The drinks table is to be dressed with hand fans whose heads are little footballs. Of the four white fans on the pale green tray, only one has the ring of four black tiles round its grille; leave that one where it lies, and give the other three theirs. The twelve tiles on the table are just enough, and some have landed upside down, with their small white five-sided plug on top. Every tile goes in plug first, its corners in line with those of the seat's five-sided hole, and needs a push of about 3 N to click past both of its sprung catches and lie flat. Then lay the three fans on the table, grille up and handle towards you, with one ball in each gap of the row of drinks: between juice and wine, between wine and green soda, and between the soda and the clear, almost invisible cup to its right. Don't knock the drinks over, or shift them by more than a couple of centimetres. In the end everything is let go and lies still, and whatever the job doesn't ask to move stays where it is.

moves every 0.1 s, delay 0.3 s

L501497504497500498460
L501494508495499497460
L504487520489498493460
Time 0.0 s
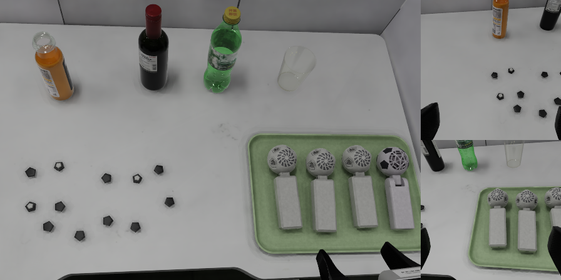C565 R570653279482549585598513513100 L428657274508555583600499490099

L507481530485498491465
L512481538484497491478
L515485542485496492492
L516489540487496494500
L520495538488496495500
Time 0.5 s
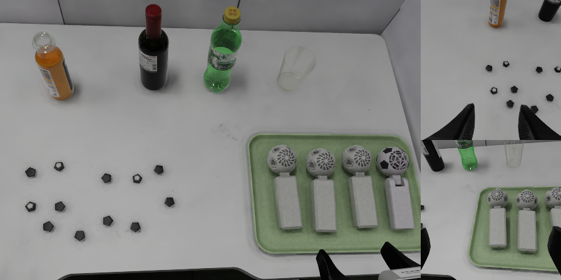C565 R570653279482549585598513513100 L430654282513569571599489493030

L522499538489496496500
L524502540489496497500
L518501530493497498500
L520504528494497499500
L523508529493497499500
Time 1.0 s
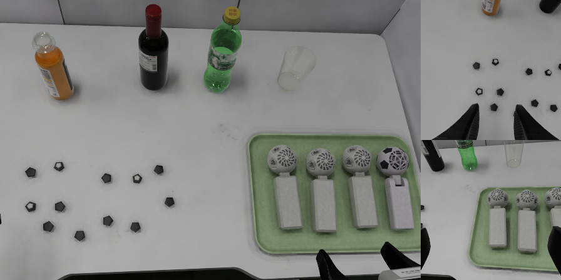C565 R570653279482549585598513513100 L437654297515582556598482501029

L528511533492497499500
L522508526495498499500
L524511523495498500500
L526515523495498501500
L530518526494498501500
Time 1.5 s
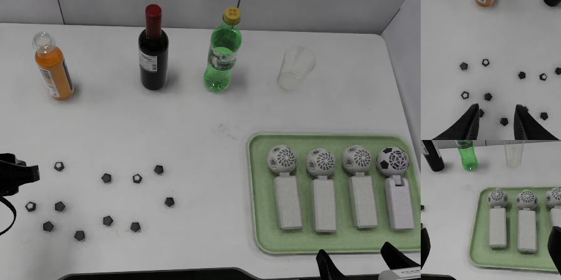C565 R570653279482549585598513513100 L445659308513588545598482507029

L524514521496498500500
L525516519496498501500
L527519518496498501500
L531524519495498502500
L524518515497498501500
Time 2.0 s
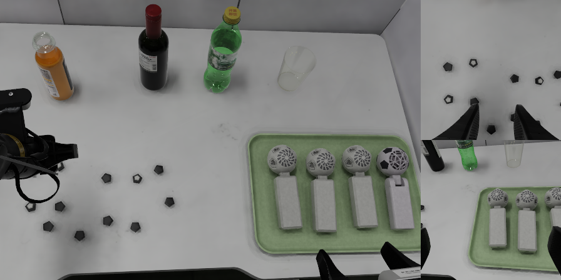C565 R570653279482549585598513513100 L454666315511593536598484511029

L525519513497498501500
L527523513497499501500
L531528513496499502500
L524522510498499502500
L524523508498499502500
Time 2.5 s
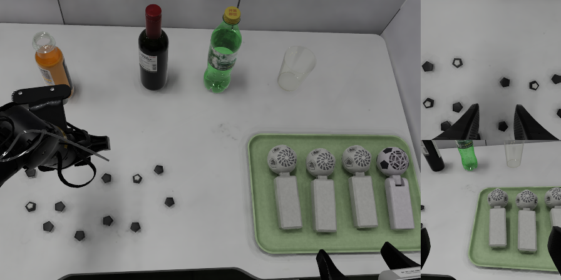C565 R570653279482549585598513513100 L464676321507596529598489514029

L525526507498498502500
L529530507497498502500
L523523506
L521523504499499502500
L520522503499499502500
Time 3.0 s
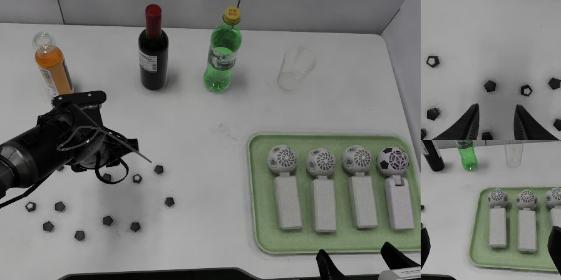C565 R570653279482549585598513513100 L473689324502597522598494517029

L519522503
L517519502499500501500
L515515502
L512510502500500501500
L510508502
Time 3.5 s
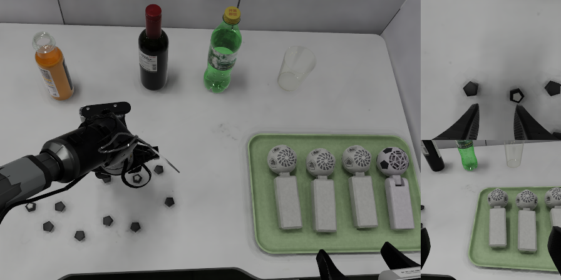C565 R570653279482549585598513513100 L479699324498598518598498518029

L509507502
L508507501500500500500
L509507501
L509507502500500500500
L509507501
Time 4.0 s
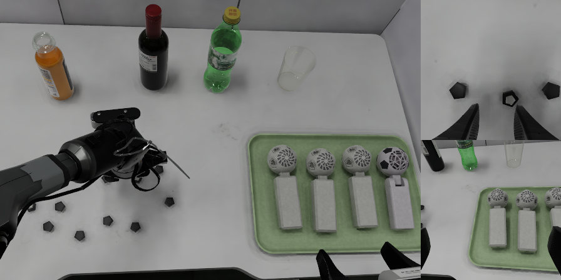C565 R570653279482549585598513513100 L482703324497598517598500518029

L508504501
L506501501
L505499502
L505499503
L505499503
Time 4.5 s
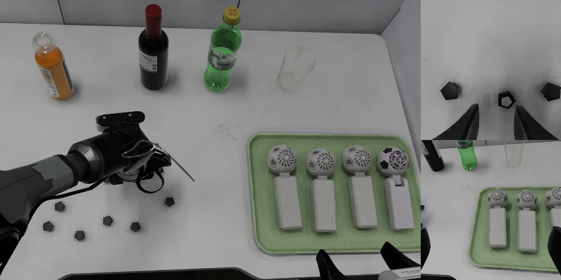C565 R570653279482549585598513513100 L483705324496599516598501518029

L504499502
L503500501
L502500501
hold
hold
hold
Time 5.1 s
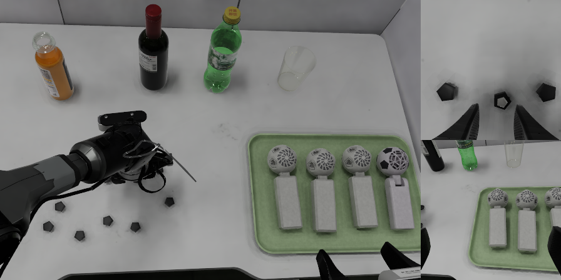C565 R570653279482549585598513513100 L484705324497599517598500518029

hold
R494498500499497501460 L501507500
R489495501498495503460 L503513500
R476489502495489506460 L504517500
R466483503493484509472 L503519499
R459478502493481511485 L501515499
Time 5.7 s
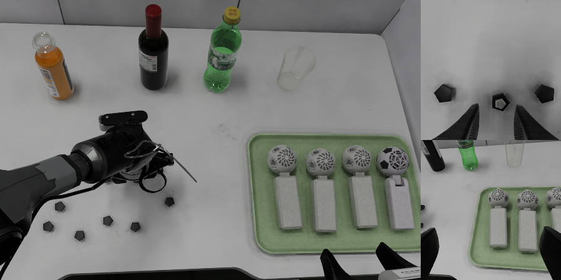C565 R569653279480549585598514515065 L485707325497598517598500518029

R458475502493480511500 L500512499
R468480501495485508500 L498508498
R469479501496485509500 L497506498
R466477501495484510500 L497505498
R471479501496487509500 L496504497
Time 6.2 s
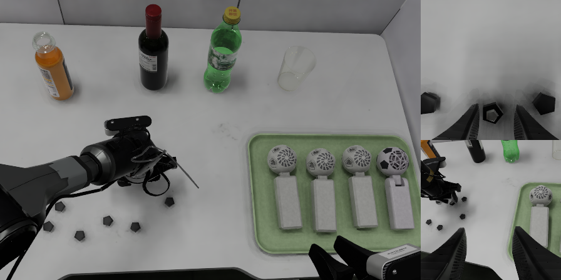C565 R555646280455553572589529534038 L487712325498598518598499518029

R471475502496487510500 L496504497
R469473503496486511500 L496503497
R473476503496487509500 L496503497
R471473504497487511500 L496502498499499501484
R470469506497487512500 L497502498499499501484
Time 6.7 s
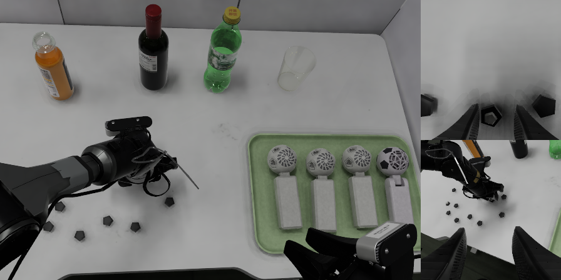C565 R543638280436551558577544546038 L487713325498598518598499518029

R474471506498489512500 L498501499500499501493
R473469507498488513500 L498502499
R472467507497487513500 L499503500
R476471507497488512500 L500503500
R476469508497488513500 L500502499499500500492
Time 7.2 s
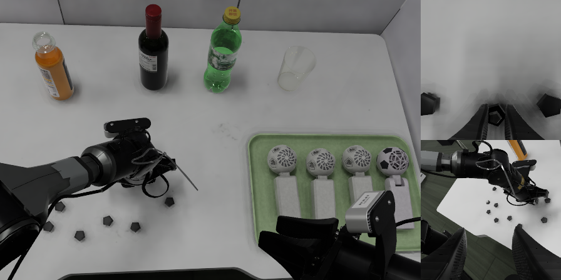C565 R531629281420543542561558555038 L486713325497598518598500519014

R474467508497487514500 L500502499499500500492
R477469508497489513500 L500503499
R477468511497490514500 L500502499
R476466513497489515500 L500502499
R479469512497490514500 L500502499
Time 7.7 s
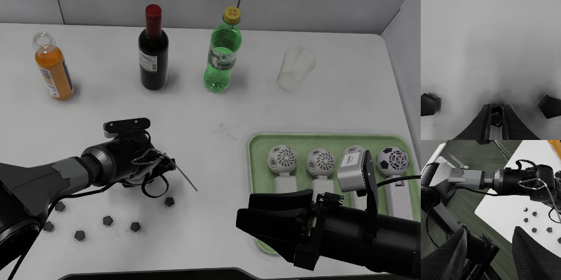C565 R521617285409530527541571558038 L486713325497598518598500519010

R480467515497491515500 L500498499
R479466516497491517500 L500494500
R481469515498492515500 L500492500
R481471516498493515500 L502487498499499497490
R481472519498493515500 L503482497498497494490
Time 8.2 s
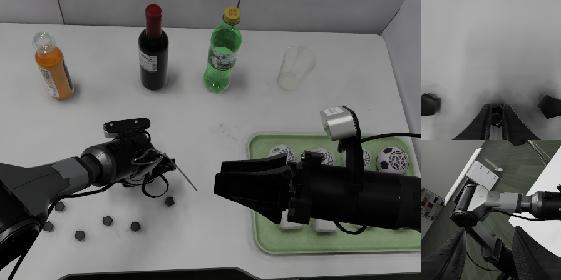C565 R513607291402515516522580556038 L486713325497598518598500519010

R481477515499495512500 L507468494496495488504
R483484510500497507500 L509457490494494484500
R489490505501499504500 L507464491495495487490
R493493503 L508463490496496486490
R494495502 L509460489495496484504
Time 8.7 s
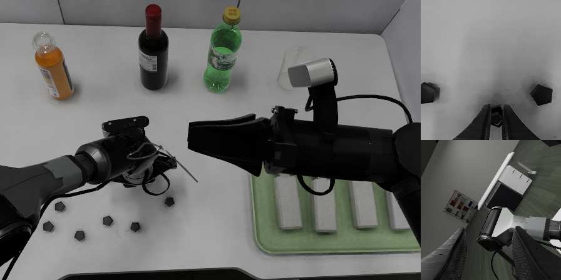C565 R504599298400498506502586551038 L488707323505599513597492523010

R495495502 L509462490496496484500
R496495502 L510458490497497483490
R498495502 L510455490497497482490
R499495502 L510458491498498483504
R499495502 L510455490498498482500
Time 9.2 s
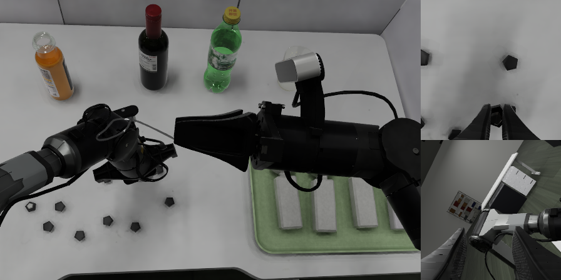C565 R502598298400497506501586551038 L491694319524597508592474530010

R499495502 L510453490499498482490
R499497501 L509455490499499483490
L509453491500499482504
L509451490501500481500
L508452491502500482490
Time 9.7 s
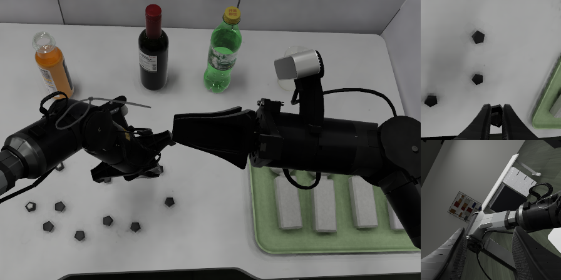C565 R501597298400496506500585552038 L496678317546589508582455534010

L507450490502500481490
L506449490503500481504
L505450490503500482500
L504449489504500482490
L503448489504500482490
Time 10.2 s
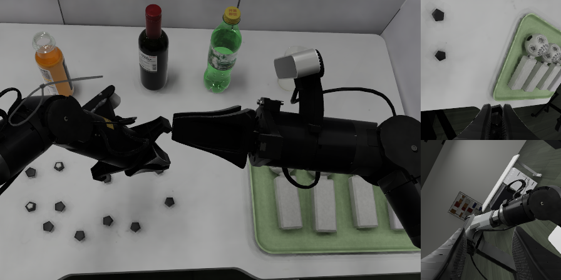C565 R501597298400496506500585552038 L499662314565575510568436535009

L502448488505501482504
L501447488506501481500
L499447487506501481490
L498448487506501482490
L497447486507501482504
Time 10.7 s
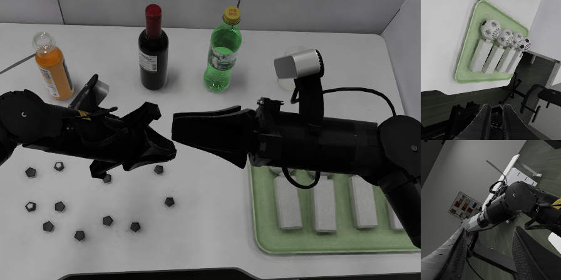C565 R501597298400496506500585552038 L501644311580558515551420531010

L496447485507501482500
L495447484508501482490
L493447483508501482490
L491448483508500483504
L491448482509500483500
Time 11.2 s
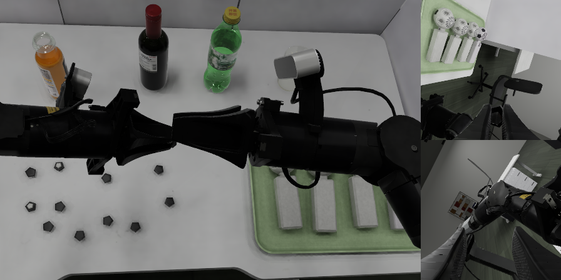C565 R501597298400496506500585552038 L500626308591536520531408525009

L490452482509500484490
L490457482508501486490
L491464484507501488504
L492469485506501490500
L493474487505501491490
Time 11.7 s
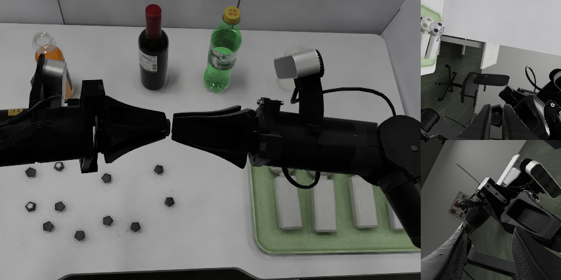C565 R501597298400496506500585552038 L497609304596515524512402515009

L494479488505501493490
L495481489504501494504
L495483489504501495500
L495483489504501495490
L495483489505501495490
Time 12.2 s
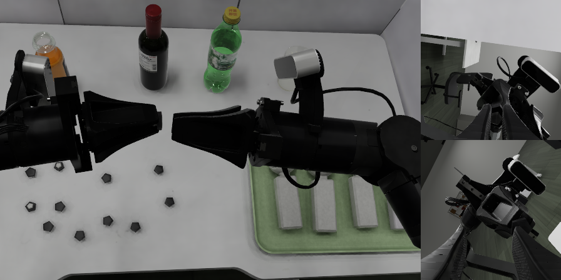C565 R501597298400496506500585552038 L496602301597505524502401511009

L494483488505501495504
L495484489504501496500
L496487490503501496500
L497489491503501497490
L497490491503501498490
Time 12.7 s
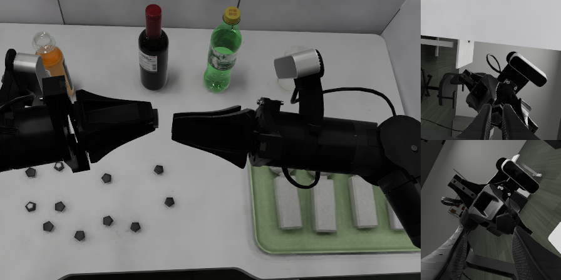C565 R501597298400496506500585552038 L495599300597501525499400508010

L497491492503501498504
L497491492503501498500
L497491492503501498490
L498493493
L499496496501501499504
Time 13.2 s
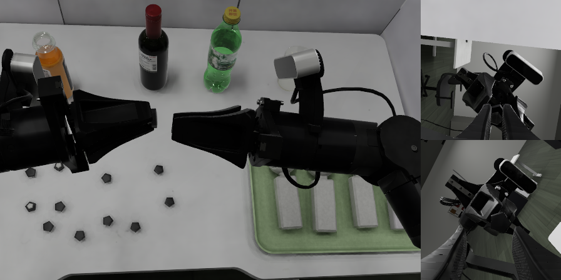C565 R501597298400496506500585552038 L494598300597500525498400507010

L500498498
hold
L500499500500500500490
hold
R497499500 L500499500500500500504
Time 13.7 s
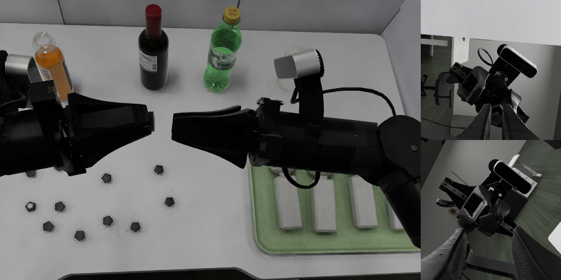C565 R501597298400496506500585552038 L494596298597498524497400506010

R494499501500500499500
R495499501
R494500502 L500500500500500500490
R493502501500500498500
R494502501 L500499500500500500504
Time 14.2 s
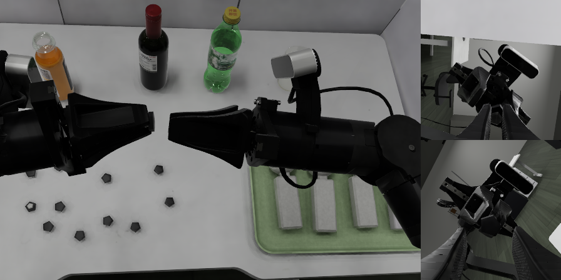C565 R500596298400496506499585553038 L494596298597498524496400506010

R497502501
R499502501 L500500500500500500490
R500502501
R500502501 L500500500500500500504
R500502501
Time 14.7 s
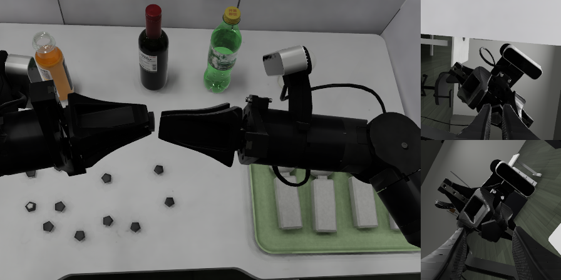C565 R498596298400496506500585553038 L494596298597498524496400506009

L500500500500500500490
hold
L500500500500500500504
hold
R498499500 L500500500500500500490
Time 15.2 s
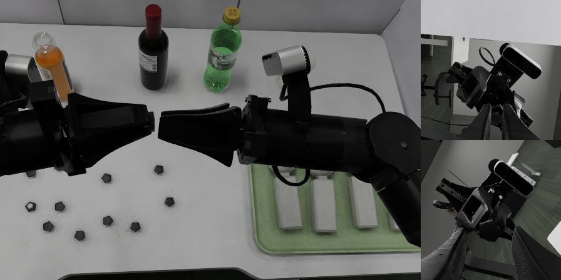C565 R498597299400497506501585553038 L494596298597498524496400506009

R496500501
R494500501499500500500 L500500500500500500504
R493500501498500500500
R494500500 L500500500500500500490
R496499500
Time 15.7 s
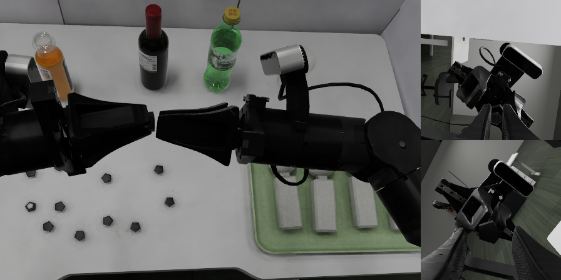C565 R497597299400497506501585552038 L494596298597498524496400506009

R498500500 L500500500500500500504
hold
L500500500500500500490
hold
R499500500500499500475 L500500500500500500504
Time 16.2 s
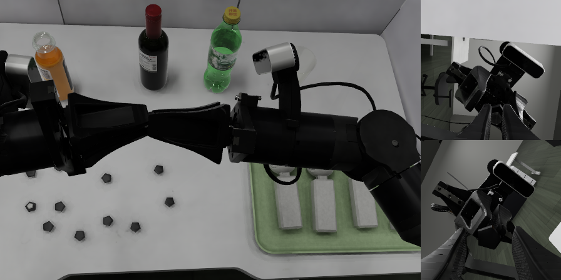C565 R496597299400498506501586551038 L494596298597498524496400506010

R500500500500499500475
R500500500500500500487 L500500500500500500490
R500500500500500500495
R500500500500500500495 L500499500500500500504
R500500499500500500495
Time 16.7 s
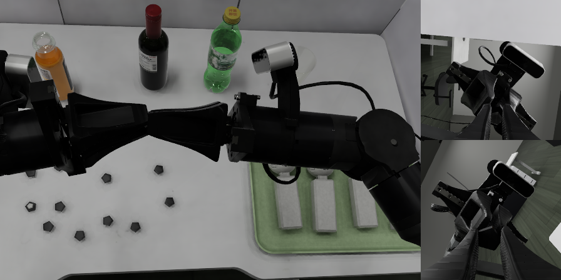C565 R495597299400498506501586551018 L494596298597498524496400506010

R500500500500500500505 L500500500500500500490
hold
L500499500500500500504
hold
L500500500500500500520
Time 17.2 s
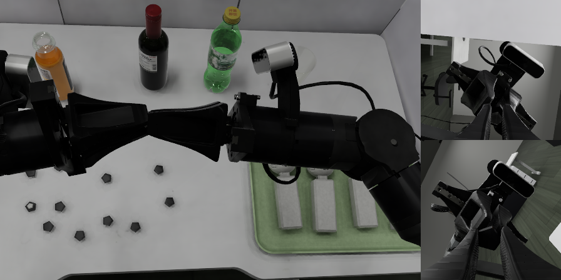C565 R495597299400498506501586551018 L494596298597498524496400506009

L500500500500500500520
L500500500500500500512
hold
hold
hold
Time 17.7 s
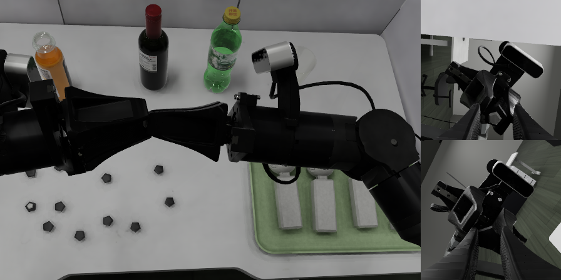C565 R495597299400498506501586551018 L494596298597498524496400506029

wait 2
L497501499
L494501499
R503500499 L489501497
R505500499 L486502496
R502508499499499498500 L490512501498500503500
R498516500498498495500 L496520506497499505500
R493528499497497490500 L499532512495497509500
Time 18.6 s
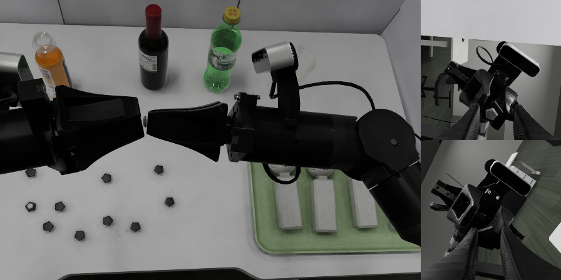C565 R495597299400498506501586551018 L491595298597497525496400504029

R490539500496496486500 L500543518494496513500
R488543500495496485500 L500547521494495514500
R489544498495496485500 L498550522494494515500
R490544497495496485500 L496551522494494515500
R491545497495496484500 L495552522494494516500
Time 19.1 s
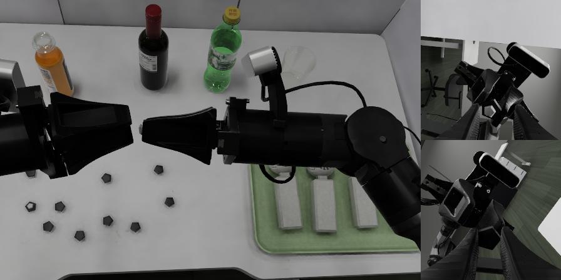C565 R493606300401510503511586550018 L489604300596508526506401508029

R494533498496497488500 L496539517495495512500
R495534497496497488500 L494539516495495512500
R495536496496497487500 L493543516495495513500
R495542496496496485500 L491550518495494515500
R497533497497497489500 L492540515496495512500
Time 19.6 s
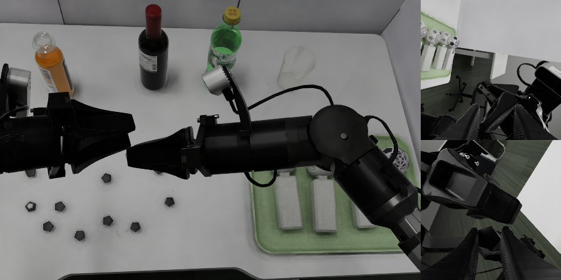C565 R490621299404529498524585547018 L488619305592526530522404515029

R499533496497497488500 L491540513496496512500
R499536495497497487500 L489543513496496513500
R499542494497496485500 L487549514496496516500
R500532495498497488500 L489539511497496512500
R502532495498497488500 L487539510497496513500
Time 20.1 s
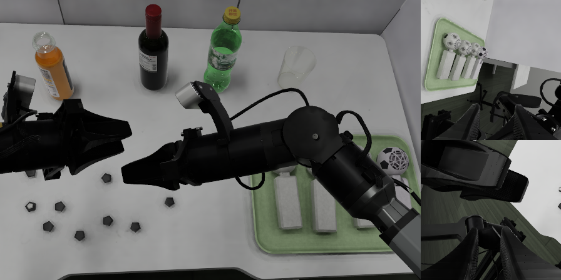C565 R488634298411544493536581546018 L485633309585542531537409521029

R503535494498497487500 L485542509497496514500
R503541493498496484500 L482548510496497517500
R503531495498497488500 L486537508497497512500
R502530496499497488500 L485537506497498513500
R502533495500497487500 L482540506498498514500
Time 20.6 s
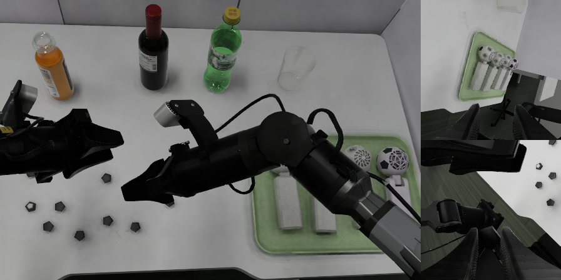C565 R488647296421560488548574548018 L480648312575558532551418526029

R502538494500496484500 L479546507497498517500
R500540496501496483500 L476548506497498518500
R497540497502497483500 L474548505498499518500
R495536499503497485500 L474546503498499518500
R493534500505497485500 L473545502499500518500
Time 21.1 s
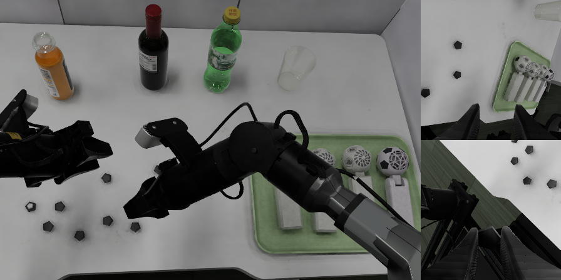C565 R489661293435574483559563551018 L473661313563572530565430530029

R492534501506496485500 L471544502499501519500
R492532501506496486500 L472541501499502517500
R492533501508496486500 L471540500499503518500
R491535501509495486500 L470540499499504519500
R491531501509496487500 L472536499499503517500
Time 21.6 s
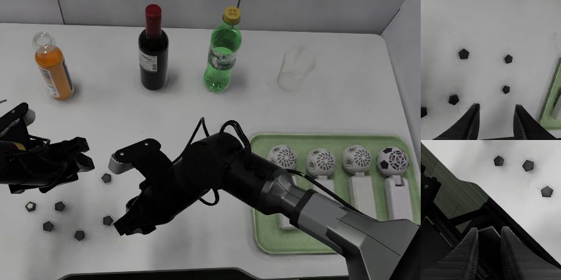C565 R487677292455588483567545559018 L464677313545585526580448530029

R490532501510495487500 L471537497500505517500
R488533500512494487500 L469537496500506518500
R489528501511494490500 L473532497500506516500
R488527500511494491500 L472531496500507516500
R488525500511494492500 L473530496500508515500
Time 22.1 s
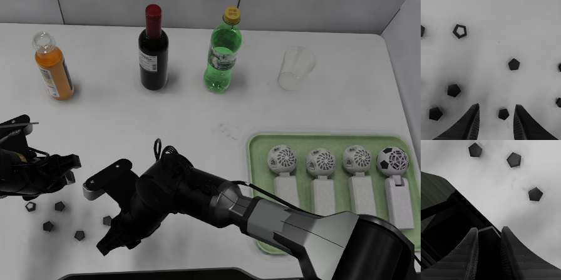C565 R483691290475596492569524569018 L453690312527594522591468525029

R488523500511494493500 L475528495500508514500
R490516501509496495500 L478524496500508513500
R492510502507497498500 L481520496500507511500
R494505502505498499500 L484517496500507509500
R494503502504499500500 L487515496499506507500
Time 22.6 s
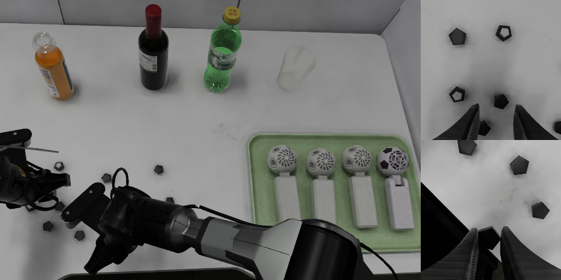C565 R480702289487599502563507577018 L444699310512597519597485517029

R495502502503499500500 L490513496499505506500
R495502502 L491512497500504505500
R497500502 L492511497500504504500
R497499502 L492511496500504504500
R497498502 L492511496499505504500
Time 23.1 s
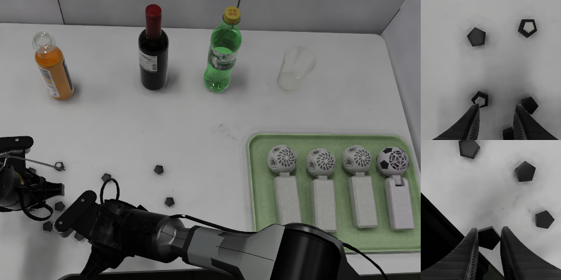C565 R478705289490599507561501579018 L439704309503598517600496508029

R497498502 L493510496499504504500
R497498502 L495508497500503503500
R498499501 L497506497
L498506498
L498505498
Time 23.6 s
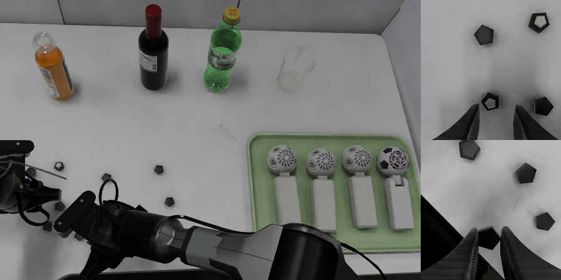C565 R478705289489599507561501579018 L437706308499599517600500504029

L498505498
L499504498
L499503498
hold
hold
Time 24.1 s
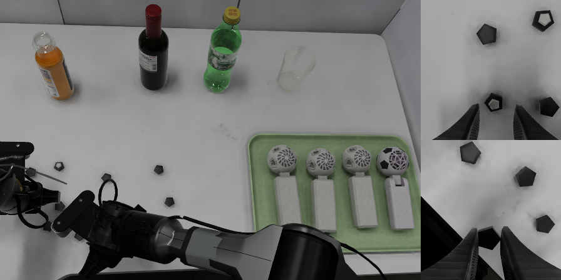C565 R478705289489599508561501579018 L436707308499598517600501503029

hold
hold
R500504500 L500503501
R499509500 L499507501
R499514499 L499509502
R500518499 L499510502
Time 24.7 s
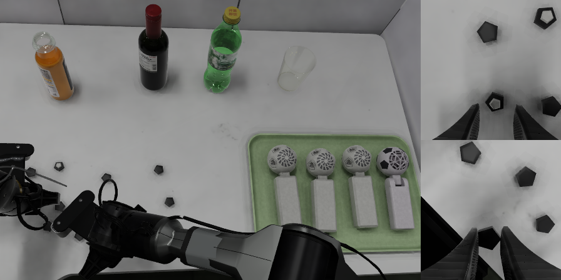C565 R477705289489599508561501579018 L436708308498598517600501503029

R501520498 L499509502
R502520498 L499508502
R502517499 L499506502
R502514499 L500504501
R503510500
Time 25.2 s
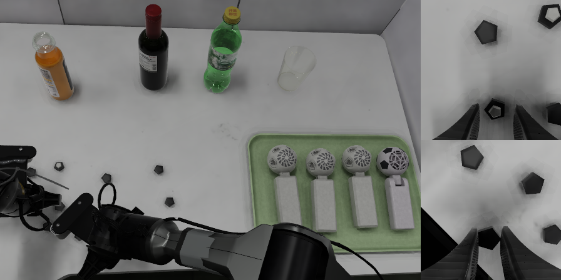C565 R476710289488599508561501579018 L436712308498599517600501503029

R503508499
R503506499 L499500500500499500485
R504505499 L499500500500499500485
R504505499 L500500500499500500492
R504505499
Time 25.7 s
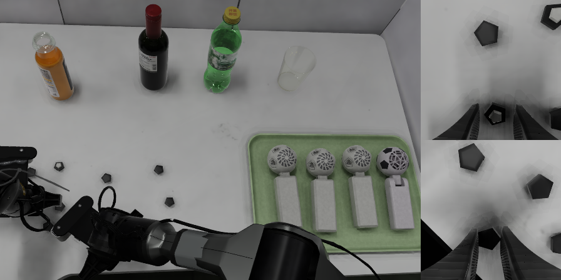C565 R476712289487599508561501579018 L436713308498598517600501503022

R503504499
R502502500
R501501500500500499514 L500501501
R501501500500500499513 L500502500
R501500500500500500507 L500502501500499500492
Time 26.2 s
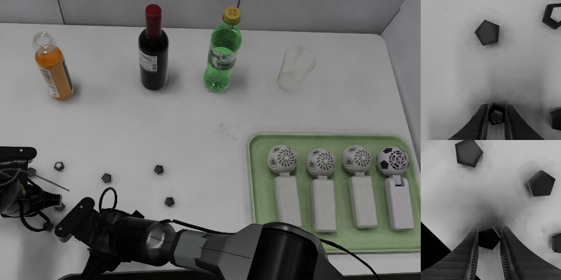C565 R476714289488599508561501579018 L436713308498599517600501503014

L501501501500499499492
hold
hold
hold
R499495500
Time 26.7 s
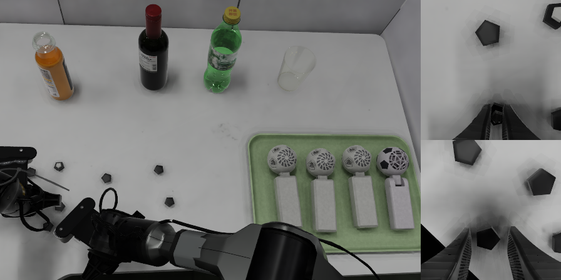C565 R477714289489599508561500579030 L435713308498599517600501503010

R499492500
R500485500 L501496500
R499478500 L500491500
R501476502498502501507 L504488502501498498490
R501477503496504503507 L508485504501496496490
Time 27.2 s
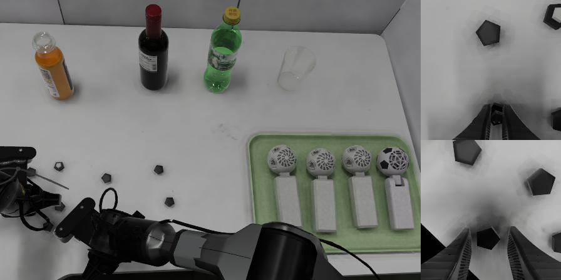C565 R477713289489599508561500579030 L435713308499599517600501504010

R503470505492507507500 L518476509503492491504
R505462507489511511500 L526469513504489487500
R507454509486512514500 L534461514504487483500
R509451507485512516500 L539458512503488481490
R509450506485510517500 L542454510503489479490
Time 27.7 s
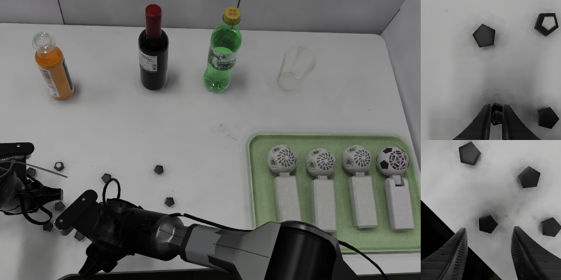C565 R477703290483599503566509575036 L439708310505598518599493512010

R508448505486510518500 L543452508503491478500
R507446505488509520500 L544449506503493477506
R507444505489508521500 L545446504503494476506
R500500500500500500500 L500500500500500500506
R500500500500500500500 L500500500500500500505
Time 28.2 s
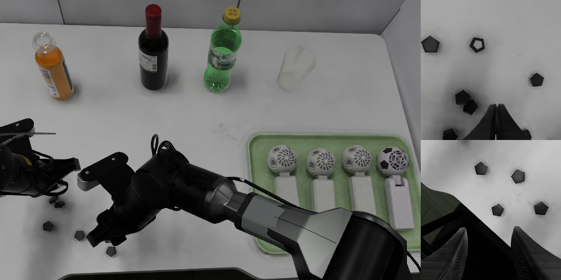C565 R480683294460591489571538559036 L455693316528593526590465528000

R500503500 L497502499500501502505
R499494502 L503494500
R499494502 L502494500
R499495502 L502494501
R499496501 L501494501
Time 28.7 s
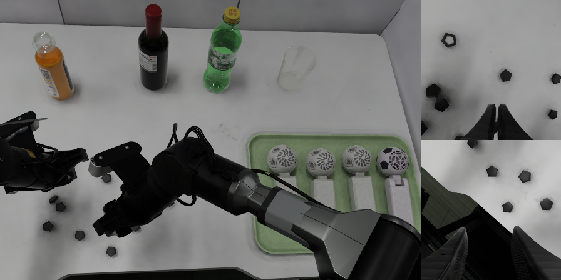C565 R481680294456589487571543556036 L458690316532591526587461529003

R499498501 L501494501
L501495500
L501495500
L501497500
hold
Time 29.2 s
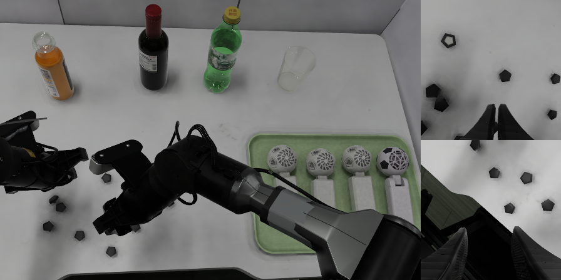C565 R481679294455588487571544555036 L458689317532591527587460529003

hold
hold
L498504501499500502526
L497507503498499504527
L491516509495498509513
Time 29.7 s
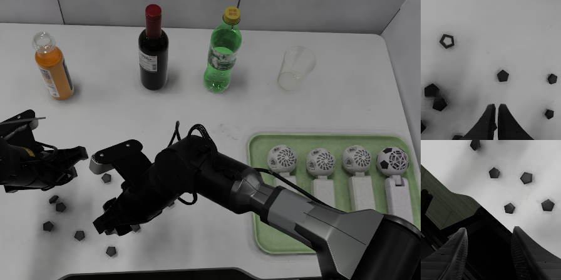C565 R481679294455588487571544555036 L458689317533590527587460529003

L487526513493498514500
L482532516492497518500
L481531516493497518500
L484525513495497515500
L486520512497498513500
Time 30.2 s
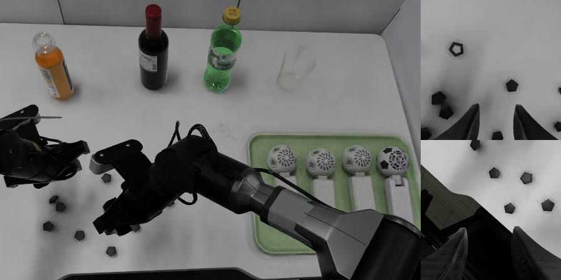C565 R481679294455588487571544555036 L455694321522595523589471535029

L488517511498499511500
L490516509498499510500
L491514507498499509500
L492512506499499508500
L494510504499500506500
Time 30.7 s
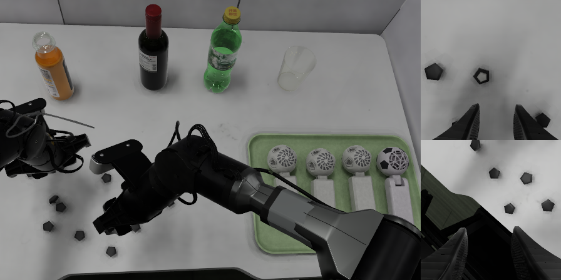C565 R481679294455588487571544555036 L450701326505598518591488540029

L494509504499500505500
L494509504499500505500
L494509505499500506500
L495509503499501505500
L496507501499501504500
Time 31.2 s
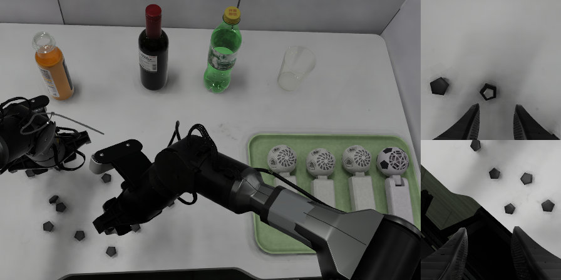C565 R481679294455588487571544555036 L448704329498598518591494542029

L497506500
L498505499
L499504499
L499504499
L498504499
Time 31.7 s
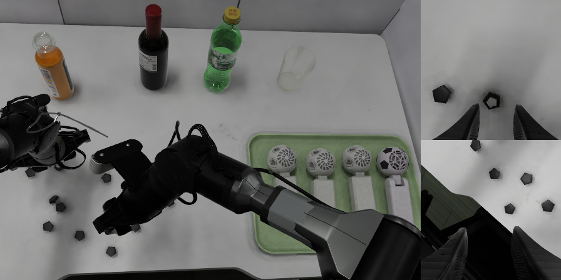C565 R481679294455588487571544555036 L447705330495598518590497543029

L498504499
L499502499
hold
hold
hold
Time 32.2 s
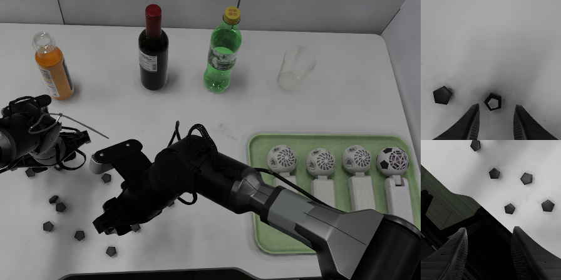C565 R481679294455588487571544555036 L447706330494598517591499542029

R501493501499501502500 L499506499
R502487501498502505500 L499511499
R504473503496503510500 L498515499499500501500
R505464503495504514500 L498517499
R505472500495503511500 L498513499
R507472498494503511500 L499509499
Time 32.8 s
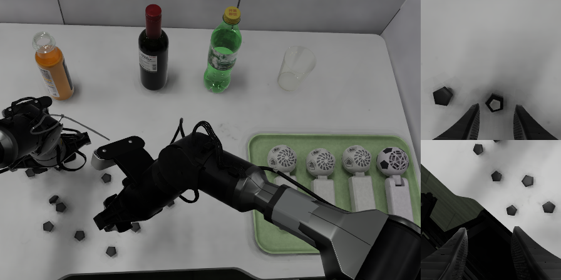C565 R481675296450585487569549553036 L446708329493598516591500542029

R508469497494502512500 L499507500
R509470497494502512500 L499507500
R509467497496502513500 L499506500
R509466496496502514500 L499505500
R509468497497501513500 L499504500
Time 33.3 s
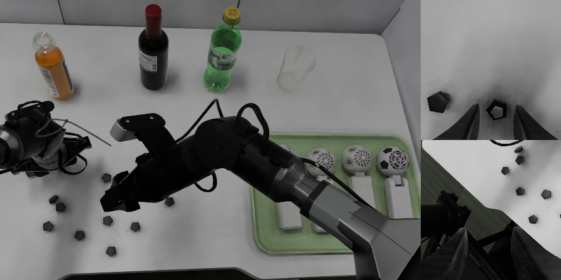C565 R482659299432573488561565545036 L446712329492598516591501541029

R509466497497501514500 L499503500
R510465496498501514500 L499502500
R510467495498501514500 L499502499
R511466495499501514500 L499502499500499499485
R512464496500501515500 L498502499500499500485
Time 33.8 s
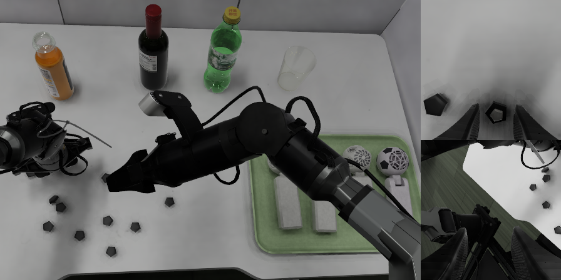C565 R485644301418556491549577541036 L446713330492598516591501541029

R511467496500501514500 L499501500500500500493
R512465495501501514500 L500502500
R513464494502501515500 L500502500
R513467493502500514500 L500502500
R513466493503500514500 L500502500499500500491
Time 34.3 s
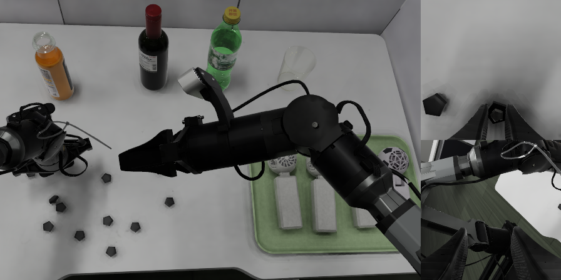C565 R489627302407538496533586540036 L446713329492598516591500541014

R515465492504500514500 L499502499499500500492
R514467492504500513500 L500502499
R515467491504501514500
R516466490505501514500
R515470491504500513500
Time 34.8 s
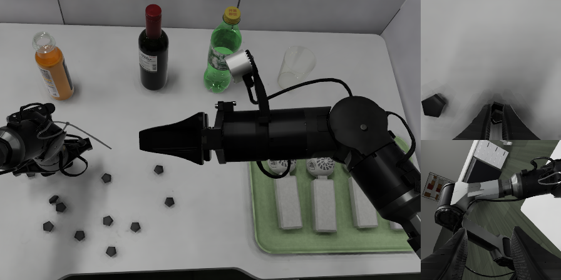C565 R495611302402517502516588544036 L446713329492598516591500541010

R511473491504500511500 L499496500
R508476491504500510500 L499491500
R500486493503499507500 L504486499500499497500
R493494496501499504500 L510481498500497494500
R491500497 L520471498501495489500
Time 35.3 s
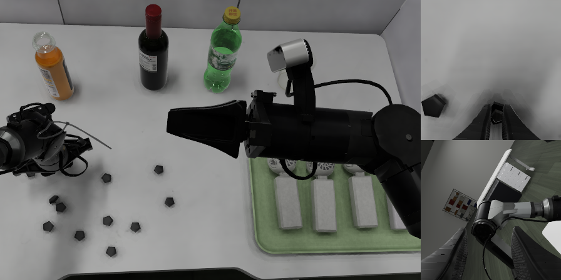C565 R501597301400499507502586550036 L446713329493598516591500541010

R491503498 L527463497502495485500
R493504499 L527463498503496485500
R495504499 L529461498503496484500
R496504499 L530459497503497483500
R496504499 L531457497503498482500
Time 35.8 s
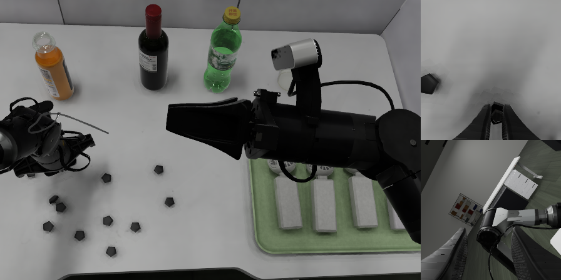C565 R500594300400495507499585552036 L452706328504599515588489546010

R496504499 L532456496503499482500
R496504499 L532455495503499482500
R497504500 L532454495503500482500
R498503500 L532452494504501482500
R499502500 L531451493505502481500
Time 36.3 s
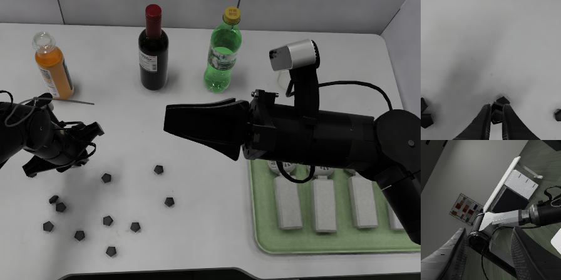C565 R499594299400495507499586552036 L462693326525595518581470550010

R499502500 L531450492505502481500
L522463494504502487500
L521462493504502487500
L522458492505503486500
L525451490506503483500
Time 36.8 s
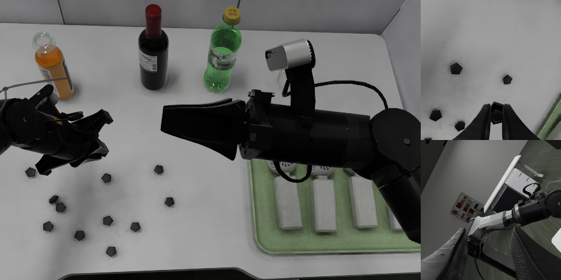C565 R499595300400495506499586551036 L473679324545587522572450549010

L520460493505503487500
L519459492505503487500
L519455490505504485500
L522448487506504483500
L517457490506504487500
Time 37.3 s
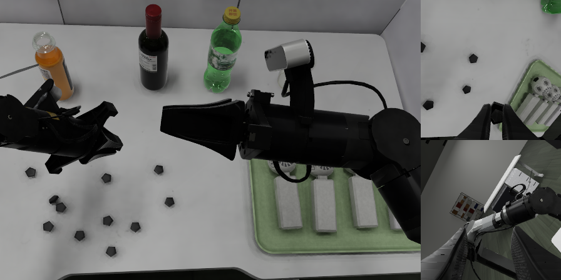C565 R499595300400495506499586551036 L479668323558578525563438546010

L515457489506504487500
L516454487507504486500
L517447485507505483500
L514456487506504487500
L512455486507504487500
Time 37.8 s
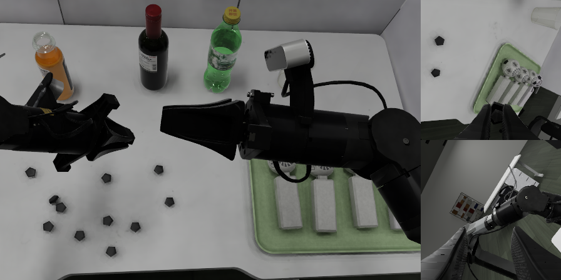C565 R499595300400495506499586551036 L485655320571565528553425540010

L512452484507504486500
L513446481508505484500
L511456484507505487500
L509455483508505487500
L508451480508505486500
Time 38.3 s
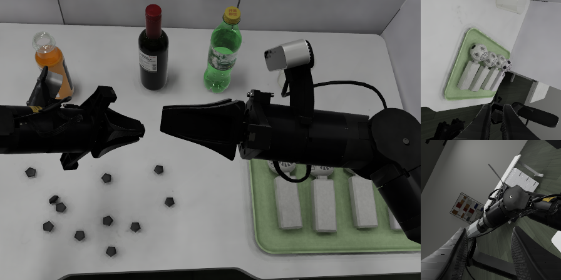C565 R499595300400495506499586551036 L490640317581550530540415534010

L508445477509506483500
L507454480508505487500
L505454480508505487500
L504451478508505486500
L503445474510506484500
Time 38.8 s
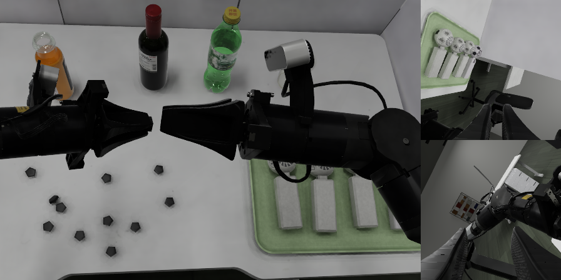C565 R499595300400495506499586551036 L493627312589534530527407526010

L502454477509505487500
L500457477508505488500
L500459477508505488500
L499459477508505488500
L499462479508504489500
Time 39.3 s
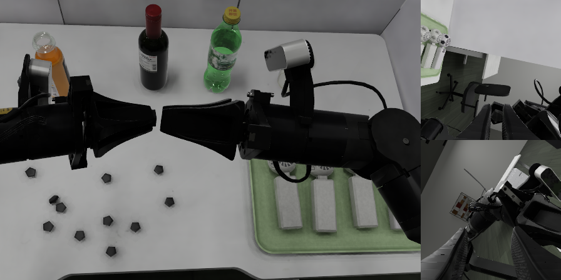C565 R499595300400495506499586551036 L494614308594519529514403518010

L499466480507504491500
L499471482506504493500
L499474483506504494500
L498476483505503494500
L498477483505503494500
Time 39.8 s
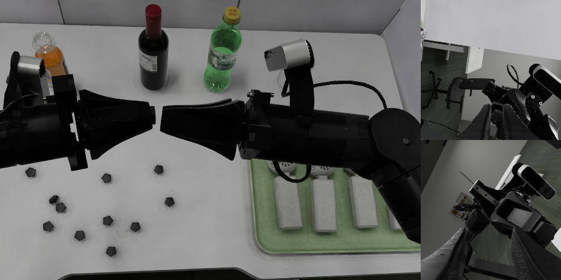C565 R499595300400495506499586551036 L494605304596507528504401512010

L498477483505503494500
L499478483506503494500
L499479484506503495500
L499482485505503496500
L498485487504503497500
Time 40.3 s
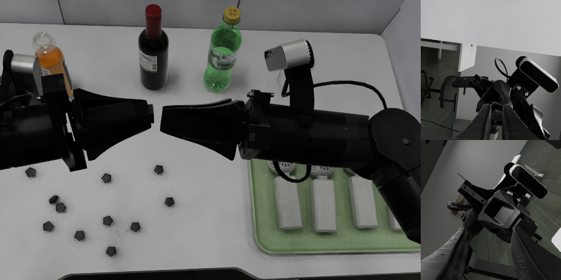C565 R499595300400495506499586551036 L494601302596502527500400510010

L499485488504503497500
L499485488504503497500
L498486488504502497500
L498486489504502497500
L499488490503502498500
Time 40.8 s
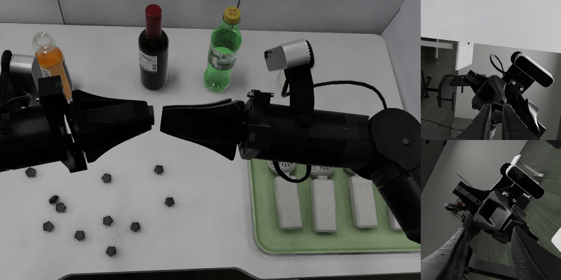C565 R499595300400495506499586551036 L494600301597501526499400509010

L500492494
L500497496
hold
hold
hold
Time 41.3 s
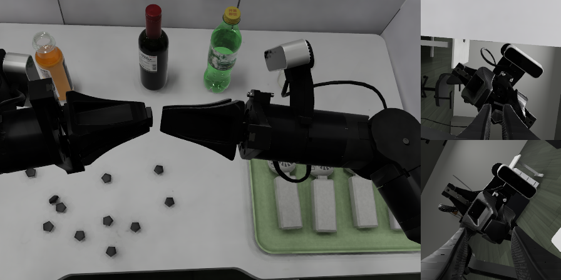C565 R499595300400495506499586551036 L493596299597498524497400505010

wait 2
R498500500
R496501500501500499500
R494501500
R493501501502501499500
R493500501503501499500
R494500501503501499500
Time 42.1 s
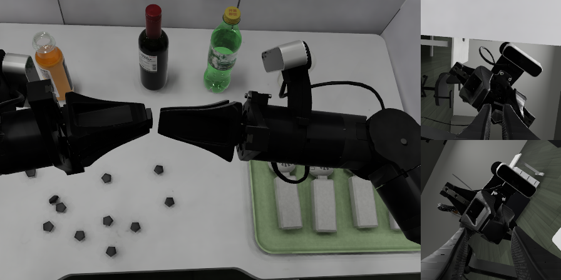C565 R497596299400495505499586551036 L494596298597498524496400505010

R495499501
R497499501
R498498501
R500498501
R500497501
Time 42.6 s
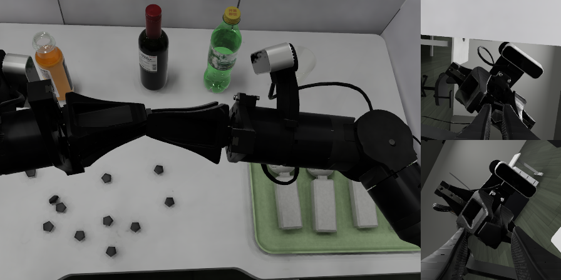C565 R495596299400496505499586552036 L494596298597498524496400505010

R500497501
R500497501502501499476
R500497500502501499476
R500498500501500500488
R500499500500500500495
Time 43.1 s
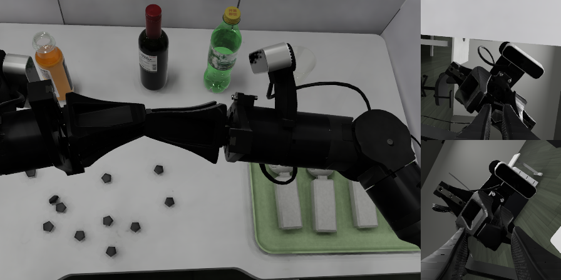C565 R495596299400496506500585552024 L494596298597498524497400506010

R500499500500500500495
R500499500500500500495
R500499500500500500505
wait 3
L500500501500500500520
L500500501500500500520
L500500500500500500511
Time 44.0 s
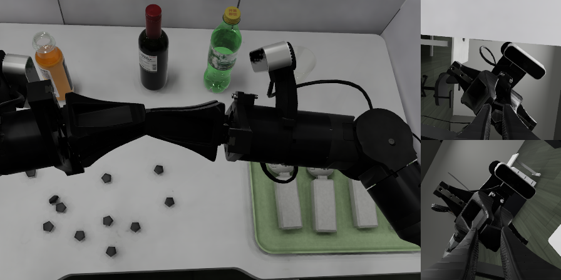C565 R495596299400497506501585553018 L493596298597498524496400505010

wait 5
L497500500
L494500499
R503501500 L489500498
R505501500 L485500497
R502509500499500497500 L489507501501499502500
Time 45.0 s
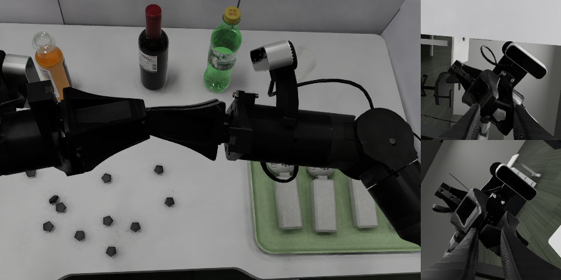C565 R495596299400497506500584554018 L493596298597498524497400506028

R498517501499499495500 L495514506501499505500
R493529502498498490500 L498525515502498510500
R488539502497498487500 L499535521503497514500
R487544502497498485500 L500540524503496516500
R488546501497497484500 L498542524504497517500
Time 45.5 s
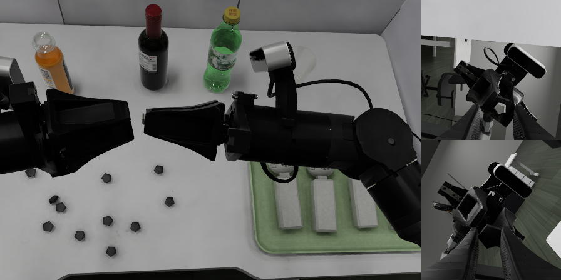C565 R494599300400500506504585553018 L490599299597501525500400505028

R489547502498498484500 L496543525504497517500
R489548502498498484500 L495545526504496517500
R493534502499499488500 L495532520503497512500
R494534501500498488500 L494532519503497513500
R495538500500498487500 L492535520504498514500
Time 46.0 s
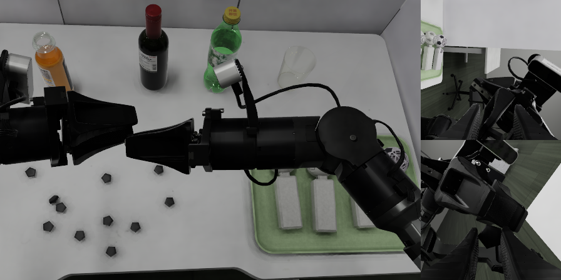C565 R489616300402521501518584551018 L489615306594522526522402503028

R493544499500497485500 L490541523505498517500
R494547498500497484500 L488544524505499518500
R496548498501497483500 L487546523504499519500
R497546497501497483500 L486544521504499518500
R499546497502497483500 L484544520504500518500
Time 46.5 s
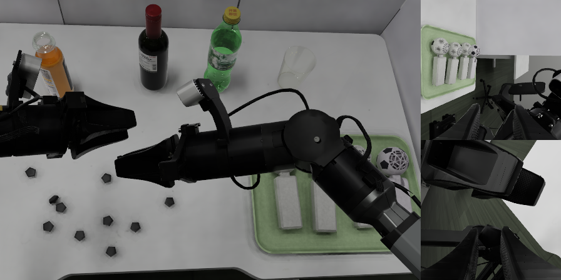C565 R486631299408538496531579553018 L486629312588538527540408500028

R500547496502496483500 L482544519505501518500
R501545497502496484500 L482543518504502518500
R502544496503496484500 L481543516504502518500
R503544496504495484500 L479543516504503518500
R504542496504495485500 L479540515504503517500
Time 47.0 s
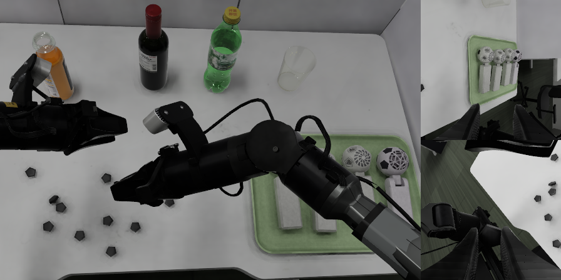C565 R484649297419558492544569558018 L481646318578557526560420497028

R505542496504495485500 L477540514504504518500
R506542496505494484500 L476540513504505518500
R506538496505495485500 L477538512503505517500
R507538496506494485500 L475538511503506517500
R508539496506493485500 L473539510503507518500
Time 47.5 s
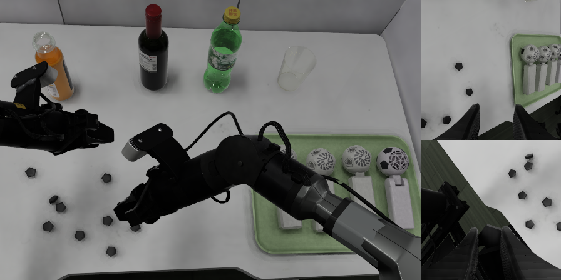C565 R485665294433574489551556565018 L473661322564573523576436491028

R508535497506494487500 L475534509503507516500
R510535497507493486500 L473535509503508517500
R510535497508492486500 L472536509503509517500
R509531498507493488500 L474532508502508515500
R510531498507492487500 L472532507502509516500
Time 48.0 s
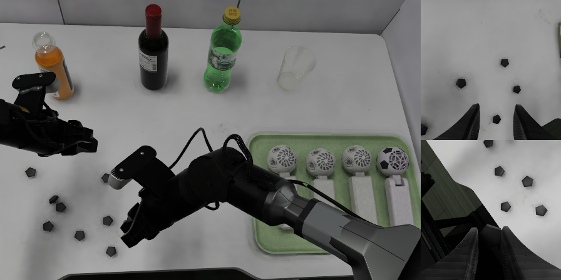C565 R487679292450586490553540574018 L464675324549585517587454482028

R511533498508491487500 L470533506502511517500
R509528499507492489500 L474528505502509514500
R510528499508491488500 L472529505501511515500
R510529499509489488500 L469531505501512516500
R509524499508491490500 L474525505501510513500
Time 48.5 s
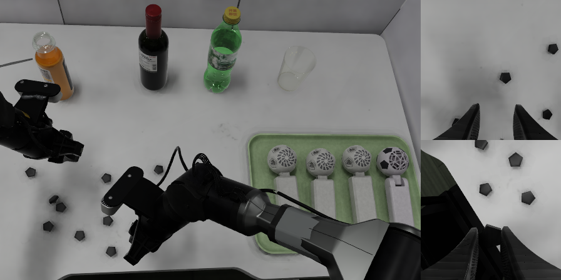C565 R490692290466594493548524584018 L454688324533594511591472470028

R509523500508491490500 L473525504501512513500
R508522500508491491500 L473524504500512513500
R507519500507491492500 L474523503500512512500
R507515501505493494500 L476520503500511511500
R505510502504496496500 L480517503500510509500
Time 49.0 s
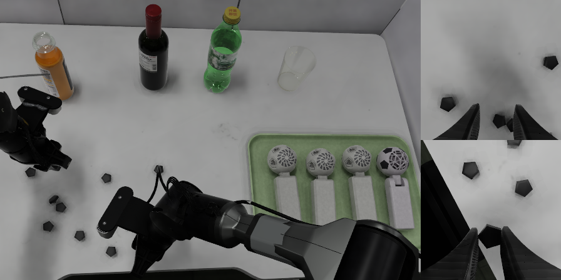C565 R493701289480598499538509592018 L445698324517598505589487456028

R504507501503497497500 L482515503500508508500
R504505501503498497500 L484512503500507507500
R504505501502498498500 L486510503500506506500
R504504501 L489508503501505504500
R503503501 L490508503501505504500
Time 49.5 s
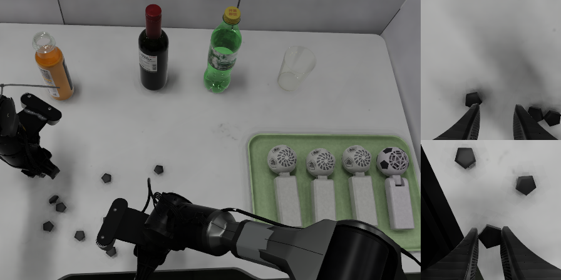C565 R494705289485599502531502595018 L438704324506600501584495446028

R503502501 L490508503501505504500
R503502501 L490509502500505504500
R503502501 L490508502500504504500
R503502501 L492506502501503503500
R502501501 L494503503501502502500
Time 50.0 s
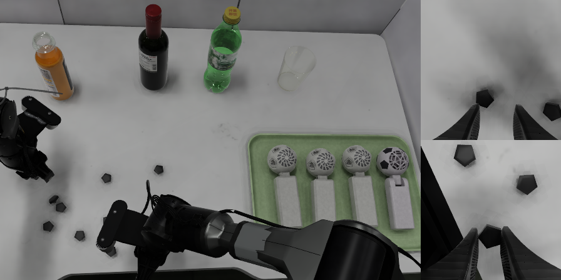C565 R494706289486599503531502595018 L435706324502600500581498441028

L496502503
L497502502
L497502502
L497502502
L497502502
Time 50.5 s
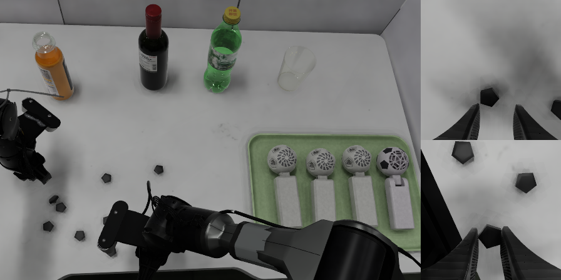C565 R494706289487599504530501595018 L434707324500600499580499439028

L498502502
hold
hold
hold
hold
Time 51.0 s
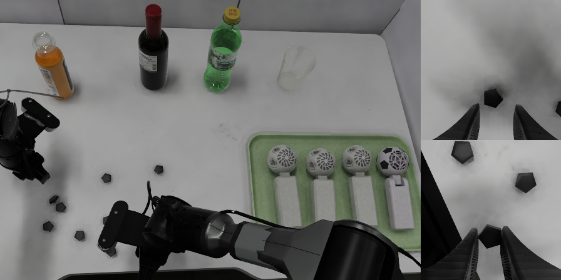C565 R494706289487599504530501595018 L433708325499600500579500439028

R501506500
R502512501
R502517501
R502519501
R501516501
R500512501
R499508501
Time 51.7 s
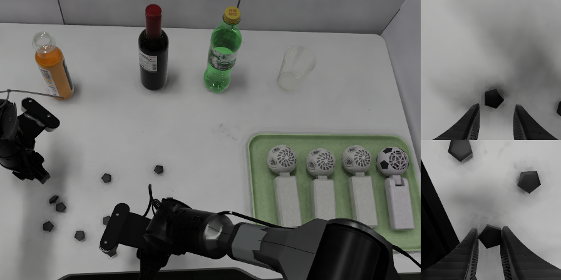C565 R495711289486599504530501595018 L433708325499600500579500439028

R499505501
R500503501
R500502501
R500502501500500499514
R500502501500500499513
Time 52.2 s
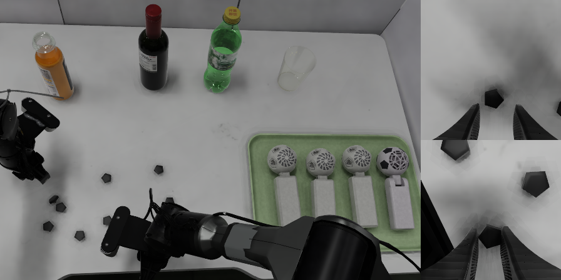C565 R495714289486599504530501595018 L433708325499600500579500439028

R500501501500500500507
hold
hold
hold
hold
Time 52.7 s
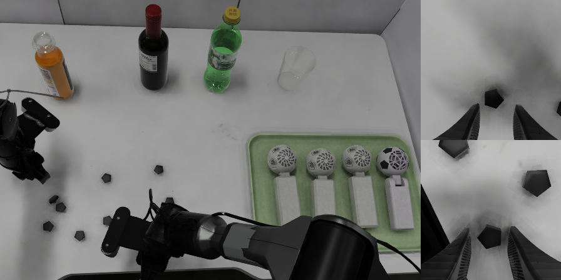C565 R495714289487599504530500595030 L433708325499600500579500439028

hold
R499496500
R499493500
R499485500
R500479500
R502481502499502502532
R504487503498504504532
R510490508498509509518
R514491511498513513500
R519491516499517515500
R520490519501518516500
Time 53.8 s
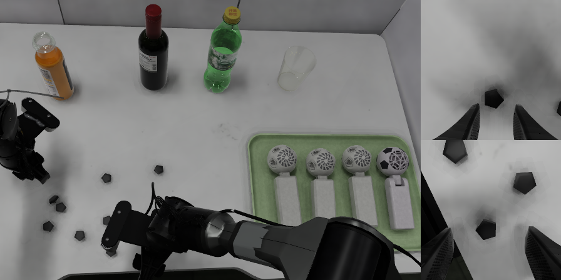C565 R496709291483598503534503594061 L433708325499600500579500439028

R524490522503520516500
R527489525505520515500
R532490526507521512500
R535491525508521510500
R525494517506514506500
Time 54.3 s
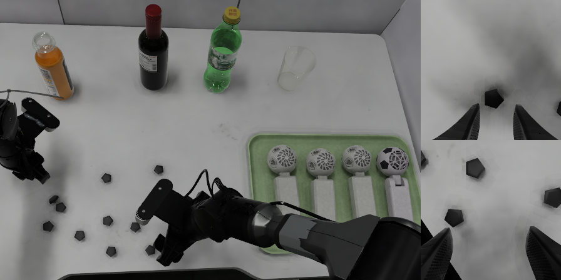C565 R505705299464593511556512582061 L433708325499600500579500439028

R527495515506514504500
R531495516507515503500
R529496513506514503500
R532496513507515503500
R536495512507516503500
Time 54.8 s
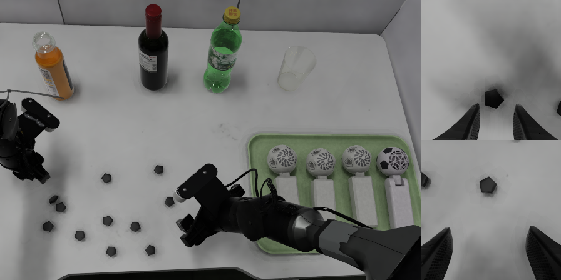C565 R517703307460587528573511568061 L433708325499600500579500439028

R532496510506514502500
R532496509506514502500
R535496508507515502500
R539496507507517501500
R541496505508517501500
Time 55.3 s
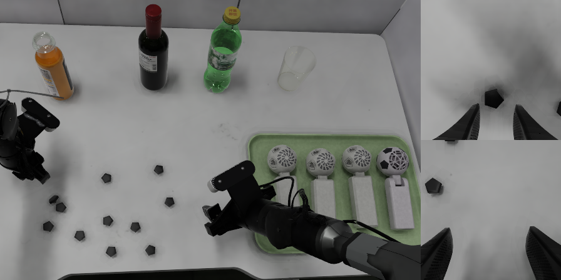C565 R529702312465583543584508553061 L433708325499600500579500439028

R542496503508517500500
R543496502508517500500
R530497501505512500500
R527498499504511500500
R525498497504510499500
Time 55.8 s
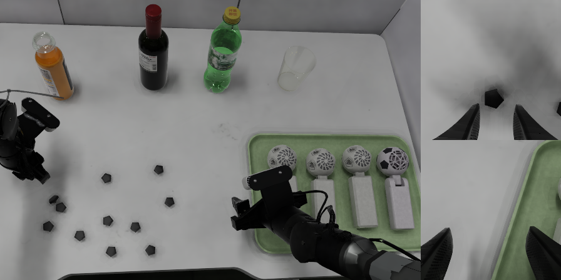C565 R546700314476578558595505532061 L433708325499600500579500439028

R526499496504510499500
R524499497504509498500
R520499498503507498500
R514499498502505499500
R512499498502504499500
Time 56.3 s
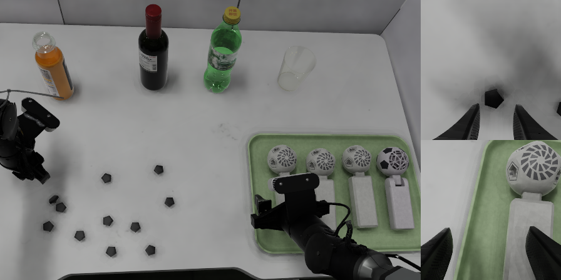C565 R556700314485575565598503519061 L433708325499600500579500439028

R511499497502504499500
R512499497502504499500
R512500497501504499500
R512500497501504499500
R509500497501503498500
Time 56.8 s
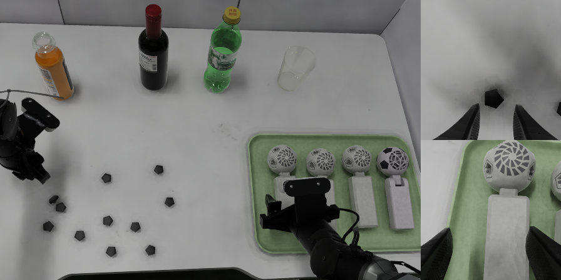C565 R560700314490573567599502513061 L433708325499600500579500439028

R506500498
R504500498
R502500498
R501500498
R501500498
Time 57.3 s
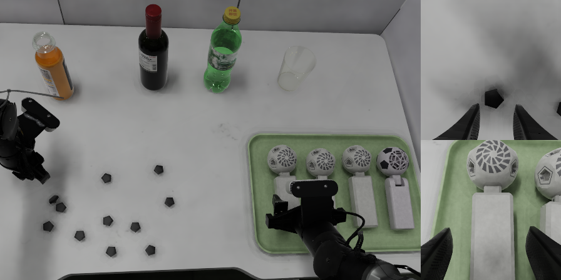C565 R563699313494573568600501509061 L433708325499600500579500439028

hold
hold
hold
hold
hold
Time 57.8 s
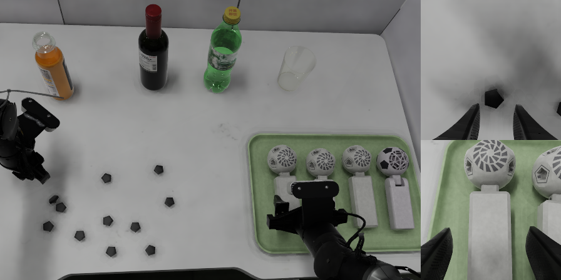C565 R564700313494573569600500509061 L433708325499600500579500439028

R500504499498500500500 L500503500
R501508498496500500500 L500507501
R501514498494501500500 L500511502
R500519498492500500500 L500512502
R500520499492501500500 L500511502
R500519501493501501500 L500509501
R500516503494501501500 L500506500
R500514504495501501500 L499505500
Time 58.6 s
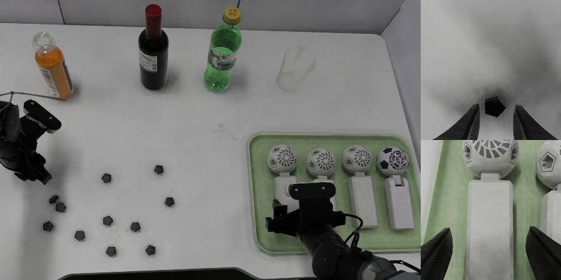C565 R564705311495577563600499510061 L433711325499600500579500439028

R500509505 L499503500
R500505505
R500502505
R500501505
R500501505500501500460
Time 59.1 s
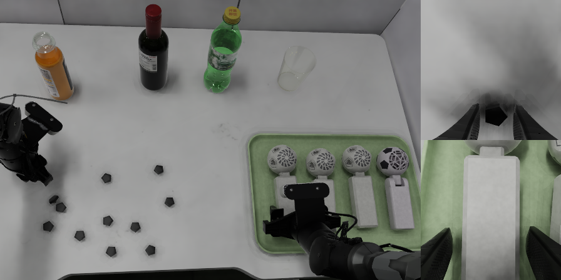C565 R564710311495582558600500510061 L433713326499600500579500439028

R500500505500501500460
R500500504500500500460
R501500502500500500460
R500500501500500500460
R500500500500500500460
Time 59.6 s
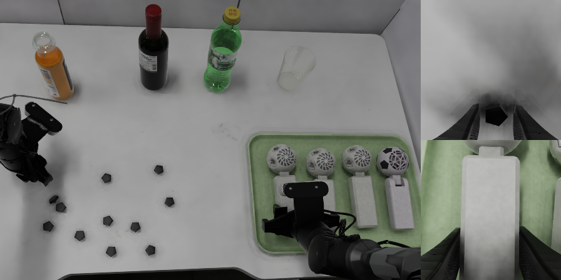C565 R564710312495581558600500509044 L433713326499600500579500439028

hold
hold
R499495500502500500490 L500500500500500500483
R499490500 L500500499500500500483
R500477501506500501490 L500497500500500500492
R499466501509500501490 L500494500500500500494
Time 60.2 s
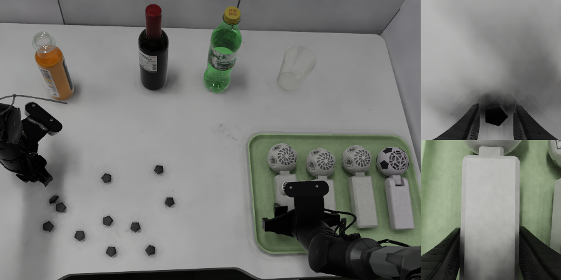C565 R564710312495581558600500509044 L433713326499600500579500439020

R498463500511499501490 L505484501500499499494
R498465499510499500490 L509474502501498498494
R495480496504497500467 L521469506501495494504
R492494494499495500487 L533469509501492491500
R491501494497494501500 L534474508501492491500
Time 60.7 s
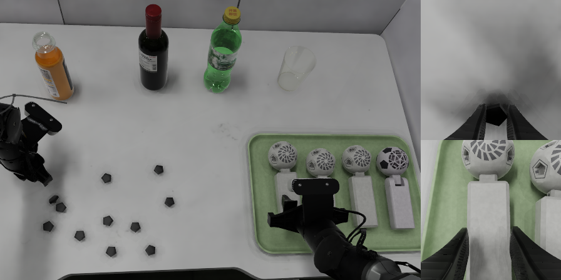C565 R565698313495573568600500507013 L433711325499600500579500439018

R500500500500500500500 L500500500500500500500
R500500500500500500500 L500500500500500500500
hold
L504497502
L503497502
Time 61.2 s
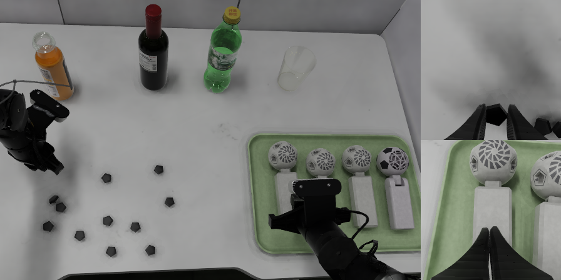C565 R564696313494573568600499509000 L438706327504600500582497442018

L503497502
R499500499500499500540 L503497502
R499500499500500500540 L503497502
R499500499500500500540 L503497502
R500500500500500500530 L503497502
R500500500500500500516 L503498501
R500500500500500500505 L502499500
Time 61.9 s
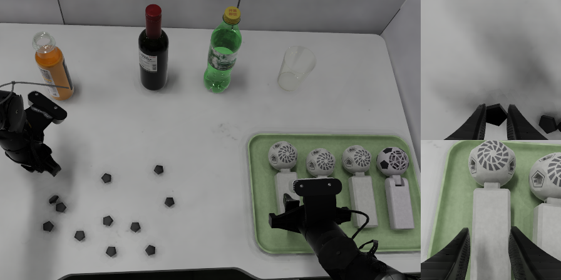C565 R564696313494574568600499509045 L438706327504600500582497442018

hold
hold
hold
R501504501
R501508503499500500500
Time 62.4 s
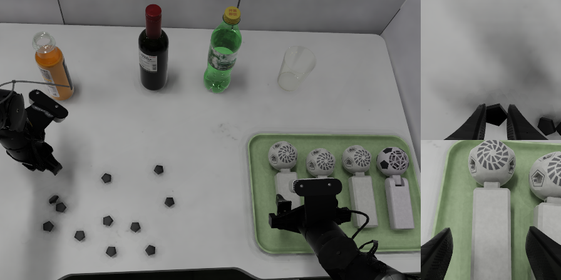C565 R564696312494574567600499509061 L439706328505600501582497442018

R502514504498501501500
R503517504497502501500
R503519503496502501500
R503519501495502500500
R503520500494502500500
R503519500494502500500
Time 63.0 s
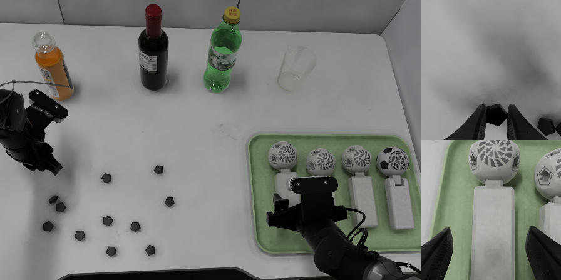C565 R564701314494575565600500509061 L439706328505600501582497442018

R502517502495502500500
R501514502496501500500
R502510502
R502506502
R502503502
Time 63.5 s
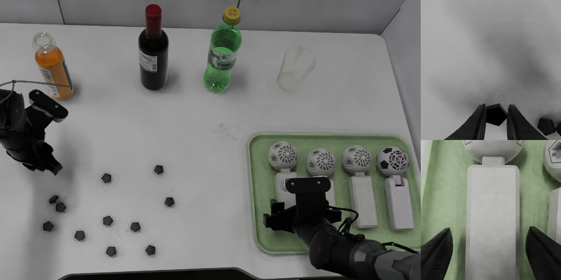C565 R564709314495581559600500509061 L439705328505600501582497442018

R502501501
R502501501500501500460
R502501501500501500460
R502501501500501500460
R502500501500501500460
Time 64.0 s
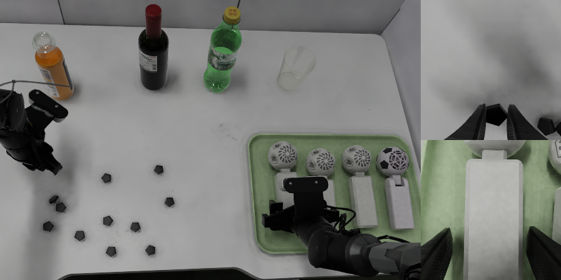C565 R564710314495581558600500509046 L439705328505600501582497442018

R501500501500501500460
R501500501500501500460
hold
hold
R501495500501500500490
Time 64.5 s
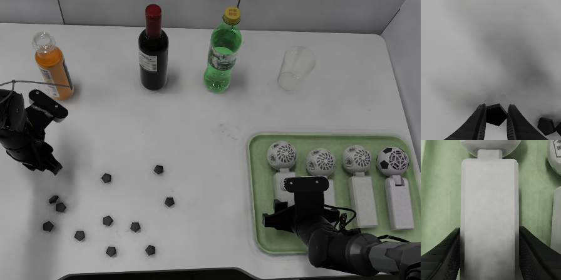C565 R564710314495581558600500508044 L439705328505600501582497442018

R500491500502500500490
R500478500506500500490
R499467500509500500490
R498463499510499501490
R497465497509498501490
R493479494504495500490 L505496501500499499500
R489492493499493500490 L510492502500498497500
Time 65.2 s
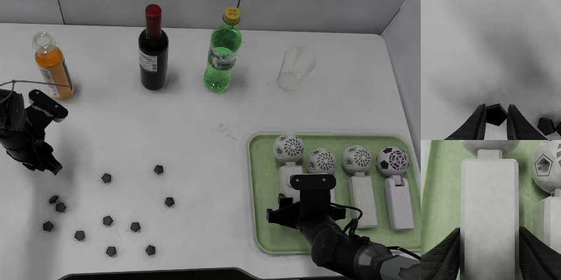C565 R566701315497576565600500505044 L439705328505600501582497442018

R482500492495489501490 L523487505500495494500
R476501492495486502490 L533483507500493491500
R471498494496484503490 L539481507500492489500
R469496494496483504490 L541481506499492489500
R474495496498486503490 L531486504499494491500
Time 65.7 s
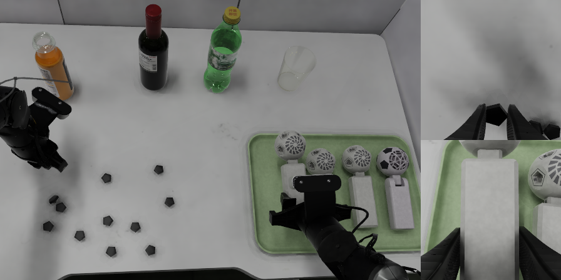C565 R563698313492577564599500513044 L445703329510600501584492446018

R474495495498486503490 L531486503499495491500
R472494495499486504490 L534485502498495490500
R474494495499487504490 L531486502498495492500
R473493494499486504490 L533485501498495491500
R472493492499484505490 L535484500497495490500
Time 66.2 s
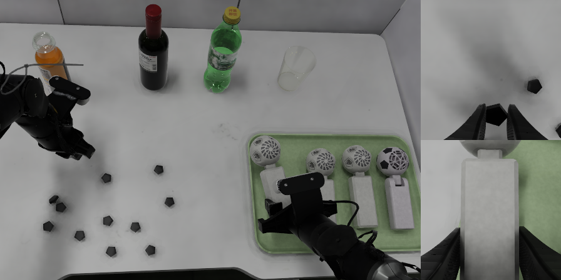C565 R555698311480579558596503529044 L459696331523597503587480454018

R471493492499483505490 L536484500496495490500
R470491491499482505490 L538482498496495489500
R469489491500483506490 L538482497495496489500
R470489491500484506490 L536484496495496489500
R470488492502484506490 L537482495495497489500
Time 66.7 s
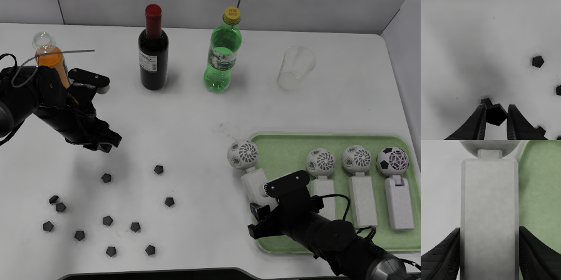C565 R546697309467579551589507545044 L473689332536593503586468461018

R470486494503485507490 L537481494494497489500
R472485494503486507490 L535481494494497490500
R476486495503488507490 L535480492494498489500
R480488495502490506490 L533481491494498490500
R483490496502492505490 L530483492494499491500
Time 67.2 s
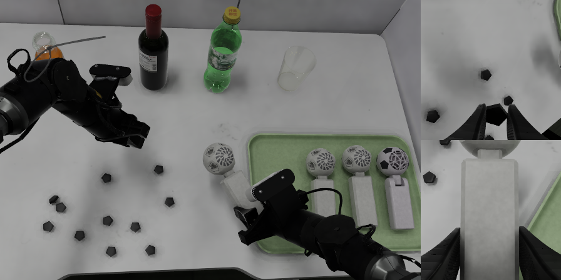C565 R538693308455576546580511559044 L489680330551586500582452467018

R485491496502493505490 L526485493495499492500
R487492496502495504490 L521490495496499494500
R489493496501495504490 L518494496496499495500
R490495496500496503490 L516496497497500496500
R491495496500496503490 L513498497498500497500
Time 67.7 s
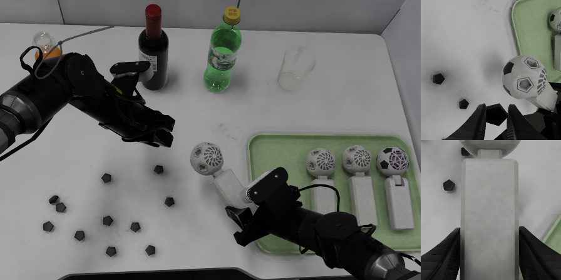C565 R534691308449574545575513565044 L500673327561579497576441473018

R491495496500496503490 L511498498498500498500
R492495496500496503490 L510498498498500498500
R493495496500497502490 L508499500
R495497498 L507502500
R498498499 L508505500
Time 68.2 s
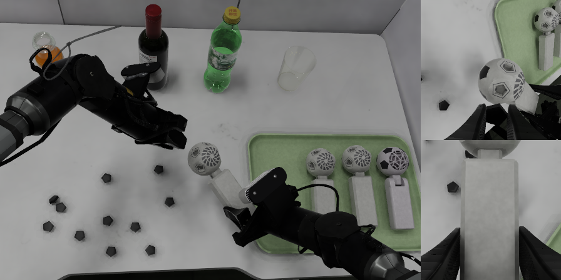C565 R533691307447573543574514566044 L505671326564576495573437475018

R499498500 L507505500
R499498500 L505504501
L503502503
L502502504
L502502504
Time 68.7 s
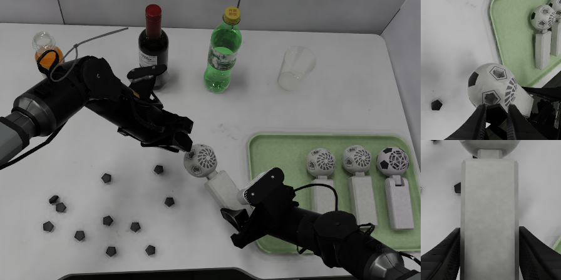C565 R532690307446573542572515567044 L507672325565576494573436476018

L502502504
L501501503
L501501502
hold
hold
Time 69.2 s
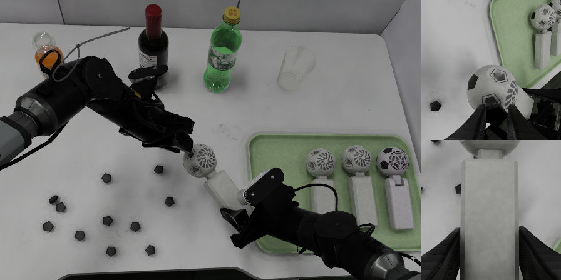C565 R532690307446572542572515567044 L508672325565576493573436476018

hold
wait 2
L500503499
L501506498500501499500
L501508497
L501511495499502500500
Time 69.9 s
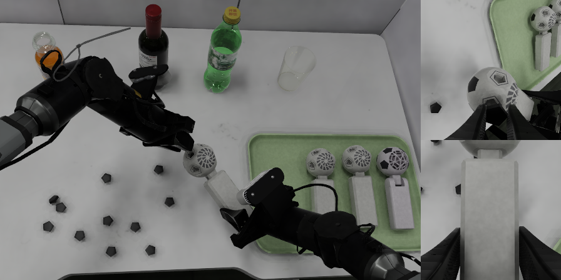C565 R532690307446572542572515567044 L508672326565576494573436476018

L500511495
L500509495
L500507495
L500506495
L500506496
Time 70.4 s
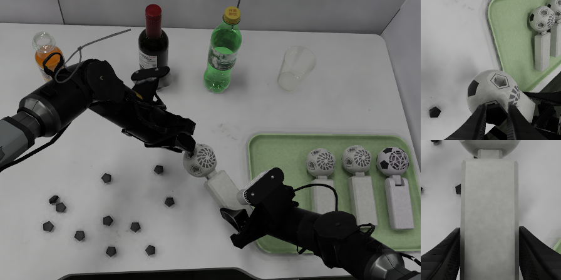C565 R532690307446572542572515567044 L509674326566575494571435474018

L501507496
L501507496
L501507496
L501506496
L500506496
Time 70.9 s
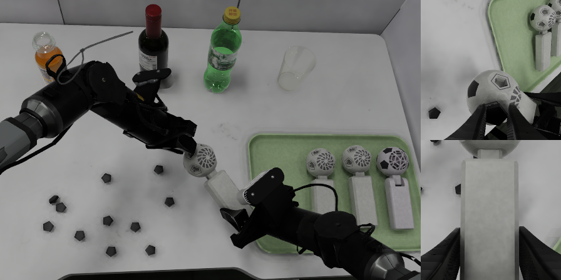C565 R532690307446572542572515567044 L509675325566575494571435474018

L499505496
L499505496
L499505496
L499505496
L499503497
L499502498
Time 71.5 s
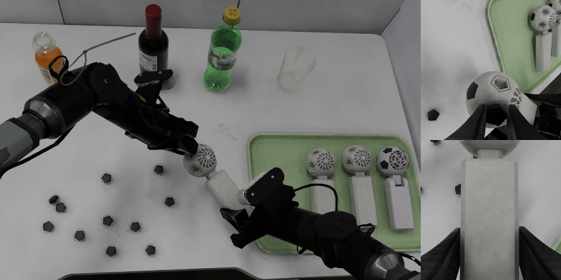C565 R532690307446572543572515567044 L510676325566575494571435474018

hold
hold
hold
hold
L501501500
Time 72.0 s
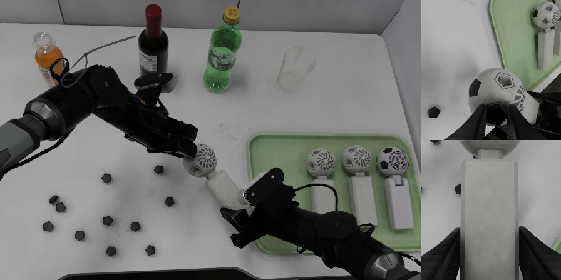C565 R532690307446572543572515567044 L509677325565575493572435474018

L502501499
L503503499
L504505499
L505506500
L506507500
L505506499
L503504499
R498499499 L500501499
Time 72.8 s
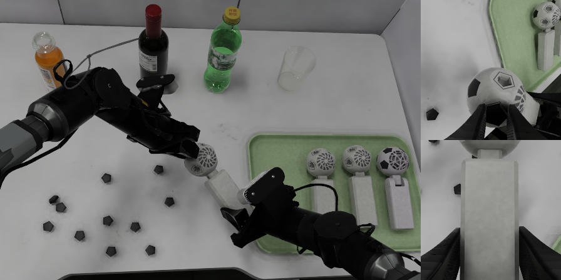C565 R532690307446573543573514567044 L511678324566575493572435474018

R498499498 L498498499
R498499499 L498499499
R498499499 L498499499
hold
hold
hold
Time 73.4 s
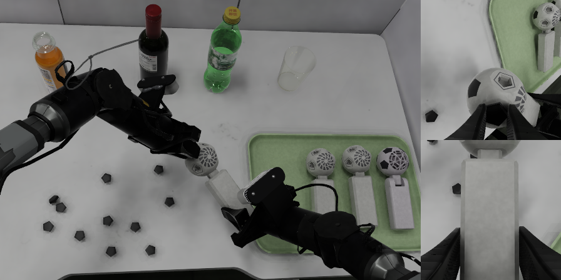C565 R532690307447573543573514566044 L511678325566575494572435474018

hold
hold
hold
hold
L499499501501500500520
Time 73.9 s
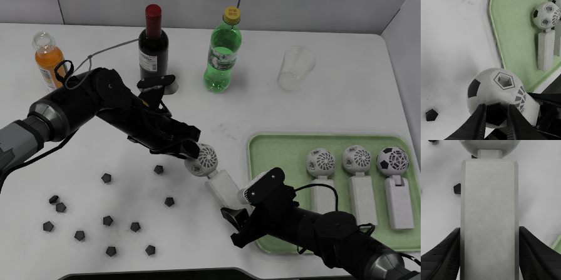C565 R532690307446573543573515567044 L511678324566575493572435475018

L499499500501500500520
L498498500500500501512
R502501501 L497497500
R502502501 L495494501
R503502500 L493490502
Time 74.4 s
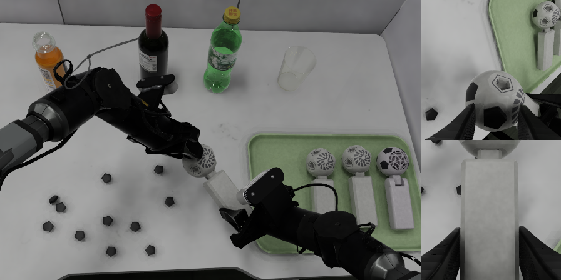C565 R531690306445572542572516568044 L510677324566575493572435474037

R503502500 L493489502
R503502500 L495490502
R502502500 L497492502
R502502500 L499494502
R502502500 L500495501
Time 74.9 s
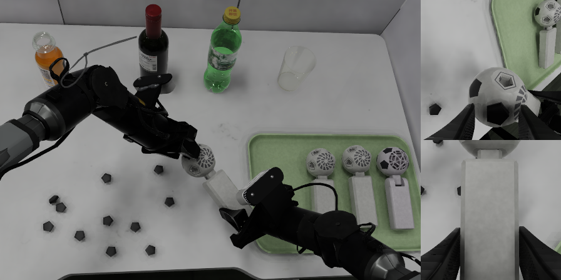C565 R531689307445572542571515568044 L508676324565576492572436475037

R502502500 L500495501
R501502500 L500495501
R501502499 L500495501
L500497501
hold
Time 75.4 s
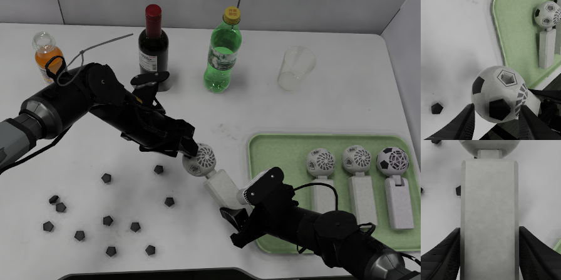C565 R531689307445572543572514568044 L508675325565576493572436475037

hold
hold
hold
hold
L500501500500500499469
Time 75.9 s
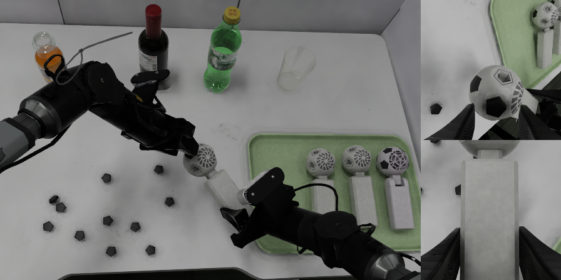C565 R532690307446572543572515567044 L508675325565576493572436475037

L500501500500500499469
L501503499500501499483
L503504498
L504506498
L505507499
L505508499
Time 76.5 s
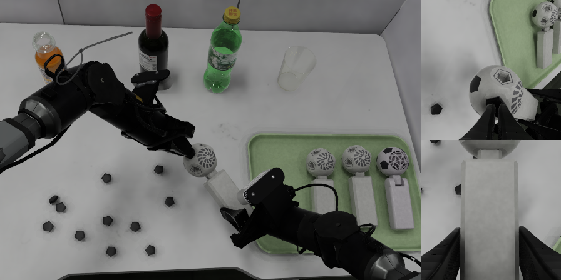C565 R532690307446572543572515567044 L508675325565576493572436473003

L506510498
L507511498
L507511498
L506510498
L504509498
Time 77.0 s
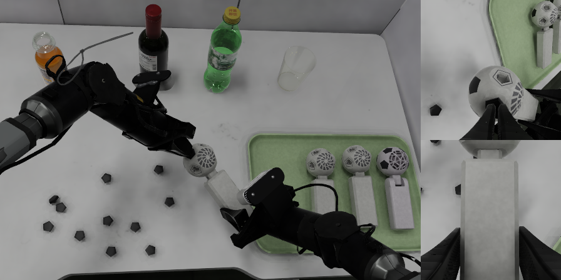C565 R532690307446572543572515567044 L509675325565575493572435473003

L502506498
L500504499
L500504499
L500505499
L501505499
L501504499
L500505499
L501505499
L500504499
L500503499
L500503500
L500503500
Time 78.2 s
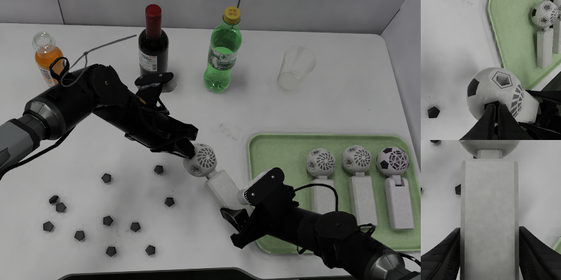C565 R532690307446572543572515567044 L510676324566575492571435473003

L500502501
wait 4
L498498500
L496495501
L493492501
L491489500
L490487500
L490484499
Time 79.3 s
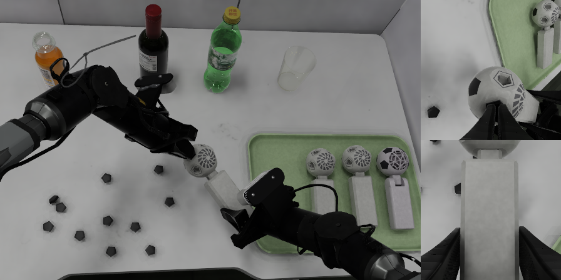C565 R532690307446573543573515567044 L509677324566575492571435474002

L491485498
L492487498
L491486494501500502500
L491485490
L488491478500499506500
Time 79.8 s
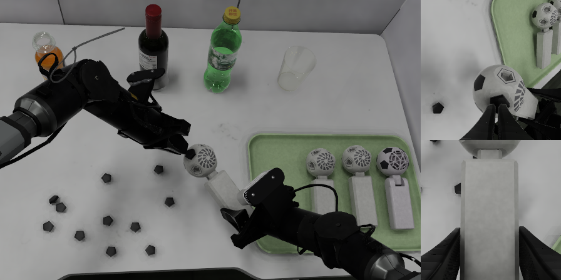C565 R532690307446573543573515567044 L506674325566575492571435475002

L486498467498498510500
L489512464496497515500
L492522466495495517500
L494520477496495514500
L494522480497495514527
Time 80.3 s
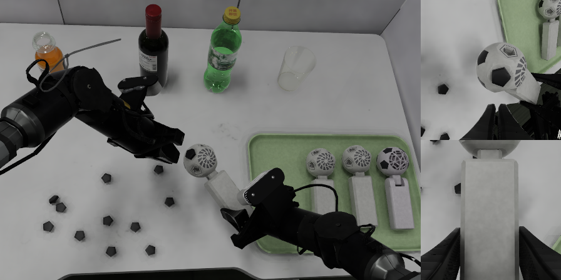C565 R532690307446573543573515567044 L502673316559580491578441478002

L494525480498495515527
L495523482498495514514
L493527481499495515500
L492531480500494517500
L492528482500495515500
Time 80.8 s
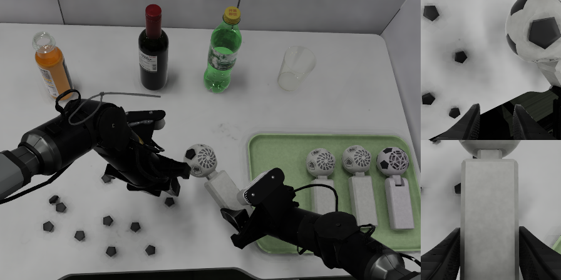C565 R532690307446573543573515567044 L501684306542590488589457488029

L491529481502495516500
L490528481503495516500
L490525483504495514500
L490522486505496513500
L492518489506497511500
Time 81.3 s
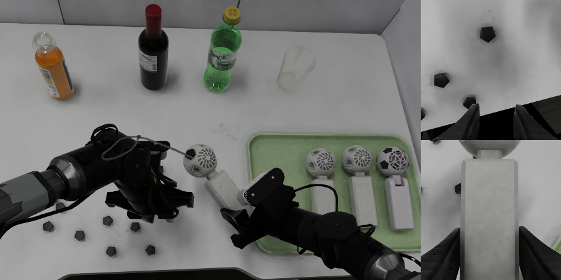C565 R532690306446572543573515567044 L499694298525596488596474494029

L493515490506497509500
L494512492505498507500
L495510494504498506500
L496507496504499505500
L496506497504499504500
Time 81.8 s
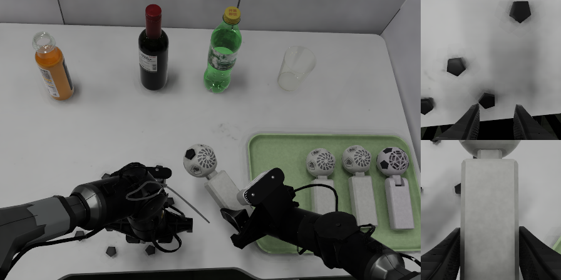C565 R532690307446572543572515567044 L496703291508599494600491498029

L496506497504499504500
L497506496504499504500
L497506496504499504500
L497504498503500503500
L498501500
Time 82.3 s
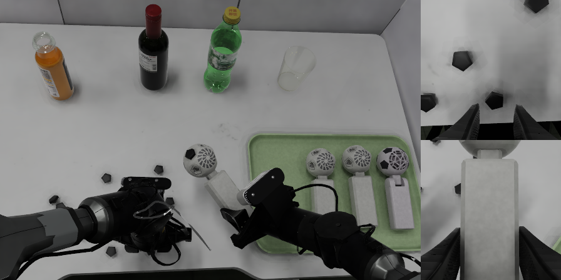C565 R532690307446572543572515567044 L494706289503600497600497500029

hold
hold
hold
R501501500501498498490 L499503501
R503502499502496496490 L500507501
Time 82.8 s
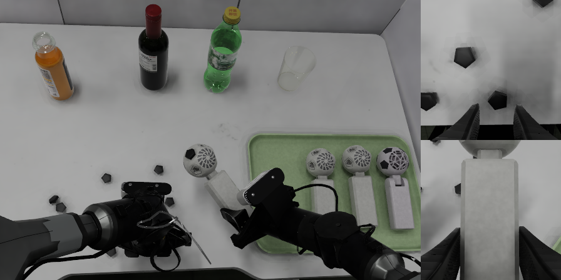C565 R532690307446572543572515567044 L494708288501600499600499500029

R506503499504491490490 L500510501
R509505499506488486490 L501511500
R513505502507487483490 L501510500
R516505504508486481490 L501509500
R518503509510487480490 L500506500
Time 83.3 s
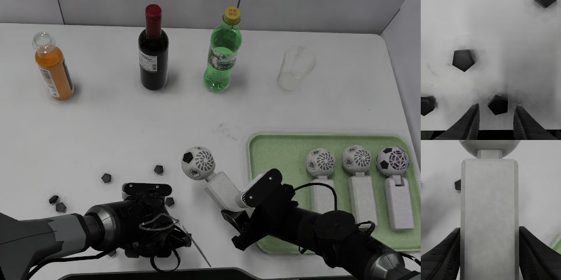C565 R532691306448575540567507574044 L494710288500600500600500500029

R519502511511487480490 L500504500
R520499514512488480490 L500502501
R520496517514489481490
R519493520515489482490
R517490523516488482490
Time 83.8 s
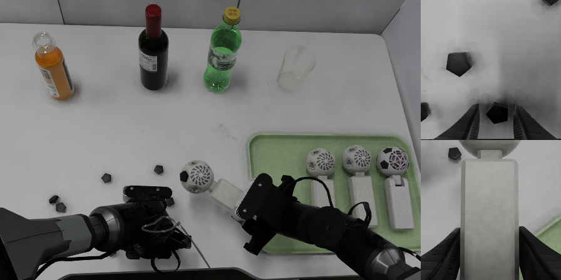C565 R537692307458582539547483586044 L494713288500600500600500500029

R514486525517488484490
R512484526518488484490
R509483525518487485490
R507481526518486486490
R503479525518486487490 L500500500500500500482
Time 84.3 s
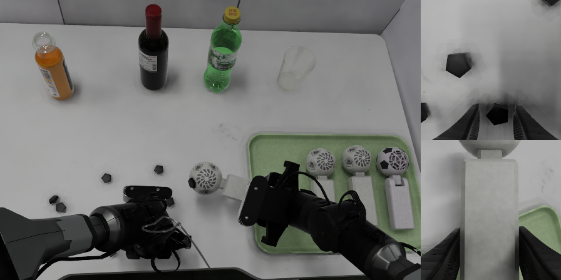C565 R543690313471584546523459588044 L494713288500600500600500499029

R501478523517486488490 L500500500500500500482
R499481519515488491490 L500496500500500500491
R497484515512490494490 L500493500500500500494
R496488511508494498490 L500484500498501499494
R496490508506497500490 L501474501497501498494
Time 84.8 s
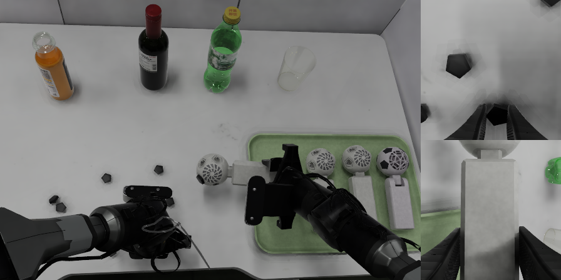C565 R546685320477579556497442581044 L494713288500600500600500500018

R496492506505498502490 L504473503492504494504
R496493505504499502490 L508475504487505490500
R496494505504499503490 L512480507485507485500
R496494504504500503490 L516481508484507482500
R496495504503500503490 L519480512487508479500
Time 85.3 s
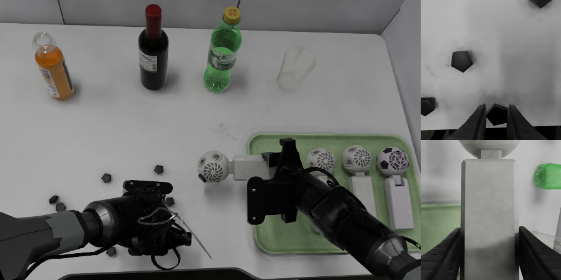C565 R546683322478577559489437577044 L495707289504600494600496496018

R498497501 L521479515489508478500
L520478518492507476500
L520477521494507475500
L520475524497506474500
L520473527500505474500
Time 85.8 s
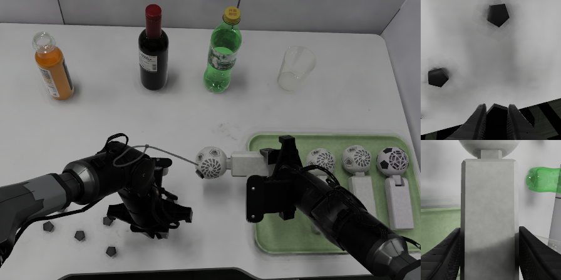C565 R545682323475575562490435575044 L500701296529593477595469491018

L518471530502504474500
L516469532504504474500
L513467534507503474500
L511467534509502475500
L508474525507502482500
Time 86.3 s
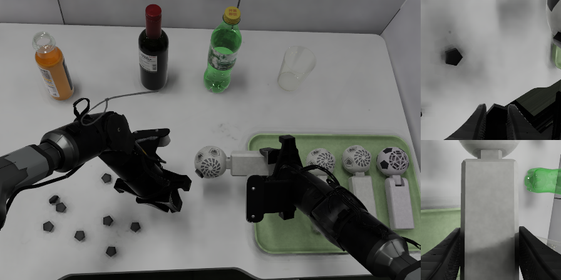C565 R544681323475574562490434575044 L505693307556580476579440485018

L507477522506501484500
L506478520506501486500
L505478520506501486500
L504479518506500487500
L504483512504500491500
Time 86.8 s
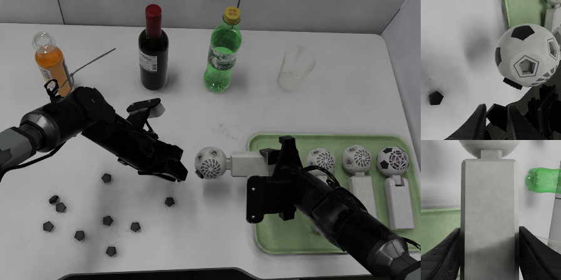C565 R545682323475575562490435575044 L507686318572567483564426478018

L505485510504501492500
L506487509504501492500
L506487510504501492500
L506487510504500492500
L505487509504500493500
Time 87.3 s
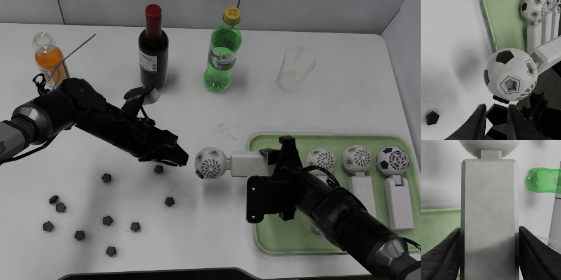C565 R545682323475575562490435575044 L507683323578561488557422473018

L507489507503500494500
L509492506502500495500
L508493505502500495500
L506493505502500496500
L505492504502500496500
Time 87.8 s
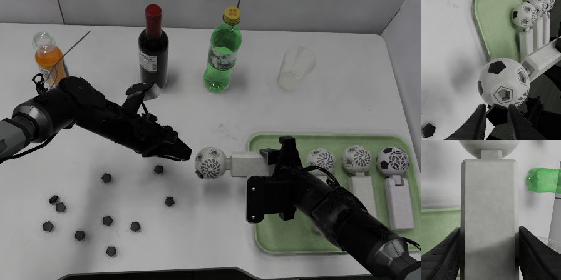C565 R545682323475575562490435575044 L508682326581558490553421471018

L504491503502500497500
L504491503502500497500
L504491503502500497500
L503492503502500497500
L502494502
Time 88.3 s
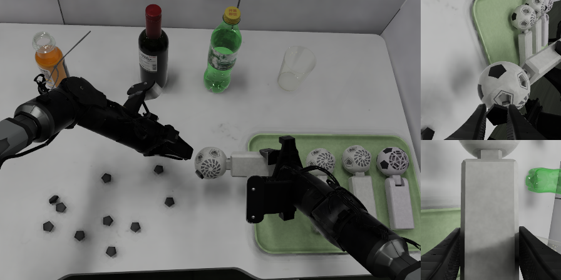C565 R545682323475575562490435575044 L509682326581557490553420471018

L501496500
L500498500
hold
hold
hold
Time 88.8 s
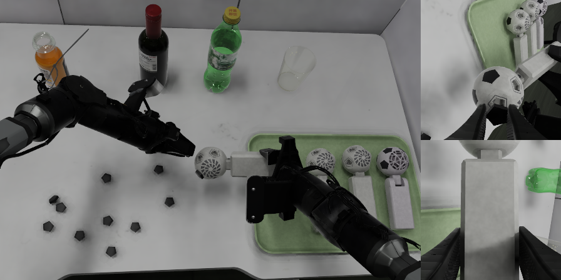C565 R545682323475575562490435575044 L510681327583556491551419470018

L502501498
L504503497
L506504496
L506507495499500500500
L504507496
L503508497
L502509497
L501510497
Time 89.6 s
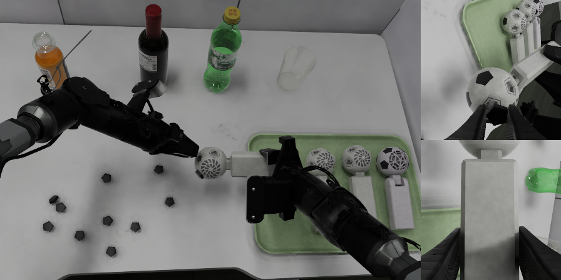C565 R545682323475575562490435575044 L512680326584554491549419468018

L501510498
L502511498
L502511497
L502510497
L502510498
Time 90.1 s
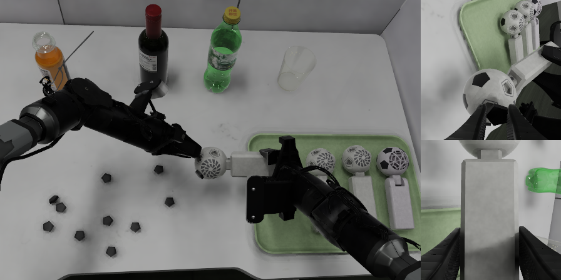C565 R545682323475575562490435575044 L513680326584554491549419469018

L501510498
L501509498
L500508498
L500508498
L500508499
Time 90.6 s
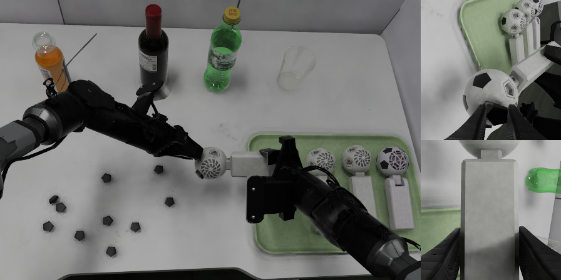C565 R545682323475575562490435575044 L513681326584554491549419469018

L500508499
L500507499
L499505499
L499503499
L499502499
hold
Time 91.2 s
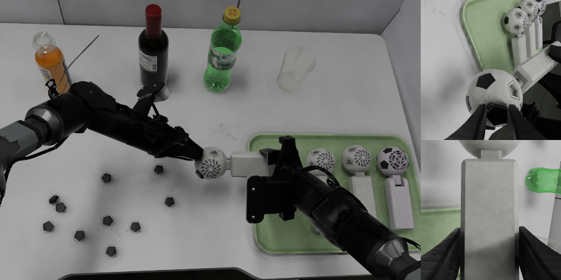C565 R545682323475575562490435575044 L514683326583555491550419469018

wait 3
L501500500
L501501499
L502501499
L503502499
L504502499
L505503499
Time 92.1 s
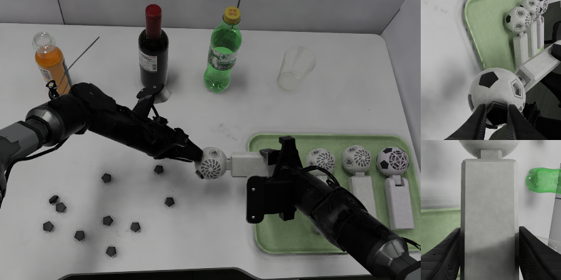C565 R545682323475575562490435575044 L514684325583555491550419470018

L507503499
L509504499
R499499501 L507503499
R498498502 L506501500
R497497503 L501497501
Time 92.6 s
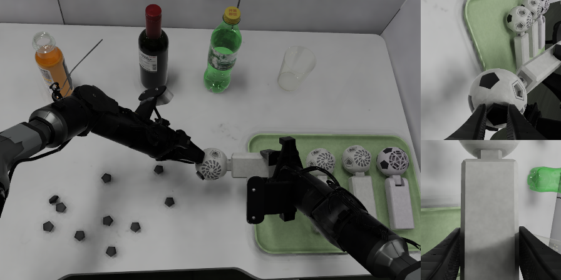C565 R545682323476576561489436576044 L515685325583555491551419471018

R497497503 L498495501
R498497503 L498495501
R498497502 L499496501
R498497502 L499496501
R498498502 L499496501
R499498502 L499496501
R499498502 L499496501
R499498502 L499497500
L500498500
hold
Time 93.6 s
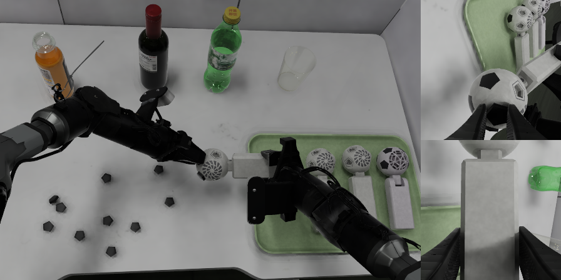C565 R545682323476575561490435575044 L515685325583555491551419471017

hold
hold
L500499499500501500520
L500499499500501500520
R501502499 L498498499500500500511
R501503497 L498497499
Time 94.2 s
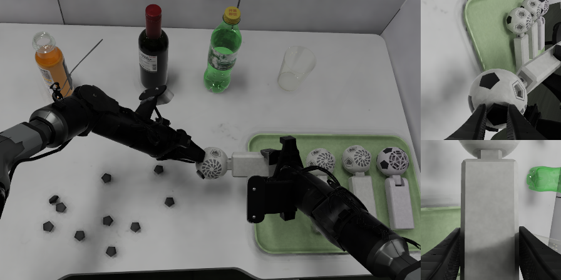C565 R545682324475574562491434575044 L515684326583555491551419470025

R501503497 L495495499
R502503497 L492494500
R502503497 L487492501
R502503497 L483491502
R502503498 L480492504498498501500
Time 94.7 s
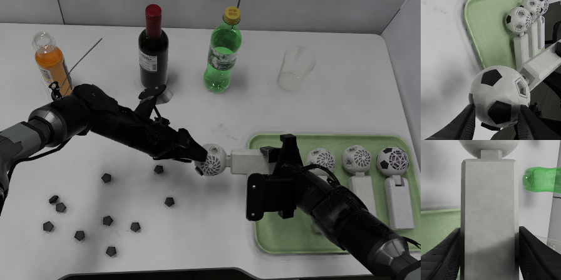C565 R544681324475574562492434575044 L514683325583555491550419469036

R502503498 L479494505497497503500
R502503498 L474497507494493507500
R502503498 L468500508492491510500
R502503498 L474507504488490514500
R501502498 L482515497485491516500
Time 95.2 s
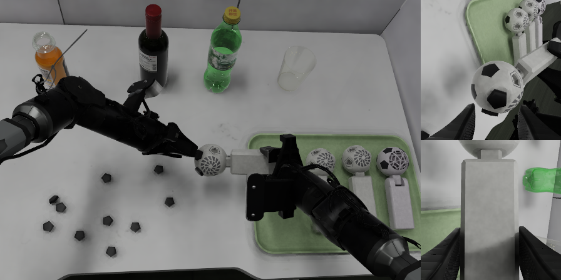C565 R544681324475574562491434575044 L508680327582557491552420471036

R501502498 L491520493483491517493
R501502499 L497521491483491517493
L499523492484491518500
L498525492484490519500
L497525494486489520500
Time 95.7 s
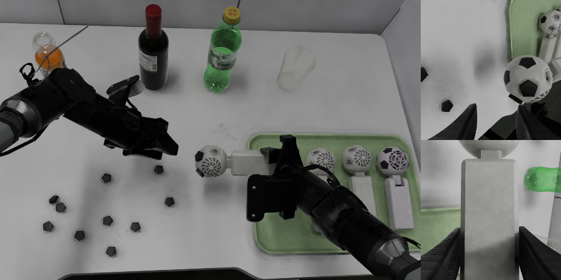C565 R545682324475575562491435575044 L501684326570570489570429495030

L496524496487488520500
L495523498490486520500
L495523499491485521500
L495522501493484521500
L494521503495483520500
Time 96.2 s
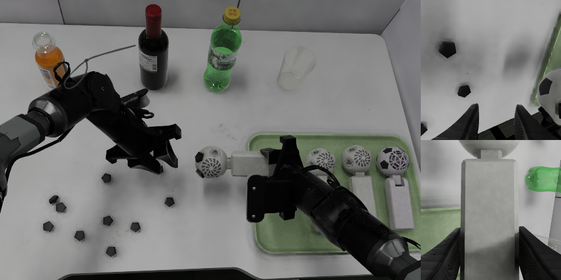C565 R545682323475575562491435575044 L500693323552583482585451518030

L494519505497482519500
L494518507498482519500
L495517508500481519500
L495516509501480518500
L495514510503480517500
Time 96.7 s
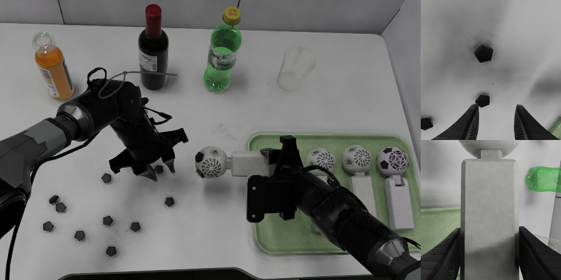C565 R545682323475575562491435575044 L499700323531594484589477540030

L496512510504482515500
L497509509504486511500
L497508509505487509500
L497507509505486509500
L498507509506486508500
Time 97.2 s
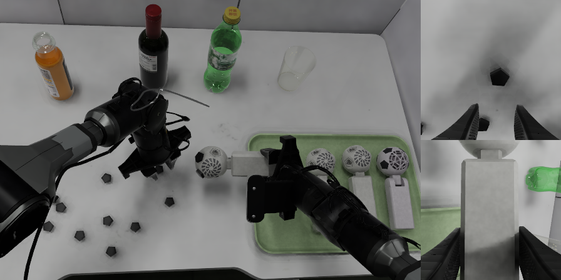C565 R545682323475575562491435575044 L498705326513599492579495561030

L499506509506488507500
L499505508505490506500
L499504506503494503500
L499503504502497502500
L499502502
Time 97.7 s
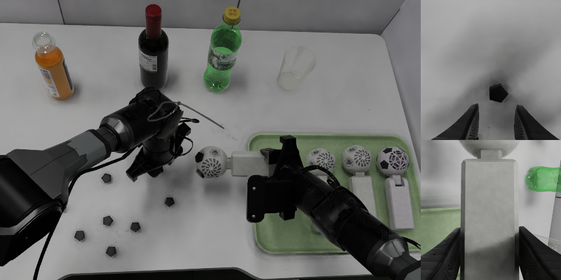C565 R545682323475575562491435575044 L498707329503600500569498572030

L499502502
L499502502
L499502502
L499502501
hold
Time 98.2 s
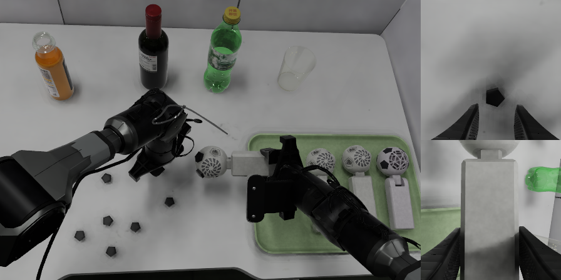C565 R545682323475575562491435575044 L498707329501600501568498574030

hold
hold
R498503496498499497490 L500505501
R497507492496498495490 L499509501500501500500
R498514485493497489490 L499511500
R500520479491496484490 L498512500500503500500
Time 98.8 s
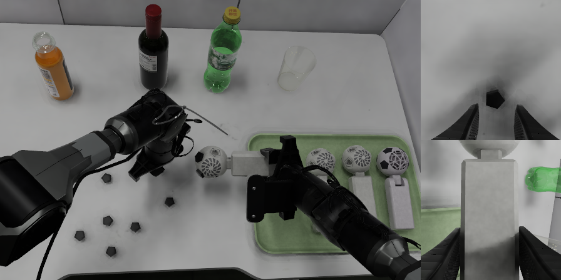C565 R545682323475575562491435575044 L497707329501600501567499574030

R505518480493497479490 L498512500
R509514483496498476490 L498512500
R511505490502499475490 L498509501
R512497497507500476490 L498507500
R509487505513500478490 L497505500
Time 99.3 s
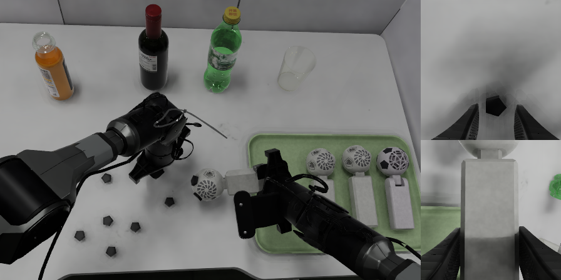C565 R543688316488583554473445579044 L498711329501600501568499573030

R506481509517500480490 L498503500
R501473513521500484490 L497503500
R497468515523500486490 L497503500
R492465514524499490490 L497502500
R489462513525498493490 L498502500
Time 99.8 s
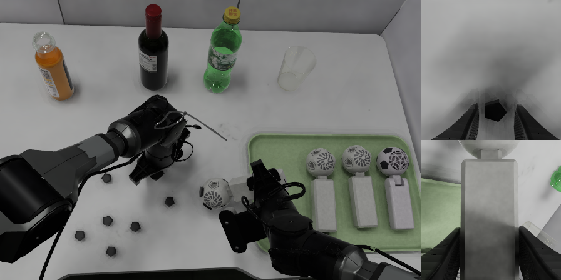C565 R544685316506574567455442568044 L498712329501600501568499573030

R490466511521499496490
R492471509517500497490
R498480507511501498490 L500500500500500500481
R501486506507502498490 L500500500500500500481
R503489505505502498490 L500499500500500500492
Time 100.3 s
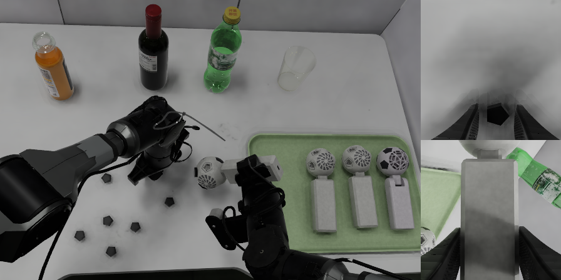C565 R538676319506554584447430549044 L497713329500600501569499572030

R503490504505502498490 L500500500500500500494
R504490504505502498490 L500500500500500500494
R504490504505502498490 L500500500500500500494
R504492503503502499490 L500496501500500500504
R502495502 L500493501
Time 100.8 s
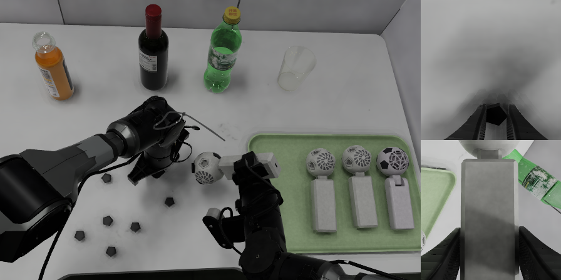C565 R537674319506551586447429546044 L497713329500600501569499572018

R500497501 L501479500500500498500
L503465499500501496500
L505454497501502491500
L507449495502503488500
L508455493501503487500
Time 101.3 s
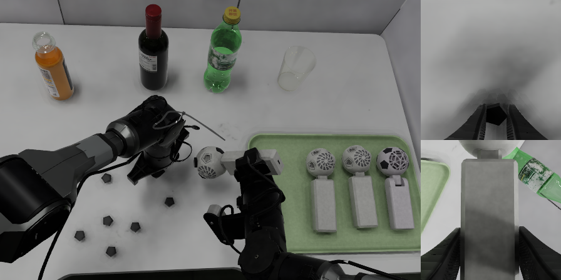C565 R538672320508548587447428545044 L497710329501600501570499572018

L511458491501504486500
L516459490501504485500
L517462490502504485500
L523463491502504485500
L525467491502504486500
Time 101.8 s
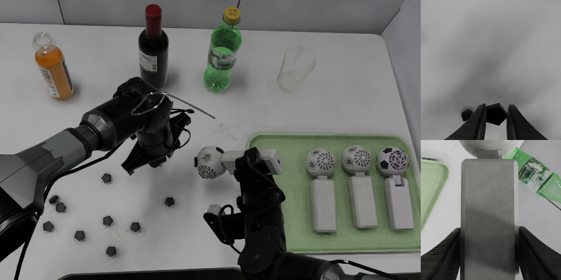C565 R538672320508548587446428544044 L499692328517599504572485568017

L526471491501503487500
L526472492502503489500
L521477495502502491500
L519479496502502492500
L518482496502502492500
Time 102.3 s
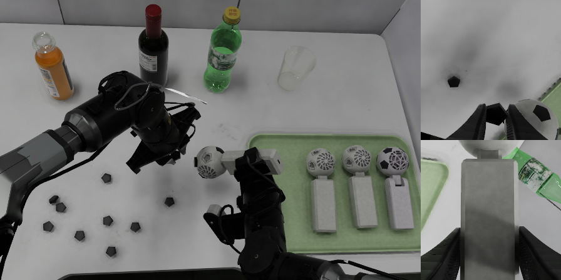C565 R538672320508548587446428544044 L506682325531595505572473564017

L518483496502502492500
L518483496502501492500
L517483497502501493500
L515484497501501494500
L514488498501501494500
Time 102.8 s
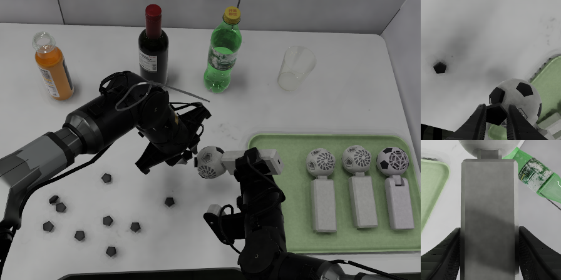C565 R538672320508548587446428545044 L510679324537593506571468562017

L514492498501501495500
L512493498501501496500
L510494498501501496500
L508494499500500497500
L508494499500500497500
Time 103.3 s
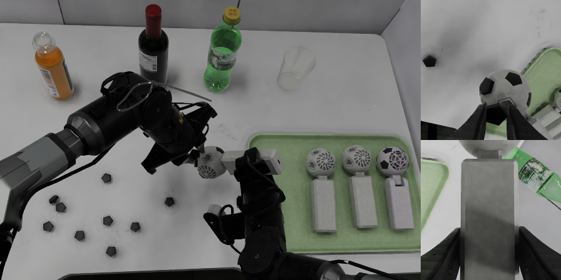C565 R538672320508548587447428545044 L513677324540591506571465561017

L507494498
L507495498
L506496499
L504496500
L503498500
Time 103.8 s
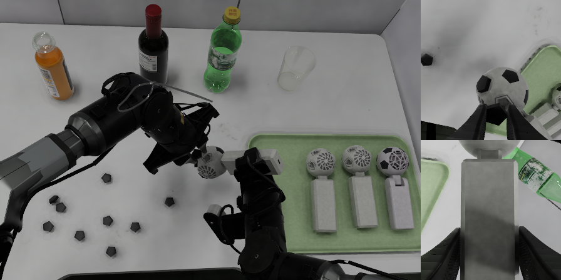C565 R538672320508548587447428545044 L514677324541591507570464561017

hold
hold
hold
hold
L501503501
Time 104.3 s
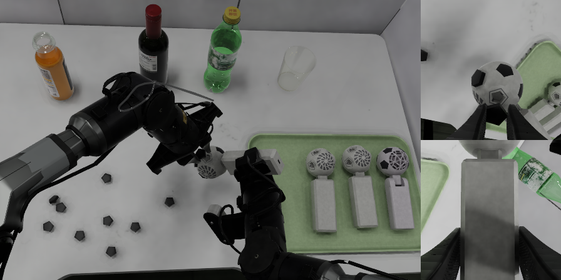C565 R538672320508548587447428545044 L515676324542590507570463561017

L503506502
L505508502500499501500
L505508502
L504506501
L502505502
L501505502
L501504502
L500504501
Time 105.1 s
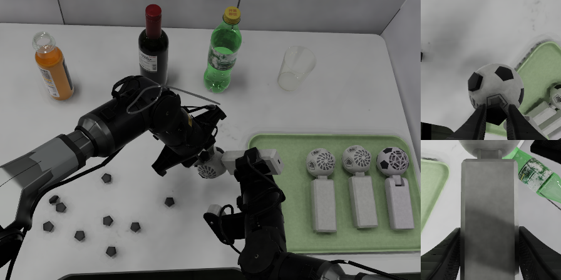C565 R538672320508548587447428545044 L517679324542590506570463562017

L500504501
L500503501
L499503501
L499502500
hold
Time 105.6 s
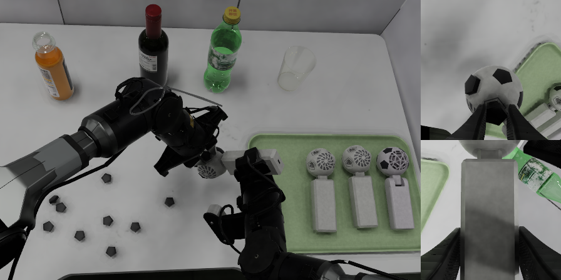C565 R538672320508548587447428545044 L518680324542590507569463562018

hold
L498501501
L498501501
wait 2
L499502501
L499504501
L500505501
L501507500
L502509500
L503511500
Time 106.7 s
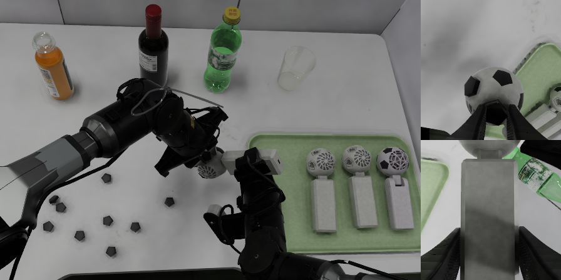C565 R538672320508548587447428545044 L518681325542590507569463562018

L502510500
L501508501
L499504501
L497500500
L497500501
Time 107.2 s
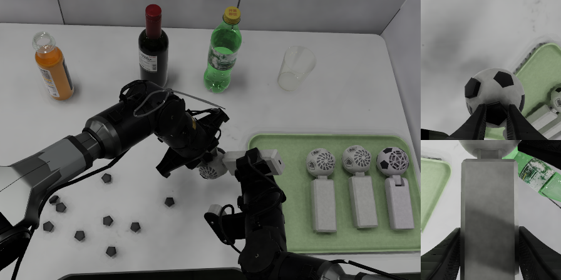C565 R539672320509549587446429545044 L519682324542590507570463561018

L497500500
L497500500
L497500500
L498501500
L498501500
L498501500
L498501500
L498501500
L499501500
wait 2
L499501500500500501520
L499500500500500501520
L499499500500500500512
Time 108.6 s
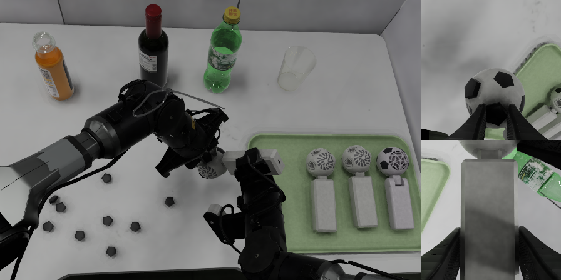C565 R538672320508548587447428545044 L519682324542590507569463561018

R502500501 L498497499
R502500500 L497494499
R502500500 L496490499
R502500500 L494484498
L493479497
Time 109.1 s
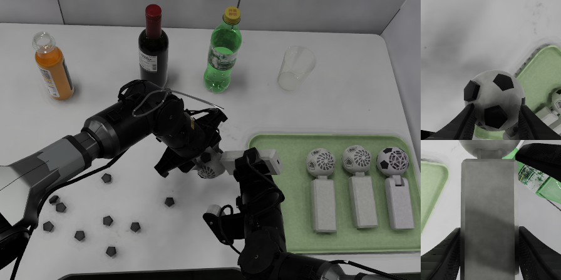C565 R538672320507548587447428544044 L518682325541591507570463562037

R502502499499502502490 L490479495500500501500
R501504498498503505490 L488482492
R501508496497506510490 L480491485501503504500
R500511495495508515490 L472501478501504507500
R500510496495507514490 L477504480501504507500
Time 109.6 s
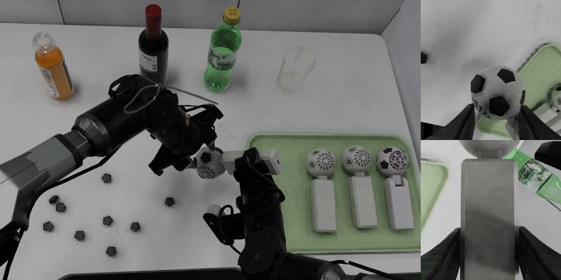C565 R538672320507549587448428545044 L515677323541591507570464562037

R499510495495507513490 L480513481501506508500
R500510495495508513490 L483520481501507509500
R500510495495509515490 L482527480501508510500
R500508497496507511490 L489518487502507507500
R500508497496507511490 L489517488503507507492
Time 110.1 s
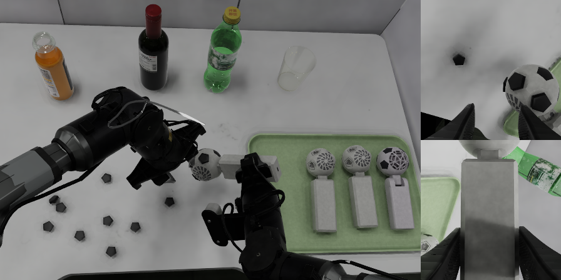C565 R538675318507555583464423553044 L505682315530595503576474559037

R500508496496508512490 L486519486503508507492
R499509495496509514490 L482525482502510509500
R499508496496507511490 L487519486502508507500
R499507496496508512490 L486518487502508507500
R499507496496508512490 L486518487502509507500
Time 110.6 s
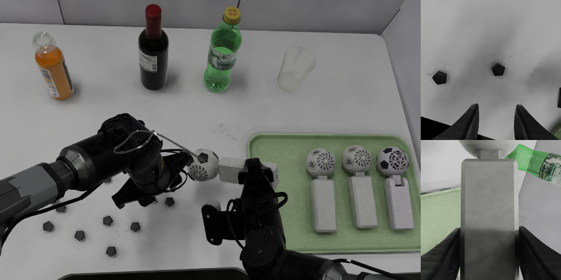C565 R538678316506560580481422560044 L497693308517599500584486552030

R499507496496508512490 L485518486502509507500
R499507496496507511490 L487515488502508506500
R499505497497505508490 L492510492502506504500
R498505497497505508490 L495508494501505502500
R498505497497506508490 L497507496501504502500
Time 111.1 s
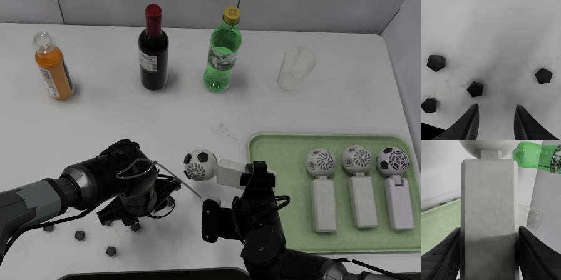C565 R537680315505565576497424565044 L490701301505600499590496543030

R498505497497506509490 L497507496501504502500
R499505497497506508490 L498507496501504501500
R499505498497505508490 L498508495501504501500
R499505498498505507490 L498508496501503502500
R499503498498503506490 L500506497500503501500
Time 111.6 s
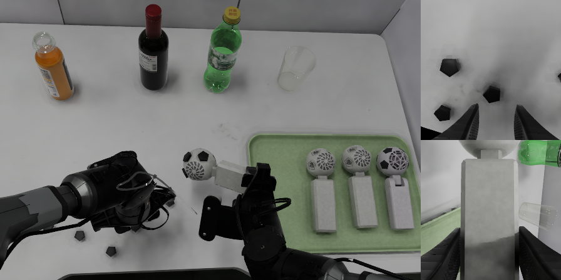C565 R537681314504567574508426567044 L487704299502600500592499540030

R498504498498504506490 L501506498
R498505497497505507490 L502507499
R499505497497504506490 L502505499
R499504498498503504490 L502503499
R499503499499502503490 L502502499
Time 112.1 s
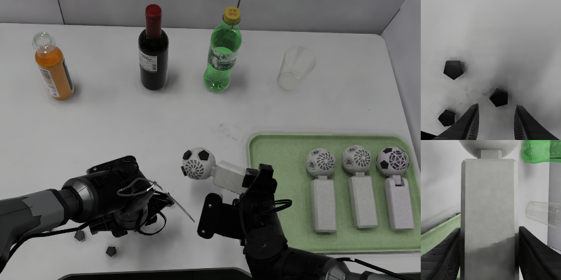C565 R537682313503569572516428568044 L486707299500600500593500538030

R499502499499501503490 L502502499
R499502499 L502502499
R499502499 L501501499
R500502500
R501502500
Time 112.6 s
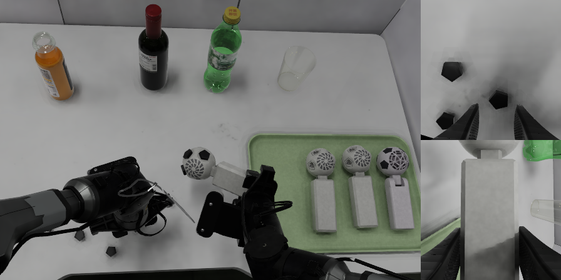C565 R536682313502570572519429568044 L486707299500600500593500537030

hold
hold
hold
hold
hold
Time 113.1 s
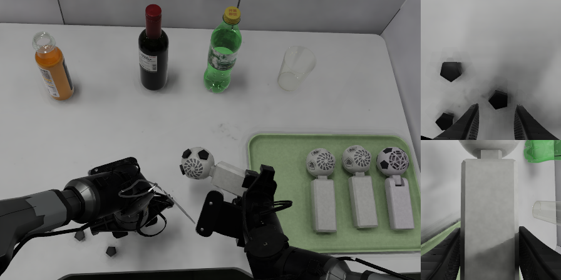C565 R536682313501570571521430569044 L486708298500600500593500537030

R500502498499502501490 L500503500
R500503497498504504490 L501507501
R498504496497507509490 L501510501500499500500
R495506495496510513490 L500511502
R493506494495512516490 L500510501
R493506493494513518490 L500509501
R492505493494514519490 L500507501
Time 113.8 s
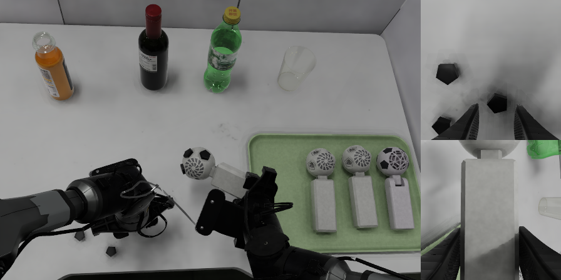C565 R536684312500573569531434569044 L487710299500600500593500536030

R490504493494514519490 L500505501
R490503494494515519490 L499502501
R489503495494515519490
R488501495495515519490
R487500496495515520490
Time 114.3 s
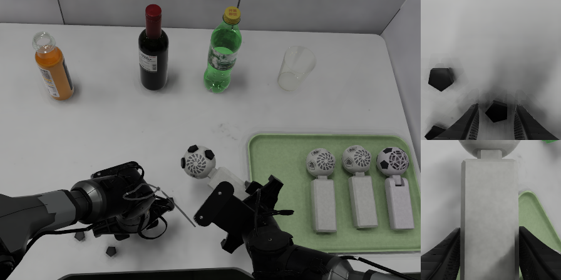C565 R534687309496579562559452565044 L487713299501600500593500536030

R486499496495515520490
R486498496494515519490
R486498496494514519490
R485497497494514519490
R485496497494515519490 L500500501500499500482
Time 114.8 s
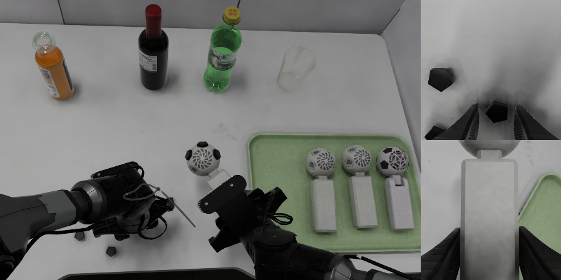C565 R532688306490582556582474552044 L487713298501600500593500536030

R485496498494515519490 L500500500500499500482
R484495498494515519490 L500498500500499500491
R484495499495515519490 L500495500500500500494
R484494499495515518490 L501485501500499499494
R484493499494515518490 L503476503500499498494
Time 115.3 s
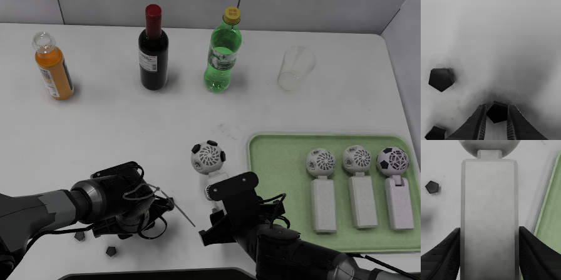C565 R529689304483584551595500533044 L487713299501600500593500537018

R484492499494514518490 L508464507500498494504
R484492500494514518490 L514457511500497490500
R487493501496509513490 L512467509500498491500
R487492502497509513490 L515468511500498489500
R487491502497509513490 L517466513500497486500
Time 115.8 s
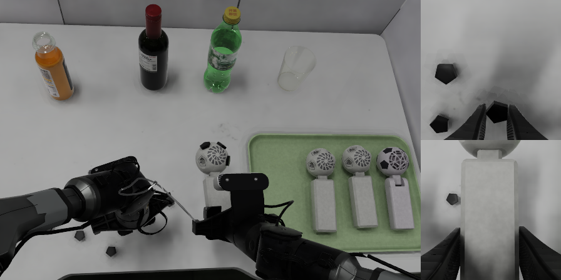C565 R525689302475584547597524508044 L488705301505600500592495540018

R487491502497508512490 L517468512501498487500
R487491502497509513490 L521466515501498486500
R487491502496509513490 L524466518501497486500
R488491502497509512490 L523468517501498487500
R488491502497508512490 L525469518501498487500
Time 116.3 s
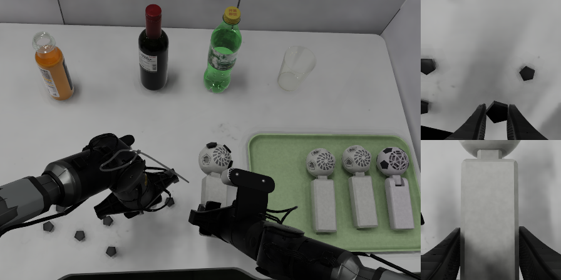C565 R522688302470584546592538492044 L493695306520598502587481545018

R487490502497508512490 L528469519501498487500
R487490502497507512490 L528471519501498488500
R489491503498505510490 L527475517500499489500
R491492503499503507490 L524479515500499491500
R492492503500502505490 L521481513500500492500
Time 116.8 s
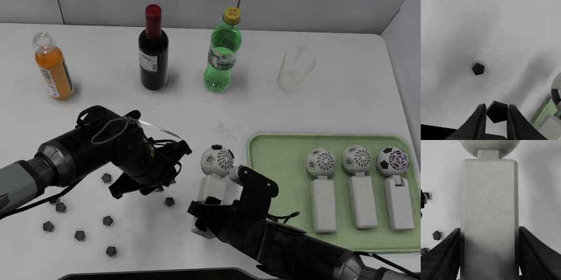C565 R520687301465582545583549475044 L502684315536593506580465549018

R492493503501501505490 L517483511500500493500
R493493503501500504490 L513486507500501495500
R493493503502499503490 L512490505500501495500
R494494502502498502490 L511492505500501496500
R494494503502498502490 L511492505500501496500
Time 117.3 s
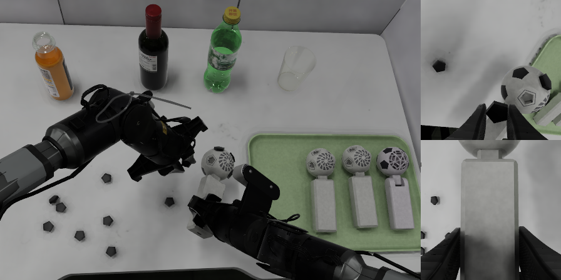C565 R519686301463582544578553468044 L510678320545589507575458550018

R494494503503497501490 L511492506501501496500
R495495502502497501490 L511492505501501496500
R496496501 L510495504501501497500
R498498501 L509497503501501497500
L507496502
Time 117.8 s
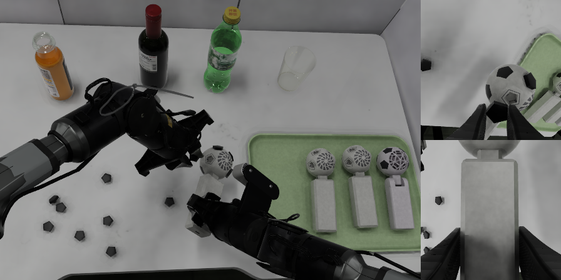C565 R518685302461581545578555469044 L513677322548587507574455551018

L507495502502501497500
L506494502
L505494502
L505495501
L504495501
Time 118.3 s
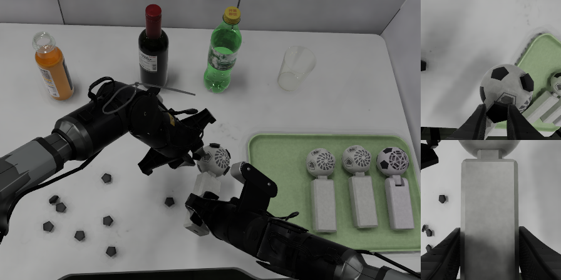C565 R517685302460580545578555471044 L514678323549587507573455551018

L504495501
L503496501
L502496501
L502498500
hold
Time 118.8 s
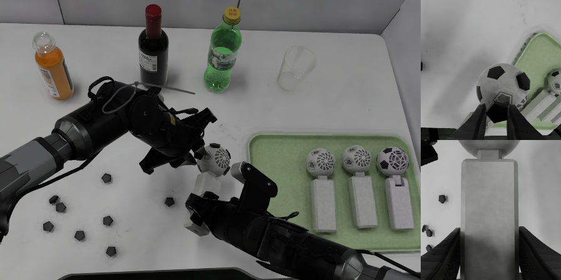C565 R517685302460580544578555470044 L514677323550586508573453550018

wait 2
L502502500
L504504500499500501500
L505506500
L506508500
L504508499
L502507500
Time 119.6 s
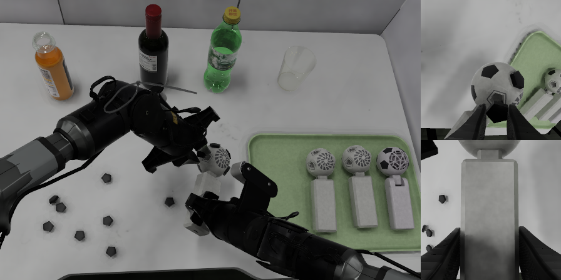C565 R517685302460580544578555470044 L516677324551586508573452549018

L501506501
L501505501
L501505501
L501505500
L500504500
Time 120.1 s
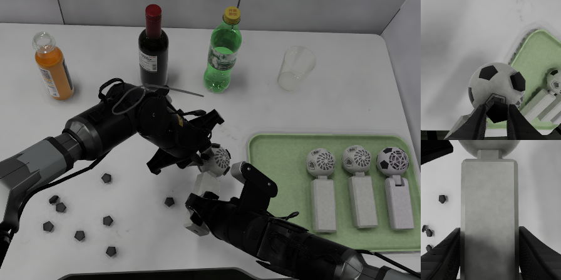C565 R517685302460580545578555470044 L517679324550586507573453549018

L500503500
L499503500
L499503500
L499502500
hold
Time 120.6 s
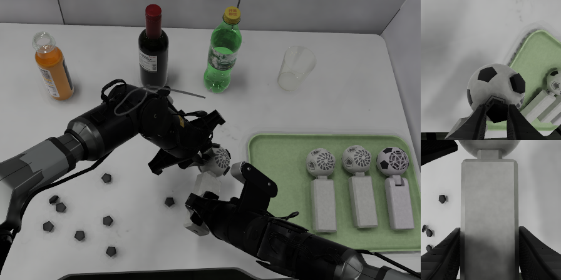C565 R517685302460580545578555470044 L518680324550586507573453549018

hold
hold
L500503500
L501505500
L502506501
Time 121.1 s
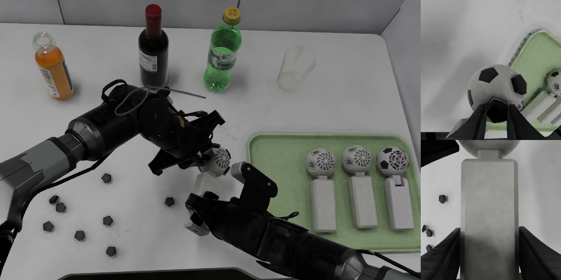C565 R517685302460580545578555470044 L518680324550586507573453550018

L503507500
L504507500
L504509500
L503508500
L502507500
R498499500 L499503500
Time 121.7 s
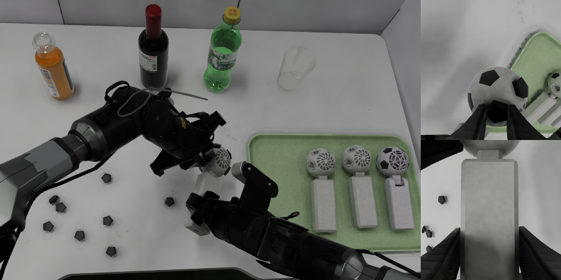C565 R518685302461581544578555469044 L519681324550586508573453550018

R498499500 L497500500
R498499500 L497500500
L498500500
L498500500
L497501499
L498500500
L498501500
L498500500
L498500499
L498501499
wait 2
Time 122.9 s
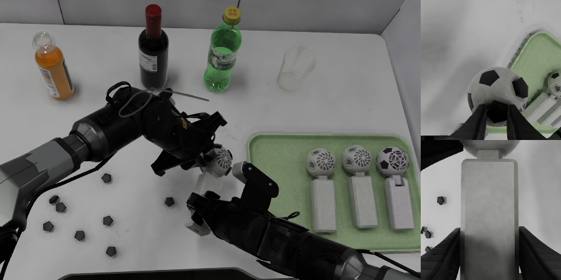C565 R518685302461581544578555469044 L519682324550586508573453550018

hold
L499500499500500501520
L499500499500500501520
L498498499500500501511
R503502499 L498497499
R503502499 L496494499
R504502499 L495490499
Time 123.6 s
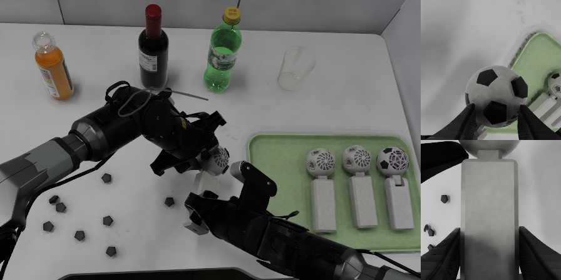C565 R517684302459580545578556471044 L518682324550586508573454550036

R503502499 L492485499
R503502499 L490480500
R506503506501501497490 L488483501502500500500
R508504514503500494490 L486488501502501501500
R512505526506498491490 L477498501503501504500
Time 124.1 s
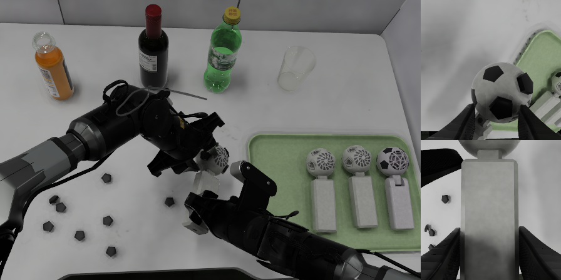C565 R517684302459580545578556471044 L517680323549587506574455550036

R517508536507498488490 L469505501504502506500
R517509535507497487490 L469507501504503507500
R518510535507496487490 L466509502505504507500
R520510536507495486490 L464511501505504508500
R522511538507494486490 L462513500506505508500
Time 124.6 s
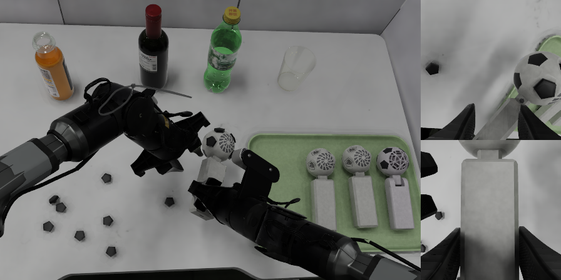C565 R521685312467580551584549476044 L507681322543590506577460549036

R523511538506494485490 L462513500506505508493
R525512537505494485490 L462512499506505508493
R526512536505494485490 L462512498505506508500
R519510524503495490490 L474506500505504505500
R520511523502495490490 L475506499504505505500
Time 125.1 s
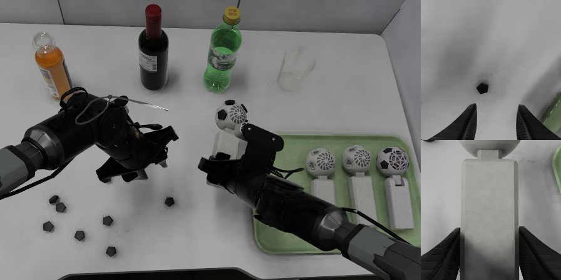C565 R529689327479580557593534486044 L491688319532595505584469544030

R523512525502494489490 L472507497504505506500
R529514529502494487490 L466510494504506507500
R522511521502496490490 L474506497504505505500
R523512519501496490490 L474506496504505505500
R525514520500495490490 L471507493503506506500
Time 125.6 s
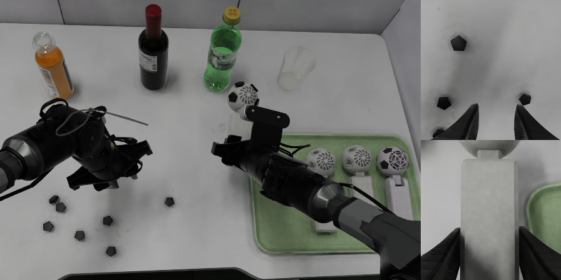C565 R538692339487579559598520495044 L478693315522597504590478538030

R531516523500495488490 L466510490503507507500
R527514519499495490490 L464511487502508507500
R521512513499496492490 L463511486502508507500
R516510510499497494490 L464510485502508507500
R510507506499498497490 L467510486502508506500
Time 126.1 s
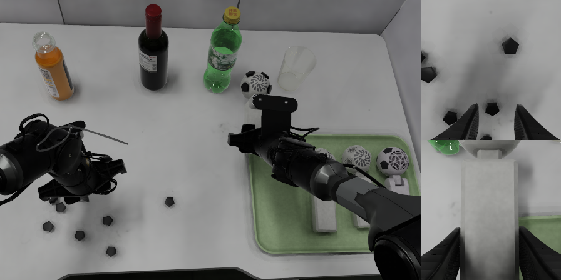C565 R548697348495580560600505501044 L465698309513599502594487532030

R506505503 L472508488502507505500
R503504501 L477506490502506504500
R502504500 L482504493502505503500
R502504499 L487503496502504502500
R502504499 L491503498502504502500
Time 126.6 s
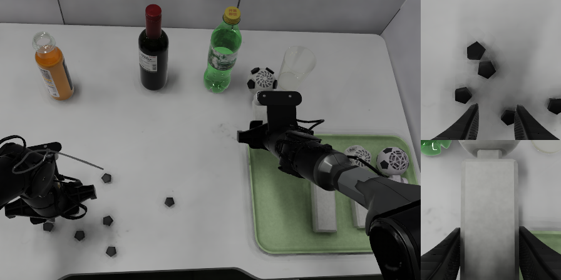C565 R551698351497580560600500505044 L452703300504600499597496524030

R502503500 L493504499502503501500
R501502499 L494504499502503501500
L494504500502503501500
L495503500502503501500
L496502501
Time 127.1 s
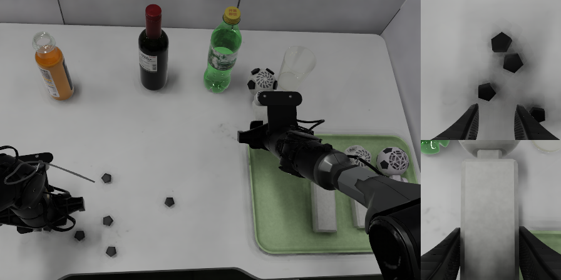C565 R552699351497580560600500505044 L448705297501600498598500520030

L498503502
L500504503
L500503504
L500502503
L500501503
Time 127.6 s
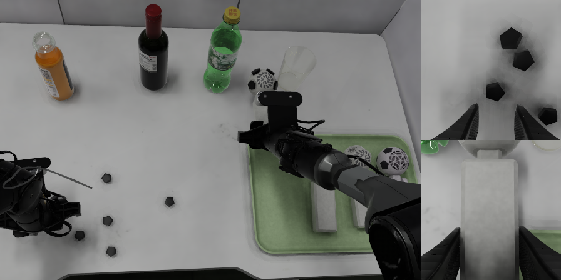C565 R552699351497580560600500505044 L446707296500600498598501519030

L500501503
L500501503
L500501503
L500500502
hold
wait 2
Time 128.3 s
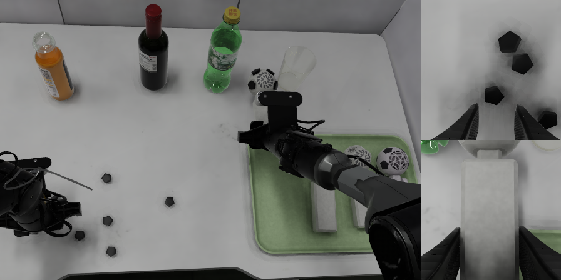C565 R552699351497580560600500505044 L446708297500600499598500518030

R500502506
R500504512
R500506521501500499490
R501506528
R501506532
R501506532
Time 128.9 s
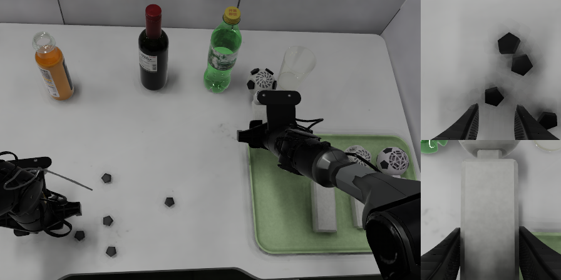C565 R552701353497581559600500505044 L446708297500600500598500518030

R501504523
R501505519
R501506517
R500505515
R500505511
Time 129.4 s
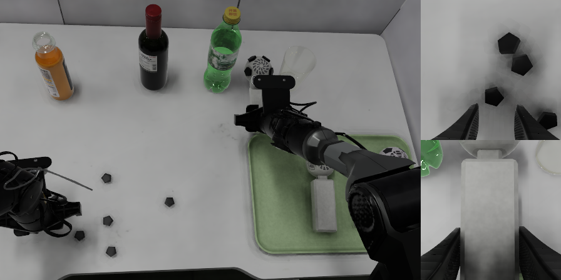C565 R551704363498580559600499505044 L446708297500600500598500518030

R500506507
R500506506
R500506505
R501506505
R501506505
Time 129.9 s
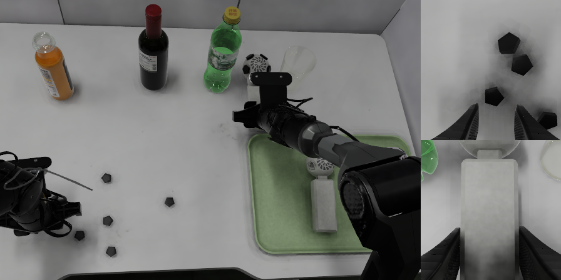C565 R551708366498581559600499505044 L446708297500600500598500518030

R501504504
R501503503
R501501503
R501500502
R502500502501500500529
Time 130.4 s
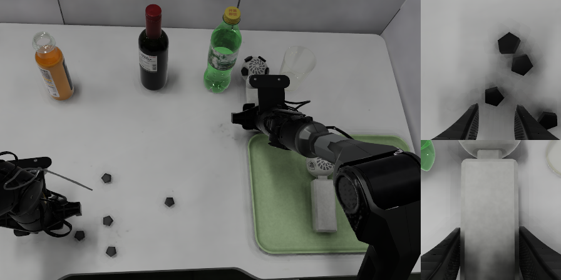C565 R551710367497580560600499505044 L446708297500600500598500518030

R502500502501500500529
R502500502501501500524
R502500501500501499505
hold
hold
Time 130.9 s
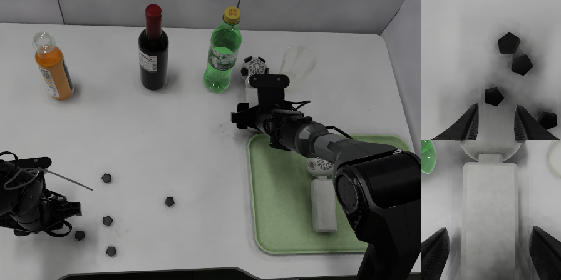C565 R551710367497579561600500506071 L446708297500600500598500518030

hold
hold
hold
hold
hold
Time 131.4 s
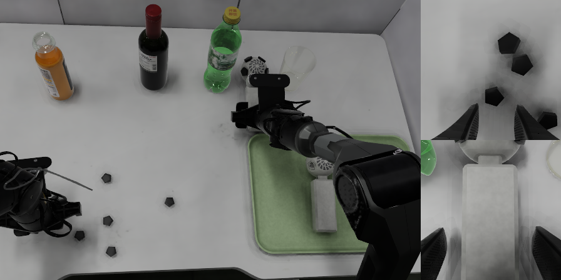C565 R551710367497579561600500505071 L446708297500600500598500518030

hold
hold
hold
hold
R500496496
R500493493
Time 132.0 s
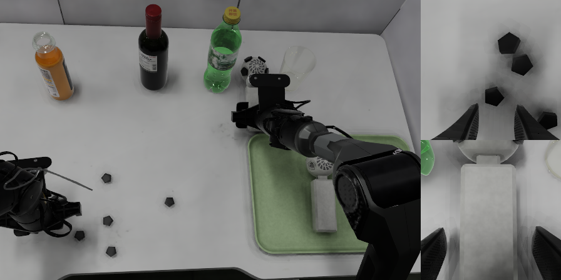C565 R551710367498580560600499505071 L446708297500600500598500518030

R500486488
R501481483
R500476479
R499473476
R504478477500499501491
R509484478500498502491
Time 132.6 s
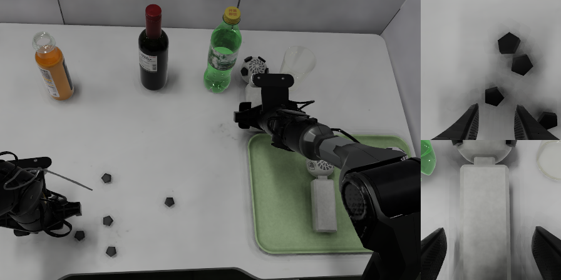C565 R552704364498579561600499504071 L446708297500600500598500518030

R517486475501498502495
R523484472502498503500
R517487480503498503500
R517487479504498503500
R518487474504498504500
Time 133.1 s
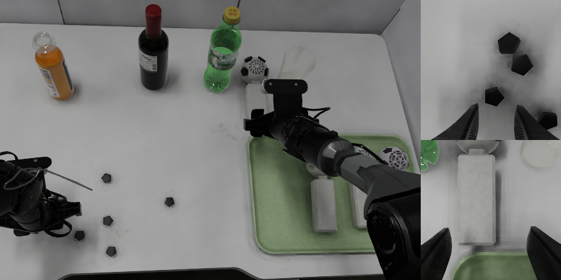C565 R557697355497579561600499505063 L446708297500600500598500518030

R515490478504499503500
R515492475504498503500
R517493470504498503500
R513495474504498502500
R512499471503498501500
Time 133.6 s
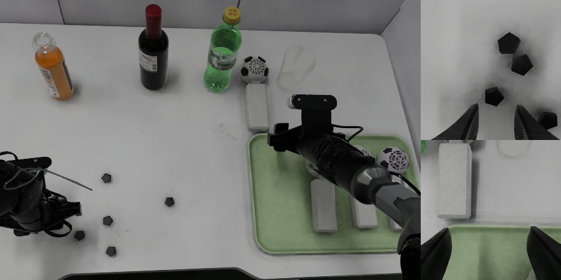C565 R566692347495577564600503505063 L446708297500600500598500518030

R511502467503498501500
R512505465503498501500
R510508463503500502500
R509510462503501502500
R508510465503501501500
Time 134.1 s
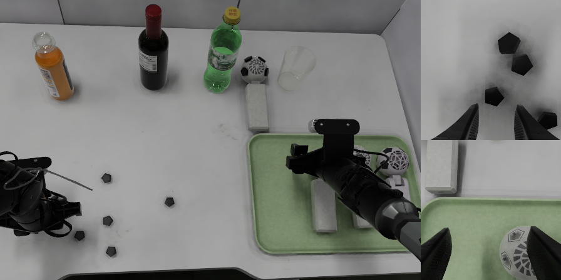C565 R574692334493575566600503506063 L446708297500600500598500518030

R508509470503501500500
R507507475503501499500
R506506479503502499500
R505505483503502500500
R504503486503502500500
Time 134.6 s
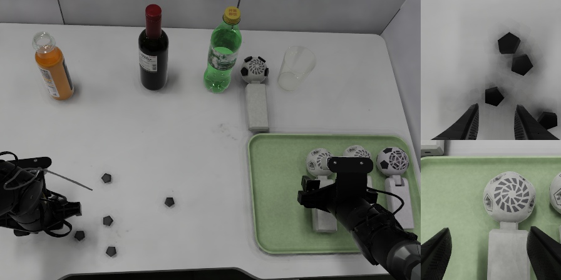C565 R579697320495575566600503504063 L446708297500600500598500518030

R502501491503501500500
R501500493503500499500
R501500493503501500500
R502501492503501500500
R502501492503502500500
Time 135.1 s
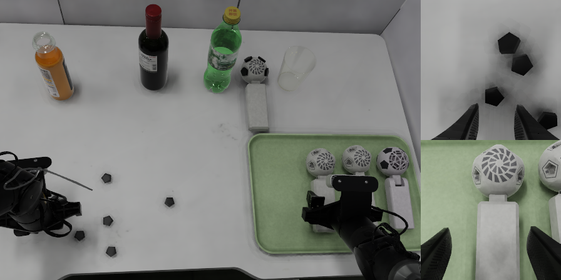C565 R581699314498574567600502502063 L446708297500600500598500518030

R502501493503502499500
R502500494503501499500
R501499497
R499498498
R498498499
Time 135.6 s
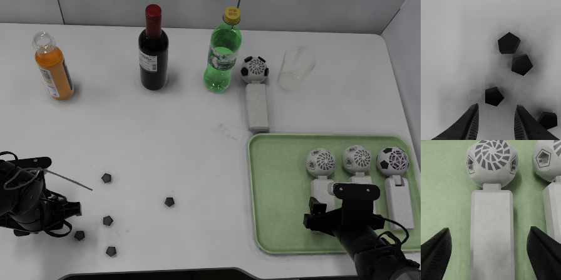C565 R583700312500574567600500499063 L446708297500600500598500518030

R498498499
R498498499
R498498499
R498499500
hold
hold
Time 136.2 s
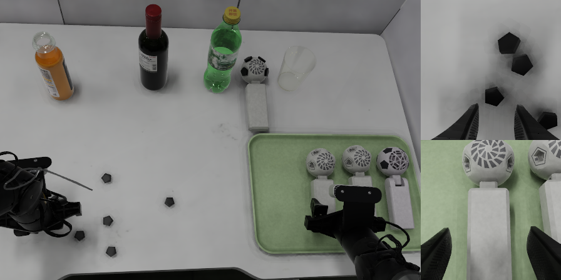C565 R583700311501573569600500499063 L446708297500600500598500518030

hold
hold
R501504500498500500500 L499504501
R502508500496500500500 L499508502
R502514500494501501500 L498511503
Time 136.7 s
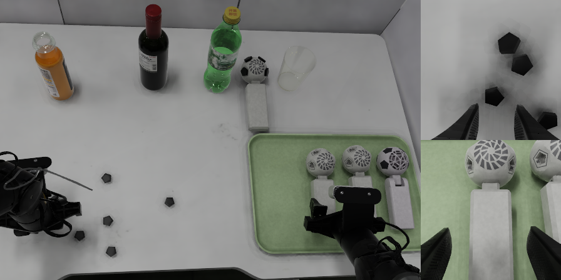C565 R582700311500572569600500500063 L446708297500600500598500518030

R503516501493501501500 L498513503
R503516502493501500500 L499512502
R502516504494500500500 L500511501
R501514505495500500500 L500509500
R500512505496500500500 L500507500
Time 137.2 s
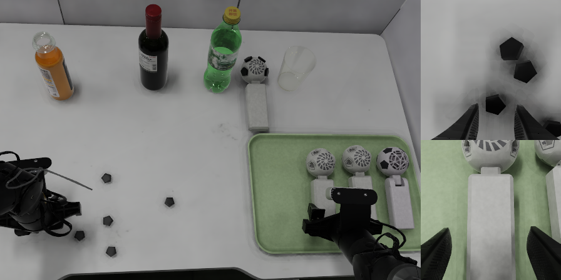C565 R583705310500578563600501499063 L446711298500600500598500518030

R500508505 L499504500
R501505505 L499503500
R500502505 L499502500
R500501505 L499502500
R500500505500500500460 L500502500
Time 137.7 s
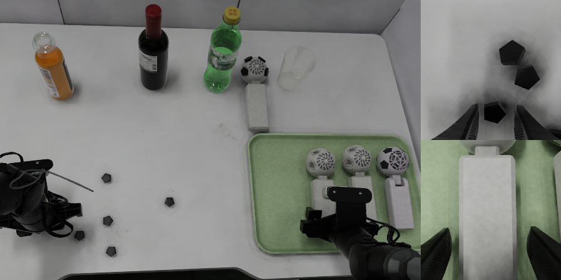C565 R583710310501581558600500498063 L446713298500600500598500518030

R500500504500499500460 L500502500
R500500504500499500460
R500500503500500500460
R500500502500500500460
R500500501500500500460
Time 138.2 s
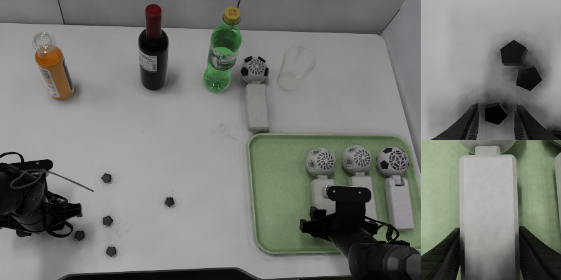C565 R583710310501581558600500499044 L446713298500600500598500518030

hold
hold
R500494501501500500490 L500500500500500500481
R500488501503500500490 L500500500500500500481
R500475501507500500490 L500498500500500500491
R500463501511500500490 L500496500500500500494
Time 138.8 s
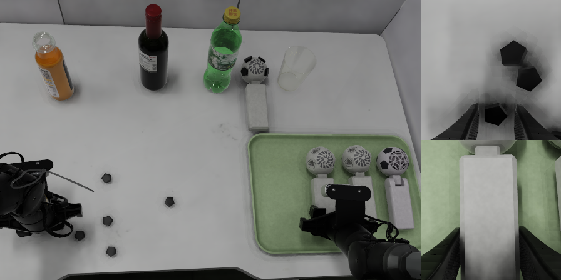C565 R583710311501581558600500499044 L446713298500600500598500518020

R500463500510500500490 L501490501500500499494
R501468498508501500490 L502483502500500499494
R503480500505501498490 L509476506500501497504
R505487503504501497490 L515472510500501496500
R501493505502498495490 L522474513499502493500
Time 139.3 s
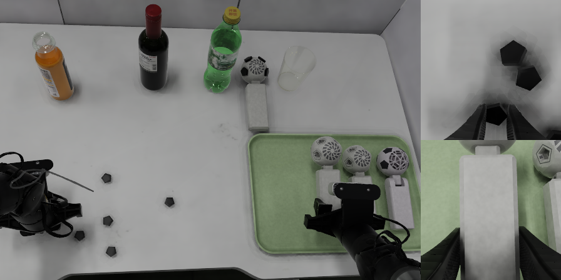C565 R582699311499574567600501500044 L446712298500600500599500517018

R497494506500496494490 L527477514499502492500
R490496506498493494490 L531480514499503490500
R485498505496492495490 L532482513499503490500
R478501502495489496490 L533483512498504490500
R474503500494488497490 L535483512498505489500
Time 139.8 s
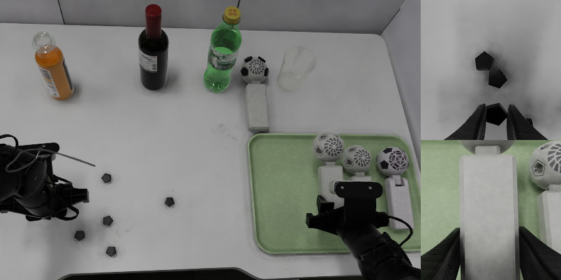C565 R581696312500574567600496504044 L452703304507600501599493513018

R469504497492486497490 L538481513499506488500
R467504495491484496490 L541480513499506487500
R476503496493488497490 L532483509499505490500
R475503493493488499490 L532482508499505489500
R471503491493486500490 L535480509499506488500
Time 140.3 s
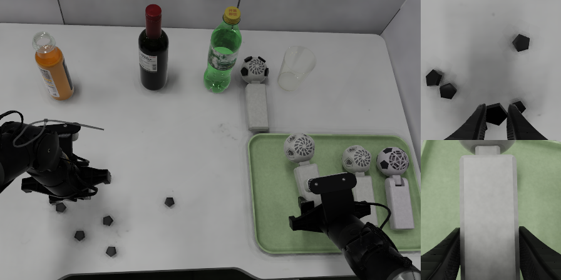C565 R570697312492580559597491524044 L465697311521598500598479506018

R475502492494488500490 L530482507499505490500
R473501491495488503490 L532480507500506489500
R470500490495488506490 L535477508500507488500
R475499492497490505490 L530481506500506490500
R473496493498490507490 L532478505500507488500
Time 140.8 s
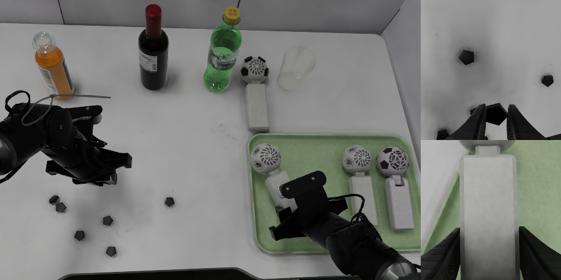C565 R560699309484586549591493541044 L475692316533594499594467499018

R469494494499489509490 L535475505500508487500
R474494496500491507490 L530478504500507489500
R471490498502491509490 L531475504501507488500
R468487500503491511490 L534472504502508487500
R475489500503492509490 L528477502501507489500
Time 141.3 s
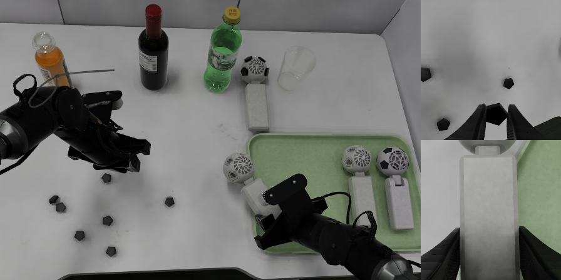C565 R548698305468585542584504555044 L487685321546589498588454490018

R477487502505493509490 L528476501501507489500
R478486503505494509490 L526476501501507489500
R478486503506494509490 L526476501502507489500
R482487503505496507490 L525478500502506490500
R486490503504497506490 L523482498501505491500
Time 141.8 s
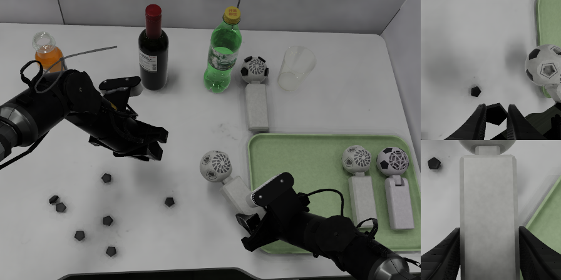C565 R539694306455578543577510562044 L496679324556583496581445481018

R489492502502498505490 L520485497500505492500
R491493502502498504490 L517487497500504493500
R493494500501498503490 L515489497500503494500
R494495499501498502490 L515491497500503495500
R495496498501498502490 L515493497500503496500
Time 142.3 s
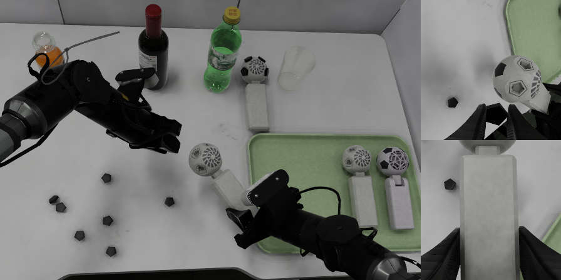C565 R534691307449573545575512565044 L503675326563578495575438475018

R495496498 L512493497500502496500
R496497499 L511494497500501497500
R496497499 L510494497500501497500
R497497498 L509494497500501497500
R498498498 L507493499500500497500
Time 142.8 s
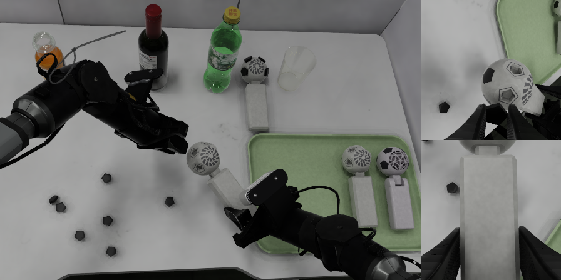C565 R534690307448573546575512565044 L506675325564576494573437474018

R498498499 L507492500501500497500
L506492500501500497500
L506492499500500497500
L505493499
L504495500
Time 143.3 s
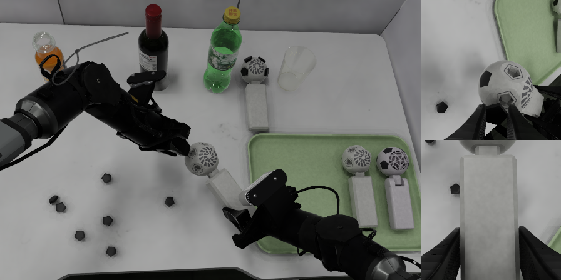C565 R533690307447572545574513566044 L506675325564576493572436473018

L502496500
L501498500
hold
hold
hold
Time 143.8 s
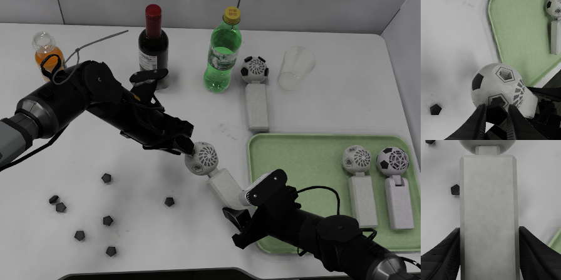C565 R533690307447572545574513566044 L508674325566575494571435473018

L501502499501500500500
L503503499
L504504498
L503506499
L502507500
L501508500
L501508499
L501508499
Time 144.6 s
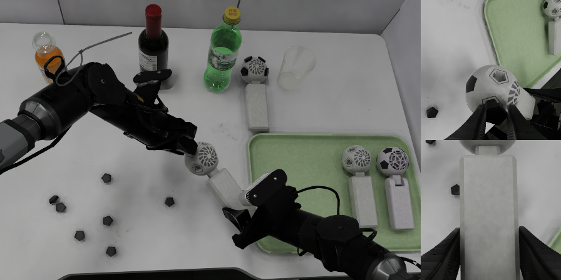C565 R533690307447572545574513566044 L510674325567574494570435472018

L500508499
L499507499
L499507499
L499507499
L499507499
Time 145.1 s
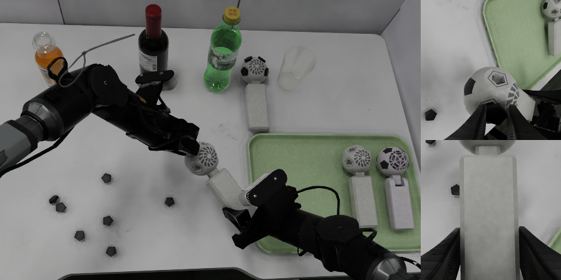C565 R533690307447572545574513566044 L510674325567574495570435472018

L499505500
L499503500
hold
hold
hold
hold
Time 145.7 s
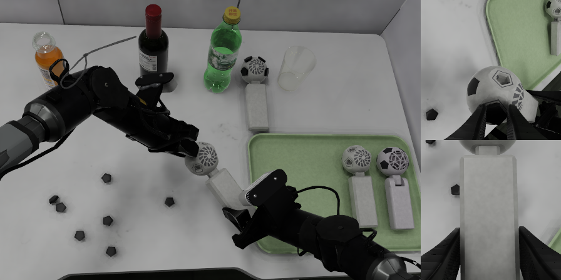C565 R533690307447572545574513566044 L510676324566575494571435473018

L501501500
L501502500
L503503500
L504504500
L505505499
L506507499
L505506499
L504504499
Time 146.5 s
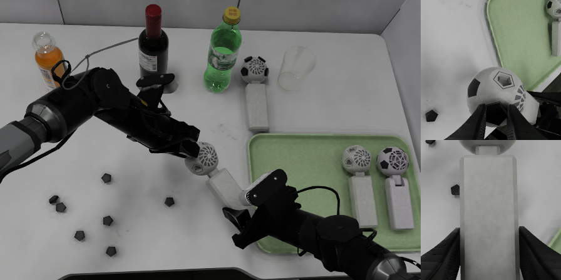C565 R533690307447572545574513566044 L511677325566575495571435473018

L500501498
L498499498
L498499498
L498499498
L498499498
L498499499
L499499499
L498499500500499500520
L498499500500499500520
L498498500500499500512
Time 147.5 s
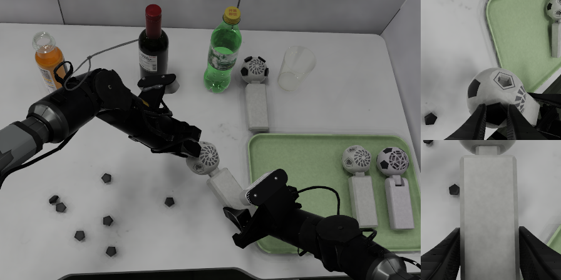C565 R533690307448572546574513566044 L511677325566575495571435473018

R502501501 L497497500
R502501502 L495493500
R502501502 L493491501
R502501501 L490487501
R502501501 L487486501
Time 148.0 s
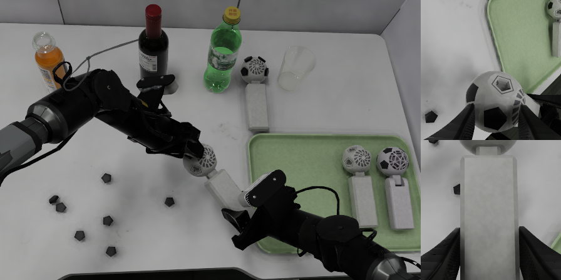C565 R532690306446571544573513567044 L511677324566575495571435473037

R502501501 L486489501500500502500
R502501501 L486494501499499502500
R502501501 L482503500496495506500
L477510499494491509500
L471519497492487512500
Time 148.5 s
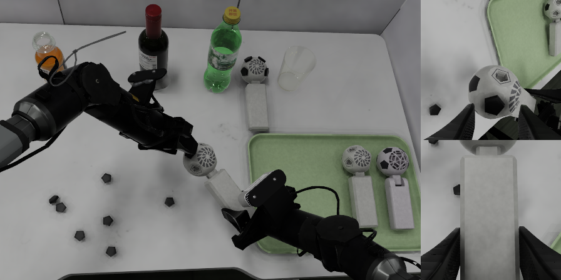C565 R532690307446571545573513567044 L507673325566575495572435474037

L467524496491484514500
L465526497492483515492
L465526498493482515492
L464524498494482515500
L464523498495481514500
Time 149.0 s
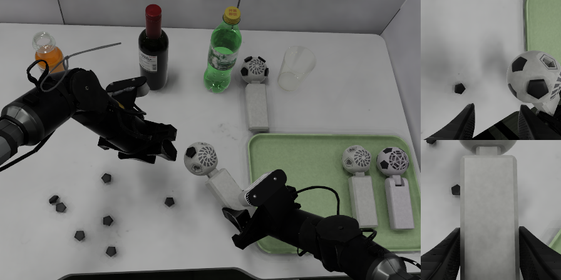C565 R533690307447572545573513567044 L496680321554584494584445494034

L463523497495481514500
L462522497496481515500
L461521496497480515500
L460520495497480515500
L459520494498480514500
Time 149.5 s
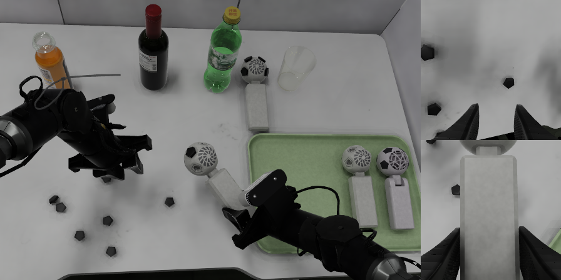C565 R533690307447572545573513567044 L482690318537593495591465522030

L459519493499480514500
L472512497500487510500
L472511497501487510500
L470511496501486510500
L474509496501487508500
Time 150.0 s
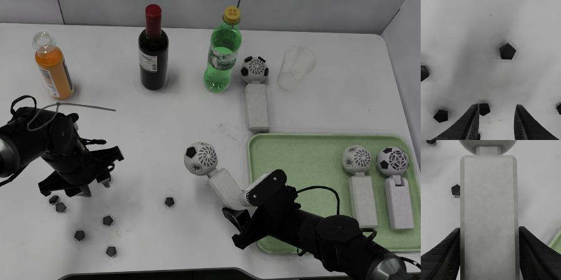C565 R533690307447572545573513567044 L466698312519598496587485547030

L475508496502489508500
L478507497503490507500
L479507497502491507500
L482507498502492506500
L488504500502495504500
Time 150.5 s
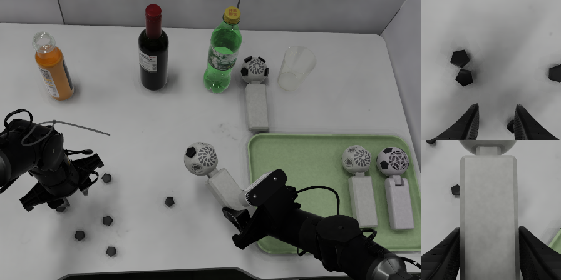C565 R533690307447572545573513567044 L457702309508600498580495560030

L491504501502496503500
L493504501502497502500
L493506501502497502500
L492506501502497502500
L493506501502497502500
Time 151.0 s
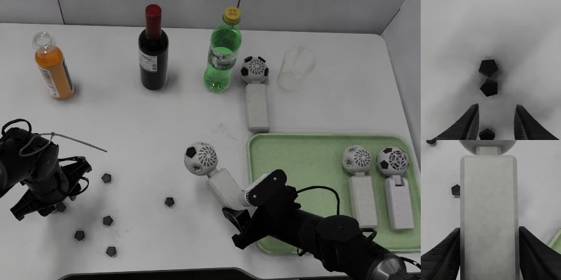C565 R533690307447572545573513567044 L452705307502600498575500566030

L495506501
L497507502
L498506502
L498505502
L498504501
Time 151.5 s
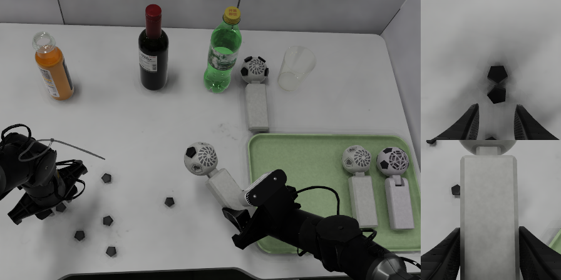C565 R533690307447572545573513567044 L451706307501600499573500569030

L498503501
L498503501
L498503501
L498502501
L498501500
L499501500
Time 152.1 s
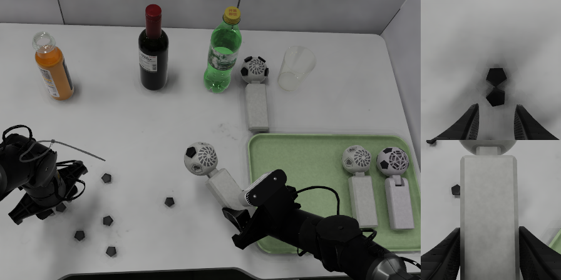C565 R533690307447572545573513567044 L451707307500600500573500569030

hold
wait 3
R501500500500498498490 L500503500500501500500
R502501499501495496490 L500507500
R503502500504490491490 L500510500500503500500
R504501501507486487490 L500511500500504500500
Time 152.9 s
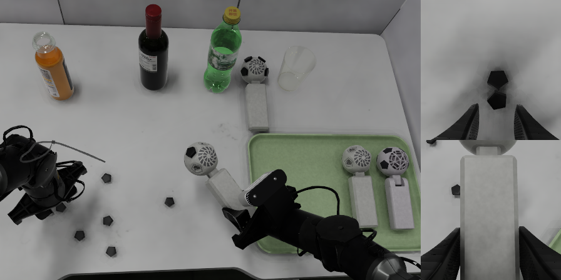C565 R533690307447572545574513566044 L450708307500600500573500568030

R507500504508485484490 L500510500500503500500
R510500506509484483490 L500509501
R512499509510485482490 L500506501
R513498510511485481490 L500504501
R514496513511486481490
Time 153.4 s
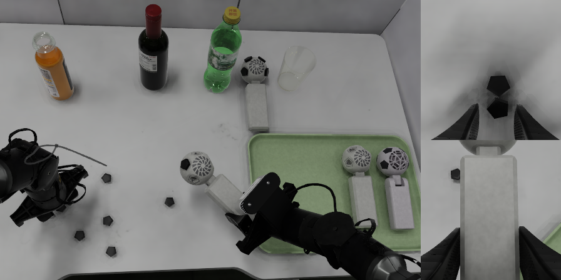C565 R534691306451577541561497579044 L450712307500600500574500567030

R515495516512486481490
R514492519514486482490
R513490520514487482490
R513488522515487482490
R512486525516487483490
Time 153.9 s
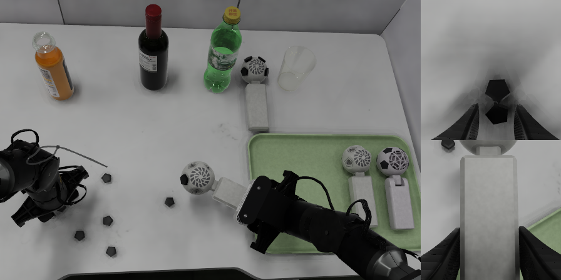C565 R539691309462582542538472588044 L450713307500600500574500567030

R510483526517486484490
R508481526517486484490
R506480526517487485490 L500500500500500500482
R505479526516487486490 L500500499500500500482
R502481522514489489490 L500496500500500500492
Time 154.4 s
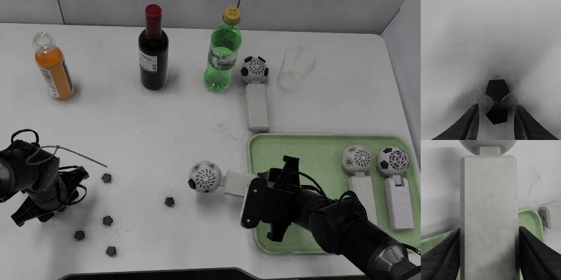C565 R544688315472582550514452587044 L450713307500600500575500566030

R499484517511491492490 L500492500500500500494
R498489512508495496490 L504482500499502498494
R497491509505497499490 L508473500499504497494
R496493507504499501490 L519473502497509492504
R496493507503499502490 L529478502496512488500
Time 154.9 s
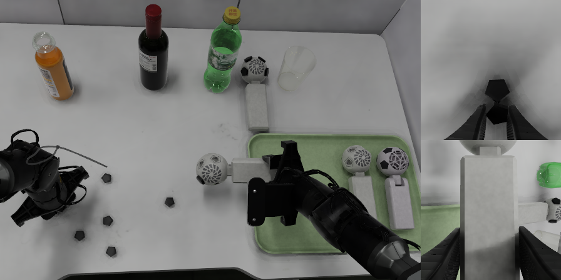C565 R546683321478578559490438578044 L450712307500600500575500566018

R496493506503500503490 L537483502495515484500
R496494506503499502490 L541485503495517482500
R496495505503500502490 L542486504496517482500
R498496504 L543487504498517481500
R499498502 L543485505499517480500
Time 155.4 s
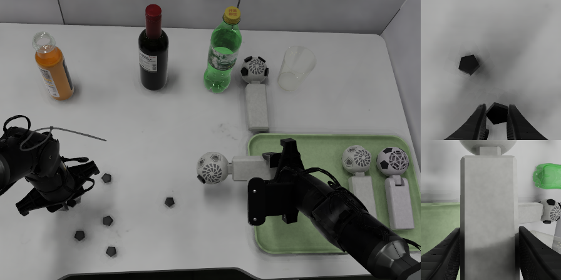C565 R546682322477577560489437577044 L459705308514599494585491551018

L543483506500517479500
L542481507502517479500
L542480508503516479500
L541478509505516479500
L541476510506515478500
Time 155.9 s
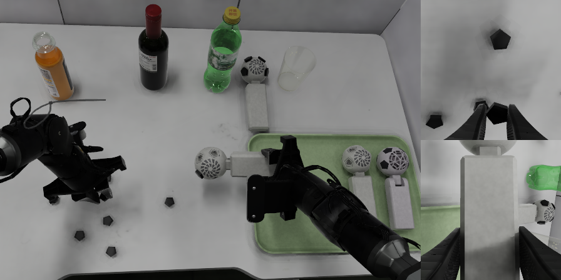C565 R545681323476575561490435576044 L474701311536593488590469529018

L540474510507515478500
L539473511508514478500
L538472512509513478500
L537470513510513477500
L536469513511512477500
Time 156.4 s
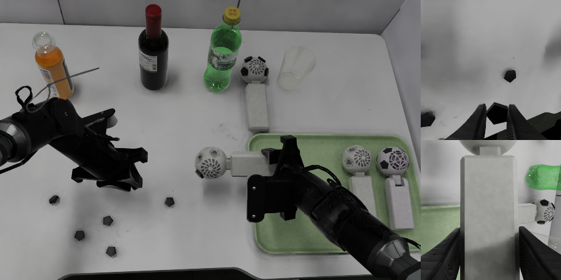C565 R545681323477575562490435576044 L488695316556582487583444506018

L534468513512511478500
L524474509508507484500
L521476509508506485500
L520477508508506486500
L521477508508506486500
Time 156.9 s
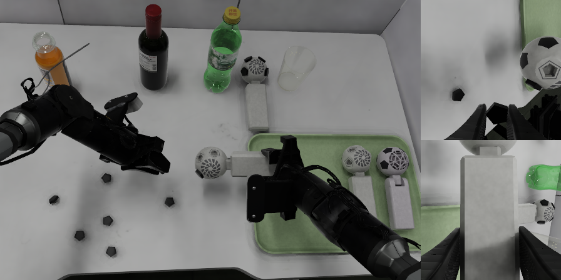C565 R545681323477575562490435576044 L500687322573567488566426484018

L516480506505504489500
L515484504504503491500
L515487502503502493500
L515488502503502493500
L516489501503502493500
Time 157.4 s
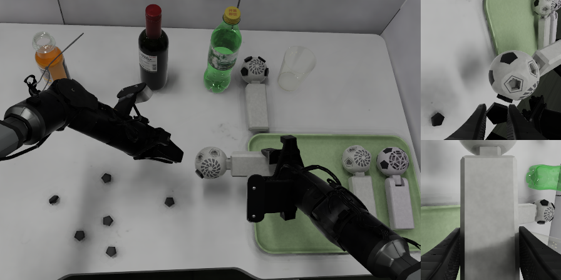C565 R545681323477575562490435576044 L505683325580560490556421474018

L514489501502502494500
L514491501502501495500
L514493500501501496500
L513493500501500497500
L511492501501500497500
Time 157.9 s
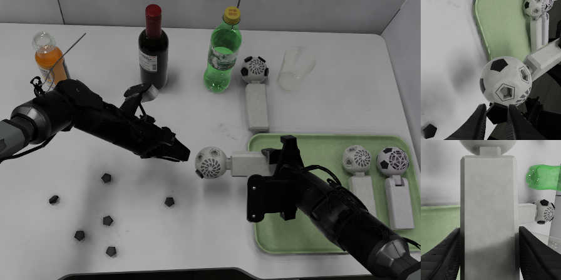C565 R545681323477575562490435576044 L508683325582557490552420471018

L509491502501500497500
L507490502501500497500
L507490502501500497500
L507490501501500497500
L507490501501500497500
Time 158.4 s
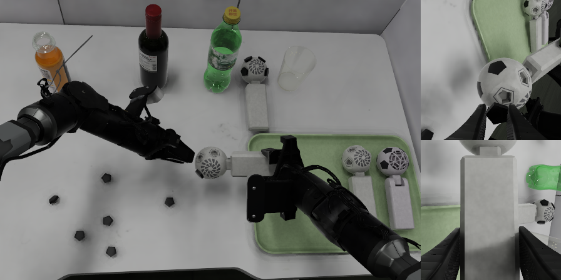C565 R545681323477575562490435576044 L510684325582557489552420470018

L505492501
L503494501
L502496500
L501497499
L500498499
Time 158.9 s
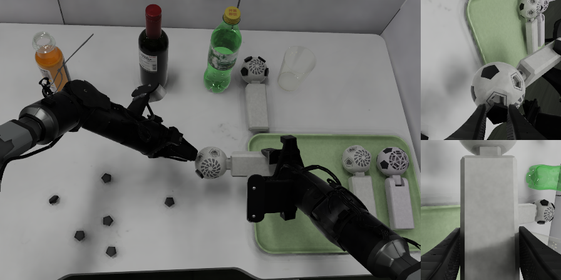C565 R545681323477575562490435576044 L511682326583555490550419470018

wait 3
L501501500499500498500
L502504500498501497500
L501505500498501497500
L501507500
L501507500
L502507500
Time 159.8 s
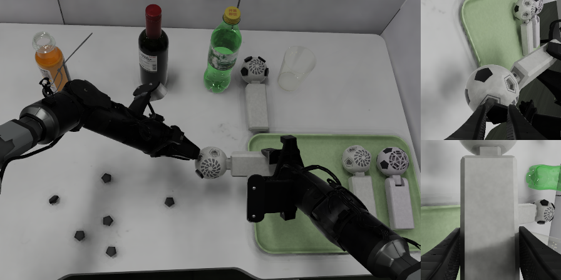C565 R545681323477575562490435576044 L512682325584553489548417470018

L502507501
L502507500
L502506500
L502506500
L501506501
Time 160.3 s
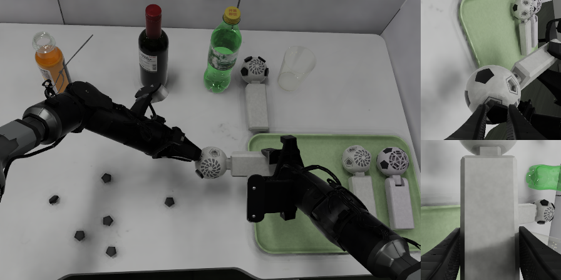C565 R545681323477575562490435576044 L513683325585552489547417471018

L501505501
L500505501
L500505501
L500505501
L500503501
L500502501
L500502501
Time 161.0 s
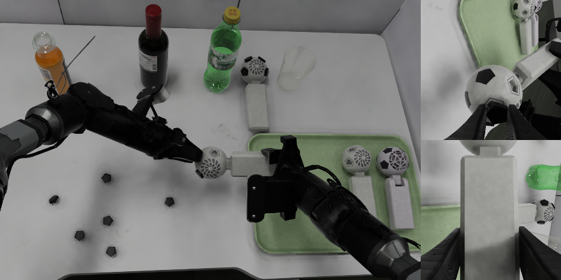C565 R545681323477575562490435576044 L513683325585552488547417471018

hold
L500503501
L499503501
L499502501
L498502502
L498502500
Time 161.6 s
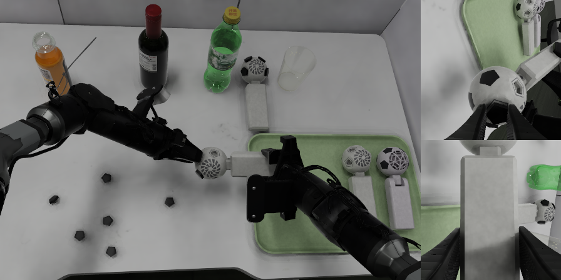C565 R545682323477575561490435576044 L513685326584552489548417471018

L498502498
L499500497
L500499497
L500498498
L501498499
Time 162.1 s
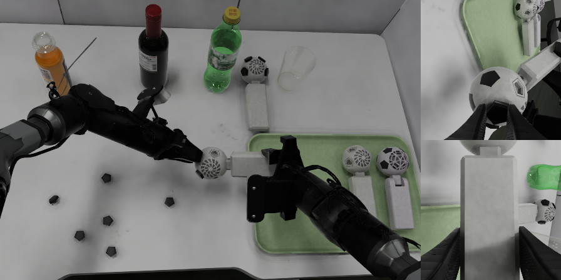C565 R545682323477575561490435576044 L514685326585552489547417470018

L501498501
L501498502
L500500503
L498501503
L497502501
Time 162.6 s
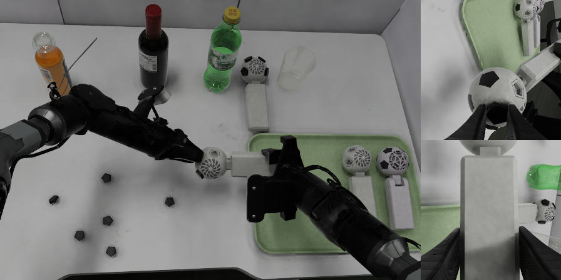C565 R546682323477575561491435576044 L514685326585552489547417471018

L496503499
L498502499
L500501498
L501503498
L503504498
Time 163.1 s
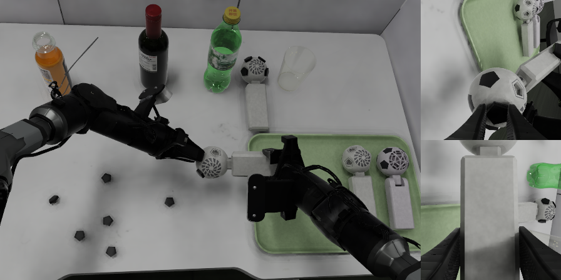C565 R546682323477575561491435576044 L514685326585552489547417470018

L505505497
L506505497
R498499501 L505504498
R498498501 L504502499
R497497502 L500499500
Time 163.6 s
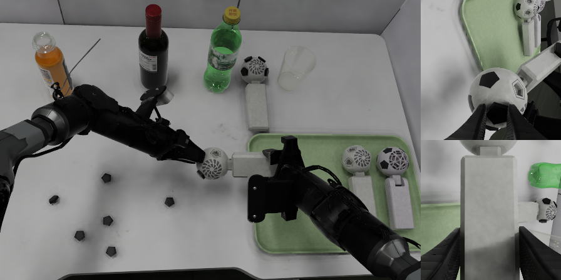C565 R546682323478576561490436576044 L515686325584552488547417470018

R497497502 L497497501
R497497502 L497497501
R498498501 L497497500
R498498501 L498498500
R498498501 L498498500
R498498501 L498498500
R499498501 L498498500
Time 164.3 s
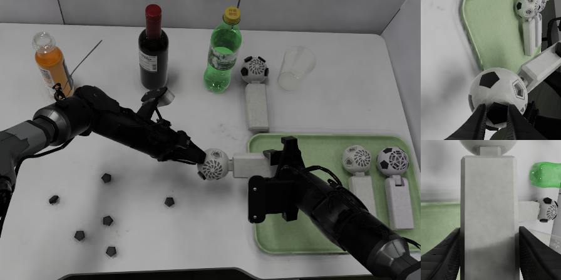C565 R546682323478576561489436576044 L515686326584552488547417470018

R499499501 L498499499
L499499499
hold
hold
hold
L500500499499500501520
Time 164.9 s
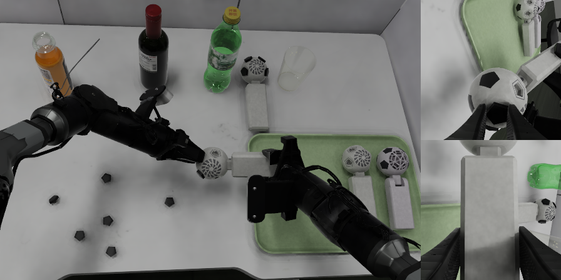C565 R546682323477576561490435576044 L515685326585552489547417470018

L499500499499500501520
R502500500 L498499500500500500512
R504502499 L497499500
R504502499 L494497500
R504502499 L491495501
R504502499 L486492502
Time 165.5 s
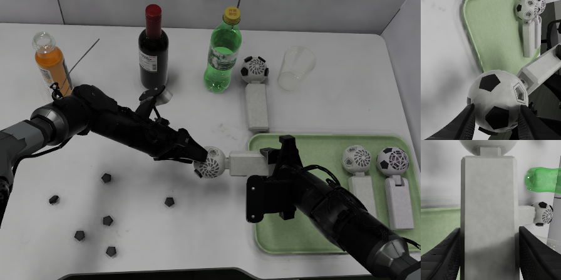C565 R545681323476575562490435575044 L515685326585552489548417472037

R504502499 L483489502
R504503498 L482492499500502502500
R503503498 L485496495499503503500
R502503498 L483505485497503508500
R502502498 L480512477495504513500
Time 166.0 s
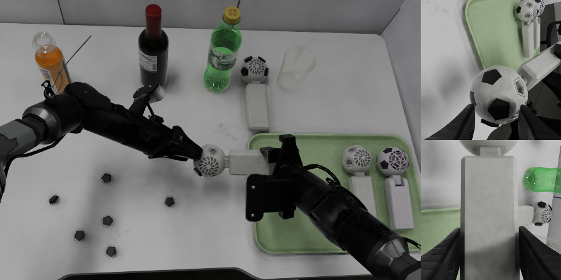C565 R544681324476574562491434575044 L511683327585552490548417472037

R501501499 L476519470494503517500
L475522468494503520500
L481517477496502516500
L479517479498502516492
L475519478499502518492
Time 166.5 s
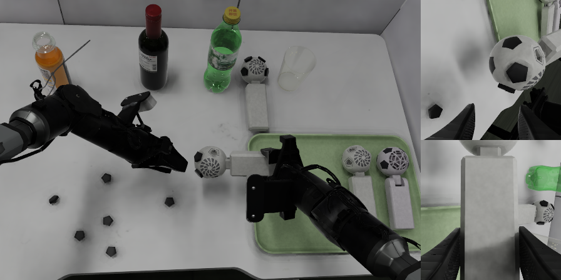C565 R545681323476575562490435575044 L503688318574565483561424477037

L479515482499501515500
L475516482500501516500
L471517481501501518500
L475514485501501515500
L472514485502500517500
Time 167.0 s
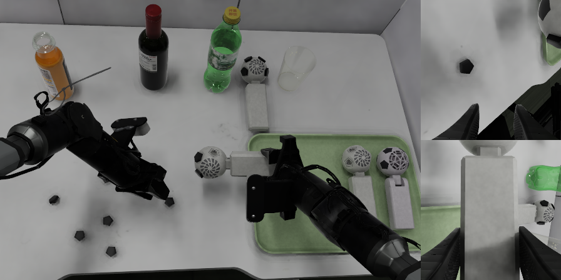C565 R545681323477575561490435575044 L496694308559578478575437479029

L468514485504500519500
L473511489504500515500
L469511490505500516500
L464512490507500518500
L472509493506500514500
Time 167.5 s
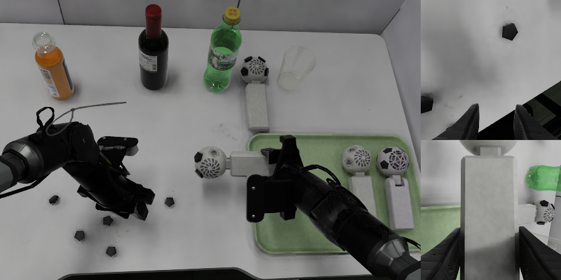C565 R545681323477575561490435575044 L485699300539590478588457478029

L469509495508500515500
L468507496509500515500
L471506497508499513500
L473505500509500512500
L477504502509500510500
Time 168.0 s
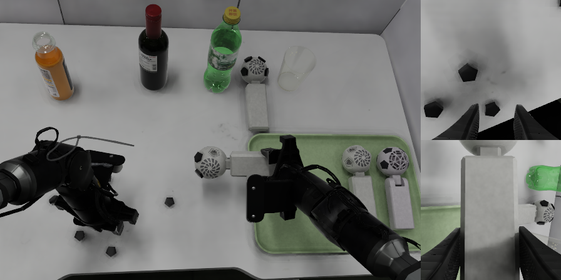C565 R545681323477575561490435575044 L474703295519597485594477476029

L479503502508500509500
L482503503507501507500
L487502503506501505500
L490503503505501504500
L492504503505501503500
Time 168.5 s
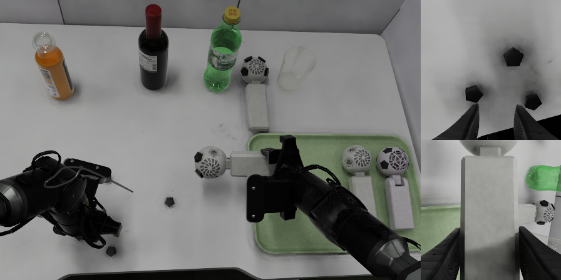C565 R545681323477575561490435575044 L465704293505600493597493475029

L492505503505501503500
L492505503504501503500
L495504504503501502500
L497505504
L498504503
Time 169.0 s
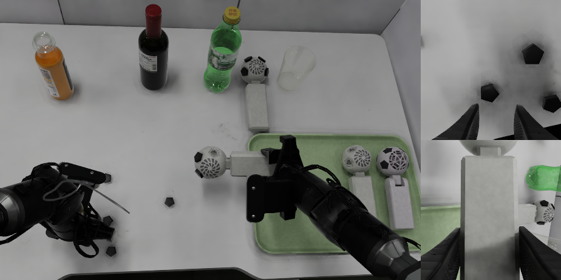C565 R545681323477575562490435575044 L461706293501600498597499474029

L498503502
L497503502
L497503502
L497503502
L497503501
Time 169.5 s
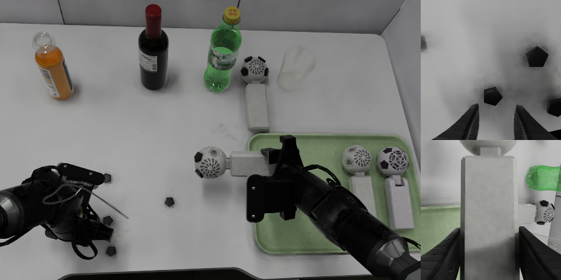C565 R545681323477575562490435575044 L461707293501600499597499474029

L498502501
L499501501
hold
hold
hold
R499504496498499498490 L500504501
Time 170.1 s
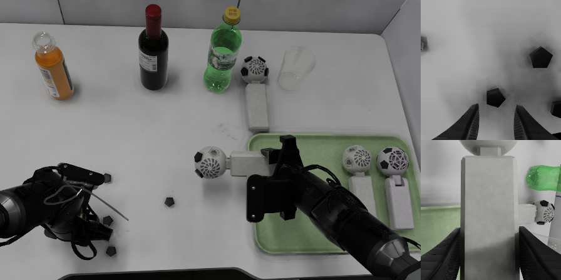C565 R545681323477575562490435575044 L461707294500600499596500473029

R498508492496498495490 L501507502
R499514485494497490490 L501510503
R499519480492496485490 L500511502
R503519481494497480490 L499510501
R507517483496498477490 L499509501
R509509490501499476490 L499507500
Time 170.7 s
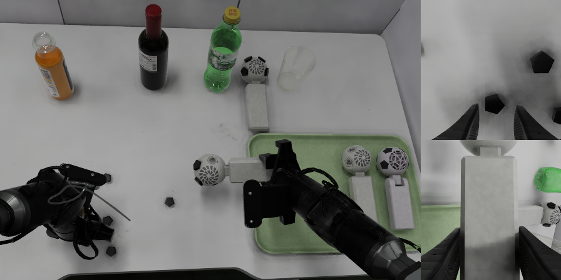C565 R544684319481580558482440578044 L461710294500600499596500473029

R510502496506499476490 L499505500
R507492503512500479490 L499502500
R504485508516500481490
R499479511519499485490
R496475512521498487490
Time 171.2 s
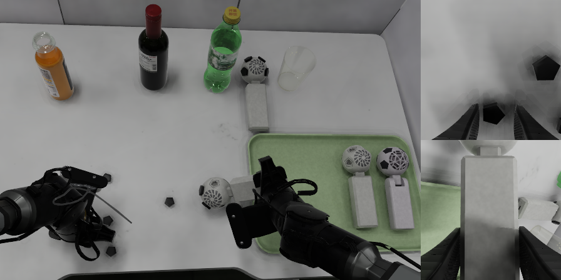C565 R545686315502580560461445574044 L461713294500600500596500473029

R491472512522497490490
R488470511523497492490
R490475508519498495490
R492480506515498496490
R497488504509499497490 L500500500500500500482
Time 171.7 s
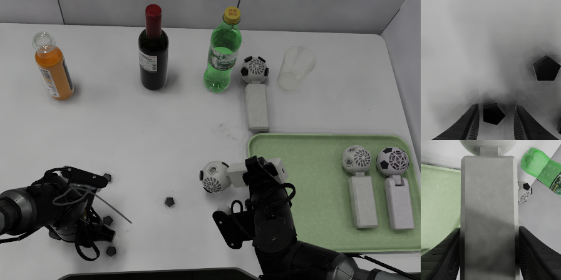C565 R541677319508559580450433554044 L461713294500600500596500473029

R501495503505501497490 L500500500500500500482
R503498502503501497490 L500500500500500500492
R504499502502501497490 L500500500500500500494
R504499502502501497490 L500500500500500500494
R504499502502501497490 L500500500500500500494
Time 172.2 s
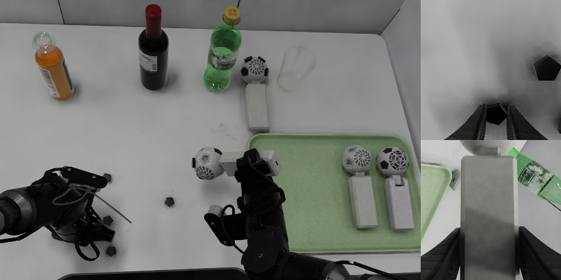C565 R538672319506550586448428546044 L461713294500600499596500473017

R504499502502501498490 L500496500500500500504
R503500501 L500493500
L504482503500497499500
L509471507501495498500
L520468514501490496500
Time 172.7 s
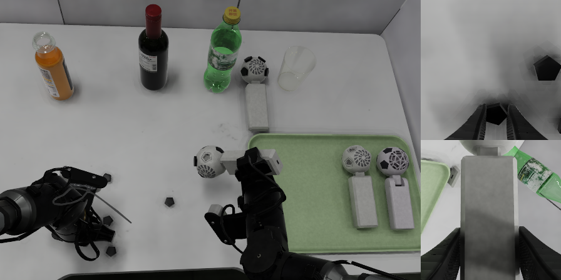C565 R539672320507548587447428544044 L461713294500600500596500473017

L528470519501486494500
L526477516501486494500
L529480516500485493500
L533481516499484492500
L532483515499485493500
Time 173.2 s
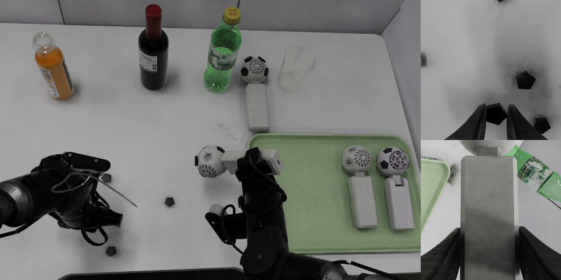C565 R539672320507548587447428544044 L467703300504600503599497484017

L534482515499484492500
L536481515498483492500
L534482513498485492500
L535480513497485491500
L536478513496484491500
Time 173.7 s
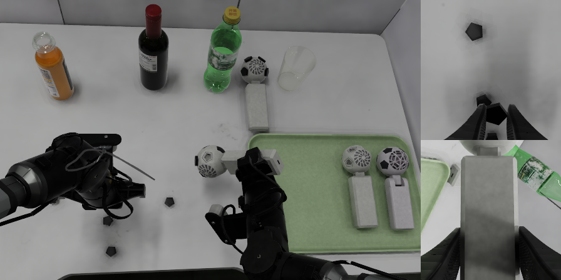C565 R539672320507548587447428544044 L477698308511599505599489503017

L533479511496486491500
L535478510496485491500
L537476510496485490500
L534478509496486491500
L535476508495486490500
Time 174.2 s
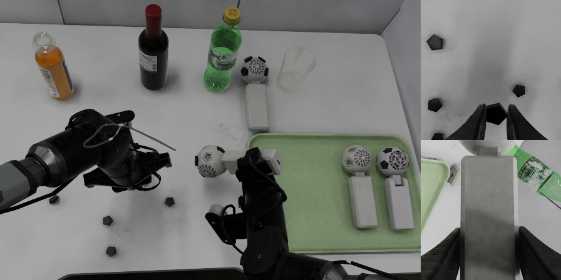C565 R539672320507548587447428544044 L490690316522597507594477526017

L536474508494486489500
L533475506494487490500
L531476504494488491500
L529479502494490492500
L526481501495491492500
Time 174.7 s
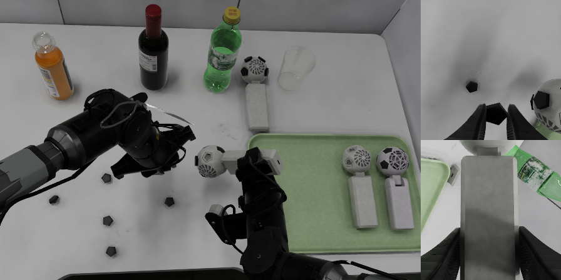C565 R539672320507548587447428544044 L503683321532594508583468545017

L523483500495493493500
L516487498497496495500
L515491498497497496500
L515494497497497496500
L516495498497497496500
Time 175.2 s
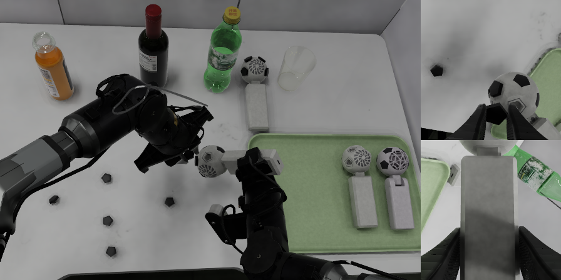C565 R539672320507548587447428544044 L511677324538592508574464557018

L515496497498498496500
L513495498498499496500
L512496498499499496500
L512498499500500497500
L511498499500500497500
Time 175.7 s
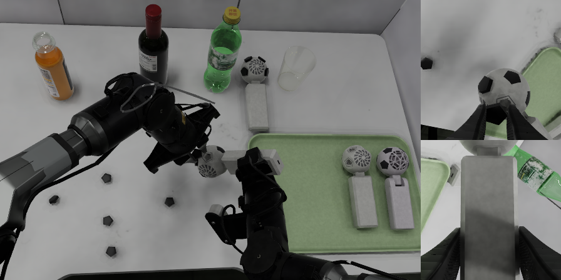C565 R539672320507548587447428544044 L514678324540592507572465560018

L510496499500500497500
L508494499501500497500
L508492499501500497500
L508492499501500497500
L507492498500500497500
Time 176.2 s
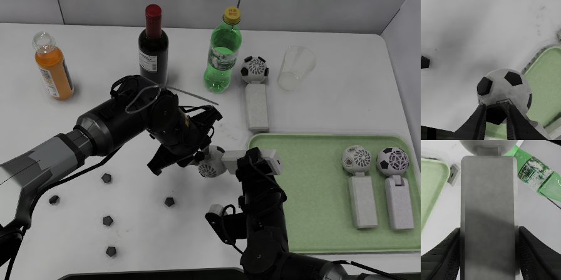C565 R539672320507548587447428544044 L515680324540592506571465561018

L506493499
L504495500
L502496500
L501498500
hold
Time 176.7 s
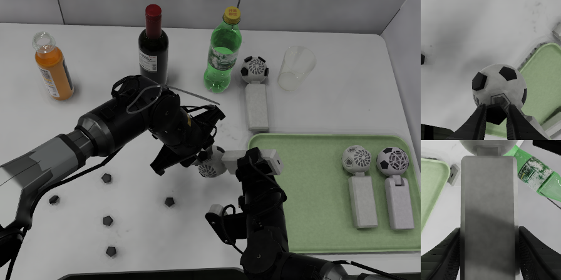C565 R539672320507548587447428544044 L517679324542591506570463561018

hold
L501501502
L501504503500501499500
L501505503
L501507503
L500509503
L499509503
L499508503
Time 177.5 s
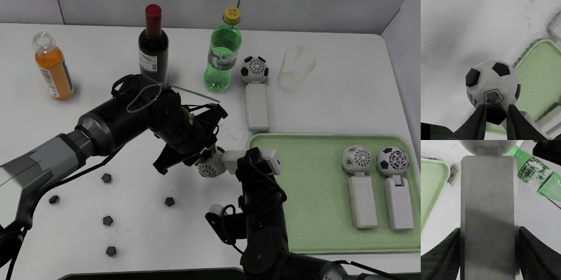C565 R539672320507548587447428544044 L518678324544590507570462560018

L499507502
L499507502
L499506502
L499506501
L498505501
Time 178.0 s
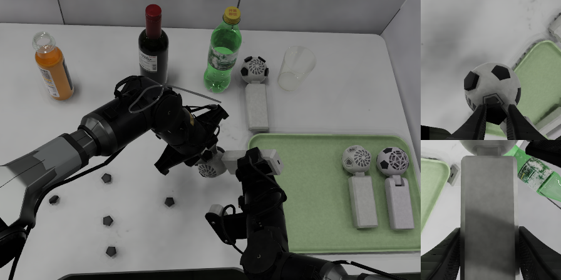C565 R539672320507548587447428544044 L519680325544590507570461561017

L498505501
L498504501
L498504501
L498503501
hold
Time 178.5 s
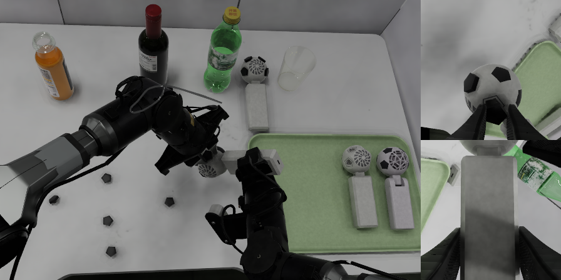C565 R539672320507548587447428544044 L519680325544590506570462560017

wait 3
L500503499
L501505499
L502506499
L503506499
L504507499
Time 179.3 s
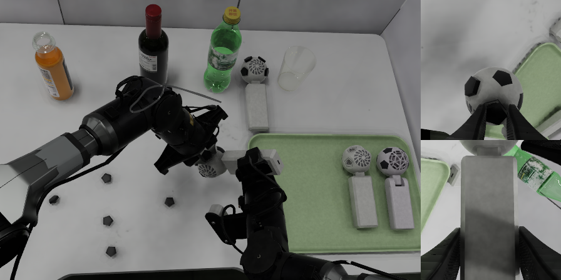C565 R539672320507548587447428544044 L518681325543590506570462560018

L505509499
R499498500 L504508500
R498498500 L503506500
R498498500 L500502500
R498498500 L498498500
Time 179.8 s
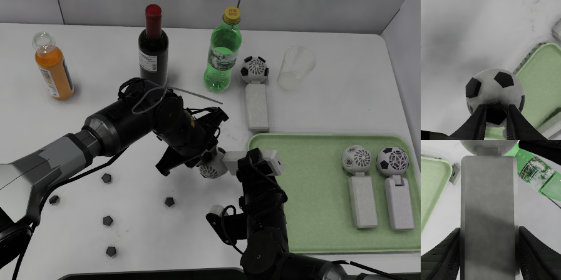C565 R539673320508548587446429545044 L519683325544590506570462561018

R498498500 L498498500
R498498500 L498499500
R498498500 L498499499
R498498500 L498499500
R498498500 L498499500
R499498501
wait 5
L500500499500500501520
L500499499500500500520
L499498499499500500512
R501502499 L499497499
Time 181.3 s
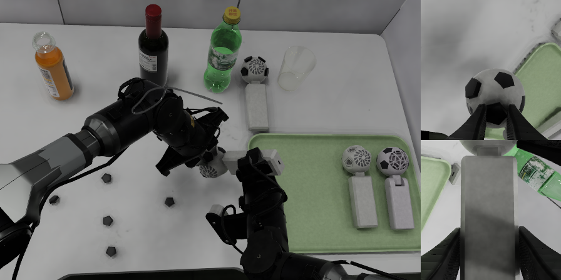C565 R539672320508548587447428544044 L519682325544590506570462561025

R502502499 L497494499
R502502499 L496490499
R502502499 L494484500
R502502500 L493480500
R502504499499502501490 L490481499
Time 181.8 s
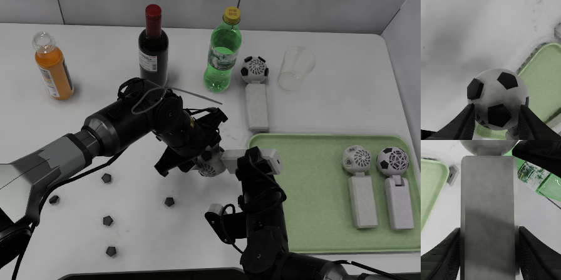C565 R539672320507548587447427544044 L518682325543590505571463560037

R501506498498503504490 L488483497501500500500
R501509496496506510490 L477491492500499504500
R501513494494509514490 L467500487499499507500
R501512495495507512490 L472502489499499506500
R500511495495507512490 L474511490499498507500
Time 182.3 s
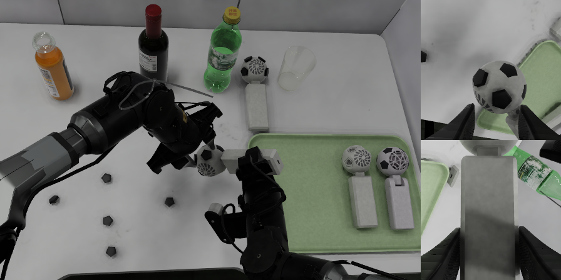C565 R539672320507549587451426546044 L514676323542590506571463560037

R499511495495507513490 L473518490499497508500
R499511494494508514490 L471523489499496509500
R500511494494509515490 L471525490500497509492
R500510495494510515490 L472525491500497509492
R499510495495510515490 L472526490501497509500
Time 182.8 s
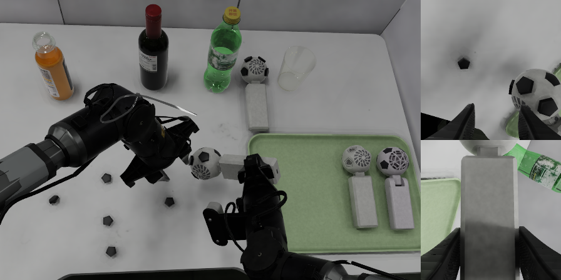C565 R538676318506556583469423555044 L501683316530595502574475562037

R499506497496507511490 L482516495501497506500
R498506497496507511490 L481515493501498506500
R498506496496508513490 L478516490501499507500
R497507495495510515490 L473521487500499508500
R498505497496507511490 L482515491501499506500
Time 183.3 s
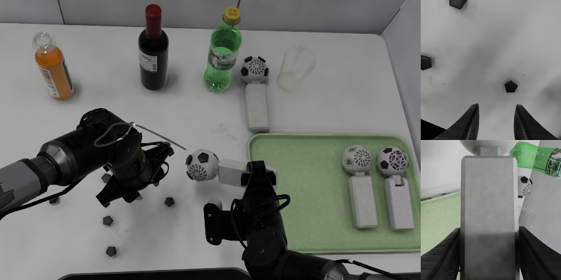C565 R538679316506562578487423562044 L490692311518598501576486564030

R498505497496507511490 L483513492501499505500
R497505497497507511490 L484512492501499505500
R496505497497508512490 L483513490501499505500
R497504497497507511490 L485511491501499504500
R497504497497505508490 L490508494
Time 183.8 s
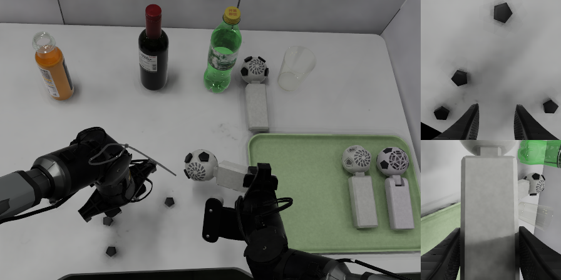C565 R538681314504567574504426567044 L481700306507600500577495564030

R497504497497505508490 L493506497501500502500
R497504497497506509490 L495506498
R497503498497506509490 L496506498
R497503498497506509490 L496507498501499501500
R497503498497506508490 L496507498
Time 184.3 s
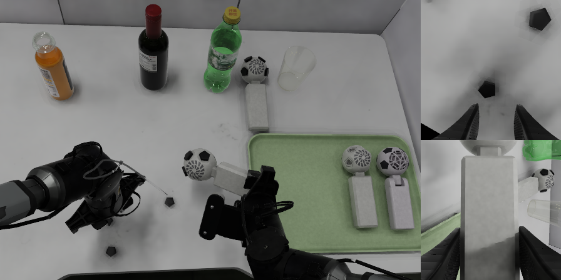C565 R537682313503569572517429568044 L475704302501600499578499563030

R497502498497505507490 L497505499
R496502498497505508490 L500506499
R496503498497505509490 L501506500
R496502499498504507490 L501505501
R497501500498503505490 L501504500
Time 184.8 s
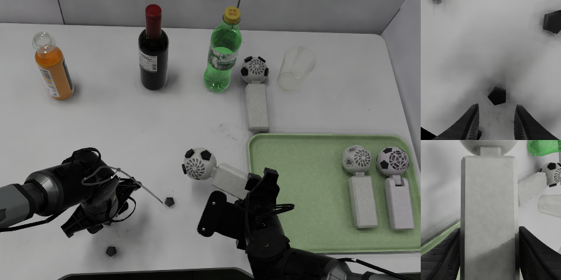C565 R537684312502572570527433569044 L473706301500600500578500563030

R498500500499501503490 L501503500
R498500500 L501503500
R498500500 L501503500
R498500500 L501503500
L501502500
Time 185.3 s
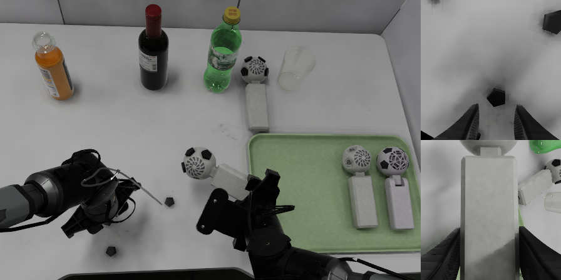C565 R537684312501573569532435569044 L474706301501600501578499563030

hold
hold
hold
hold
R499501500499502502490 L500504500
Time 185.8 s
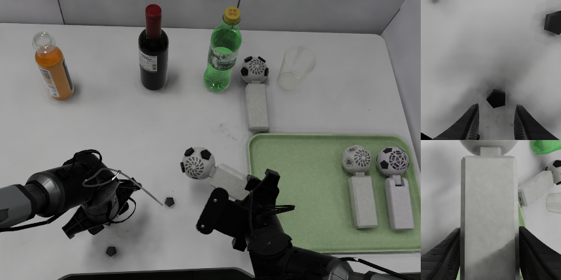C565 R536684311500573568533436569044 L474707301501600500577499564030

R498502499498504505490 L499507501
R496504496497507510490 L499510501
R495505494496510513490 L498511501
R494506493495513516490 L498511501
R494506493494514517490 L498509501
R492505493493515518490 L498507501
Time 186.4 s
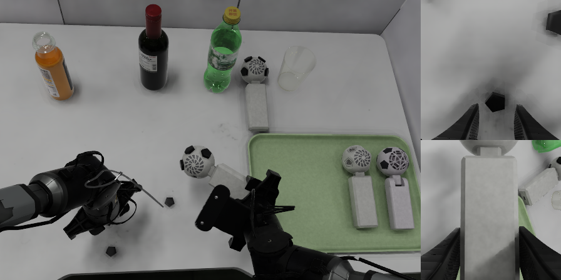C565 R535685311498575566543441568044 L474710301501600500577499564030

R491504493493515518490 L498504501
R491504493494515518490 L498502501
R490504493494515518490 L498501501
R490503494494515518490 L498501501
R490503494494514518490 L498501501
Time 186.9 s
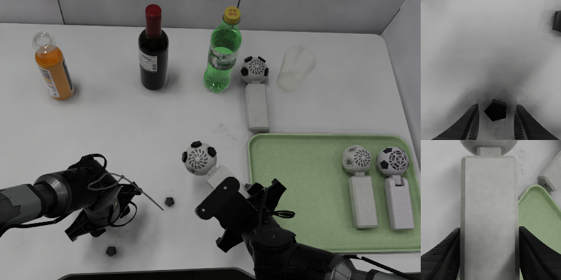C565 R533687308493580559570461560044 L474713301501600501577499564030

R490502494493515518490
R489501495493515518490
R489501495493515517490
R489500495493515517490
R488499496494515517490 L500500500500500501482
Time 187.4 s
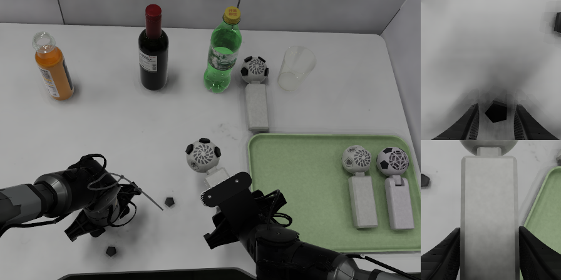C565 R530688306486583554588486545044 L474713301501600500577499564030

R488498496494515518490 L500500500500500501482
R488498496493515518490 L500496500500500500491
R488497497493514518490 L500493501500499500494
R488497497493514517490 L505482503500499499494
R487496497493514517490 L509472505500500497494
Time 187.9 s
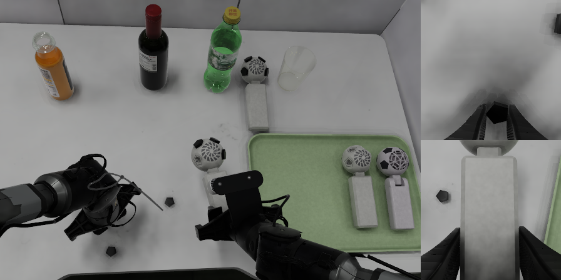C565 R527688304479584550596509525044 L473713301500600501577499563018

R488496498494514516490 L520466511501500494504
R489496499494512515490 L529465514501501491500
R491496499495510512490 L530470513501501490500
R491496499496509511490 L532471514501501489500
R491495500496509511490 L535472515501501488500
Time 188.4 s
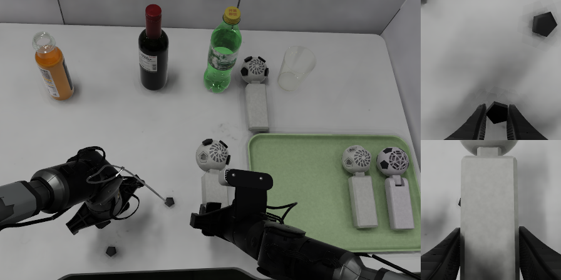C565 R523687302471583547594534499044 L477705305504600502578496563018

R490495500496509511490 L537471516501502487500
R490495500496508511490 L537471515501503487500
R491495500496508511490 L536472514500503487500
R491495500496508511490 L536471513500503488500
R493496500497506509490 L536470513501503487500
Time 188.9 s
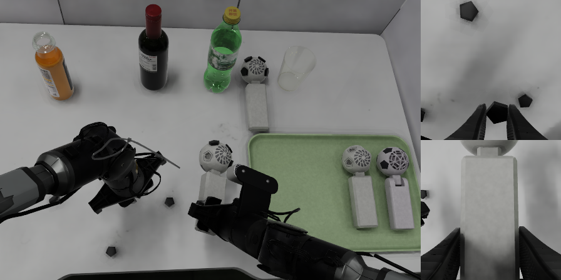C565 R521686302466582546587546482044 L490695312519598505578482560018

R494496501498504507490 L535468512502504487500
R495497501499502505490 L534467512502504487500
R496498500499501503490 L524476507501503491500
R496498500 L522478505500503491500
R497498500 L521479504500503491500
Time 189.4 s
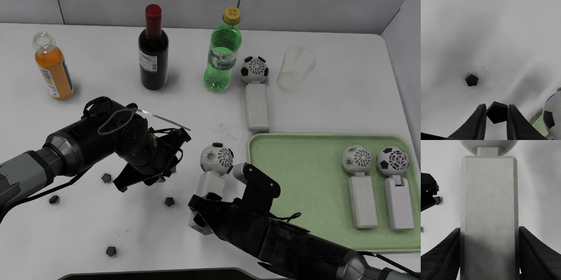C565 R519685302462581545579554470044 L503685319535593508576467556018

R497499500 L522478505501504491500
R498499500 L520479505501503492500
R498499500 L515482503501503494500
R498499500 L514488502501502495500
L514491501500502495500
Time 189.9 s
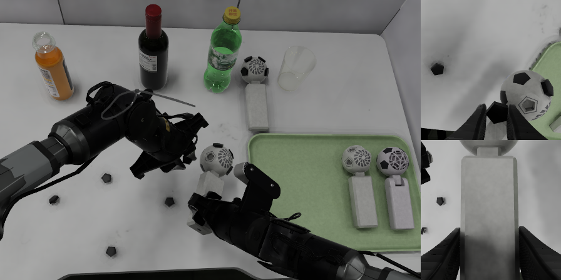C565 R519685302461581545578555468044 L511679322544589508574459552018

L513493502500501495500
L514493502501501495500
L512492501501501496500
L512494501501501496500
L512496501501501496500
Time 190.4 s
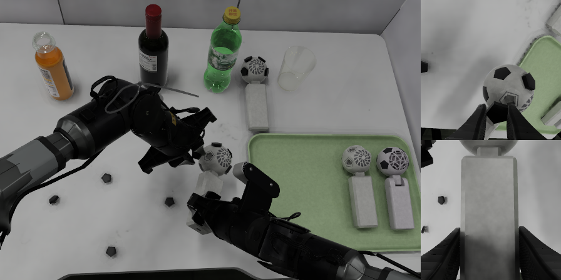C565 R518685302461580545578555470044 L514678324547588507574456551018

L511496500501501496500
L510494500501501497500
L509492499501501497500
L508492498501501497500
L507492498501500497500
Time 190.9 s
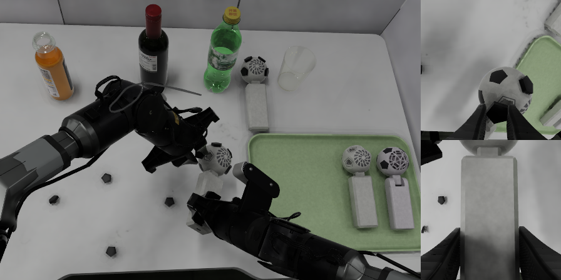C565 R518685302461580545578555470044 L515679324548588507574456551018

L507492499501500497500
L506493499
L504493500
L503495500
L501496500
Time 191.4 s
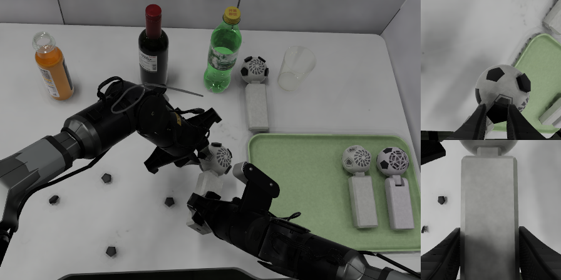C565 R518685302461580545578555470044 L516679324549587507573454551018

L500497500
L500498500
hold
hold
hold
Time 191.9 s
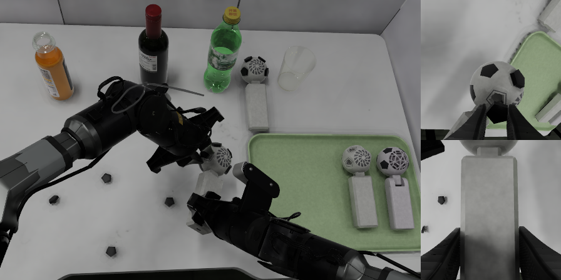C565 R518685302461580545578555470044 L517678324550586508573453550018

L501503501499500500500
L501506501498500501500
L502507502
L501510501497500501500
L501511500497500502500
L501511500
L500510500
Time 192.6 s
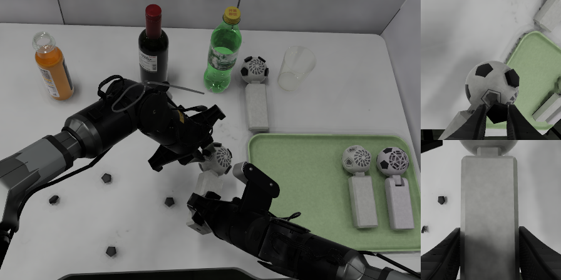C565 R518685302461580545578555470044 L518677325551586508572453551018

L500510499
L500509499
L500508499
L500507499
L499507499
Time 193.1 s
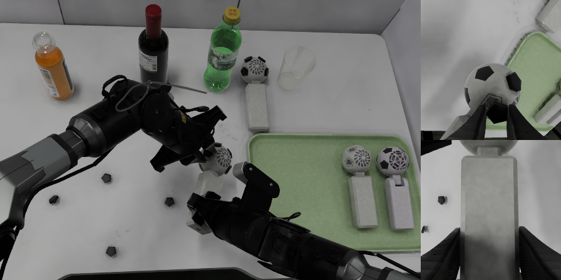C565 R518684302461580545578555470044 L519679325550586507572453551018

L499507499
L499506500
L499504500
hold
hold
hold
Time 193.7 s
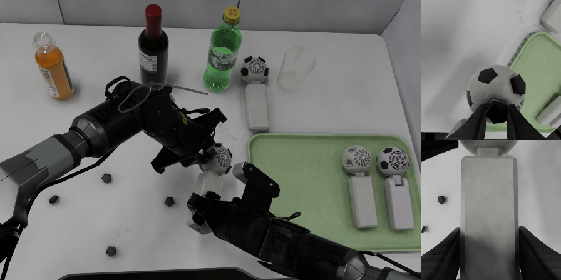C565 R518685302461580545578555470044 L519681325550587506573455551018

L500501500
L500503500
L502505500
L503506500
L504507500
L505508500
L504507500
L503506501
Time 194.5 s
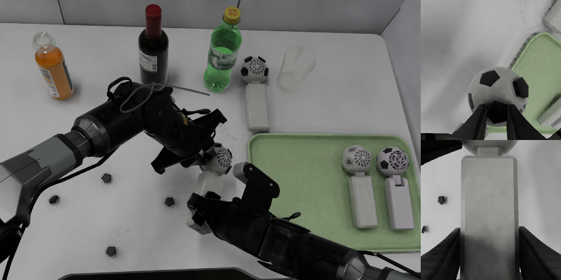C565 R518685302461580545578555469044 L519682325549587506573455552018

L501502501
L499499500
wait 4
L499500500500500500520
L499499500500500500520
L498498500500500500511
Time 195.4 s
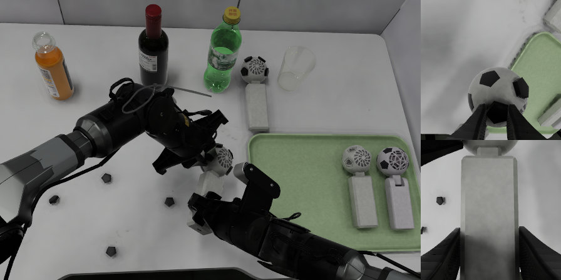C565 R518685302461581545578554469044 L519682325549587506573455551018

R502501500 L497497500
R502501500 L495494500
R502501500 L493490500
L491486499
L489483498
L487487499501501501500
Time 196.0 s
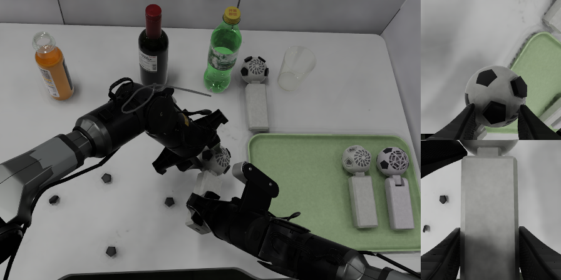C565 R518684302460580545578555470044 L519681325550587506573455551036

L486492501502503502500
L476502504505507505500
L467509506508512508500
R501502505501499497490 L460515507510515510500
R500503511503498495490 L458518507511517511500
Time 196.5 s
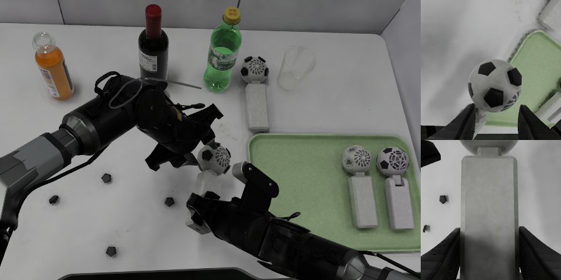C565 R518684302460580545578555470044 L515677325549587506574454549036

R500503510503498495490 L469513505509514509500
R500506521505497491490 L469513505509515509493
R499509531507496487490 L466514505509516509493
R500508527506496489490 L472511504508513507500
R501509530506495487490 L470511504508514507500
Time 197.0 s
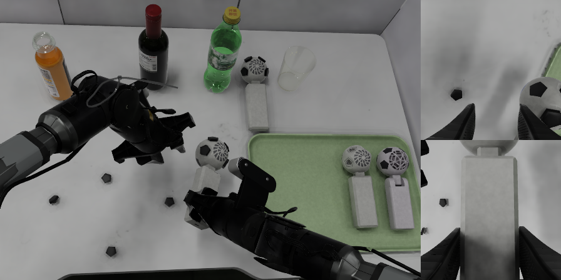C565 R517684305463580547581553475044 L500683326539592507587461530033

R502511535507495485490 L468512504508515508500
R502510531506495486490 L472510503507514507500
R502511533507494486490 L471511501506515508500
R503513537507494485490 L468511501506516508500
R503512533506495486490 L471509500506514507500
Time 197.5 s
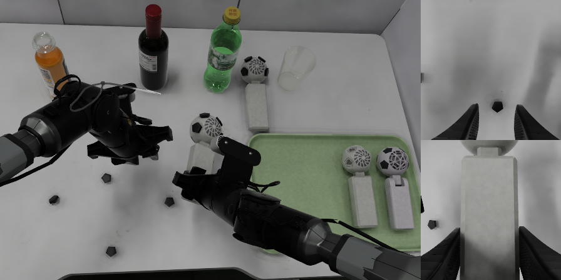C565 R515687319473580553591540487044 L488689325530595507595469509030

R505513534507494485490 L470510499505515508500
R505515537507494484490 L468511498505517508500
R506514533506495485490 L472509498505516507500
R507515535506495485490 L471510496504517507500
R508516537507494484490 L467510496504518508500
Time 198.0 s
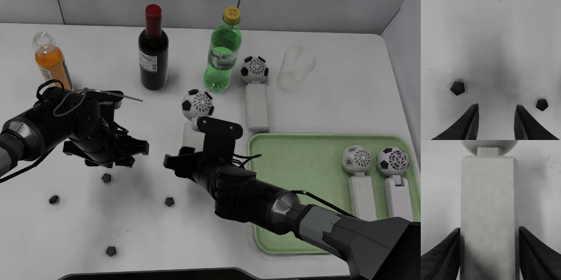C565 R514692332481578559597524500044 L477694324522597506597479489030

R507514531506495487490 L472508496503515507500
R507512525505496489490 L469510494503517508500
R507509521504498491490 L466511492502520508500
R507506514502500494490 L461512488502523509500
R507504508501501496490 L462512488501523509500
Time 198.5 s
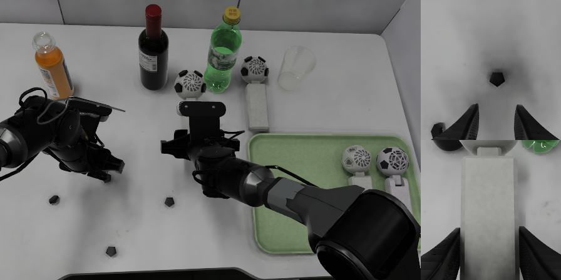C565 R514697345488576564599506511044 L465698321514599504594488468030

R506502503 L473508492501517506500
R506502502 L478506493501515505500
R506501502 L480505493500513504500
R506501502 L480506492500513504500
R505501501 L483505493500511504500
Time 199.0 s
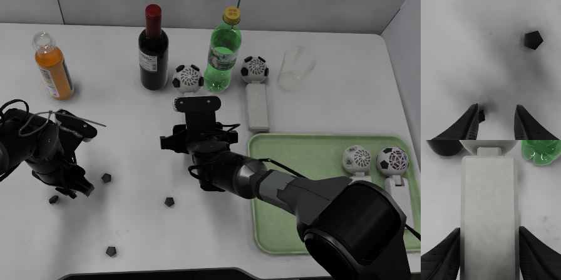C565 R514699348490575565599502513044 L453702316506600501583496445030

R503501501 L487506495501509503500
L490506497501507502500
L491506498501506502500
L491506498500505502500
L493505498500504502500
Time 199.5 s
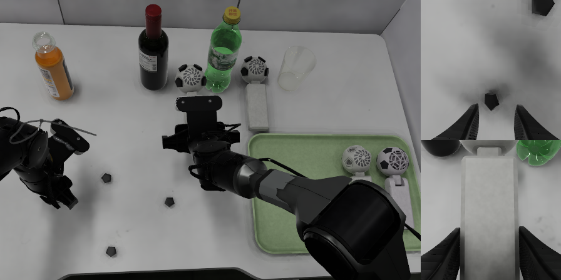C565 R515699349492575566599500512044 L448705313502600499576498435030

L495506499500503501500
L496507499
L497506499
L497505499
L497504499
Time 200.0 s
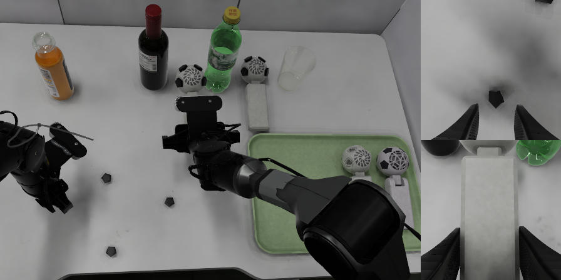C565 R515699349492575566599500512044 L446706312501600500573499432030

L497504498
L497503498
L497503499
L498503499
L498502499
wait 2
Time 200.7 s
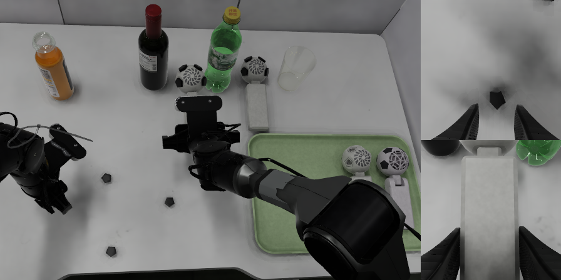C565 R515699349492575566599500512044 L446707312501600500573499431030

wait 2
R499504505499501500490
R497508511498502500490
R495513518497504500490
R495516519496505500490
R497514515496504500490
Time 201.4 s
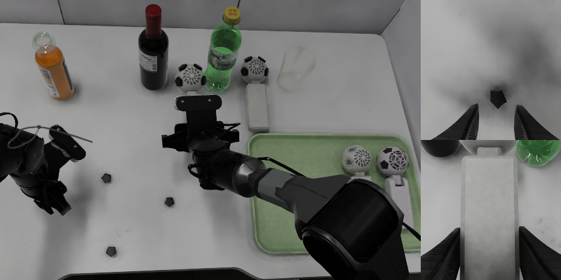C565 R515700351492575566599500511044 L445707312500600500572499431030

R498512512496503499490
R498511511497502499490
R497510509498502500490
R497508507
R498505504
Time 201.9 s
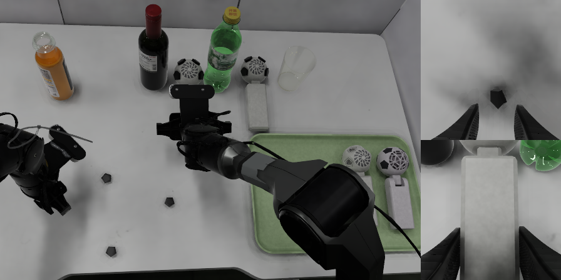C565 R513705358497578563600500506044 L445707312500600500572499431030

R499505504499501500490
R499506503
R499507503
R499506502
R499505501
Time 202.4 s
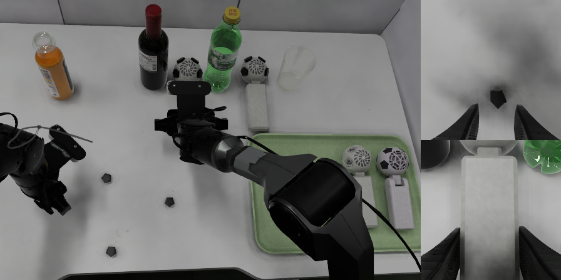C565 R512708360498578562600499504044 L445707312500600500572499431030

R499503500
R498502500
R498501500
R498500500500499501529
R498500500500499501529
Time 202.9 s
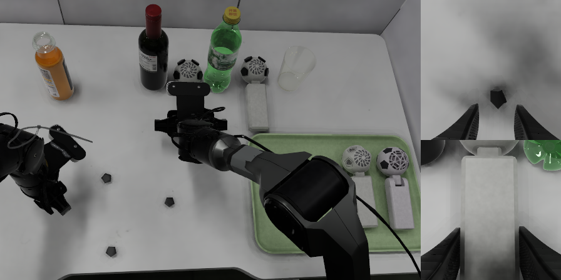C565 R513711361499579562600498503044 L445707312500600500572499431030

R498500500500499501524
R498500499499499501505
R498500499
hold
hold
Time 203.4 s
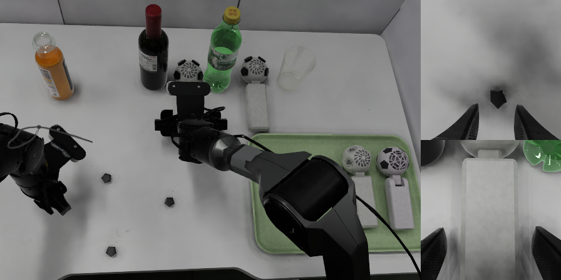C565 R513711361499579562600498503071 L445707312500600500572499431030

hold
hold
hold
hold
hold
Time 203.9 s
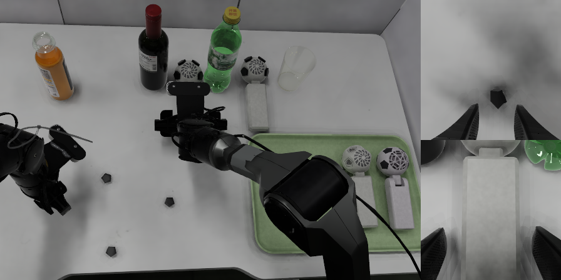C565 R512711361499579561600499504071 L445707312500600500572499431030

hold
R500496497 L493502508500499500475
R500492494 L486504516500498500475
R501487488 L488507516500499500489
R501485482 L493507513
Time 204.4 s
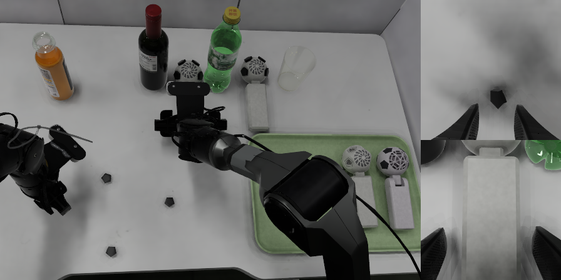C565 R512711361499579561600499504071 L445707312500600499572499431023

R502482477 L499508508
R502480473 L502509505
R510485481499500498491 L504506503
R519491491500500498491 L504504501
R531495498500500497495 L504502499
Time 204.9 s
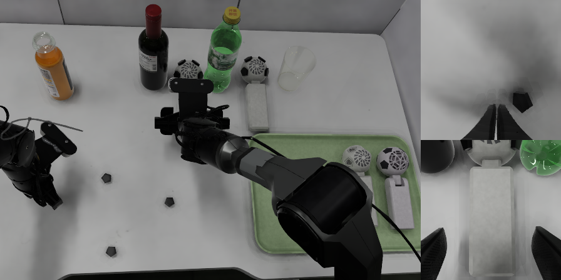C565 R512701357496578562600502504071 L441711315500600499573499432001

R540494502501500497500 L504502497
R543492504501499497500 L504502497
R543492502502499498500 L504501496
R543492500502498498500 L505501497
R543493498502498498500 L505501496
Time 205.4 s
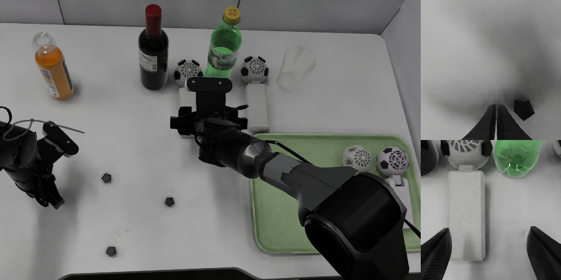C565 R523695356498577564600501502063 L441712315500600500573500431001

R531496498 L504500497
R531498495 L505500497
R534498492500498497500 L505500497
R541497491501499497500 L506500496
R531499492501499497500 L505499497
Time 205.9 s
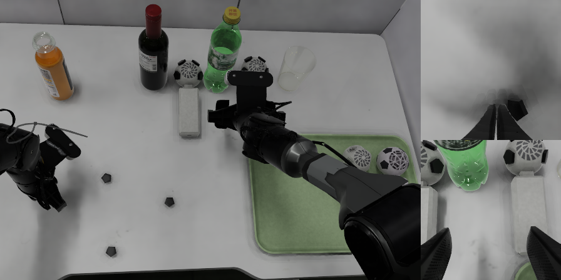C565 R539691358498575566600501502063 L442712314500600499573499431001

R530500490 L505499497
R533501487 L506498497
R539501484500499498500 L506498497
R529502487500498498500 L505498498
R527504485499498497500 L505498498
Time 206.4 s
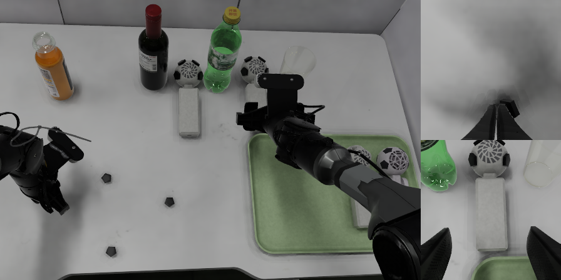C565 R553688356499573568600499502063 L444713313500600498573499431001

R530505481499498498500 L505498497
R536505477499498498500 L506498496
R526506482499498498500 L505498498
R524507481498498498500 L505497498
R527508478498498498500 L505497498
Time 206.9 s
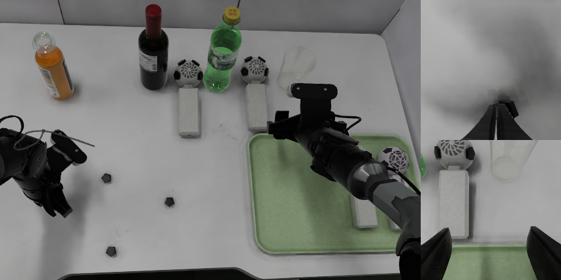C565 R568687351500572569600498502063 L445713312500600498573499431001

R532509473498498498500 L506497497
R523509479498498498500 L505497498
R521510478499498498500 L504494499
R524511475499498498500 L503491499
R520511477 L502491499
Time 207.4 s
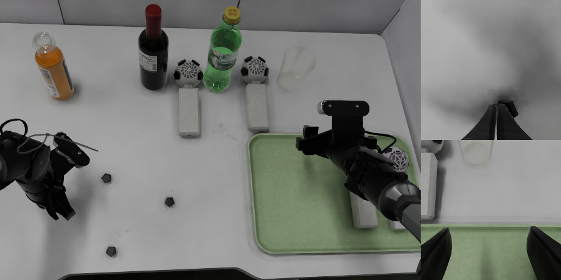C565 R580688344501572569600496503063 L447712311500600499573499431001

R521512476 L501490499500499500528
R523513473 L500489499500499500528
R518512477 L501490499500499500515
R516513474 L499489501
R517514470 L498487502
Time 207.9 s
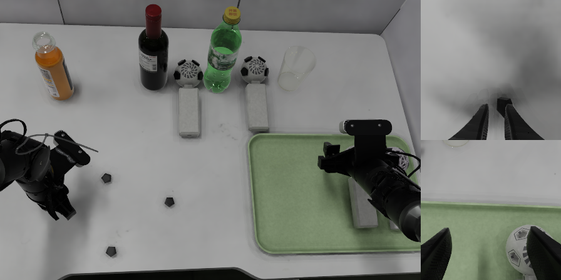C565 R591690336502572569600493504063 L447710311500600500573500432027

R512513475 L498489503
R508514475499497502500 L500493503
R506514475499497503500 L500497503
R505514474499497503500 L501498503
R502514477498497503500 L501499503
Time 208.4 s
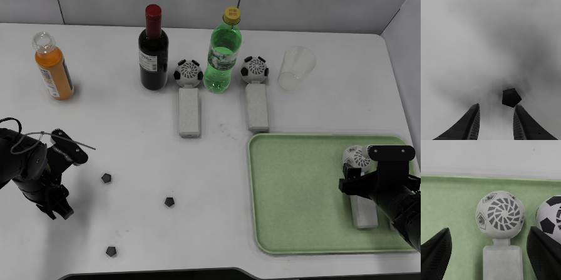C565 R600693327502572570600494503063 L446708310500600500573500432028

R501513481498498503500 L501499503
R499512484498498504500 L501499503
R496511486498498504500 L500499502
R494511487499498505500 L501499502
R493511488499498505500 L501499502
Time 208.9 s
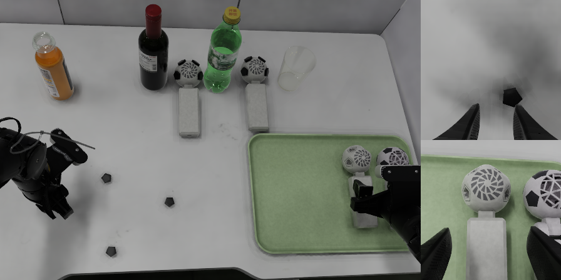C565 R605696320501571570600495504063 L446708310500600500573500432028

R494511488499498504500 L501499502
R494511488498499504500
R493510489498499504500
R492509492498499504500
R491508495498498504500
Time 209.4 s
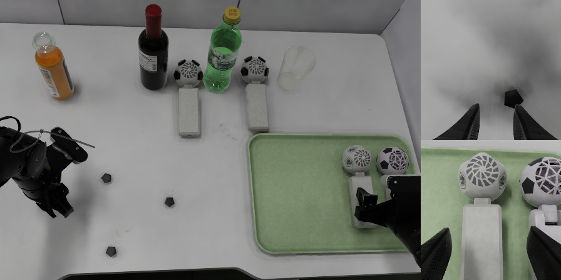C565 R606697316499570571600497504063 L446707311501600500573500432028

R491508496498498504500
R492508496498499504500
R493507496499499504500
R494506497499500503500
R495504498
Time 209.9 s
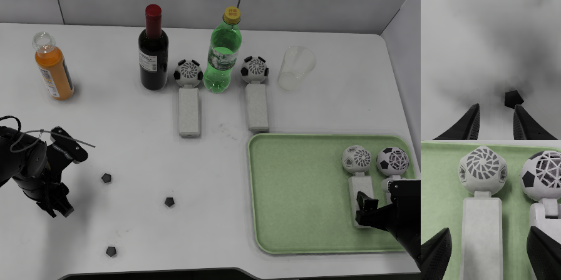C565 R606698315498571570600498505063 L446707311501600500573500432028

R497502499
hold
hold
hold
L504501502500494500476
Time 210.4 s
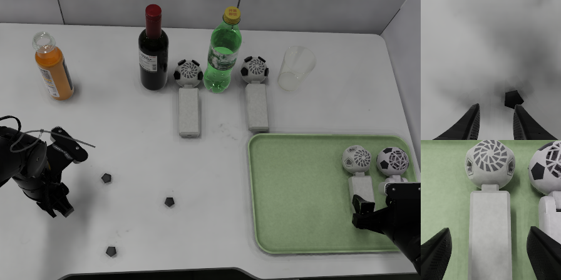C565 R604699314496572570600501505063 L446707311501600500573500432028

L509501504500487500476
L514501506500480500490
L518501506499477500500
L514504504499482500500
L508506501499488500500
L503509498500494500500
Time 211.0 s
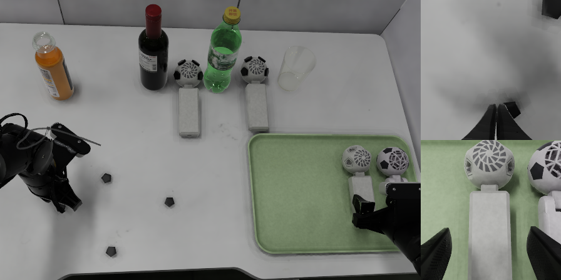C565 R604699314496572570600501505063 L450708313501600501584500446001

L502510498500497500500
L501508497
L500507495
L499505494
L498503493
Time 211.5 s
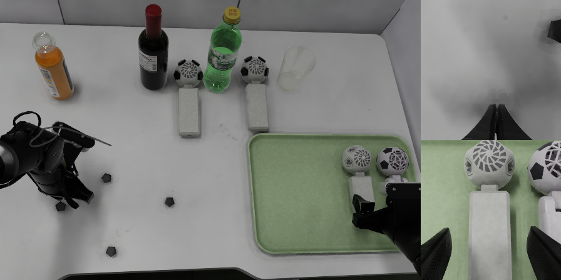C565 R604699314496572570600501505063 L452710314500600499589499455001

L498503493
L498502493
L498501493
L497500492
L497499491
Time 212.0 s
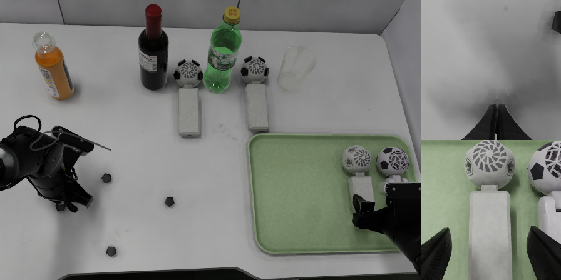C565 R604699314496572570600501505063 L451712312500600498589499455001

L496499491
L496499491
L496499491
L496499491
L496499491
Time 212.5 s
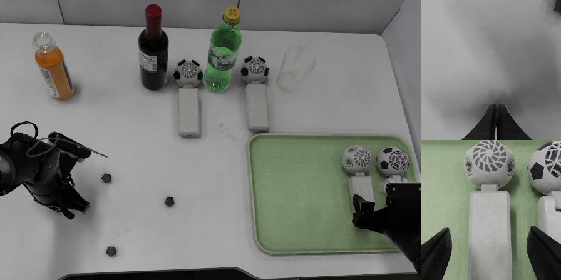C565 R604699314496572570600501505063 L450712309500600498589499455001

L497494493
L498490495
L498487497501499500528
L498486497500499500528
L498490496500499500515
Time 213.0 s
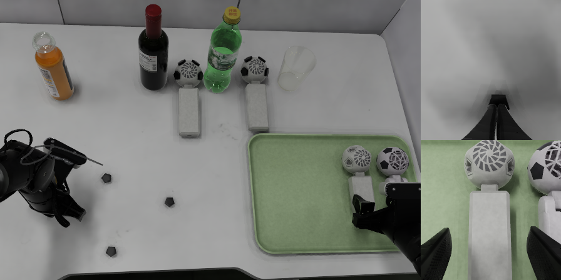C565 R604699314496572570600501505063 L449711307501600500589499455001

L499493498
L500496500
L500497500
L500497499
L500497499
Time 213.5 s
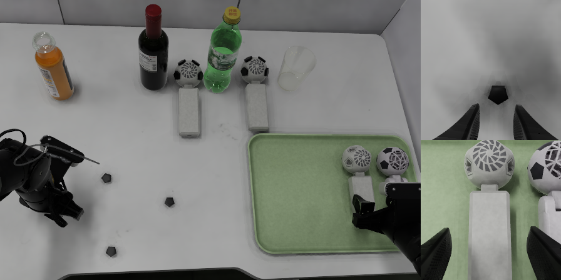C565 R604699314496572570600501505063 L448708306500600500589499455029

hold
hold
hold
hold
hold
L500501499500503501500
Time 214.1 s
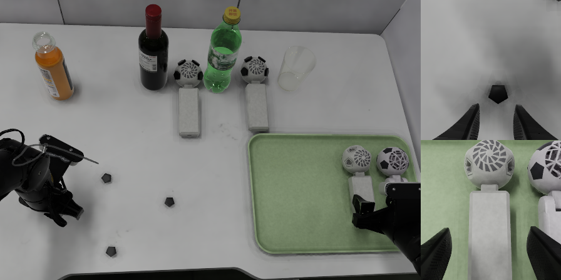C565 R604699314496572570600501505063 L448707306501600500590500455029

L500501500500506501500
L501502500499512501500
L502502501499517500500
L502502502500521500500
L503502504500522500500
L503502504500518500500
L503502504500514500500
L503502503500508500500
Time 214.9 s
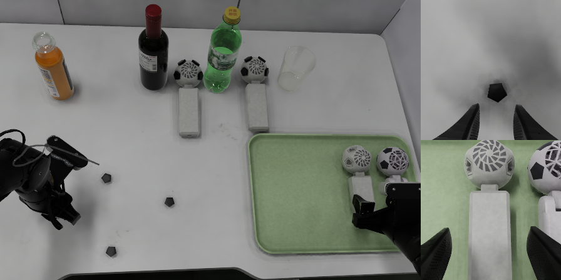C565 R604699314496572570600501505063 L448707306500600500579500438029

L503502503500505500500
L502502502
L502502502
L502502502
L502502502
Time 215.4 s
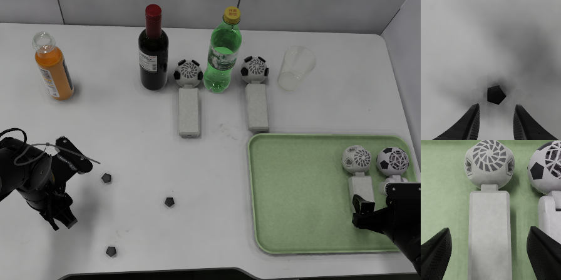C565 R604699314496572570600501505063 L449707307500600500572500430029

L502501502
L501501502
hold
hold
hold
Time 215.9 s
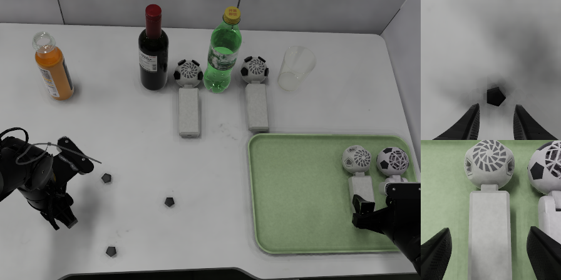C565 R604699314496572570600501505063 L449707307500600500571500429029

hold
R501505500498500500500 L501504501
R501509500496500500500 L501507501
R501514499495500500500 L502510502
R502516500494501499500 L503511503
R503517501494501499500 L502510502
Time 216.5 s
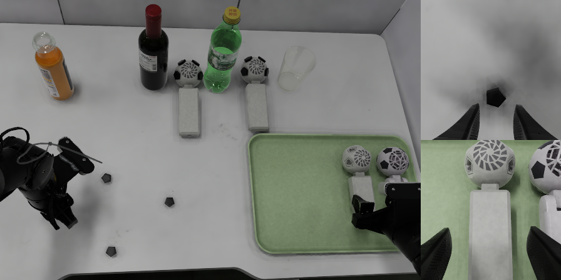C565 R604700314495573568600502505063 L449709307500600499570499429029

R503517501493501499500 L502509501
R503515501494500499500 L501507500
R504513502495500499500 L500506499
R505508503 L500504498
R506504504 L499503498
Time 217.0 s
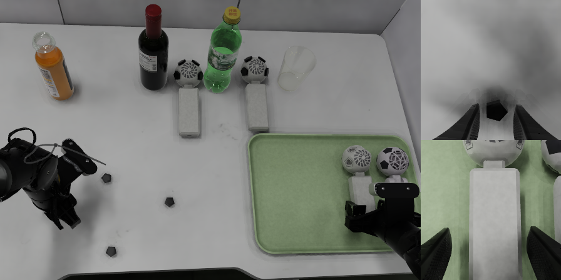C565 R603708313496580560600502504063 L450712308500600500570500429029

R505500504 L499502497
R505498504 L499502497
R505498504501500498460 L499502497
R504498504501500499460 L499502497
R504498504501500499460 L499501498
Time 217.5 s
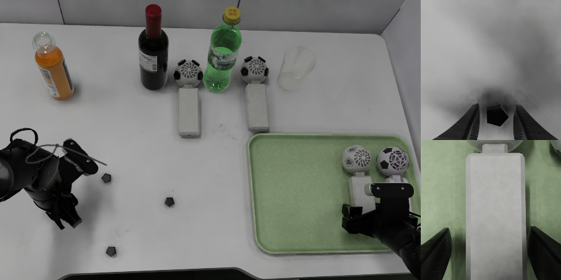C565 R603711313496581558600502504063 L450713308500600500570500429029

R503498503501500499460
R502498502501500499460
R501498502501500500460
R501498502
R501499502
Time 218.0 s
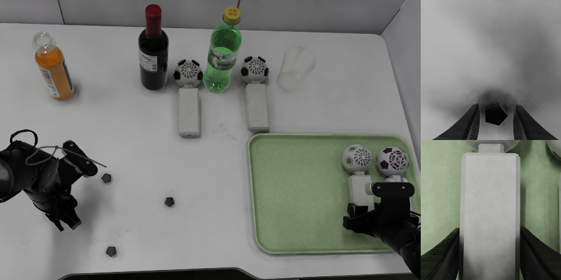C565 R604711313497581558600501504044 L450713308500600500570500429029

R500494501503500500490 L500500500500499500483
R499490501505500500490 L500500500500499500483
R499477501511500500490 L500499500500500500491
R498466501516500501490 L500498500500500500494
R496462500518499501490 L500495500500500500494
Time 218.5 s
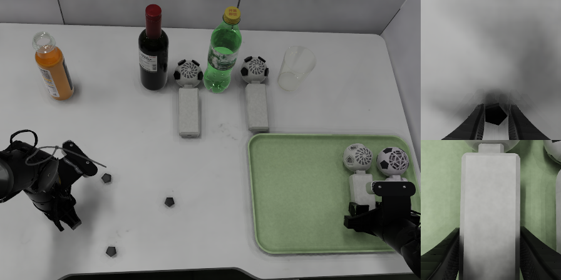C565 R605710314497580559600500504044 L450713307500600500571500429018

R494463500518499502490 L500491500500500500494
R497473503513500499490 L502485501500500500504
R502483506509501496490 L504481502500499499500
R511487510506504490490 L509478505500497498500
R519485514506507484490 L512476507500495496500
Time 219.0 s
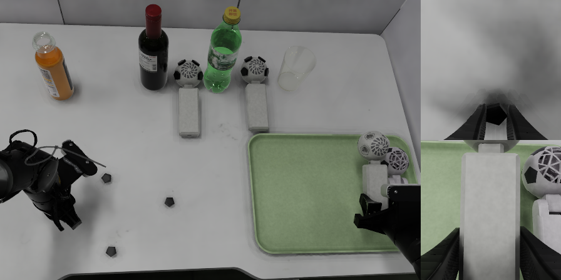C565 R606697315497566575600499505044 L450712307500600500571500429018

R523485513504509481490 L519477509499493494500
R525487510501511479490 L523479510499491492500
R520491505497511481490 L528481511498490491500
R515495501493510483490 L530482510498490490500
R506501496490508487490 L531482510497490490500
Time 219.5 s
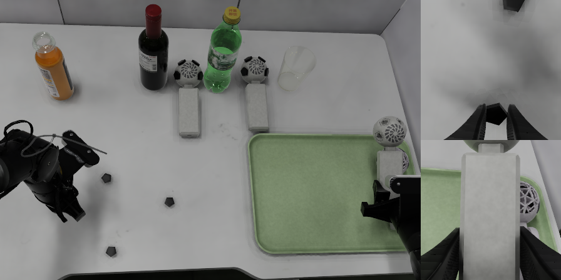C565 R613691321517559579598479495044 L454705310504600499575496433018

R498505494488505490490 L531484509496490489500
R487508493487502495490 L532483509496490489500
R478511493486499498490 L533482509496491489500
R468511495488495502490 L531482508496492490500
R462510498490492505490 L529483507496493490500
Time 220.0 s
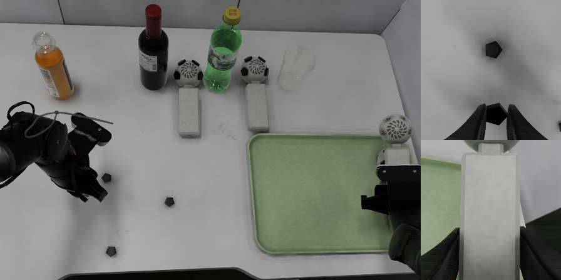C565 R614692321534564568591459493044 L465699315518598499582485444018

R465507500493492506490 L524485505496494491500
R463504502495491507490 L522486504496495492500
R460501504497490508490 L522485504497495492500
R468499505499492507490 L518487503497496494500
R467498504500491507490 L519487504497496493500
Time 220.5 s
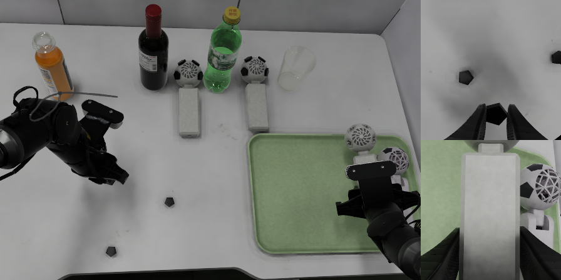C565 R600698319524576560593464508044 L475694318529596498584473453018

R463497504500490508490 L520486504497496492500
R467497504500492507490 L518487503497497493500
R465497502500491508490 L519485503497497493500
R462497500500490509490 L521483503497497493500
R468496500500492508490 L518485503497498493500
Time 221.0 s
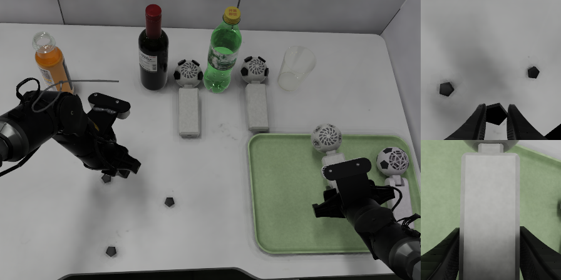C565 R585698319508580560594474522044 L481690320537593498584465459018

R465496497499492508490 L519484503497498493500
R462496495499491509490 L520483503497497492500
R459496494498490510490 L521482503497497492500
R458496491497489510490 L522480503496497491500
R456495489497488510490 L523479502496497491500
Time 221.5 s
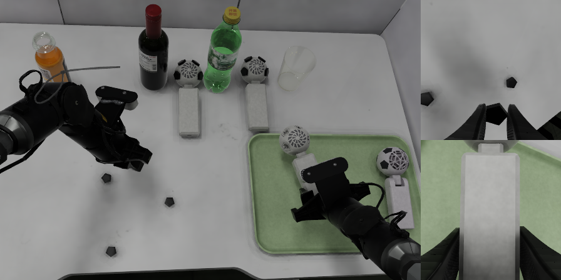C565 R571698318492582557592484535044 L487686322544590497583458463018

R458494489498488510490 L522479502496498491500
R458492488499488510490 L523479501496498490500
R457489488499488511490 L523478501496498490500
R460489489499489511490 L521479501496498491500
R462487490501489511490 L520481501497499492500
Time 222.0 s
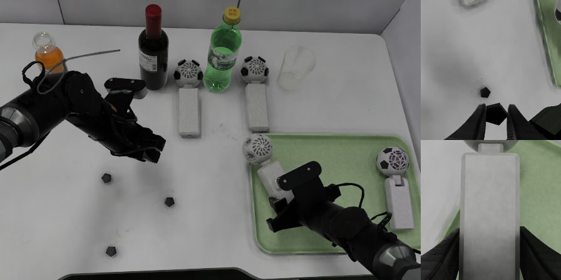C565 R555698313473582550587498550044 L495680324553584496580448469018

R465486491502489510490 L518483500497499493500
R469485492503491509490 L516485500497500494500
R473487493502492509490 L513487499498500494500
R481489496502494507490 L510489499498500495500
R484490497502495506490 L510490499499500496500
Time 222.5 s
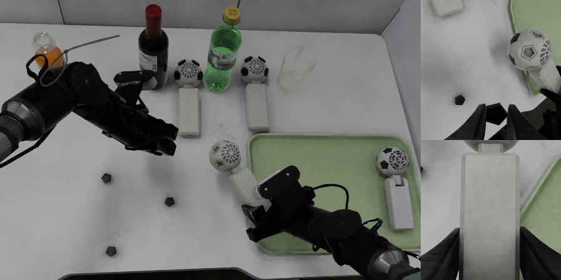C565 R541694309457578545579509561044 L501675325561579495576441473018

R485490497502496505490 L511491500499501496500
R485490497502496505490 L512491500499501496500
R486490497502496505490 L511492500499501496500
R489491498502496505490 L509492499499500496500
R491492498502497504490 L509494499499500497500
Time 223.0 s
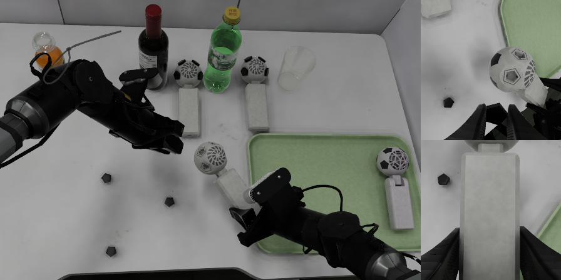C565 R536692307450575544575512565044 L504674325563577495574438475018

R494493499501498503490 L510496499
R495494499 L509497499
R496495499 L508497500
R496495499 L506495501501500497500
R496496499 L506494502501500497500
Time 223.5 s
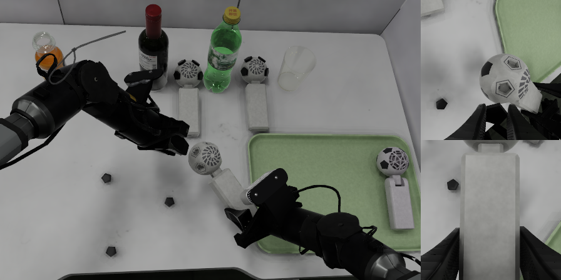C565 R534691307448573543574514566044 L506675324564577493573436476018

R497497499 L505494502501500497500
R499498500 L504494502
L504494502
L504495502
L503495502
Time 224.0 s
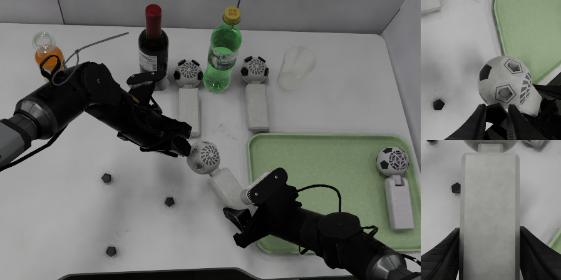C565 R533690307446572543573515567044 L507675324565576493573436476018

L502496502
L501497501
L501498501
hold
hold
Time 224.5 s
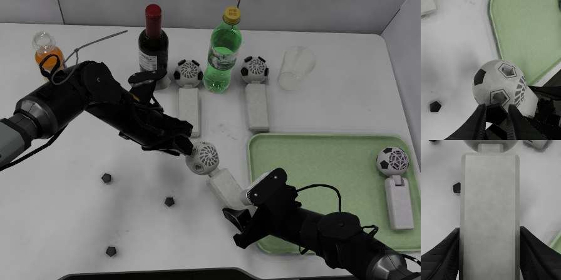C565 R533690307446572543572515567044 L508674324566575493572435475018

hold
hold
L502502500500502500500
L504504501500503500500
L505504501500504499500
L505504499500503499500
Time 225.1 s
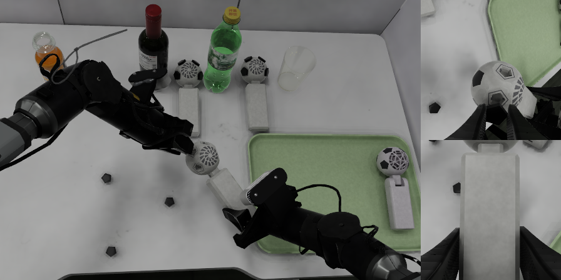C565 R533690307446572543573515567044 L508673325566575493571435475018

L504504497
L504503497
L503503497
L502503497
L502503498
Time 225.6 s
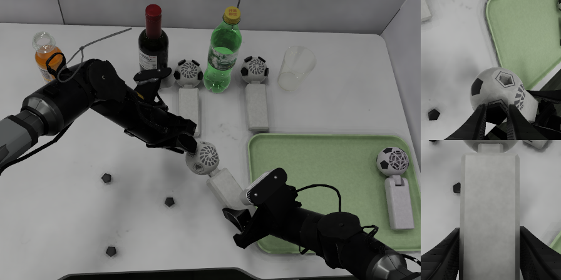C565 R533690307446572543573515567044 L510675326567574492570434472018

L502502499
L501502499
hold
hold
hold
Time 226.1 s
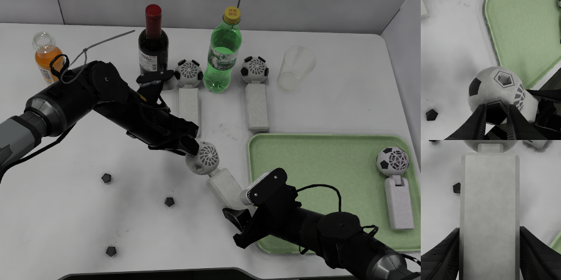C565 R533690307446572543573515567044 L510676325567574491570434472018

L502501499
L502502498
L503504499
L504505499
L505507498
L506508498
L504507498
L503506497
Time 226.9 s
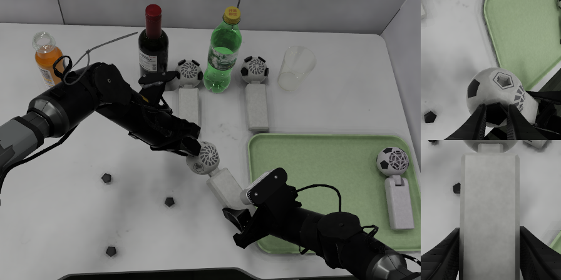C565 R533690307446572543573515567044 L511676325567574492570434472018

R498500498 L500503497
R498500498 L498500497
R498500499 L498500497
R498500499 L498501497
L498501497
L498501498
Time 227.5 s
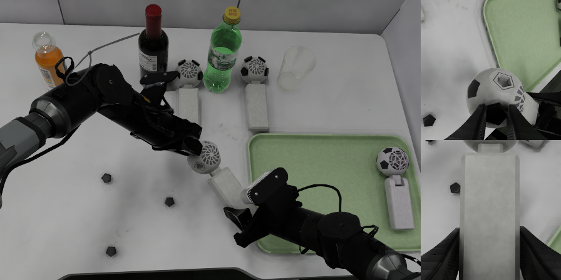C565 R533690307447572544573514566044 L512677326567574493570434472018

L498501498
L498501498
L499501498
L499501498
hold
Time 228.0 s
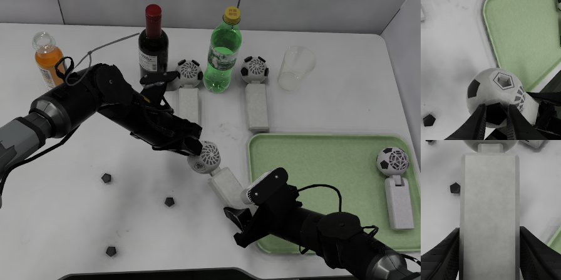C565 R533690307447572544573514567044 L512677326567574493570434472018

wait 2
L499500499499500501520
L499500499499500501520
L498499500500500501511
R502500502 L497498501
R503500502 L496494501
R503500502 L493491502
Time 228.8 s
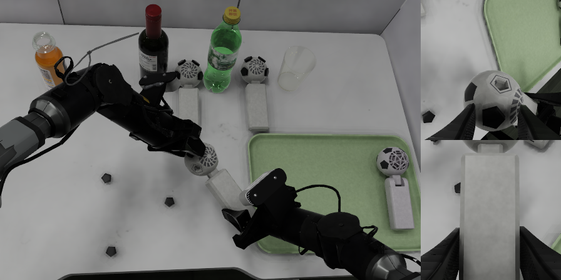C565 R532690306445572542572515568044 L511677325567574491570434473036

R503501502 L490487503
R503501502 L487483504
R503501502 L483483505
R503501502 L481485505501499501500
R503501501 L472492504501497505500
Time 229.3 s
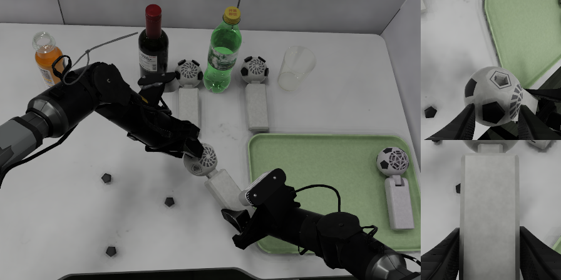C565 R532690306445572542572515568044 L509675324566575490570434473036

R502501501 L463499503500495510500
L462514502498493514500
L465527501496491517500
L476524501497493514500
L479526502498493514493
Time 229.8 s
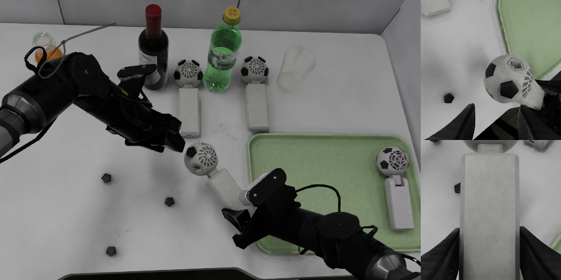C565 R532690307445572543572515567044 L499673325560580493577440476036

L479531502499492515493
L483528502499493513500
L480532503499492515500
L477534503500492516500
L481528503501493514500
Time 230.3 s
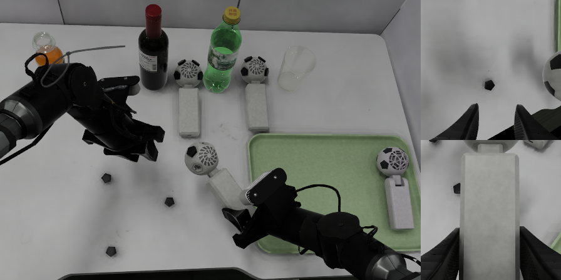C565 R533690307446572543572515567044 L489684323543590492589457488030

L478530503502493515500
L478529504503493515500
L479527504503494514500
L481524504503495512500
L483520504503495510500
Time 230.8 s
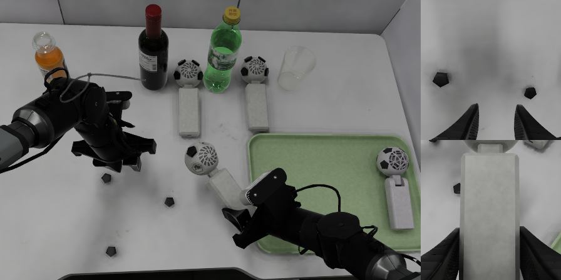C565 R533690307446572543572515567044 L481695322524597494597476496030

L486516504503496509500
L488514504503497508500
L490512504503498506500
L492510503503498505500
L493509503503498504500
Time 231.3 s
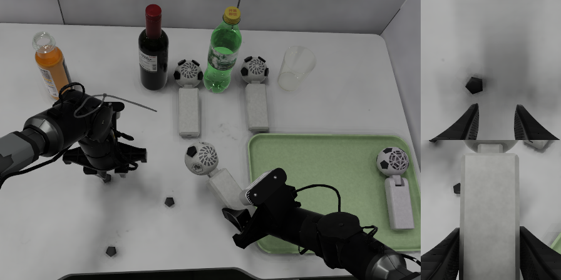C565 R533690307446572543572515567044 L474703322509600497600491502030

L493508503502498504500
L493509503502499504500
L493508503502499504500
L495506503502499503500
L498504503
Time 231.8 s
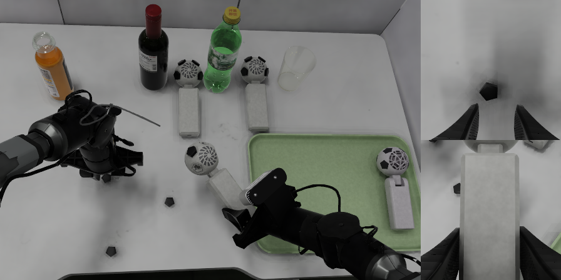C565 R533690307446572543572515567044 L472706323503600498600497504030

L499503502
L499503502
L499503502
L499502502
L500502502
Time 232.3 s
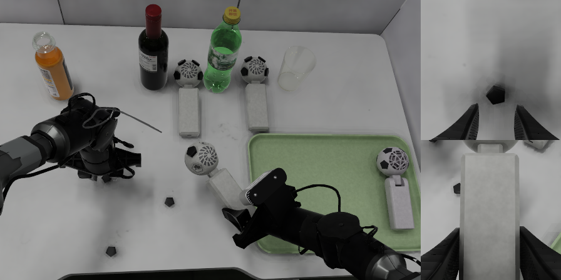C565 R533690307446572543572515567044 L471707323500600499600500504030

hold
hold
hold
hold
hold
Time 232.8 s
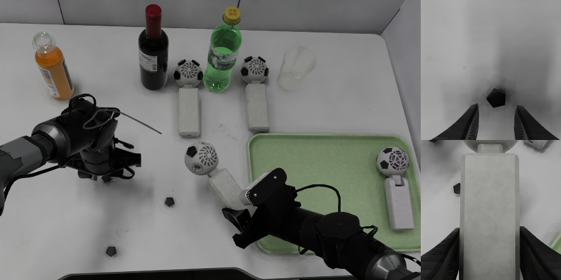C565 R533690307446572543572515567044 L470707323500600500600500504030

R501500499501498498490 L500503500
R502501499502495495490 L499507501
R504503499504491491490 L499510501500501500500
R507503500506487487490 L499512501
R509501503508485484490 L499511501
R510500505509485482490 L499509501
R512499509510486482490 L499506501
R514497512511486482490 L499504501
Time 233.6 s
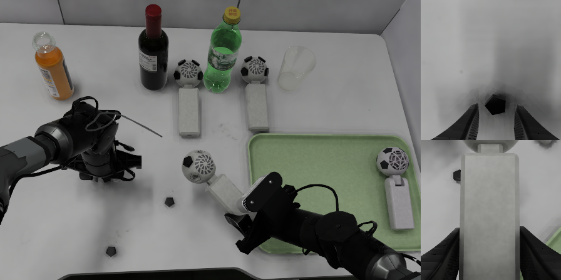C565 R534692305449577539563503577044 L471711323500600500600500504030

R514494515512486482490 L498503500
R514493517513487482490 L498502500
R514490520514487482490 L498501500
R514488521515487482490
R512485524516487483490
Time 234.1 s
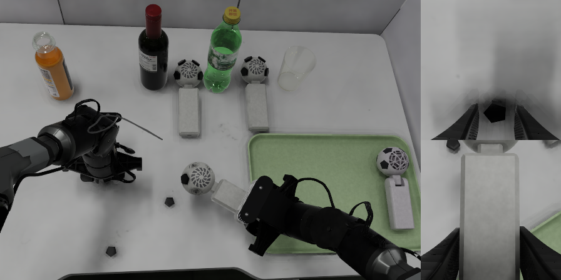C565 R539693307461583539543479588044 L471713323500600500600500504030

R511483525517487484490
R508480527518487485490
R506478528518487485490
R504476527518487486490 L500500500500501500481
R502475527518486487490 L500500500500501500481
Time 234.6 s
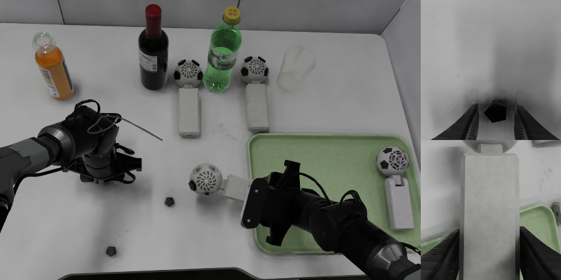C565 R545690314473584547516456588044 L471713323500600500600500504030

R499478522515489491490 L500496500500500500492
R497480518513491494490 L500492500500500500494
R496484513509495498490 L502484499499501498494
R495487510506498500490 L505475497498501497494
R495488508505499502490 L512473493495504492504
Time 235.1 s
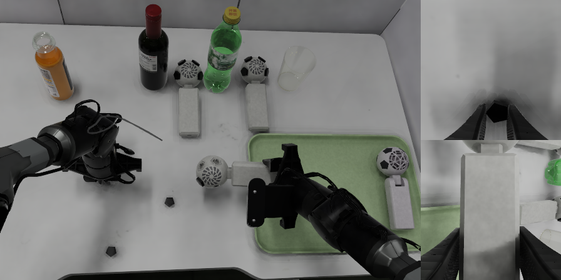C565 R547685321479579557492440580044 L471713323500600500600500503018

R495489507504500502490 L521475489492505487500
R495490506504500502490 L528480486490507482500
R495490506504500502490 L532482486490508479500
R497492505503500502490 L535481488492508477500
R497495504 L536479491493508476500
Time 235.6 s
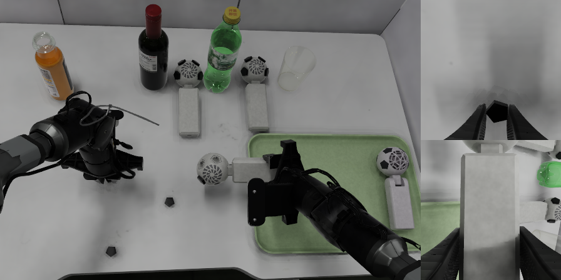C565 R546684322479578559489438578044 L474707320510599493599490497018

R498497502 L537476494496508476500
L536474497497507475500
L536472500499507475500
L535470502500506474500
L534468505502506474500
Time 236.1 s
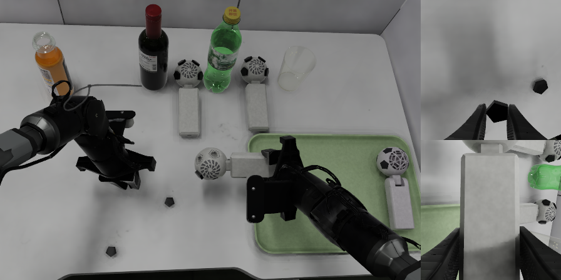C565 R545682323477576561489436576044 L487702317538591483591460488018

L533467506503505474500
L531465509505504474500
L528465511506503475500
L521472509504502481500
L518474509504502484500
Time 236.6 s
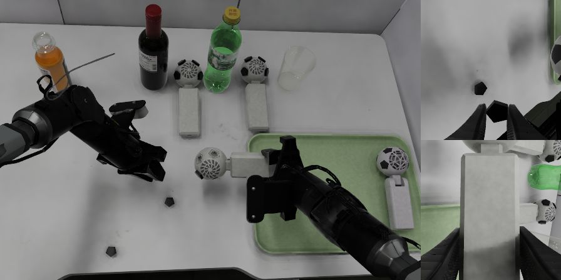C565 R545682323477576561490436576044 L498692320564575483572434479018

L516476508504501485500
L516477508504501485500
L513480506503501488500
L513485504502501491500
L514488503502501492500
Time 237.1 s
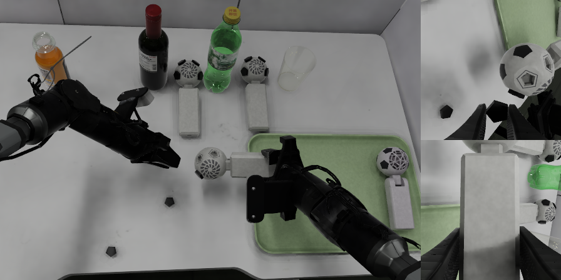C565 R545682323477576561490436576044 L504685324577562488558423473018

L515489502502501493500
L514490503502500493500
L514492501501500495500
L514494501501500496500
L513495501501500497500
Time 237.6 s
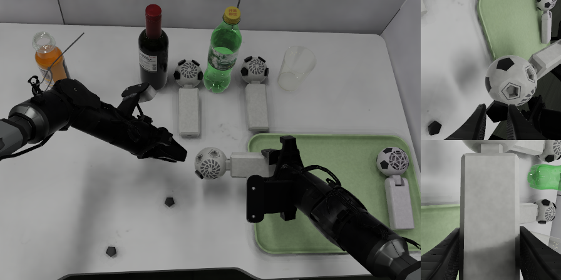C565 R545682323477576561490436576044 L506684325581557489553420471018

L510493501501500497500
L508492501501500497500
L507491501501500496500
L507491501501500496500
L507491501501500497500
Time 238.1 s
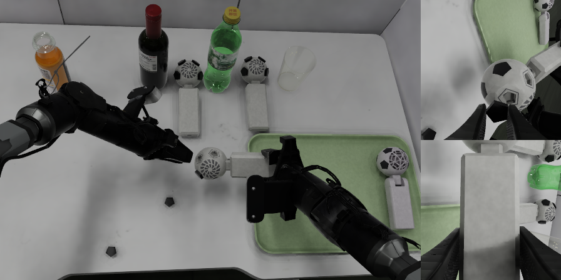C565 R545682323477576561490436576044 L509685325582557489552420471018

L505493501
L503495500
L501497500
L501498500
hold
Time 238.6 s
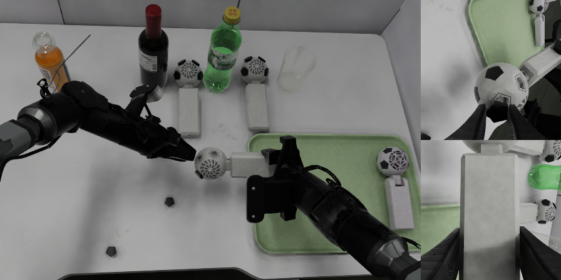C565 R545682323477576561490436576044 L510683326583555490550419470018

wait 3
L501501497
L503503495500500499500
L503503496
L502504497
L502506498
L501507498
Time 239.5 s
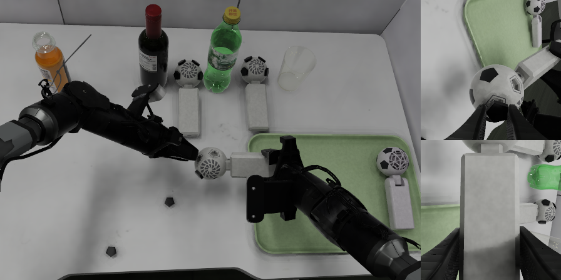C565 R545682323477576561490436576044 L512682325584553490548418469018

L501508498
L501508499
L501509499
L500508499
L499507499
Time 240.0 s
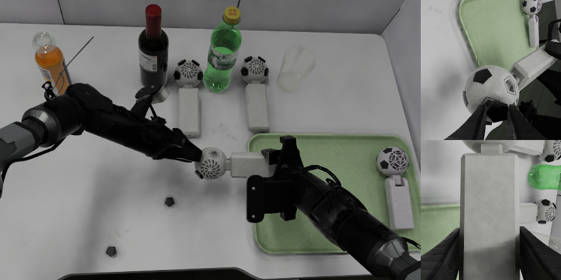C565 R545682323477576561490436576044 L513682325584553490548418469018

L499506500
L498506500
L498506500
L499506499
L499505499
L499504499
L499503499
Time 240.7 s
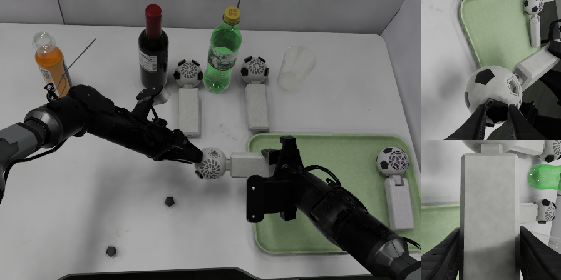C565 R545682323477576561490436576044 L513683325584553491548418469018

L499502499
L500501500
hold
hold
L501499500
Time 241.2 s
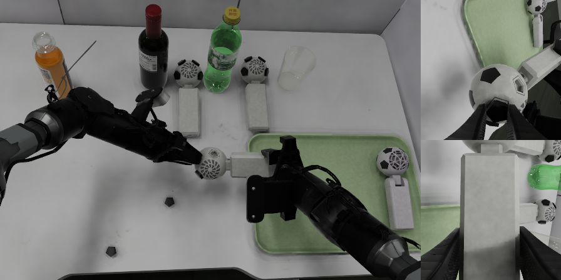C565 R545682323477576561490436576044 L513684324584554491549418470018

L503499500
L504500500
L506502500
L508503500
L509504499
L507503499
R499499501 L505501500
R498498502 L501498501
R498498502 L498496501
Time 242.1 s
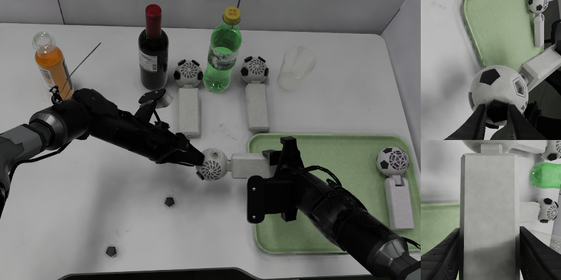C565 R546682323478577560489437577044 L515686324583554490549418470018

R498498502 L498496501
R498498502 L499496501
R498498501 L499496501
R498499501 L499497501
L499497501
L499497501
L500498500
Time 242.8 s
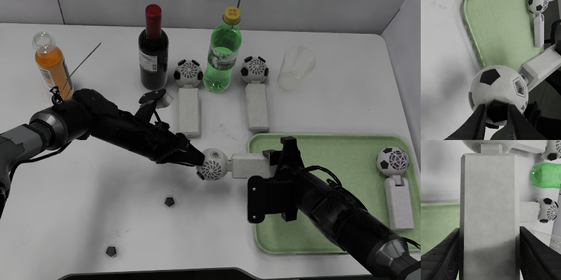C565 R546682323478576561489436576044 L514685324584554490549418470018

hold
hold
hold
L500499500500500499520
L500499500500500499520
L498498500500501500511
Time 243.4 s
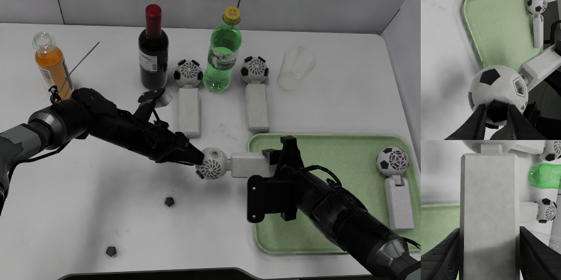C565 R546682323478576561490436576044 L514685325584554491549418470018

R503501499 L497498499
R503502499 L494495500
R503502499 L491493501
R503502499 L487491502
R503502498 L483489502
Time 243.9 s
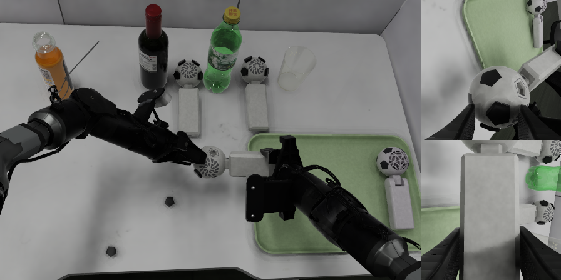C565 R545681323476575562491435575044 L514685324584554490549418469036

R503502498 L484493499498500501500
R503502498 L487498494497500503500
R503502499 L487507483495502508500
R502502499 L487515472493503513500
L486520464492504517500
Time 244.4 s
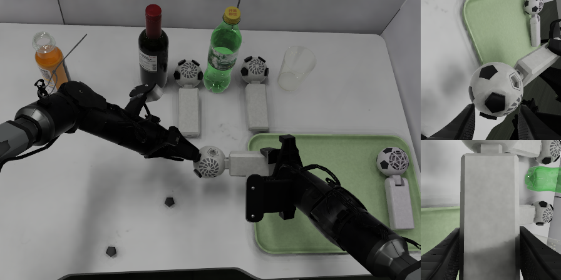C565 R545681323476575562490435575044 L509682325584554490549418470036

L486524461492504519500
L489519472495502516500
L486520474496502517493
L483521473497501518493
L485518478498501515500
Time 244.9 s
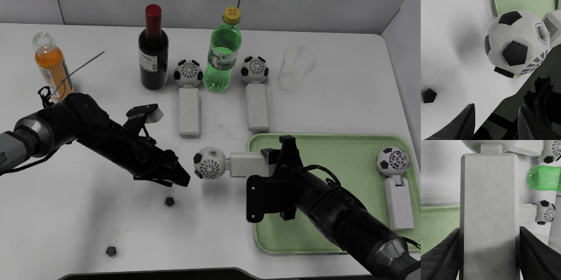C565 R545682323477575561490435576044 L505688311570568479563427474036

L481518477499500517500
L478519476500500519500
L482515482500500516500
L478516482502500517500
L474518481504500519500
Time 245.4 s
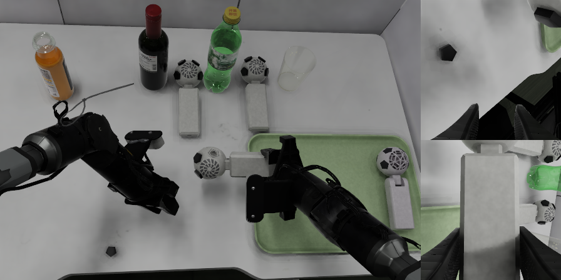C565 R545682323477575561490435576044 L500694301553581474577441475030

L468519480507499522500
L466518481509499523500
L466515486511499522500
L469512492512499519500
L476509496511499513500
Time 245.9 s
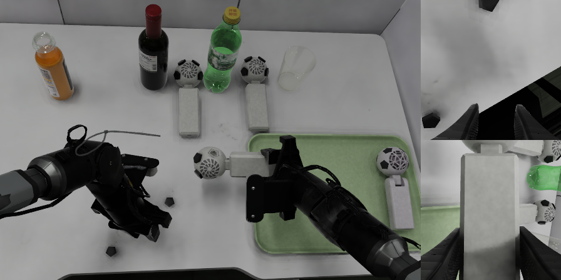C565 R545682323477575561490435576044 L490701290528593475589465472030

L480507499511499510500
L483506501511499508500
L485505502511499508500
L488504502509500506500
L491505502508500504500
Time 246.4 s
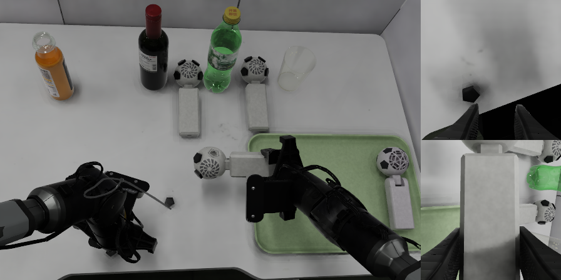C565 R545682323477575561490435576044 L481704286508599488594489468030

L493506503507500503500
L494507503506500502500
L496505503504499501500
L497506502
L499507502
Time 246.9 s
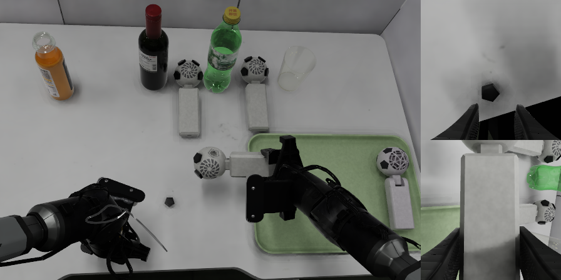C565 R545682323477575561490435576044 L477706286500600497594499467030

L499506501
L499505501
L498504501
L498504501
L498504501
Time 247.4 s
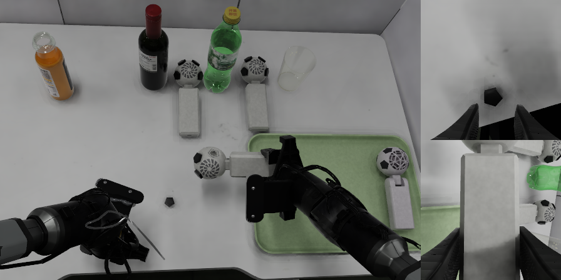C565 R545682323477575561490435576044 L477706287501600499595499468030

L498504501
L498504500
L498502500
hold
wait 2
R499503496498499498490 L500504501
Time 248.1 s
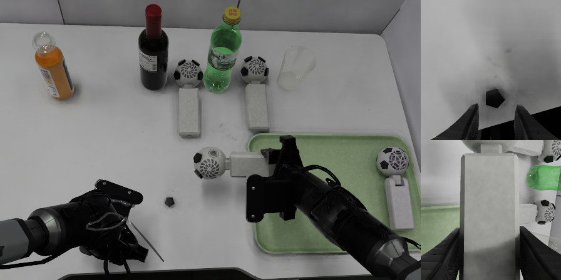C565 R545682323477575561490435576044 L476707287500600499595500468030

R498507492497498496490 L500508502
R499514486494497490490 L500510502500501500500
R499518481492496484490 L500511502
R504518481494497480490 L500510502
R508514484497498477490 L500509502
R509505491503499477490 L499506501
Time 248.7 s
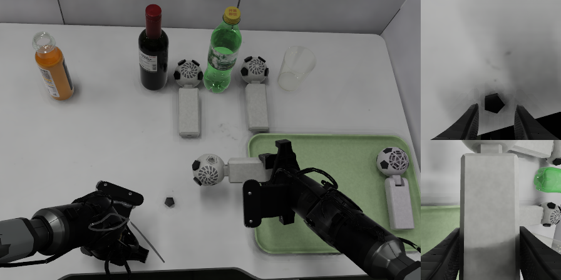C565 R544685319481580557482440578044 L477710287500600499595500467030

R509498496507499477490 L499504501
R507490503512499479490 L499502501
R505484507516499481490
R500477510519499485490
R496472512522498487490
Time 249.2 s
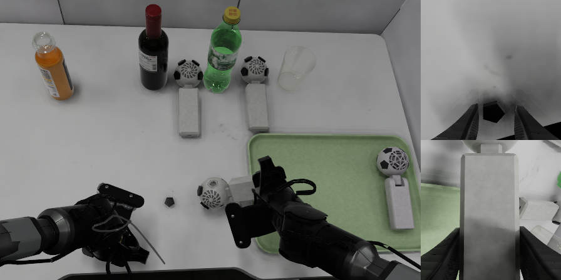C565 R545687315502580560461445574044 L477713287500600499595500467030

R491470511523498490490
R488468510523497493490
R490473508519498495490
R493478506515498497490
R499486504509500497490 L500500500500500500481
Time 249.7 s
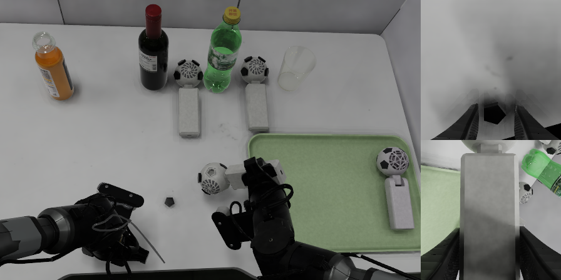C565 R541678318508559580449433554044 L476713287500600499594500467030

R502491503505501498490 L500500500500500500481
R504494502503502498490 L500500500500500500491
R504495502503502498490 L500500500500500500494
R504495502503502498490 L500500500500500500494
R504495502503502498490 L500500500500500500494
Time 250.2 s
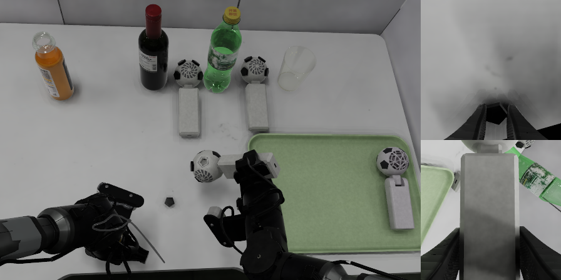C565 R538673319506551586448428546044 L476713287500600499594500467018

R503496502502501498490 L500496500500500500504
R502497501 L500492500
L504481503500498499500
L509470506501495498500
L519467513500488495500
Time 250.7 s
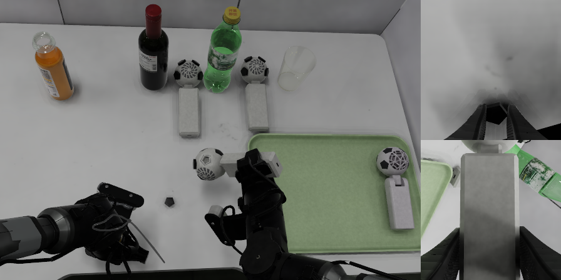C565 R539673320508549587447428545044 L476713287500600499594500467018

L527468519500482493500
L522478515499485494500
L524480516499483493500
L527480518498481493500
L524483515497483494500
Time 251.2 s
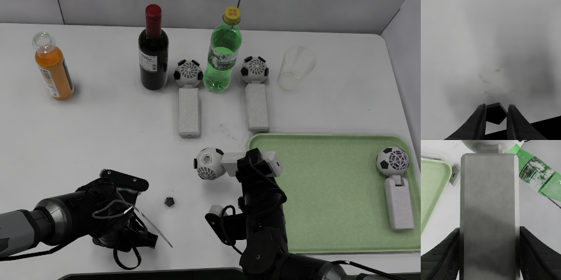C565 R539672320508548587447428545044 L482703293505600502597495478018

L525482516497482493500
L527481518496480492500
L523483515497483493500
L524480516496483492500
L525478518495481491500
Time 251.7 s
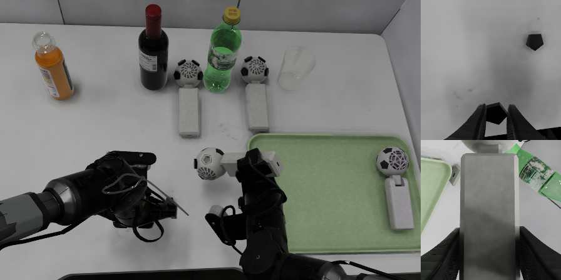C565 R539672320508548587446428545044 L491697301513599503599487500018

L522481515496484492500
L523478516496483492500
L525475519495482491500
L521478516495484492500
L522476516494484491500
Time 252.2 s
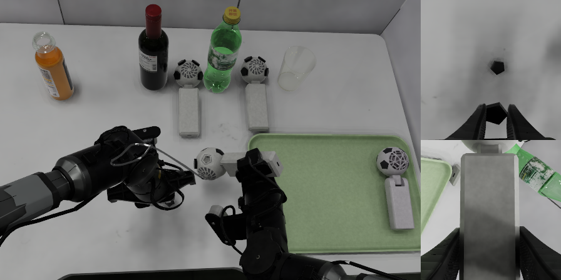C565 R539672320508548587446428545044 L500691309522597504595477522018

L522474517494483490500
L519477515495485491500
L518477514495486491500
L517479513495488492500
L516480511495489492500
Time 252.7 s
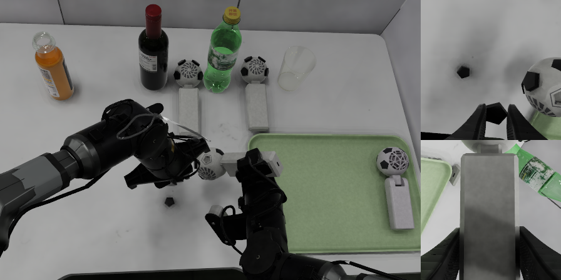C565 R539672320508548587446428545044 L508683317532595506585469543018

L514482509495490493500
L509486504496493495500
L509491503496495496500
L510494503497496496500
L511495503497495496500
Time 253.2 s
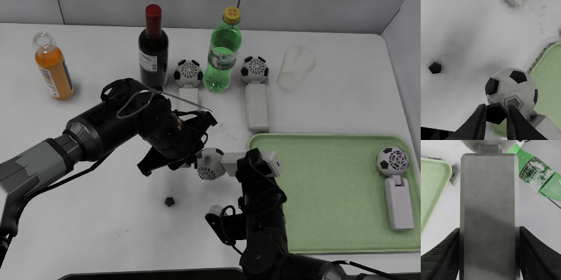C565 R539672320508548587446428545044 L512678323539592507575464555018

L511495503497495496500
L510496502498496496500
L510498501499498496500
L509498501500499497500
L508496501500499497500
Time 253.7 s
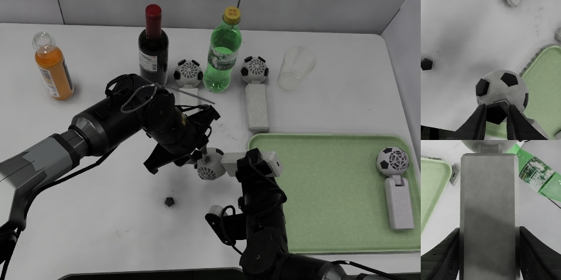C565 R539672320508548587446428545044 L514679324540591506572464560018

L507495500
L507493500500499497500
L506492500500499497500
L506492499500499497500
L506492499500499497500
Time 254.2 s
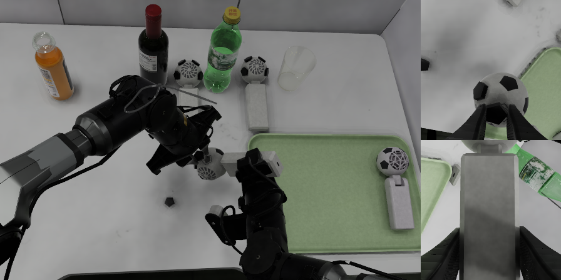C565 R539672320508548587446428545044 L515680325540591506571464560018

L506493500
L505494500
L503496499
L501498499
hold
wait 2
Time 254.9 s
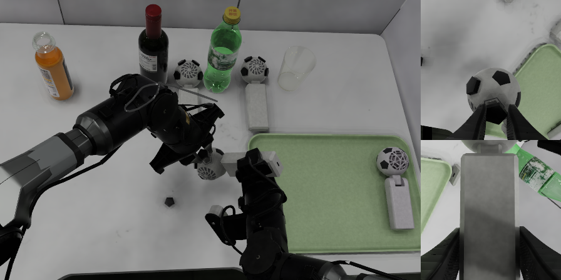C565 R539672320508548587446428545044 L517679325542590507570463561018

L501502498
L502504496501500499500
L501504496
L500505496
L500505498
L499504498
L499504498
L499505498
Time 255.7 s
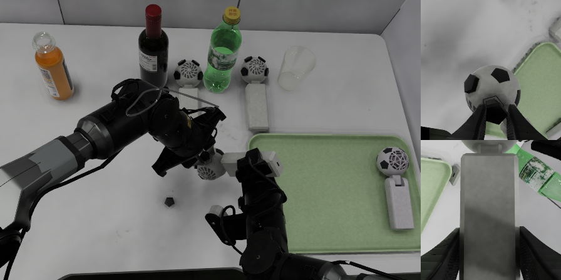C565 R539672320508548587446428545044 L518680324544590508569461560018

L499507498
L500507498
L500508498
L499508498
L498508498
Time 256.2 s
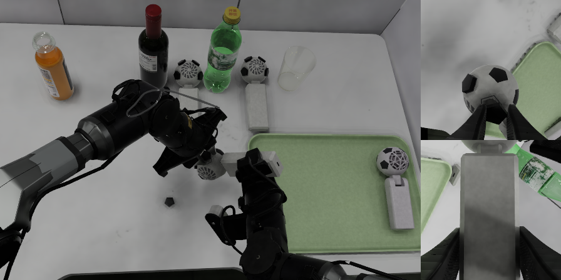C565 R539672320508548587446428545044 L518680324544589509569460560018

L498508498
L498508498
L498508498
L498507498
L499504499
hold
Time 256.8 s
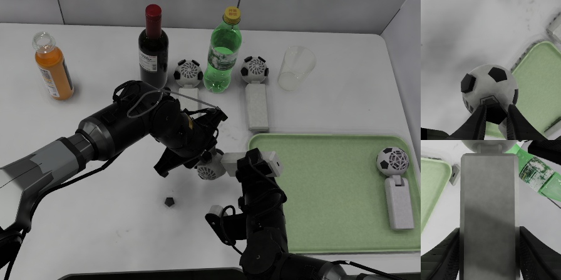C565 R539672320508548587446428545044 L518680324544589508569460560018

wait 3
L500501500
L501502500
L502504501
L503505501
L503506500
L504508501
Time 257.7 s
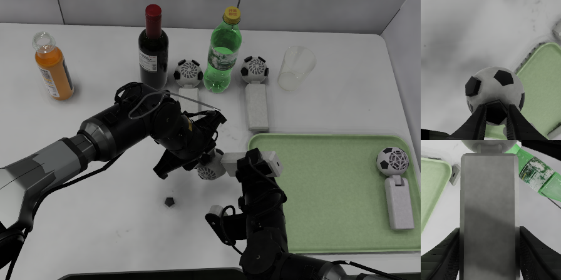C565 R539672320508548587446428545044 L518682324543590508569461561018

L504507501
L503506501
L500502501
R498499501 L498498501
L498498501
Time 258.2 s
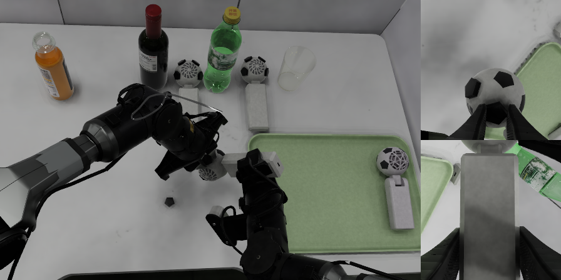C565 R539673320508549587446429545044 L519683324543590508569461561018

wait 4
L499499500500500500520
L499499500500500500520
L498498500500500500512
L497497500
R501501499 L496494499
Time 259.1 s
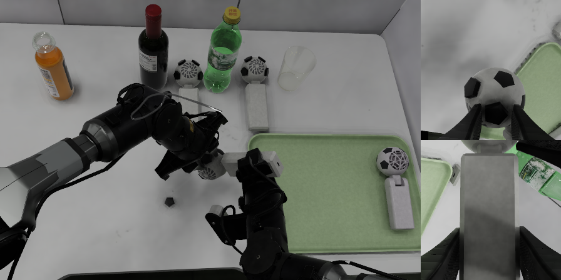C565 R539672320508548587448428545044 L519683324544590508569461561036

R502501499 L494490499
R502502499 L492485498
R502502499 L490482498
R503503499499502501490 L492486499
R504505499498503504490 L495491500
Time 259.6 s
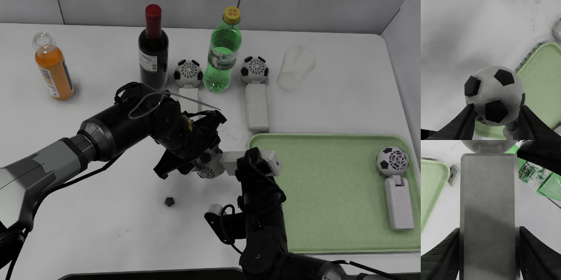C565 R539672320508548587447427545044 L518681324544590508569461561037

R506508498497507510490 L497496500
R507511497495511515490 L498497500
R510513496494514519490 L499496501
R510513496494515521490 L499496501
R509512496494516522490 L499497501
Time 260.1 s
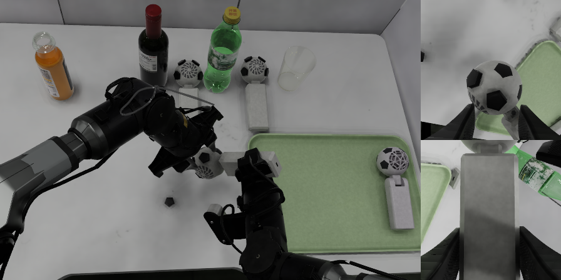C565 R539673320508551586454425548044 L516678323544590507569461561037

R508511496494516522490 L499497501
R507511496494517522490 L500497501
R506510496495517523490
R505509496495517523490
R504508496496517523490
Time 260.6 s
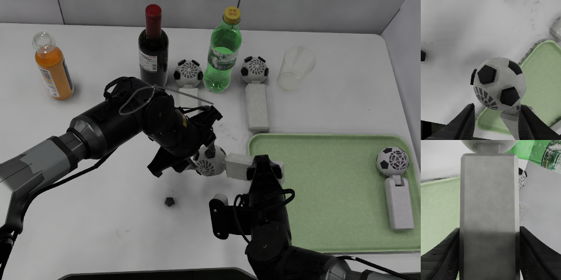C565 R542678318510560579486422561044 L516677323544590507569461561037

R503507496496517522490
R502507496496517522490
R501506496496517523490 L498496500
R500506497496518523490 L495492499
R499505497496518523490 L486483492500501502500
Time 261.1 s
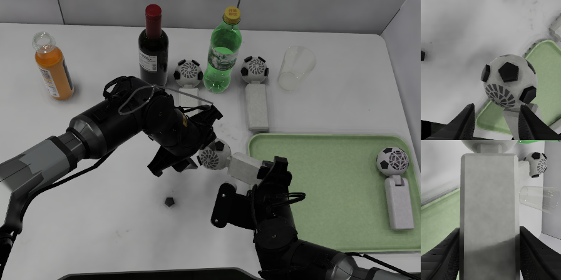C565 R544681317510568573521427565044 L516677323544590507569461561037

R498504498497518522490 L478477485500502503500
R498502498498512516490 L481483487500502503500
R498502499498511515490 L477491482499503505500
R498502499498512516490 L472495477499504506500
R498501499498512515490 L472497476499504507500
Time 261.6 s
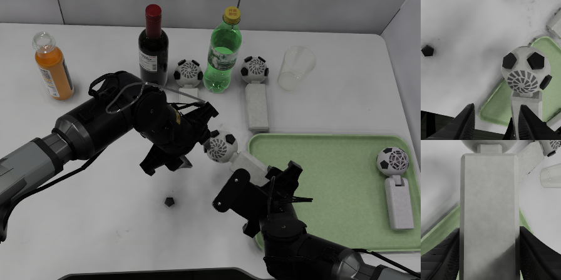C565 R545683316507574567552440561044 L511669320543590508571461559037

R497501499498513517490 L478509481500506509492
R497501499498515519490 L484523485500508512492
R496501499498515519490 L492538490500509514500
R495500500498514518490 L498546495500510514500
R496499500498513517490 L501551498499510513500
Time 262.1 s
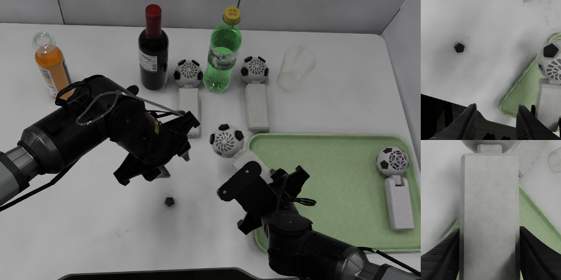C565 R546684315505577564571452552044 L503668313535593506576467556030

R496498500499513516490 L502553499500510513500
R495498500499512516490 L503552500500510512500
R495498501499512516490 L504551499501510512500
R495498502499513517490 L503551498501511512500
R494498502499513517490 L503550498501511511500
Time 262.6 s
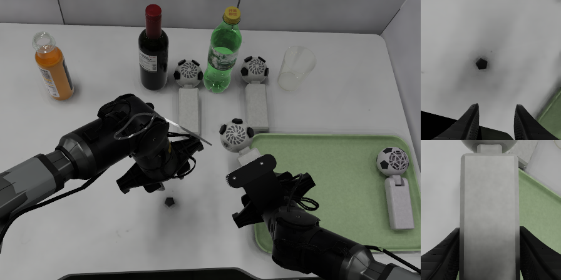C565 R545685315502579561587468539044 L502685313519598502587482546030

R494497502499512516490 L503544499501511509500
R494496502499513518490 L502536499501509507500
R494496503499515519490 L502530499501508506500
R494495503499517521490 L503519499501506504500
R493494504499518522490 L503512499501504502500
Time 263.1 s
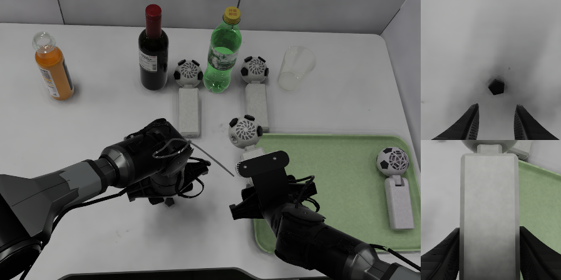C565 R545685315497581559596486524044 L502703312504600500594497535030

R493493504499518522490 L503506499
R493493505499518522490 L503505499
R493492505499518522490 L502505499
R493491506499517522490 L502505498
R493490507499517522490 L502504499
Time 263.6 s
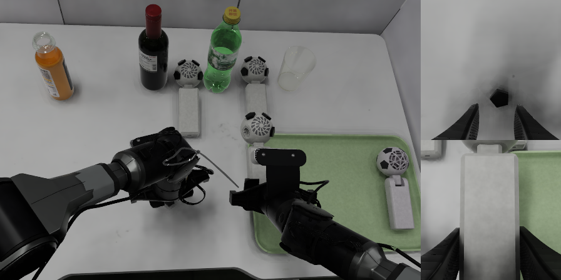C565 R544685315492582557599511499044 L502706312500600500595500531030

R493490507500517522490 L501503499
R493489508500517522490 L500502499
R494488508500518522490
R494488509500517522490
R495487509501517521490
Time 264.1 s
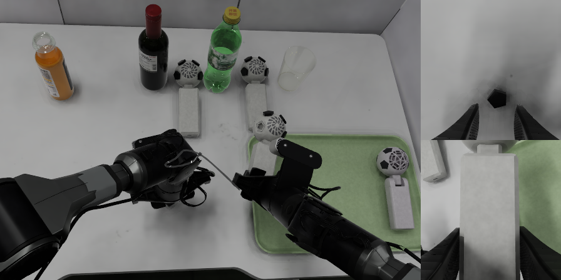C565 R543683316486581557590535474044 L503707312500600501595499530030

R495489508502511516490
R495488508502511515490
R496488508501511516490
R496489507501510514490
R496490507502507512490
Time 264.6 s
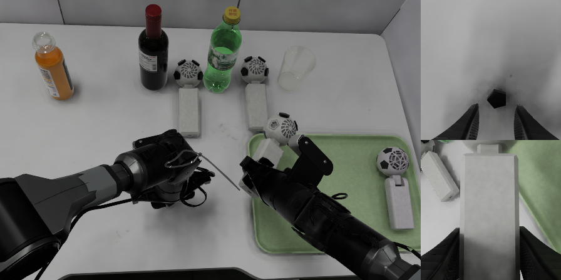C565 R542681318481578559573551455044 L503707312501600501595499530030

R496490507502506511490
R497491506503504508490
R497492505503502506490
R497492505503501504490
R497493504503500503490
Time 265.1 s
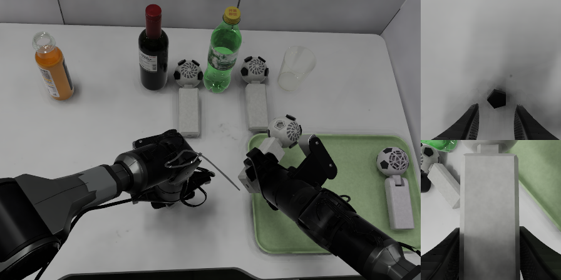C565 R542680319478577560560559446044 L503707312501600501595499530030

R497494504503500503490
R497493504503499502490
R498495504
R499496503
R499498502
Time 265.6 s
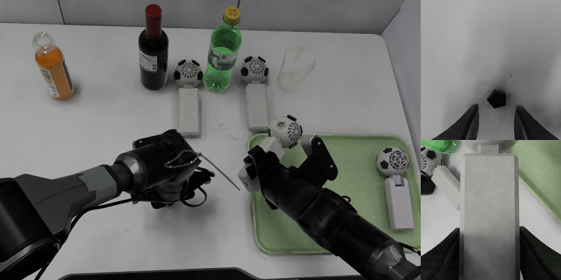C565 R541679319477576561558561446044 L503707312501600501595499530030

hold
hold
hold
hold
L500504500
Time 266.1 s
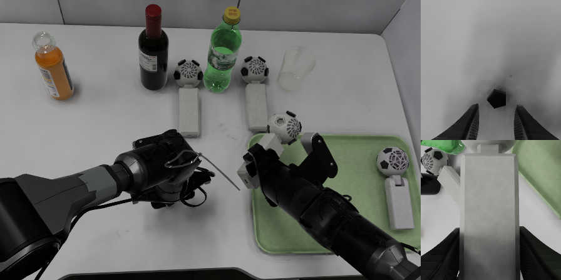C565 R541678320476575562558562448044 L503707312501600501595499530030

L500508501500499500500
L499511501
L499513501499498500500
L499512501
L499511502
L498508501
L498506501
L498503501
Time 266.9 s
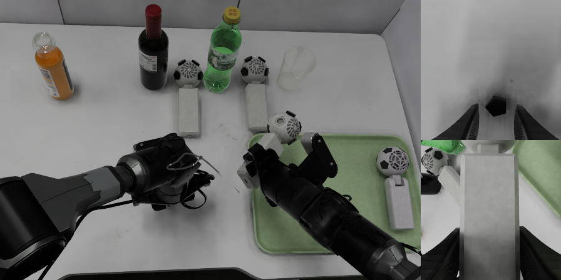C565 R541678320476575562558562448044 L503711312500600501596499530030

L499502502
L499502502
L499502501
hold
hold
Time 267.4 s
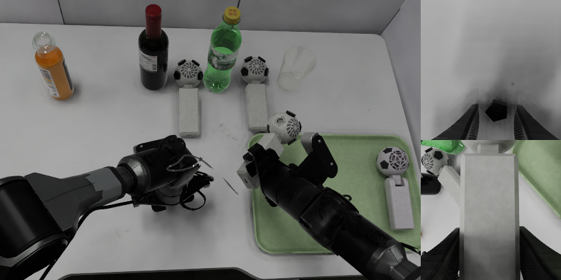C565 R541678320476575562558562448044 L503713312500600500595500530030

L500500500500499500482
L500500500500499500482
L500500500500499500491
L500500500500499500494
L500500500500500500494
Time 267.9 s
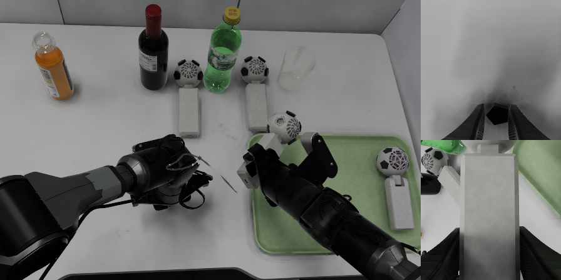C565 R541678320476575562558562448044 L502713312500600501595500531018

L500500500500500500494
L500496500500500500504
L500493500
L500481501500499498500
L501469502500499496500
R492502496499497500490 L502457503500497491500
R485504492499494499490 L503451504499495486500
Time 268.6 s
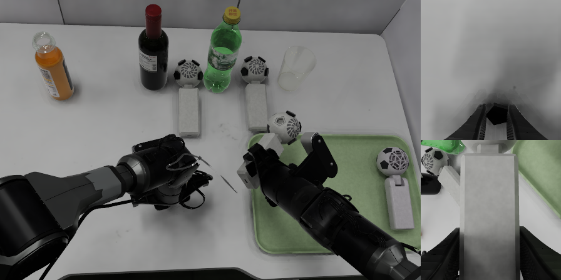C565 R541678320476575562558562448044 L503712312501600501595499531017

R486504492499495499490 L503462503499496488500
R478507487498491499490 L503469503499497489500
R471510481497488498490 L503471503499496488500
R465512477497485497490 L505469503500496487500
R464513473497484496490 L511466507500495485500
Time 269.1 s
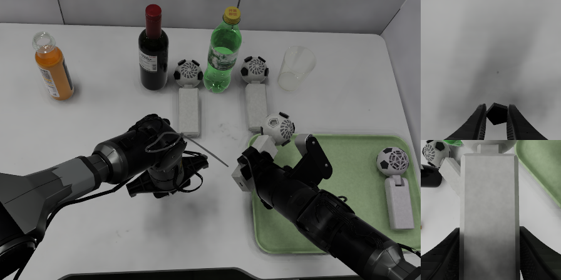C565 R537679318473575560560562450044 L503698315515599502591486538017

R465513471497484496490 L516466511501495484500
R468513471497484496490 L519466513501495484500
R480510480498489497490 L516473510502497488500
R487508486498492497490 L517473511502498488500
R490507488498494498490 L518474511502498489500
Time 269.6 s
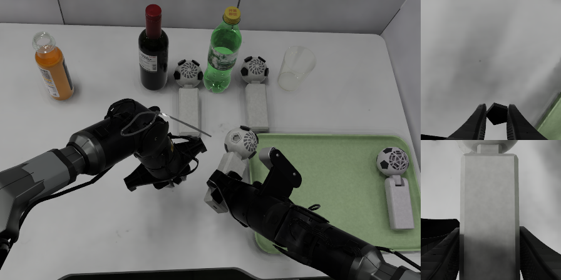C565 R523682308463578551572558463044 L506688317531595502584471546017

R490507488498494498490 L519473512502498488500
R491506489499495498490 L517475511502498490500
R493505492499496498490 L513481508502499492500
R496504494 L512487507502499493500
R498503497 L512492507502499494500
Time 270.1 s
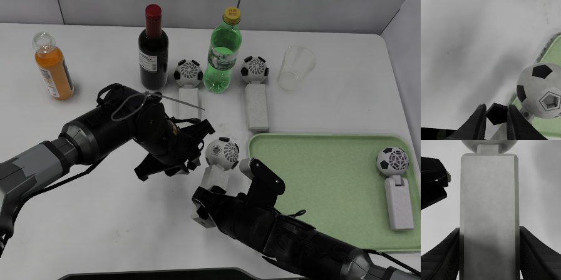C565 R519684303461579546576556468044 L512680321543590505577460550017

R499503497 L513493507502500495500
R499503497 L512494506502500495500
R500503497 L511496505502500496500
R500503498 L510499503502501497500
R501502499 L508499502
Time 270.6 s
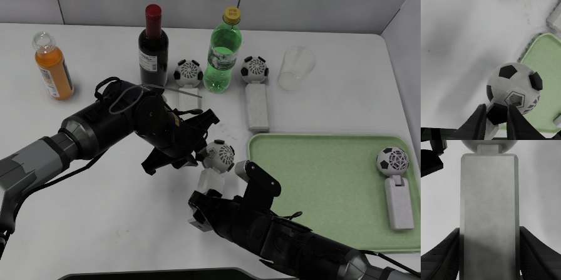C565 R518684303460580546577556469044 L515679323548588507574456551017

R501502499 L507497501
L507495501
L506494500
L506494500
L506494500
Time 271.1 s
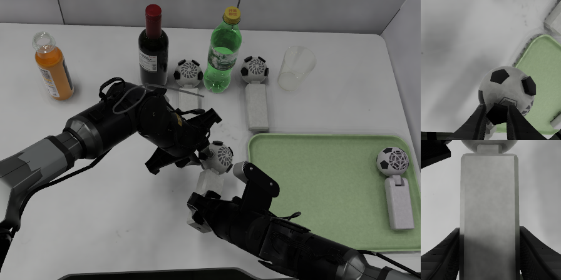C565 R518685302460580545578556470044 L516680324549587507573455552017

L505495500
L503496500
L501498500
hold
hold
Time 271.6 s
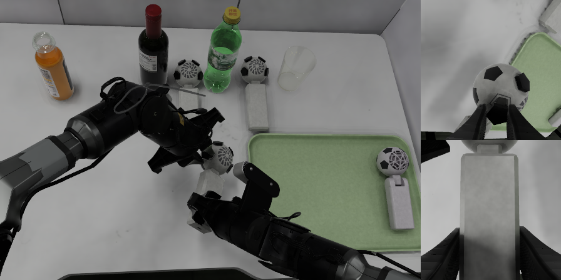C565 R518685302460580545578555470044 L518679324550586508573453550017

hold
L501500502499500500500
L501501503498500500500
L501503502
L499506501
L498507500
L498507500
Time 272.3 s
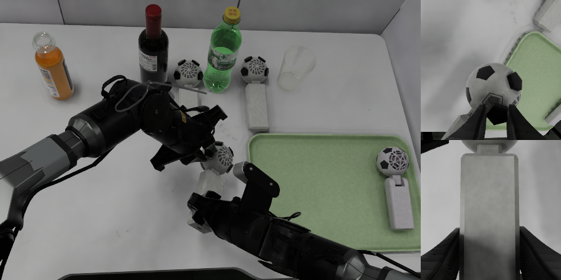C565 R518685302461580545578555470044 L519678325551586508572452550017

L498506500
L499506500
L498504500
L498503500
L498503500
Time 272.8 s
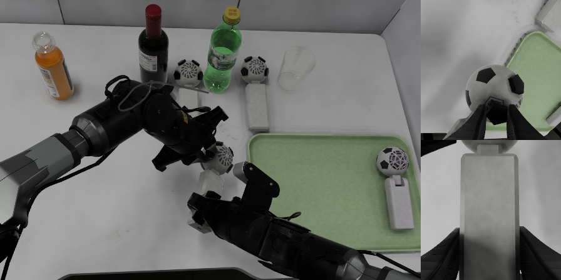C565 R518685302461580545578555470044 L519680325551586507573453550017

L498503500
L498503500
L498502500
L498502500
L499502500
L499502500
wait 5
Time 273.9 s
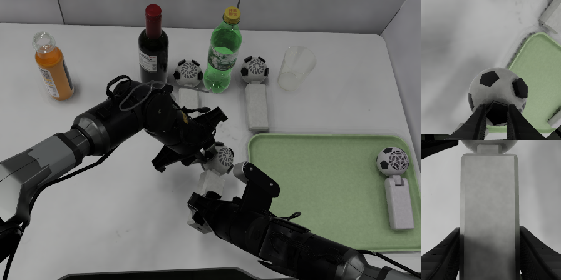C565 R518685302461580545578555470044 L519681326550586506573454551017

L501499500
L502501499
L503502499
L504504500
L505506500
L507508500
L506507500
L505506500
R499498501 L502501500
R499498501 L500498500
R499498501
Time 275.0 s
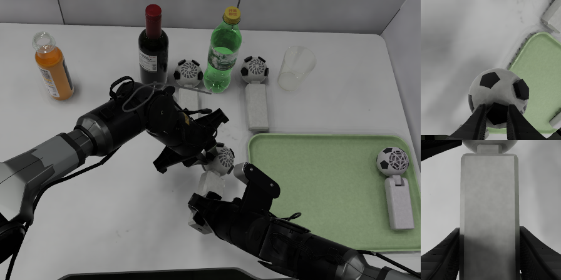C565 R519685302461581545578555469044 L520682325550586506573454551017

R499498501
R499498500
R499499500
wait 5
L500499500500500500520
L500498500500500500520
L499497500500500500512
L498496500
L496493500
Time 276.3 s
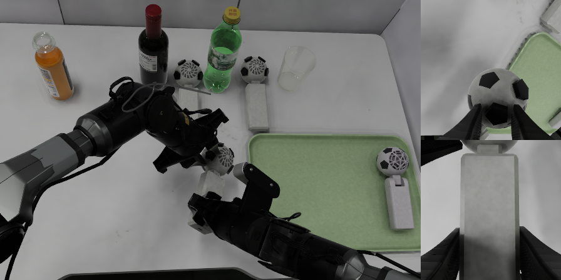C565 R518685302461580545578555470044 L520682325550586506573454551036

L494491499
L491488499
L488487498
L484489500499500502500
L481491501500501503500
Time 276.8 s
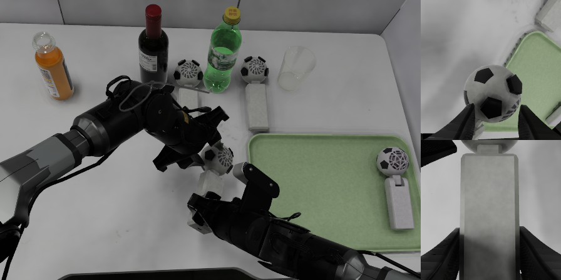C565 R518685302461580545578555470044 L519678325551585507572452550037

L470493505503502504500
L460494507506504505500
L461495507507505505500
R496499505501499498490 L459496507507506506500
R492498509502498496490 L457497506508506506500
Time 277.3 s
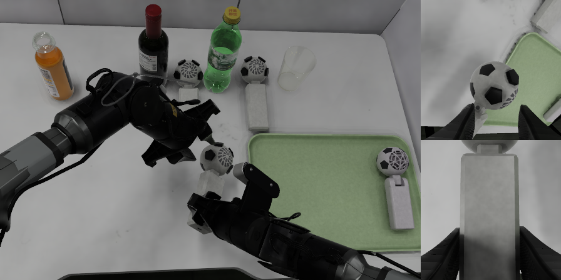C565 R518685302461580545578555470044 L512673326550586509573452548037

R489499512502498495490 L454497505509507507500
R493502508501499495490 L467499503506505505500
R487504514501498492490 L466499503506505505492
R480504521503496489490 L462500502507506506492
R474504528504494487490 L455499501509507507500
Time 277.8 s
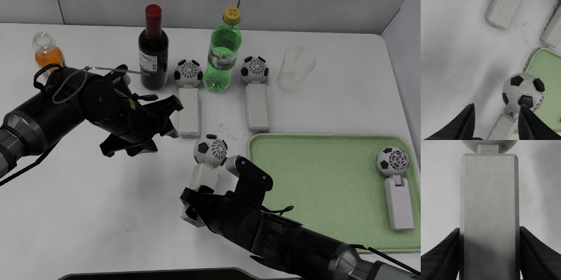C565 R514683305461579547579555473044 L496671328546587516579452538037

R482504520504495490490 L467500502507505505500
R482506520504495489490 L468501500506505506500
R480508522505496487490 L465501498506505506500
R475509528506495486490 L459501496507506507500
R481508522504496488490 L466501497506505506500
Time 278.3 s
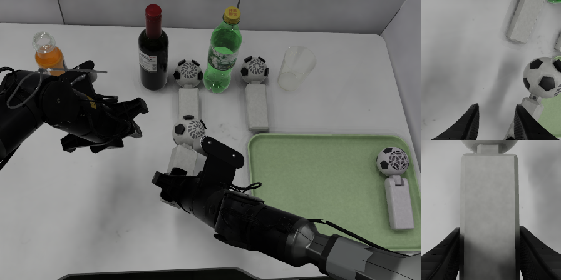C565 R505683314467581549586547481044 L482670327542589520584454528030

R481510522505497488490 L466502495506506507500
R479512524506497487490 L464504493507506508500
R475514528507496486490 L460504491507507509500
R481512522505497488490 L467504494506506507500
R482513522506497488490 L467504491505506507500
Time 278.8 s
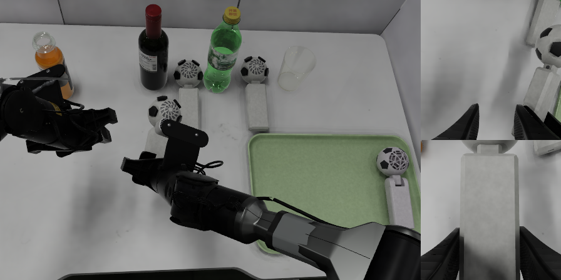C565 R493685323476580554593535490044 L469669323537590525589458518030

R480515523507497486490 L465506488506507508500
R477518526509497485490 L461507485506507509500
R484515520507498488490 L470506489505506508500
R485516519507499488490 L470507487504506508500
R484517520508499487490 L466508483504507509500
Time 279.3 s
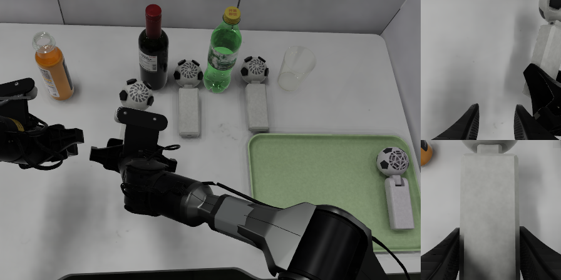C565 R481690333483577561597522498044 L455671318530591529594466507030

R480520523510499486490 L462510479505508511500
R489515515507499489490 L473508485504506508500
R495512511505500491490 L474510484503506509500
R498509509504501492490 L471512481503507509500
R497508510505501493490 L467514476503508511500
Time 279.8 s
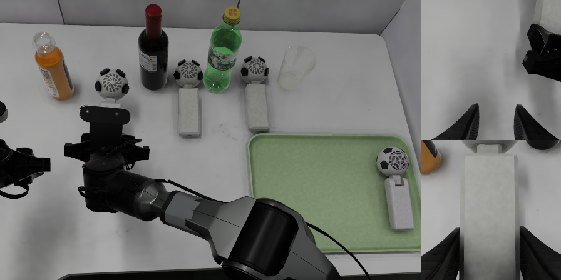C565 R471697341491572569600509504044 L443673311523592533597477497030

R499507506504500494490 L476510482502507508500
R502505503502500495490 L480510483502506508500
R504502502501501497490 L481511483502506508500
R505501502501502497490 L481512483501505508500
R506501501500502497490 L483510485500505507500
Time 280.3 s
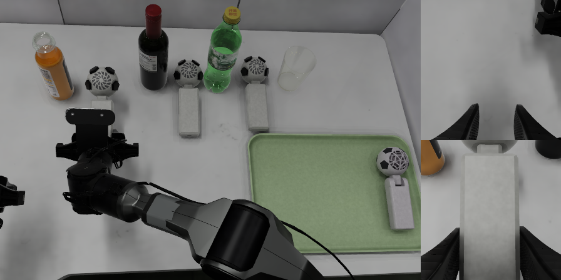C565 R469700343494569572600504505044 L434677303517592535598487488030

R506501501500502497490 L486508488500504506500
R505502501 L489506491500503504500
R503502501 L491506492500503504500
L492506492500502503500
L493506492500502503500
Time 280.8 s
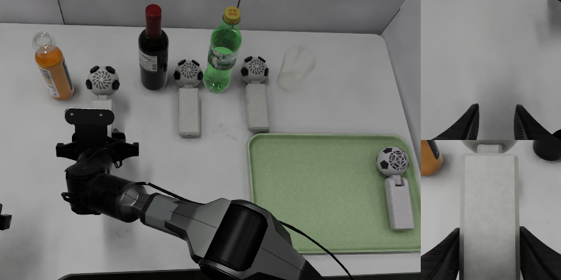C565 R469699343496568573600502504044 L428680297511593536598495482030

L493506493499502503500
L493506493499502504500
L494505494499502503500
L495503496
L496502498
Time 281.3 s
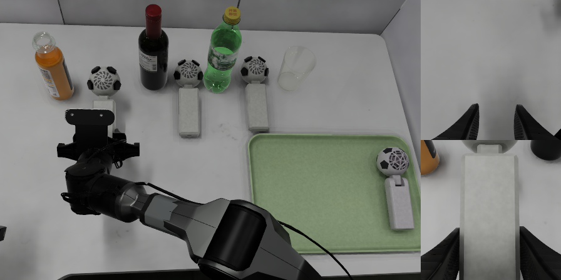C565 R470700343496568573600501504044 L427682294510593536598498479030

L497502499
L498502499
L499502499
L499501499
L499501499
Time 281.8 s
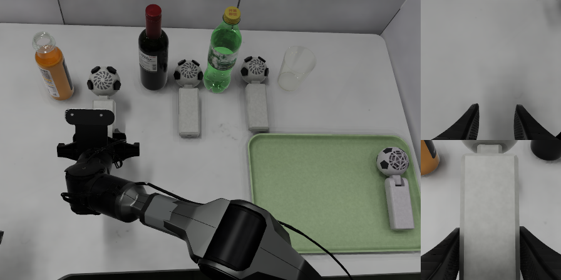C565 R470700343496568573600501504044 L425682293508593536597500478030

L499501499
hold
hold
hold
R499504505498499500490
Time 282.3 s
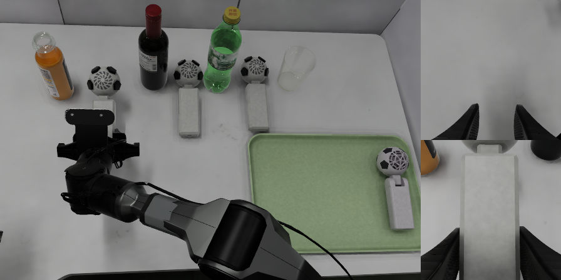C565 R470700343496568573600501504044 L425682293508593537598500478030

R499508510495499500490
R498513517492499500490
R499516521490499501490
R500514519491500501490
R501513516493500500490
R500511513494499500490
R500509511495499500490
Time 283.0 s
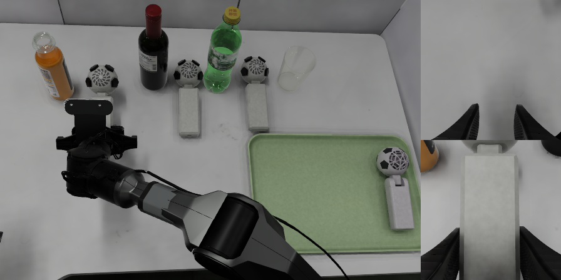C565 R468704349496575566600502505044 L425683293508593536598500478030

R500508510496499500490
R501505507
R501504505
R500505505
R500506506
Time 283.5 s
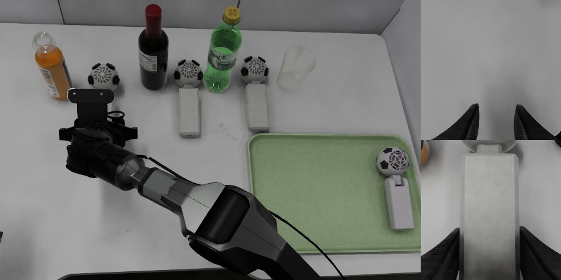C565 R468709353496580560600501506044 L425683293508593536598500478030

R501506506
R501505505
R500502504
R499500503
R499499503501500502529
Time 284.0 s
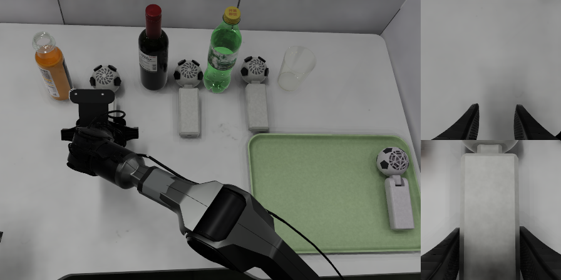C565 R469711353498580560600499505044 L425683293508593536598500478030

R499499503501500502529
R498499503501500502524
R499499503500500502505
R499499503
R500499502
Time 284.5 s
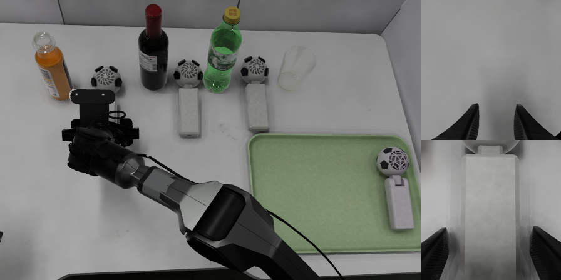C565 R468711353497580560600499505071 L425683293508593536598500478030

hold
hold
hold
hold
hold
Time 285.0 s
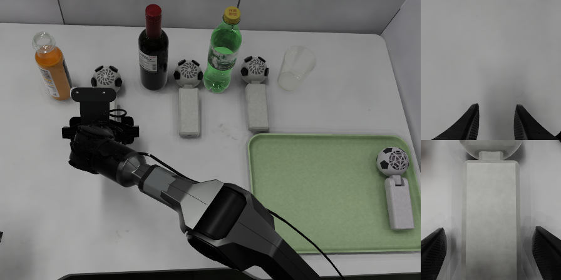C565 R468711354496580560600501505071 L425683293508593536598500478030

hold
hold
R500496497
R500492494
R501487489
R502484484
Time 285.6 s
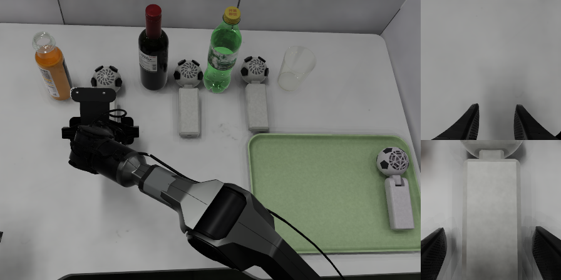C565 R468711354496580560600501505071 L425683293508593536598500478030

R502481479
R501478474
R503478481500500499500
R506480489501501499500
R512471497502502501500
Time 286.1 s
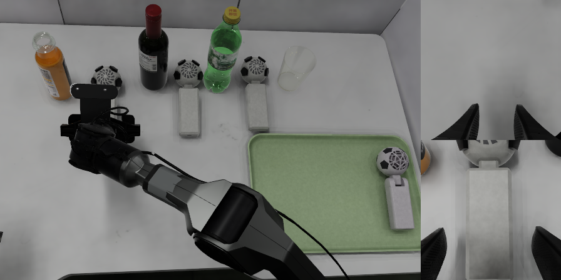C565 R469702350494580560600503505071 L425683293508593536598500478030

R518461500503503502500
R523450501504503504500
R528445503504504505500
R531447503504504504500
R532450501504505504500
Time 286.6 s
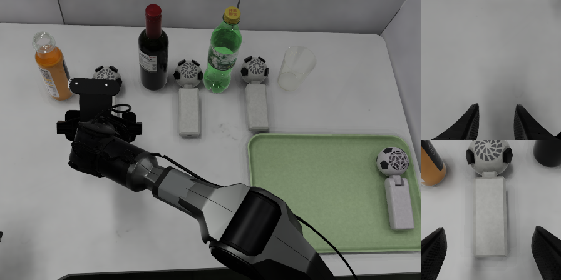C565 R471687348491577563600509504071 L425683293508593536598500478030

R526464499503504502500
R520476498502503501500
R513491498
R509501499
R506505499499501497500
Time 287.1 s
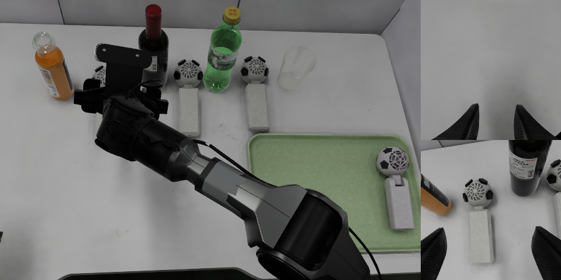C565 R481665349487572568598518500071 L425683293508593536598500478030

R505506500499501497500
R504505500
R504505500
R503504500
R502504500
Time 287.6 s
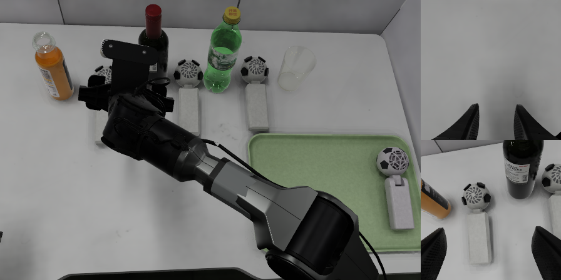C565 R482664349487572568598518499071 L425683293508593536598500478030

R502503500
R501503500
R500502500
hold
hold
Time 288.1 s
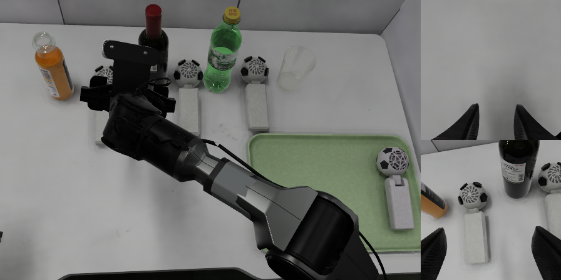C565 R483665349489573568599517498071 L425683293508593536598500478030

hold
hold
hold
hold
hold
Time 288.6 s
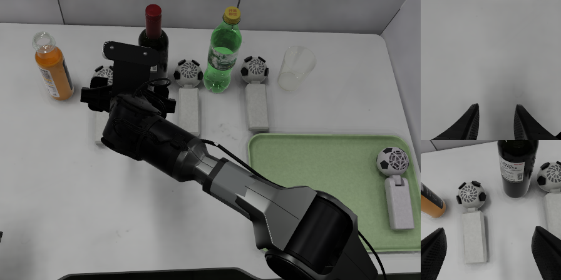C565 R483665349489573568599516498071 L425683293508593536598500478030

hold
hold
hold
hold
hold
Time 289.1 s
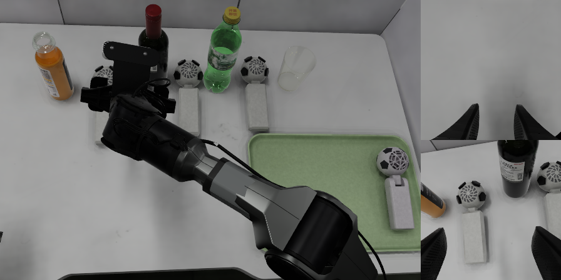C565 R483665349489573568599516498071 L425683293508593536598500478030

hold
hold
hold
hold
hold
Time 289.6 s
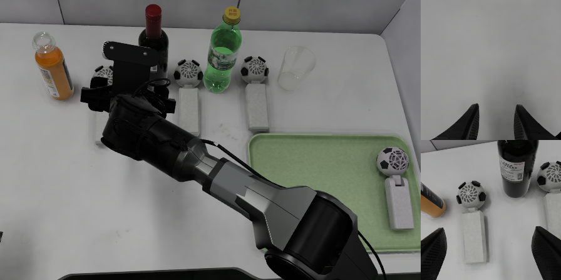C565 R483665349489573568599516498071 L425683293508593536598500478030

done
